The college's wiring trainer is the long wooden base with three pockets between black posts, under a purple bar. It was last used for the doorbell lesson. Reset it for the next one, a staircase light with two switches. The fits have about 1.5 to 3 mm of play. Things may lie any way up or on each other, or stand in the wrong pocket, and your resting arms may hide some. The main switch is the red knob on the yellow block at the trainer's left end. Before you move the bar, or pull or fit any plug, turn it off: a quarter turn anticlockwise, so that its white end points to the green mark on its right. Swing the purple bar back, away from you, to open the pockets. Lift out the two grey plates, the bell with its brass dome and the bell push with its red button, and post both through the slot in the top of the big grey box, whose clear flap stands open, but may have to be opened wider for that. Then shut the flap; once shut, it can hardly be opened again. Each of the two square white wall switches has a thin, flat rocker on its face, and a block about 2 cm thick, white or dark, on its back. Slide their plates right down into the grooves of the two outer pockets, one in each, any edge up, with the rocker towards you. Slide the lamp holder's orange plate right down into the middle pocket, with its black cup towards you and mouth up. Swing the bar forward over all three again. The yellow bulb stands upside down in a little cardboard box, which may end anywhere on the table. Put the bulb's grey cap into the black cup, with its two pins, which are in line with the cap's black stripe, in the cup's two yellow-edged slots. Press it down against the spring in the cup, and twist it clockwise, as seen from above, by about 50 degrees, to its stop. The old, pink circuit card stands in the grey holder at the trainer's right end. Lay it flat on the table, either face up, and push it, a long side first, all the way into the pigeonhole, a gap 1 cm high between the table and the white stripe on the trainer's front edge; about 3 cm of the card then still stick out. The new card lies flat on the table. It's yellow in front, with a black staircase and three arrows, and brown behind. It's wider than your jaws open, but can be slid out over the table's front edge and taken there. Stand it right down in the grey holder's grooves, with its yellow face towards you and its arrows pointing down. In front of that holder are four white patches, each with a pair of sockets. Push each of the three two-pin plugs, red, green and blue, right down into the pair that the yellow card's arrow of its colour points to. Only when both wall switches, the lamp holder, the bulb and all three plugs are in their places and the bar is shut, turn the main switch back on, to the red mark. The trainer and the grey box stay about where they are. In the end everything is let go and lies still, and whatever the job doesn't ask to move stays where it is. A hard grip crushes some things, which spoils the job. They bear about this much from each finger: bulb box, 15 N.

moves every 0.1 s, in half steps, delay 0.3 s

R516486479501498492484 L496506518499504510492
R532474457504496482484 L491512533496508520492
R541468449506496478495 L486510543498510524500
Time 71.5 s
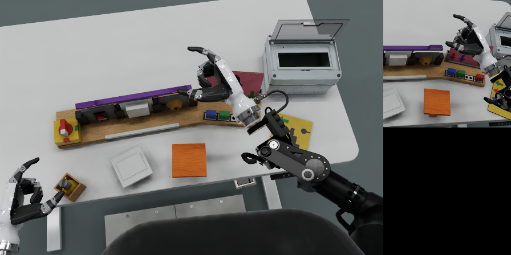C568 R496659346416447509515493599092e590660269 L421684293576479562438505578091e400645187

R543470450504496476486 L486510545498512526492
R545470450506498474485 L488512549496512528492
R540476457506498476494 L488508543498510524500
R542480458504498474491 L488506547498512526500
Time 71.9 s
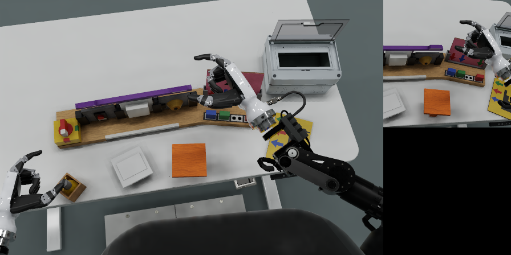C568 R502654338410458506512490599074e600653266 L419687299581491558442499581083e398646192

R546480454507498470491 L485514551495514530500
R537486467506498478500e533438467 L486504543500510522500
R541492467504498476500e527428464 L486504545498510522500
R550494458503498470500 L487514551495512530500
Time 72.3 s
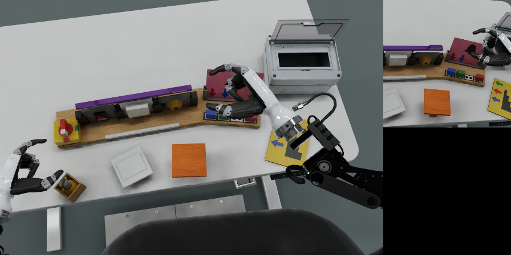C568 R511648328403475503508484598056e611638260 L417691308586510550450492586078e394646201

R537496469502498476500 L486502545500508522500
R541506471502494478500 L488502543500508520500
R553512465500492474500 L490514547496512528500
R546514474500494476500 L490504543498510522500
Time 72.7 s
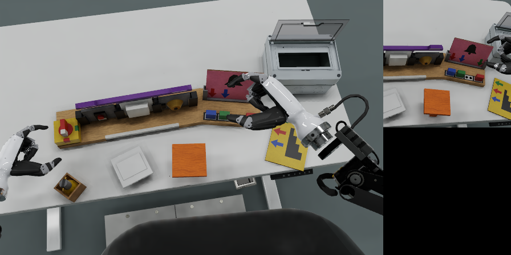C568 R519646321400492501503480598054e617619253 L414693317586526543459486590077e392646211

R546526484498492480500 L490500543500508518500
R553540489496490480500 L490510543496510522500
R559544495496492480500 L492506545498510522500
R554544503497492484500 L492504547498510522500
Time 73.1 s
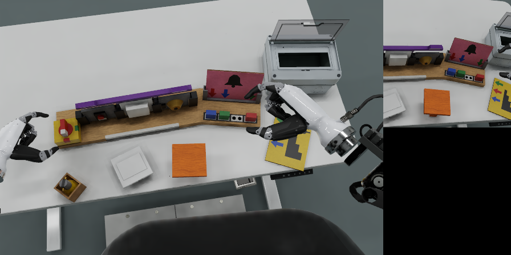C568 R528648315400507495494479598054e616600249 L412696325583542536468482593077e391646220

R553550513497492488500 L492508545498510524500
R551550519497494490500 L492504547500510524500
R546548526499496492500 L497500530499506512500
R543546534503498492500 L503494514
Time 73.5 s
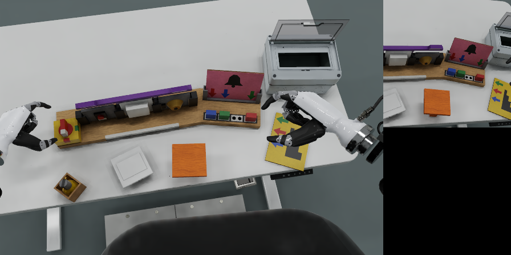C568 R539657315403519488484483597054e614595248 L410699333577557528479481596077e392646229

R543546536503498492500
R539542542503498486500
R534536547505500484500
R528526543505500486500
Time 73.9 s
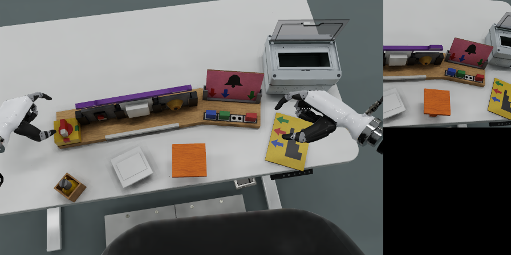C568 R549667320405526484480484597054e617603249 L409699338574563525484480597077e393645235

R518516526503500490500
R514512525505502490500
R514514525505500488500
R512512523503500490500
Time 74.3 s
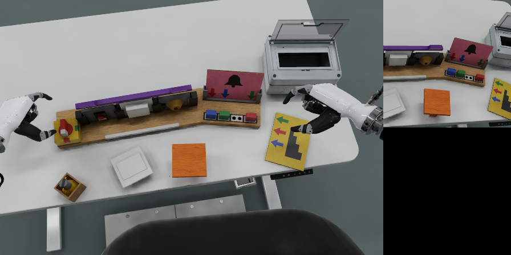C568 R555675327408537484477485596054e618613251 L409699338574563525484480597077e393645235

R510508519503500492500
R509508517503500494500
R509506515502502496500
R507506511502500496500
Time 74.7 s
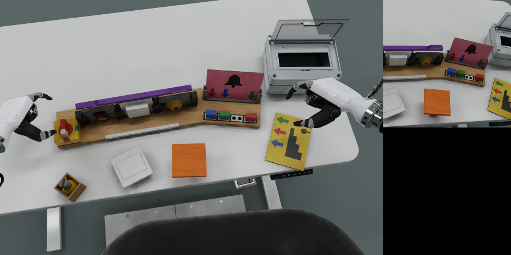C568 R558678332411544485476484596054e618616252 L409699338574563525484480597077e393645235

R505506508503500494500
R505506508
R505506508500500496500
R505504507
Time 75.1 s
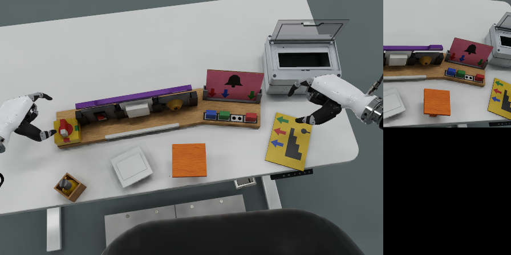C568 R560679334413547486476483596054e618618253 L409699338574563525484480597077e393645235

R502500504
hold
hold
hold
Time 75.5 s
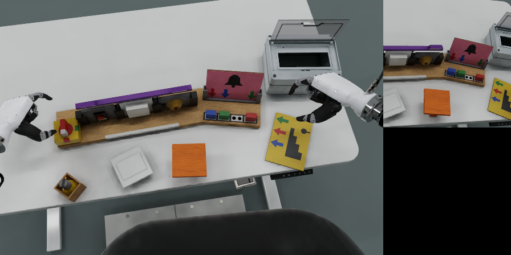C568 R560680335414549486475484595054e617619253 L409699338574563525484480597077e393645235

L500518500
L500534500
L506532501
L512522503
L516512501
L520504498
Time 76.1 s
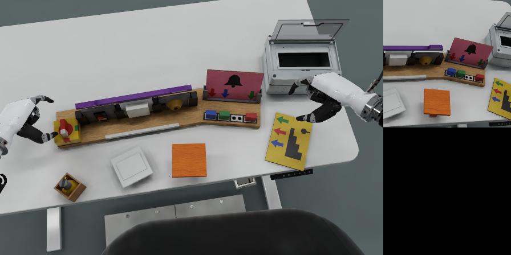C568 R560680335414549486475484595054e617619253 L409703338574563525483481597077e394647236

L522500498
L524500500
L522500506
L517498508
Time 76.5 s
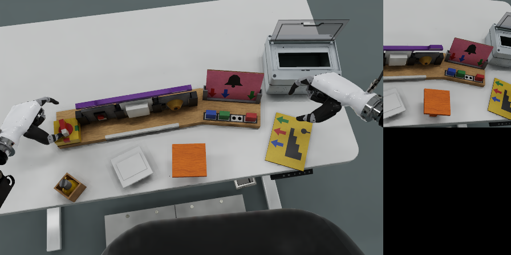C568 R560680335414549486475484595054e617619253 L412706338573563526483481597077e396648236

L515498507
L513496509
L511496511
L509498513
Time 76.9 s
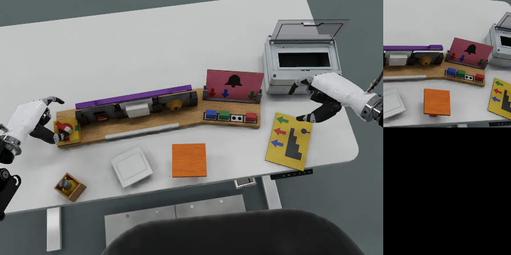C568 R560680335414549486475484595054e617619253 L415706339573563525483481597077e396649237

L505498510
L504498504
hold
hold
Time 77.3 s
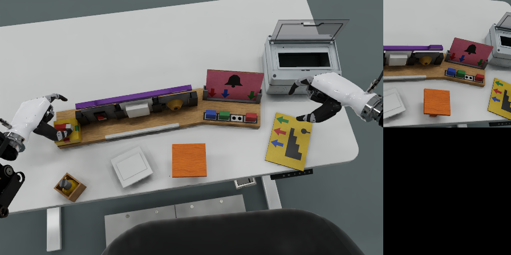C568 R560680335414549486475484595054e617619253 L417706341574563525483481597077e397649238

hold
L498486498
L497474494
L503446494500502504490
L514424497497504508490
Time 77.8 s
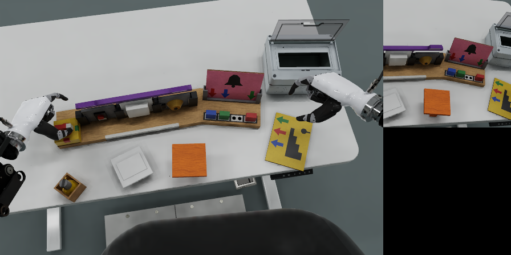C568 R560680335414549486475484595054e617619253 L417705341574563525484481597077e397649238

L528408502499508514482
L536404503498508520486
L548420504502508526481
L554436507505508533486
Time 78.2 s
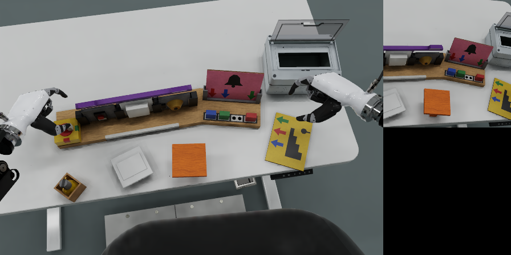C568 R560680335414549486475484595054e617619253 L420694340572566522486482597063e393644236

L546470504506506525489
L532490505507504513494
L518506500503502508500
L516504499503502506500
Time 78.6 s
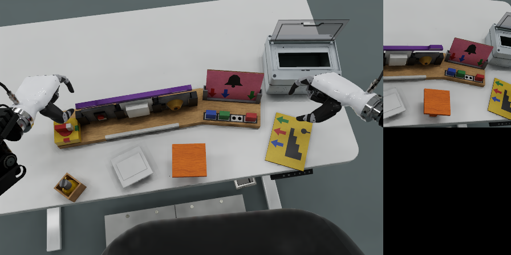C568 R560680335414549486475484595054e617619253 L429681340558579520494480598037e391639239

L514502501503502506500
L514504501501502506500
L514502501501500506500
L514502499503500506500
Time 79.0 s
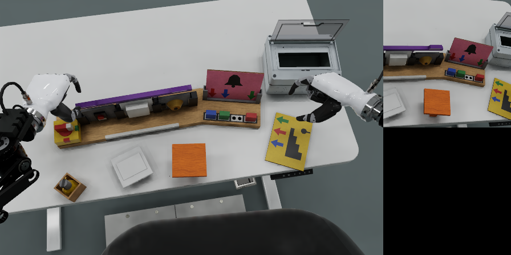C568 R560680335414549486475484595054e617619253 L433681341553582521497477597033e392640241

L510502499
L504502500
hold
hold
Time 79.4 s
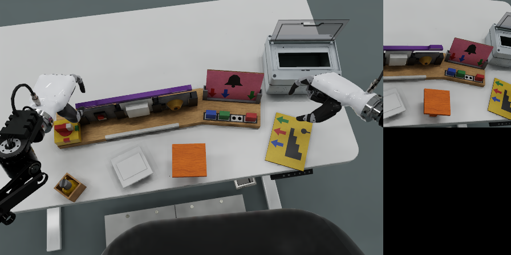C568 R560680335414549486475484595054e617619253 L435682341549584522499475597033e393641242

hold
L500522500
L500546498
L499536514494500499500
L495514532490500497500
L493492552492500497500
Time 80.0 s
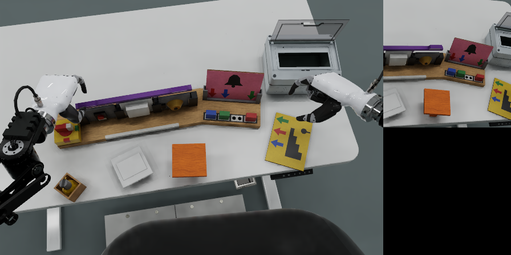C568 R560680335414549486475484595054e617619253 L435685341549584523499474597033e394642243

L491488559490500497500
L493488562490500497500
L493492558492500497500
L498496540
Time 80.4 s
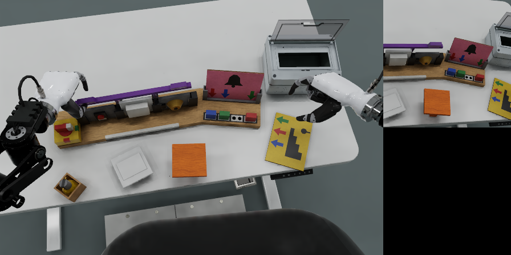C568 R560680335414549486475484595054e617619253 L433689347550585516499482598033e397642248

L499500530496500500500
L500504528494500499500
L500502526
L500502522496500500500
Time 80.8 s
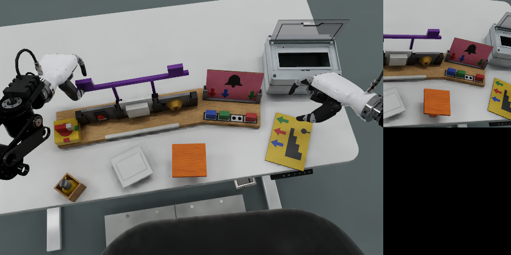C568 R560680335414549486475484595054e617619253 L432688357551585512499487599033e403639257

L500502518
L501500514
L501502510498500498500
L499502510
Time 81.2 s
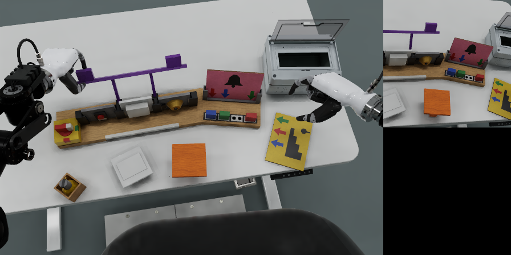C568 R560680335414549486475484595054e617619253 L431690362551585509498491600033e407638262

L501502510
L501504510498500500500
L501502508
L502498504
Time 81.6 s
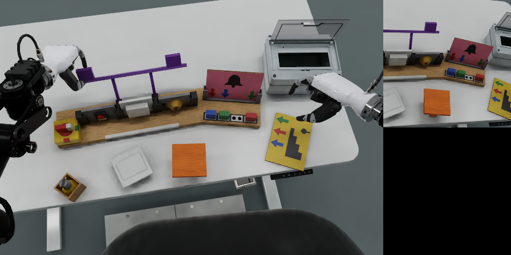C568 R560680335414549486475484595054e617619253 L431690364552585508498492600033e409637265

hold
hold
hold
L500470500
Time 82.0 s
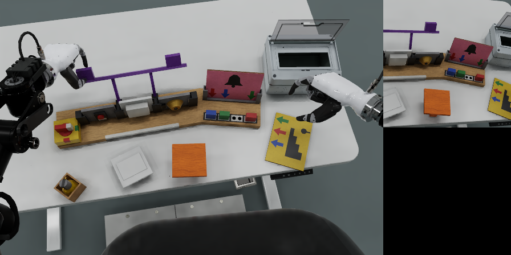C568 R560680335414549486475484595054e617619253 L431691365552585507498493600033e411636266

L500442498
L495440486502498482500
L493458467501494468500
L484488456499490466494
L486502455497492466494
L486520453497492466500
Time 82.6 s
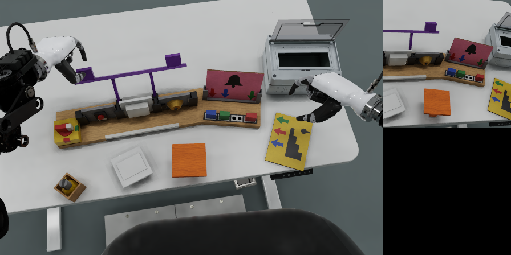C568 R560680335414549486475484595054e617619253 L432681363560580508497493600033e407635263

L488528453499490466500
L490546453497490466500
L492552457497494470500
L493542469498494480500
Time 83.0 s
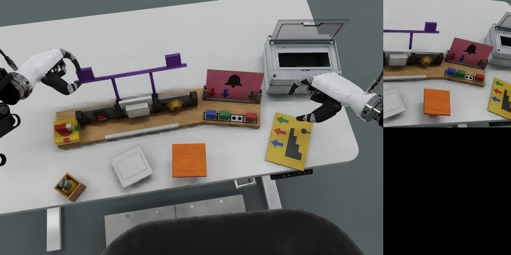C568 R560680335414549486475484595054e617619253 L431680354578561511490495599027e400640254

L494534479497494484500
L497530484499496486500
L497530488499496488500
L499522490499498490500
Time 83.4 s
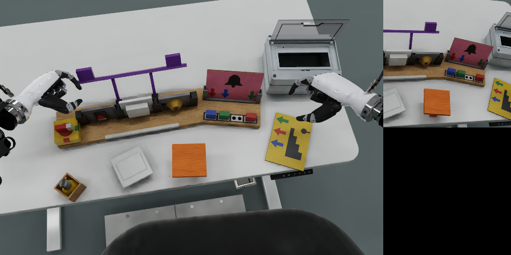C568 R560680335414549486475484595054e617619253 L430688347588546514485498599027e399646246

L499518492499498492500
L499514494501498494500
L499512494501498494500
L499510494
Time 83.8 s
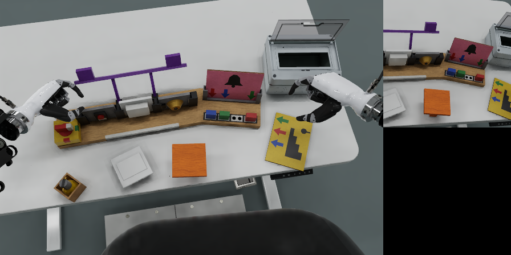C568 R560680335414549486475484595054e617619253 L430694345591539515483500599027e400648245

L498510496501498494500
L498510496501498494500
L498508498
hold
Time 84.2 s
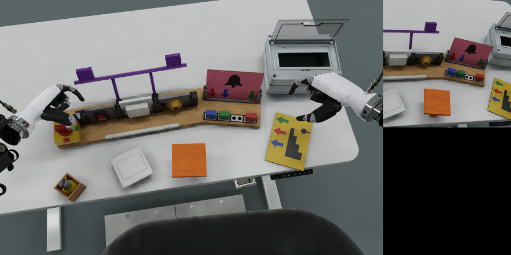C568 R560680335414549486475484595054e617619253 L430696343592536516483501598027e400650244

hold
hold
hold
L504510500
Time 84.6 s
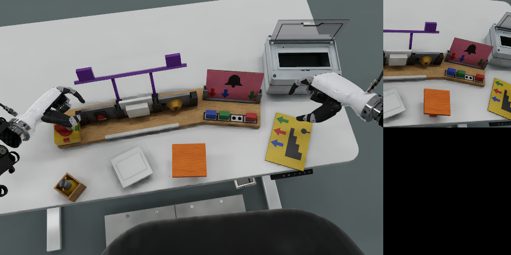C568 R560680335414549486475484595054e617619253 L429697343593534517482501598027e401650244

L506518503
L508522501498500498500
L508518501
L508512503
L508510503
L506510501
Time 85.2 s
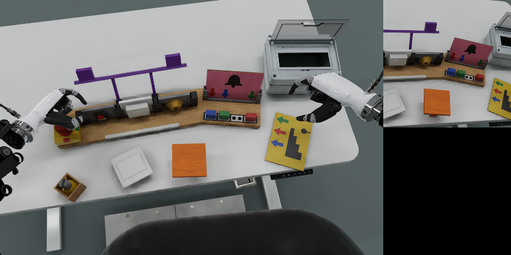C568 R560680335414549486475484595054e617619253 L430700343593533517481501598027e402651245

L506512501
L506512501
L506508501
L504502500500500500475
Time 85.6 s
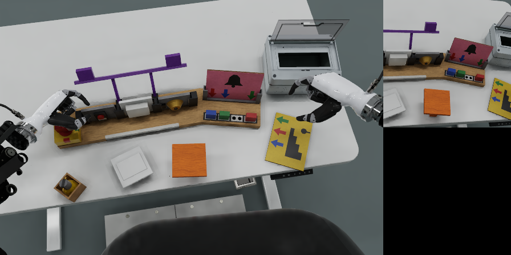C568 R560680335414549486475484595054e617619253 L431703344593533517481502598027e404652245

L500500500500500502475
hold
hold
hold
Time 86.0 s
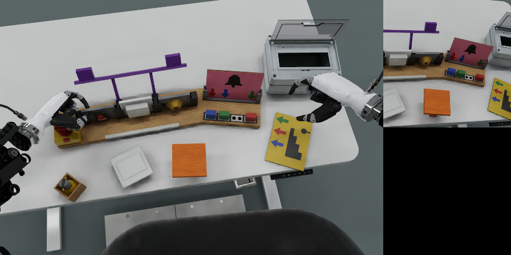C568 R560680335414549486475484595054e617619253 L432704344593533517481502598007e404653246

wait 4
L500476500
L500450500
L498424502
L498414500
L496446500
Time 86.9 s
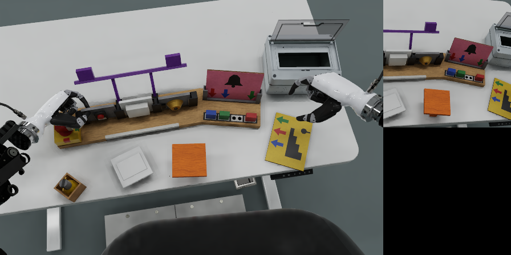C568 R560680335414549486475484595054e617619253 L432701344593534517481502598007e403652245

L496484500
hold
hold
hold
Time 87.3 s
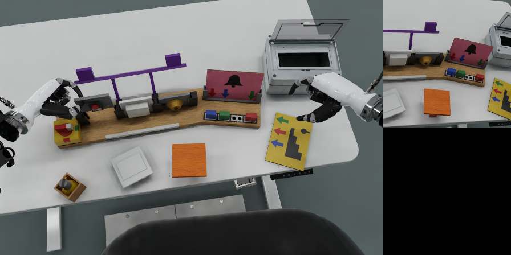C568 R560680335414549486475484595054e617619253 L432688344593533517481501598007e399649242

Le518524496
Le539548493
L510510495e551554494
L510512495
L513516491
L505514488
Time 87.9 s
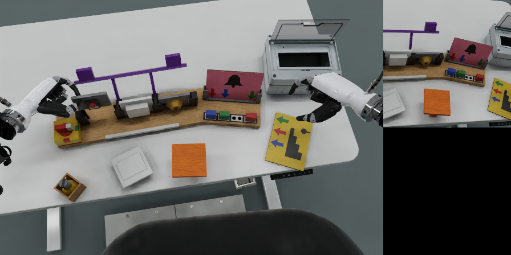C568 R560680335414549486475484595054e617619253 L430687345592534518481500598007e402653242

L501510492
L503506494
L502504498
hold
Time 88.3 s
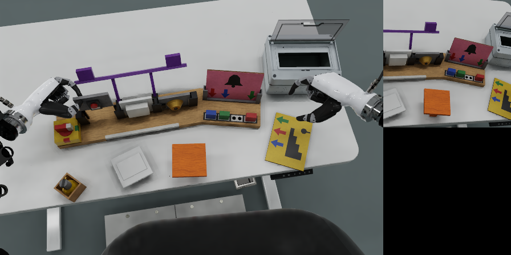C568 R560680335414549486475484595054e617619253 L432688344593533518481501598007e405656242

hold
R477492492508498505487 L513474493504500500497
R453484484515498507487 L525448488506500503497
R442484475515498509495 L533438485508502505497
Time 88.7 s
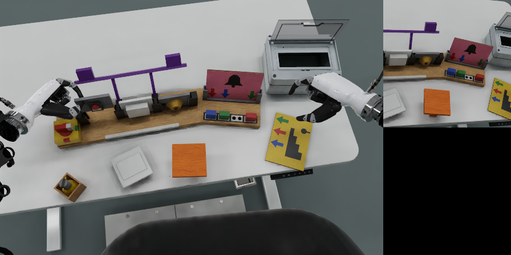C568 R560680335414549486475484595054e618619253 L432688344593533517481501598007e406657241

R462490481509498507500 L521458488506502505497
R462490481509498507489 L525460486506502503497
R452486480513498509489 L531452485508502503497
R440484473515496509500 L542444482510502503497
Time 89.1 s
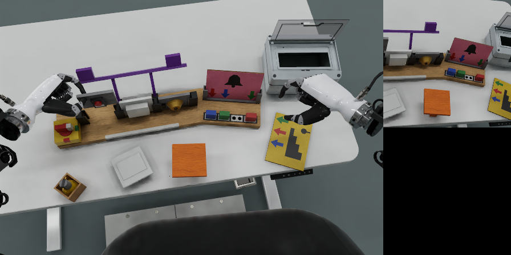C568 R552677333412546490475473593041e618619252 L437679342592534518482497598007e406658238

R460490480509498507500 L529464487506502503497
R460490480509498509500 L538472483510502501497
R452486480513498509500 L550472478514502499497
R440484475515496511500 L563468473516504499497
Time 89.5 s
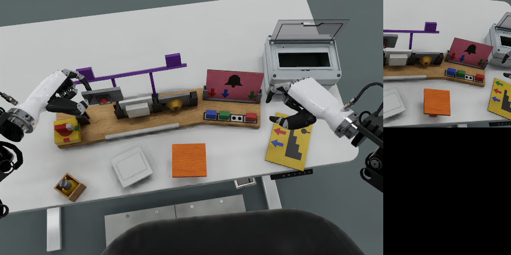C568 R543673329409542493476462589030e618620251 L443670339592535519483492598007e407660236

R459490482509498507500 L540482483508502501497
R459490482509498507500 L542494482510502497497
R450484480515498509500 L556500477516502495497
R440480475515496513500 L571504468517504491497
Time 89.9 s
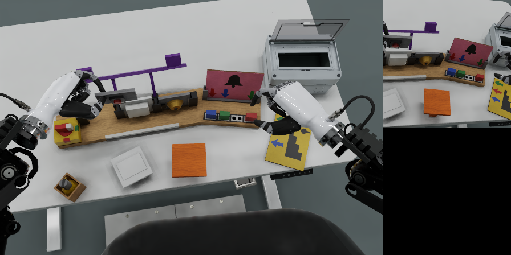C568 R533670326407537496477452585030e617625251 L453664335592534521485483597007e409663232

R459488482509498509500 L544502480511502493497
R461488483509498507500 L542510480511500493497
R450482480513498509500 L554516477517500491497
R440478477515496513500e475572486 L567522470517502487497
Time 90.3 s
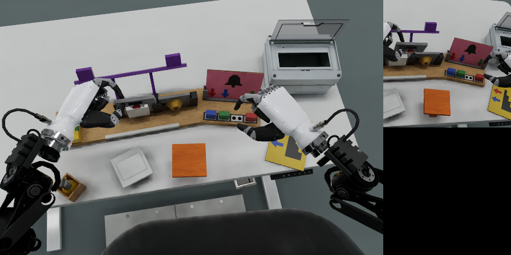C568 R524668322405532498479443579030e616632252 L464663330593529522485473595007e414667227

R459484484511498509500e479560482 L542518482511500491497
R486494495 L542518482509498487497e510506481
L554516479516498483497e514506481
L550520476513498487497
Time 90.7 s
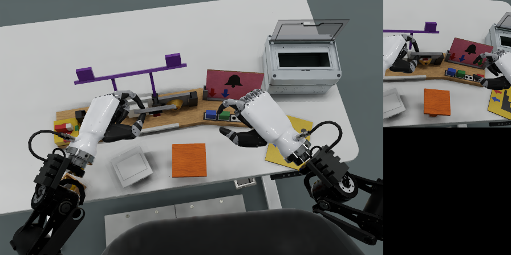C568 R514664319404527499481434572030e613641251 L475666325595521524484463592007e420670221

L536516483509498491497
Re495516486 L531506487507498489497
Re493518483 L529502489507498489497e502500504
L529500489507498491497e491498511
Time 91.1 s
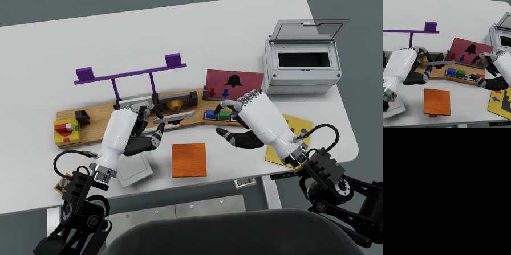C568 R513664318403526500482433572030e612644250 L485669321596509527480456587007e424672218

L516502495506498497497
L514500495505498494497
L514500495505498494497
L512502495e493498511
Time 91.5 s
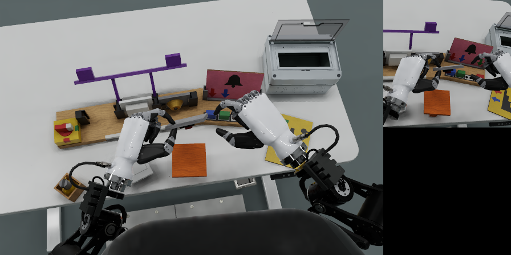C568 R513664318403526500482433572030e611646248 L491669318596500528475453585007e426673217

Re495514488 L512502495502500498497e487496515
Re495514488 L506498499504500498497
L508500497504500496497
L508500497
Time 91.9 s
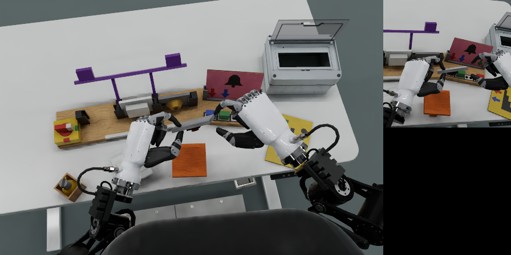C568 R513664318403526500482433572030e611646248 L494669317596496529472452583007e427673218

L506502499
hold
hold
hold
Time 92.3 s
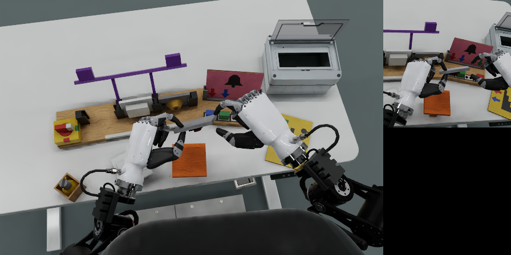C568 R513664318403526500482433572030e611647246 L495669317595494529472451582007e427673218

hold
R486502499
R476504498
R476502498
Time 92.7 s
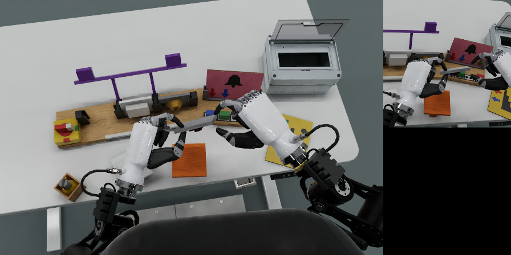C568 R513664318403526500482433572030e611648246 L495669317595494529472451582007e427673218

R482500498
R486500499
R486500499
R486502501
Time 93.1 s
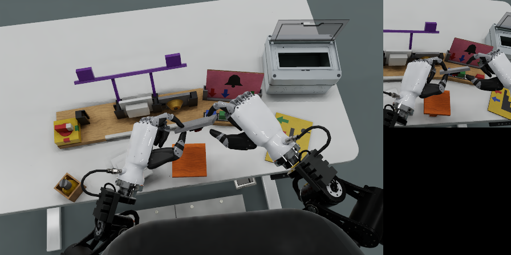C568 R509665318403526500482433572030e609651247 L495669317595494529472451582007e427673219

R484502501
R488502501
R496502502500502500473
R500502502500502500473
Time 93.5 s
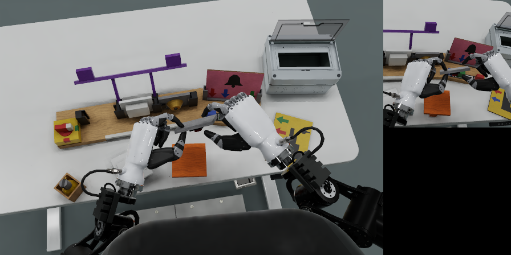C568 R506665317403526500482433572030e607653248 L495669317595494529472451582007e427673219

hold
hold
hold
hold
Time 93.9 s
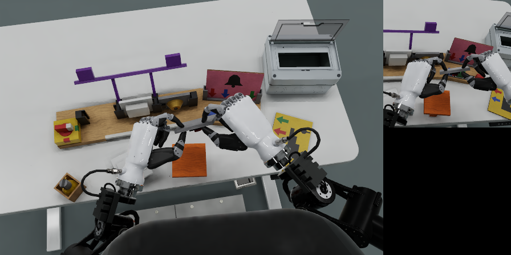C568 R505665317403526500482433572008e606655248 L495669317595494529472451582007e427673219

hold
hold
hold
L500500500500500500525
L500500500500500500525
L500500500500500500515
L500500500500500500505
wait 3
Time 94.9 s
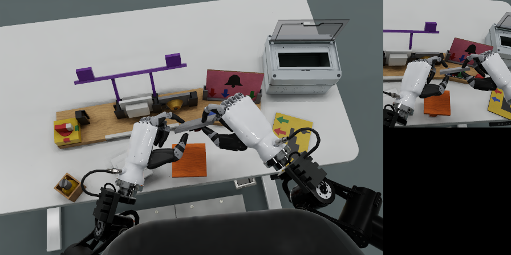C568 R505665317403526500482433572008e606655248 L495669317595494529471451582023e427673218

L477492488
L456484476
L436492476498500504508
L430502480493500507508
L431506482493500509505
R524500520496504498497 L433510488493500509513
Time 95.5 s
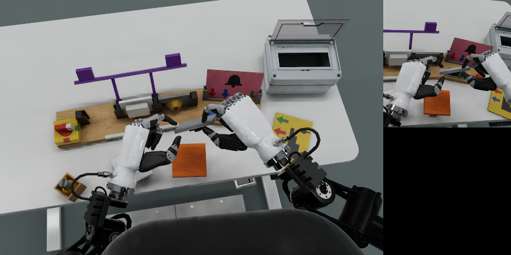C568 R505665317403526500482433572008e606655248 L490667314595493529472451582025e422671215

R547502538494508495497 L430516494491500511513
R556502547495508493497 L430516496489502513508
R536500529496504496497 L456510498493502509500
R536498529499506494497 L454510498493500509509
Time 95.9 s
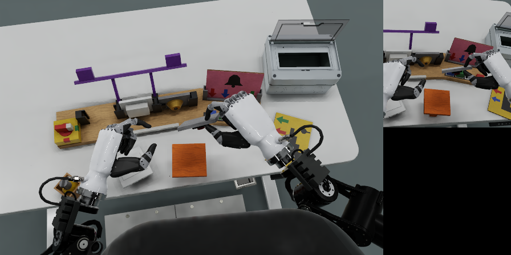C568 R508666320403526502484435574008e607653248 L476668311596500529474454585035e412666210

R547498538495508493497 L440512497491500511509
R556496547495508493497 L430516496491502513506
R536494529498504496497 L456512496493502509500
R536494529498506496497 L452514500493500509500
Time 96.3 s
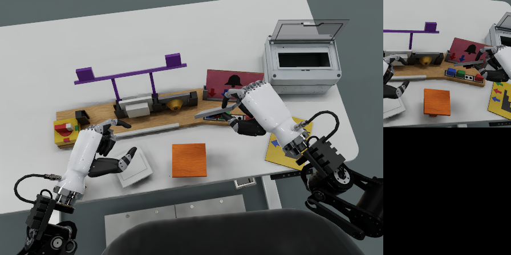C568 R517666327405530505485439577008e610648249 L465670311596508528478458588042e405660208

R545494538494508495497 L438512499491500509500e477472490
R556494549495508493497 L426516497489500513500
R533494531498504496497 L456514496491500509500
R535494531499506494497 L454512498493500509500
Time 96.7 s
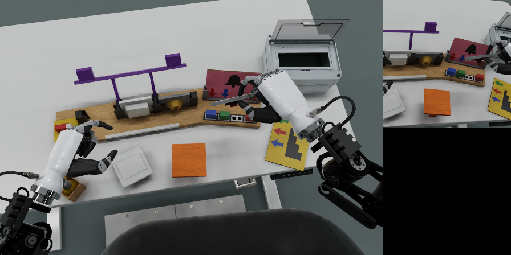C568 R527666335406533509487442580008e613643250 L454672311595515526481461590044e399654207

R547494538495508493497 L440514499491502509500
R556492547495508493497 L426516499489500513500
R534492529498504498497 L452508500493500509500
R535494531498506498497 L454508500495500510500
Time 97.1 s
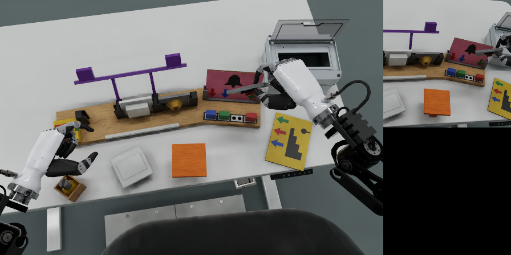C568 R535666342408537512489446583008e614639251 L444674310594522524484466593044e395649205

R547498540494508495497 L440512499491500511500
R556496547495510493497 L426512501489500513500
R534492529498504496497 L452506502495500508500
R533496531498504496497 L452504502495500508500
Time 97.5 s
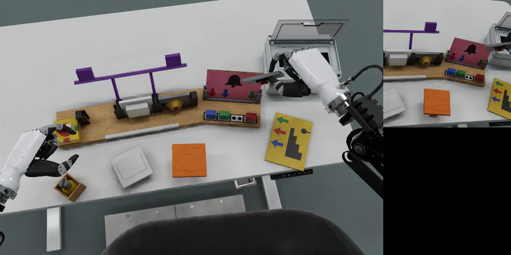C568 R545666349410540515492449586008e614637253 L433677310593530522487470595044e391643206

R547502540494508495497 L440510499491500509500
R554504547494510495497 L426510501491500513500
R532500529496504498497 L454504502495500510500
R532504529496504498497 L453504504495500510500
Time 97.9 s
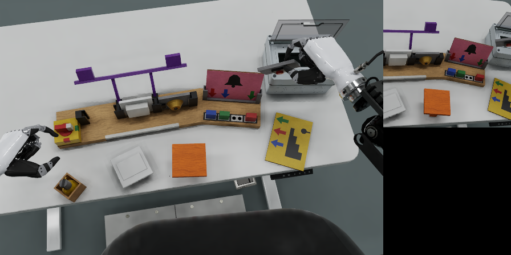C568 R554666357413545518494452588008e614636256 L422679309591537519489476596044e388639207

R543510538494506495497 L440510501491502509500
R548512542494508495497 L430508502491500511500
R529504531498506498497 L453502504495498510500
R522506524498504498497 L480498504
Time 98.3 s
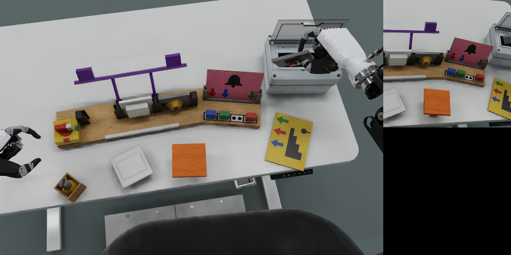C568 R563668364415548520497456590008e613636259 L411682309588544516492480598044e387636209

R522510522498504498497 L496500500
R522508520498504498497
R517506518
R513504515498502500497
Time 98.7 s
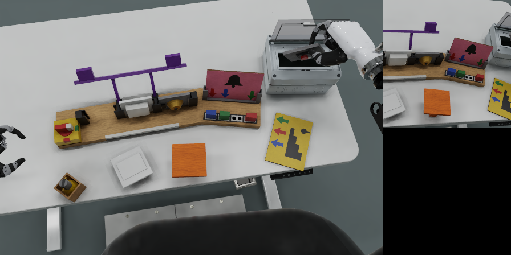C568 R570671370417551523500459591008e611637263 L403682310586548515492483598044e386634211

R511504511
R507502509
R505502508498500498497
R505502508
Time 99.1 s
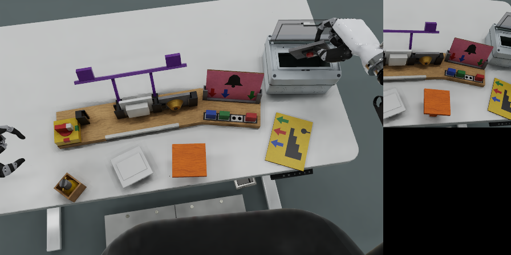C568 R574673374418552524501460592008e609638266 L403682309586549515492483598044e386634211

R505500508
R505500507500502500497
R502498504
hold
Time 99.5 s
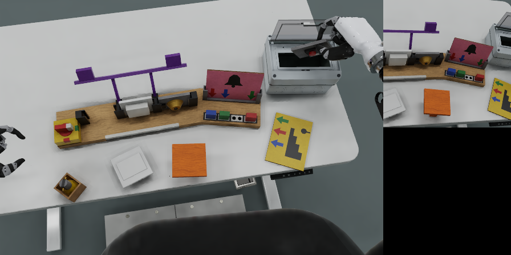C568 R576674375419554524501461592008e608638267 L403682309586549515492483598044e386634211

hold
hold
hold
hold
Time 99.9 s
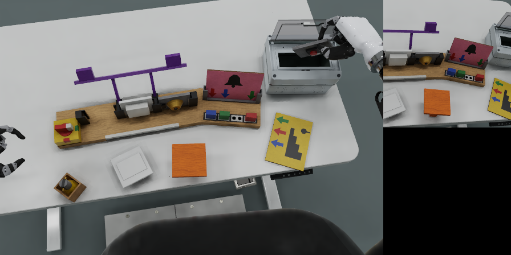C568 R577674376419554524502461592008e608639268 L403682309586549515492483598044e385634211

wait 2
R497522506500502500497
R495544510502506500497
R495556510
R499552508
R499542508
R499520506
R500518504
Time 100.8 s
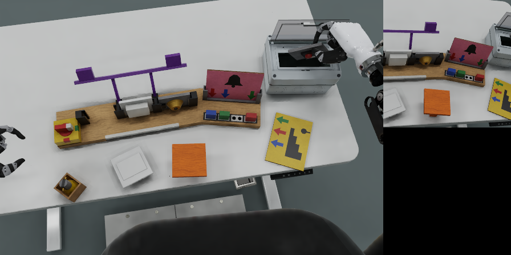C568 R576682378420553527504460592008e605642269 L403682309586549515492483598044e385634211

R500518504
R498520504
R500516504
R500514504
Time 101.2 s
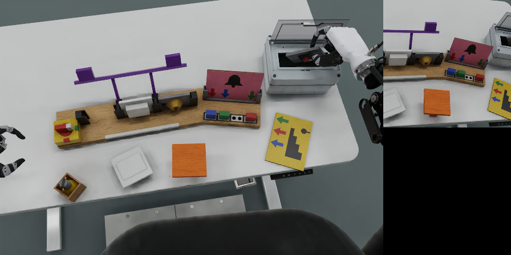C568 R576687379420553527505460592008e602645271 L403682309586549515492483598044e385634211

R500514502
R500514502
R500512502
R500506502
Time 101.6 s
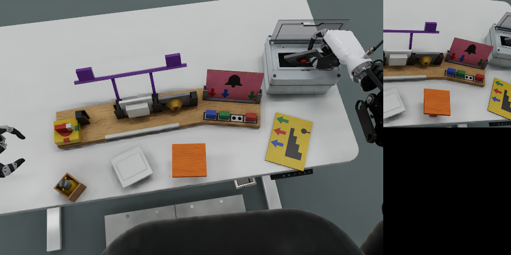C568 R576691380420553527505461592008e601646273 L403682309586549515492483598044e385634211

hold
hold
hold
R500500500500500500519
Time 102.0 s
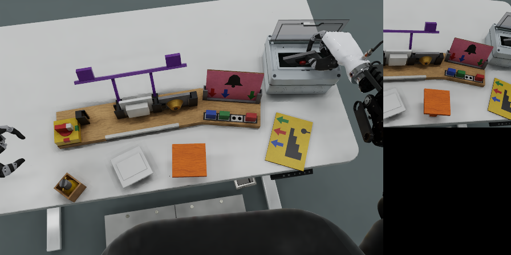C568 R576692380420553527505461592008e599647273 L403682309586549515492483598044e385634211

R500500500500500500519
R500500500500500500510
hold
hold
hold
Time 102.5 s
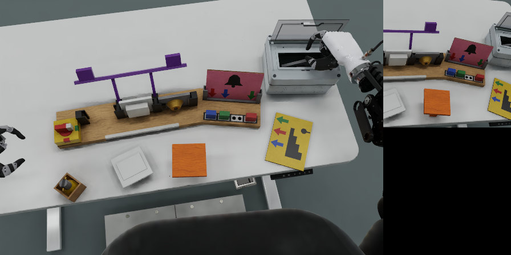C568 R576692380420553527505460592016e599647273 L403682309586549515492483598044e385634211

R500470500
R500438500
R486454477504500500500
R468490449506500503500
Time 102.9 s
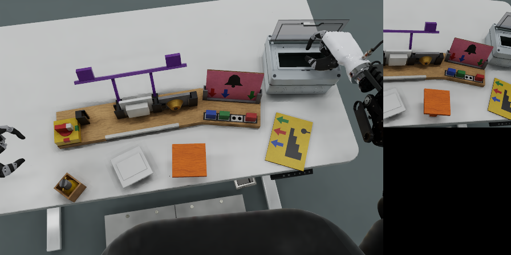C568 R576691380420553527505461592017e600647273 L403682309586549515492483598044e385634211

R463512441504498502500
R465512443506500503505
R463512441508500503505
R459516436508500503500
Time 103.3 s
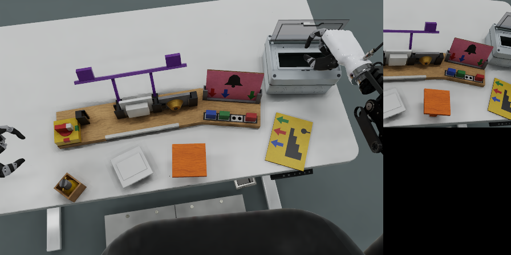C568 R571685374419551529505458590017e606645266 L403682309586549515492483598044e385634211

R476512458
R472512457506500503500
R466508451512502503500
R455516438510502503500
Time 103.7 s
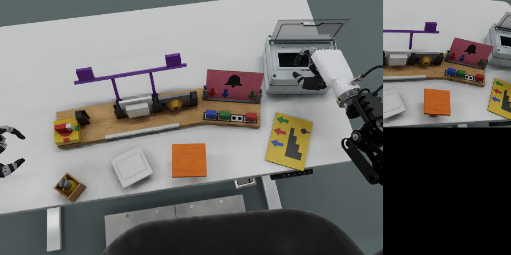C568 R564686363418548532506452588018e609646257 L403682309586549515492483598044e385634211

R470514457506502503500
R465512461508502503500
R456512456514504499500
R442516447514502501500
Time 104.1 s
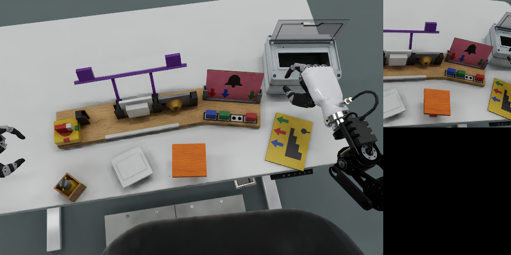C568 R557688354418545537508446584018e610648250 L403682309586549515492483598044e385634211

R463512465506502503500
R458512476506502501500
R442510479510502499500e460552478
R428512474508502501500e450560474
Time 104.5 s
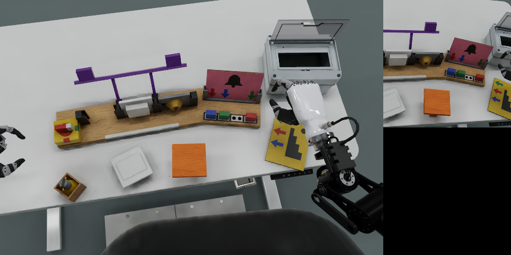C568 R549690346419541543509438578018e607654246 L403682309586549515492483598044e385634211

R459508484504504500500
R454508494
R440508501500500498500
R425506503500496496500
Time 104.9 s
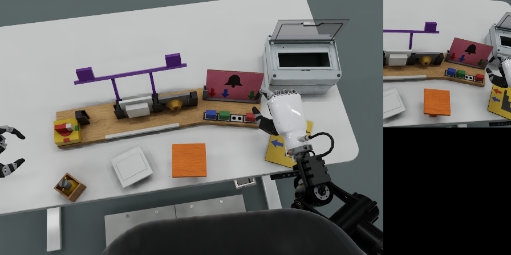C568 R538692342421540546509433573018e600662242 L403682309586549515492483598044e385634211

R453504504
R453504506494498499500
R441508511490496497500
R427502512492492497500
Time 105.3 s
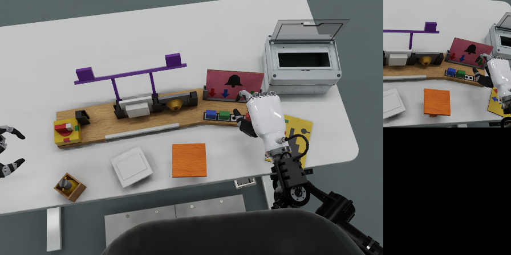C568 R526693342421541546507432573019e593668245 L403682309586549515492483598044e385634211

R455500508494496497500
R456502516488492497500
R447506527482488496500e482492563
R445500531484488497500e480488569
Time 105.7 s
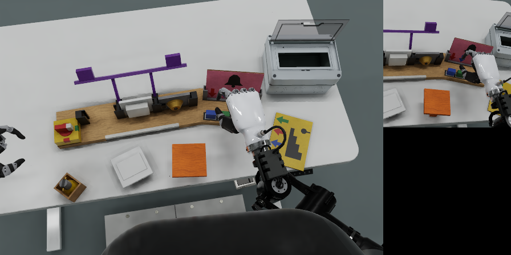C568 R514695343420545540503437577019e587671250 L403682309586549515492483598044e385634211

R468500521492492495500
R472500518492494497500
R471506515488494497500
R473500516492494497500
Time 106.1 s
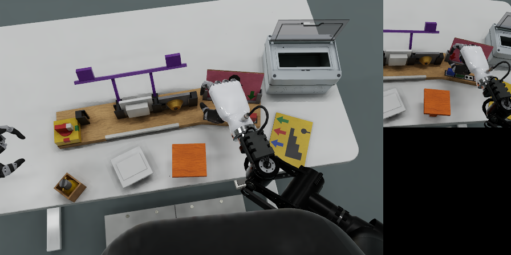C568 R505696348419551529496445584019e583670260 L403682309586549515492483598044e385634211

R479500514492496497500
R483500511494496499500
R485498509496496500500
R489502507494498497500
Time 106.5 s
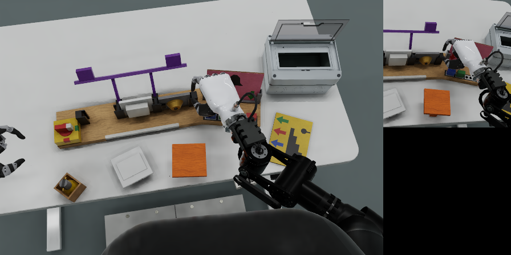C568 R499697351419555522491451587019e580669265 L403682309586549515492483598044e385634211

R487502509496498500500
R489502509496498500500
R491502507
R494498503
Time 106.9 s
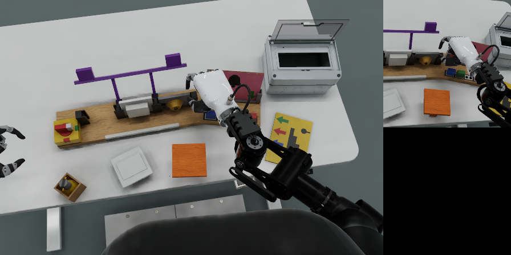C568 R496697352420557518488455588019e577669268 L403682309586549515492483598044e385634211

hold
hold
hold
R498512502498500500500
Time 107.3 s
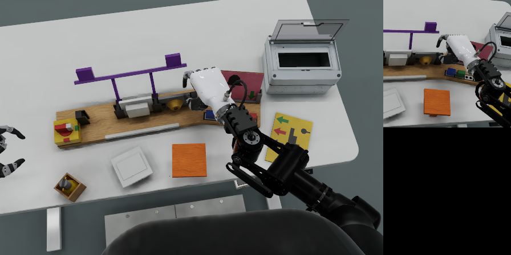C568 R495697353419557517487456589019e576668270 L403682309586549515492483598044e385634211

R496522504
R496522504
R496518502
R496514502
R496512502
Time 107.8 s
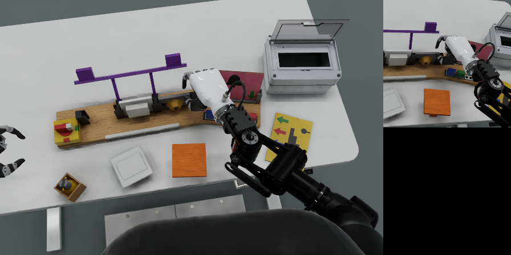C568 R494700354419557516487457589019e575669270 L403682309586549515492483598044e385634211

R496512502e501494510
R496514502e501492512
R500512504
R502506502498500500479
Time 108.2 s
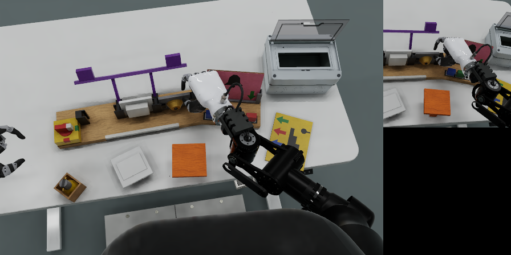C568 R493703354419557516487457589019e573669270 L403682309586549515492483598044e385634211

R500502500498498500479
R500500500500498500495
R500500500500500500495
R500500500500500500495
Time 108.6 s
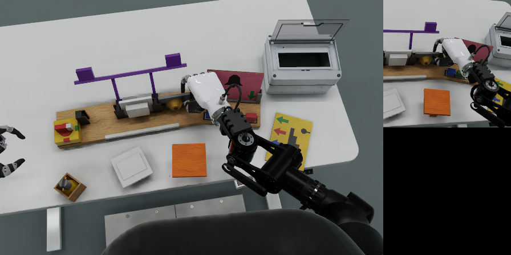C568 R493704355419557515487457589009e573668272 L403682309586549515492483598044e385634211

hold
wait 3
R500474500
R500450500
R500420504
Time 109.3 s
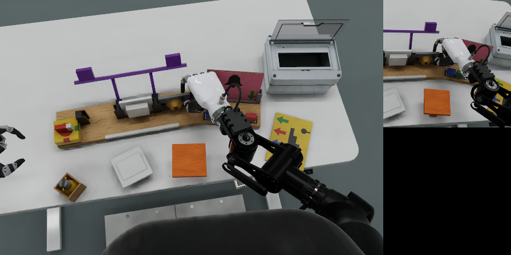C568 R493704355419557515486457589009e573668272 L403682309586549515492483598045e385634211

R500408504
R500440504
R500480502
hold
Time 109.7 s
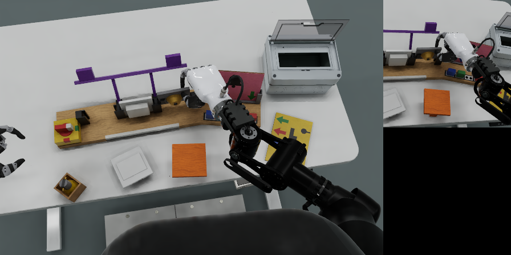C568 R493694354420558514486458590009e575666273 L403682309586549515492483598045e385634211

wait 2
R536472507500502498495
R569444514502504498495
R586432524506506499495
R586440522504504496495
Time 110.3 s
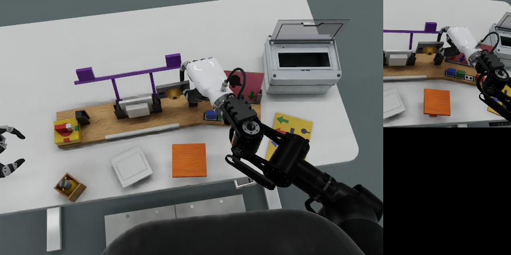C568 R494688355420558514486458589009e578664274 L403682309586549515492483598045e385634211

R577452519502504496495
R569460516504504496495e533486485
R561466513e527488484
R565472516502504498495
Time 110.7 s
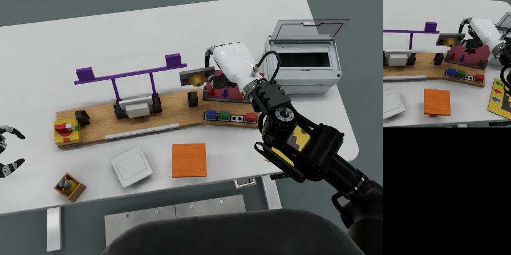C568 R510676358421558518488456589009e588659274 L403682309586549515492483598045e385634211

R569476516502504496495
R567478516502504496495
R569484516502504496495
R573492518502504496495
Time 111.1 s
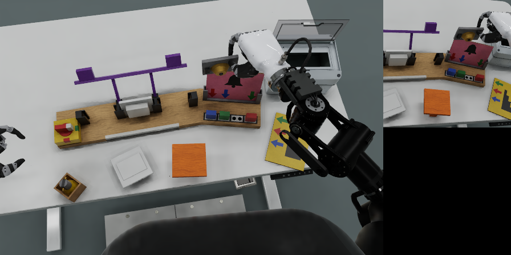C568 R523669362422559521489454588009e595655271 L403682309586549515492483598045e385634211

R573496518502506496495
R573502518502506496495
R573506518504506496495
R573510518502506496495
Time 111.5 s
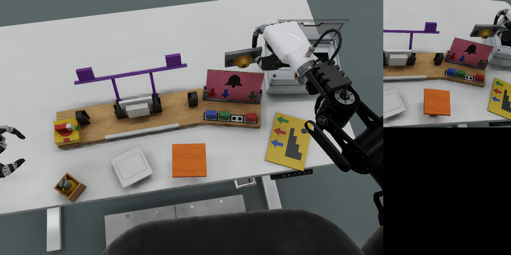C568 R537666365424561524489453588009e601650268 L403682309586549515492483598045e385634211

R571516518502506496495
R573520518504506496495
R571522516503506494495
R569526518503506494495
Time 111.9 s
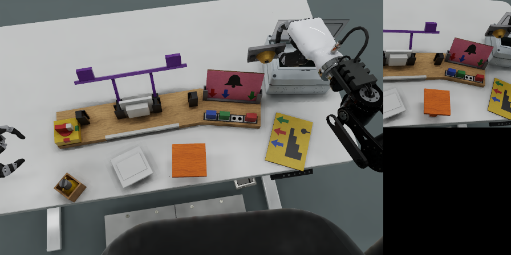C568 R550667368426562527491451587009e605646265 L403682309586549515492483598045e385634211

R567526520504506496495
R561528517502506496495
R539520509502504496495
R531514509502504496495
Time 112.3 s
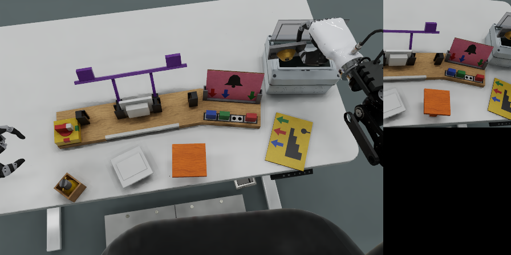C568 R564672372429563532493449585009e607645263 L403682309586549515492483598045e385634211

R531512511502504496495
R529510511502504496495
R521504510502504498495
R517504508
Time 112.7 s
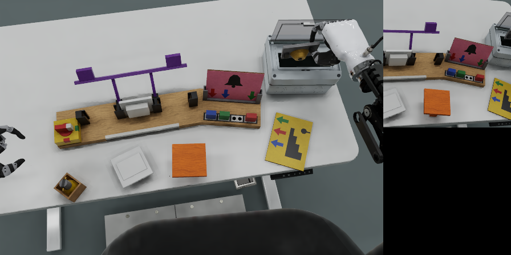C568 R573675375432564535494447585009e607645262 L403682309586549515492483598045e385634211

R515504507502502498495
R515502507
R512502505502502498495
R514502505
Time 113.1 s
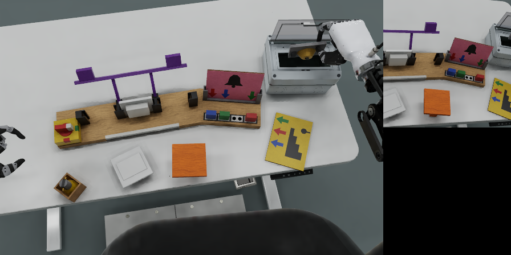C568 R578677376434565538495446584009e607646263 L403682309586549515492483598045e385634211

R512504505
R508504503
R500500502
hold
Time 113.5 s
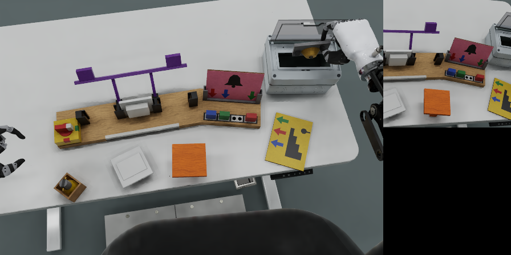C568 R580677377435565539496445584009e607646263 L403682309586549515492483598045e385634211

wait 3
R499518506502502498496
R499538510502504498496
R497548510
R499540510
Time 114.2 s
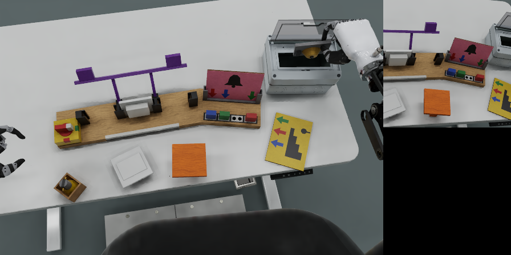C568 R581678378435565540496445583009e606646264 L403682309586549515492483598045e385634211

R499532508
R500518504
R500516504
R499516506
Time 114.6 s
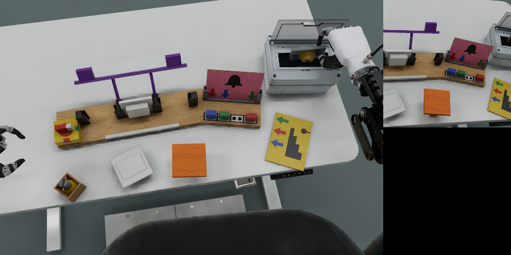C568 R581687380436565541497445583009e603650266 L403682309586549515492483598045e385634211

R498516504
R498514504
R500514504
R500514504
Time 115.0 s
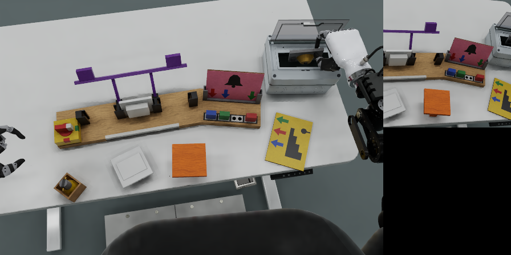C568 R581690381436565541497445583009e601651267 L403682309586549515492483598045e385634211

R500514504
R500508502
hold
hold
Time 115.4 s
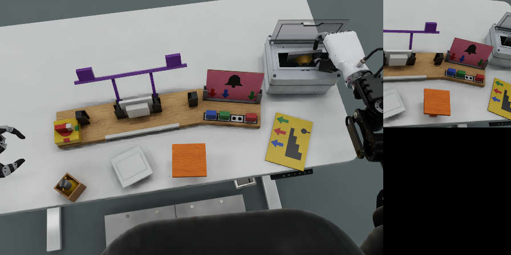C568 R581693381436565541497445583009e599652268 L403682309586549515492483598045e385634211

hold
R500498500500500500517
R500500500500500500517
R500500500500500500509
hold
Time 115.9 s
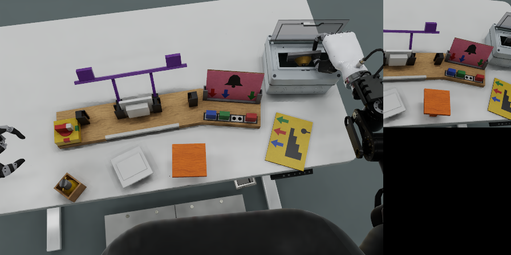C568 R581694381436565541497445583009e599653269 L403682309586549515492483598045e385634211

hold
hold
R500474500
R500446500
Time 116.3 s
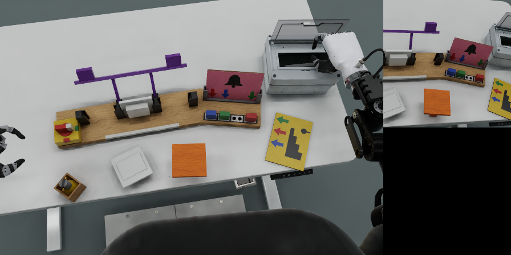C568 R581694381436565541497445583016e599652269 L403682309586549515492483598045e385634211

R510440475494504497510
R520452452486508497510
R526448454479510492516
R527436466473512490513
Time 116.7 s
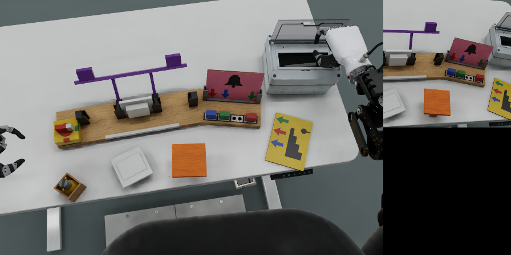C568 R581687381437566541497446584018e602650267 L403682309586549515492483598045e385634211

R523432508475514488514
R518438544477514488510
R508462551485510493506
R498484542494506497500
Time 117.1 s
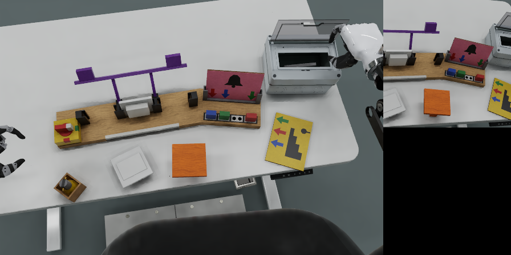C568 R586676373444576533503462592034e609641263 L403682309586549515492483598045e385634211

R497502530494504499500
R498502524496504500500
R498500520496502498500
R499502516
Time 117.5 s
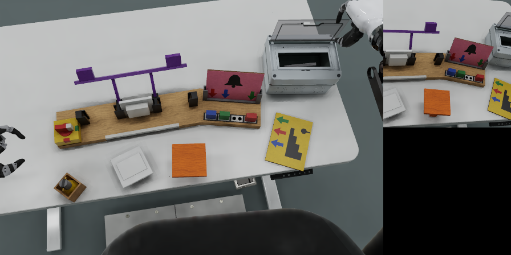C568 R588670382450582529507471595039e604637275 L403682309586549515492483598045e385634211

R499502516496502500500
R501502514
R499502514496502500500
R501502510
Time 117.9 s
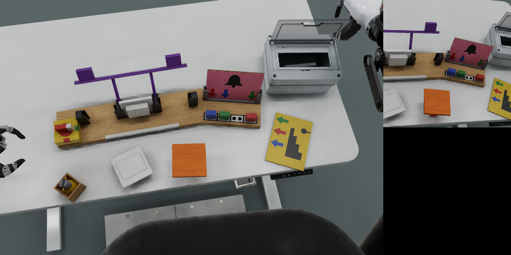C568 R588670386451583527508473596039e600636279 L403682309586549515492483598045e385634211

R498500504
hold
hold
hold
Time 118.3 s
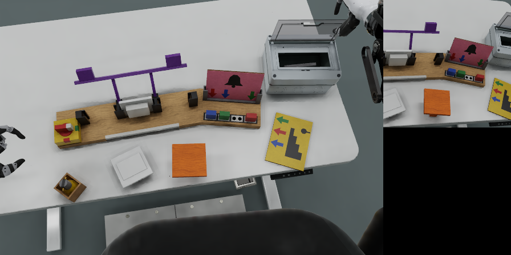C568 R588670388452584526510475596039e598635282 L403682309586549515492483598045e385634211

R498526504
R497550506
R498546474
R501526444
R504520434
R504530432
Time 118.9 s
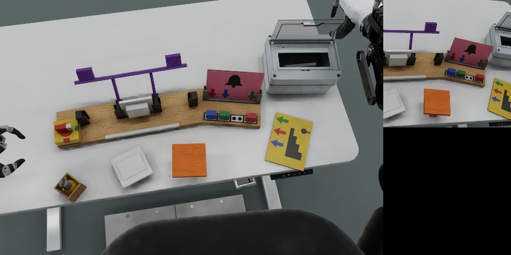C568 R587676388452583527510475596039e598637282 L403682309586549515492483598045e385634211

R504524454
R504532460
R502540458
R501538464
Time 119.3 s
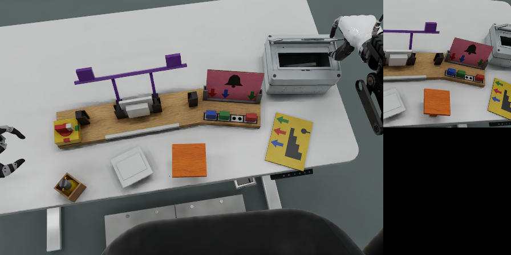C568 R587680376452584526510475596039e605640271 L403682309586549515492483598045e385634211

R502534476
R502532482
R502534482
R499528486
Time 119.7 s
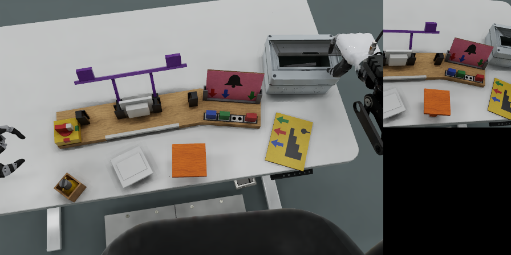C568 R588687370452584526509475596039e608642265 L403682309586549515492483598045e385634211

R499524490
R501516494
R501514494
R500516496
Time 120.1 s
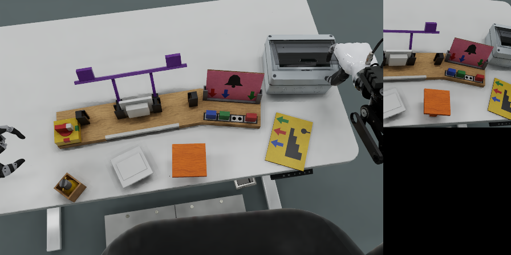C568 R588692367452584526510475596039e608644263 L403682309586549515492483598045e385634211

R501520494
R502514496
R502512496
R500512498
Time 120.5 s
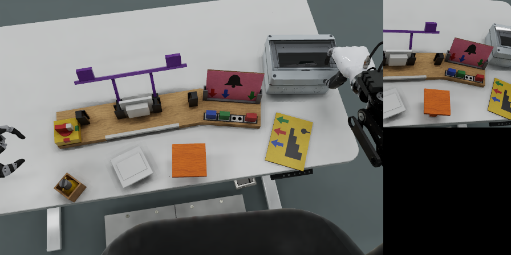C568 R588695366452584527510475596039e608645262 L403682309586549515492483598045e385634211

R500512498
R500508498
R502504498
hold
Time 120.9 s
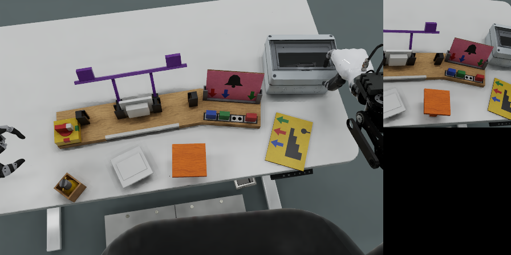C568 R588697366452584526510475596039e607645262 L403682309586549515492483598045e385634211

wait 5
R496472500
R494446499500502504500
R479410506498502518492
R465392509496500528492
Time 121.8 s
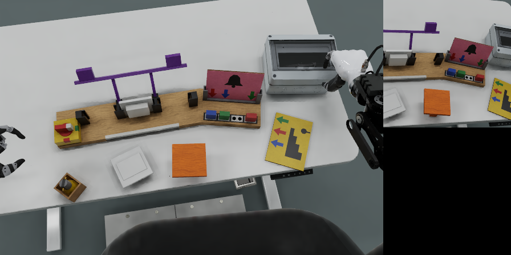C568 R588697365452584526510476597039e608645262 L403682309586549515492483598045e385634211

R457384510497500532489
R453390508497502536492
R449402506499500538500
R447410503499500538500
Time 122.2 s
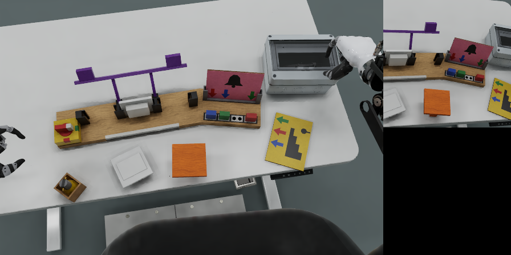C568 R582680366440577523514482597034e609641263 L403682309586549515492483598045e385634211

R446424499497500538500e499484514
R444428497499498538500e501480510
R446438495497498534500
R440442495499498536500
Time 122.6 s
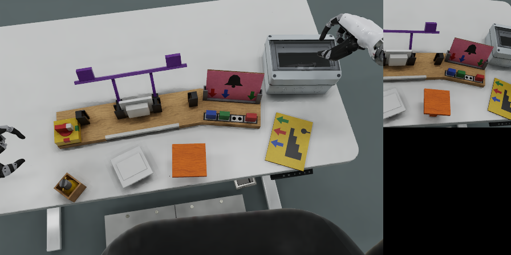C568 R571661366421557521519490598029e608639267 L403682309586549515492483598045e385634211

R434452494499494534500
R434462494499494530500e499494506
R446470495500496524500e504486502
R448480495500494520500
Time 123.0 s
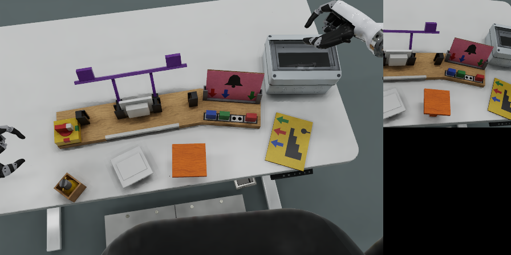C568 R559649365408534519519497598029e607638269 L403682309586549515492483598045e385634211

R434480496500492522500
R424482493500490524500
R452488496499494514500e497494508
R452496498499494512500e497490510
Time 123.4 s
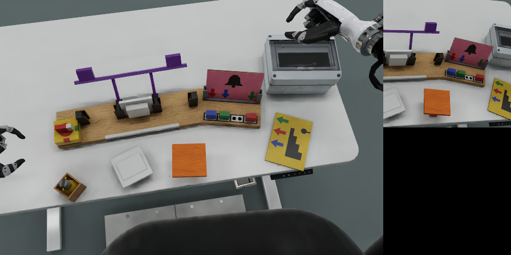C568 R548644364403517515516501599029e606638270 L403682309586549515492483598045e385634211

R440498501499494510500
R424502497499490514500
R446498497499492510500
R452508502497494506500
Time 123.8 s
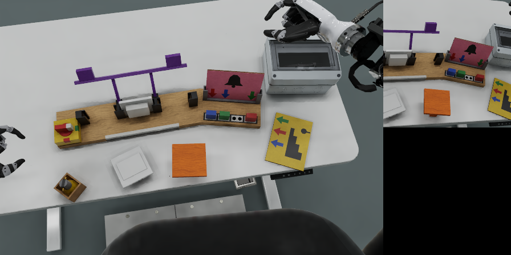C568 R536642364401506511511504599029e604639273 L403682309586549515492483598045e385634211

R439514505497494506500e480500522
R428520502497492506500e474500526
R452512502498494504500
R454516502496496502500
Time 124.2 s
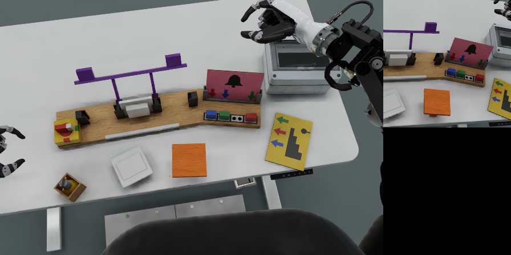C568 R524644364400499506506506600029e599643277 L403682309586549515492483598045e385634211

R445526505494496499500
R433534504492494499500
R455520504494496499500
R457524504494496499500e478492520
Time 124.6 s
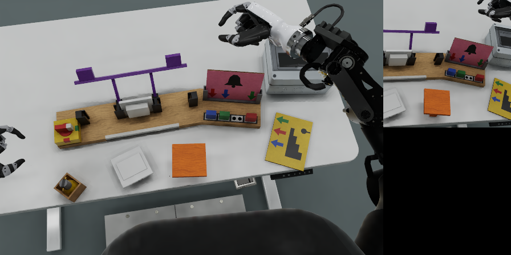C568 R513649365400498503503509600029e594643282 L403682309586549515492483598045e385634211

R451536508490498497500e472492524
R443544505488496495500
R460524502492498497500
R462528501492498497500
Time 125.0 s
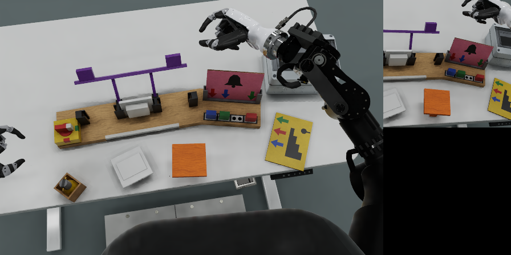C568 R503656366400499501500514599029e587644286 L403682309586549515492483598045e385634211

R454540502492498495500
R446550499491496493500
R462530499494498495500e473492516
R465530489499496494500e481492510
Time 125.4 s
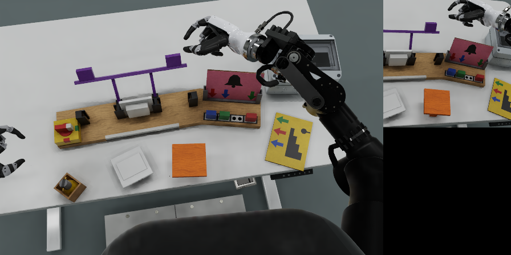C568 R495663367400502499500521598029e580645290 L403682309586549515492483598045e385634211

R461540483499494488500
R454548476499494486500
R465530483501496492500
R468530477503492490500
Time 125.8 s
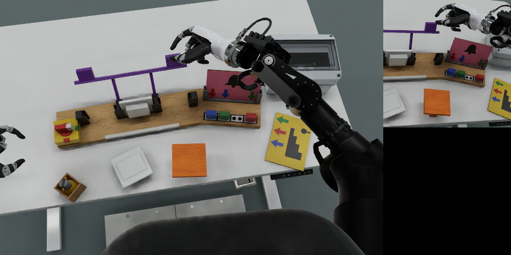C568 R487672365400507497499525597029e574645292 L403682309586549515492483598045e385634211

R464540471505490484500
R457540464505490484500
R468526473503492490500
R472520475503492492500e487488509
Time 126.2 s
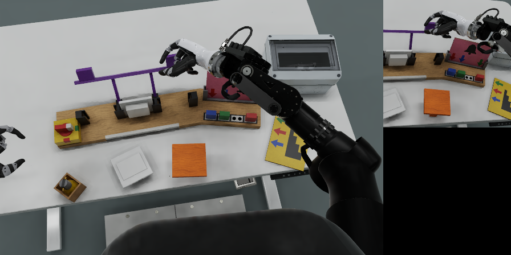C568 R480681361402516493497523597029e569646293 L403682309586549515492483598045e385634211

R476520478505492490500e489486509
R480518480505492490500
R481514484505494492500
R483510486505496494500
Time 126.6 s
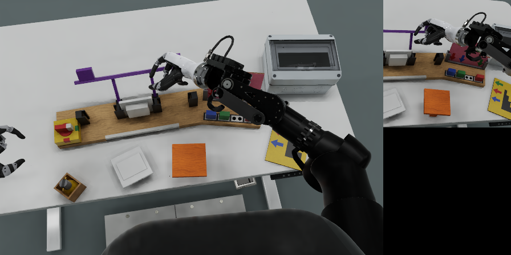C568 R473688355404525488493521597029e565646294 L403682309586549515492483598045e385634211

R487508489502496496500
R489506489
R491506491502496496500e495486508
R491506491e495484510
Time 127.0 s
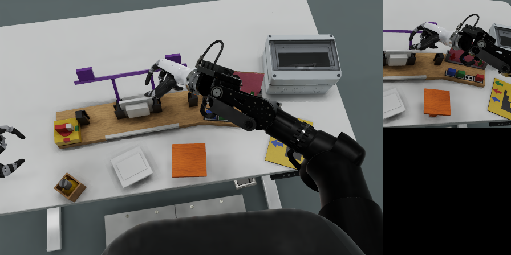C568 R470691352406530485491519598029e563646294 L403682309586549515492483598046e385634211

R491504493502498496500
R494502495
R494500497
hold
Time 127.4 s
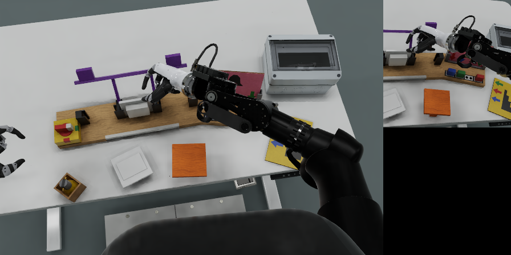C568 R469693350407533484489518598029e562644295 L403682309586549515492483598046e385634211

hold
R498496500
R498496500
hold
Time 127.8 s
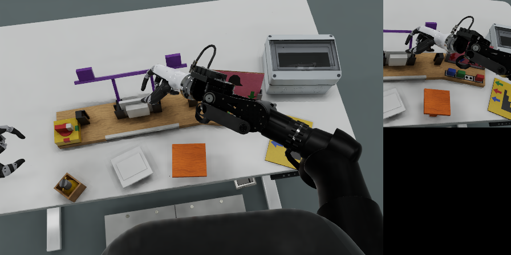C568 R468693350407533484489518598029e561644295 L403682309586549515492483598046e385634211

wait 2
R500510498500498498500
R500520498
R502522498
R502522496
R502518498
R502516498
R502516500
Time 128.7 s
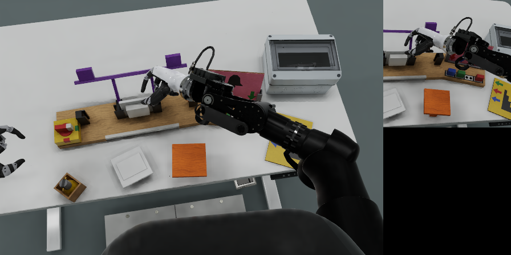C568 R468696350407534483488518598029e561645295 L403682309586549515492483598046e385634211

R502520500e498496502
R502514500e500492504
R502504502502498500474
R502500502502500500474
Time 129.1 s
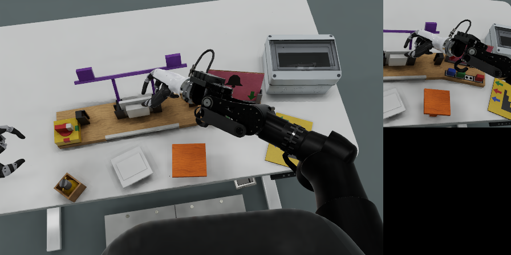C568 R468699349407534483488518598029e560646295 L403682309586549515492483598046e385634211

R504504502500500498493
R504502502500500500493
R504502502500500500493
hold
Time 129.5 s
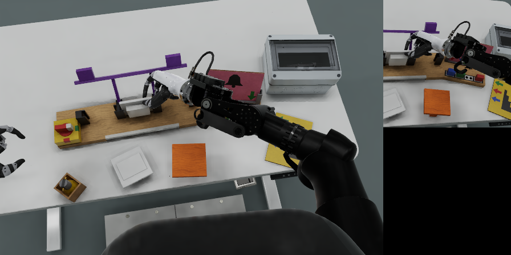C568 R468700349408534482488517598011e560645295 L403682309586549515492483598046e385634211

hold
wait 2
R500476500
R500450500
R498420500
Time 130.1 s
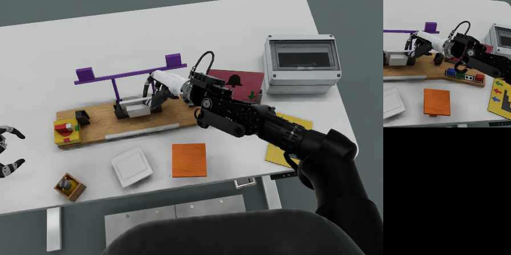C568 R468700349408534482487517598011e560645295 L403682309586549515492483598046e385634211

R496406498
R494436499
R494476499e501482506
R496498496e500490504
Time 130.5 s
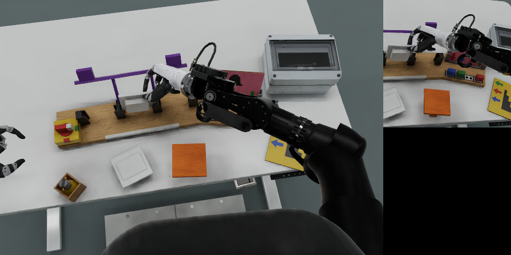C568 R469690349408535483488518598011e563641297 L403682309586549515492483598046e385634211

R496496498
R494494497
R494494497
R496496498
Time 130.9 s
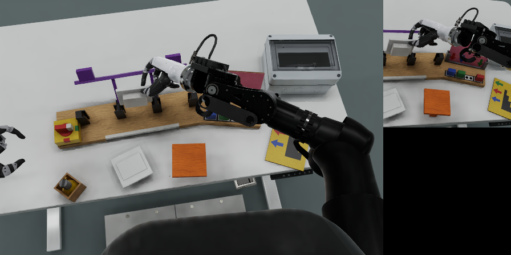C568 R469685350408534483488517598011e564637298 L403682309586549515492483598046e385634211

R496498496
hold
hold
hold
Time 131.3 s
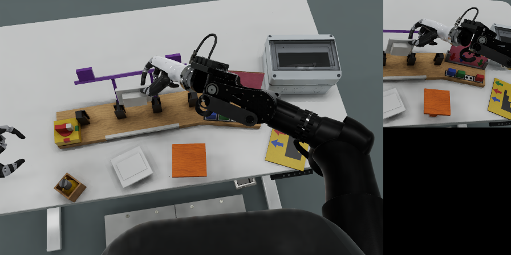C568 R468684350408534482488517598011e564637298 L403682309586549515492483598046e385634211

hold
R511498493491506507494 L528490500510508503490
R519496486483512515494 L556478499519516508490
R523500488483512513494 L556480499517516508500
R522502484485510515494e533500493 L556482497517514508489
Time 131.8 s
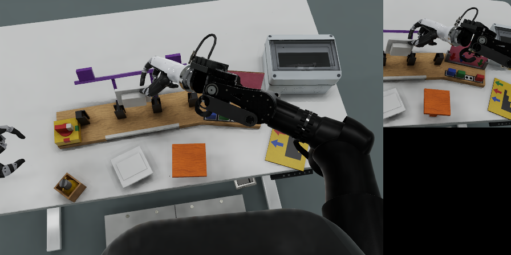C568 R468684349407532482488518598011e564637298 L404682310586549515493482598046e386634211

R522502478482512519494e539500489 L564476498521516510489
R524508482487510513494 L558480497517514508500
R522508480487508515494 L556480499519514508500
R520506476484510521494 L564478500521518508500
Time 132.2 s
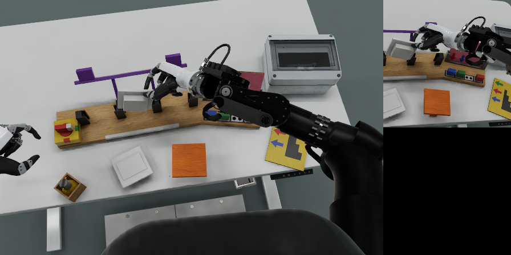C568 R471683345403519487493529595011e571639296 L415678309584553513506468595031e386634209

R520508480486510517494 L558480499518516506500
R520506480484508517494e529504485 L558476499519514508500
R520502478482508521494e532504483 L564474500521516510500
R520506482485508515494 L558476499520516506500
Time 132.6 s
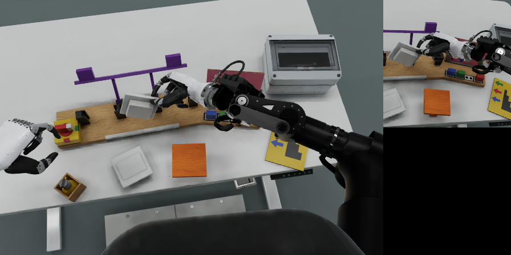C568 R475684341400506492495538592011e578642292 L427674309581557511519456588029e387636209

R518500483483506515494 L558476501520514506500
R518492483480506516494 L566476500521516508500
R517494487483506515494 L558474499519516508500
R515492485481504514494 L558474501519516508500
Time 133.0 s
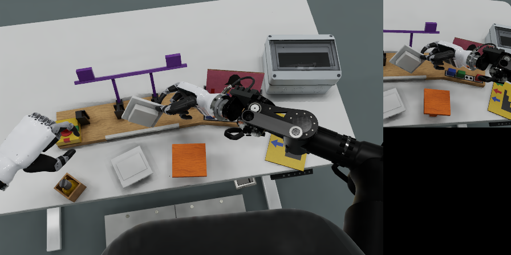C568 R479684337400492498495549587011e583644289 L439669309579561511531446578029e387638211

R516490483477502514494 L566472502523516508500
R513492487481502512494 L560472501522514506500
R511490487481502512494 L560472501520516506500
R510488483477502514494 L564472502521518508500
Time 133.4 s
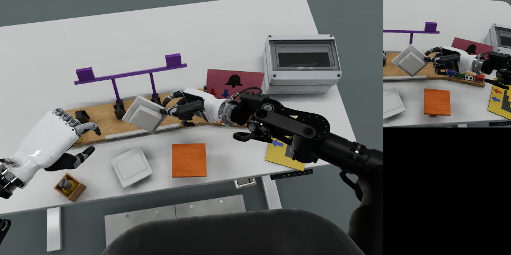C568 R482681334402481503491560579011e587645286 L451665308575565511543438566029e388641214

R509490487481502512494 L558472501520516506500
R509490485477500514494 L530482501510508503500
R510486479470500517494 L510492501
R510488483469502515494
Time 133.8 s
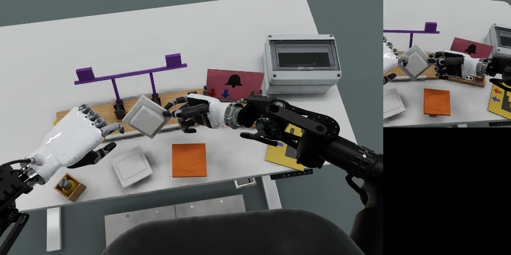C568 R483679331404472508486571569011e590646283 L463661308573568512554433551029e390644219

R506490482467502513494e510490499
R502490482467502513494e508488503 Le494490503
R501490484467500511494 Le494488503
R499492484465500511494 L498496502
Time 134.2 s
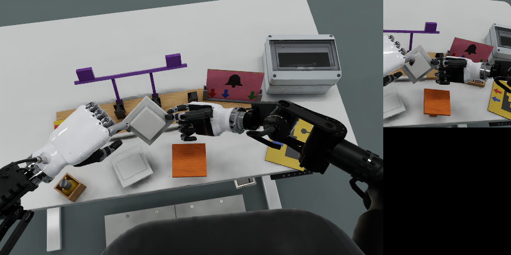C568 R484676327408464516477582552011e592647281 L466659308572568512556432548029e390645220

R499494488465504511494
R497498486465504509494
R495498486465504509494e501488506
R493498487465506509494e501486508
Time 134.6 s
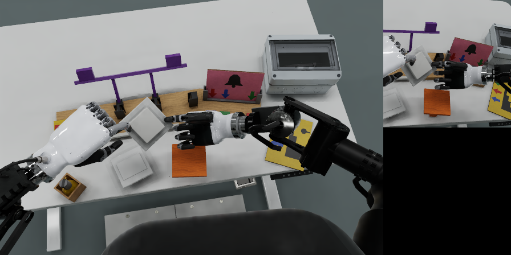C568 R484673323412461527469590529011e592646281 L466659308572568512556432548029e390644221

R497502490467506507494
R497502490465506507494
R497506490465508507494
R497506492465508509494e502498500
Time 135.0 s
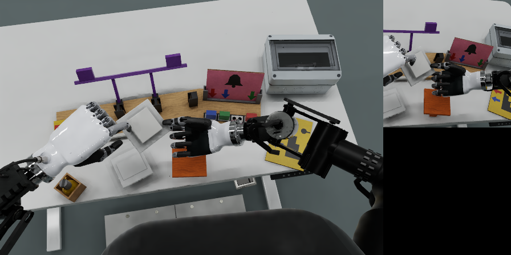C568 R483673321416464541463593506010e592645282 L466659308572568512556432548029e390644221

R499508492465508509494e502496500
R503510494467508507494
R503510494465510507494
R503510490465508509494
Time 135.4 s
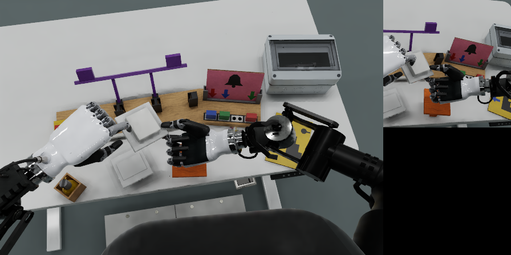C568 R482674319421472554457589484010e592647281 L466659308572568512556432548029e390644221

R501510488465508509494
R501512488465508509494
R499510486465508509494e503502494
R499508488463506507494e504498498
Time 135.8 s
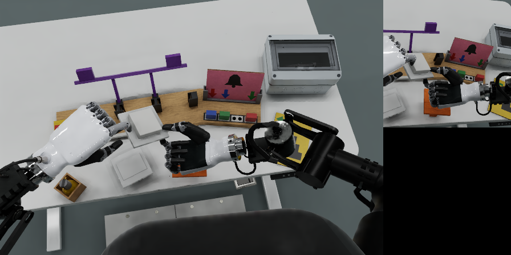C568 R483675318426483565451580465010e593648279 L466659308572568512556432548029e390644221

R499506488466504503494
R499498490466506503494
R499498490464506503494
R497496490470506501494
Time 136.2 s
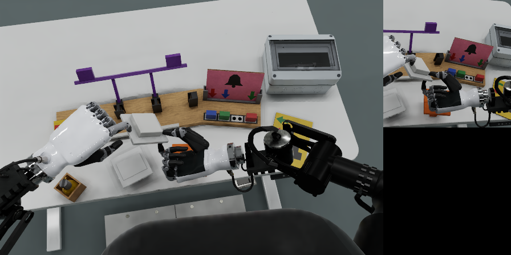C568 R483677316430498572444565448010e593650278 L466659308572568512556432548029e390644221

R497496492478506500494
R495494492478504500494
R497496494486502501494 Le496490502
R500496498 Le496490502
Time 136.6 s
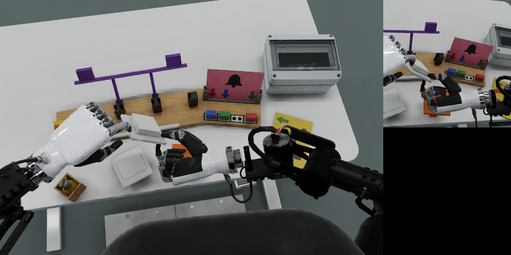C568 R482677314434515573441550437010e594650277 L466659308572568512556432548029e390643221

R502500500
hold
hold
hold
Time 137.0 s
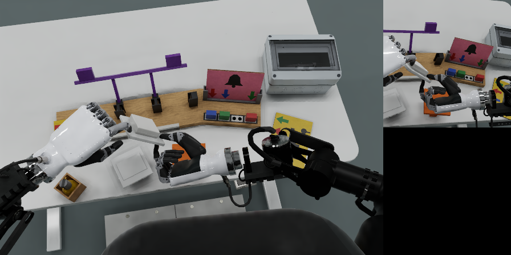C568 R481676313434520573440545433010e594650276 L466659308572568512556432548029e389643221

hold
hold
hold
L510508503
L516514505
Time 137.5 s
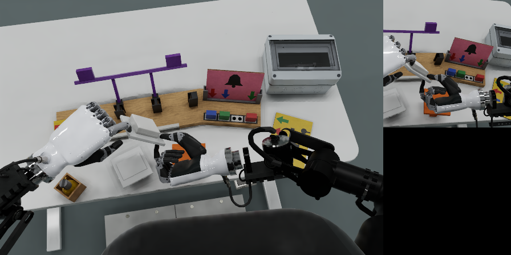C568 R481676313434521573440545433010e594650276 L466659308572568512556432548029e389643222

L518514506
L514512505500500500500
L512508505
L510508505
L508508503
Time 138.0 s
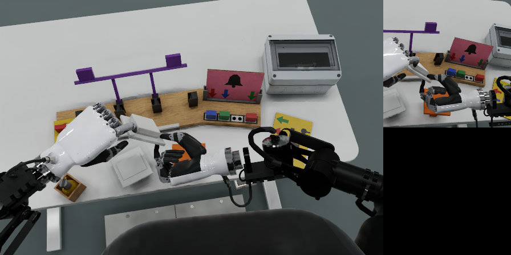C568 R481676313435521573440545433010e594650276 L469662309572568512556432547029e390645223

L508508503
L508510503e499496510
L508508503e497492510
L500500504502500502473
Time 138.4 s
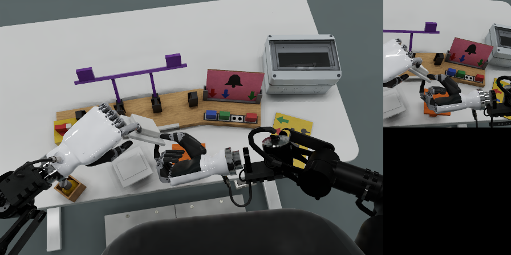C568 R481676313435521573440545434010e594650276 L471663309572568512556432547029e391646224

L498498502502500502473
hold
hold
hold
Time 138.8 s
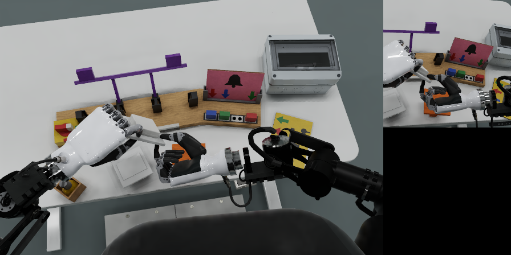C568 R481676313434520573440545433010e594650276 L472664310572568512556432547008e391645225

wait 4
R500500500500500500524
R500500500500500500524
R500500500500500500514
R500502500500500500505
hold
hold
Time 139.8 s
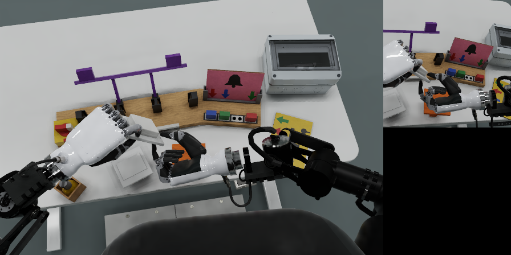C568 R481676313434520573440545434024e595650276 L471664310571569513557432547008e391645225

hold
R522502482
R545502464
R552502460508500495509
R545500466519500490509
R532498477527500486515 L480508518489494489496
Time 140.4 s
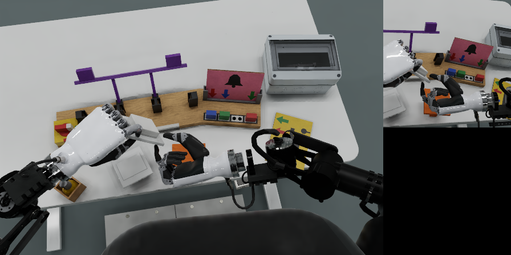C568 R484676311435520573440544434025e597649274 L471664310571569513557432547008e391645225

R521500486531498485513 L459516535476486480496
R519498488533498485510 L456518544474482478496
R521496486533500485507 L466516545476484478496
R522494484533500485505 L478512546476486478496
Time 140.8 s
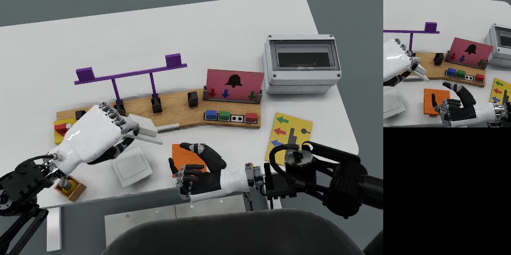C568 R493676305436513575444559442038e605644269 L469665312575565510551432553008e392646226

R522494484533498485500 L484508549474486478496
R523494484533498485500 L494508550474484478496
R525494486533498485500 L502508550476484478496
R525494484532498483500 L516510552476486476496
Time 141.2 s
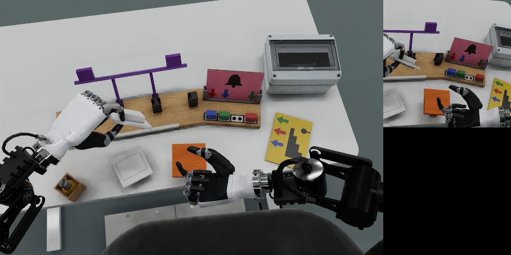C568 R497675303436501577452578460044e608639266 L462669321584553508533438571008e394649228

R527494486532498483500 L523512554476486476496
R527492484531496485500 L533516555476486478496
R529492487531496485500 L541518556476486478496
R517496491519498492500 L531510533485492485496
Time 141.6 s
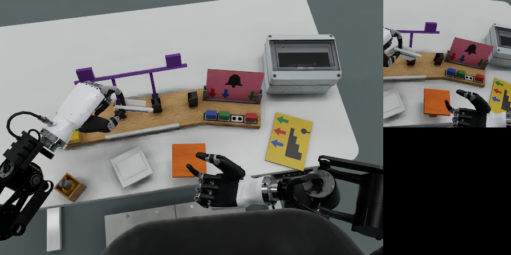C568 R502674300434489575463591481044e612633263 L462672332591540509514450585008e399653234

R515496493517498491500 L536514529487494487496
R519492492523496488500 L539526540481490484496
R519494492519496490500 L543522536483492484496
R519496494517496491500 L547524534485492487496
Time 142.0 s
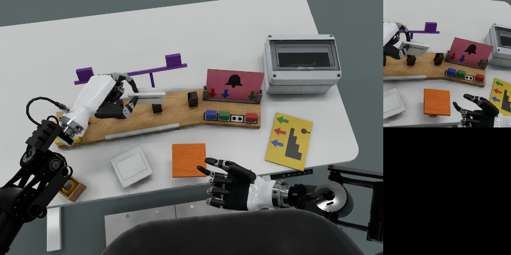C568 R507673298431481570472596498044e615627260 L468675341595529512500462592008e407657242

R519494494521494490500 L549532538485490487496
R519494494521494490500 L555532539485492485496
R512496495512498495500 L538518523491496489496
R518494496517496491500 L519502508
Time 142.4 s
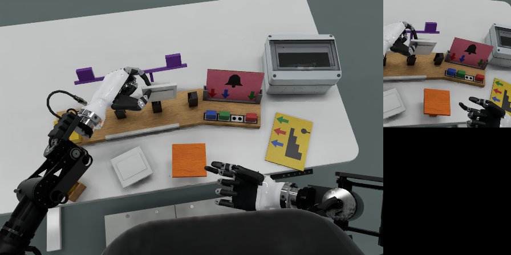C568 R511672297427476564479597512044e616622258 L476681349596521516489475596008e415660248

R525490492529490487500 L504498502e491490509
R531490493531490485500 Le487488509
R533492493531490485500 L492496505
R533492495531488485500 L494498503
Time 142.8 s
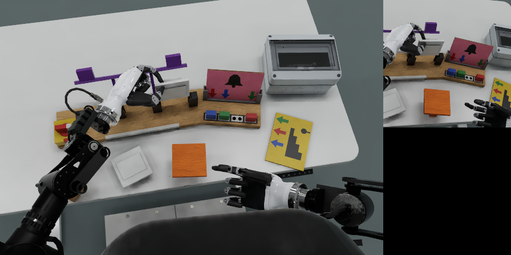C568 R515670296423472557485595527044e617617255 L482685352597516518485481597008e422661252

R533492495531490485500
R534492497532490483500
R535494495530488483500
R535492495531488485500 Le489488507
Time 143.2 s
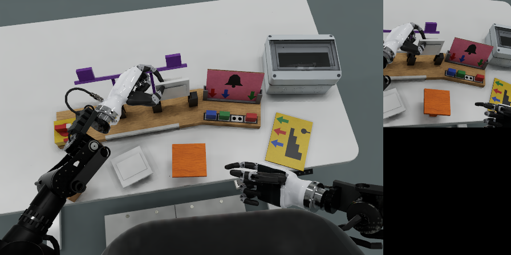C568 R521668294415469543492587548044e617609252 L482685353597516518485481597008e421660253

R536494497531490485500 Le489488509
R534496497532490483500 L495496506
R534496497532488483500
R536494499529488485500 L504502498
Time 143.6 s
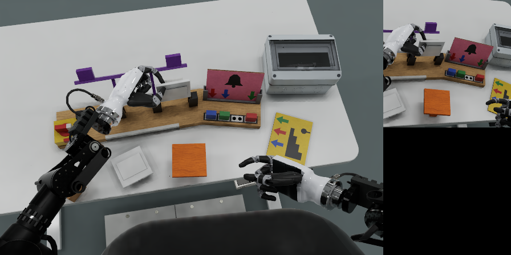C568 R528666293408471527496574567044e616601248 L482685353597516518485481597008e420659253

R538494499529488485500
R538492501532488483500
R538492503532490483500
R538492505532490483500 Le490490505
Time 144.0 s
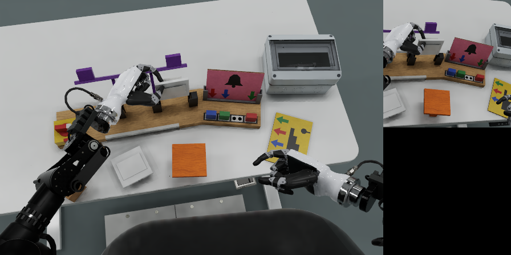C568 R534665292403477512497556582044e615594245 L482685353597516518485481597008e420658254

R540492506532490481500 Le489488507
R539490507532490481500 L496496504
R539488509532490483500
R539488515532492481500
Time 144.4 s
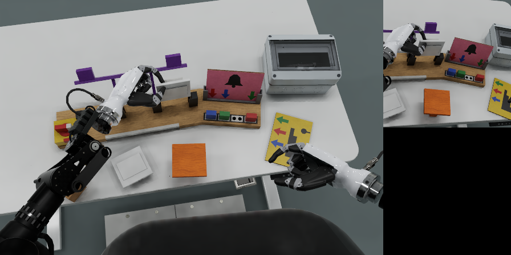C568 R542663292401488499495536593044e612589243 L482685353597516518485481597008e419658254

R541490518532492481500
R538492525532496479500e500500472
R537496533530500477500e505506470
R520506552524506482500
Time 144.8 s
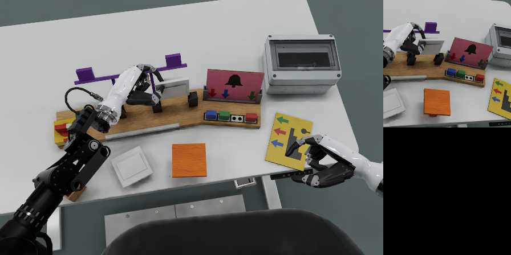C568 R550661294401504491491514599044e611585240 L482685353597516518485480597008e419657255

R505522563515510485500
R493524558509508489500
R493526556507498489500 Le492490505
R495530560507488487500 Le491490507
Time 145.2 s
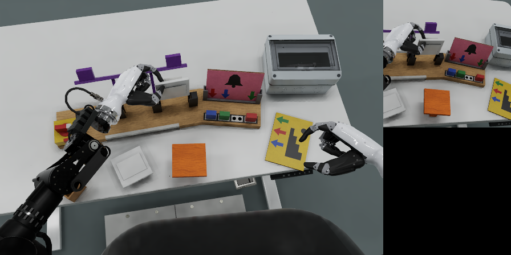C568 R556663303402521495494498600044e611587238 L482685353597516518485481597008e419657255

R494530564505486486500 L496494502
R500530564507486489500
R507526563511484489500 L502504498
R509522557511486491500
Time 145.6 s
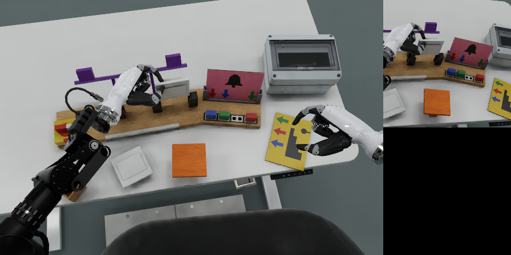C568 R556670314405531493491494599044e615596244 L482685353597516518485480597008e418656256

R503510538508492497500
R504510528507496495500
R506512527507496491500
R506510527507496493500
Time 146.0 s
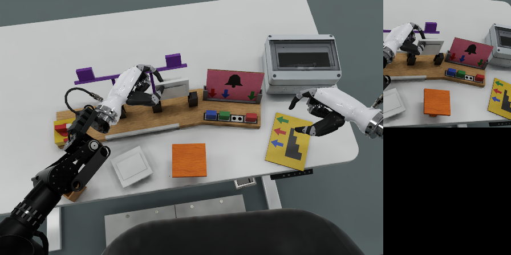C568 R558675326409539486481490598044e617606251 L482685353597516518485481597008e418656256

R504508522507498495500
R502506518504498496500 Le493492505
R503504514504498496500 Le493490505
R501502512 L496496502
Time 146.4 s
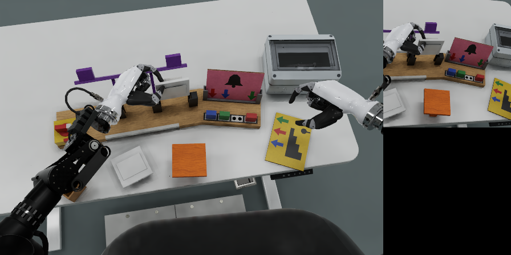C568 R559678331412544486478487597044e617610254 L482685353597516518485481597008e418655256

R501502512504498498500
R501502512504498496500
R501502512
R501500510
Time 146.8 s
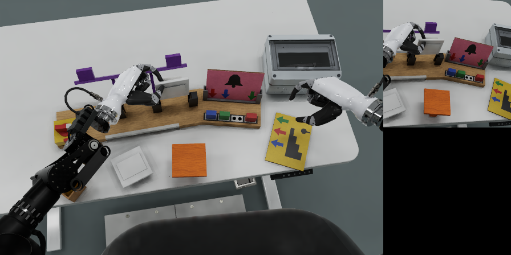C568 R560680333413547486477485596044e617612256 L481685353597516518485480597008e417655257

R500500504
R498498502
R498498502
R498498502
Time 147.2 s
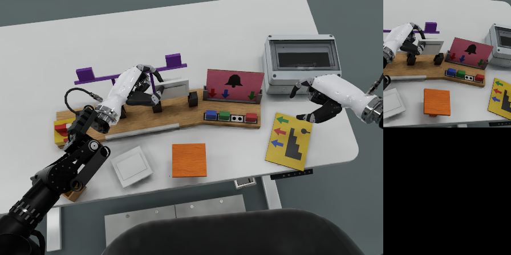C568 R561680335414548486476484596044e616613257 L481685353597516518485481597008e417655256

R498496502
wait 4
L502502502
L502502502
L504504502498500500496
L504506500
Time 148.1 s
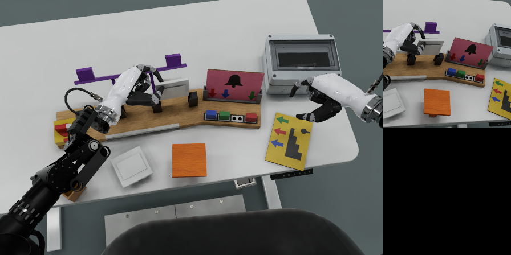C568 R561680335414548486476484596044e616613257 L482685353597516518485481597008e417654257

L504518500
L502528500
L502534498
L502534498
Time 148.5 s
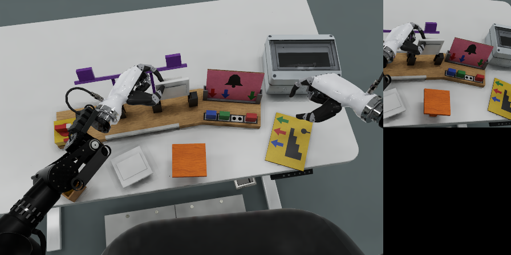C568 R560680335414548486476484596044e616613257 L482686354597516518485481597008e418655257

L500534498
L502530498
L502522498
L502518498
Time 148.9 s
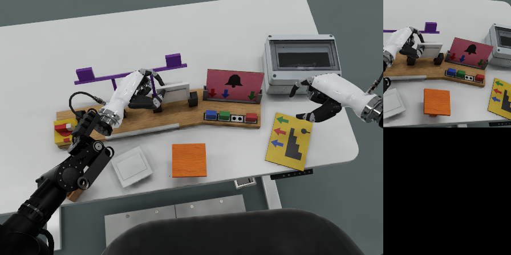C568 R560680335414548486476484596044e616613257 L482691354597516518485481597008e421656257

L502518498e507496509
L502518498e507496509
L500510504
L502508502
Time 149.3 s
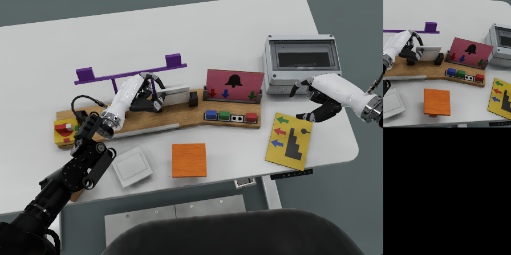C568 R560680335414548486476484596044e616613257 L482696353597516518485481597008e423657258

L504510500
L502510498
L502510498
L502506500
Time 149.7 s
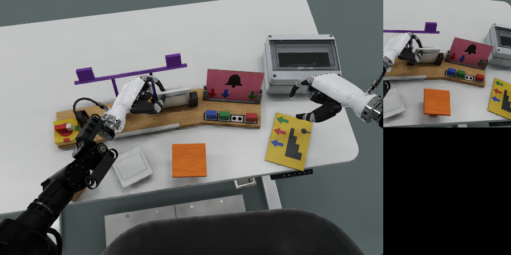C568 R560680335414548486476484596044e616613257 L482698353597516518485481597008e424657259

L502506500
L500506500
L500506498
L500506498
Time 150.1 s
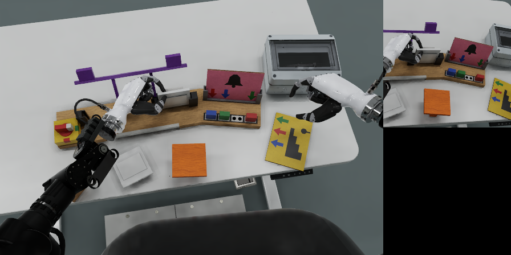C568 R560680335414548486476484596044e616613257 L482699353597516518485481597008e425657259

L500506500
L500506500
L498504498
L498504498
L498506498
L498506498
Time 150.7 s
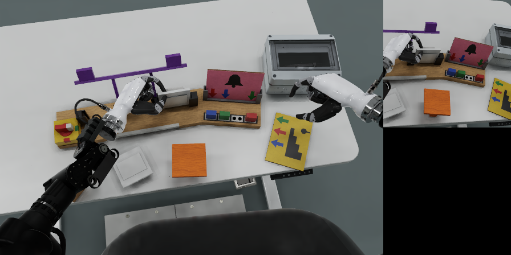C568 R560680335414548486476484596044e616613257 L482699354597516518485481597008e426657259

L498504500
L498504500
R501504492486504501492 L498504498498500500524
R503508486471510506492 L498504498498500500524
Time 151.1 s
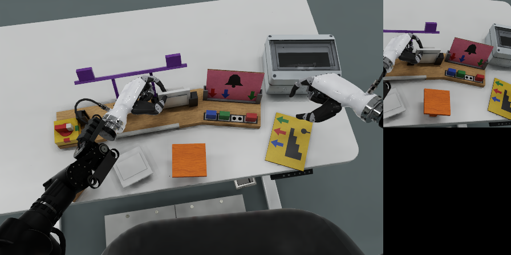C568 R560680335414548486476484596044e616613257 L482699354597516518485481597008e426657259

R501500486467514507487 L486476495500500500514
R499494486467514507490 L474444494502500500505
R495488488471510506494 L451452484502500504512
R495488490476510504500 L434472472499500506512
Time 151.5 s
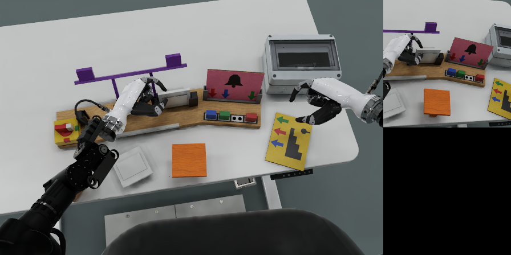C568 R561681333412544484481497598039e616612257 L482699353597516518485482597021e424657258

R495486492480510504500 L434484470499500506507
R491486489480508504500 L434486470499500508513
R489484489477508506500 L435488466499500508512
R489482489477508506500 L433488466499500508507
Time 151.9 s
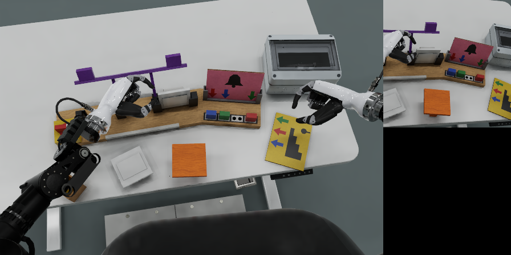C568 R560679330409537483489518598029e616611257 L473692349597519517486482597031e412653253

R489482489478508504500 L433490466499500508507
R487480489478508504500 L433488466499498508507
R485480489480508504500 L435488464499498508505
R483482486480508504500 L435488464499500508500
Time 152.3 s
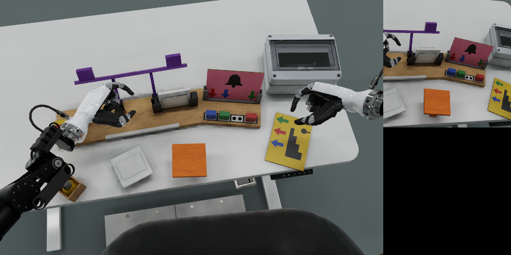C568 R558676328406530483494534594029e616610257 L460690342595525517488482598040e401649246

R481484486477508506500 L435488464499500506500
R479484486477508506500 L435488466499500506500
R479486486478508504500 L435490464499500508500
R477488486478508504500 L435488466499500508500
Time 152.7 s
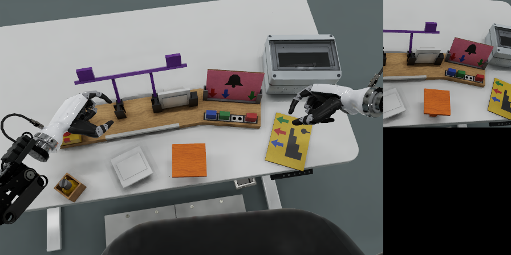C568 R555672325404524485499549587029e616610257 L448688334594530517488482598043e393643239

R475490486477508506500 L437488464497500508500
R475494486478508504500 L437488466499500508500
R473496484478508504500 L435488464499500508500
R471496483477508506500 L437488464499500508500
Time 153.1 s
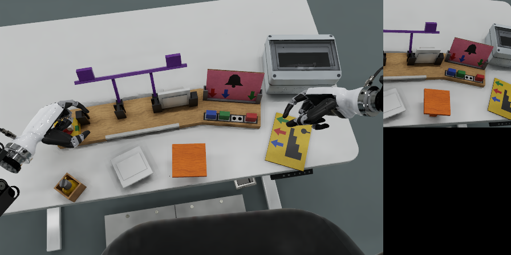C568 R551669322402518488502563577029e615611259 L435687327592535516490483598043e388637231

R471504483478508504500 L437488466499500508500
R469508483478508504500 L437488466499500508500
R467508483476506504500 L435490466499498508500
R467512483478506504500 L435490466497498508500
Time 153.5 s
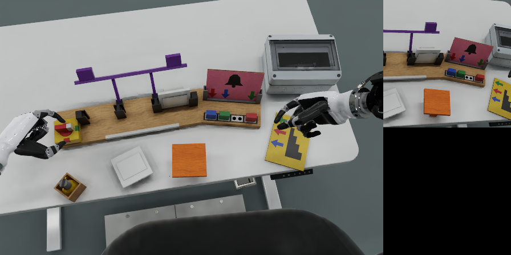C568 R545668319401512492504576565029e614611262 L422685320590541515491483598043e384630225

R467518487478508504500 L435488464497500508500
R466522481476508504500 L435486466499500508500e496480472
R460534480474510504500 L462492481e500494480
R454544478471510506500 L489506489
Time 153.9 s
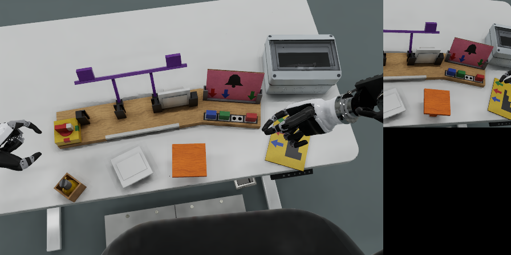C568 R538671316400507496504586551029e612608267 L409684313588546515492484598043e382624220

R464538479478506504500 L504500498
R468542481480506504500 L504496500
R463552483478510504500e470508542 L504496502
R460562478476508504500e464510547 L504496502
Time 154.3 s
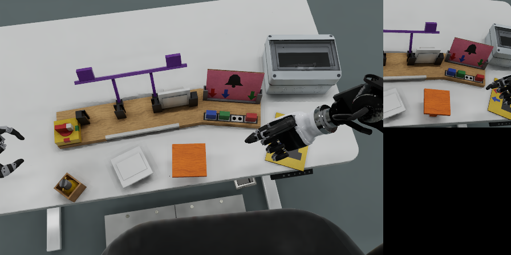C568 R530677312400503502504594534029e608609273 L402683309586549515492484598043e382621217

R479536488486504501500 L504496502
R479538488488504501500 L504498502
R471554487484506503500 L502498500
R468562481480506502500
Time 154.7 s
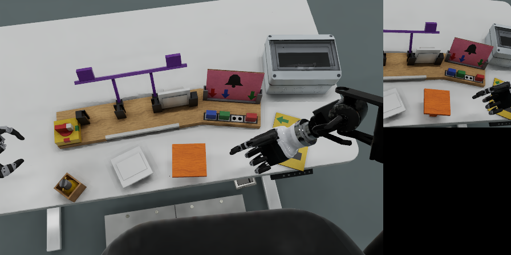C568 R523686309400501507502598520029e603612280 L402683309586548515492484598043e382621217

R479544486486504501500e469518529
R483538488490504501500e470512525
R485536493492502501500
R485534491492502501500
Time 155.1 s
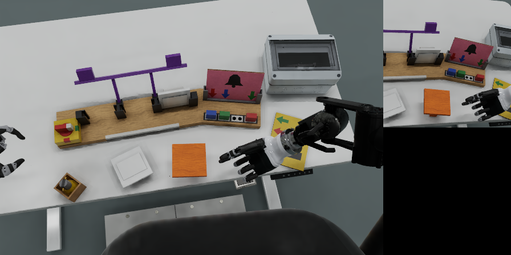C568 R517696307401499511501600510029e598618285 L403682309586548515492484598043e382622217

R489528493492504499500
R491522493494502499500 Le501510492
R494520495496502500500 Le503510492
R494516495496502502500 L503512494
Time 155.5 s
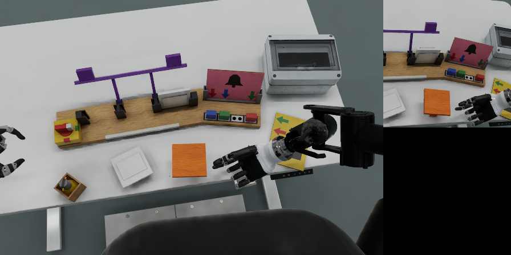C568 R514702305401499513500600505029e594621289 L403682309586548515492484598043e382622217

R494514495e483502511
R494512497496502500500e481500512 L500496504
R496512498
R496512500498500500500
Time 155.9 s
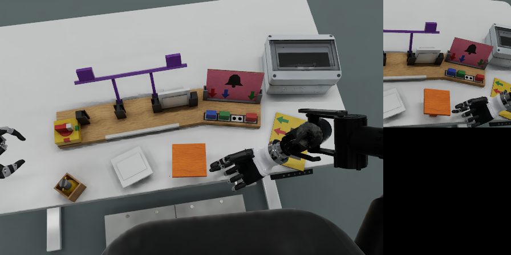C568 R512705305401499514499600502029e592624290 L403683309586548514492485598043e382623216

R498510498
R500506496
hold
hold
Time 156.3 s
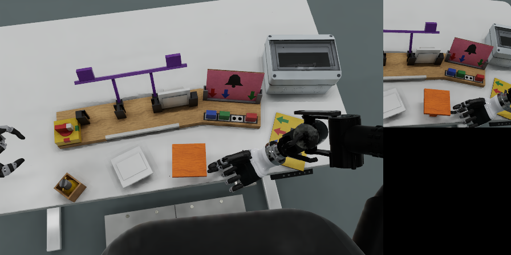C568 R511707305401499515499600501029e589625292 L403682309586548515492484598043e382623216

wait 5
R488500497
R481500492498500500500
R477498490
R480498494
R484496497
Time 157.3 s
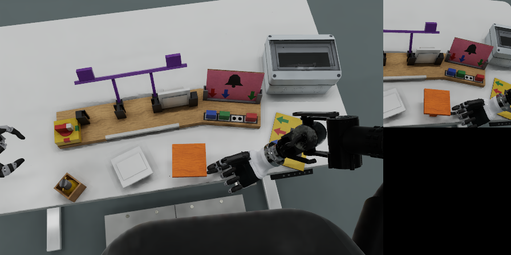C568 R510708304401500515499600500029e589625292 L403682309586548515492484598043e382623216

R486496497
R484496499
R482496498
R486496499
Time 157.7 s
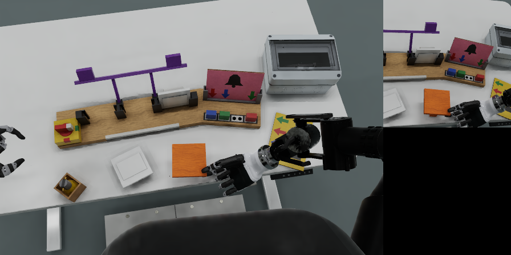C568 R507708302401500515500600499029e587626293 L403682309586548515492484598044e382623216

R492496499500500500474
R498496502500500500474
R500498502
hold
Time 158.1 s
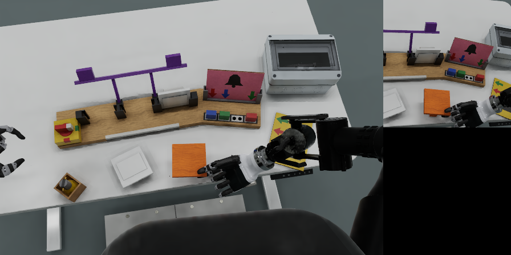C568 R504708302401500515499600499019e586626293 L403682309586548515492484598044e382623216

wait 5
R500484500
R500468500
R498452500
R498444500
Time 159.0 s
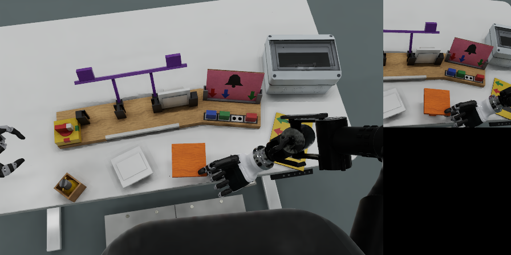C568 R504707302401500515500600499008e586625293 L403682309586548515492484598044e382623216

R498464502
R500488502
hold
hold
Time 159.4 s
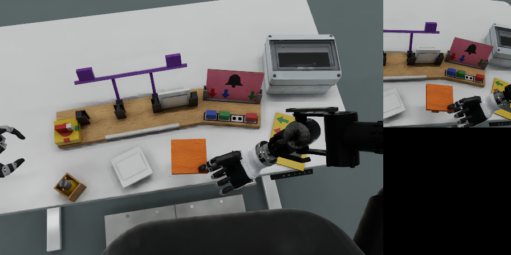C568 R504699302401500515500600499008e589619292 L403682309586548515492484598044e382623216

R499492508508494501496 L525504514499506506492
R498484518516486501496 L552508529499512512492
R496480526518484502496 L567504538501516512500
R496486518512492501496 L544500528501510508500
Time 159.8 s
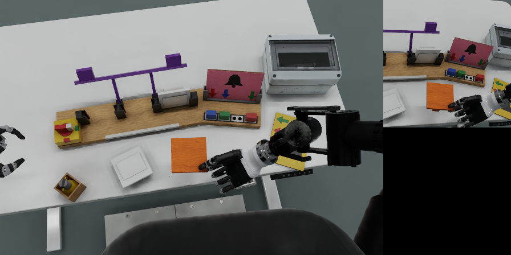C568 R504698302401499514499600500008e589618292 L403683310586549514493484599044e382623217

R497488516512490499496 L544486526504510504488
R498486518516486499496e481478510 L554482527503514508488
R496480524520484502496e479474510 L567476532505516508500
R499490516514490499496 L544482524504510504500
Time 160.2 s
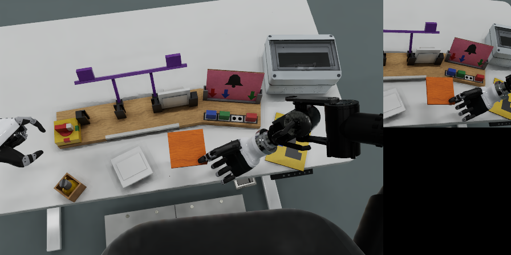C568 R504694306400498505499599510008e588616293 L413684315583556507502485599038e383626221

R499490516512492499496 L542478520504512502500
R501488516516486499496 L550474520505514507500
R498484522520484500496 L564464526507516507500
R497490516512490501496 L543476516504510502500
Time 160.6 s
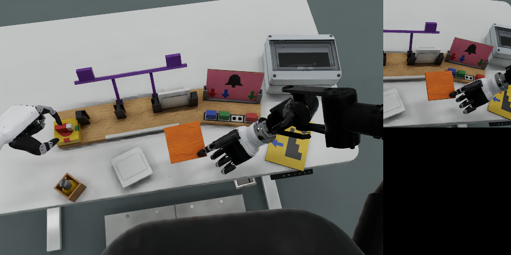C568 R503691309400498495497598521008e585613294 L424681320580560501512483598029e384627226

R495490516512490501496 L541472514506510503500
R496490518516486499496e481484506 L551468515506514505500
R496484522520486502496e481480506 L565458516508518505500
R499492512514490499496 L541472512506510505500
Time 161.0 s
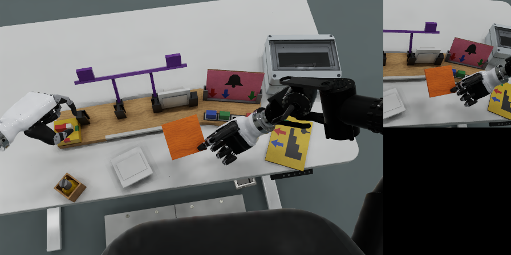C568 R503689312401499486495595531008e583611295 L433675324577563496521480596029e385627231

R499492512512490499496 L541472508506512505500
R499490516516486501496 L552466507506516505500
R496486520518486502496 L563456510510518505500
R497492512512490501496 L541472508506510503500
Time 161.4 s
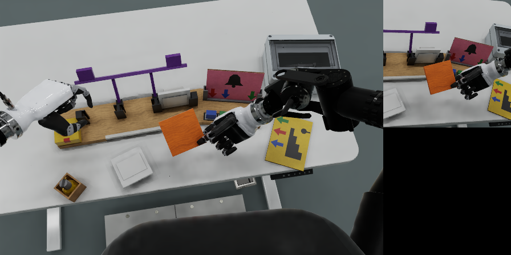C568 R503687315403501477491591540008e581608296 L443669326575566492530478593029e386627236

R497492512512490501496 L544472502506512503500e510506521
R499490516516486499496 L552466501507518507500
R496486518520484502496 L566456500511520507500
R495492512514490501496 L542470502508512503500
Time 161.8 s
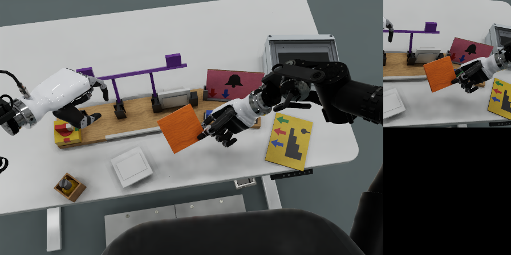C568 R503685318405504468487586549008e579607296 L453663327571569487540475588029e387627241

R497492512512490501496 L543474496508516505500
R499490516518486502496 L553470495509520509500
R496488518520486502496 L561462493511522507500
R497488516522482502496 L563464488513524509500
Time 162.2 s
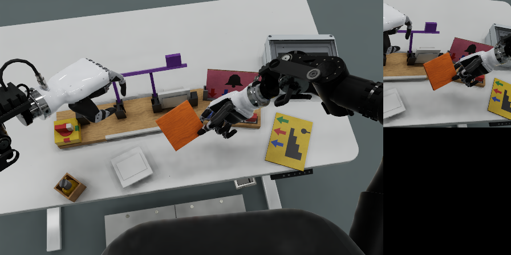C568 R503684320409508460482581556008e578606297 L463657327567573484551472582029e390627247

R497488516524480500496 L564466484515526511500
R495490514518486502496 L549474488511520507500
R495490514520484502496 L547480486513520509500
R499490516526478500496 L554482479517526516500
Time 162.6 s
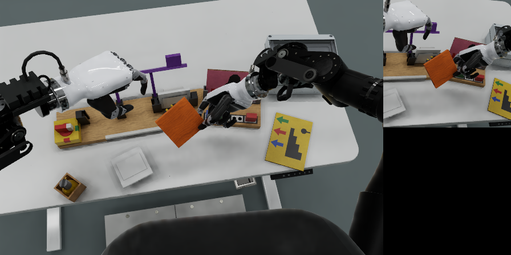C568 R503682323415514450474571565008e577605297 L474651325559579480565470570029e393624253

R497486516528476502496 L558480475519532516500
R497488516528476502496 L552484476519530516500
R497488516528476500496 L544492478521528514500
R497488514528476500496 L540498475521528516500
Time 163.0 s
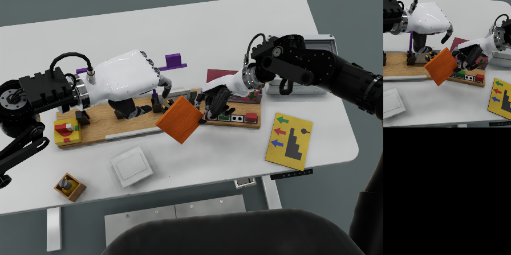C568 R503680326423524441464559572008e577604297 L485647321547586479578470554029e397622259

R497488512530476503496 L536506475521528516500
R497490510530476503496 L534508477521528516500
R499490508528476502496 L528516476521528518500
R499488506528476502496 L526516478521528518500
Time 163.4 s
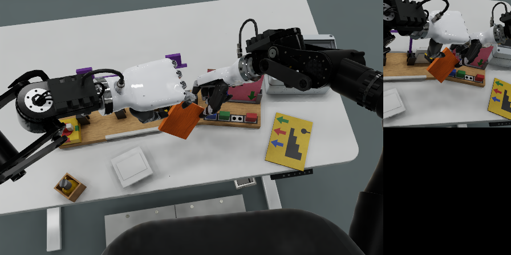C568 R503678329434537435450543575008e576603297 L493647316533593484591474533029e401618264

R500488504528476500496 L520520480521526516500
R500490504528476500496 L518524481521526516500
R500490502528476502496 L514528481521526518500
R502492500528476500496 L511530485521526518500e515466511
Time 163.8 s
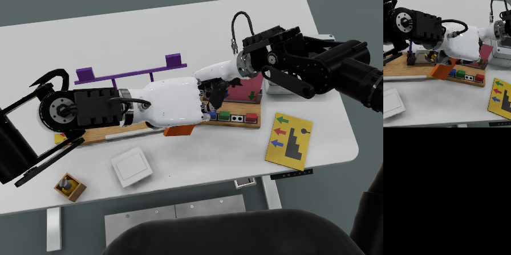C568 R503677331446551433436527572008e577601296 L498650312518598494598483511029e405615267

R502490500528474500496 L509532487521526518500e515458511
R500490498526476502496e515498493 L507524495525524516500
R500494498516486501496e514502495 L507514495515516509500
R500496496512488501496 L505516492509512509500
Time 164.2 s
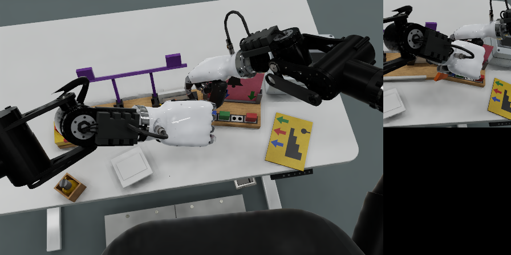C568 R504675331458565437424512563008e579598294 L500658308505600507599496490029e407612269

R502496498514486501496 L500520496511514511500e514462505
R500494496514488501496 L503520494509514509500e516456505
R500496498512490501496 L504504502512510505500
R500498498506494501496 L502504500508506505500
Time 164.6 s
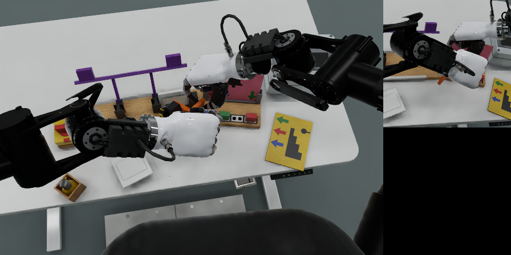C568 R504674331465573442416503555008e581598293 L501663307498598518597506479029e409608271

R502496496512490499496 Le510470501
R503492494522480500496 Le510464499
R502492496518484502496 L502490504
R502492496516486501496 L500496500
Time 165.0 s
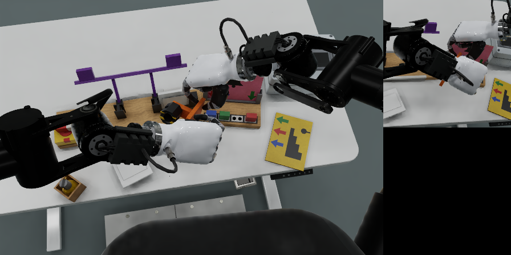C568 R504673331469578446413499549008e582597292 L501665307495597523596511473029e411603271

R503492494520484500496
R503492494518486500496 Le510472499
R502496496508492501496 Le510472499
L504490504
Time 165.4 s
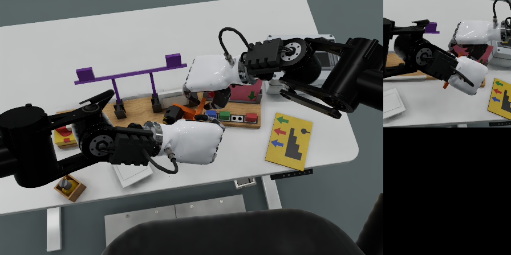C568 R505671330475585454407493537008e584596291 L501665307495597524596512473029e413599271

hold
L498504500
hold
hold
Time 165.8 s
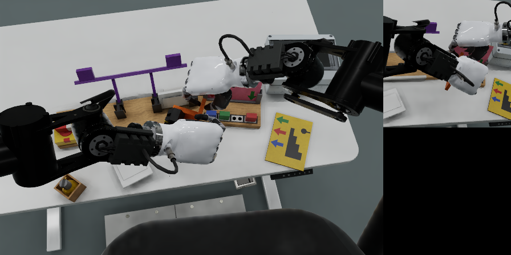C568 R505670330477588458406490532008e585595290 L501664307495597524595512473029e414597271

hold
hold
hold
hold
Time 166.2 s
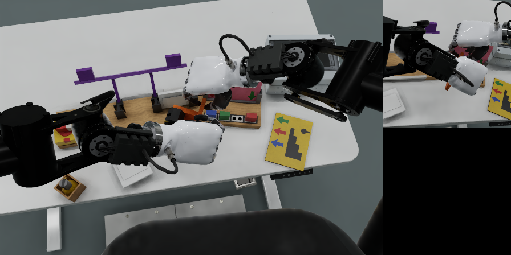C568 R505670330477588458406490532008e585595290 L501665307495597524596512473029e414596271

L501500512
L504500520
L504500520498500500500
L503502516
L503500514e514484503
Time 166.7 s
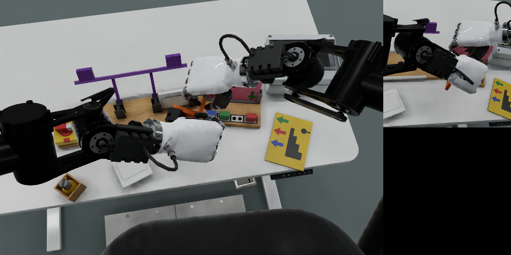C568 R505670330477588458406490532008e585595290 L501665309495597524596512473029e415596272

L503500510e516480501
L505494512
L503498512
L501502510
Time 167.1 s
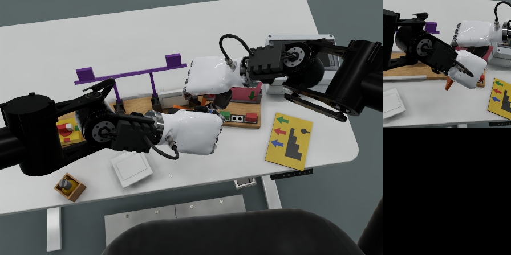C568 R505670330477588458406490532008e585595290 L502665312495597522596511473029e417596273

L501502506
L500502502500500500473e506490499
L498502498500500500473e506488499
L502496500
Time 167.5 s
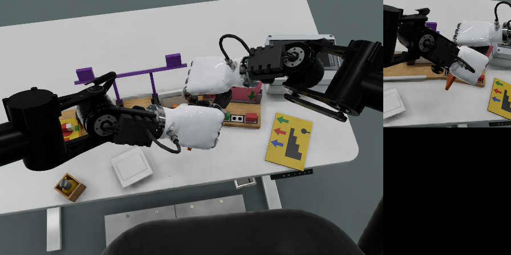C568 R505670330477588458406490532008e585595290 L502664314495597523596511473029e419594273

hold
hold
hold
hold
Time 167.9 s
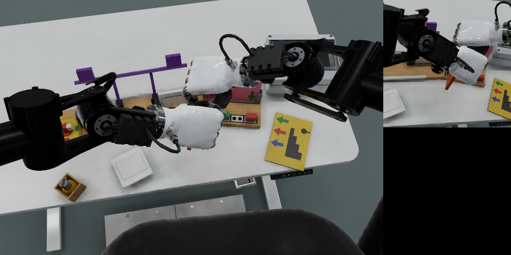C568 R505670330477588458406490532008e585595290 L502665314495597523596511473008e419593273

hold
hold
R500500500500500500526
R500500500500500500526
R498500500500500500515
R498498500500500500505 L496504500
L498504500
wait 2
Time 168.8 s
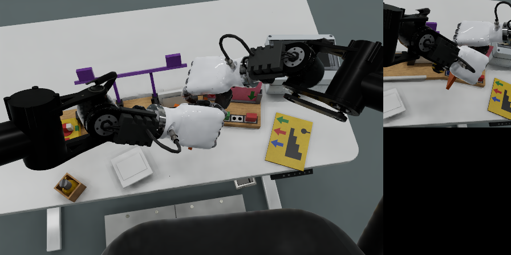C568 R505671330477588458406491532024e585595290 L502664314495597523596511473008e419593273

R502470500
R506442503
R518430498503506506509
R529432492505510510509
R533436485503512512506
R536440481503516516513 L482502504495490493496
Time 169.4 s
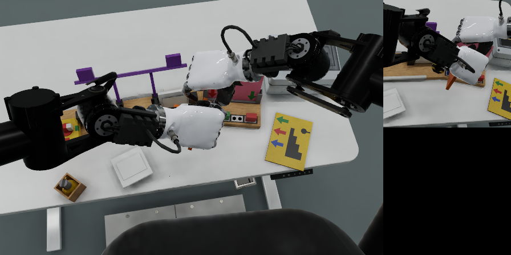C568 R506663329476587458406490533026e588592287 L502665314495597523596511473008e419593273

R542446478502520518513 L463506509489482487496e471502485
R542454478503520516507 L455508510487480489496e467504483
R542464478494522518507 L453504514487476487496
R544472476484524521507 L446506515483472482496
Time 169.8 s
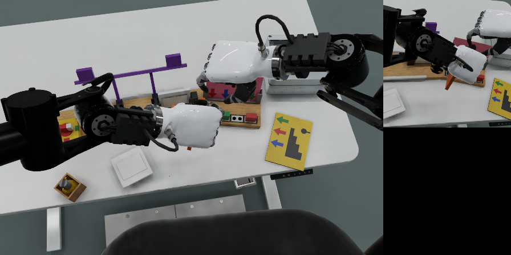C568 R513651326464585463411480542038e599591277 L500665315497598520597508477008e417594272

R546484480482526521505 L442508517482468480496
R546492482482528521500 L442508519482468480496
R546504484480528520500 L444506517481468482496
R547510486480528518500 L446506519483468482496
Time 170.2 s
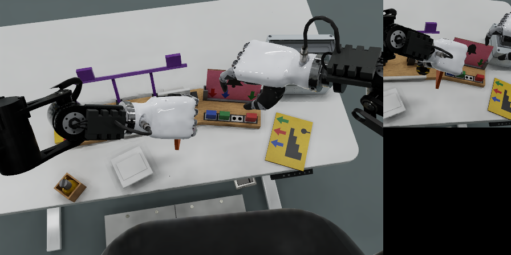C568 R522644322446577465423473557044e609595264 L491667317505599509600495494008e410596269

R549524490480528518500 L450506520483470482496
R551530494482528519500 L452506520483470482496
R552542501482528517500 L458504518483470482496
R552548507482528517500 L462502519485472483496
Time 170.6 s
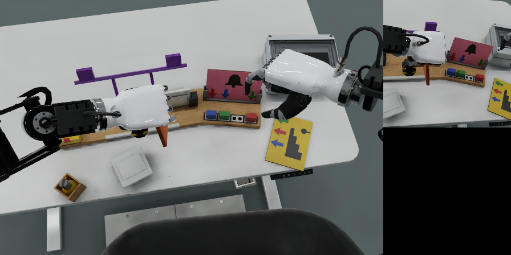C568 R532645319429563468440472575044e616602252 L480668321518598499597483518008e403600264

R540540506487520511500 L473502514491480489496
R537542511491514507500 L477502512491484491496
R538550519491514507500 L479500512489482489496
R544560522490516505500 L475502516489480489496
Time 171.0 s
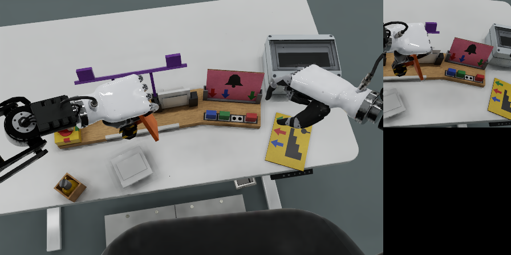C568 R541652320417550476459476588044e618606244 L473669324530595492589475539008e398603261

R527538510494510503500 L483500511495488492496
R525536514496506500500 L485500509495488492496e489514491
R530546527498506500500 L483500511491482489496
R537558531498508498500 L475506512489480489496
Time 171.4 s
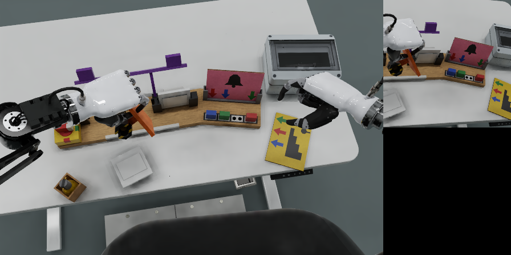C568 R549661323413545482470478593044e617604246 L469670326538592489581473551008e397605259

R524542518 L483502511493488493496
R520542520495502493500 L487502511493486493496
R525550532495502492500 L487502513491482489496
R529558535495502492500 L485504513489482489496
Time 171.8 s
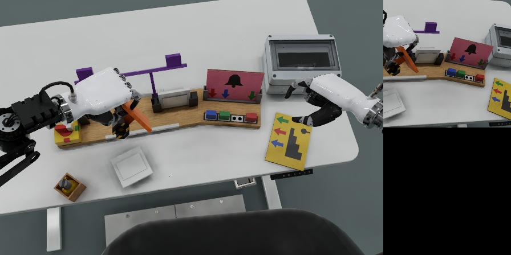C568 R555670329412545486474479594044e616602254 L465671328545589488573471561008e395607257

R518542520495502493500e491514531 L487502509493488493496
R508520505e501512506 L485502513491482489496
R504504500 L480504520485472483496
R504502498 L478510522483470482496
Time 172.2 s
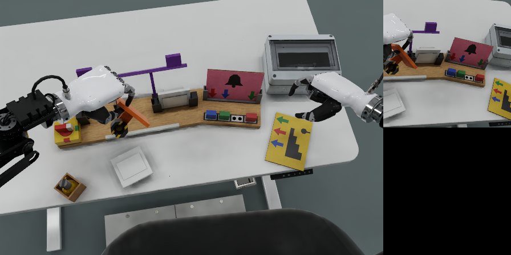C568 R560679335414548486475483595044e612602263 L463671331552585488564471571008e395608257

L482512523483472482496
L486514521483472482496
L490516521483470482496
L494518522481470482496
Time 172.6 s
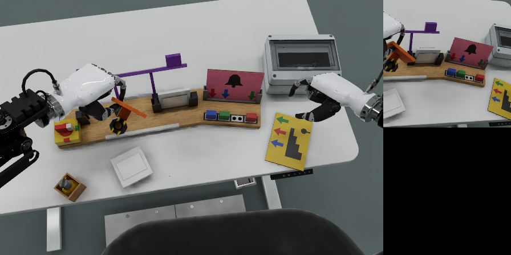C568 R560680335414549486475484596044e612603264 L459673335563577490546473585008e394611256

L494518522481472482495
L498520522483472482495
L500522524483470482495e507534507
L504522522483474482495e509534507
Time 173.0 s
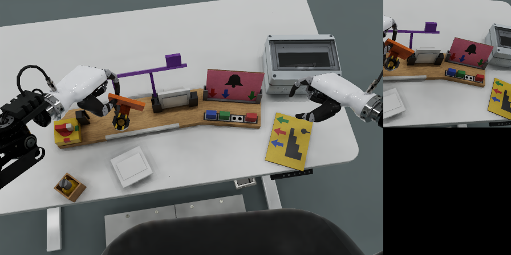C568 R560680335414549486475484596044e612603264 L457676340574567496522481596008e395615257

L503528514485478485495
L503520512489482489495
L505512512493486491495
L505508512495488492495
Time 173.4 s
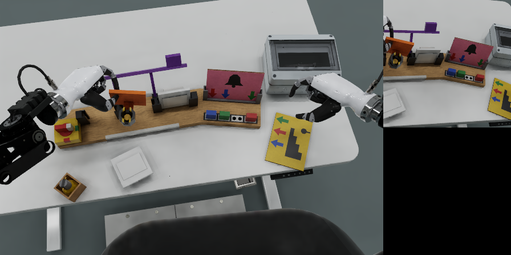C568 R560680335414549486475484596044e612603264 L456680344582557505500491600008e396620259

L505508508495490493495
L503506508497492494495
L503504510497492494495
L503506510497492494495
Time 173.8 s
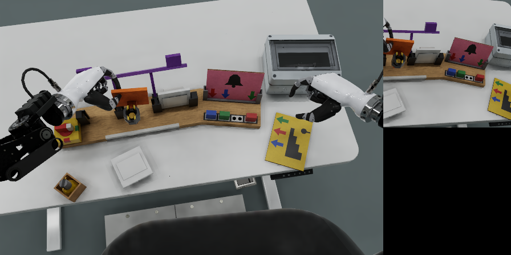C568 R560680335414549486475484596044e612603264 L456684346584553510489498599008e398623260

L505506508496494496495
L504502504
L502496502
L500496502
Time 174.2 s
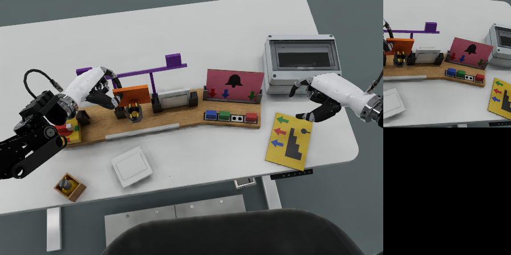C568 R560680335414549486475484596044e612603264 L457685348586550513484501599008e399625261

L500496502
L502496502
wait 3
L502500500502500496495
hold
L498504500
hold
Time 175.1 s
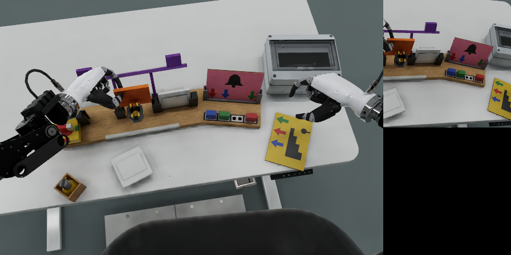C568 R560680335414549486475484596044e612603264 L457685348586549514483502599008e400625261

hold
hold
hold
hold
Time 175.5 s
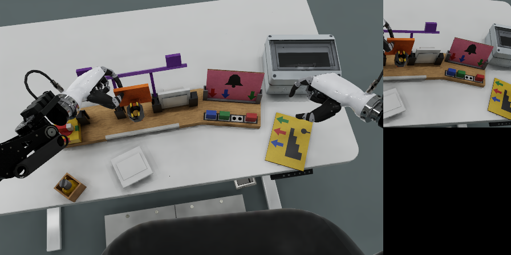C568 R560680335414549486475484596044e612603264 L457685349586548514483502599008e400626261

hold
L502502500500500498495
L502504500
L502514500
L502520500
L500530498
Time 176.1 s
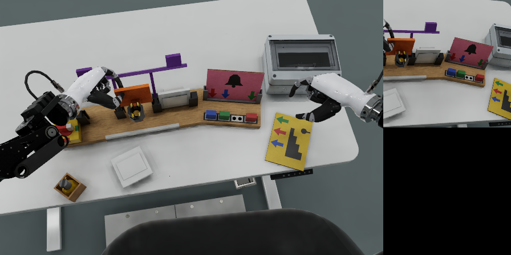C568 R560680335414549486475484596045e612603264 L457686348587547514483502599008e400626261

L500534498
L500536498
L500534498
L502522498
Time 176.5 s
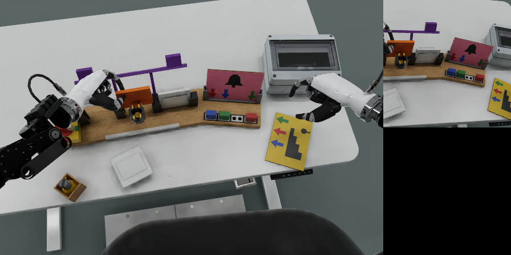C568 R560680335414549486475484596045e612603264 L457690349587547514483501599008e401628261

L502518498
L500518498
L500518498
L500516498
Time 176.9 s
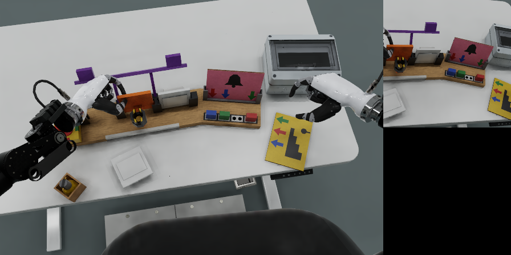C568 R560680335414549486475484596045e612603264 L457695349587547514483502599008e403632262

L502512498
L502512498
L500512500
L500512498
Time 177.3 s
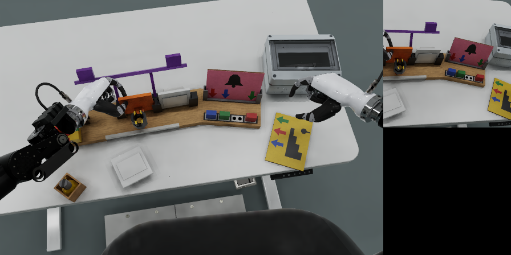C568 R560680335414549486475484596045e612603264 L457698349587547514483502599008e404633262

L500508498
L500504498
hold
hold
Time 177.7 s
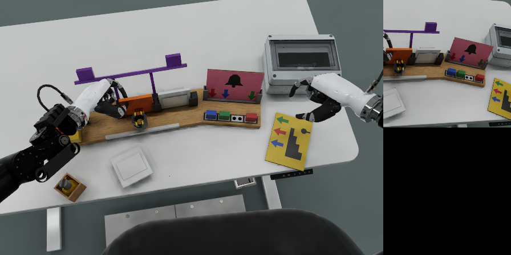C568 R560680335414549486475484596045e612603264 L457700349587547514483502598008e405634262

R472510494498498500518 L500502500500502500523
R445520485498496498518 L500502500500502500523
R430522480498492500510 L500502498500500500514
R430522480496492500520 L488486497500500500505
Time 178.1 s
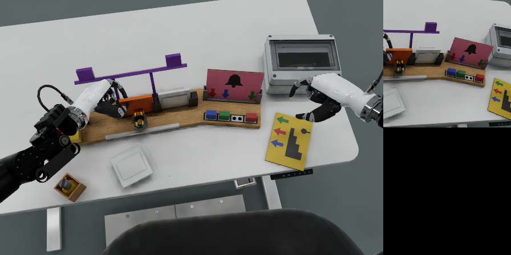C568 R560681335414549486475484596049e612604264 L457700349587547514483502599010e405634262

R431522482496494500519 L476470494
R429520482496494500509 L464458499
R459512488 L476472502
R457512488498496500514 L469480483500498500512
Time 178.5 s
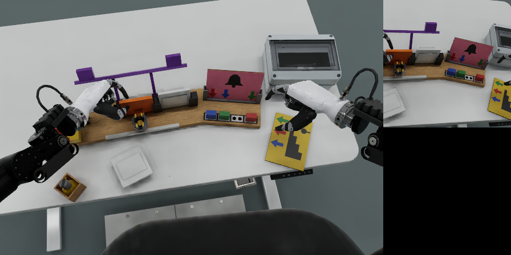C568 R547685332415550482472486595072e610604269 L457699348587547513484502599022e404634261

R445520487498498500514 L461480460498496500512
R428522478496494500508 L444480453498494500507
R457514486 L462488473
R457512486498496502500e488518517 L460490472500494500513
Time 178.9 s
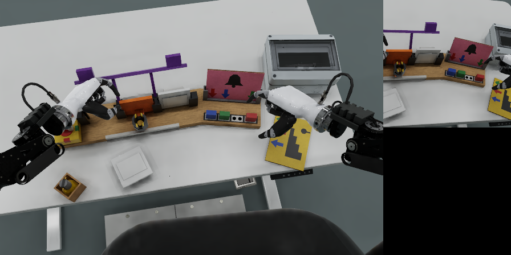C568 R536689329416550479470488594083e606605275 L452693345587547514483502599029e399629258

R445518487498496500500e480524526 L456486458502496498513
R430522478496492500500 L440486451502494500508
R457512486 L458492470
R457512486498496500500 L460490472504498500506
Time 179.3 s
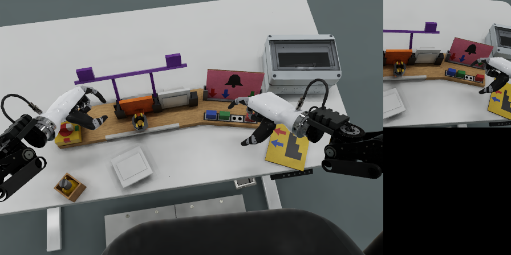C568 R526692327417551476467490594086e602608281 L444690337587546516481502598038e392625251

R443520487496498500500 L453484462508498499506
R428522478496494500500 L438486454508496499500
R459514488e483526515 L458494470
R459512488498496500500e485528511 L458496474508500503500
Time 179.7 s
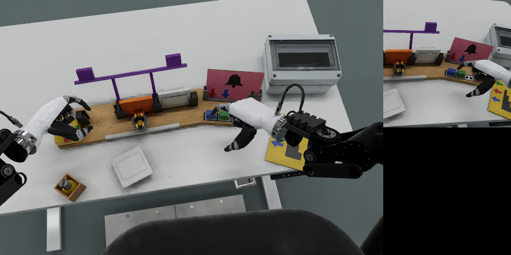C568 R515696324418551473464492593086e597612286 L436688330587545519479500598043e387621243

R449520489496498500500 L453490466518502504500
R431522480496494500500 L437492458518500504500e489496447
R459514488 L458500470508500503500e493500465
R457514488498496500500 L462516475510498505500
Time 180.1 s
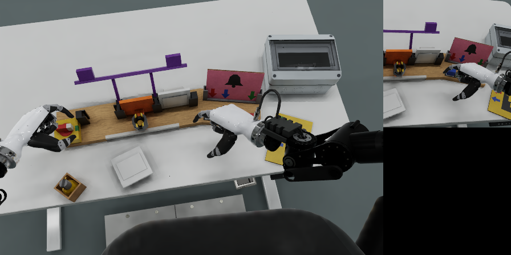C568 R505699321419551470462494592086e591617291 L427685324587544522479492598044e384618235

R445520489498496500500e465536515 L464514477519502508500
R429520484496494500500e457542514 L456522470519500512500
R431524482 L465516467509504513500
R431522482496496500500 L475510466501508512500
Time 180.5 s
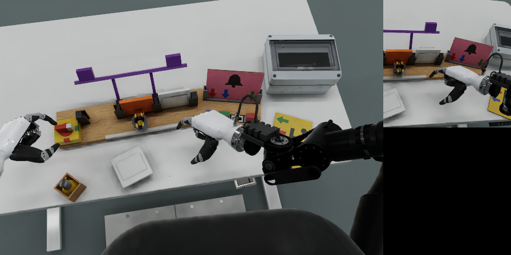C568 R494703318421550466459496591086e583621295 L419684318586543526481480596044e382618228

R437522480496494500500 L476500472499508512500
R459514490 L484500480499506510500
R467512491498498500500 L477492492496504502500e499496484
R466512493 L472488498490504495500e499498486
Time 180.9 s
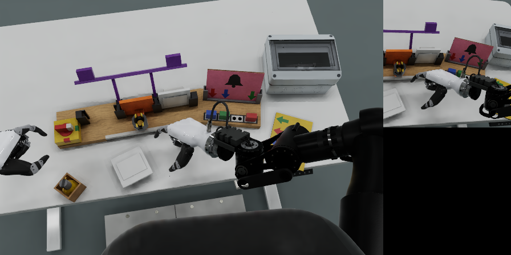C568 R481707314422550462456499590086e573629298 L414687312583549526487472595044e382618225

R467510491498498500500 L465498491488502495500
R474508494 L472492498492502495500
R480506496500498500500e488516497 L478490502
R484506497e492514497 L484488503498500500500
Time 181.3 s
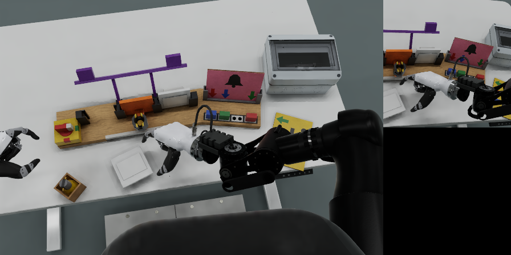C568 R473710312423550460454500589086e567632299 L409685310584550520491477597044e382617222

R486506499 L486492501496502498500
R488504499498498500500 L486490503
R488504497 L488492505498500498500
R488502499 L490492503
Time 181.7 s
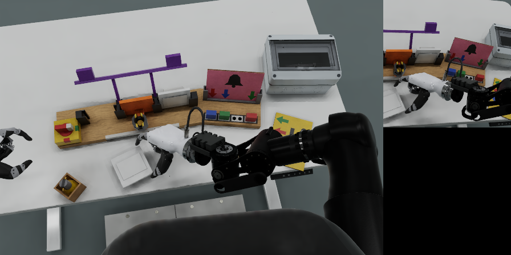C568 R470711311423550459453500588086e564634299 L406685309586549517492481598044e382616222

R488504499 L488492503498500498500
R494502501 L492494501
L496494504
L498494502
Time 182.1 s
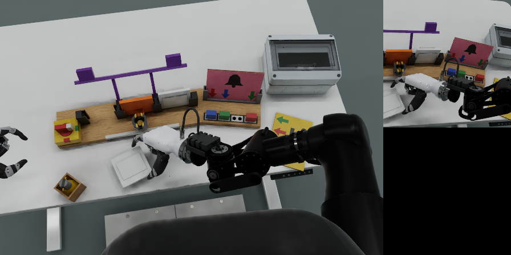C568 R467712310424549458452501588086e562635299 L404684309586548515492483598044e382616222

L498496502
L498496502e501506494
L500496502
L501508494
hold
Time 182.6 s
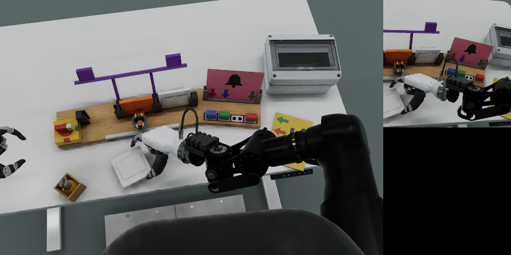C568 R467712310424549458452501588086e561636299 L403683310587548515492483598044e382615222

L502496504
L500498502
L500500500
hold
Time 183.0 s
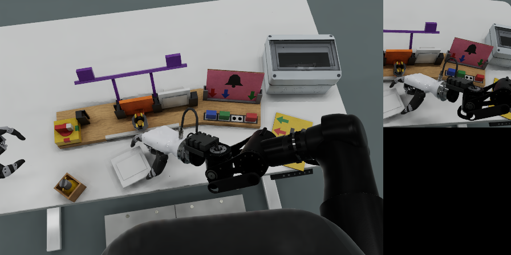C568 R467712310424549458452501588086e561636299 L403683309587548515492484598044e382616222

hold
hold
hold
R500508500
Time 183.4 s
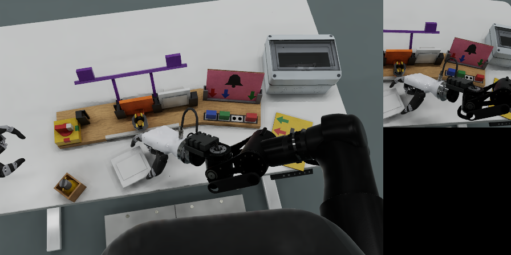C568 R467712310424549458452501588086e561636299 L403683310587548515492483598044e382616222

R500514500
R500518498
R500518498
R500516498
R500516498
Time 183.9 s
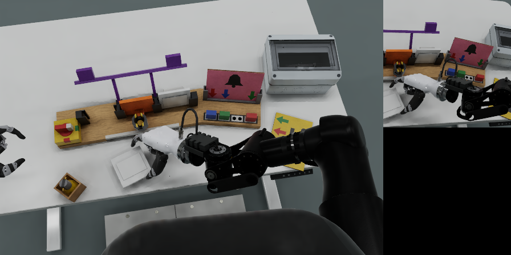C568 R467714311424549458453501588086e561637298 L403683310587548515492483598044e382616222

R500512498
R500506498500500498460
R500502498500500498460
R500502498500500500460
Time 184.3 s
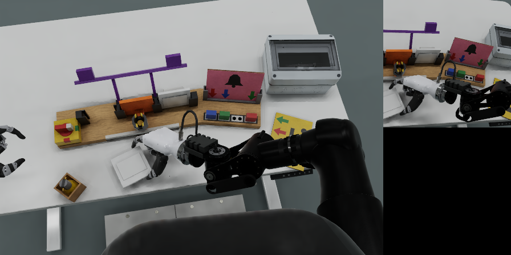C568 R467716311424549458453501588086e560638298 L403683310587548515492483598044e382616222

R502502498500500500460
R502502496500500500460
hold
hold
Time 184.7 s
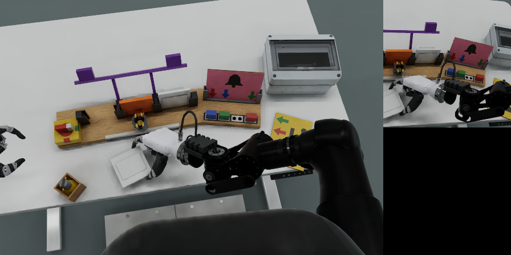C568 R466717311424550459453501588085e560639298 L403683310587548515492483598044e382616222

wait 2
R500486500
R500470500
R498448504
R495438506
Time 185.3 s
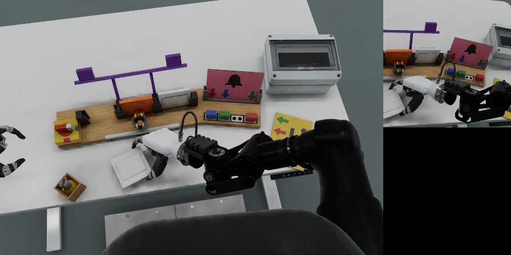C568 R467717310424550459453501588085e560638298 L403683310587548515492483598044e382616222

R495458506
R495482506
R498494504
R498494504
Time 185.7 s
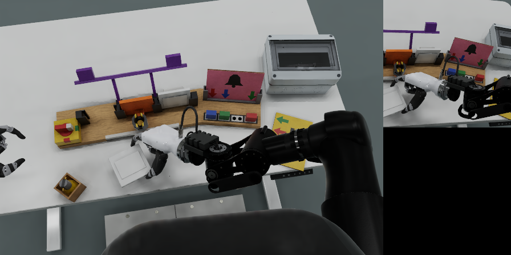C568 R467709310424550458453502588085e562633299 L403683310587548515492483598044e382616222

R498494504
R498494504
R498496502
hold
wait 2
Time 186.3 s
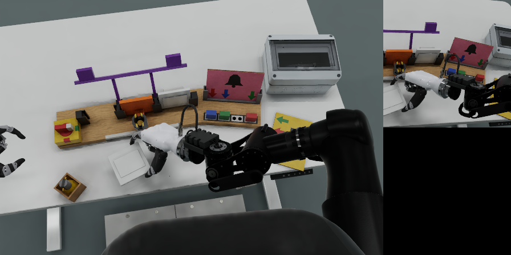C568 R467707310424550459453501588085e562632300 L403683310587548515492483598044e382616222

R520478506510492497490 L518498500499496490492
R539456511522486496490 L538494499496494478492
R539456513520488496490 L540496498496494480500
R539458511522486496490 L542496500496492478490
R545452514529482494490 L550494500497490470490
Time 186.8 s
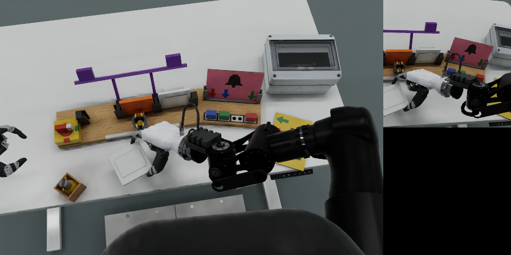C568 R469704311426553458449497586085e564629300 L405682310589543517489485598043e382616222

R531468513518490496490 L536498499498494480500
R527470510520488496490 L540498498496494480500
R533464509529482494490 L550492500494490471500e503524488
R535460513531482495490 L560494497495490465500e503532486
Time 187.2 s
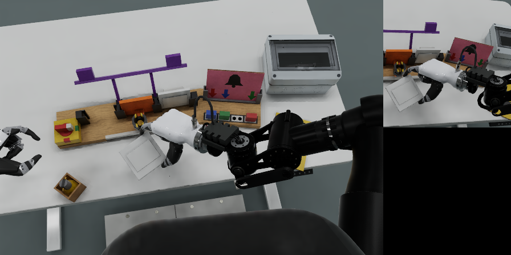C568 R477695313432562461441484579085e572619300 L413681310594528521481490598032e382618221

R529462513531480495490 L559506489491488465500
R523466510531480495490 L561500495493490467500
R519468510531480493490 L562492499495490465500
R511472509531480493490 L560492499495488465500
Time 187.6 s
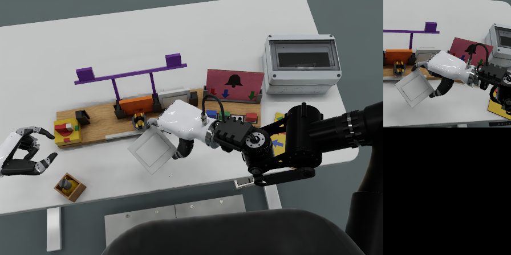C568 R483687315439571466430472566085e576612298 L423679310596509528472498596032e382623219

R507472509533480495490 L560494497493488465500
R501474506531482495490 L560494497493490465500e515550489
R495474506531482495490 L562494499495490465500e519556488
R488474505533480493490 L563500493493488465500
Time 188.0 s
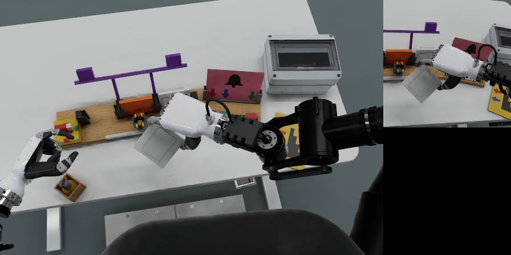C568 R486681317447581475420462546085e579605296 L435678310592487536465509593032e384629219

R484476503531480493490 L562494497493488465500
R490486501516488497490 L538494499496494478500
R488488501514490497490 L534496499498496482500
R484486503520488496490 L534496501498492480500
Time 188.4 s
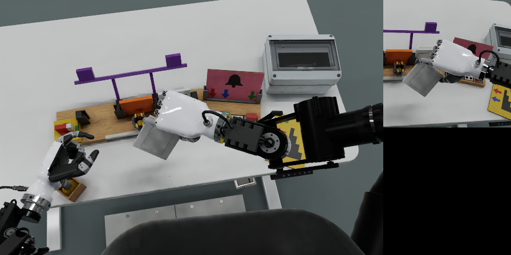C568 R484675318453587488413457525085e578601295 L446677310583468545460522589032e387639218

R482484502520490496490e496502502 L538494499498494478500e527544486
R490492503512494497490e504508500 L524496498497496486500e521532486
R490492501508494499490 L512502495497498494500
R490492501508494497490
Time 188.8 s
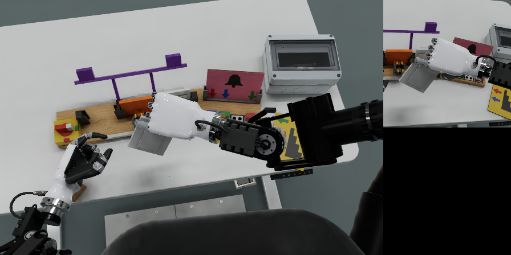C568 R481672318456590496411456511085e576599296 L453676310576457549460529587032e391645217

R488490503510494499490
R490492503510494499490
R492492503508496499490
R492492503508496499490
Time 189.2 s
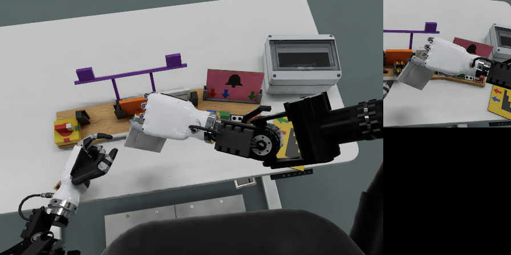C568 R479670318457590500410457504085e576599296 L455676310573454551460532586032e393648216

R490492503508496499490e504510502
R492494503506496499490e506512503 Le507508491
Le507508491
R502502504 L502504496
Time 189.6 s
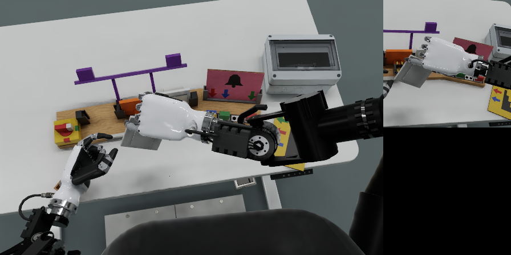C568 R477668318458591504409458498085e575599296 L455675310573454551460532586032e393649215

hold
hold
hold
hold
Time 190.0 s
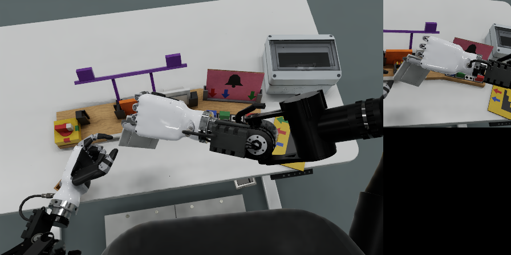C568 R476667318458591504409458496085e575600296 L456676310573454551460532586032e393649215

hold
hold
hold
L512498505
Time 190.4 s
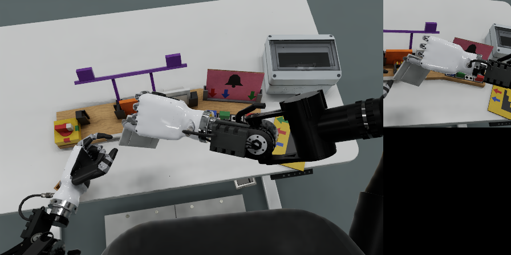C568 R476667318458591505409458496085e575600296 L455675310573454551460532586032e394650214

L519498508498498498500
L521496508496498498500
L520496506
L514496505500498500500
L512498505e512514497
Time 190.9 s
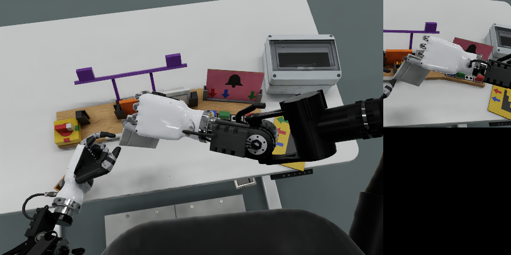C568 R476667318458591505409458496085e575600296 L458675311572455552459533585032e395651215

L512500505e512514495
L510500503
L510500505
L508500505
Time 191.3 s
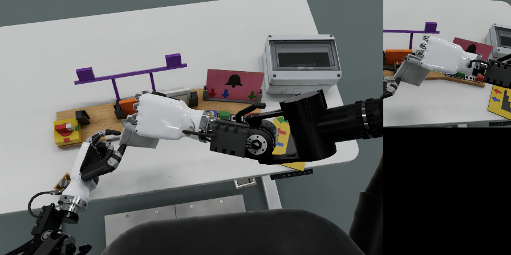C568 R476667318458591505409458496085e575600296 L460675312572455553459534585032e396653216

L506500503500500500470
L502502500498500500470
hold
hold
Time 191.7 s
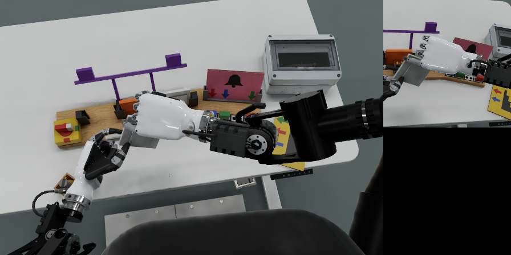C568 R476667318458591505409458496085e575600296 L462674313572455553459534585019e398654216

hold
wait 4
R498500500500500500514
R498500500500500500510
R500498500500500500508
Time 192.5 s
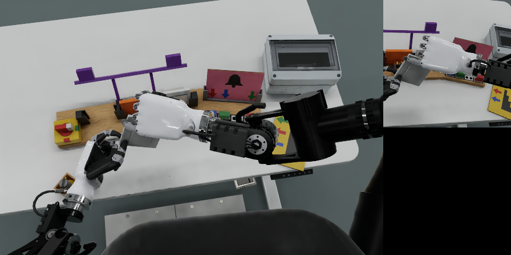C568 R476668319458591505409458496085e575600296 L462674313571455553459534584007e398655217

hold
hold
hold
R509478487
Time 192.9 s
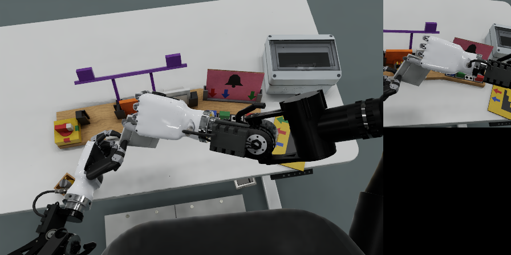C568 R476668319458591505409458496086e576600296 L462675313571455554459535584007e398655217

R520456476
R535448473496504502493
R546452478492508501493
R550454480490510501500
R554456485486510503485 L471492508503502510496e489486491
R557458487482510502485 L444484515504506520496e470464493
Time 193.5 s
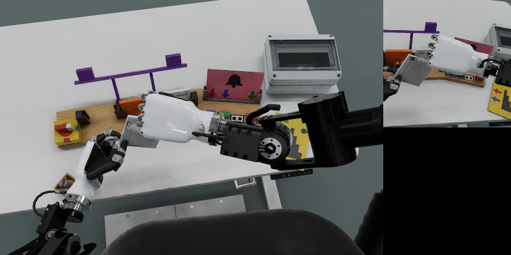C568 R481659314458591503409458499085e582595291 L462675313572455554459535584008e397654216

R561460491480510500495 L432484516502506526496
R561466495480514504488e568512436 L432484522503506530496
R562470501481518510487e566524436 L431482526505508533496
R548480500483514509500 L444488521504506526496
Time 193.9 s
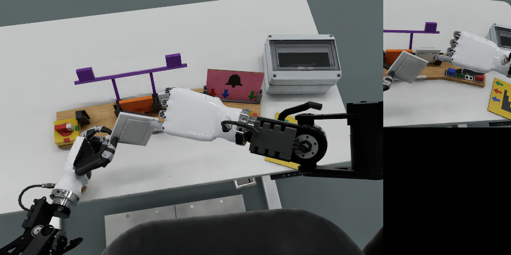C568 R492651310457590494410458510069e595591281 L456673315577461551458530586008e394650216

R550486504483516511500 L444490525503504530496
R556486505481520514500 L439492531503508536496
R538492505487516509500 L456490522504504524496
R542494506485516509500 L464494525506504525496
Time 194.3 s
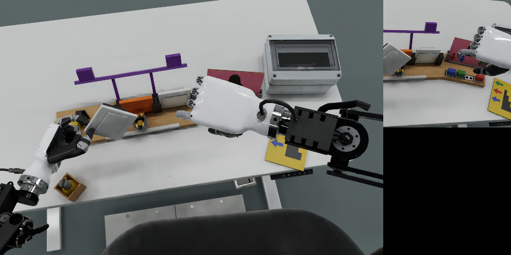C568 R503645309451586487414455525056e607594268 L444671319586477546458520588008e388640218

R560494507479522510500 L461502531505508533496
R573496516477528512500 L456504540505508537496
R573498516479526512500 L468508541505508537496
R547500512487518507500 L483502529504504522496
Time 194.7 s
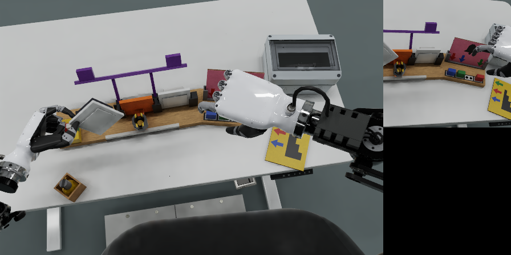C568 R513643310442580483422453541056e613599258 L435671324591495541459509591008e385634221

R547504514488518505500 L493506530504504520496
R561510517481522508500 L495522534503508530496
R547508516485518507500 L495510530504506520496
R547516516486516505500 L503510532504506518496
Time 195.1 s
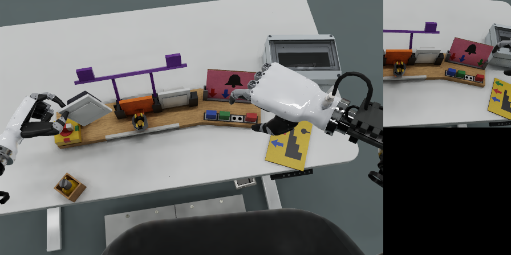C568 R525643313435574483433454559056e617605247 L429673330592515537463498593008e385632226

R557524519481520506500 L507526535504508528496
R551522519483520507500 L509516531504506522496
R545528518485516507500 L515516531504504520496
R552538523483518507500 L519530536504506524496
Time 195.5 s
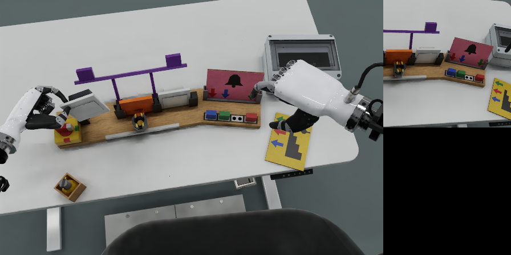C568 R535645316429568484444459572056e619608241 L428678336589532533468490594008e387633232

R550540522483518507500 L523526534504506520496
R542546524483516507500 L514508521503504510496
R542554526481514506500 L507498509
R542560526481514506500 L502498504e504510498
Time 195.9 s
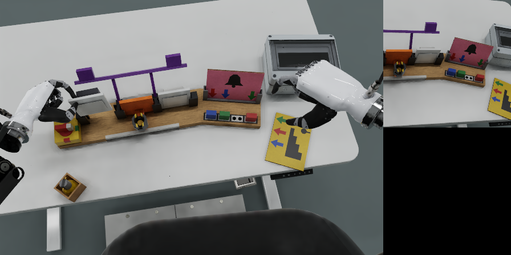C568 R545650321424563486456464582056e619608239 L430684342583547530475483595008e389635239

R536564527483512507500 Le502510496
R528568525483508507500 L502504498
R526564522486506505500
R519546514490504501500 L500496502
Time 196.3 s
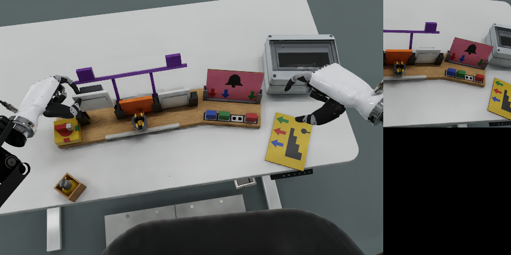C568 R553660327418557488467471590056e618606243 L432684344582549530477481595008e391637241

R513540509492504499500
R511536511492504501500
R511536509492502501500
R509530507494502501500
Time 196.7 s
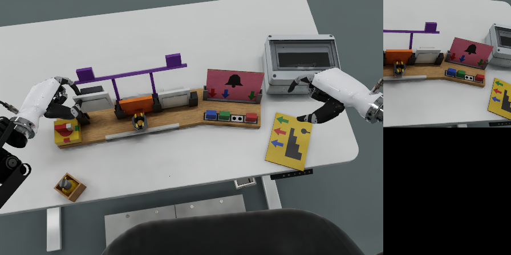C568 R557670331416553487472477593056e616602253 L432685344582549530477482595008e391637241

R510528505e497510516
R508522503496500500500e499512512
R506518503
R506516503496502500500
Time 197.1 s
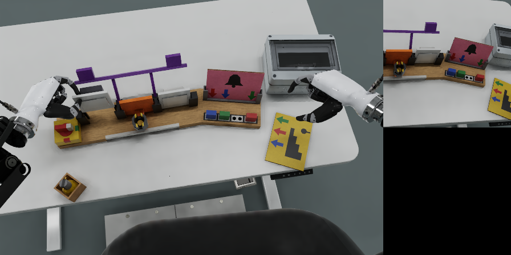C568 R559675334415551487474480594056e614602259 L432685344582549530477481595008e391637241

R506514503
R506516503496502502500
R506516503
R504512498
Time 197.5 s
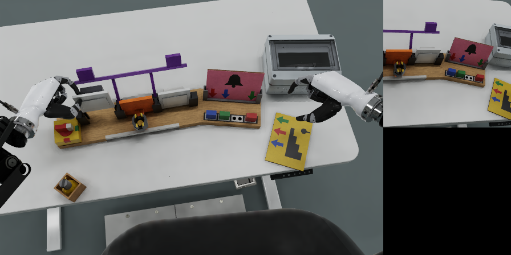C568 R560678335415550487475481595056e613603262 L432685344582549530477481595008e391637241

R502506498
R502504498
R502504498
R502504498
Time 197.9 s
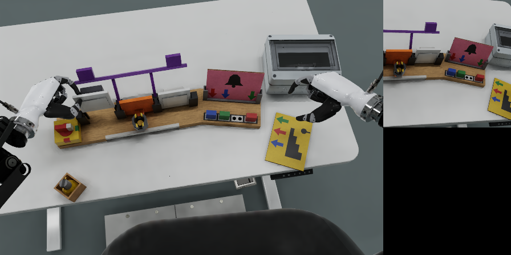C568 R560680336414549487475482595056e613604263 L432685344582549530477481595008e391637241

R502504496
R502504496
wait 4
L498512500
L498524498500498500496
L498534498
L500538498
L498538500
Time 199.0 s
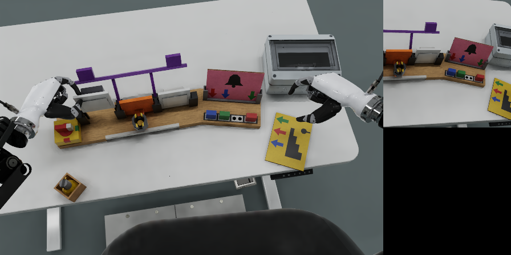C568 R560680335414549487475483595056e613604263 L432686344582549530477481595008e391638241

L500534500
L500522500
L500518500
L498520500
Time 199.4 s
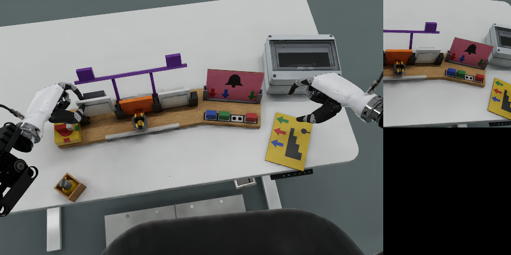C568 R560680335414549487475483595056e613604263 L432692344582549530476481595008e393641242

L498520498
L500516498
L498512500
L498512500
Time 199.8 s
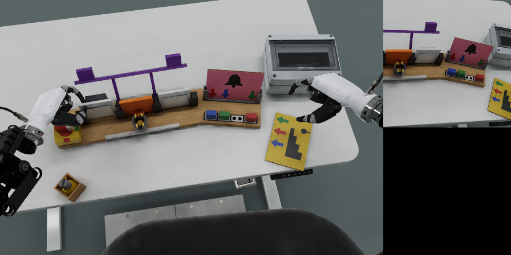C568 R560680335414549487475483595056e613604263 L432696344582548530476481595008e395643242

L498512500
L500514498
L500510500
L498506500
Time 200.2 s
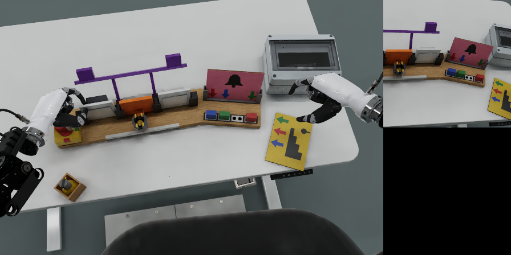C568 R560680335414549487475483595056e613604263 L432698344582548530476481595008e396644242

L498504500
L498504500
L498504500
L498504498
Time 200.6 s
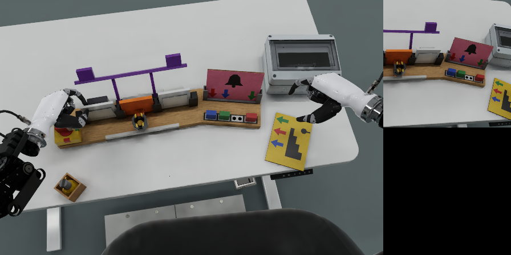C568 R560680335414549487475483595056e613604263 L432699344582548530476481595008e396645243

L498504498
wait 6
L498502500498500500524
L498502500498500500524
L498502500500500500514
L502496500500500498505
L502498500
hold
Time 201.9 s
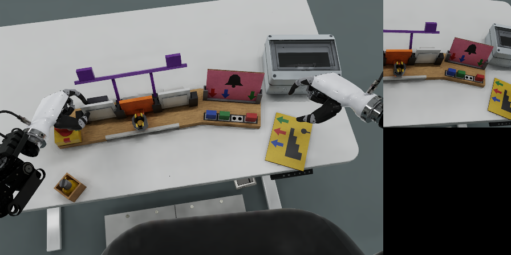C568 R560680335414549487475483595056e613604263 L431700343582549530476482595021e396645243

hold
L485472491
L467448483
L467446509497502516500
L485456539491508529500
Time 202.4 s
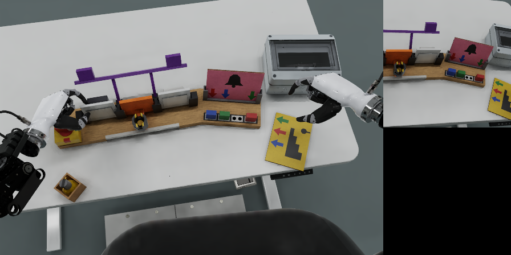C568 R560680335414549487475483595056e613604263 L432699343583548530476482595022e396644243

L507440561493512532505
L508434567493510534505
L512446563493510530500
L513458555496510524500
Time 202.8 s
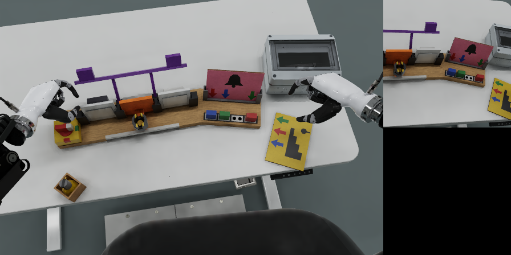C568 R560680335414549487475483595056e613604263 L428691346577560523482485597023e393637245

L512472543496508520500
L508480527499504512500
L506494523497504510500
L502506520495504512500
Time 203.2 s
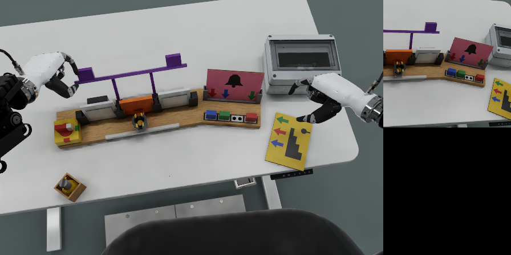C568 R560680335414549487475483595056e613604263 L429683356564575514491489599024e397630257

L508504523497504510500
L508502519499504508500
L507502515499502506500
L505504512497502506500
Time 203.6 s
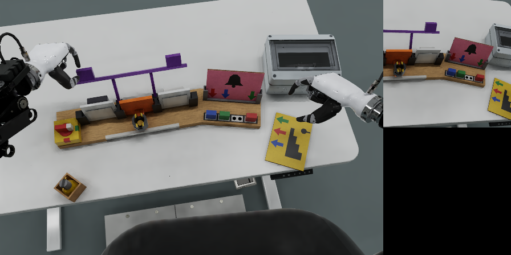C568 R560680335414549487475483595056e613604263 L429682361558581511495491599024e402628262

L503504510497502506500
L505502512499502506500
L503502510
L503502506
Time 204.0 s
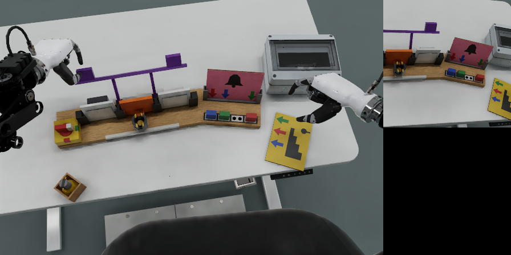C568 R560680335414549487475483595056e613604263 L430683364554584508497492600024e405627266

hold
hold
hold
hold
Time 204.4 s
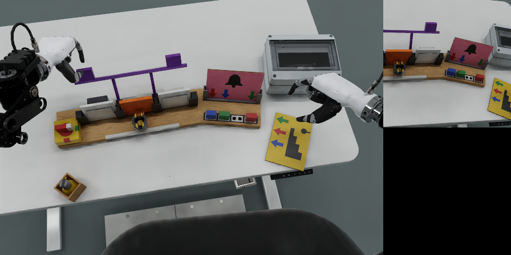C568 R560680335414549487475483595056e613604263 L431684365553585508498492600024e407627267

L500522500500500502500
L500546500
L506532478502502502500
L510504459506502503500
L505490444510500501500
L499490438512498501500
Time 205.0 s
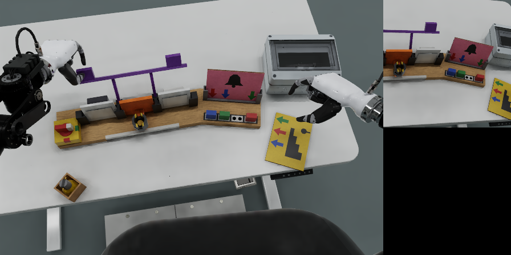C568 R560680335414549487475483595056e613604263 L431688365551585508498492600025e407629267

L502498436510498503500
L501504442508500503500
L500506458506500501500
L499510466506500501500
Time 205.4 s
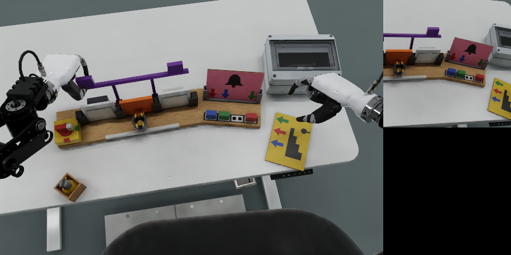C568 R560680335414549487475483595056e613604263 L434687354550585515499484599025e399630258

L501510468
L501510470502498500500
L500508478504498500500
L502508480
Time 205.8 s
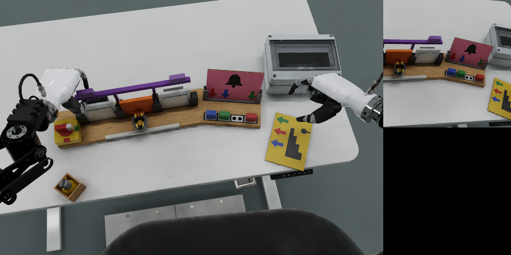C568 R560680335414549487475483595056e613604263 L435687346550585519500478598025e394631251

L499506486502500502500
L499504488
L499506488e497512486
L499506488502500500500e497514486
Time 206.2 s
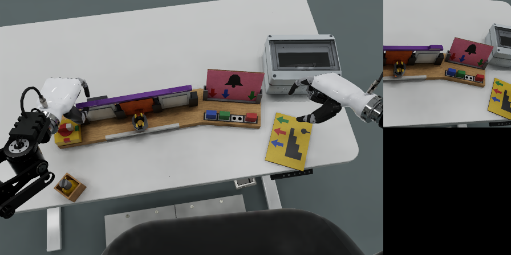C568 R560680335414549487475483595056e613604263 L436689342549584521499476597025e392631248

L501510484
L501506490
L498504496
L498504496
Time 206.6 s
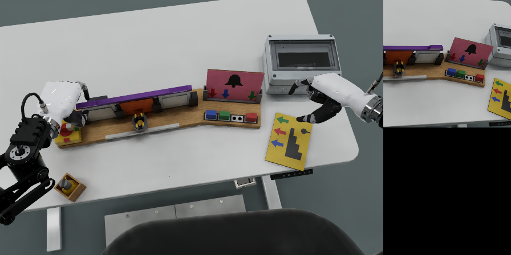C568 R560680335414549487475483595056e613604263 L436689340549584523500474597025e392633246

L498504496
L498504496
L498504496
L498502498
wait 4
R478502522491506491485 L498494504
R458504544483512484485 L497486510
R452492542491506489495 L497482512498500500500
R454492540489508487489 L493462505500500496500
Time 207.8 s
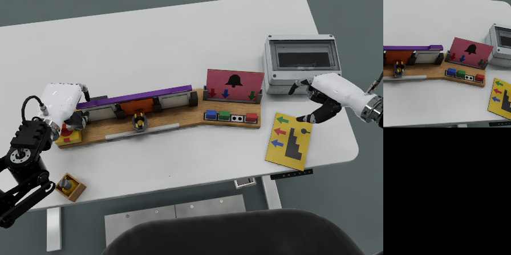C568 R560681336415551487477485596051e612603264 L436689339549584523499474597026e391633246

R452494548483512484489 L490440499503500494500
R452488538489506489500 L488448499
R463492537491506489500 L473460484503500488513
R462496543487510487500 L459464466502502478513
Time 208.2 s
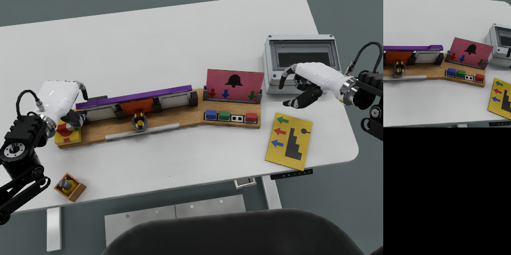C568 R552681345419558488485499599032e607601272 L435686339550584520499477597026e390630245

R454494546489508487500 L441470461500500480508
R454502544489508485500 L439484459500498482512
R456510544487510485500 L442496455500500480511
R454512542487508487500 L440504455498500480507
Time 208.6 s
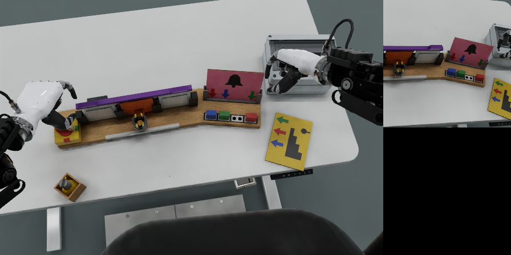C568 R544681352424564487492510599030e598599282 L430678334560578519498478598035e386625237

R458526542487510487500 L436508456500498480500
R458538540487510485500 L440512457500500480500
R461538535489508487500 L445516459498500482500
R474522522493504493500 L464508477501498490500
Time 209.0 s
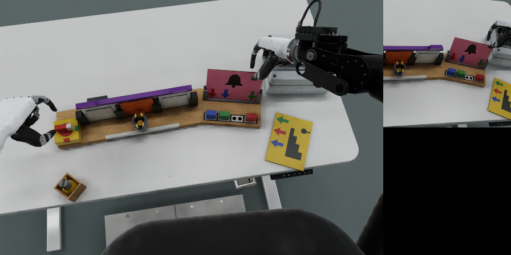C568 R536684361430570486501520598030e585600292 L419678324572567517496480598043e382620227

R489508509 L471504483501498492500
R498500504 L474500482501500490500
L469500483501500492500
L477500488501500492500
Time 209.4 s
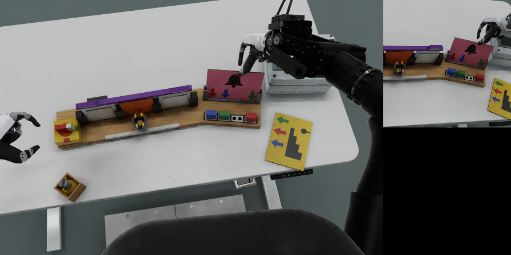C568 R530690367434574484507527596030e572605299 L411681316580558515494482598043e382618221

L483498492
L486498495502500496500
L488496497e501512492
L488498497502500496500e501512492
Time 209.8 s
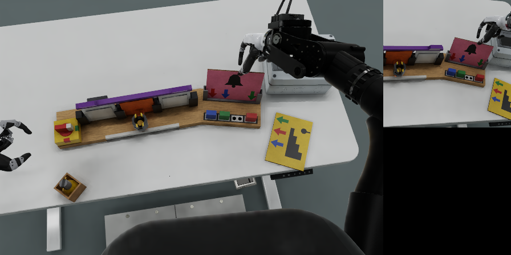C568 R530690367434574484507527596030e572605299 L406682312583553514493484598043e382618220

L493506491
L492502495500500496500
L494498497
L496498502
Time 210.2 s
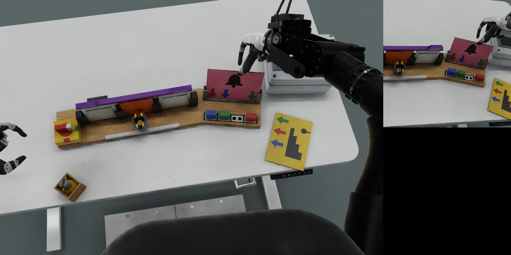C568 R530689367434574484507527596030e571605299 L404682310585551514493484598043e382619218

L498496504
L500496504
L500496504
L499496506
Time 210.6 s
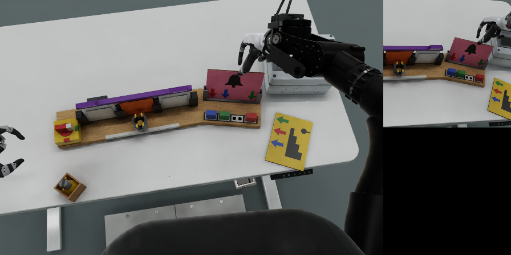C568 R530689367434574484507527596030e571605299 L403682309586550514493484599043e382619218

L501496506
L502496504
L500496502
L502498502
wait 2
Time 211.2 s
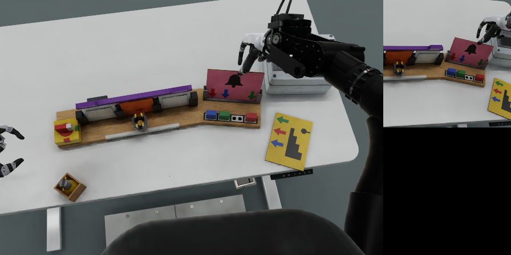C568 R530689367434574484507527596030e571606299 L402682310586549515493484598043e382620218

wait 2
R496512498
R494520497
R495522493
R494518495
R494516495
R494516495
R496514496
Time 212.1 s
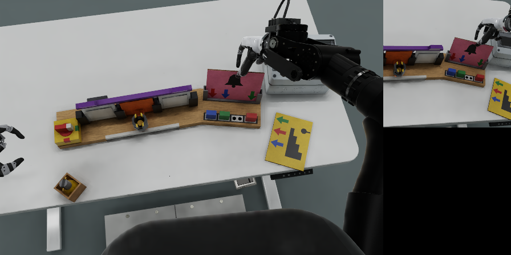C568 R529692367434574485508527596030e571607299 L403682310586549515493484598043e382620218

R496514496
R498512496
R498508496500500498472
R500504498502500498472
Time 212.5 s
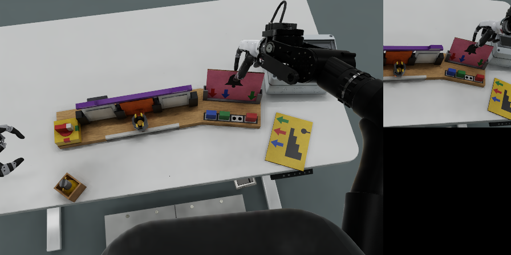C568 R528695366434574485508527596030e570608299 L403682310586549515493484598043e382620218

hold
hold
hold
hold
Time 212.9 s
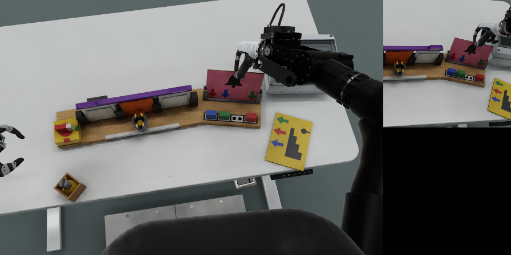C568 R528696366434574486508526596004e570609300 L403682310586549515493484598043e382620218

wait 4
R500482504
R501464508
R500442518
R502428524
R500452520
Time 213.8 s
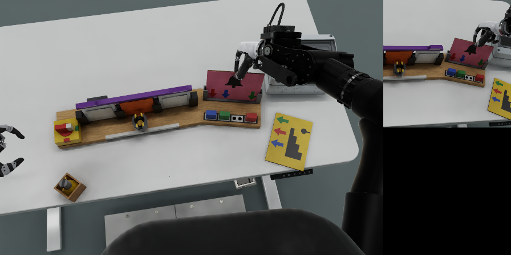C568 R528695365435574484507527596004e570608299 L403682310586549515493484598043e382620218

R501480514
R499494506
R499494506
R499494506
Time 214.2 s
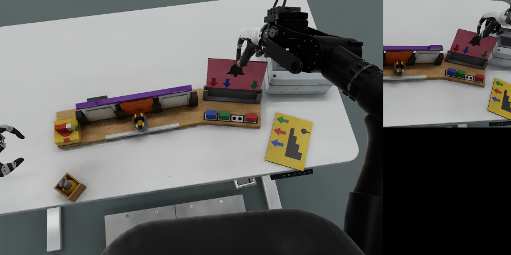C568 R528686368435574484507526596004e570604299 L403682310586549515493484598043e382620218

R499496506
R500496504
hold
hold
Re518524500
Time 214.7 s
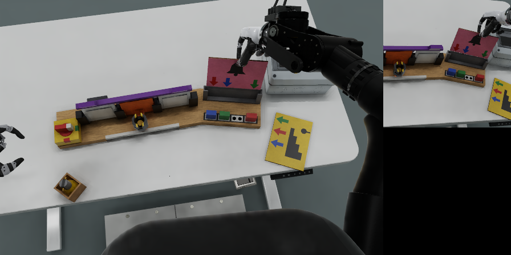C568 R528685368435574485508526596004e570604299 L403682310586549515493484598043e382620218

Re534550499
Re532556499
R504504498
R522512498
R532518499497502492500
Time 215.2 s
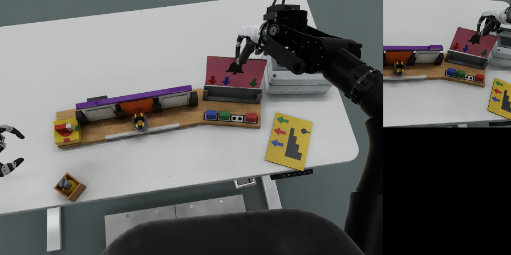C568 R526684369434574485506525597004e573608299 L403682310586549515493484598043e382620218

R524512498499502494500
R514506501
R504502500
R504502500
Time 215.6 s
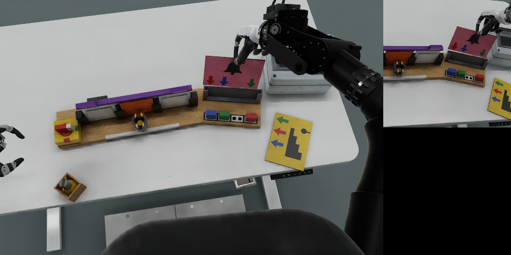C568 R527684369434573485507526596004e574611299 L403682310586549515493484598044e382620218

R504502500
hold
hold
R501474484501496508500 L528498502501498492492
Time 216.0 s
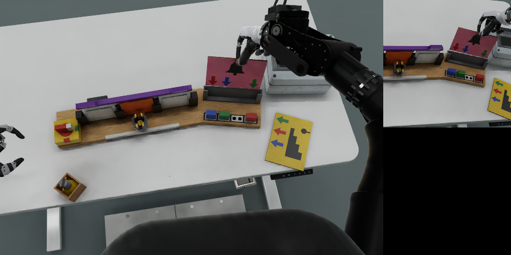C568 R528685369434574485507526596004e576612298 L403682310586549515493484598044e382620218

R503448468503492514500 L556496505501498486492
R503432466504490518500 L570498502499500484500
R502458480503494512500 L542498500501500490500
R496468478503494514500 L544498500501498490488
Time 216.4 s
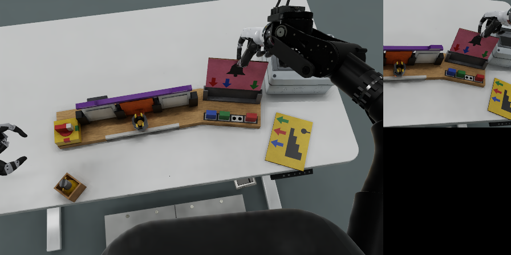C568 R528682366432572484505526596004e579611297 L406681310587547516491483598043e382620218

R485462463504490520500e543478470 L560496503501496486488
R488458459506492523500e547478464 L574496503501500484500
R486470459506492523500 L572498502501500484500
R478480456506492525500 L572498502500498482500
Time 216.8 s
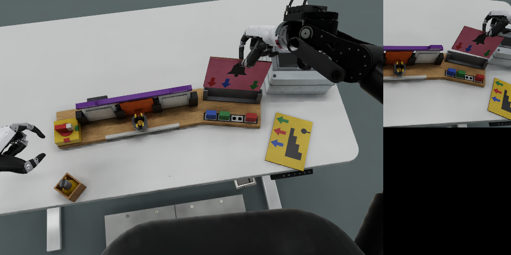C568 R527673360425564481496524597004e588607292 L417681311590539517488483598031e382622218

R476486456506492523500 L572498502500498482500
R472492455506494523500 L572498502501498484500
R466498457506494525500 L574498503502498482500e514546503
R464502455504494524500 L574498501500500482500e516548503
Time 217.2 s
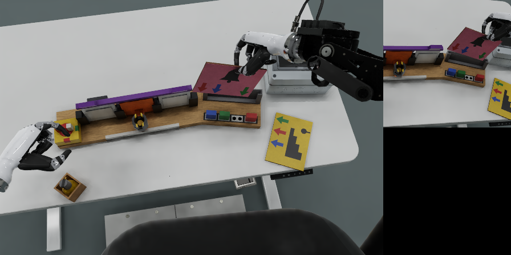C568 R523667351417551479487518597004e597606285 L431680312594528519485483597029e383627219

R460504456504494522500 L574500501500500482500
R454504456506494523500 L574496503501498484500
R454504456506496525500 L574498503499498484500
R450506453504496524500 L544498500499500490500
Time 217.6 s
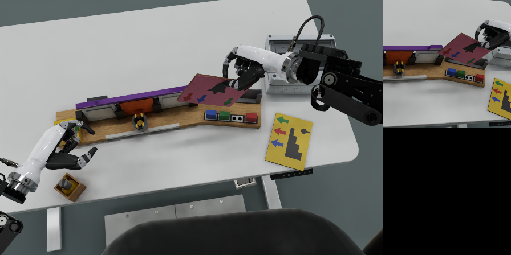C568 R516666343410537478480510597004e602608281 L446679313596517521482484597029e386635220

R446508453504496524500 L516500499
R444506453506496525500
R442506453504498522500
R440504455504498522500
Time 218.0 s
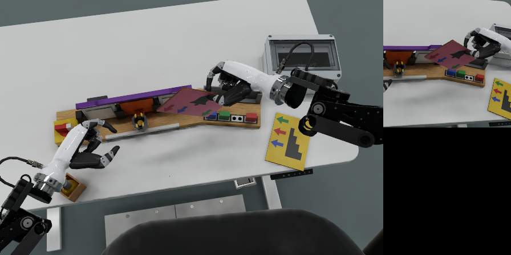C568 R506666335405521477477502597004e602613281 L457678314597509522480485597029e389642222

R442502455504496522500
R461502468503498514500
R466500475501498510500
R466496477501500512500
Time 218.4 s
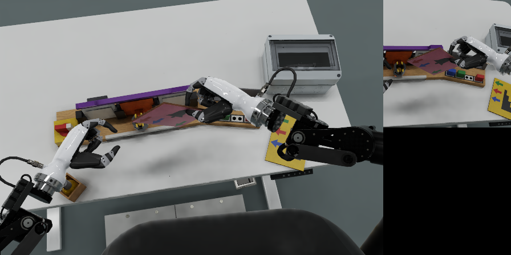C568 R495667326403506477477493597004e600620284 L457678314597509522480485597029e389642223

R468496477501500512500
R474496480501498508500
R477496484501498506500
R481496488501500506500e497534494
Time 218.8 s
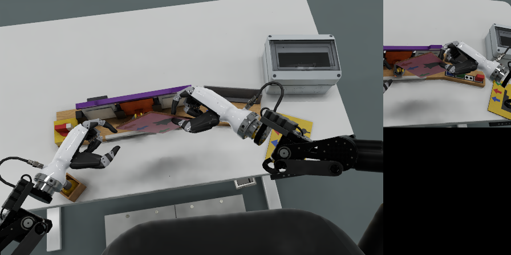C568 R488667322403498477477489597004e597625286 L457678314597509522480485597029e389642223

R485498489e501536490
R489500491499500506500
R489498491
R491498493502500504500
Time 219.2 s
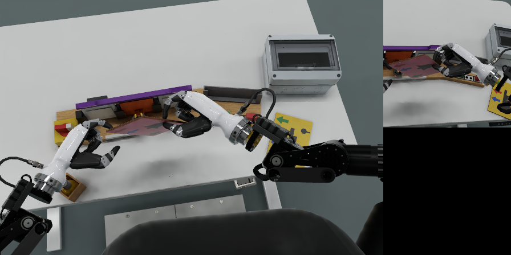C568 R484666319403495477478487597004e595630287 L457678314597509522480485597029e389642223

R489498493
R493500493e501524490
R496500498e503520488
hold
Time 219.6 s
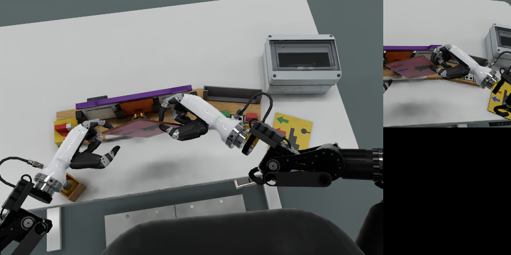C568 R482666318403492477478486597004e594633286 L457678314597509522480485597029e389642223

hold
hold
hold
L512500505502502498500
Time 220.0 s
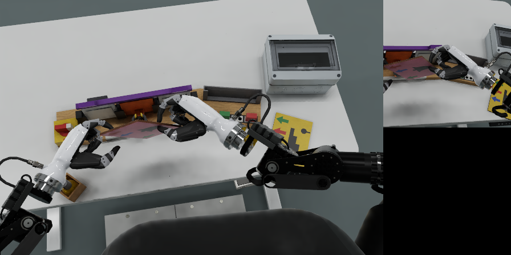C568 R481666317403492477478485596004e595636285 L457678314597509522480485597029e389642223

L521500510
L523496510
L519496510
L515498507502502500500
L514498503
L512498503
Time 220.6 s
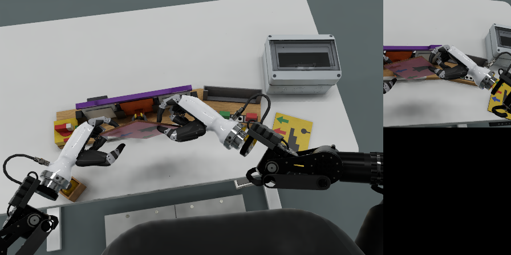C568 R481666317403492477478485596004e594636285 L460679316597509521480485597029e390644225

L512498503
L514496503
L512498501
L508498501500502498473
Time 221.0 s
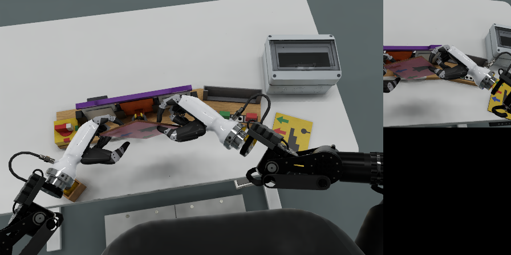C568 R481666317403492477478485596004e594636285 L462679317597509521481484597029e391645226

L502498500500500498473
hold
hold
hold
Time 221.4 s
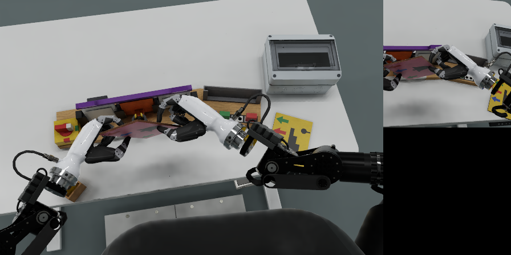C568 R481666317403492477478485596004e594636285 L464678317598508520482484597005e392646227

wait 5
R500500500500500502527
R500500500500500502527
R500500500500500500515
R500498500500500500505
hold
hold
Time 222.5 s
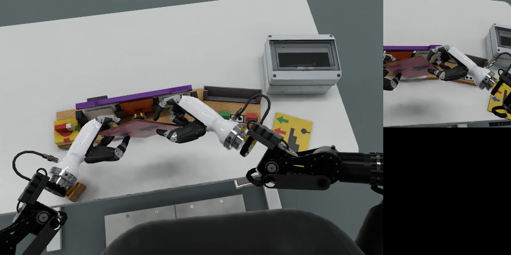C568 R481666317403491476478486596021e595636285 L464678317598508521481484597005e392646227

hold
R528490504
R555480509
R572494506503502492510
R573510494503502486510
R569516488501500486506
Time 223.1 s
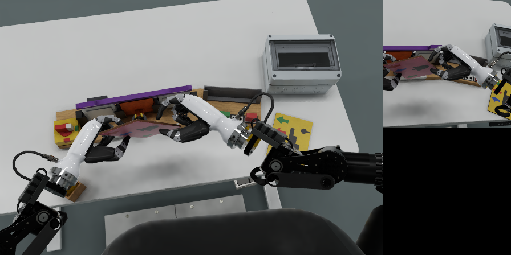C568 R484664318403491476477485596022e597634283 L464678317598508521481484597005e392646227

R569520488508500481515 L506510478491496493499
R569524488514500473514 L512518459481492484499
R553518491510500477508 L509518461481492486499
R554508501510504477508 L507522461479490486499
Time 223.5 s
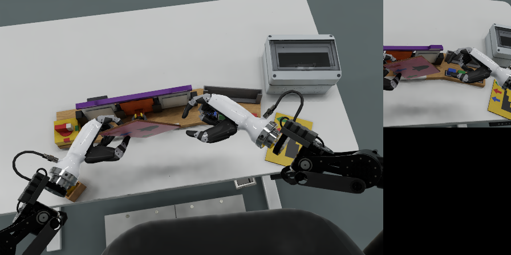C568 R499665317403500476476485596032e606626276 L464678316597507521480485597005e392646226

R566506506515508469507 L510526453476488482499
R544504506510506481505 L509520465483494486499e511516465
R541496512503508484500 L506516472487494489499e513518465
R558496521502512478500 L509518469481490484499
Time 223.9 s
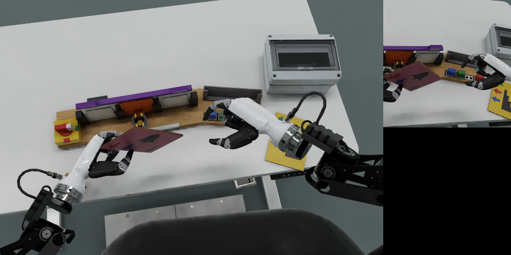C568 R511668315405520478474481595043e612618268 L466682309596500527473502596005e392647221

R562492526506512478500 L511520467481490484499
R560488521503512486500 L508516473483492486499
R565484518499514490500 L508518473481492486499
R570484520497514492500 L508516473483492486499e517514465
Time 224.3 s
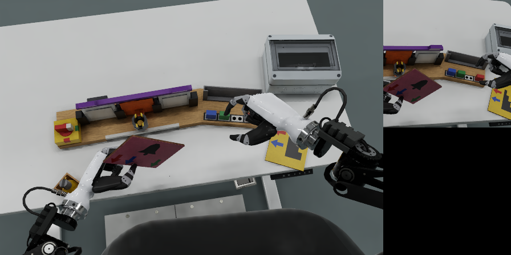C568 R522668319407535486478481596044e615611261 L467686302594494533468516593005e394650214

R545488514499510494500 L508512481489494491499e517516469
R551500509498508502500 L510514479487494489499
R562508501495504510500 L508514479483492486499
R582518505491508509500 L506516478481490486499
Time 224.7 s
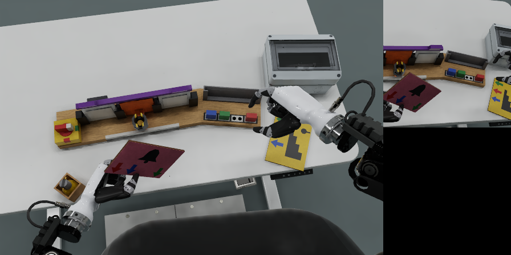C568 R534666322409541493485483597044e616606253 L468689297591490539465529589005e396651210

R550512502494506503500 L505510486491494491499
R541526516498500496500 L505510488491494491499e518512476
R544538526501492494500 L505516484483492486499e521512470
R554546531501492492500 L510520477479492484499
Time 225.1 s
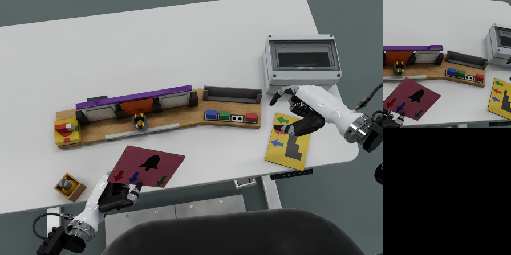C568 R545666323407535495489486598044e617603249 L470692293588487545463542583004e398653205

R547546536503490488500 L508516481483492484499
R540548542506488482500 L505514484483490484499
R536548545506488482500 L505516486483490486499
R523530530503492490500 L505510490489494491499
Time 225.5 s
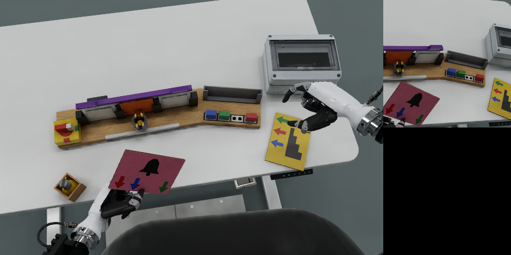C568 R554673328409540491483485597044e617605252 L471696290585485551464554576004e401655201

R509512511 L505514490485492487499e522510480
R502504500 L507522487477488482499e528514474
L512528481472486477499
L507526487472486477499
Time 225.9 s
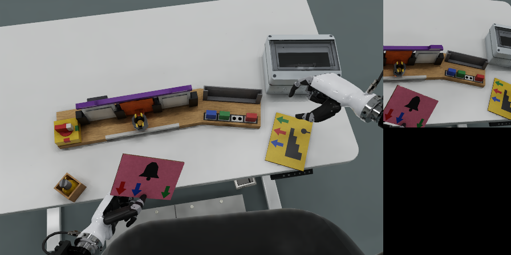C568 R560680335414548486475484596044e616610259 L471699288580484558465565567004e403656199

L505528490472486479499
L505528494474486480499
L506526499474486478499
L506526501474486478499
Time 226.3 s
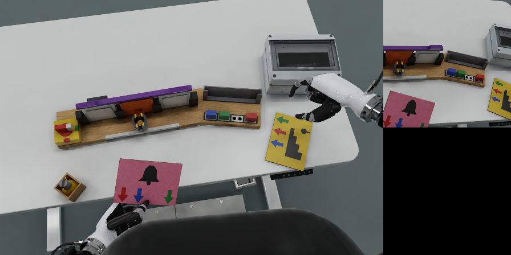C568 R560680335414548486475484595044e615610259 L473704284572484568471582550004e408658195

L504526504474486480499
L503526508474486480499
L503524512476488480499
L503520512479490484499
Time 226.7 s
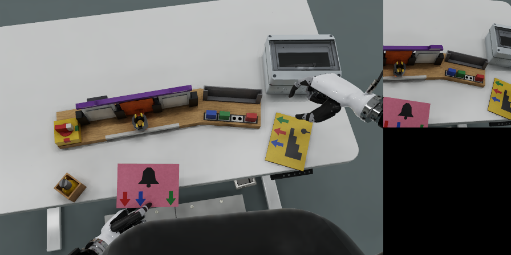C568 R560680335414548486475484595044e615610259 L474710284562489578481594529004e411661195

L503514510485490489499
L503510510489492489499
L501510508489494491499e490502521
L501510508491496493499e484500525
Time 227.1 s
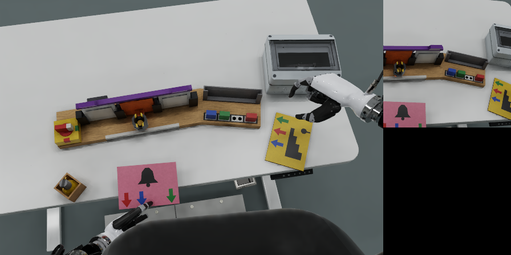C568 R560680335414548486475484595044e615610259 L474715285554495584491599511004e414663197

L495510510492496495499
L497510510491496493499
L501506506493496493499
L502502504
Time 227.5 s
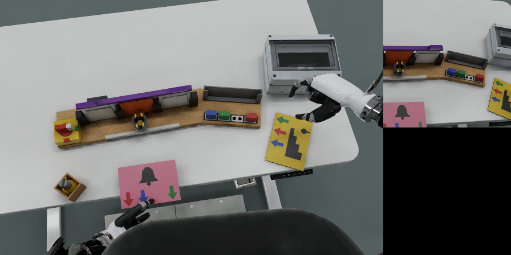C568 R560680335414548486475484595044e615610259 L474717287550498587498600503004e414664200

Le489496511
Le487496511
L494502503
hold
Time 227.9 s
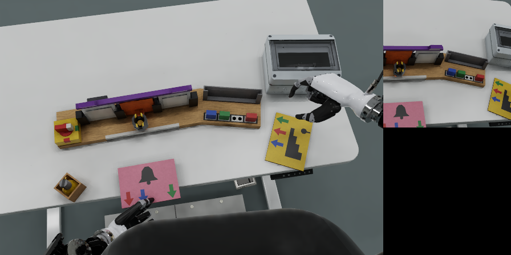C568 R560680335414548486475484595044e615610259 L475718287548500588501600499004e414665202

hold
hold
hold
hold
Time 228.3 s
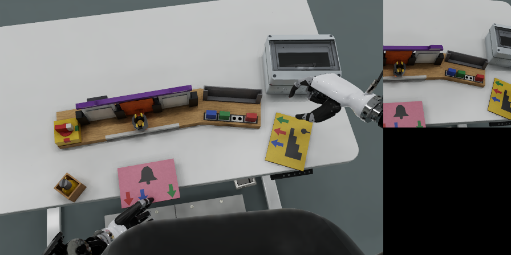C568 R560680335414548486475484595044e615610259 L474719288548500588501600499004e413665203

hold
hold
L502510498502500498499
L502518498
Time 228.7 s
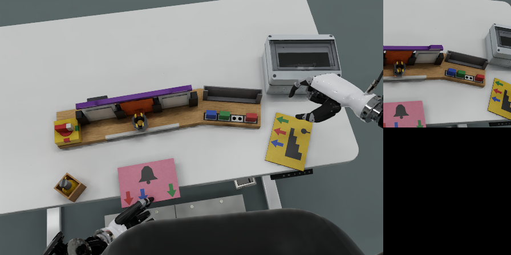C568 R560680335414548486475484595044e615610259 L474718288548500588501600499004e412665203

L504518498502502498499
L504514500
L502510500504500498499
L504508500
L504512498e493498509
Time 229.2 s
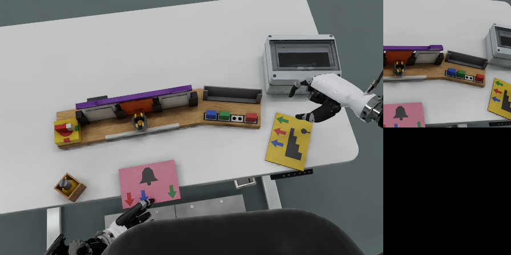C568 R560680335414548486475484595045e615610259 L474722288548498588502600501004e413665203

L502512498e491498511
L496508504
hold
hold
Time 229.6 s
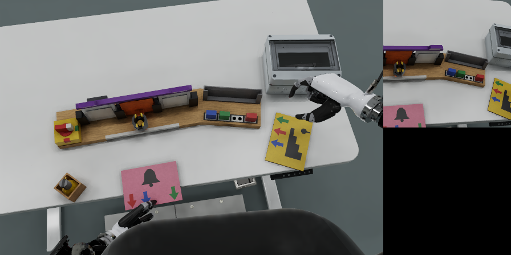C568 R560680335414548486475484595045e615610259 L475724287548496588503600502004e413665204

hold
hold
L500500500500500498527
L500500500500500498527
L500500500500500500516
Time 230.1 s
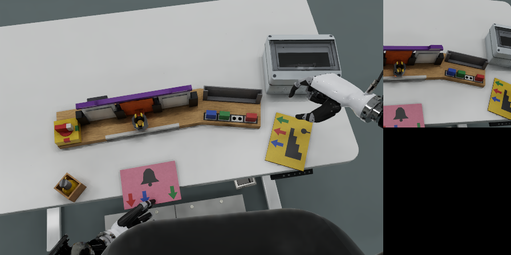C568 R560680335414548486475484595045e615610259 L475725288548496588503600503004e413665204

L500500500500500500505
hold
hold
hold
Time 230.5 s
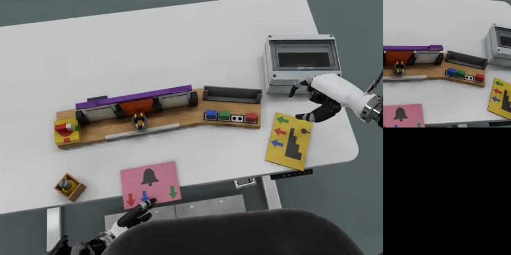C568 R560680335414548486475484595045e615610259 L475725287548496588503600503022e412665204

L486500475
L470502449
L468508451
L485480461507512511519
L499446462517524518519
L500442460516528520527
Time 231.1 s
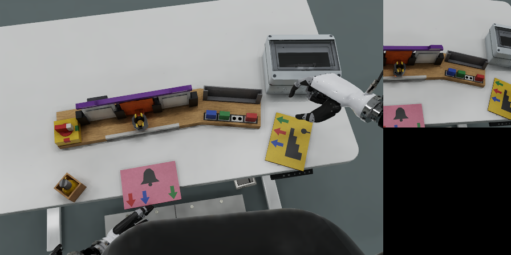C568 R560680335414548486475484595045e615610259 L472725282548495587504600503022e410662200

L497450462516528520521
L499458464518530520527
L499462464518530520520
L499468468518528520520
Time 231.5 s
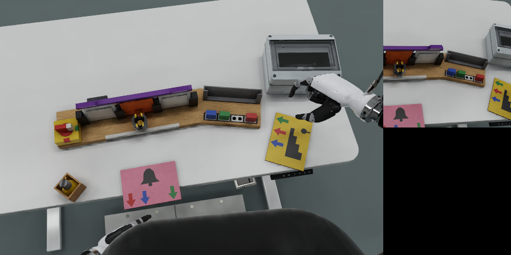C568 R560680335414548486475484595045e615610259 L472715275563492578494599515051e403655197

L500474472518528520514
L500480476518530520508
L500484478518530520500
L498490480518528520500
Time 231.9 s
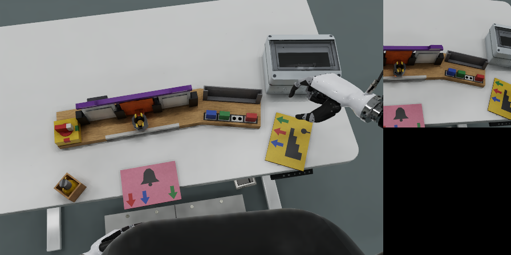C568 R560680335414548486475484595045e615610259 L472707268579493561485594530079e397648197

L500494482518528520500
L499498484518530520500
L499500486518530520500
L499504488518528520500
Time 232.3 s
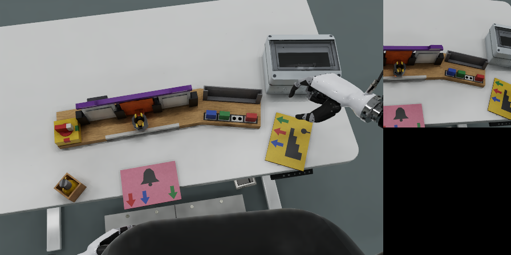C568 R560680335414548486475484595045e615610259 L473704264590498542480586547082e392643200

L499506490518528520500
L499510494518528520500
L498512496519528518500
L500514498519528518500
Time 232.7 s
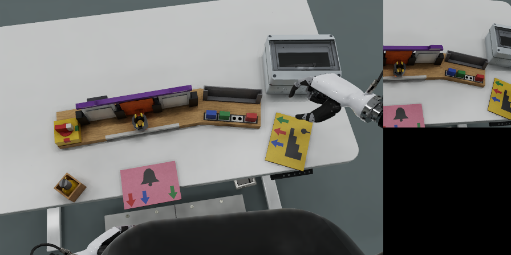C568 R560680335414548486475484595045e615610259 L473705261597507522480576562082e390641203

L498518500518528520500e493500534
L498518502518528520500e495502536
L495518512520528520500
L497518508519530518500
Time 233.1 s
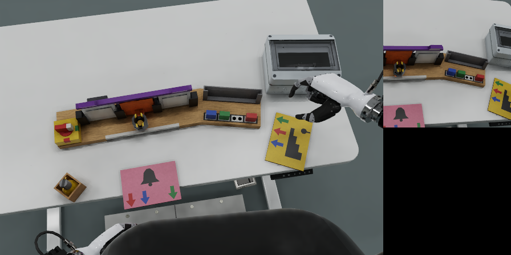C568 R560680335414549486475484595045e615610259 L474708259598519503485564575082e389641207

L499518508519530518500
L499518512518528520500
L499518512521528518500
L499516514521528518500
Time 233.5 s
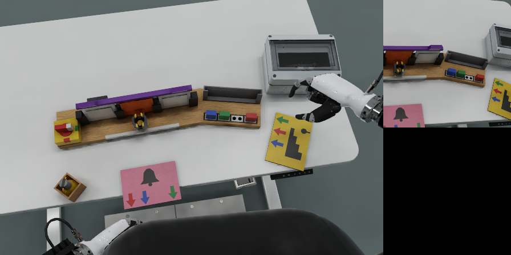C568 R560680335414549486475484595045e615610259 L473712259593534485495551586083e389642214

L499518514518528520500
L498514520519528518500
L498512520519528518500
L496508520517526518500
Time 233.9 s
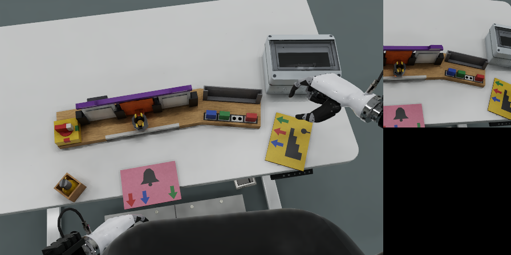C568 R560680335414549486475484595045e615610259 L473716261582550473507539592083e390644219

L498504520515522515500
L498504518513518511500
L499502514509516509500
L497502512507514509500
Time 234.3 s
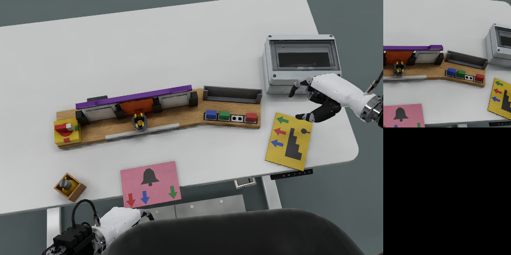C568 R560680335414549486475484595045e615610259 L472718265569563465521529593083e391645224

L499500514509514509500e504506502
L499500512509514509500e506508501
L500502504506508505500
hold
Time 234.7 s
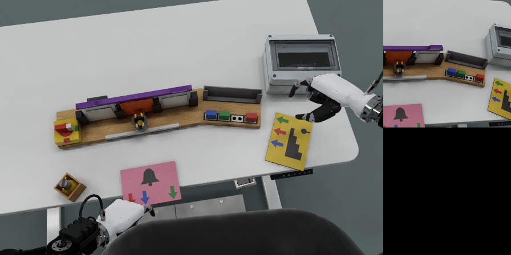C568 R560680335414549486475484595045e615610259 L472718268560571462530524592083e391645227

hold
hold
hold
L499504508
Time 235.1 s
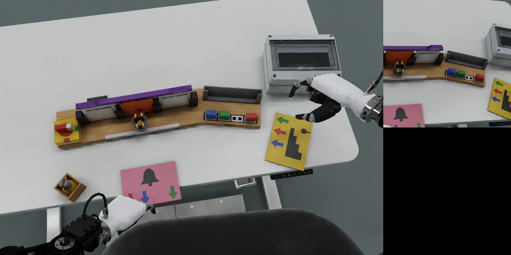C568 R560680335414549486475484595045e615610259 L472718269555574462534521592083e392646228

L499506516
L498502518
L498500520
L496500526
L495500530
L495498534e507508507
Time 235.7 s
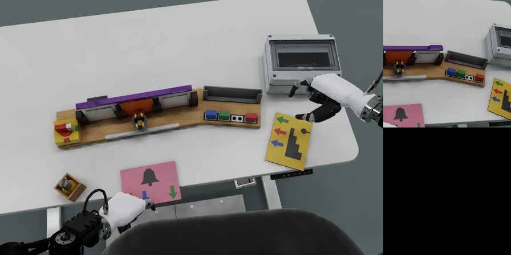C568 R560680335414549486475484595045e615610259 L471719271555574462534522591083e392647229

L495498536e507510507
L495502530
L493502532
L491500535
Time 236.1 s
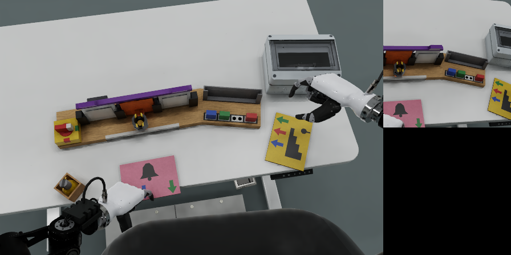C568 R560680335414549486475484595045e615610259 L470719278555574462534521591083e393647231

L491500535
L500500500500500500500
L500500500500500500500
L500502500
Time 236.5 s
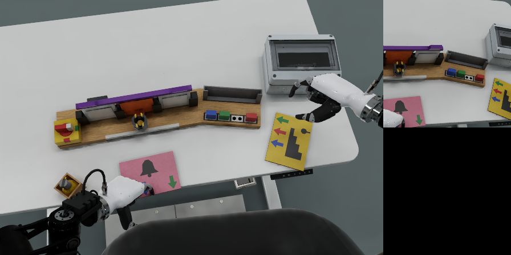C568 R560680335414549486475484595045e615610259 L470719282556573461535521591083e394647233

L502498496
L502498496
hold
hold
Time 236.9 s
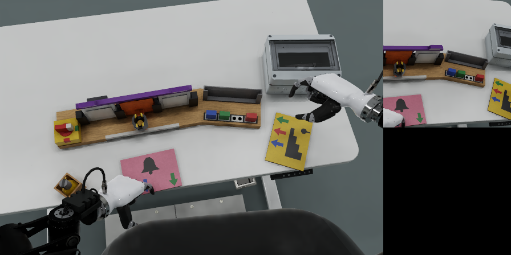C568 R560680335414549486475484595045e615610259 L470719281556573461536522591083e394647233

L500502502502498502500
L502502504502498504500
L505500514
L504500524
L499500532
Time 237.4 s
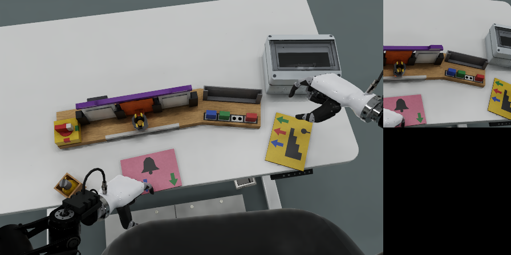C568 R560680335414549486475484595045e615610259 L470719282556574462534521591083e394648233

L497500534
L495502534
L495502534
L493502534
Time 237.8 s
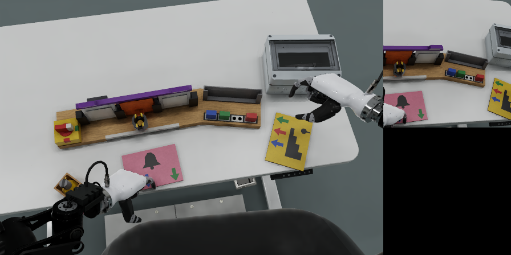C568 R560680335414549486475484595045e615610259 L471718286556574461535522591083e396648236

L491502531
L494500520
L494502518
L494502518
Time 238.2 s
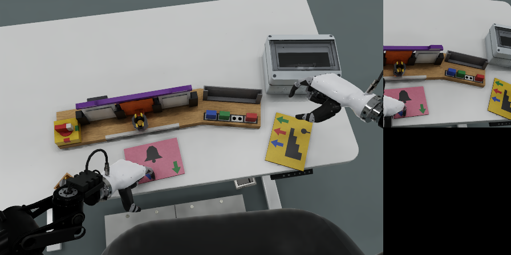C568 R560680335414549486475484595045e615610259 L470719292556574461535521591083e397648239

L494502518
L495500512
L495500512
L495502512e504506500
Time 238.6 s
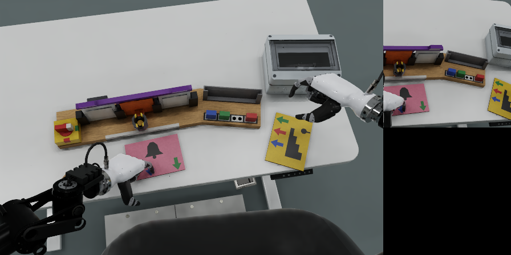C568 R560680335414549486475484595045e615610259 L469719296555574462535521591083e398648241

L497502514e506508501
L499502508
L500502504
hold
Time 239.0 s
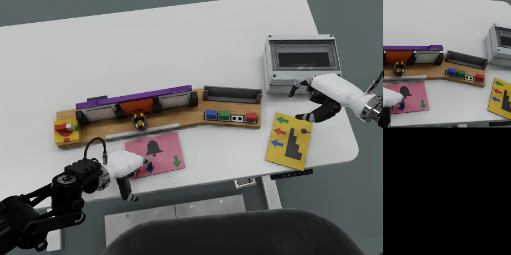C568 R560680335414549486475484595045e615610259 L468718298555574462534521591083e398648242

hold
hold
R475512488501494494517 L500490496
R452524474499488490517 L501480492
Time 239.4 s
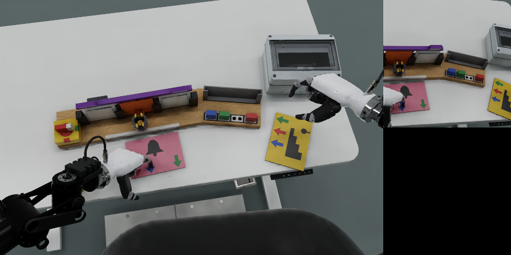C568 R560680335414549486475484595045e615610259 L468719299555574462535521591083e399649242

R439524468497484490510 L503474490
R443526469497484490519 L480472496504496496491
R439526468497484490518 L460468502507492493491
R441526467497484490509 L447470503507490493500
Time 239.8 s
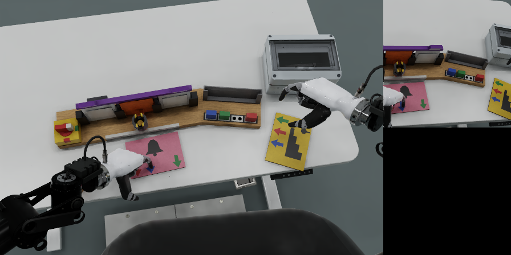C568 R555684332417553481469486594058e615611260 L469716298555574462534522591083e398648241

R439524466497482490511 L441470505507488493485
R441528467497482490511 L435472506507488491485
R439526468497484490507 L433474506507488491495
R441526467497484490500 L431474506507488491489
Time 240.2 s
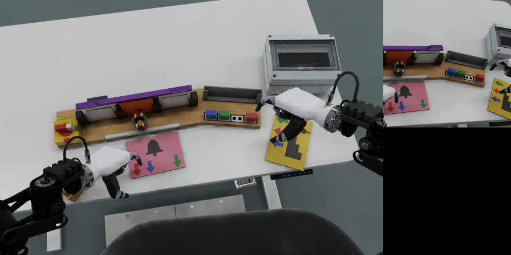C568 R543690326425559471458491590076e613613265 L461710299561573468531515594074e392643236

R439524466499482490500 L429474508509486491488
R441526467497484490500 L429476508509486493495
R439526466497484490500 L431476506507488493500
R439528465497482490500 L431474510507488491500
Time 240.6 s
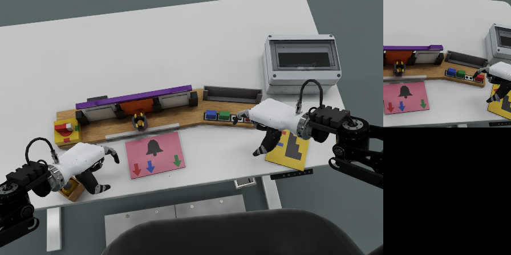C568 R531696319434565462447497585082e610617271 L449703301569569478524507597055e387636228

R439526465497482490500 L431474510507488491500
R441526467497482490500 L431474508507486491500
R439526466497482490500 L431474508509486491500
R443526469499484488500 L433476508509488491500
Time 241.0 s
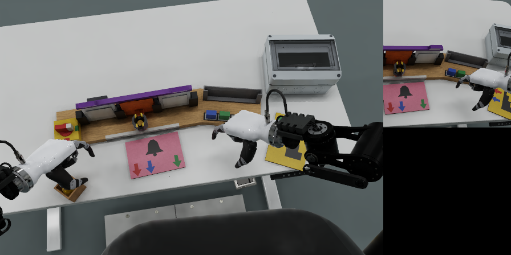C568 R520702313445569453438504578082e604622279 L436697304576564488516499599052e384630222

R441526469499484488500 L433474508507488491500
R441526467497484490500 L435474508507488491500
R446524469497484492500 L439476509507488493500
R466516481499490494500 L461486505504492496500
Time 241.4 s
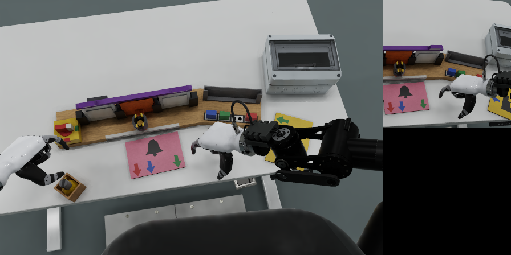C568 R508708306457572446430511570082e595627287 L423691306581558499507492599052e383626218

R471514485499492494500 L469486505504494496500
R473514486499492494500 L469484505505494494500
R473512486498494496500 L467486505504494496500
R479510490498496496500 L476490504504496496500e503508492
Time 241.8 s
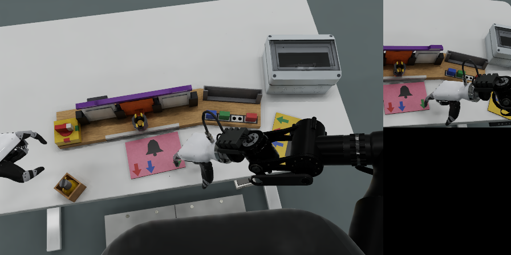C568 R499712301466574441424516563082e584631293 L413687307584554507499488599052e383624216

R483508492500496496500 L482490502e503510492
R487506493500496496500 L488500497500498496500
R491506493 L490498499
R490504497500496498500 L492494503502496496500
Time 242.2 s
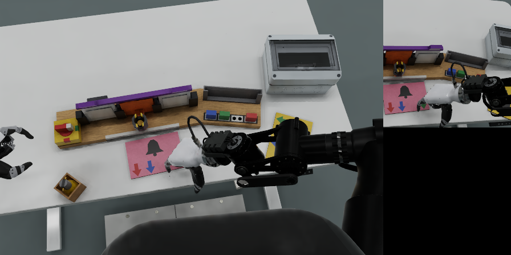C568 R494715298471574439422519560082e578633295 L407684309585551512496484599052e383625215

R492504495 L492492503
R490504495500498498500 L492494501
R492506495498498498500 L492494503502498498500
R496504498 L494494503
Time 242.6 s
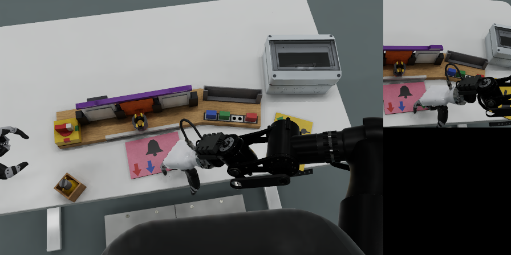C568 R492716297474575439421520558082e575634296 L404683309586549514493484598052e383625214

L498498502
hold
hold
hold
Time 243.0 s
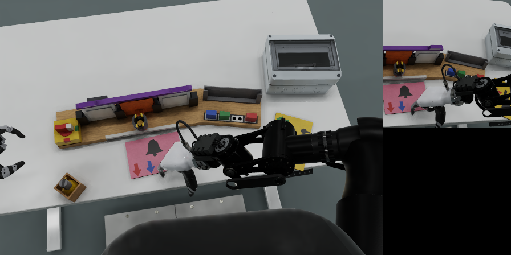C568 R491717296475574438421521557082e573635297 L403683309586549515492483598052e383625214

hold
R498510502
R496520502500500498500
R497518506
R497510510
R494504520
R490502525
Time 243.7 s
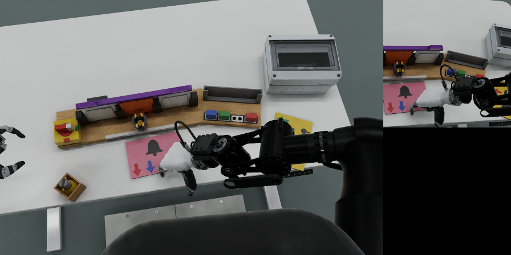C568 R490719297476575438421522557082e572635297 L403683309586548515492483598052e383626214

R487500533
R487500533
R492500521
R492498517
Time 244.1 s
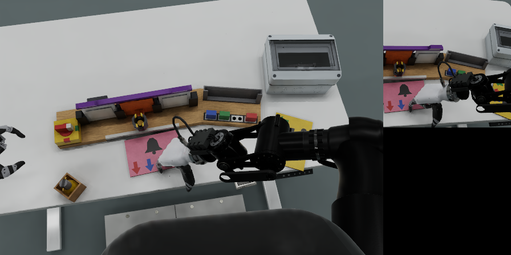C568 R489720300476574437421523557082e570636297 L403683309586548515492483598052e383626214

R492498519
R492500519
R495500514
R495500514
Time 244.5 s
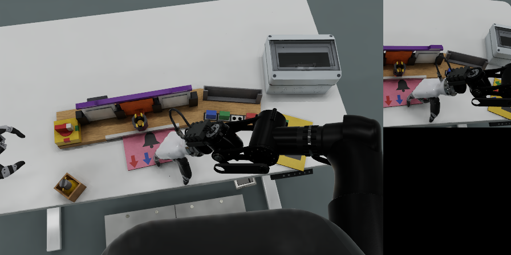C568 R487720305476574437421523557082e567635298 L403683309586548515492483598052e383626214

R493500515
R493500515
R495498514
R497498508
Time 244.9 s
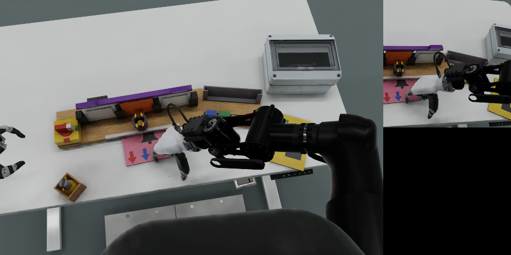C568 R486720307476574437421523557082e566635298 L403683309586548515492483598052e383626214

R500500504
hold
hold
R495500512
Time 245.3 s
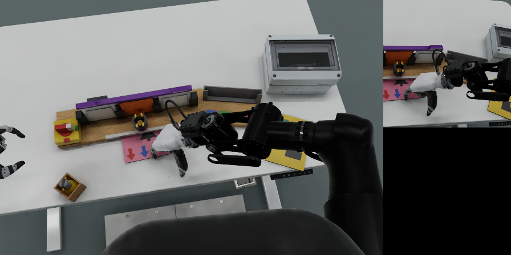C568 R485720309476574438421523557082e564635299 L403683309586548515492483598052e383626214

R490500521
R488500525
R488500525
R492500517
R495500516
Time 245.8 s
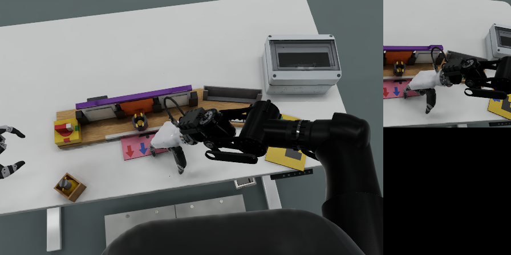C568 R483720312476574438421522557082e562635299 L403683309586548515492483598052e383626214

R495500514
R495500516
R495500512
R495500512
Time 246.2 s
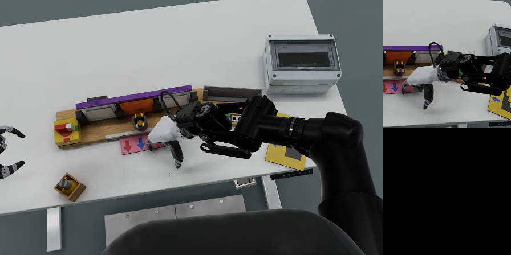C568 R482720315476574438421522557082e560635299 L403683309586548515492483598052e383626214

R495500512
R495502514
R497502508
R502502504
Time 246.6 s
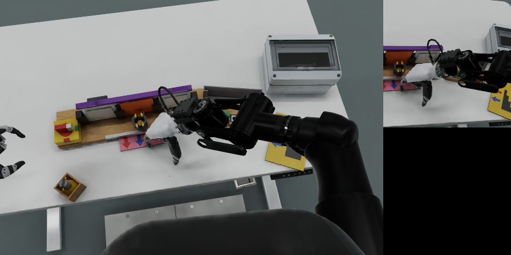C568 R480719318476574438421522557082e557635299 L403683309586548515492483598052e383626214

R502500504
R502500504
R502500504
R502500504
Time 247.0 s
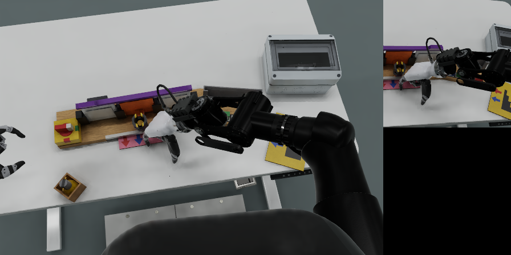C568 R480720318476574437421522557083e556635299 L403683309586548515492483598052e383625214

R502500504
R502500504
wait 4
R502488496 L519518486494490503500
R503474490 L539536471487480507500
R501470486 L542540461485484507500
R512460473499502506489 L537540463485484507493
R529448468503506510489 L537540465485482507493
R537442467503506514495 L541540463485482507500
R520466474499502508500 L524524476492490505500
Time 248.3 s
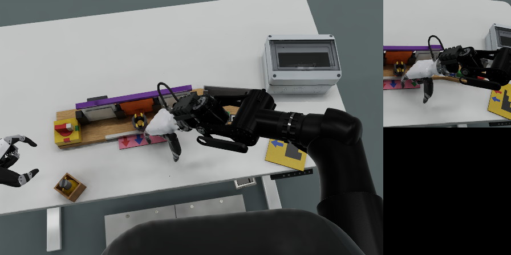C568 R481715318475576440422521559082e560632300 L409688305582553522480489597050e383623210

R522468476501504508484 L528522478492490503500
R531452471503506512484 L530534475489484507500
R543446468503508514495 L545538470488484505500
R528466474501506510500 L532524481492488501500
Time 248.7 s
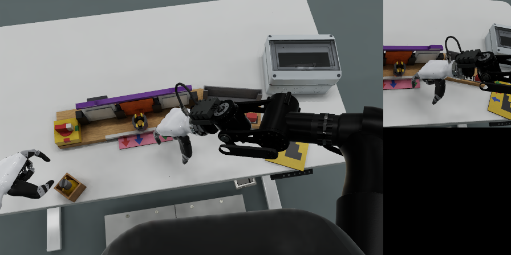C568 R487706315468576444423514563071e573628298 L416695300576559527470496595046e383624208

R530466477501504508493 L517506493
R537454473505506512493
R544448476507508515500
R530466479501504510500
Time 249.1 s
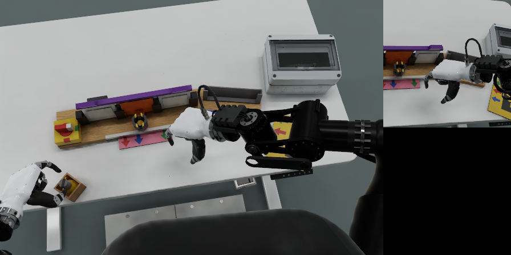C568 R495697312459576449426506568058e586624294 L422701295571563530461501592046e384628208

R532468483503506508500
R540456481507506513500
R550450482507508513500
R533468485503506508500
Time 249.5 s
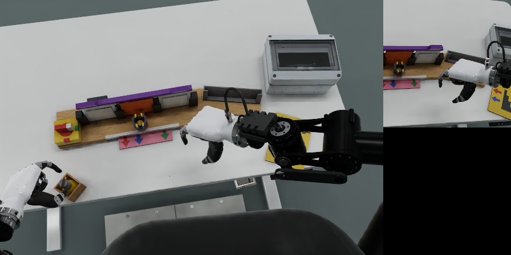C568 R502688309450575456430496572053e597619286 L422701295571563530461501592046e384628208

R535470487503504508500
R545462488505504512500
R555456493507508513500
R535472491503506508500
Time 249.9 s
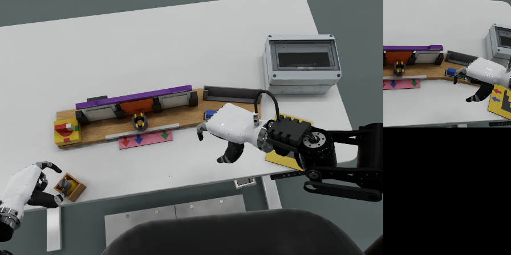C568 R511680308443573463435487575053e607614276 L422701295571563530460501592046e384628208

R536476497503506508500
R548470500505506510500
R560468505505510510500
R538480499503506506500
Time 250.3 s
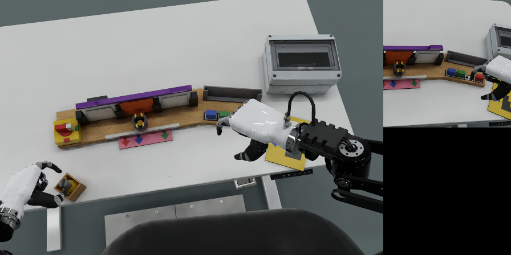C568 R520672309436570470441478577053e614609263 L422701295571563530461501592045e384628208

R541486508501506506500
R551486515499506510500
R564486524499510508500
R539492513499506506500
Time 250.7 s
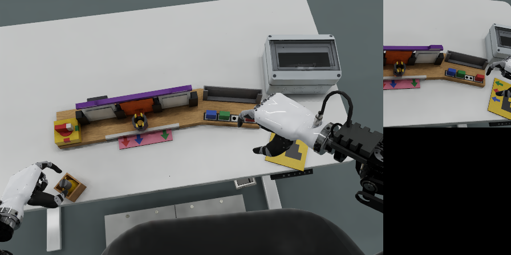C568 R530666311430568477446471579053e617604251 L422701295571563530461501592045e384628208

R534506521493508507500
R542516530487510509500
R549520536485512509500
R526514518489506507500
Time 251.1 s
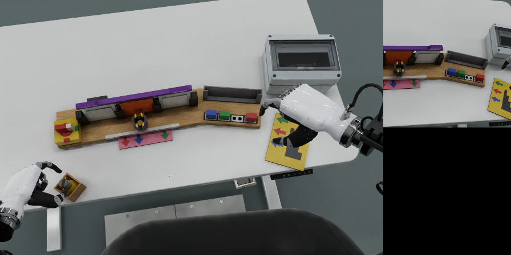C568 R541664316425564482453468582053e617602245 L422701295571563530461501592045e384628208

R520524520487508507500
R525536530483512511500
R529540535481512510500
R515524517488506505500
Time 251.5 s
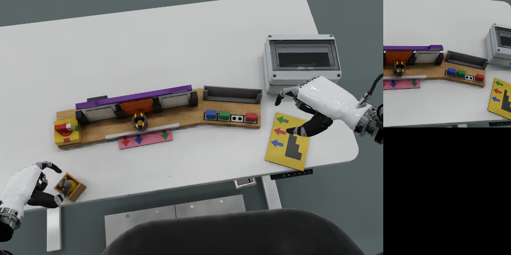C568 R550667323421559484461472588053e617603247 L422701295571563530461501592045e384628208

R509520511494502503500
R511522515493504505500
R511524513492504505500
R505520508493502505500
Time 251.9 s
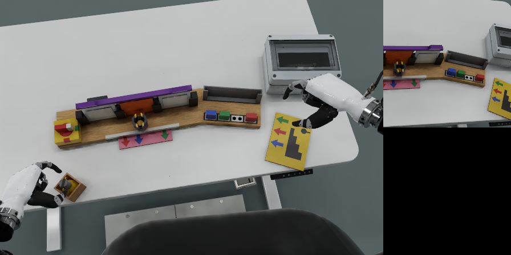C568 R555673329417554485469479593053e616605253 L422701295571563530461501592045e384628208

R503516506496502504500
R502512504
R500510502496500504500
R500508502496500504500
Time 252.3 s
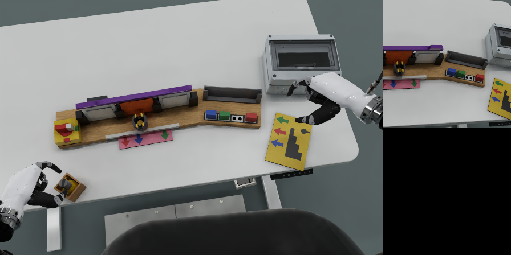C568 R559677333416552486473481594053e616607256 L422701295571563530461501592045e384628208

R498508500
R498508500496500504500
R498508500496502504500
R496506498
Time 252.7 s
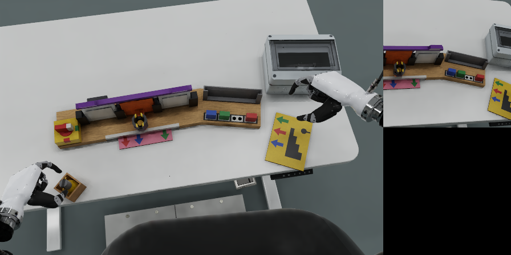C568 R560679335415552487474482595053e616608258 L422701295571563530461501592045e384628208

R494504495
R492502495
R492502495
R492502495
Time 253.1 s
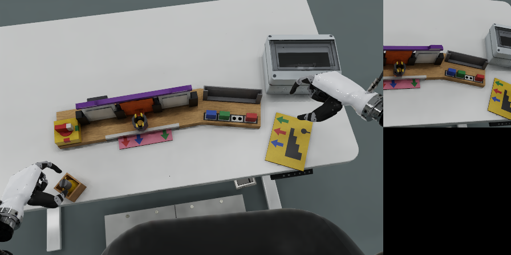C568 R561680336415551487476483595053e615609259 L422701295571563530461501592045e384628208

R493500493
R494500495
R496500498
hold
hold
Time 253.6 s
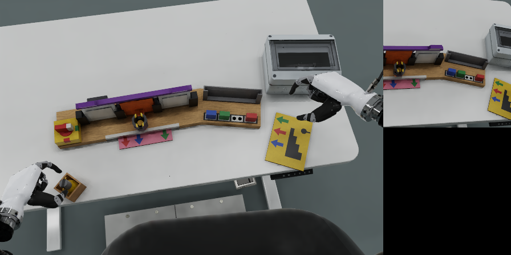C568 R561680336415551487476483596053e615609259 L422701295571563530461501592045e384628208

hold
L500512500
L500522500
L500524502
L500520504
L500514502
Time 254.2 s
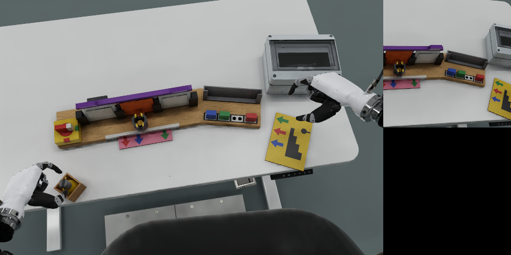C568 R560680335415550487475483595053e615609259 L422702295571564530461501592045e384629208

L502510502
L502512502
L500512502
L500510502
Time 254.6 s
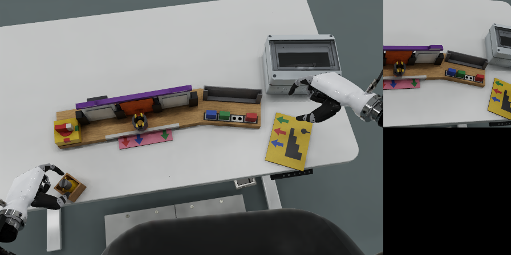C568 R560680336415550487475483595053e615609259 L421706295571564530461501592045e385632208

L500508502
L502504502502500500460
L502502502502500500460
L500502502500500500483
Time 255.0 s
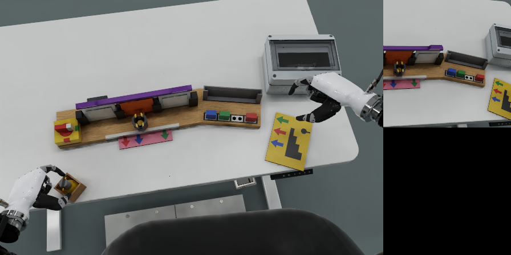C568 R560680336415550487475483595053e615609259 L421708295571564530461501592045e386633208

L500500502500500500483
L500500502500500500483
hold
hold
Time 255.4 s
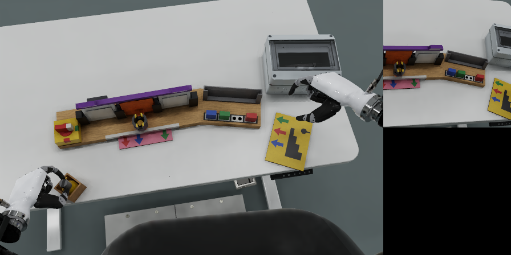C568 R560680336415550487475483595053e615609259 L422708295571564530461501592021e386633208

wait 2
L500478500
L500456500
L500434500
L498424498
L498452498
L496488496
hold
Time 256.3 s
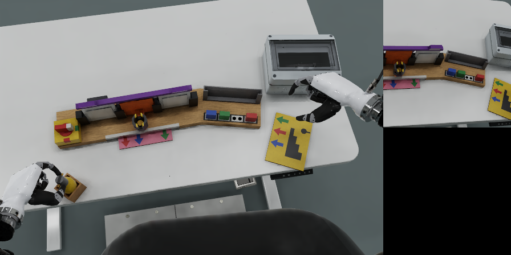C568 R560680336415550487475483595053e615609259 L422698296572563530460501592021e384628208

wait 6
R472490494508490499500 L510494505497498488490
R445480487516480497500 L519490508494494473490
R445478489514480499500 L513490511498494480490
R447474489514482499508 L513492509498494480490
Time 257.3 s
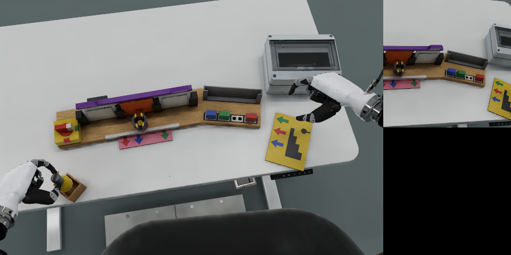C568 R560680335415551486474483595053e615609259 L422695295572562530460502592021e383623208

R439470487518480498508 L519490512496494474490
R445474489516480499500 L515492509496496480490
R447474489516480499500 L515492509496494480490
R439468489518478498500 L517488512496492474490
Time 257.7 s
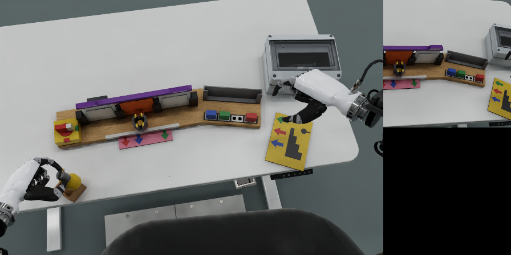C568 R549675333418554480461473588054e615609260 L426693297581549531458513590021e383624208

R445470489516482499500 L515492511498494478490
R445470489516482499500 L515494509496494480490
R439470487516478497500 L519490510494494473490
R443470489514480497500 L517490512498496478490
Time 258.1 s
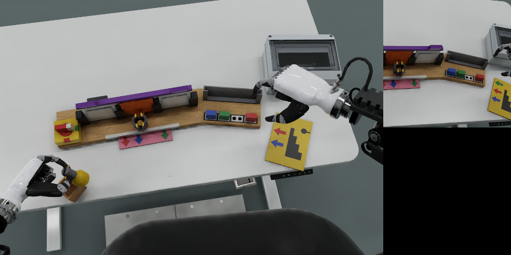C568 R537670330422558475448464578054e614610262 L429691298587536534457523587021e384626208

R445472489516482497500 L515492511498494478490
R439470487518478498500 L519490512496492474490
R445474487516480499500 L517492510496494478490
R445476487516482499500 L517492510496496478490
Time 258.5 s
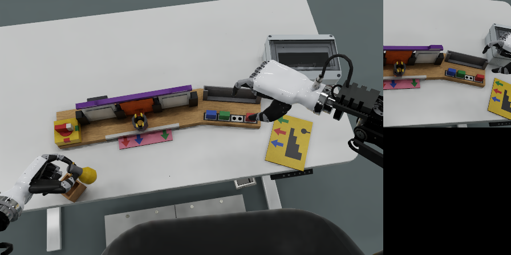C568 R526665328427562471438458566054e613610266 L433690300591522536458533585021e384628208

R437474484518478498500 L519488512496494474490
R445476487516480497500 L515490511496494478490
R445480487516480497500 L517492510496494478490
R437480486518478498500 L521490512496492474490
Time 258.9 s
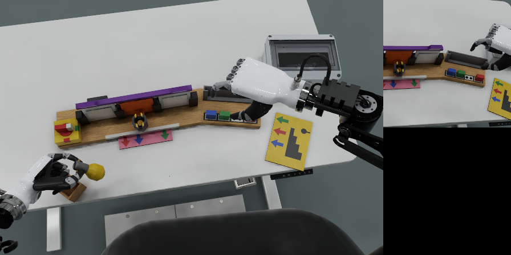C568 R515660325432567469429452551054e610611271 L437688301591507540461544581021e385632208

R447482489514482499500 L517490510498494478490
R447488489516482499500 L517492510496494478490
R437490488520478498500 L519490510494494471490
R447490489514482497500 L517492508496496478490
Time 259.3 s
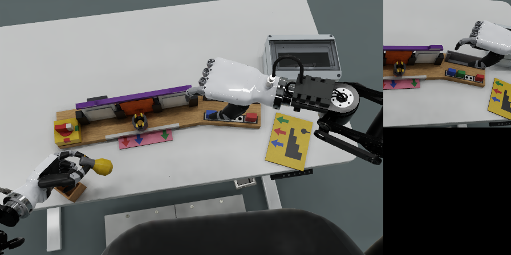C568 R503656322438572467422448534054e605612278 L440686303589492544466553578021e387636208

R447494489514482497500 L515492511498494478490
R437500486518478498500 L521488512496492472490
R447500485514480499500 L517492510496494478490
R476500494506492499500 L519490510496494476490
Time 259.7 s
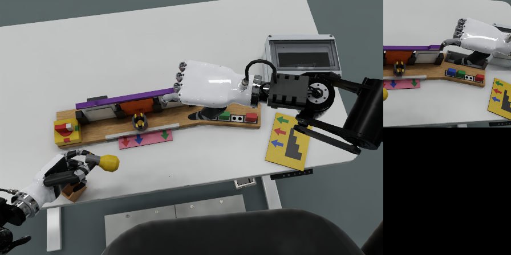C568 R492655320444576468417447517054e599613284 L444685304585479548473561575021e388640209

R496498502 L523488512495492467490
L527486512493492463490
L527488512493490463490
L527488512493490465490e533542495
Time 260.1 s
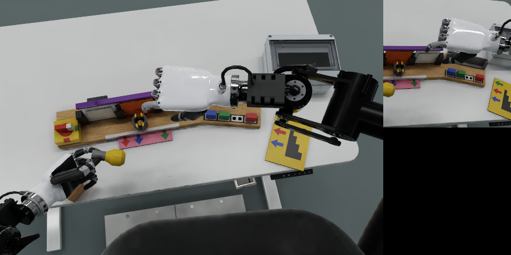C568 R484655318448579468415447505054e593614289 L448683306577465553482568571021e391644209

L529486513493492463490
L531488511493492461490
L529488511493490463490
L529488511493490463490
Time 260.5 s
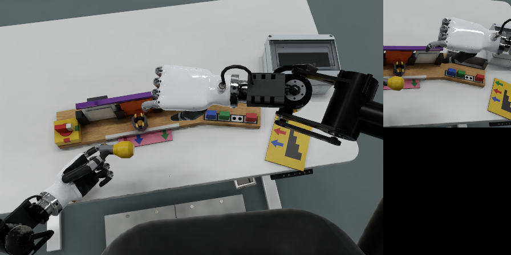C568 R484655319448579468415447505054e593614289 L453680309562450560496574567021e396651208

L529488513493492463490
L529488513493492463490
L531488511495490463490
L531488511493490463490
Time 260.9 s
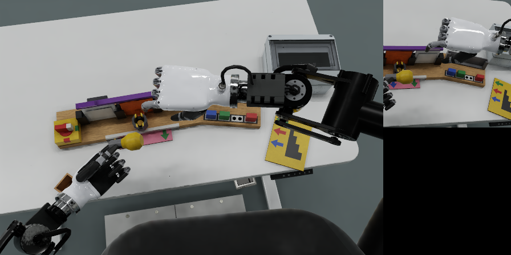C568 R484655318448580468415447505054e593614289 L459678311542439567512577563021e403658208

L531488513493492463490
L529486513493492463490
L529486513493490463490
L527488510495492465490
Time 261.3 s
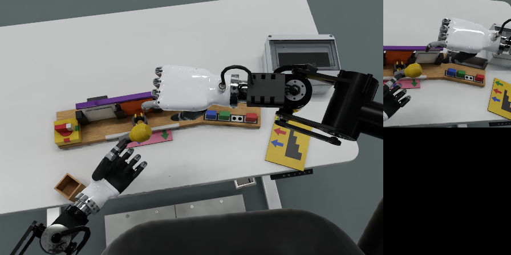C568 R484655318448580468415447505054e593614289 L464675313521434572528575560021e411664208

L523490508494494471490
L519492508496494478490
L512494505497496486490
L510496503499498488490
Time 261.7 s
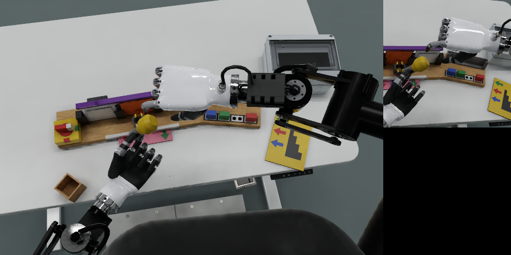C568 R484655318448580468415447505054e593614289 L470673316500435576542569559021e419669208

L510496505499496488490e499502512
L512496505497496486490e497500514
L507492507499498488490
L508494505499498488490
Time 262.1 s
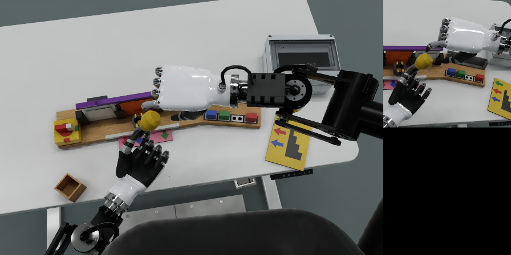C568 R484655318448580468415447505054e593614289 L473672316491437577548565559021e423671209

L508494505499498490490
L506496503
Le491498507
Le489498507
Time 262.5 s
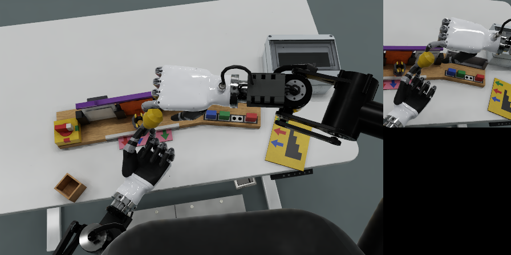C568 R484655318448580468415447505054e593614289 L474671317484439578552562559021e424671210

L498498502
hold
hold
hold
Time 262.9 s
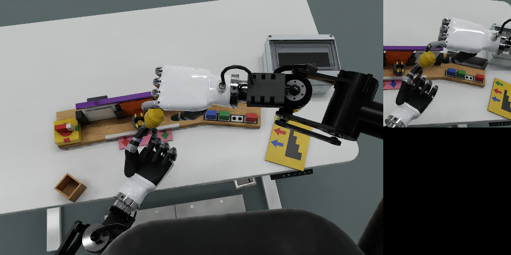C568 R484655318448580468415447505054e593614290 L475671317483440578553561559021e423671211

R494512499
R490520501
R488522499500502500500
R490518501
R492516497498502500500
R494514499
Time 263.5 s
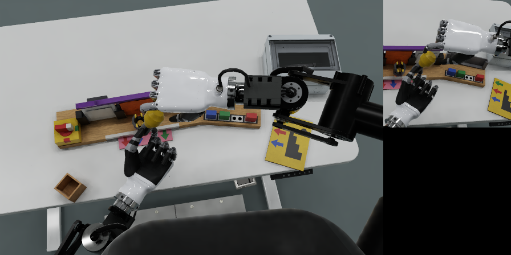C568 R483657319448580469415447505054e592615290 L475671317483440578553561559021e423671211

R492514499
R492514501
R494512501
R496508502500500500460
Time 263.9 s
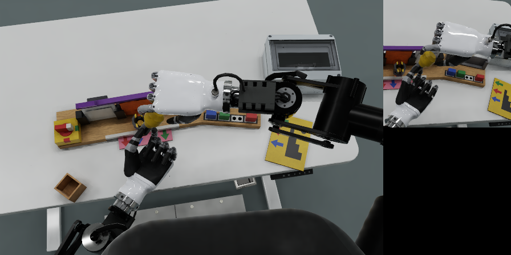C568 R482660319448580470415447506055e591616291 L475671317483440578553561559021e423671211

R498504502500500500460
R500502502498500500467
R500500502498500500467
R500500502500500500467
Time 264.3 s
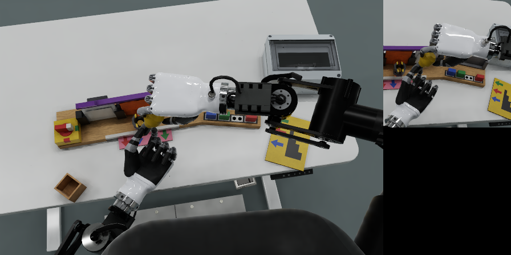C568 R481662319448580470415447506037e590617292 L475671317483440578553561559021e423671211

hold
hold
hold
hold
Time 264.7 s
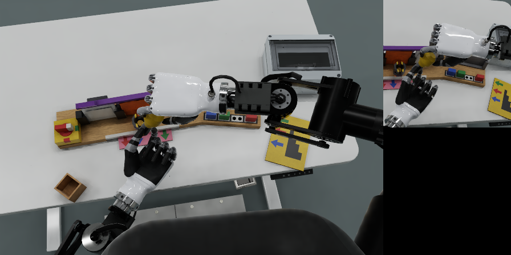C568 R480662319448580469415447506037e590617292 L475671317483440578553561559021e423671211

L500500500500500500526
L500500500500500500526
L500500500500500500517
L500500500500500500505
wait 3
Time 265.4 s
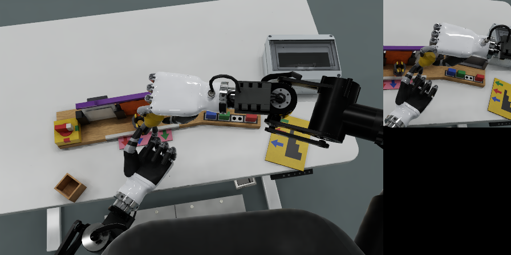C568 R481662319448580470415448506037e590617292 L475671317483440578553561559036e423671211

L504518478
L510534455
L501544446501500510506
L486536449504502520506
R491516509509492491490 L473526460508504529508e451476484
R480534518520482482490 L467514469511506533507e445472491
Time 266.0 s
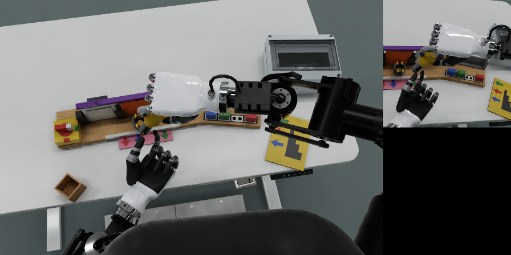C568 R481662319448580470415448506037e589617292 L476674312484438577552561560037e423671208

R476538524522478480490 L460506476515506537506
R474538524522478480490 L460506476515506537500
R474538526522480480490 L462508477513506535500
R474536524522480480490 L462506479513506535500
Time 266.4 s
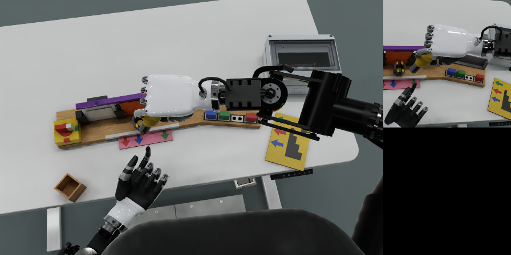C568 R478667321458587473411455494037e584617295 L471678304500431572541566563043e416666204

R476536524522478478490 L462506481513506535500
R474538524522478478490 L462506481513506535500
R474538526524478480490 L461506483513506535500
R474538524524478480490e421480507 L461504485515504535500
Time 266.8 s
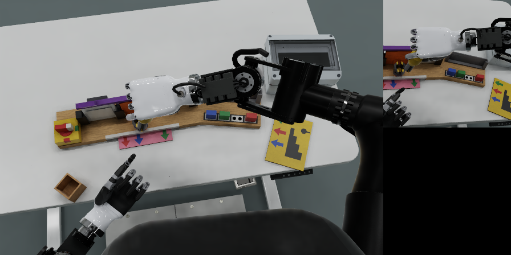C568 R474675326476595483408472474037e572617299 L464678300522426564527567569043e407661202

R474538524522480478490e415476503 L461504489515504535500
R475536528524480478490 L461506489513506535500
R485520515513488487490 L459506490513506535500
R494504503502496496490 L459506492513506535500
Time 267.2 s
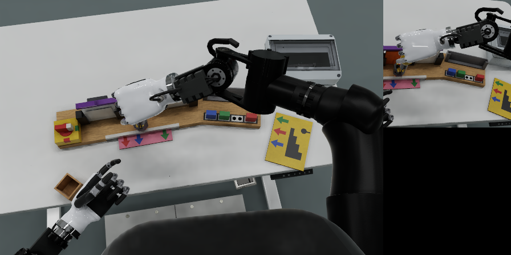C568 R469684331492600497411492456037e558615302 L456679297543428554513564576043e401654201

Re490484497 L458506494513506535500
Re490482497 L458506496513506537500
R502500504 L458506498513504537500
L458504500515504535500
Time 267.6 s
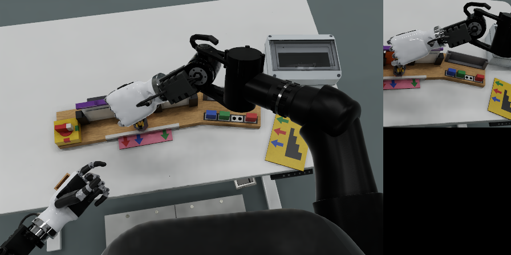C568 R466687334500600504414502449037e549614301 L449679295563436544501558582044e395648201

L458504500515506535500
L458504502513506535500
L457504506513506535500
L457504508515506535500
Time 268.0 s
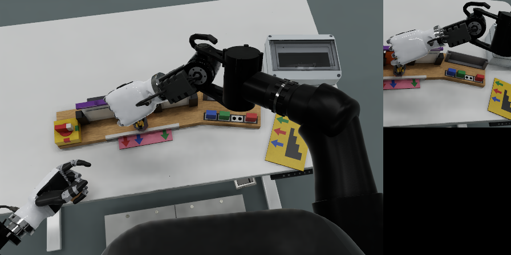C568 R466687334500600504414502449037e548613301 L441680294580451535491547588044e391642202

L457502510515504535500
L457502510515504535500
L457502510515506535500
L457502514515506535500
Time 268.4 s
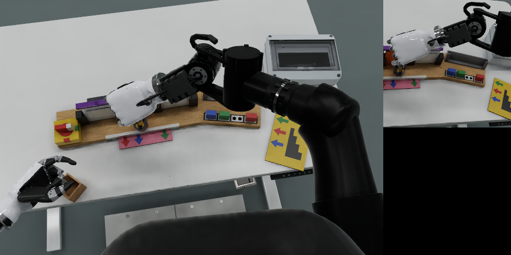C568 R466687334500600504414502449037e548613301 L433680295592470526485534593044e389637203

Re496490500 L456500518515504535500
Re496490500 L456500518515504535500
L456500518515506535500
L454500520515506535500
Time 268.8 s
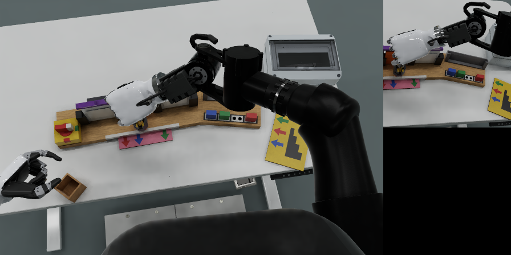C568 R466687334500600504414502449037e548612301 L424681298598492520482519596044e387633205

L454498524515506533500e499500510
L456498526515506533500e499504510
L464502523513504529500
L468500521514504525500
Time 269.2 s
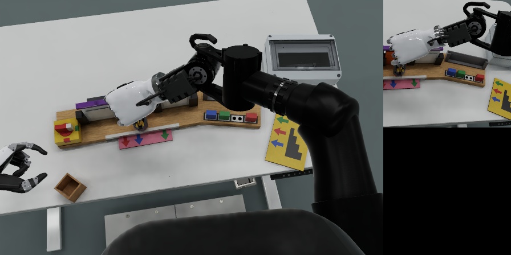C568 R466687334500600504414502449037e547612301 L416682301597516516483504599044e385631207

L472498518510504521500
L485500511505500510500
L487500509503500510500
L485502509505502512500
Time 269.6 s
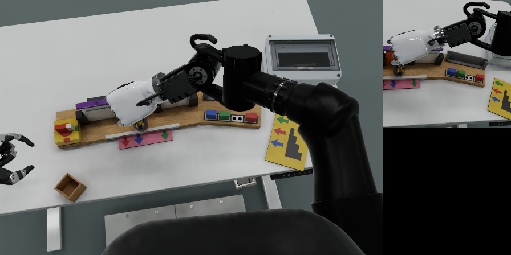C568 R466687334500600504414502449037e547612301 L408682306593535515488492599044e385631209

L485500509505502510500
L489500507503502508500
L489500507503502508500
L489500507503502508500
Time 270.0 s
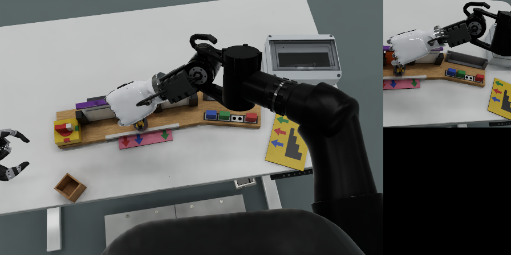C568 R466687334500600504414502449037e547612301 L406682308590542515489487599044e385631211

L489502507503500508500
L492502505503500506500
L496502502
hold
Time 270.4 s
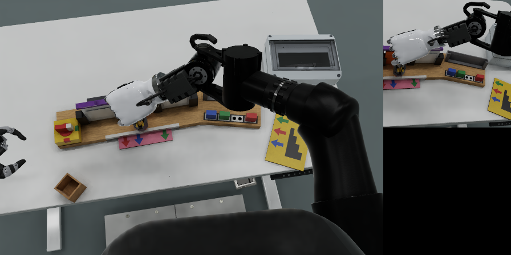C568 R466687334500600504414502449037e547612301 L404682309587547515492484598044e384631212

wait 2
Re518524504
Re532550505
Re530554503
hold
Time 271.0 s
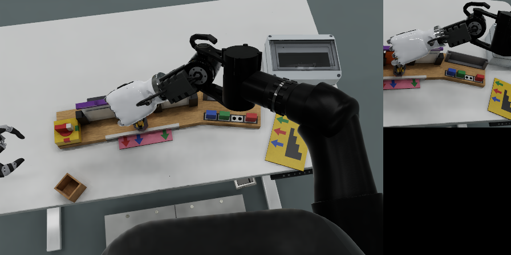C568 R466687334501600505414503448037e548612301 L403682309586549515492483598044e384631212

R512508505
R516512505
R512510505
R506504503
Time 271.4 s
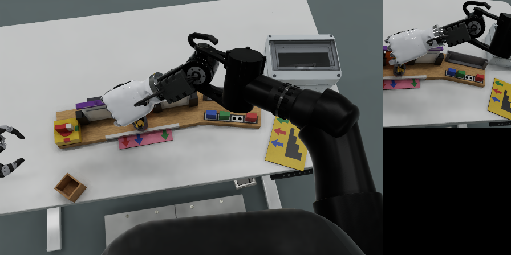C568 R464686333498600504415501448037e551618301 L403682309586549515492483598044e384631212

R504502502
R504502500
hold
hold
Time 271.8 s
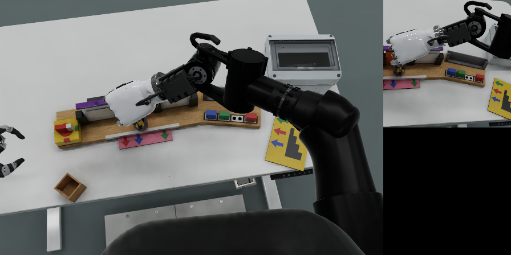C568 R466687334500600504414502449037e551620301 L403682309586549515492483598044e384631212

hold
R502508502500504502490
R502516502498506502490
R502520500
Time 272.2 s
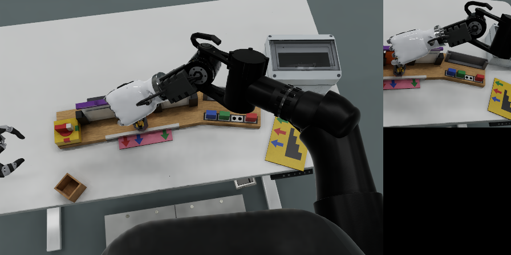C568 R466687334500600504414502449037e552620301 L403682309586549515492483598044e384631212

R500518502e488488499
R500518502e484484501
R502518504
R500516502
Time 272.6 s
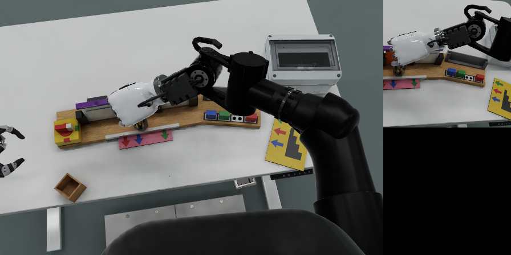C568 R467690334499600503413500451037e552621301 L403682309586549515492483598044e384631212

R500516502
R500512502e486486499
R500512502e484484499
R500512502
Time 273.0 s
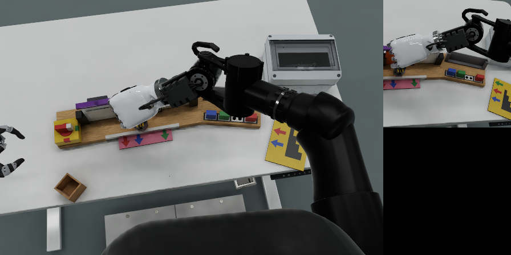C568 R467693335499600503413501451037e549620301 L403682309586549515492483598044e384631212

R500512502
R500506502
hold
hold
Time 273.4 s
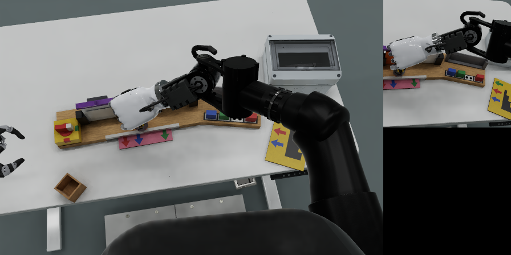C568 R466696335499600503413501451037e547619301 L403682309586549515492483598044e384631212

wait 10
R500504500500518500490
R500504500500534502490
R502504498500536502490
R504504498500536500490
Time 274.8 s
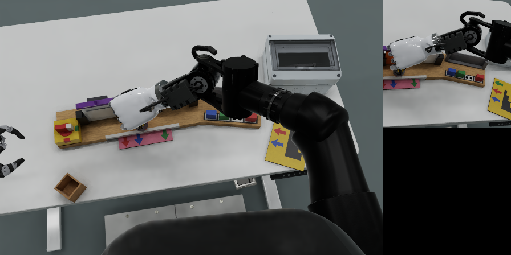C568 R466696335499600503412500453037e548619301 L403682309586549515492483598044e384631212

R502504498500536500490
R502504498500536500490
R502502498500536500490
R502504498500536500490
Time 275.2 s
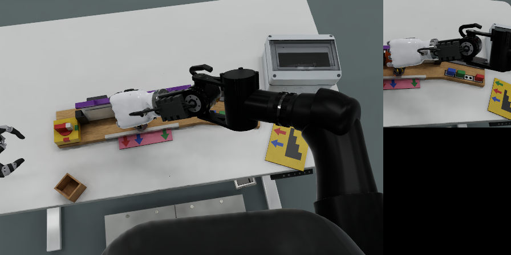C568 R466696335498600503402498478037e551617301 L403682309586549515492483598044e384631212

R500504498498536502490
R500504498498536502490
R500504498500536500490
R500504496500536500490
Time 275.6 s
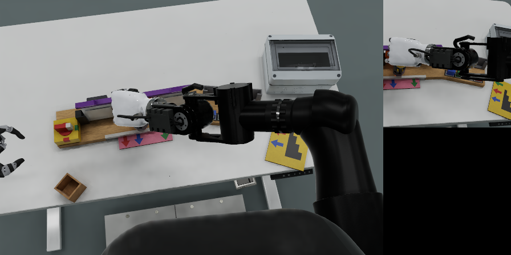C568 R465696335498600504400497506037e550618301 L403682309586549515492483598044e384631212

R500504498500536500490
R500504498500536500490
R500502498498536502490
R500502500498536502490
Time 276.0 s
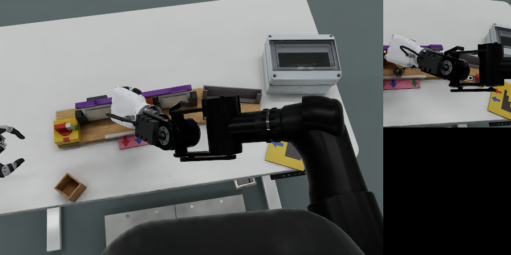C568 R465696335497600504406496533037e547623301 L403682309586549515492483598044e384631212

R500506498500520500490
R502506498e498520496
R504504500e504514498
R504504500
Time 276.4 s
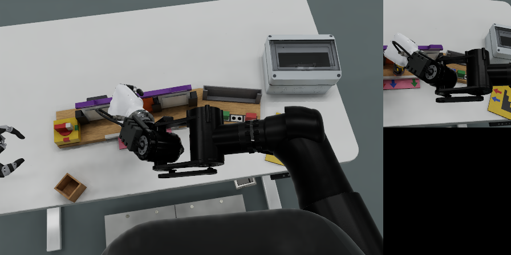C568 R465696335497600505416495555037e541628299 L403682309586549515492483598044e384631212

R504504500
R504504500
R504504500
R504504500
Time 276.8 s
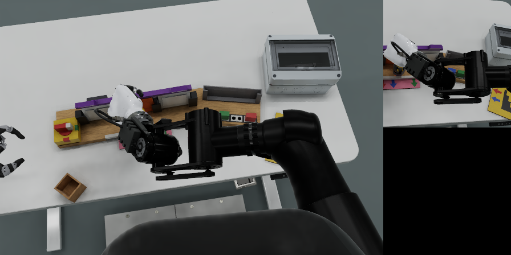C568 R465696335497600505417495555037e541630298 L403682309586549515492483598044e384631212

R504502500
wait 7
R502502500498502500528
R502502500498502500528
R502502502500500500519
R494494501502498502505
R494494499
R494496499
R496496500
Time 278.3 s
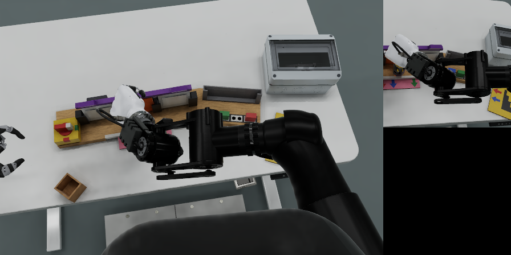C568 R466697335498600504417496556054e541631298 L403682309586549515492483598044e384631212

R484498473
R471498447
R474504450
R513472489492504501508
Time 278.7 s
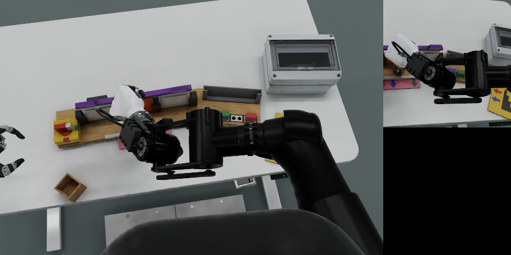C568 R465696334498600505418495556054e541631298 L403682309586549515492483598044e384631212

R548436522490510499508
R565416542494514499510
R571420542492514499508
R567442536492512501505e555446519
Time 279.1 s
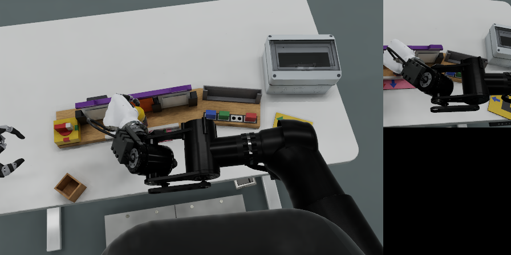C568 R465692328498600502418498557058e542636297 L403682309586549515492483598044e384631212

R561456532496510502500e551436517
R561460534498510498500
R540474522498506498500
R541482518496506500500
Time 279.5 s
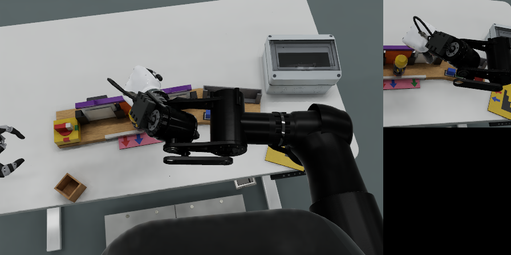C568 R478678335498600495423502564064e552629300 L403682309586549515492483598044e384631212

R557484517494508499500e544452500
R570478524494512499500e553440497
R548482520498508498500
R547494516498508500500
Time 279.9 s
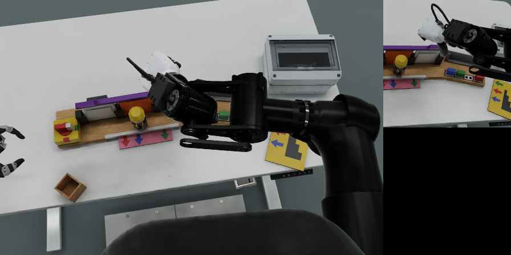C568 R488674340499600492427504568064e560622301 L403682309586549515492483598044e384631212

R559502513494508499500
R573502518492512499500e549456486
R549502512496508500500e529450489
R551504515500506498500
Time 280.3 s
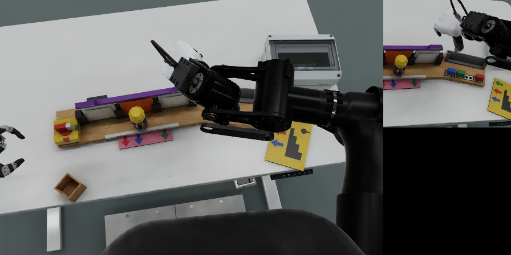C568 R499671343498599489431507572064e568614300 L403682309586549515492483598044e384631212

R560516507496508500500
R573520510494512499500
R548516506496506500500e523474486
R546520504496506500500e521472486
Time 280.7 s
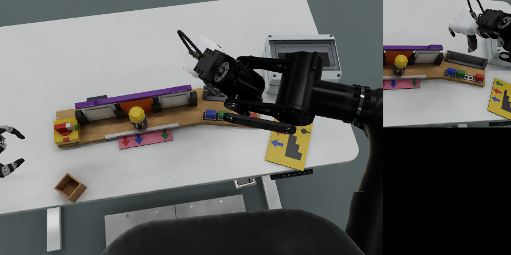C568 R510672346498599486435509576064e575608298 L403682309586549515492483598044e384631212

R560524503496508498500
R570530504496510500500
R546522502496506500500
R544526500496506500500
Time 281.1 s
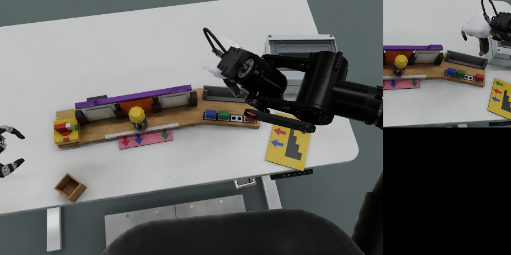C568 R521676347497599483440512579064e582606295 L403682309586549515492483598044e384631212

R554534499496508500500e523498486
R567544496494510497500e525500484
R542526500496506500500
R542528498496506500500
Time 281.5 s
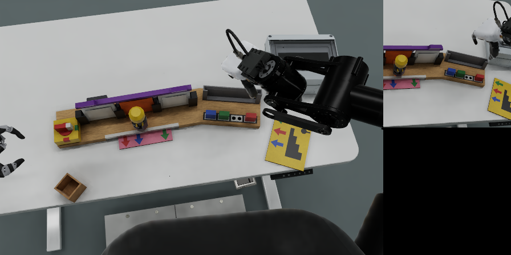C568 R532681348496598481443513581064e588607292 L403682309586549515492483598044e384631212

R554538497498508500500
R565548496496510500500
R541532496496506500500
R541532496496506498500
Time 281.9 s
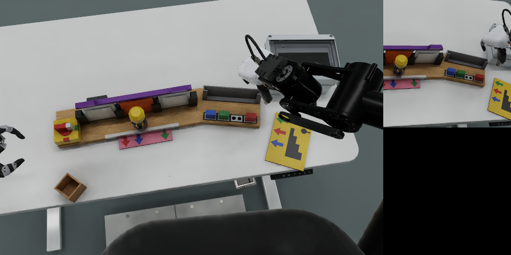C568 R542687347495598479447515584064e592607290 L403682309586549515492483598044e384631212

R549542494498506500500
R563552490496508498500
R543534492496506498500
R539534491496506500500
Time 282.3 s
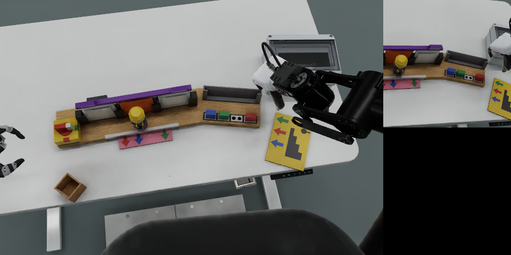C568 R550695347494597478451517585064e595609287 L403682309586549515492483598044e384631212

R547544492498506500500
R557550487496508498500
R539536489496506500500
R533530493
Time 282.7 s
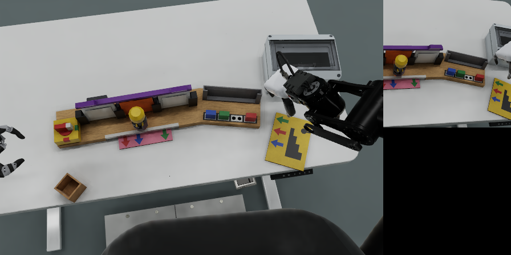C568 R559702345494597476454519587064e598612285 L403682309586549515492483598045e384631212

R531528493498504498500
R531528491498506498500
R523522494
R522518496
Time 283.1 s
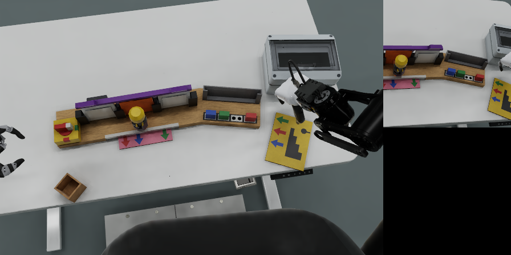C568 R567710344493596475457520588064e600614284 L403682309586549515492483598045e384631212

R518514496
R516514495498502498500
R514514495
R512512495498502500500
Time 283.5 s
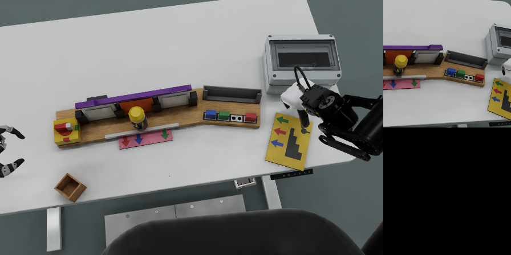C568 R571713343493596475459520589064e601616283 L403682309586549515492483598045e384631212

R512512495
R510510497
R506506499
R504502500
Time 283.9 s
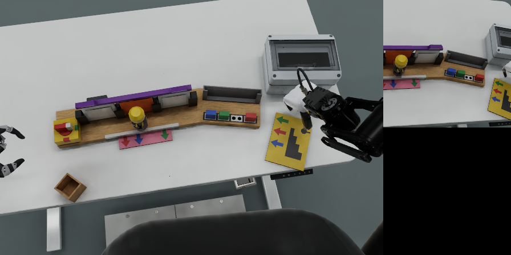C568 R573715342493596474460521589064e601617283 L403682309586549515492483598045e384631212

hold
hold
hold
hold
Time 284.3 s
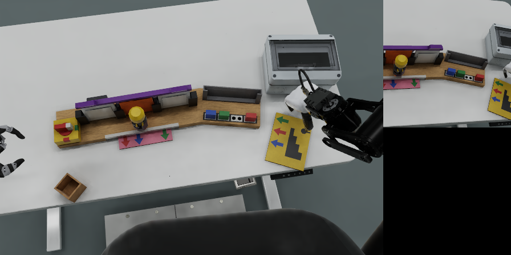C568 R574716342493596474460522589064e601617283 L403682309586549515492483598045e384631212

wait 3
R500512498
R500524498
R502522498
R502514500
R500506500
hold
R497500494
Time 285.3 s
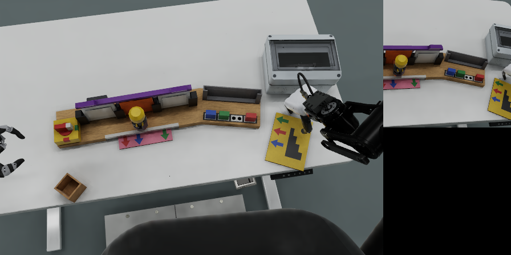C568 R574720342493596473460522589064e600619284 L403682309586549515492483598045e384631212

R495500486
R494500477
R496500472
R497500470
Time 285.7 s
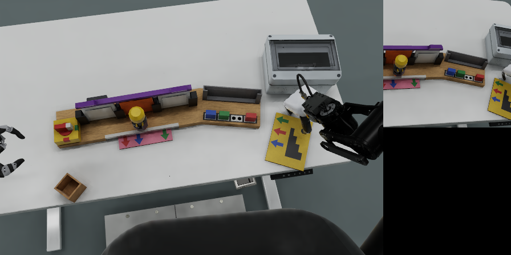C568 R574720341493596474460522589064e600619284 L403682309586549515492483598045e384631212

R498500474
R498500480
R499500488
R499500488
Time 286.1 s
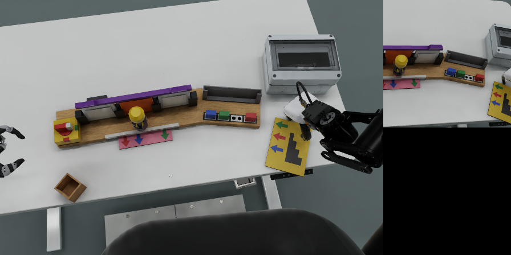C568 R573720336493596474460522589064e602618282 L403682309586549515492483598045e384631212

R499500486
R497500484
R498500482
R499500488
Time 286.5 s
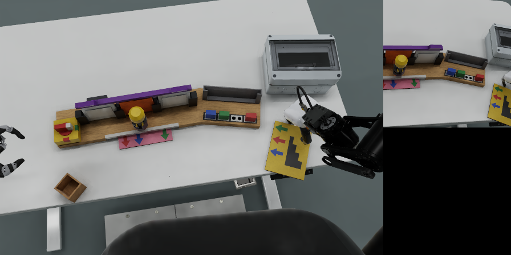C568 R573720333493596474460522589064e603618281 L403682309586549515492483598045e384631212

R501502494
hold
hold
hold
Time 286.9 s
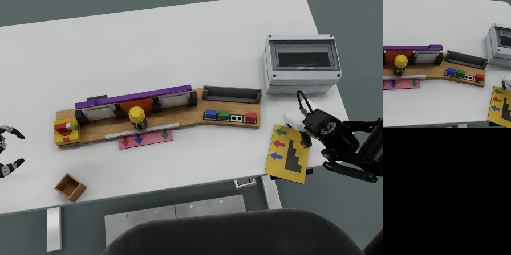C568 R573720331493596474460522589064e604618280 L403682309586549515492483598045e384631212

hold
R500498504
R501496508
R501480508
R499464508
R499472492497512508490
R502486478491522515490
R506494472488526519479
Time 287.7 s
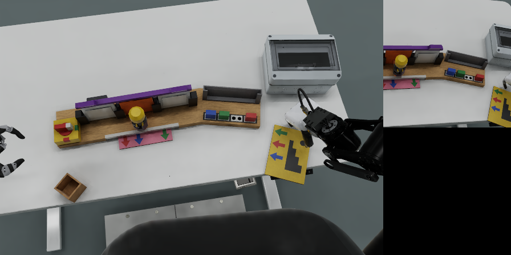C568 R574718331494596473460522589064e604617279 L403682309586549515492483598045e384631212

R507496470488530521483
R505498468486530523481
R505496470486528521487
R508496475486528521494
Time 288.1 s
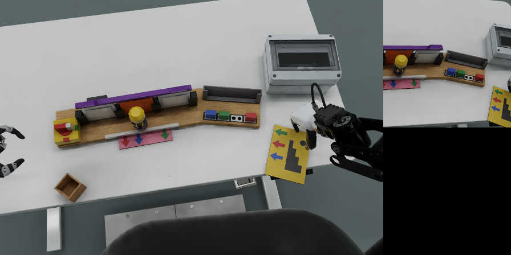C568 R574715327478592469472525593045e607614275 L403682309586549515492483598045e384631212

R508496477486530521500
R510496479486530521500
R508496479486528521500
R510496479486530519500
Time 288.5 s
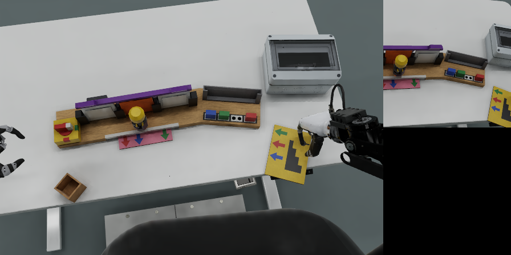C568 R574715320456583466487532594028e610613271 L403682309586549515492483598045e384631212

R508496479486530521500
R508494479486528521500
R510496481486528519500
R508496483486530519500
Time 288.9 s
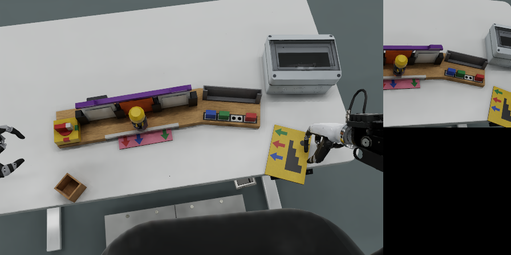C568 R575714315437571469502541591028e612612267 L403682309586549515492483598045e384631212

R508496481484530521500
R508496481484528521500
R510498483486528519500
R507498485486530519500
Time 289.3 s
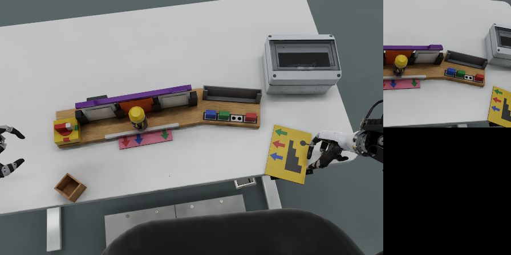C568 R576713310421557477513552584028e614611264 L403682309586549515492483598045e384631212

R508498483484530521500
R507498485484528521500
R507500485484528519500
R507500487484530519500
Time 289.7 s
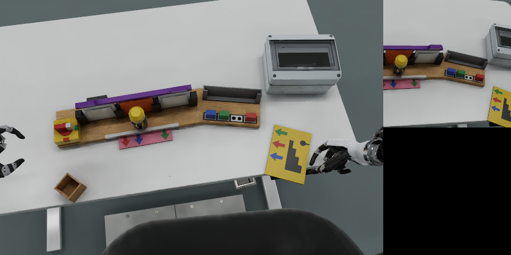C568 R577712307410542490521564574028e615611262 L403682309586549515492483598045e384631212

R507500485484530519500
R507502487484528519500
R505502486484528521500
R503504488484528519500
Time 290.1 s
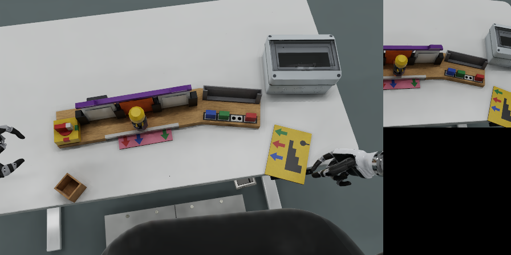C568 R577712304404527506525576560028e615612261 L403682309586549515492483598045e384631212

R503506488484528519500
R503506490484530519500
R503508490482530519500
R503510488484528519500
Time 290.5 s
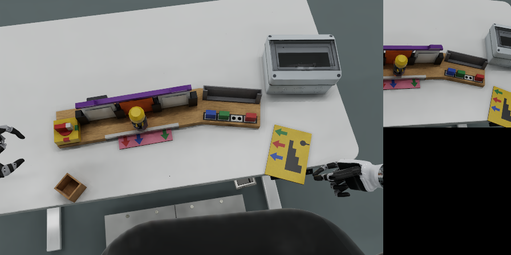C568 R578712301404514525525586545028e615614261 L403682309586549515492483598045e384631212

R503514488484528517500
R501516490484530517500
R501518492484530519500
R501520492484530519500
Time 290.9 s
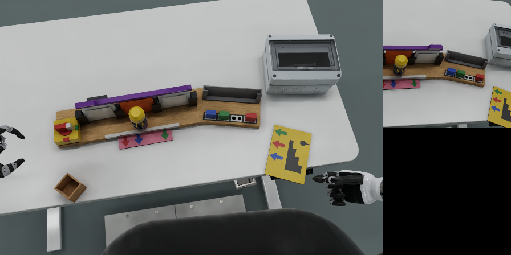C568 R579713300411505545520593530027e615618262 L403682309586549515492483598045e384631212

R499524492484530517500
R499526494485528515500
R498524496487524513500
R498518498491518511500
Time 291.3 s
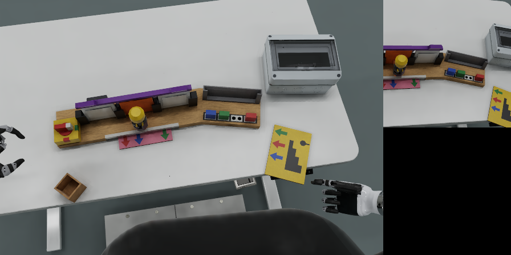C568 R579717299423500564512598515027e614623262 L403682309586549515492483598045e384631212

R498516500493514509500
R498516502493514507500
R498514502493514507500
R498514502493514509500
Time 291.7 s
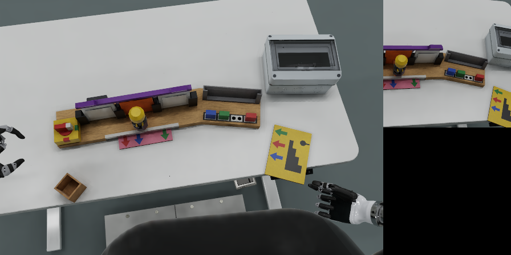C568 R579721298435499576505600506027e613628263 L403682309586549515492483598045e384631212

R498510502495510506500
R498506500e503506488
Re505502488
hold
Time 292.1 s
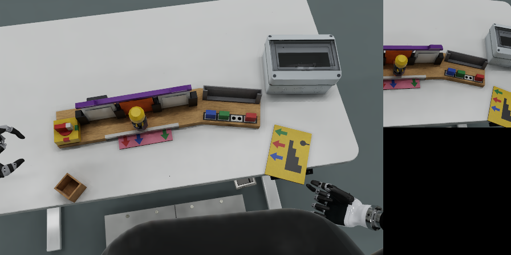C568 R579724299443499582499600501027e613632263 L403682309586549515492483598045e384631212

hold
hold
R500498504
R500498504
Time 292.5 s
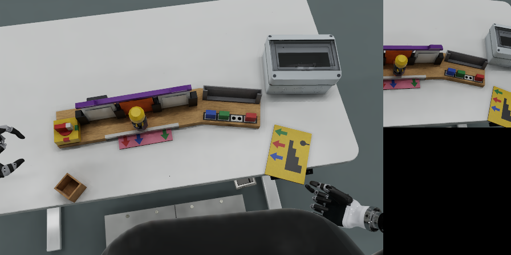C568 R578724298444500583499600500027e613632261 L403682309586549515492483598045e384631212

hold
hold
hold
hold
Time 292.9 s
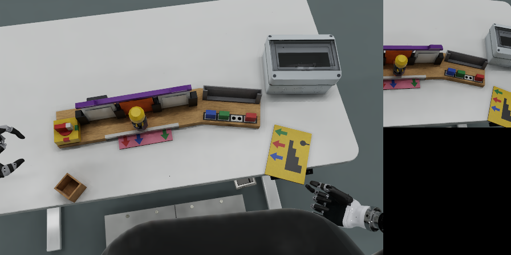C568 R579724299444499583499600500027e613632261 L403682309586549515492483598045e384631212

R491500507
R483500513
R479498514
R483500511500498502500
R487500509
R489500509
R487500509
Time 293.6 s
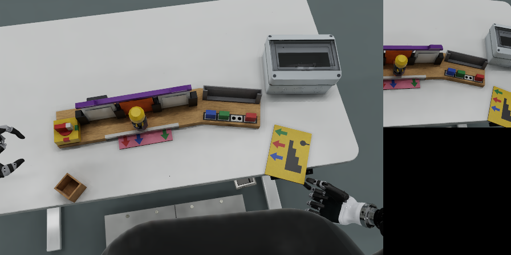C568 R576724301444500583499600500027e613632262 L403682309586549515492483598045e384631212

R483498509
R487498507e503502492
R494498503502500500476e503502490
R500502496500500500476
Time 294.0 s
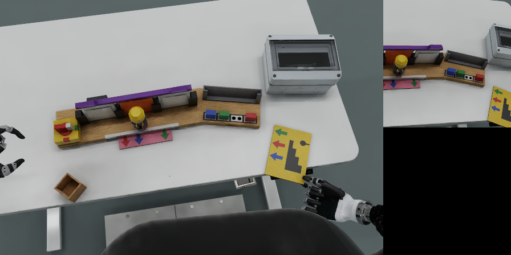C568 R574724302443500582499600500027e612632263 L403682309586549515492483598045e384631212

R500502496
hold
hold
hold
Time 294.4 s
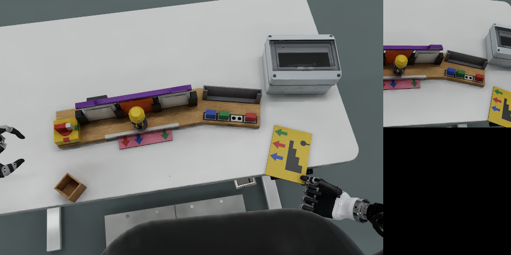C568 R572724303443499582499600501004e613632262 L403682309586549515492483598045e384631212

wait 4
R502470500
R502440500
R501454506
R499484506
R498496504
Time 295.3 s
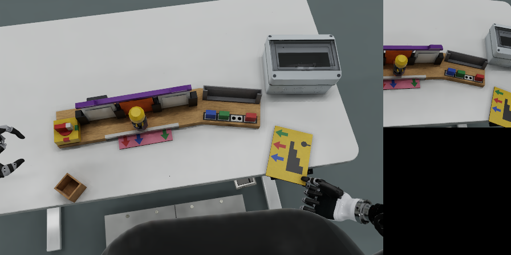C568 R573721302443500582499600499004e614630261 L403682309586549515492483598045e384631212

R498496502
R498496504
R498496504
R498498502
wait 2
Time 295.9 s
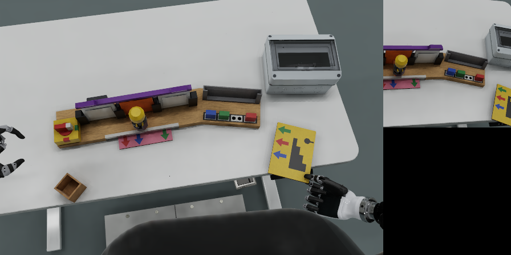C568 R573717303443500582499600500004e615625260 L403682309586549515492483598045e384631212

hold
R496474504506486499500
R490448505512472497500
R491440515514468497500
R491444515514468495500
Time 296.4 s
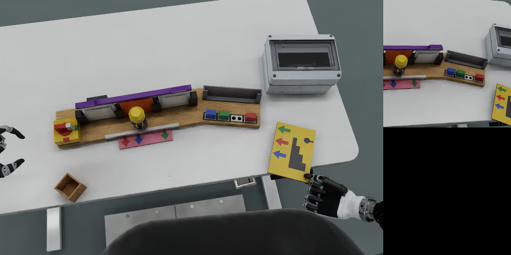C568 R572716303441499581499600501004e615624260 L403682309586549515492483598045e384631212

R492450519517468493500
R488452519517468493500
R488458523517468491500
R490460525517470491500
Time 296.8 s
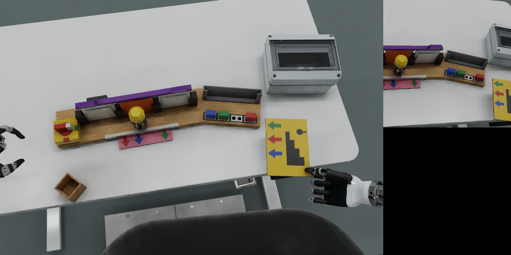C568 R570705304423494564500599510004e616618260 L403682309586549515492483598045e384631212

R489462529517470491500
R487466529519470490500
R485470533519470488500
R483472533519470488500
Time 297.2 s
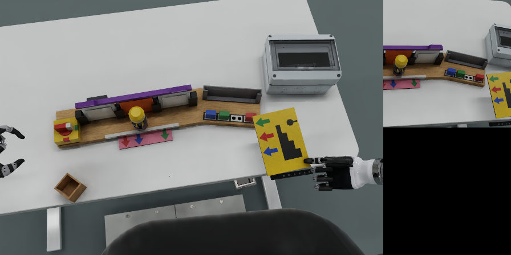C568 R567696308410492543502598522004e615615261 L403682309586549515492483598045e384631212

R483474537519472488500
R483478537519472486500
R483480539520472484500
R480480542521474486500
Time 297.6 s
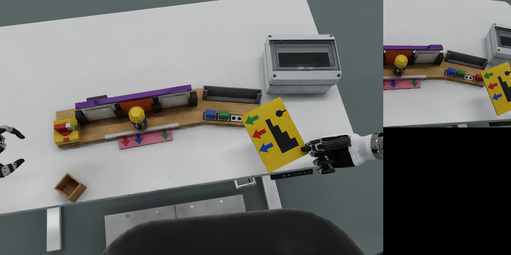C568 R564691313402497521505593535004e614614263 L403682309586549515492483598045e384631212

R480482544522474484500
R480486544522474484500
R478488546522476484500
R478490548522478482500
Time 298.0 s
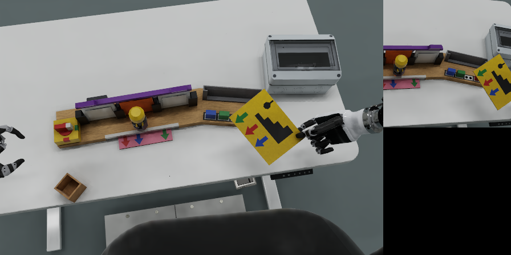C568 R560687321400508500507587549004e612614269 L403682309586549515492483598045e384631212

R477490552524478482500e470484540
R477490554524478482500e466482541
R479494554524480480500
R475494556524480480500
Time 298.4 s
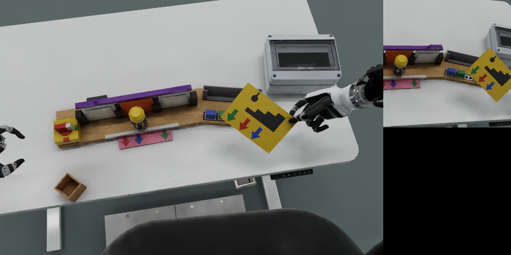C568 R556685330404522485508577564004e607614275 L403682309586549515492483598045e384631212

R475496556524482480500
R475496560526482480500
R474498562524484480500
R472498564524484480500e455488534
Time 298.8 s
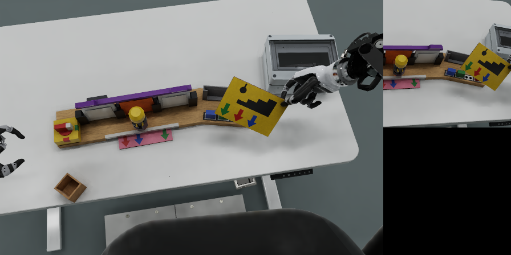C568 R552685341412540476508563577004e601612283 L403682309586549515492483598045e384631212

R475500560524486482500e457486530
R481500551522490484500
R486500541517492485500
R487500533513492489500
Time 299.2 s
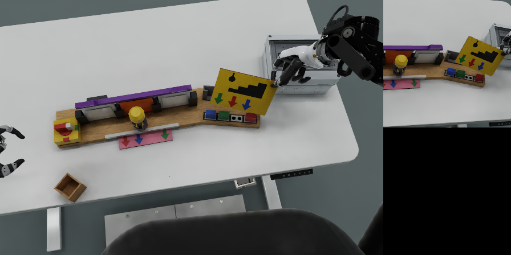C568 R548685353422557475506547588004e593611289 L403682309586549515492483598045e384631212

R490502527511494493500
R492502523509498493500
R494500518507498495500
R495500516507498495500
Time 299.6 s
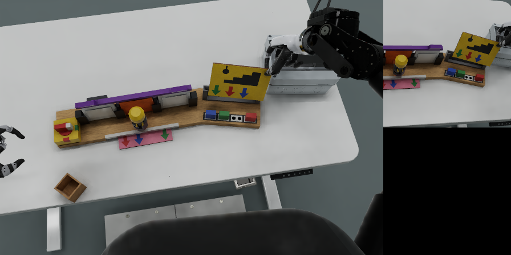C568 R545685361430567477504536593004e588611293 L403682309586549515492483598045e384631212

R497502516506498497500
R497500516506498497500
R497500516505498494500
R497502510
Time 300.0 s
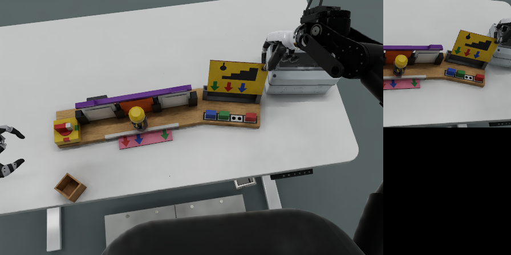C568 R544685365433571479504531595004e585611294 L403682309586549515492483598045e384631212

R499500506
hold
hold
hold
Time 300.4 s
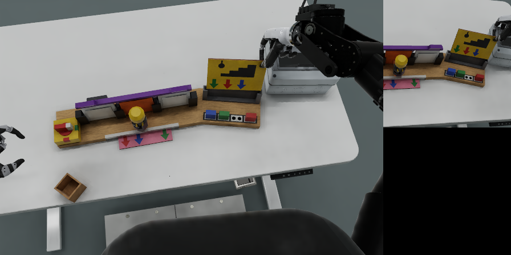C568 R543685367435573480503529596004e583611295 L403682309586549515492483598045e384631212

hold
R498504500504502502500
R498506502506504503500
R500508498
R500504498
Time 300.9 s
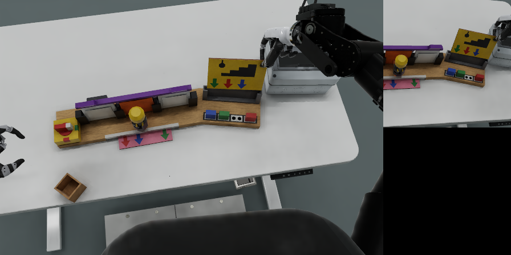C568 R543685367435573481503528596004e583611295 L403682309586549515492483598045e384631212

hold
hold
R498502496
R498504496
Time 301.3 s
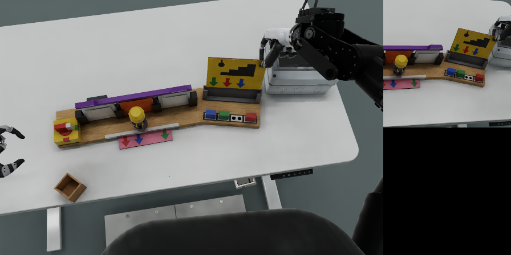C568 R543686368434573483504526596004e584612295 L403682309586549515492483598046e384631212

R498512496500502502500
R499520494
R501528490
R501530490
R501520494
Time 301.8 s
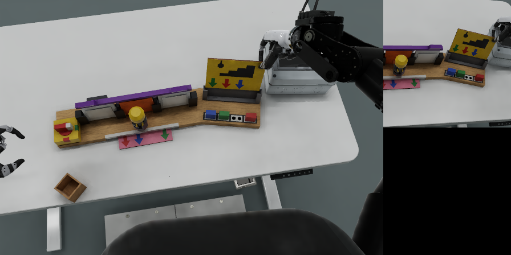C568 R542687367433573484505526596004e585612295 L403682309586549515492483598046e384631212

R499516494
R498516496
R501518494
R499516494
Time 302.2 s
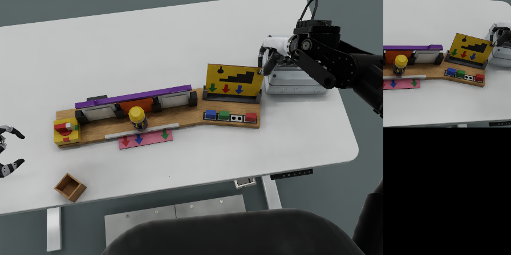C568 R543692366433573484505526596004e585614294 L403682309586549515492483598046e384631212

R499516494
R499516494
R498514496
R498508496
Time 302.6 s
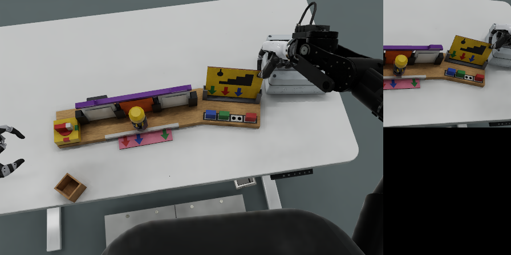C568 R543695365433573484505526596004e585615294 L403682309586549515492483598046e384631212

hold
hold
hold
R500502498498500500527
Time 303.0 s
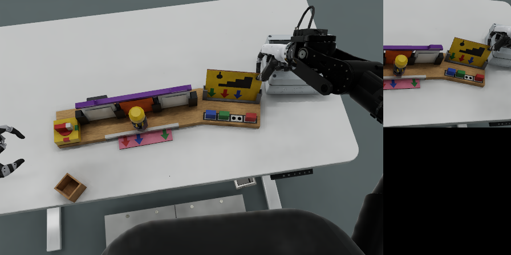C568 R542697364433573484505526596004e585616294 L403682309586549515492483598046e384631212

R500502498498500500527
R500500500500500500515
hold
hold
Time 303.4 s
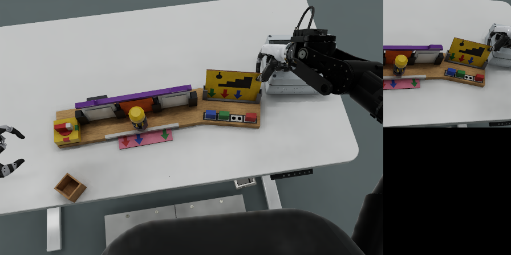C568 R542697364433573484505526596015e585616294 L403682309586549515492483598046e384631212

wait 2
R509472507
R519444514
R501442492506498499505
R477456462510494499505
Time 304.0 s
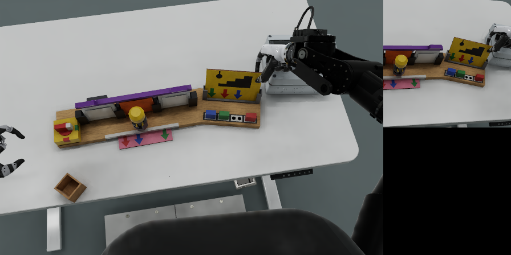C568 R543696364433573483505527596021e586616294 L403682309586549515492483598046e384631212

R469468445510492501500
R466484449512494501506
R459500446512492501506
R459506446510490501500
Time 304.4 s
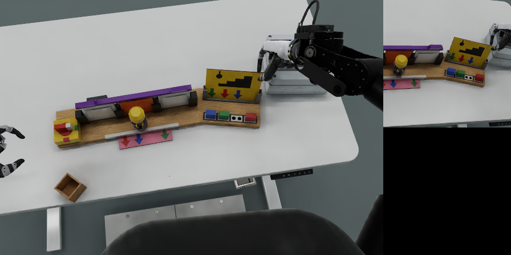C568 R541687360435574484503523597023e590611291 L403682309586549515492483598046e384631212

R460524456508492501500
R457540464510492501500e487502511
R455544464508492503500e481504514
R454544474508492503500
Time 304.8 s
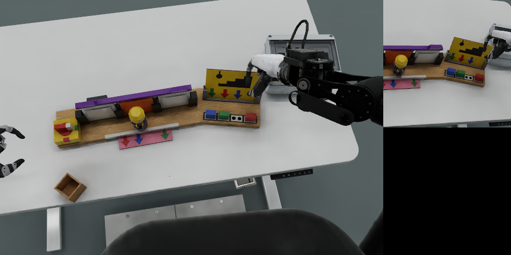C568 R533687350435575487497514599026e595609288 L403682309586549515492483598046e384631212

R453548484508492505500
R459550484506494505500
R475532492
R478522500502496502500e473502516
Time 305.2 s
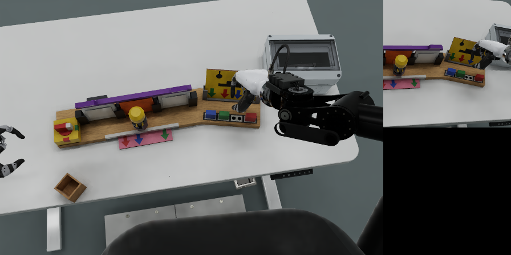C568 R524696344433574489492507599026e591612291 L403682309586549515492483598046e384631212

R477518510504496502500e470500517
R477516512504498502500
R479512508504498504500
R484512505
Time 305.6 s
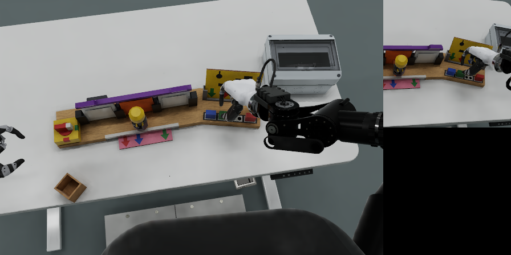C568 R518703343432572489489505599026e587616294 L403682309586549515492483598046e384631212

R485510507
R485508507502500502500
R488506505
R488506505502498502500e481496508
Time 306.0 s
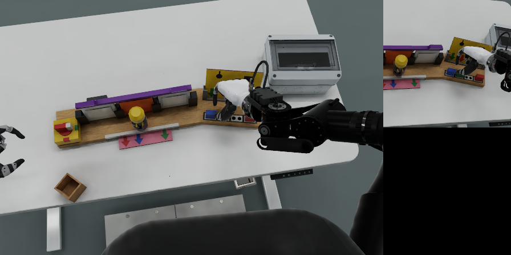C568 R515705344431571489488503599026e583618296 L403682309586549515492483598046e384631212

R490506505e481494508
R495500506
R498498504
R498496504
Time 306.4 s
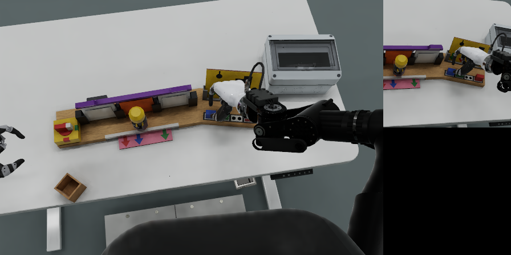C568 R512707345430570489487502599026e580619297 L403682309586549515492483598046e384631212

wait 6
R500512500
R500522500
R502526498
R502522498
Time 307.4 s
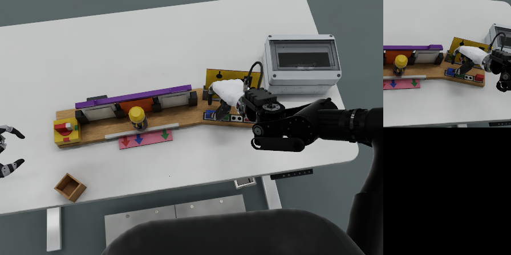C568 R512707346430570490487501599026e579619297 L403682309586549515492483598046e384631212

R502516498
R500516496
R500516498
R500518498
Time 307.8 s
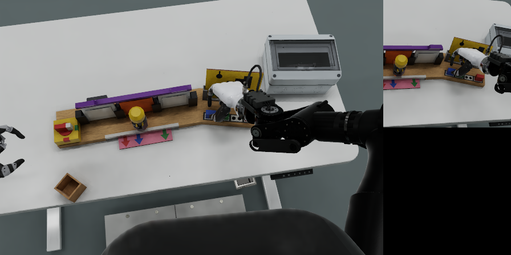C568 R512711346430570490487501599026e578621298 L403682309586549515492483598046e384631212

R502514498
R500508496502500500472
R500504498502500500472e494496503
R500504496500498500490e494494503
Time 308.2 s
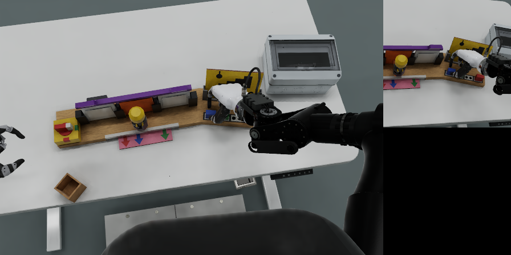C568 R512714346430570490487501599026e577623298 L403682309586549515492483598046e384631212

R500504496498498498490
R500504496498500500490
R500504496
R500504496
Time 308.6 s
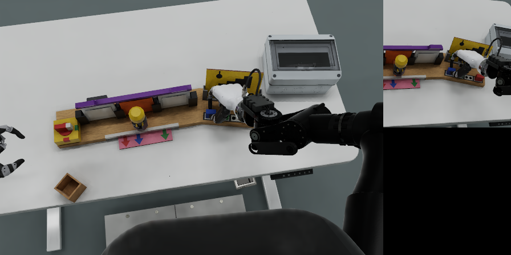C568 R512714346429570491487500599014e577623298 L403682309586549515492483598046e384631212

R500504496
R500504496
R500504496
R500504496
R500504496
R500504496
R500504496
R500504496
R500504496
R500504496
R500504496
R500496496
R500488496
R500482496
R500482496
R508476481
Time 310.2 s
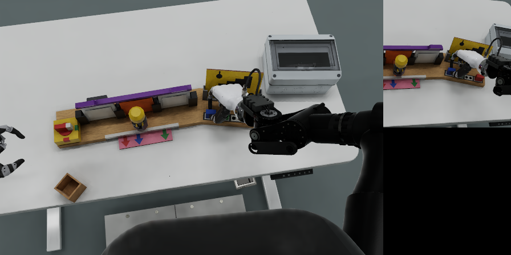C568 R512714346429570491487500599014e577622298 L403682309586549515492483598046e384631212

R517466465
R528468454
R535474447
R539480443e534466481
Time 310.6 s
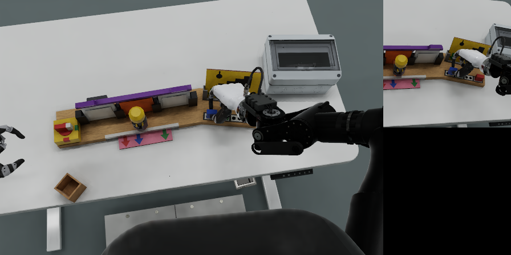C568 R513709343429570490487501599014e579619297 L403682309586549515492483598046e384631212

R549500472e530480483
R556518499
R552522507
R532514519
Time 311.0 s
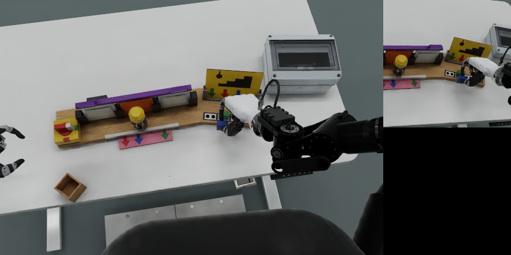C568 R520705333429570490487501599014e587613294 L403682309586549515492483598046e384631212

R517508532
R511506533
R506506525
R504504518
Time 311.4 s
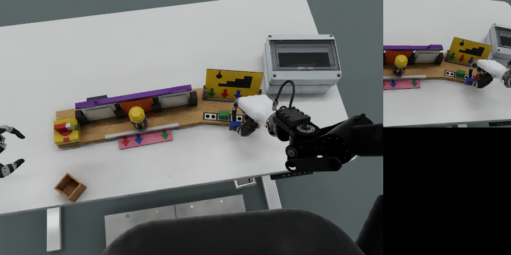C568 R528708336429570490487501599014e590613292 L403682309586549515492483598046e384631212

R505502516
R505502514
R503504512
R503504512
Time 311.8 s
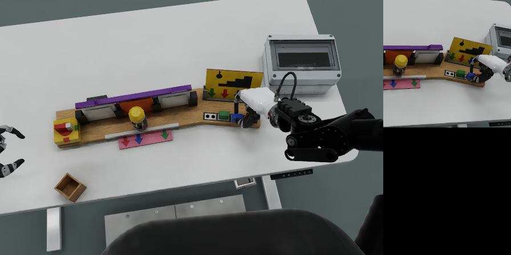C568 R529709341430570490487501599014e590614292 L403682309586549515492483598046e384631212

R503502512502500500490
R503502508
R500502502
hold
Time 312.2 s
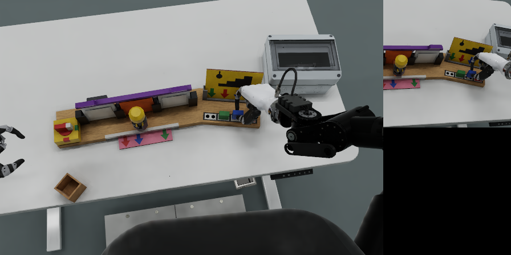C568 R530709344430570490487500599014e589615292 L403682309586549515492483598046e384631212

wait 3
R502508500
R502514498
R502512498
R500510498
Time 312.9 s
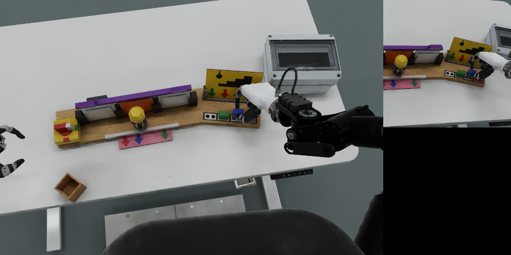C568 R530709344429570491487500599014e589615292 L403682309586549515492483598046e384631212

R500514500
R500514498
R500512498
R500512498
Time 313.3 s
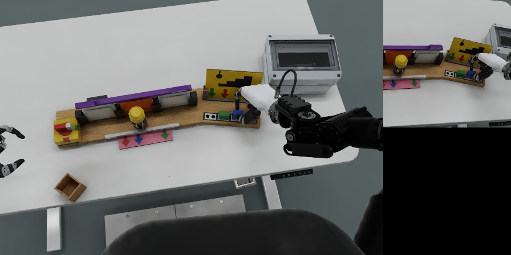C568 R530712344429570491487500599014e588617293 L403682309586549515492483598046e384631212

R500508496
R500504496
hold
hold
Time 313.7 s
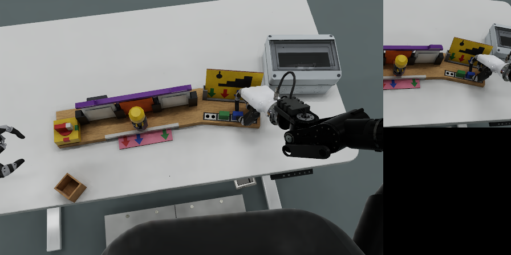C568 R530714345429570491487499599014e588618293 L403682309586549515492483598046e384631212

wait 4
R500502498498500500522
R500502498498500500522
R500502500498500500513
R498498504500502502505
R500496504
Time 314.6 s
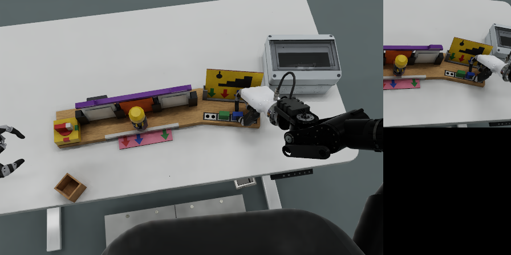C568 R530714344430570491487500599020e588618293 L403682309586549515492483598046e384631212

R500498504
hold
R502460504
R502424502500500498500
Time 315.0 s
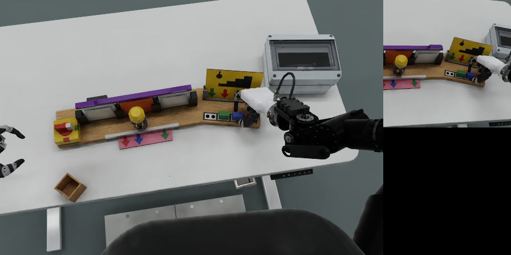C568 R530714344429570490487501599027e588618293 L403682309586549515492483598046e384631212

R485446507503500494500
R472488504501500494500
R468506497499498494500
R476504502499498494500
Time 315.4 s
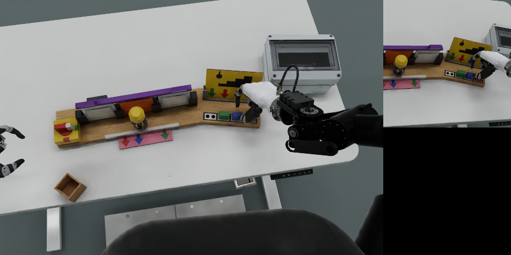C568 R530706345430571491488501599027e589613292 L403682309586549515492483598046e384631212

R482502502
R484500503500500496500
R484502503
R482500502500498498500
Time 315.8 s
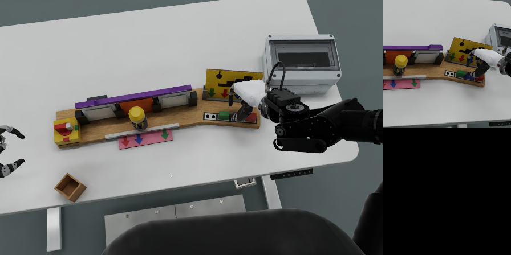C568 R525707344434574490487502599027e585612295 L403682309586549515492483598046e384631212

R486502503500500496500
R492500503
R494498501
hold
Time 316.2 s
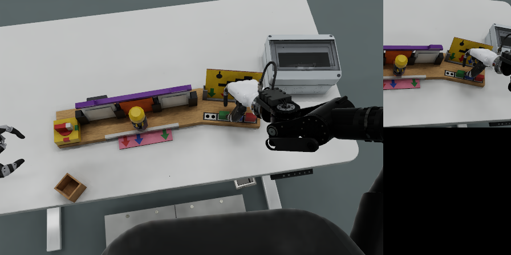C568 R522707344435576489487503599027e582613296 L403682309586549515492483598046e384631212

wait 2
R500510502
R500520502
R500524498
R500522498
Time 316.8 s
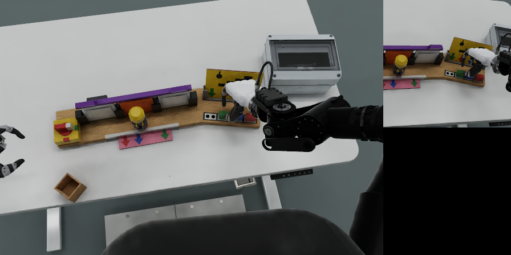C568 R521708345436576490488503599027e581613297 L403682309586549515492483598046e384631212

R500518498
R500516498
R500516498
R500518498
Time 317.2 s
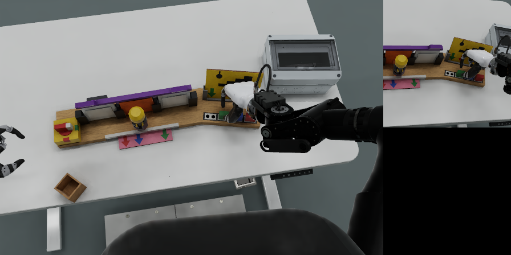C568 R521711345436576490488502599027e579616297 L403682309586549515492483598046e384631212

R502514498
R502508498498498500471e492496503
R502504498498498500471e492494503
R500498500500498498490
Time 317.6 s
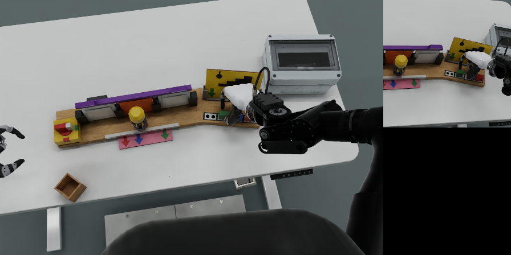C568 R521714345436576490488502599027e578618298 L403682309586549515492483598046e384631212

R500500500500500500490
R500500500500500500490
hold
hold
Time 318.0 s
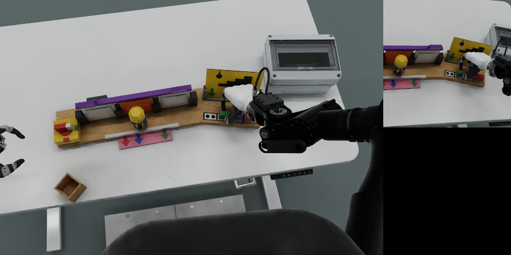C568 R521715345436576489487503599014e577617298 L403682309586549515492483598046e384631212

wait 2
R500492500
R500484500
R500482500
R500482500
R488470501
R474460502
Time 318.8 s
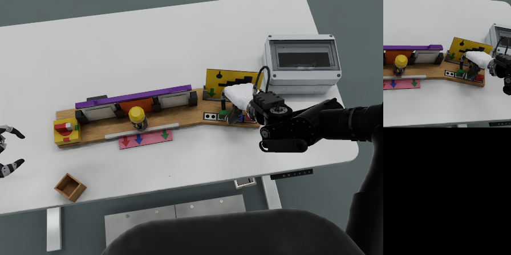C568 R521713345436576489487503599014e578616298 L403682309586549515492483598046e384631212

R470478503
R474500502
R482508500
R484508501
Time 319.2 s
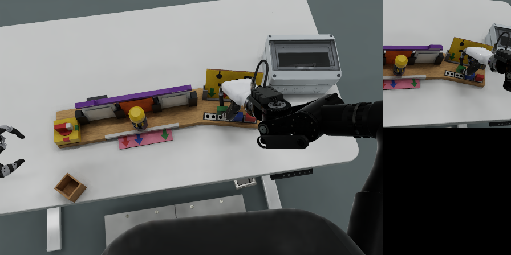C568 R518707345436576489487503599014e577612298 L403682309586549515492483598046e384631212

R486508501e477498506
R486508501e475496506
R486504503
R488504501
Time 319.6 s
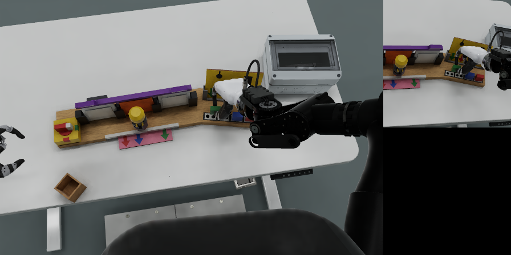C568 R514708345436576489487504599014e574613299 L403682309586549515492483598046e384631212

R494502501
hold
hold
hold
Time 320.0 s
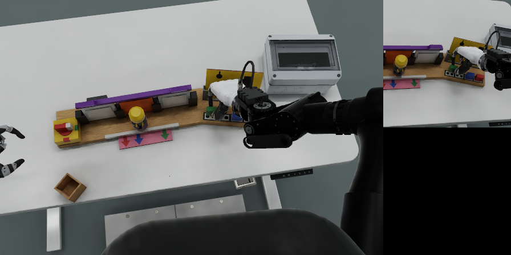C568 R512709346436576489486503599014e571613300 L403682309586549515492483598046e384631212

hold
R500502498
R500504498
R500504498
hold
R500504500
R500506500
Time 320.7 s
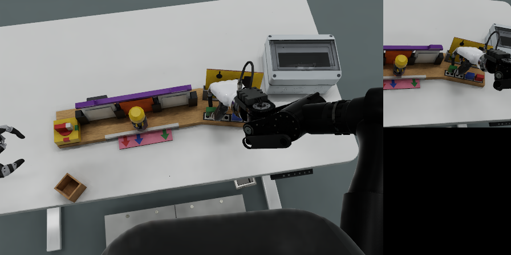C568 R512710346436576489487504599014e571614300 L403682309586549515492483598046e384631212

R500512498
R500514500
R500516500e486502503
R500510500e486498503
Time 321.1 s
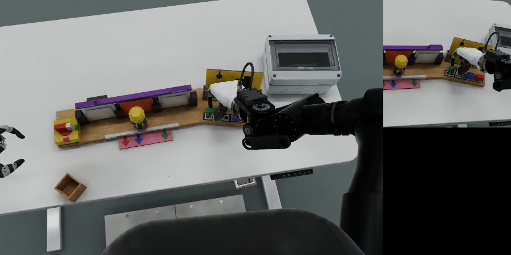C568 R512711345436576489487503599014e570614300 L403682309586549515492483598046e384631212

R500508498
R500512500
R500512500
R500506498
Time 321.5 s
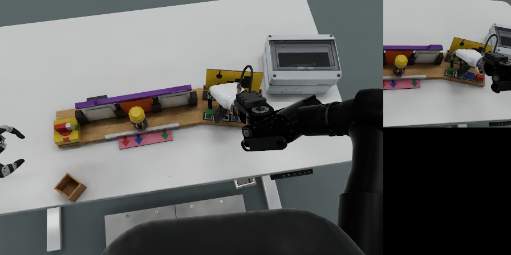C568 R512713346436576489487503599014e568615300 L403682309586549515492483598046e384631212

hold
hold
hold
R500500500500500500522
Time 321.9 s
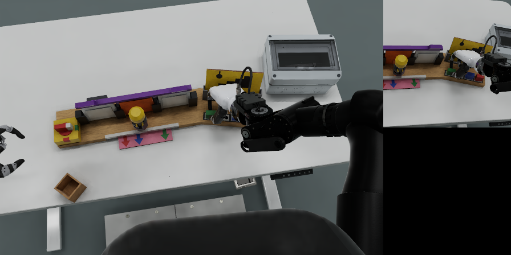C568 R512715346436576489487503599014e568616301 L403682309586549515492483598046e384631212

R500500500500500502522
R500500500500500502513
R502500500500500500505
hold
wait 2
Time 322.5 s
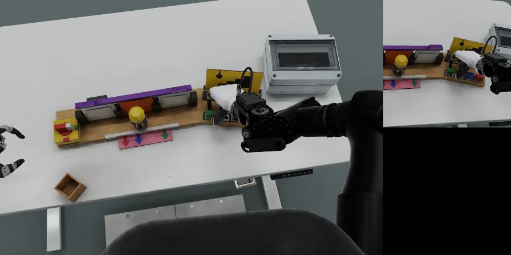C568 R512715345436576489487503599026e568616300 L403682309586549515492483598046e384631212

R508468501
R516438501
R544424504
R566428498
R577458497
R571486496
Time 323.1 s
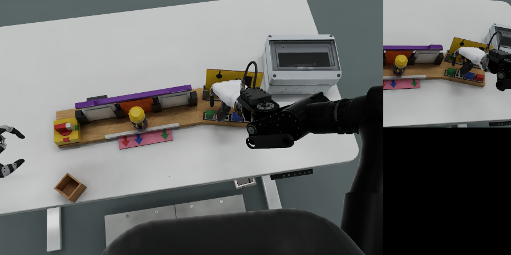C568 R515707345436576488486504599027e572611299 L403682309586549515492483598046e384631212

R565502494
R536500497
R524510498
R520520498
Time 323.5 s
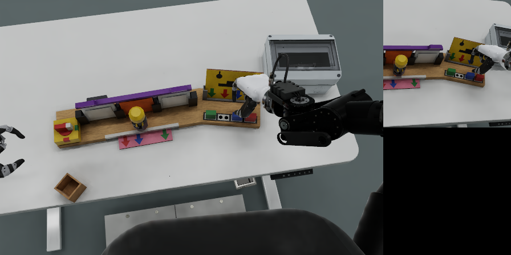C568 R529700344436576489486503599027e583603294 L403682309586549515492483598046e384631212

R526524498
R522518500
R518514500
R514514499
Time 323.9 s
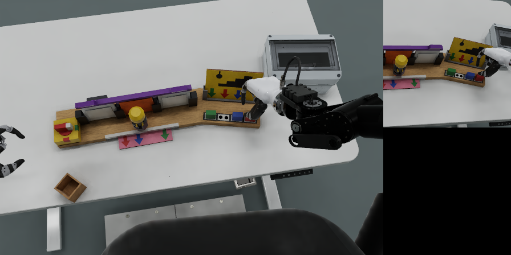C568 R534703343436576489486503599027e586604292 L403682309586549515492483598046e384631212

R512512499
R514512501
R514510501
R512510501
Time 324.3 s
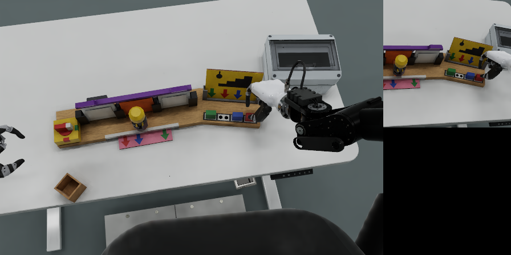C568 R537706343436576489487503599027e588606292 L403682309586549515492483598046e384631212

R506506501
R504502500
hold
hold
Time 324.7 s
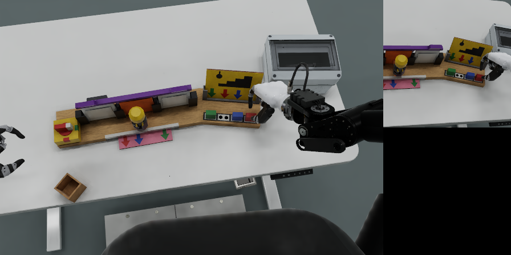C568 R539707343436576489487503599027e588607292 L403682309586549515492483598046e384631212

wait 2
R500512500
R500522502
R500524500500500498500
R500518500
R500514500
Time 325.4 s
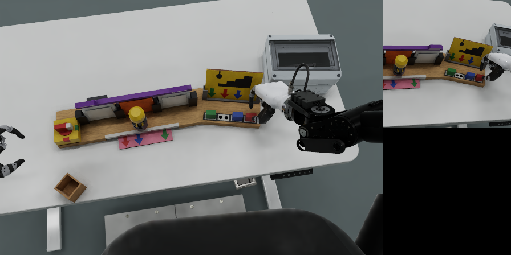C568 R540709343436576489487503599027e588608292 L403682309586549515492483598046e384631212

R500514500
R498514500
R498514500
R498510502
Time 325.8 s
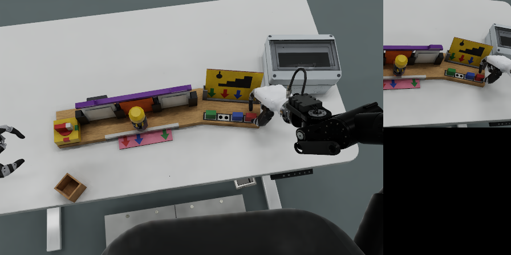C568 R540712343436576489487503599027e587610293 L403682309586549515492483598047e384631212

R498506502500500500471
R496502500500500500471
R498500500500500500490
R498500500500500500490
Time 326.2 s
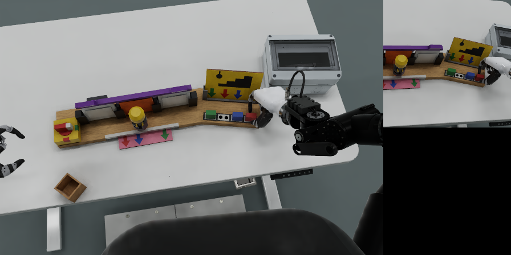C568 R540715343436577489487503599020e586612294 L403682309586549515492483598047e384631212

R498500500500500500490
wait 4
R500492500
R500484500
R498480500
R498480500
R495482484
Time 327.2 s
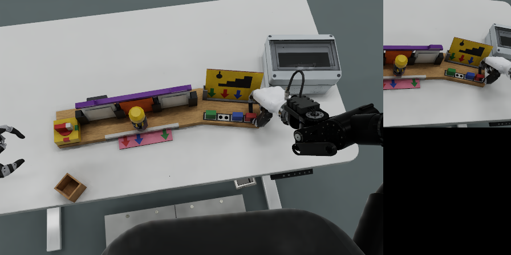C568 R540714343437577489487503599014e586612294 L403682309586549515492483598047e384631212

R497484470
R486492451
R477496440
R473500437
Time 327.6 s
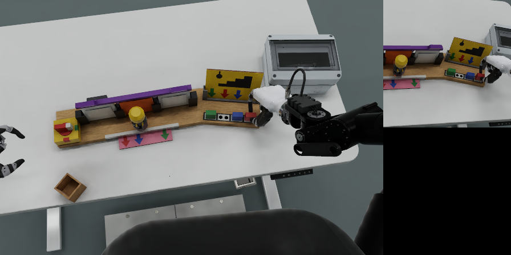C568 R539711341437577489487503599014e587609293 L403682309586549515492483598047e384631212

R459502482
R448502522e474518518
R449500536e473520516
R474502518
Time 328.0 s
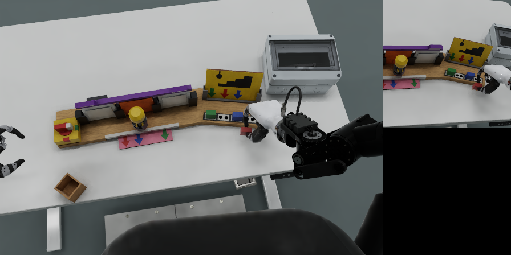C568 R534710331437577490487503599014e587608293 L403682309586549515492483598047e384631212

R486502521
R489502529
R485500531
R488502523
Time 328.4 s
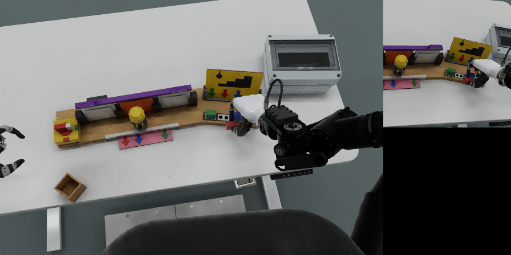C568 R526710336436576489487503599014e582610296 L403682309586549515492483598047e384631212

R490502517
R493500515
R495500514
R495500514
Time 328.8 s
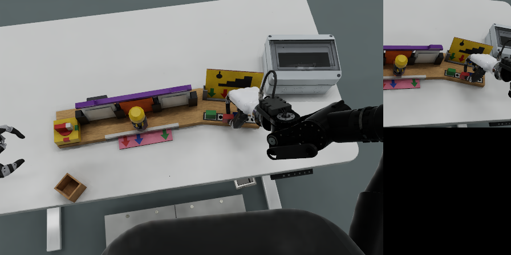C568 R524710341437577489487503599014e579611297 L403682309586549515492483598047e384631212

R495502514
R495502514
R497502506
hold
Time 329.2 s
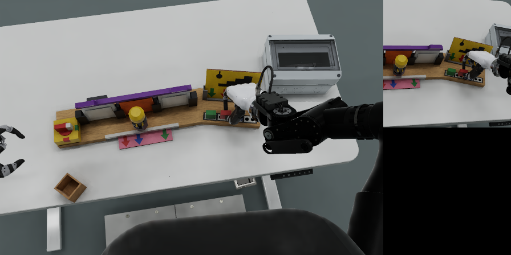C568 R522710344437577489487503599014e578612298 L403682309586549515492483598047e384631212

hold
hold
R502508500
R502514500
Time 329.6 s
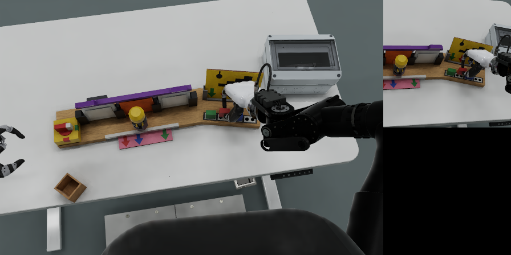C568 R521710345437577489487503599014e577612298 L403682309586549515492483598047e384631212

R502512502
R502510502
R500512500
R500512500
R502512500
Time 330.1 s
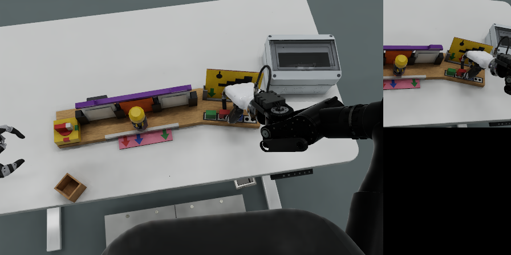C568 R522712345436576489487503599014e577614298 L403682309586549515492483598047e384631212

R502512500
R500508500
hold
hold
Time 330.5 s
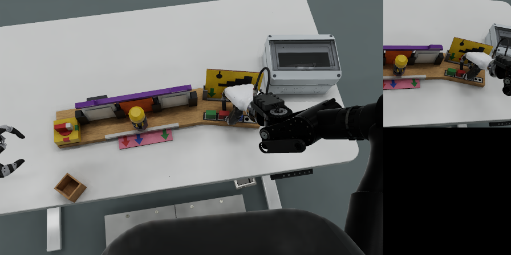C568 R522714345436576489487503599014e576615298 L403682309586549515492483598047e384631212

hold
R502502500500502500522 L506516525496498504513
R502502500500502500522 L512534549491496507513
R500502500500500500513 L519534562491496507508
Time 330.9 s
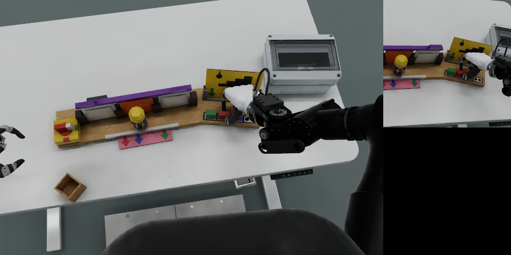C568 R522715345436576489487503599014e576616299 L403682309586549515492483598047e385631213

R500500500500500500505 L514516545496496504500
R506478501498502498506 L514516545496496504515
R510456501498504496505 L514532551489496507515
R509442507498504498500 L521534562491496507508
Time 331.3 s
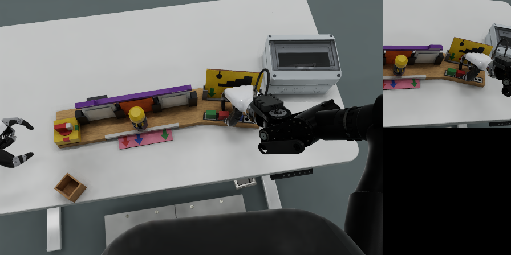C568 R522715345436576490487503599026e576615298 L404689317583554515490489599055e386636219

R506462503 L516516546
R518462498500504504512 L518518544496498504505
R531452487495508506512 L513534553489496507505
R539442487495512508507e543452470 L522534564489496507500
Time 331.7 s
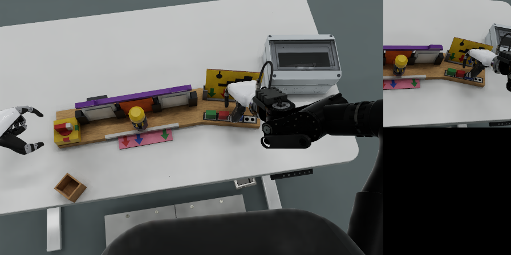C568 R523708345438578489489505599028e578610297 L406695327580559514487495599067e389640229

R525462494497508506500 L520516546496496504500
R523460490499506512509 L514500521
R526446478498508520509
R534440477500510524506
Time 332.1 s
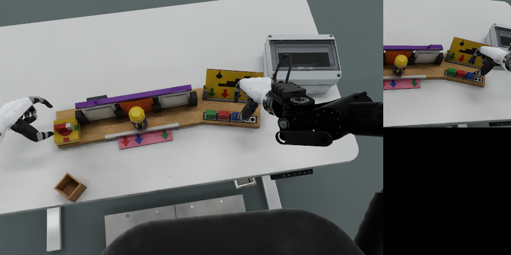C568 R529699343434575491495508600037e586603292 L409701337576564512484501599069e394644239

R528436480500510524500
R525434484500510524500
R519434490500508526500
R521434488502506524500
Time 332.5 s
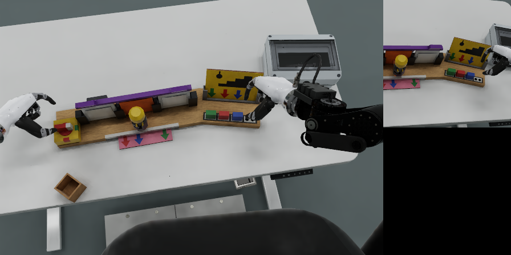C568 R534689338424565494499509600043e596599283 L410702338576564513483501599069e395644241

R523430488504506522500
R523430486504508522500
R515456493503506514500
R515456493505502512500
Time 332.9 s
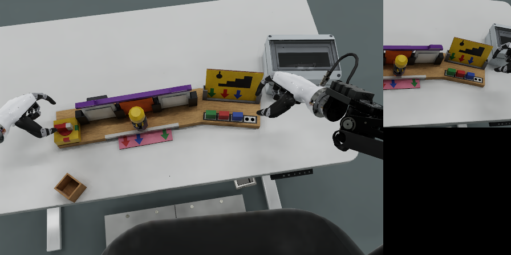C568 R539675335414551497502509600043e607598270 L410702338576564513483501599069e395644241

R519442486509500515500
R525430486513502517500
R515454491507502513500
R527462492515494507500
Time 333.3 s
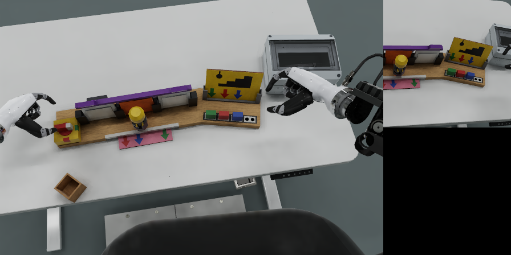C568 R543665333409541501504507600043e613600258 L410702338576564513483501599069e395644241

R539456487524484506500
R550492500524480500500
R547534510521476490500
R537564511511482487500
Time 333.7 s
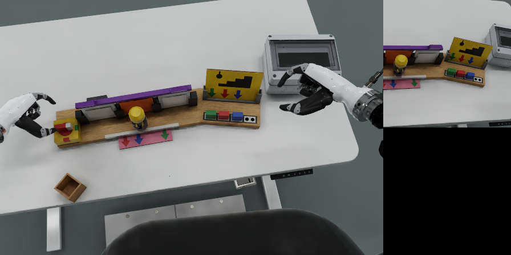C568 R547655329406534500499497600044e617604247 L410702338576564513483501599069e395644241

R527568514505490486500
R519568510503490486500
R511546507503492492500
R509540507501496494500
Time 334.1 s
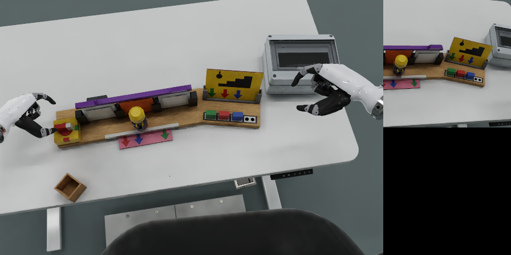C568 R556662332409540492484484597044e617604248 L410702338576564513483501599069e395644241

R509538509501498494500
R510536505499498494500
R508528505
R506522505500498498500
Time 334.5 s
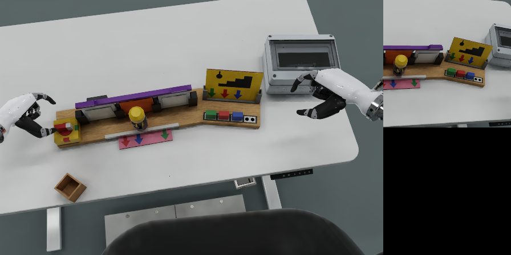C568 R558671334412545488479483596044e614601257 L410702338576564513483501599069e395644241

R504518502
R504516502500498498500
R504514502
R504512504500500498500
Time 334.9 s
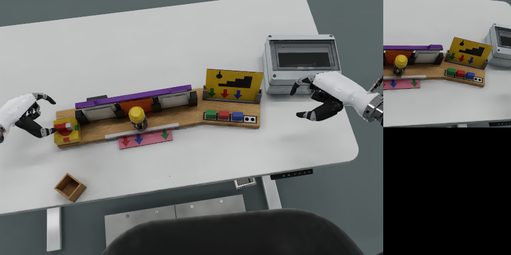C568 R560677335413548487477483596044e613601262 L410702338576564513483501599069e395644241

R502512502
R502512502500500498500
R504508502
Re505506494
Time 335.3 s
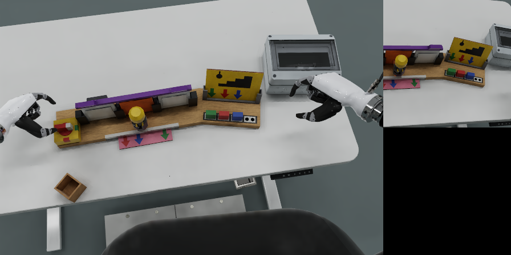C568 R560679335414549487476483596044e612602264 L410702338576564513483501599069e395644241

Re505506492
hold
hold
hold
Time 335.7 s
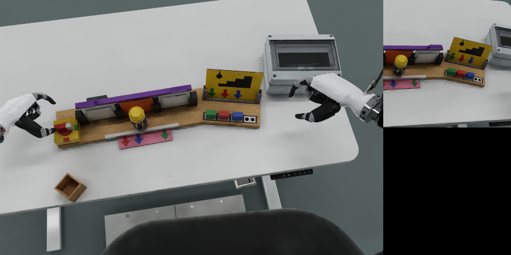C568 R560680335414549486475484596044e611602265 L410702338576564513483501599069e395644241

hold
hold
hold
hold
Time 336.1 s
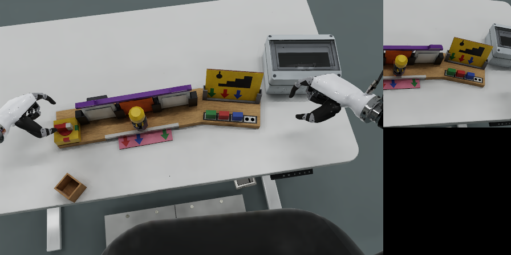C568 R560681335414549486476484596044e612603265 L410702338576564513483501599069e395644241

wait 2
L500520500
L500538500
L504528498
L503514506
L499510514
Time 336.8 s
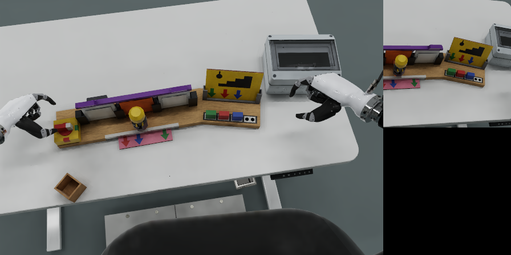C568 R561680336414549487476484596044e612603265 L409704338576564513483500599069e395645242

L496506520
L494498522
L498496522
L502496520
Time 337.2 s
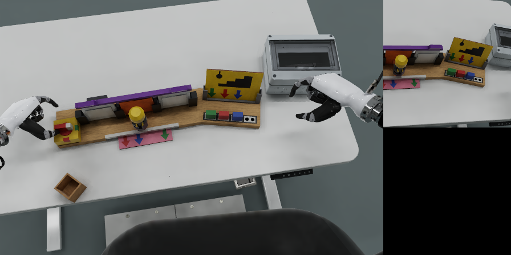C568 R561680335414549486476484596044e612603265 L409708339576564512483501599070e398646244

L505496516
L505496510
L507498509
L509500509
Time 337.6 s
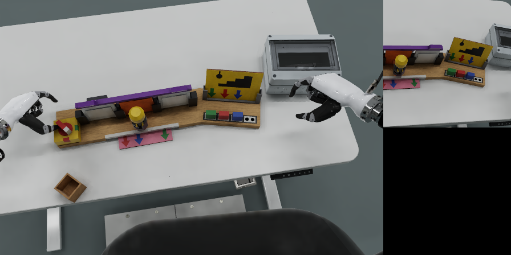C568 R561680335414549486476484596044e612603265 L408708343576564513483501599070e400646249

L511498511
L511498511
L509498507
L506498503
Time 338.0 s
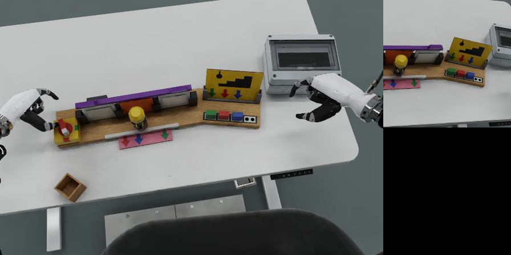C568 R561680335414549486476484596044e612603265 L408708345576564513483501598070e402645251

L506498501
L506498501
L506498501
L506498501
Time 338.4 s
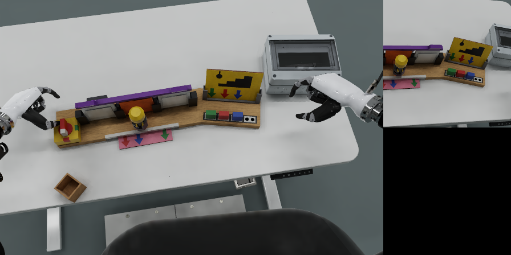C568 R561680335414549486476484596044e612603265 L409708346576564513483501598070e402645252

L504498500
L504498500
L504498500
L504498500
L504498500
L504500500
hold
L500484498
L498470496
L493454469505504494494
L487446445509506493494
L468462429506502497487
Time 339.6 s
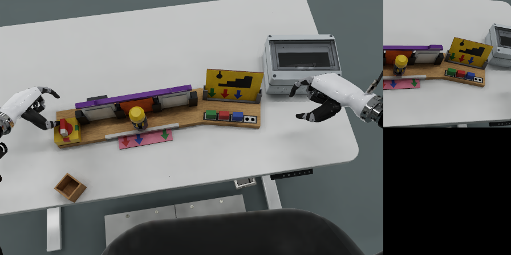C568 R561680335414549486476484596044e612603265 L409706345576564512483501599070e401645250

L462474426506500497488
L468478429506502497500
L468480431506502499495
L470476433506500499494
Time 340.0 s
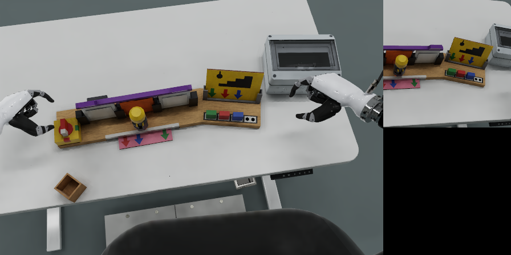C568 R561680335414549486476484596044e612603265 L410695336581557513488495599060e393642238

L472480435504500496500
L478492456
L479496466500498502500
L483488468504500500500
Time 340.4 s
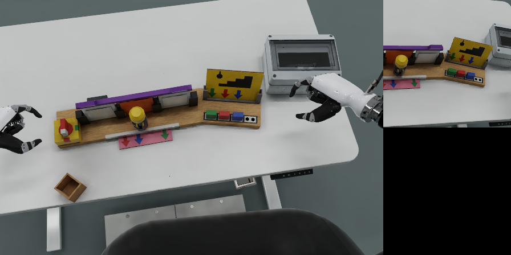C568 R561680335414549486476484596044e612603265 L407688323584552514491488599053e387638225

L481492468502500500500
L482494474502498500500
L484494480
L485498483500500500500
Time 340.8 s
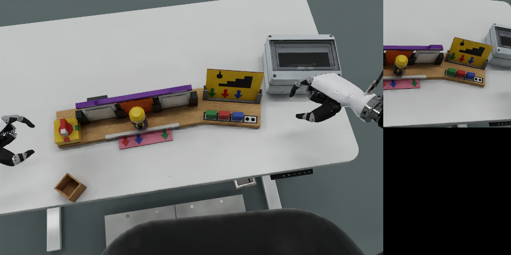C568 R561680335414549486476484596044e612603265 L406685316585550514492486599053e386635218

L487498487
L485498489
L487498489
L487498489502498502500
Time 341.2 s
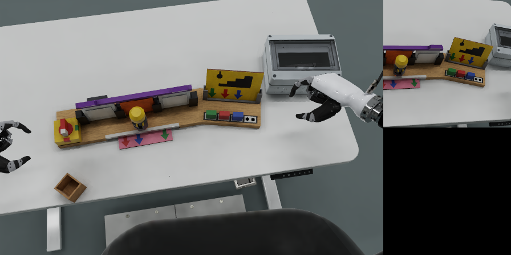C568 R561680335414549486476484596044e612603265 L405683312587548514493484599053e385633215

L487498491
L489502493
L490502497
L490502501
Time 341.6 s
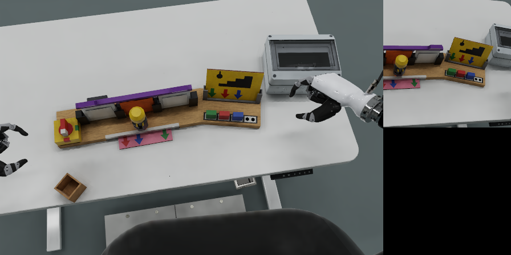C568 R561680335414549486476484596044e612603265 L404682310587548514493483598053e385631213

L488502501
L490502501
L492502501
L494502501
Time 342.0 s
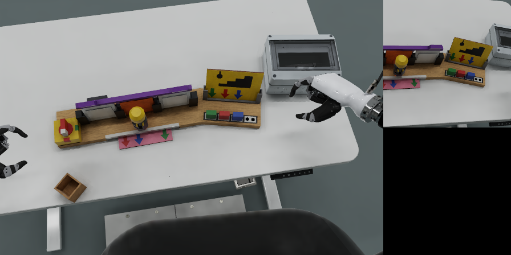C568 R561680335414549486476484596044e612603265 L404682309587548514493483598053e384631212

L496502500
hold
hold
hold
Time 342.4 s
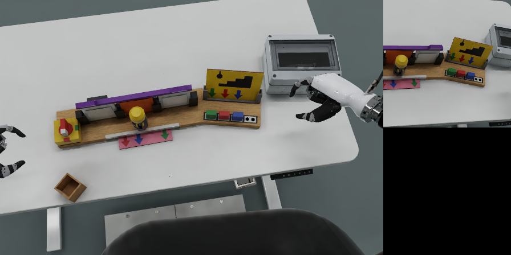C568 R561680335414549486476484596044e612603265 L403682310586549515492484598052e384631212

hold
hold
hold
hold
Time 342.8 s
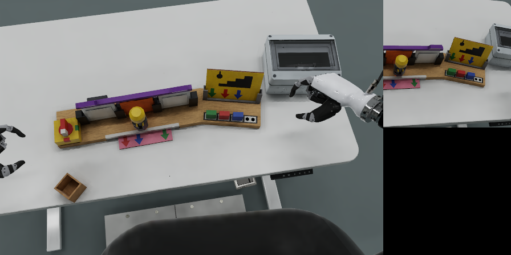C568 R561680335414549486476484596044e612603265 L403682310586549515492483598052e384631212

hold
hold
hold
hold
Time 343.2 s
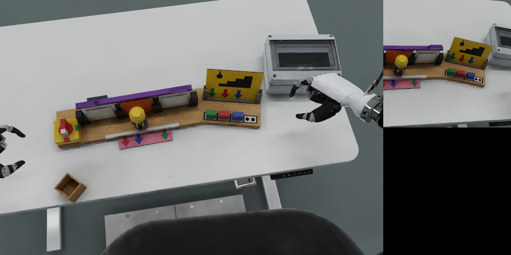C568 R561680335414549486476484596044e612603265 L403683310586549515492483598052e384631212

hold
hold
hold
hold
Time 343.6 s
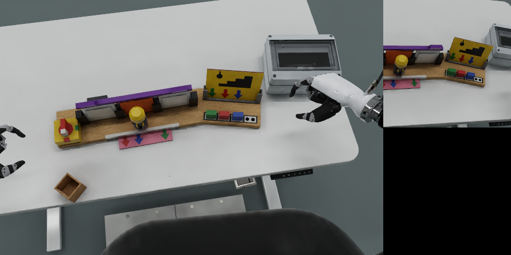C568 R561680335414549486476484596044e612603265 L403683310586549515492483598052e384631212

done
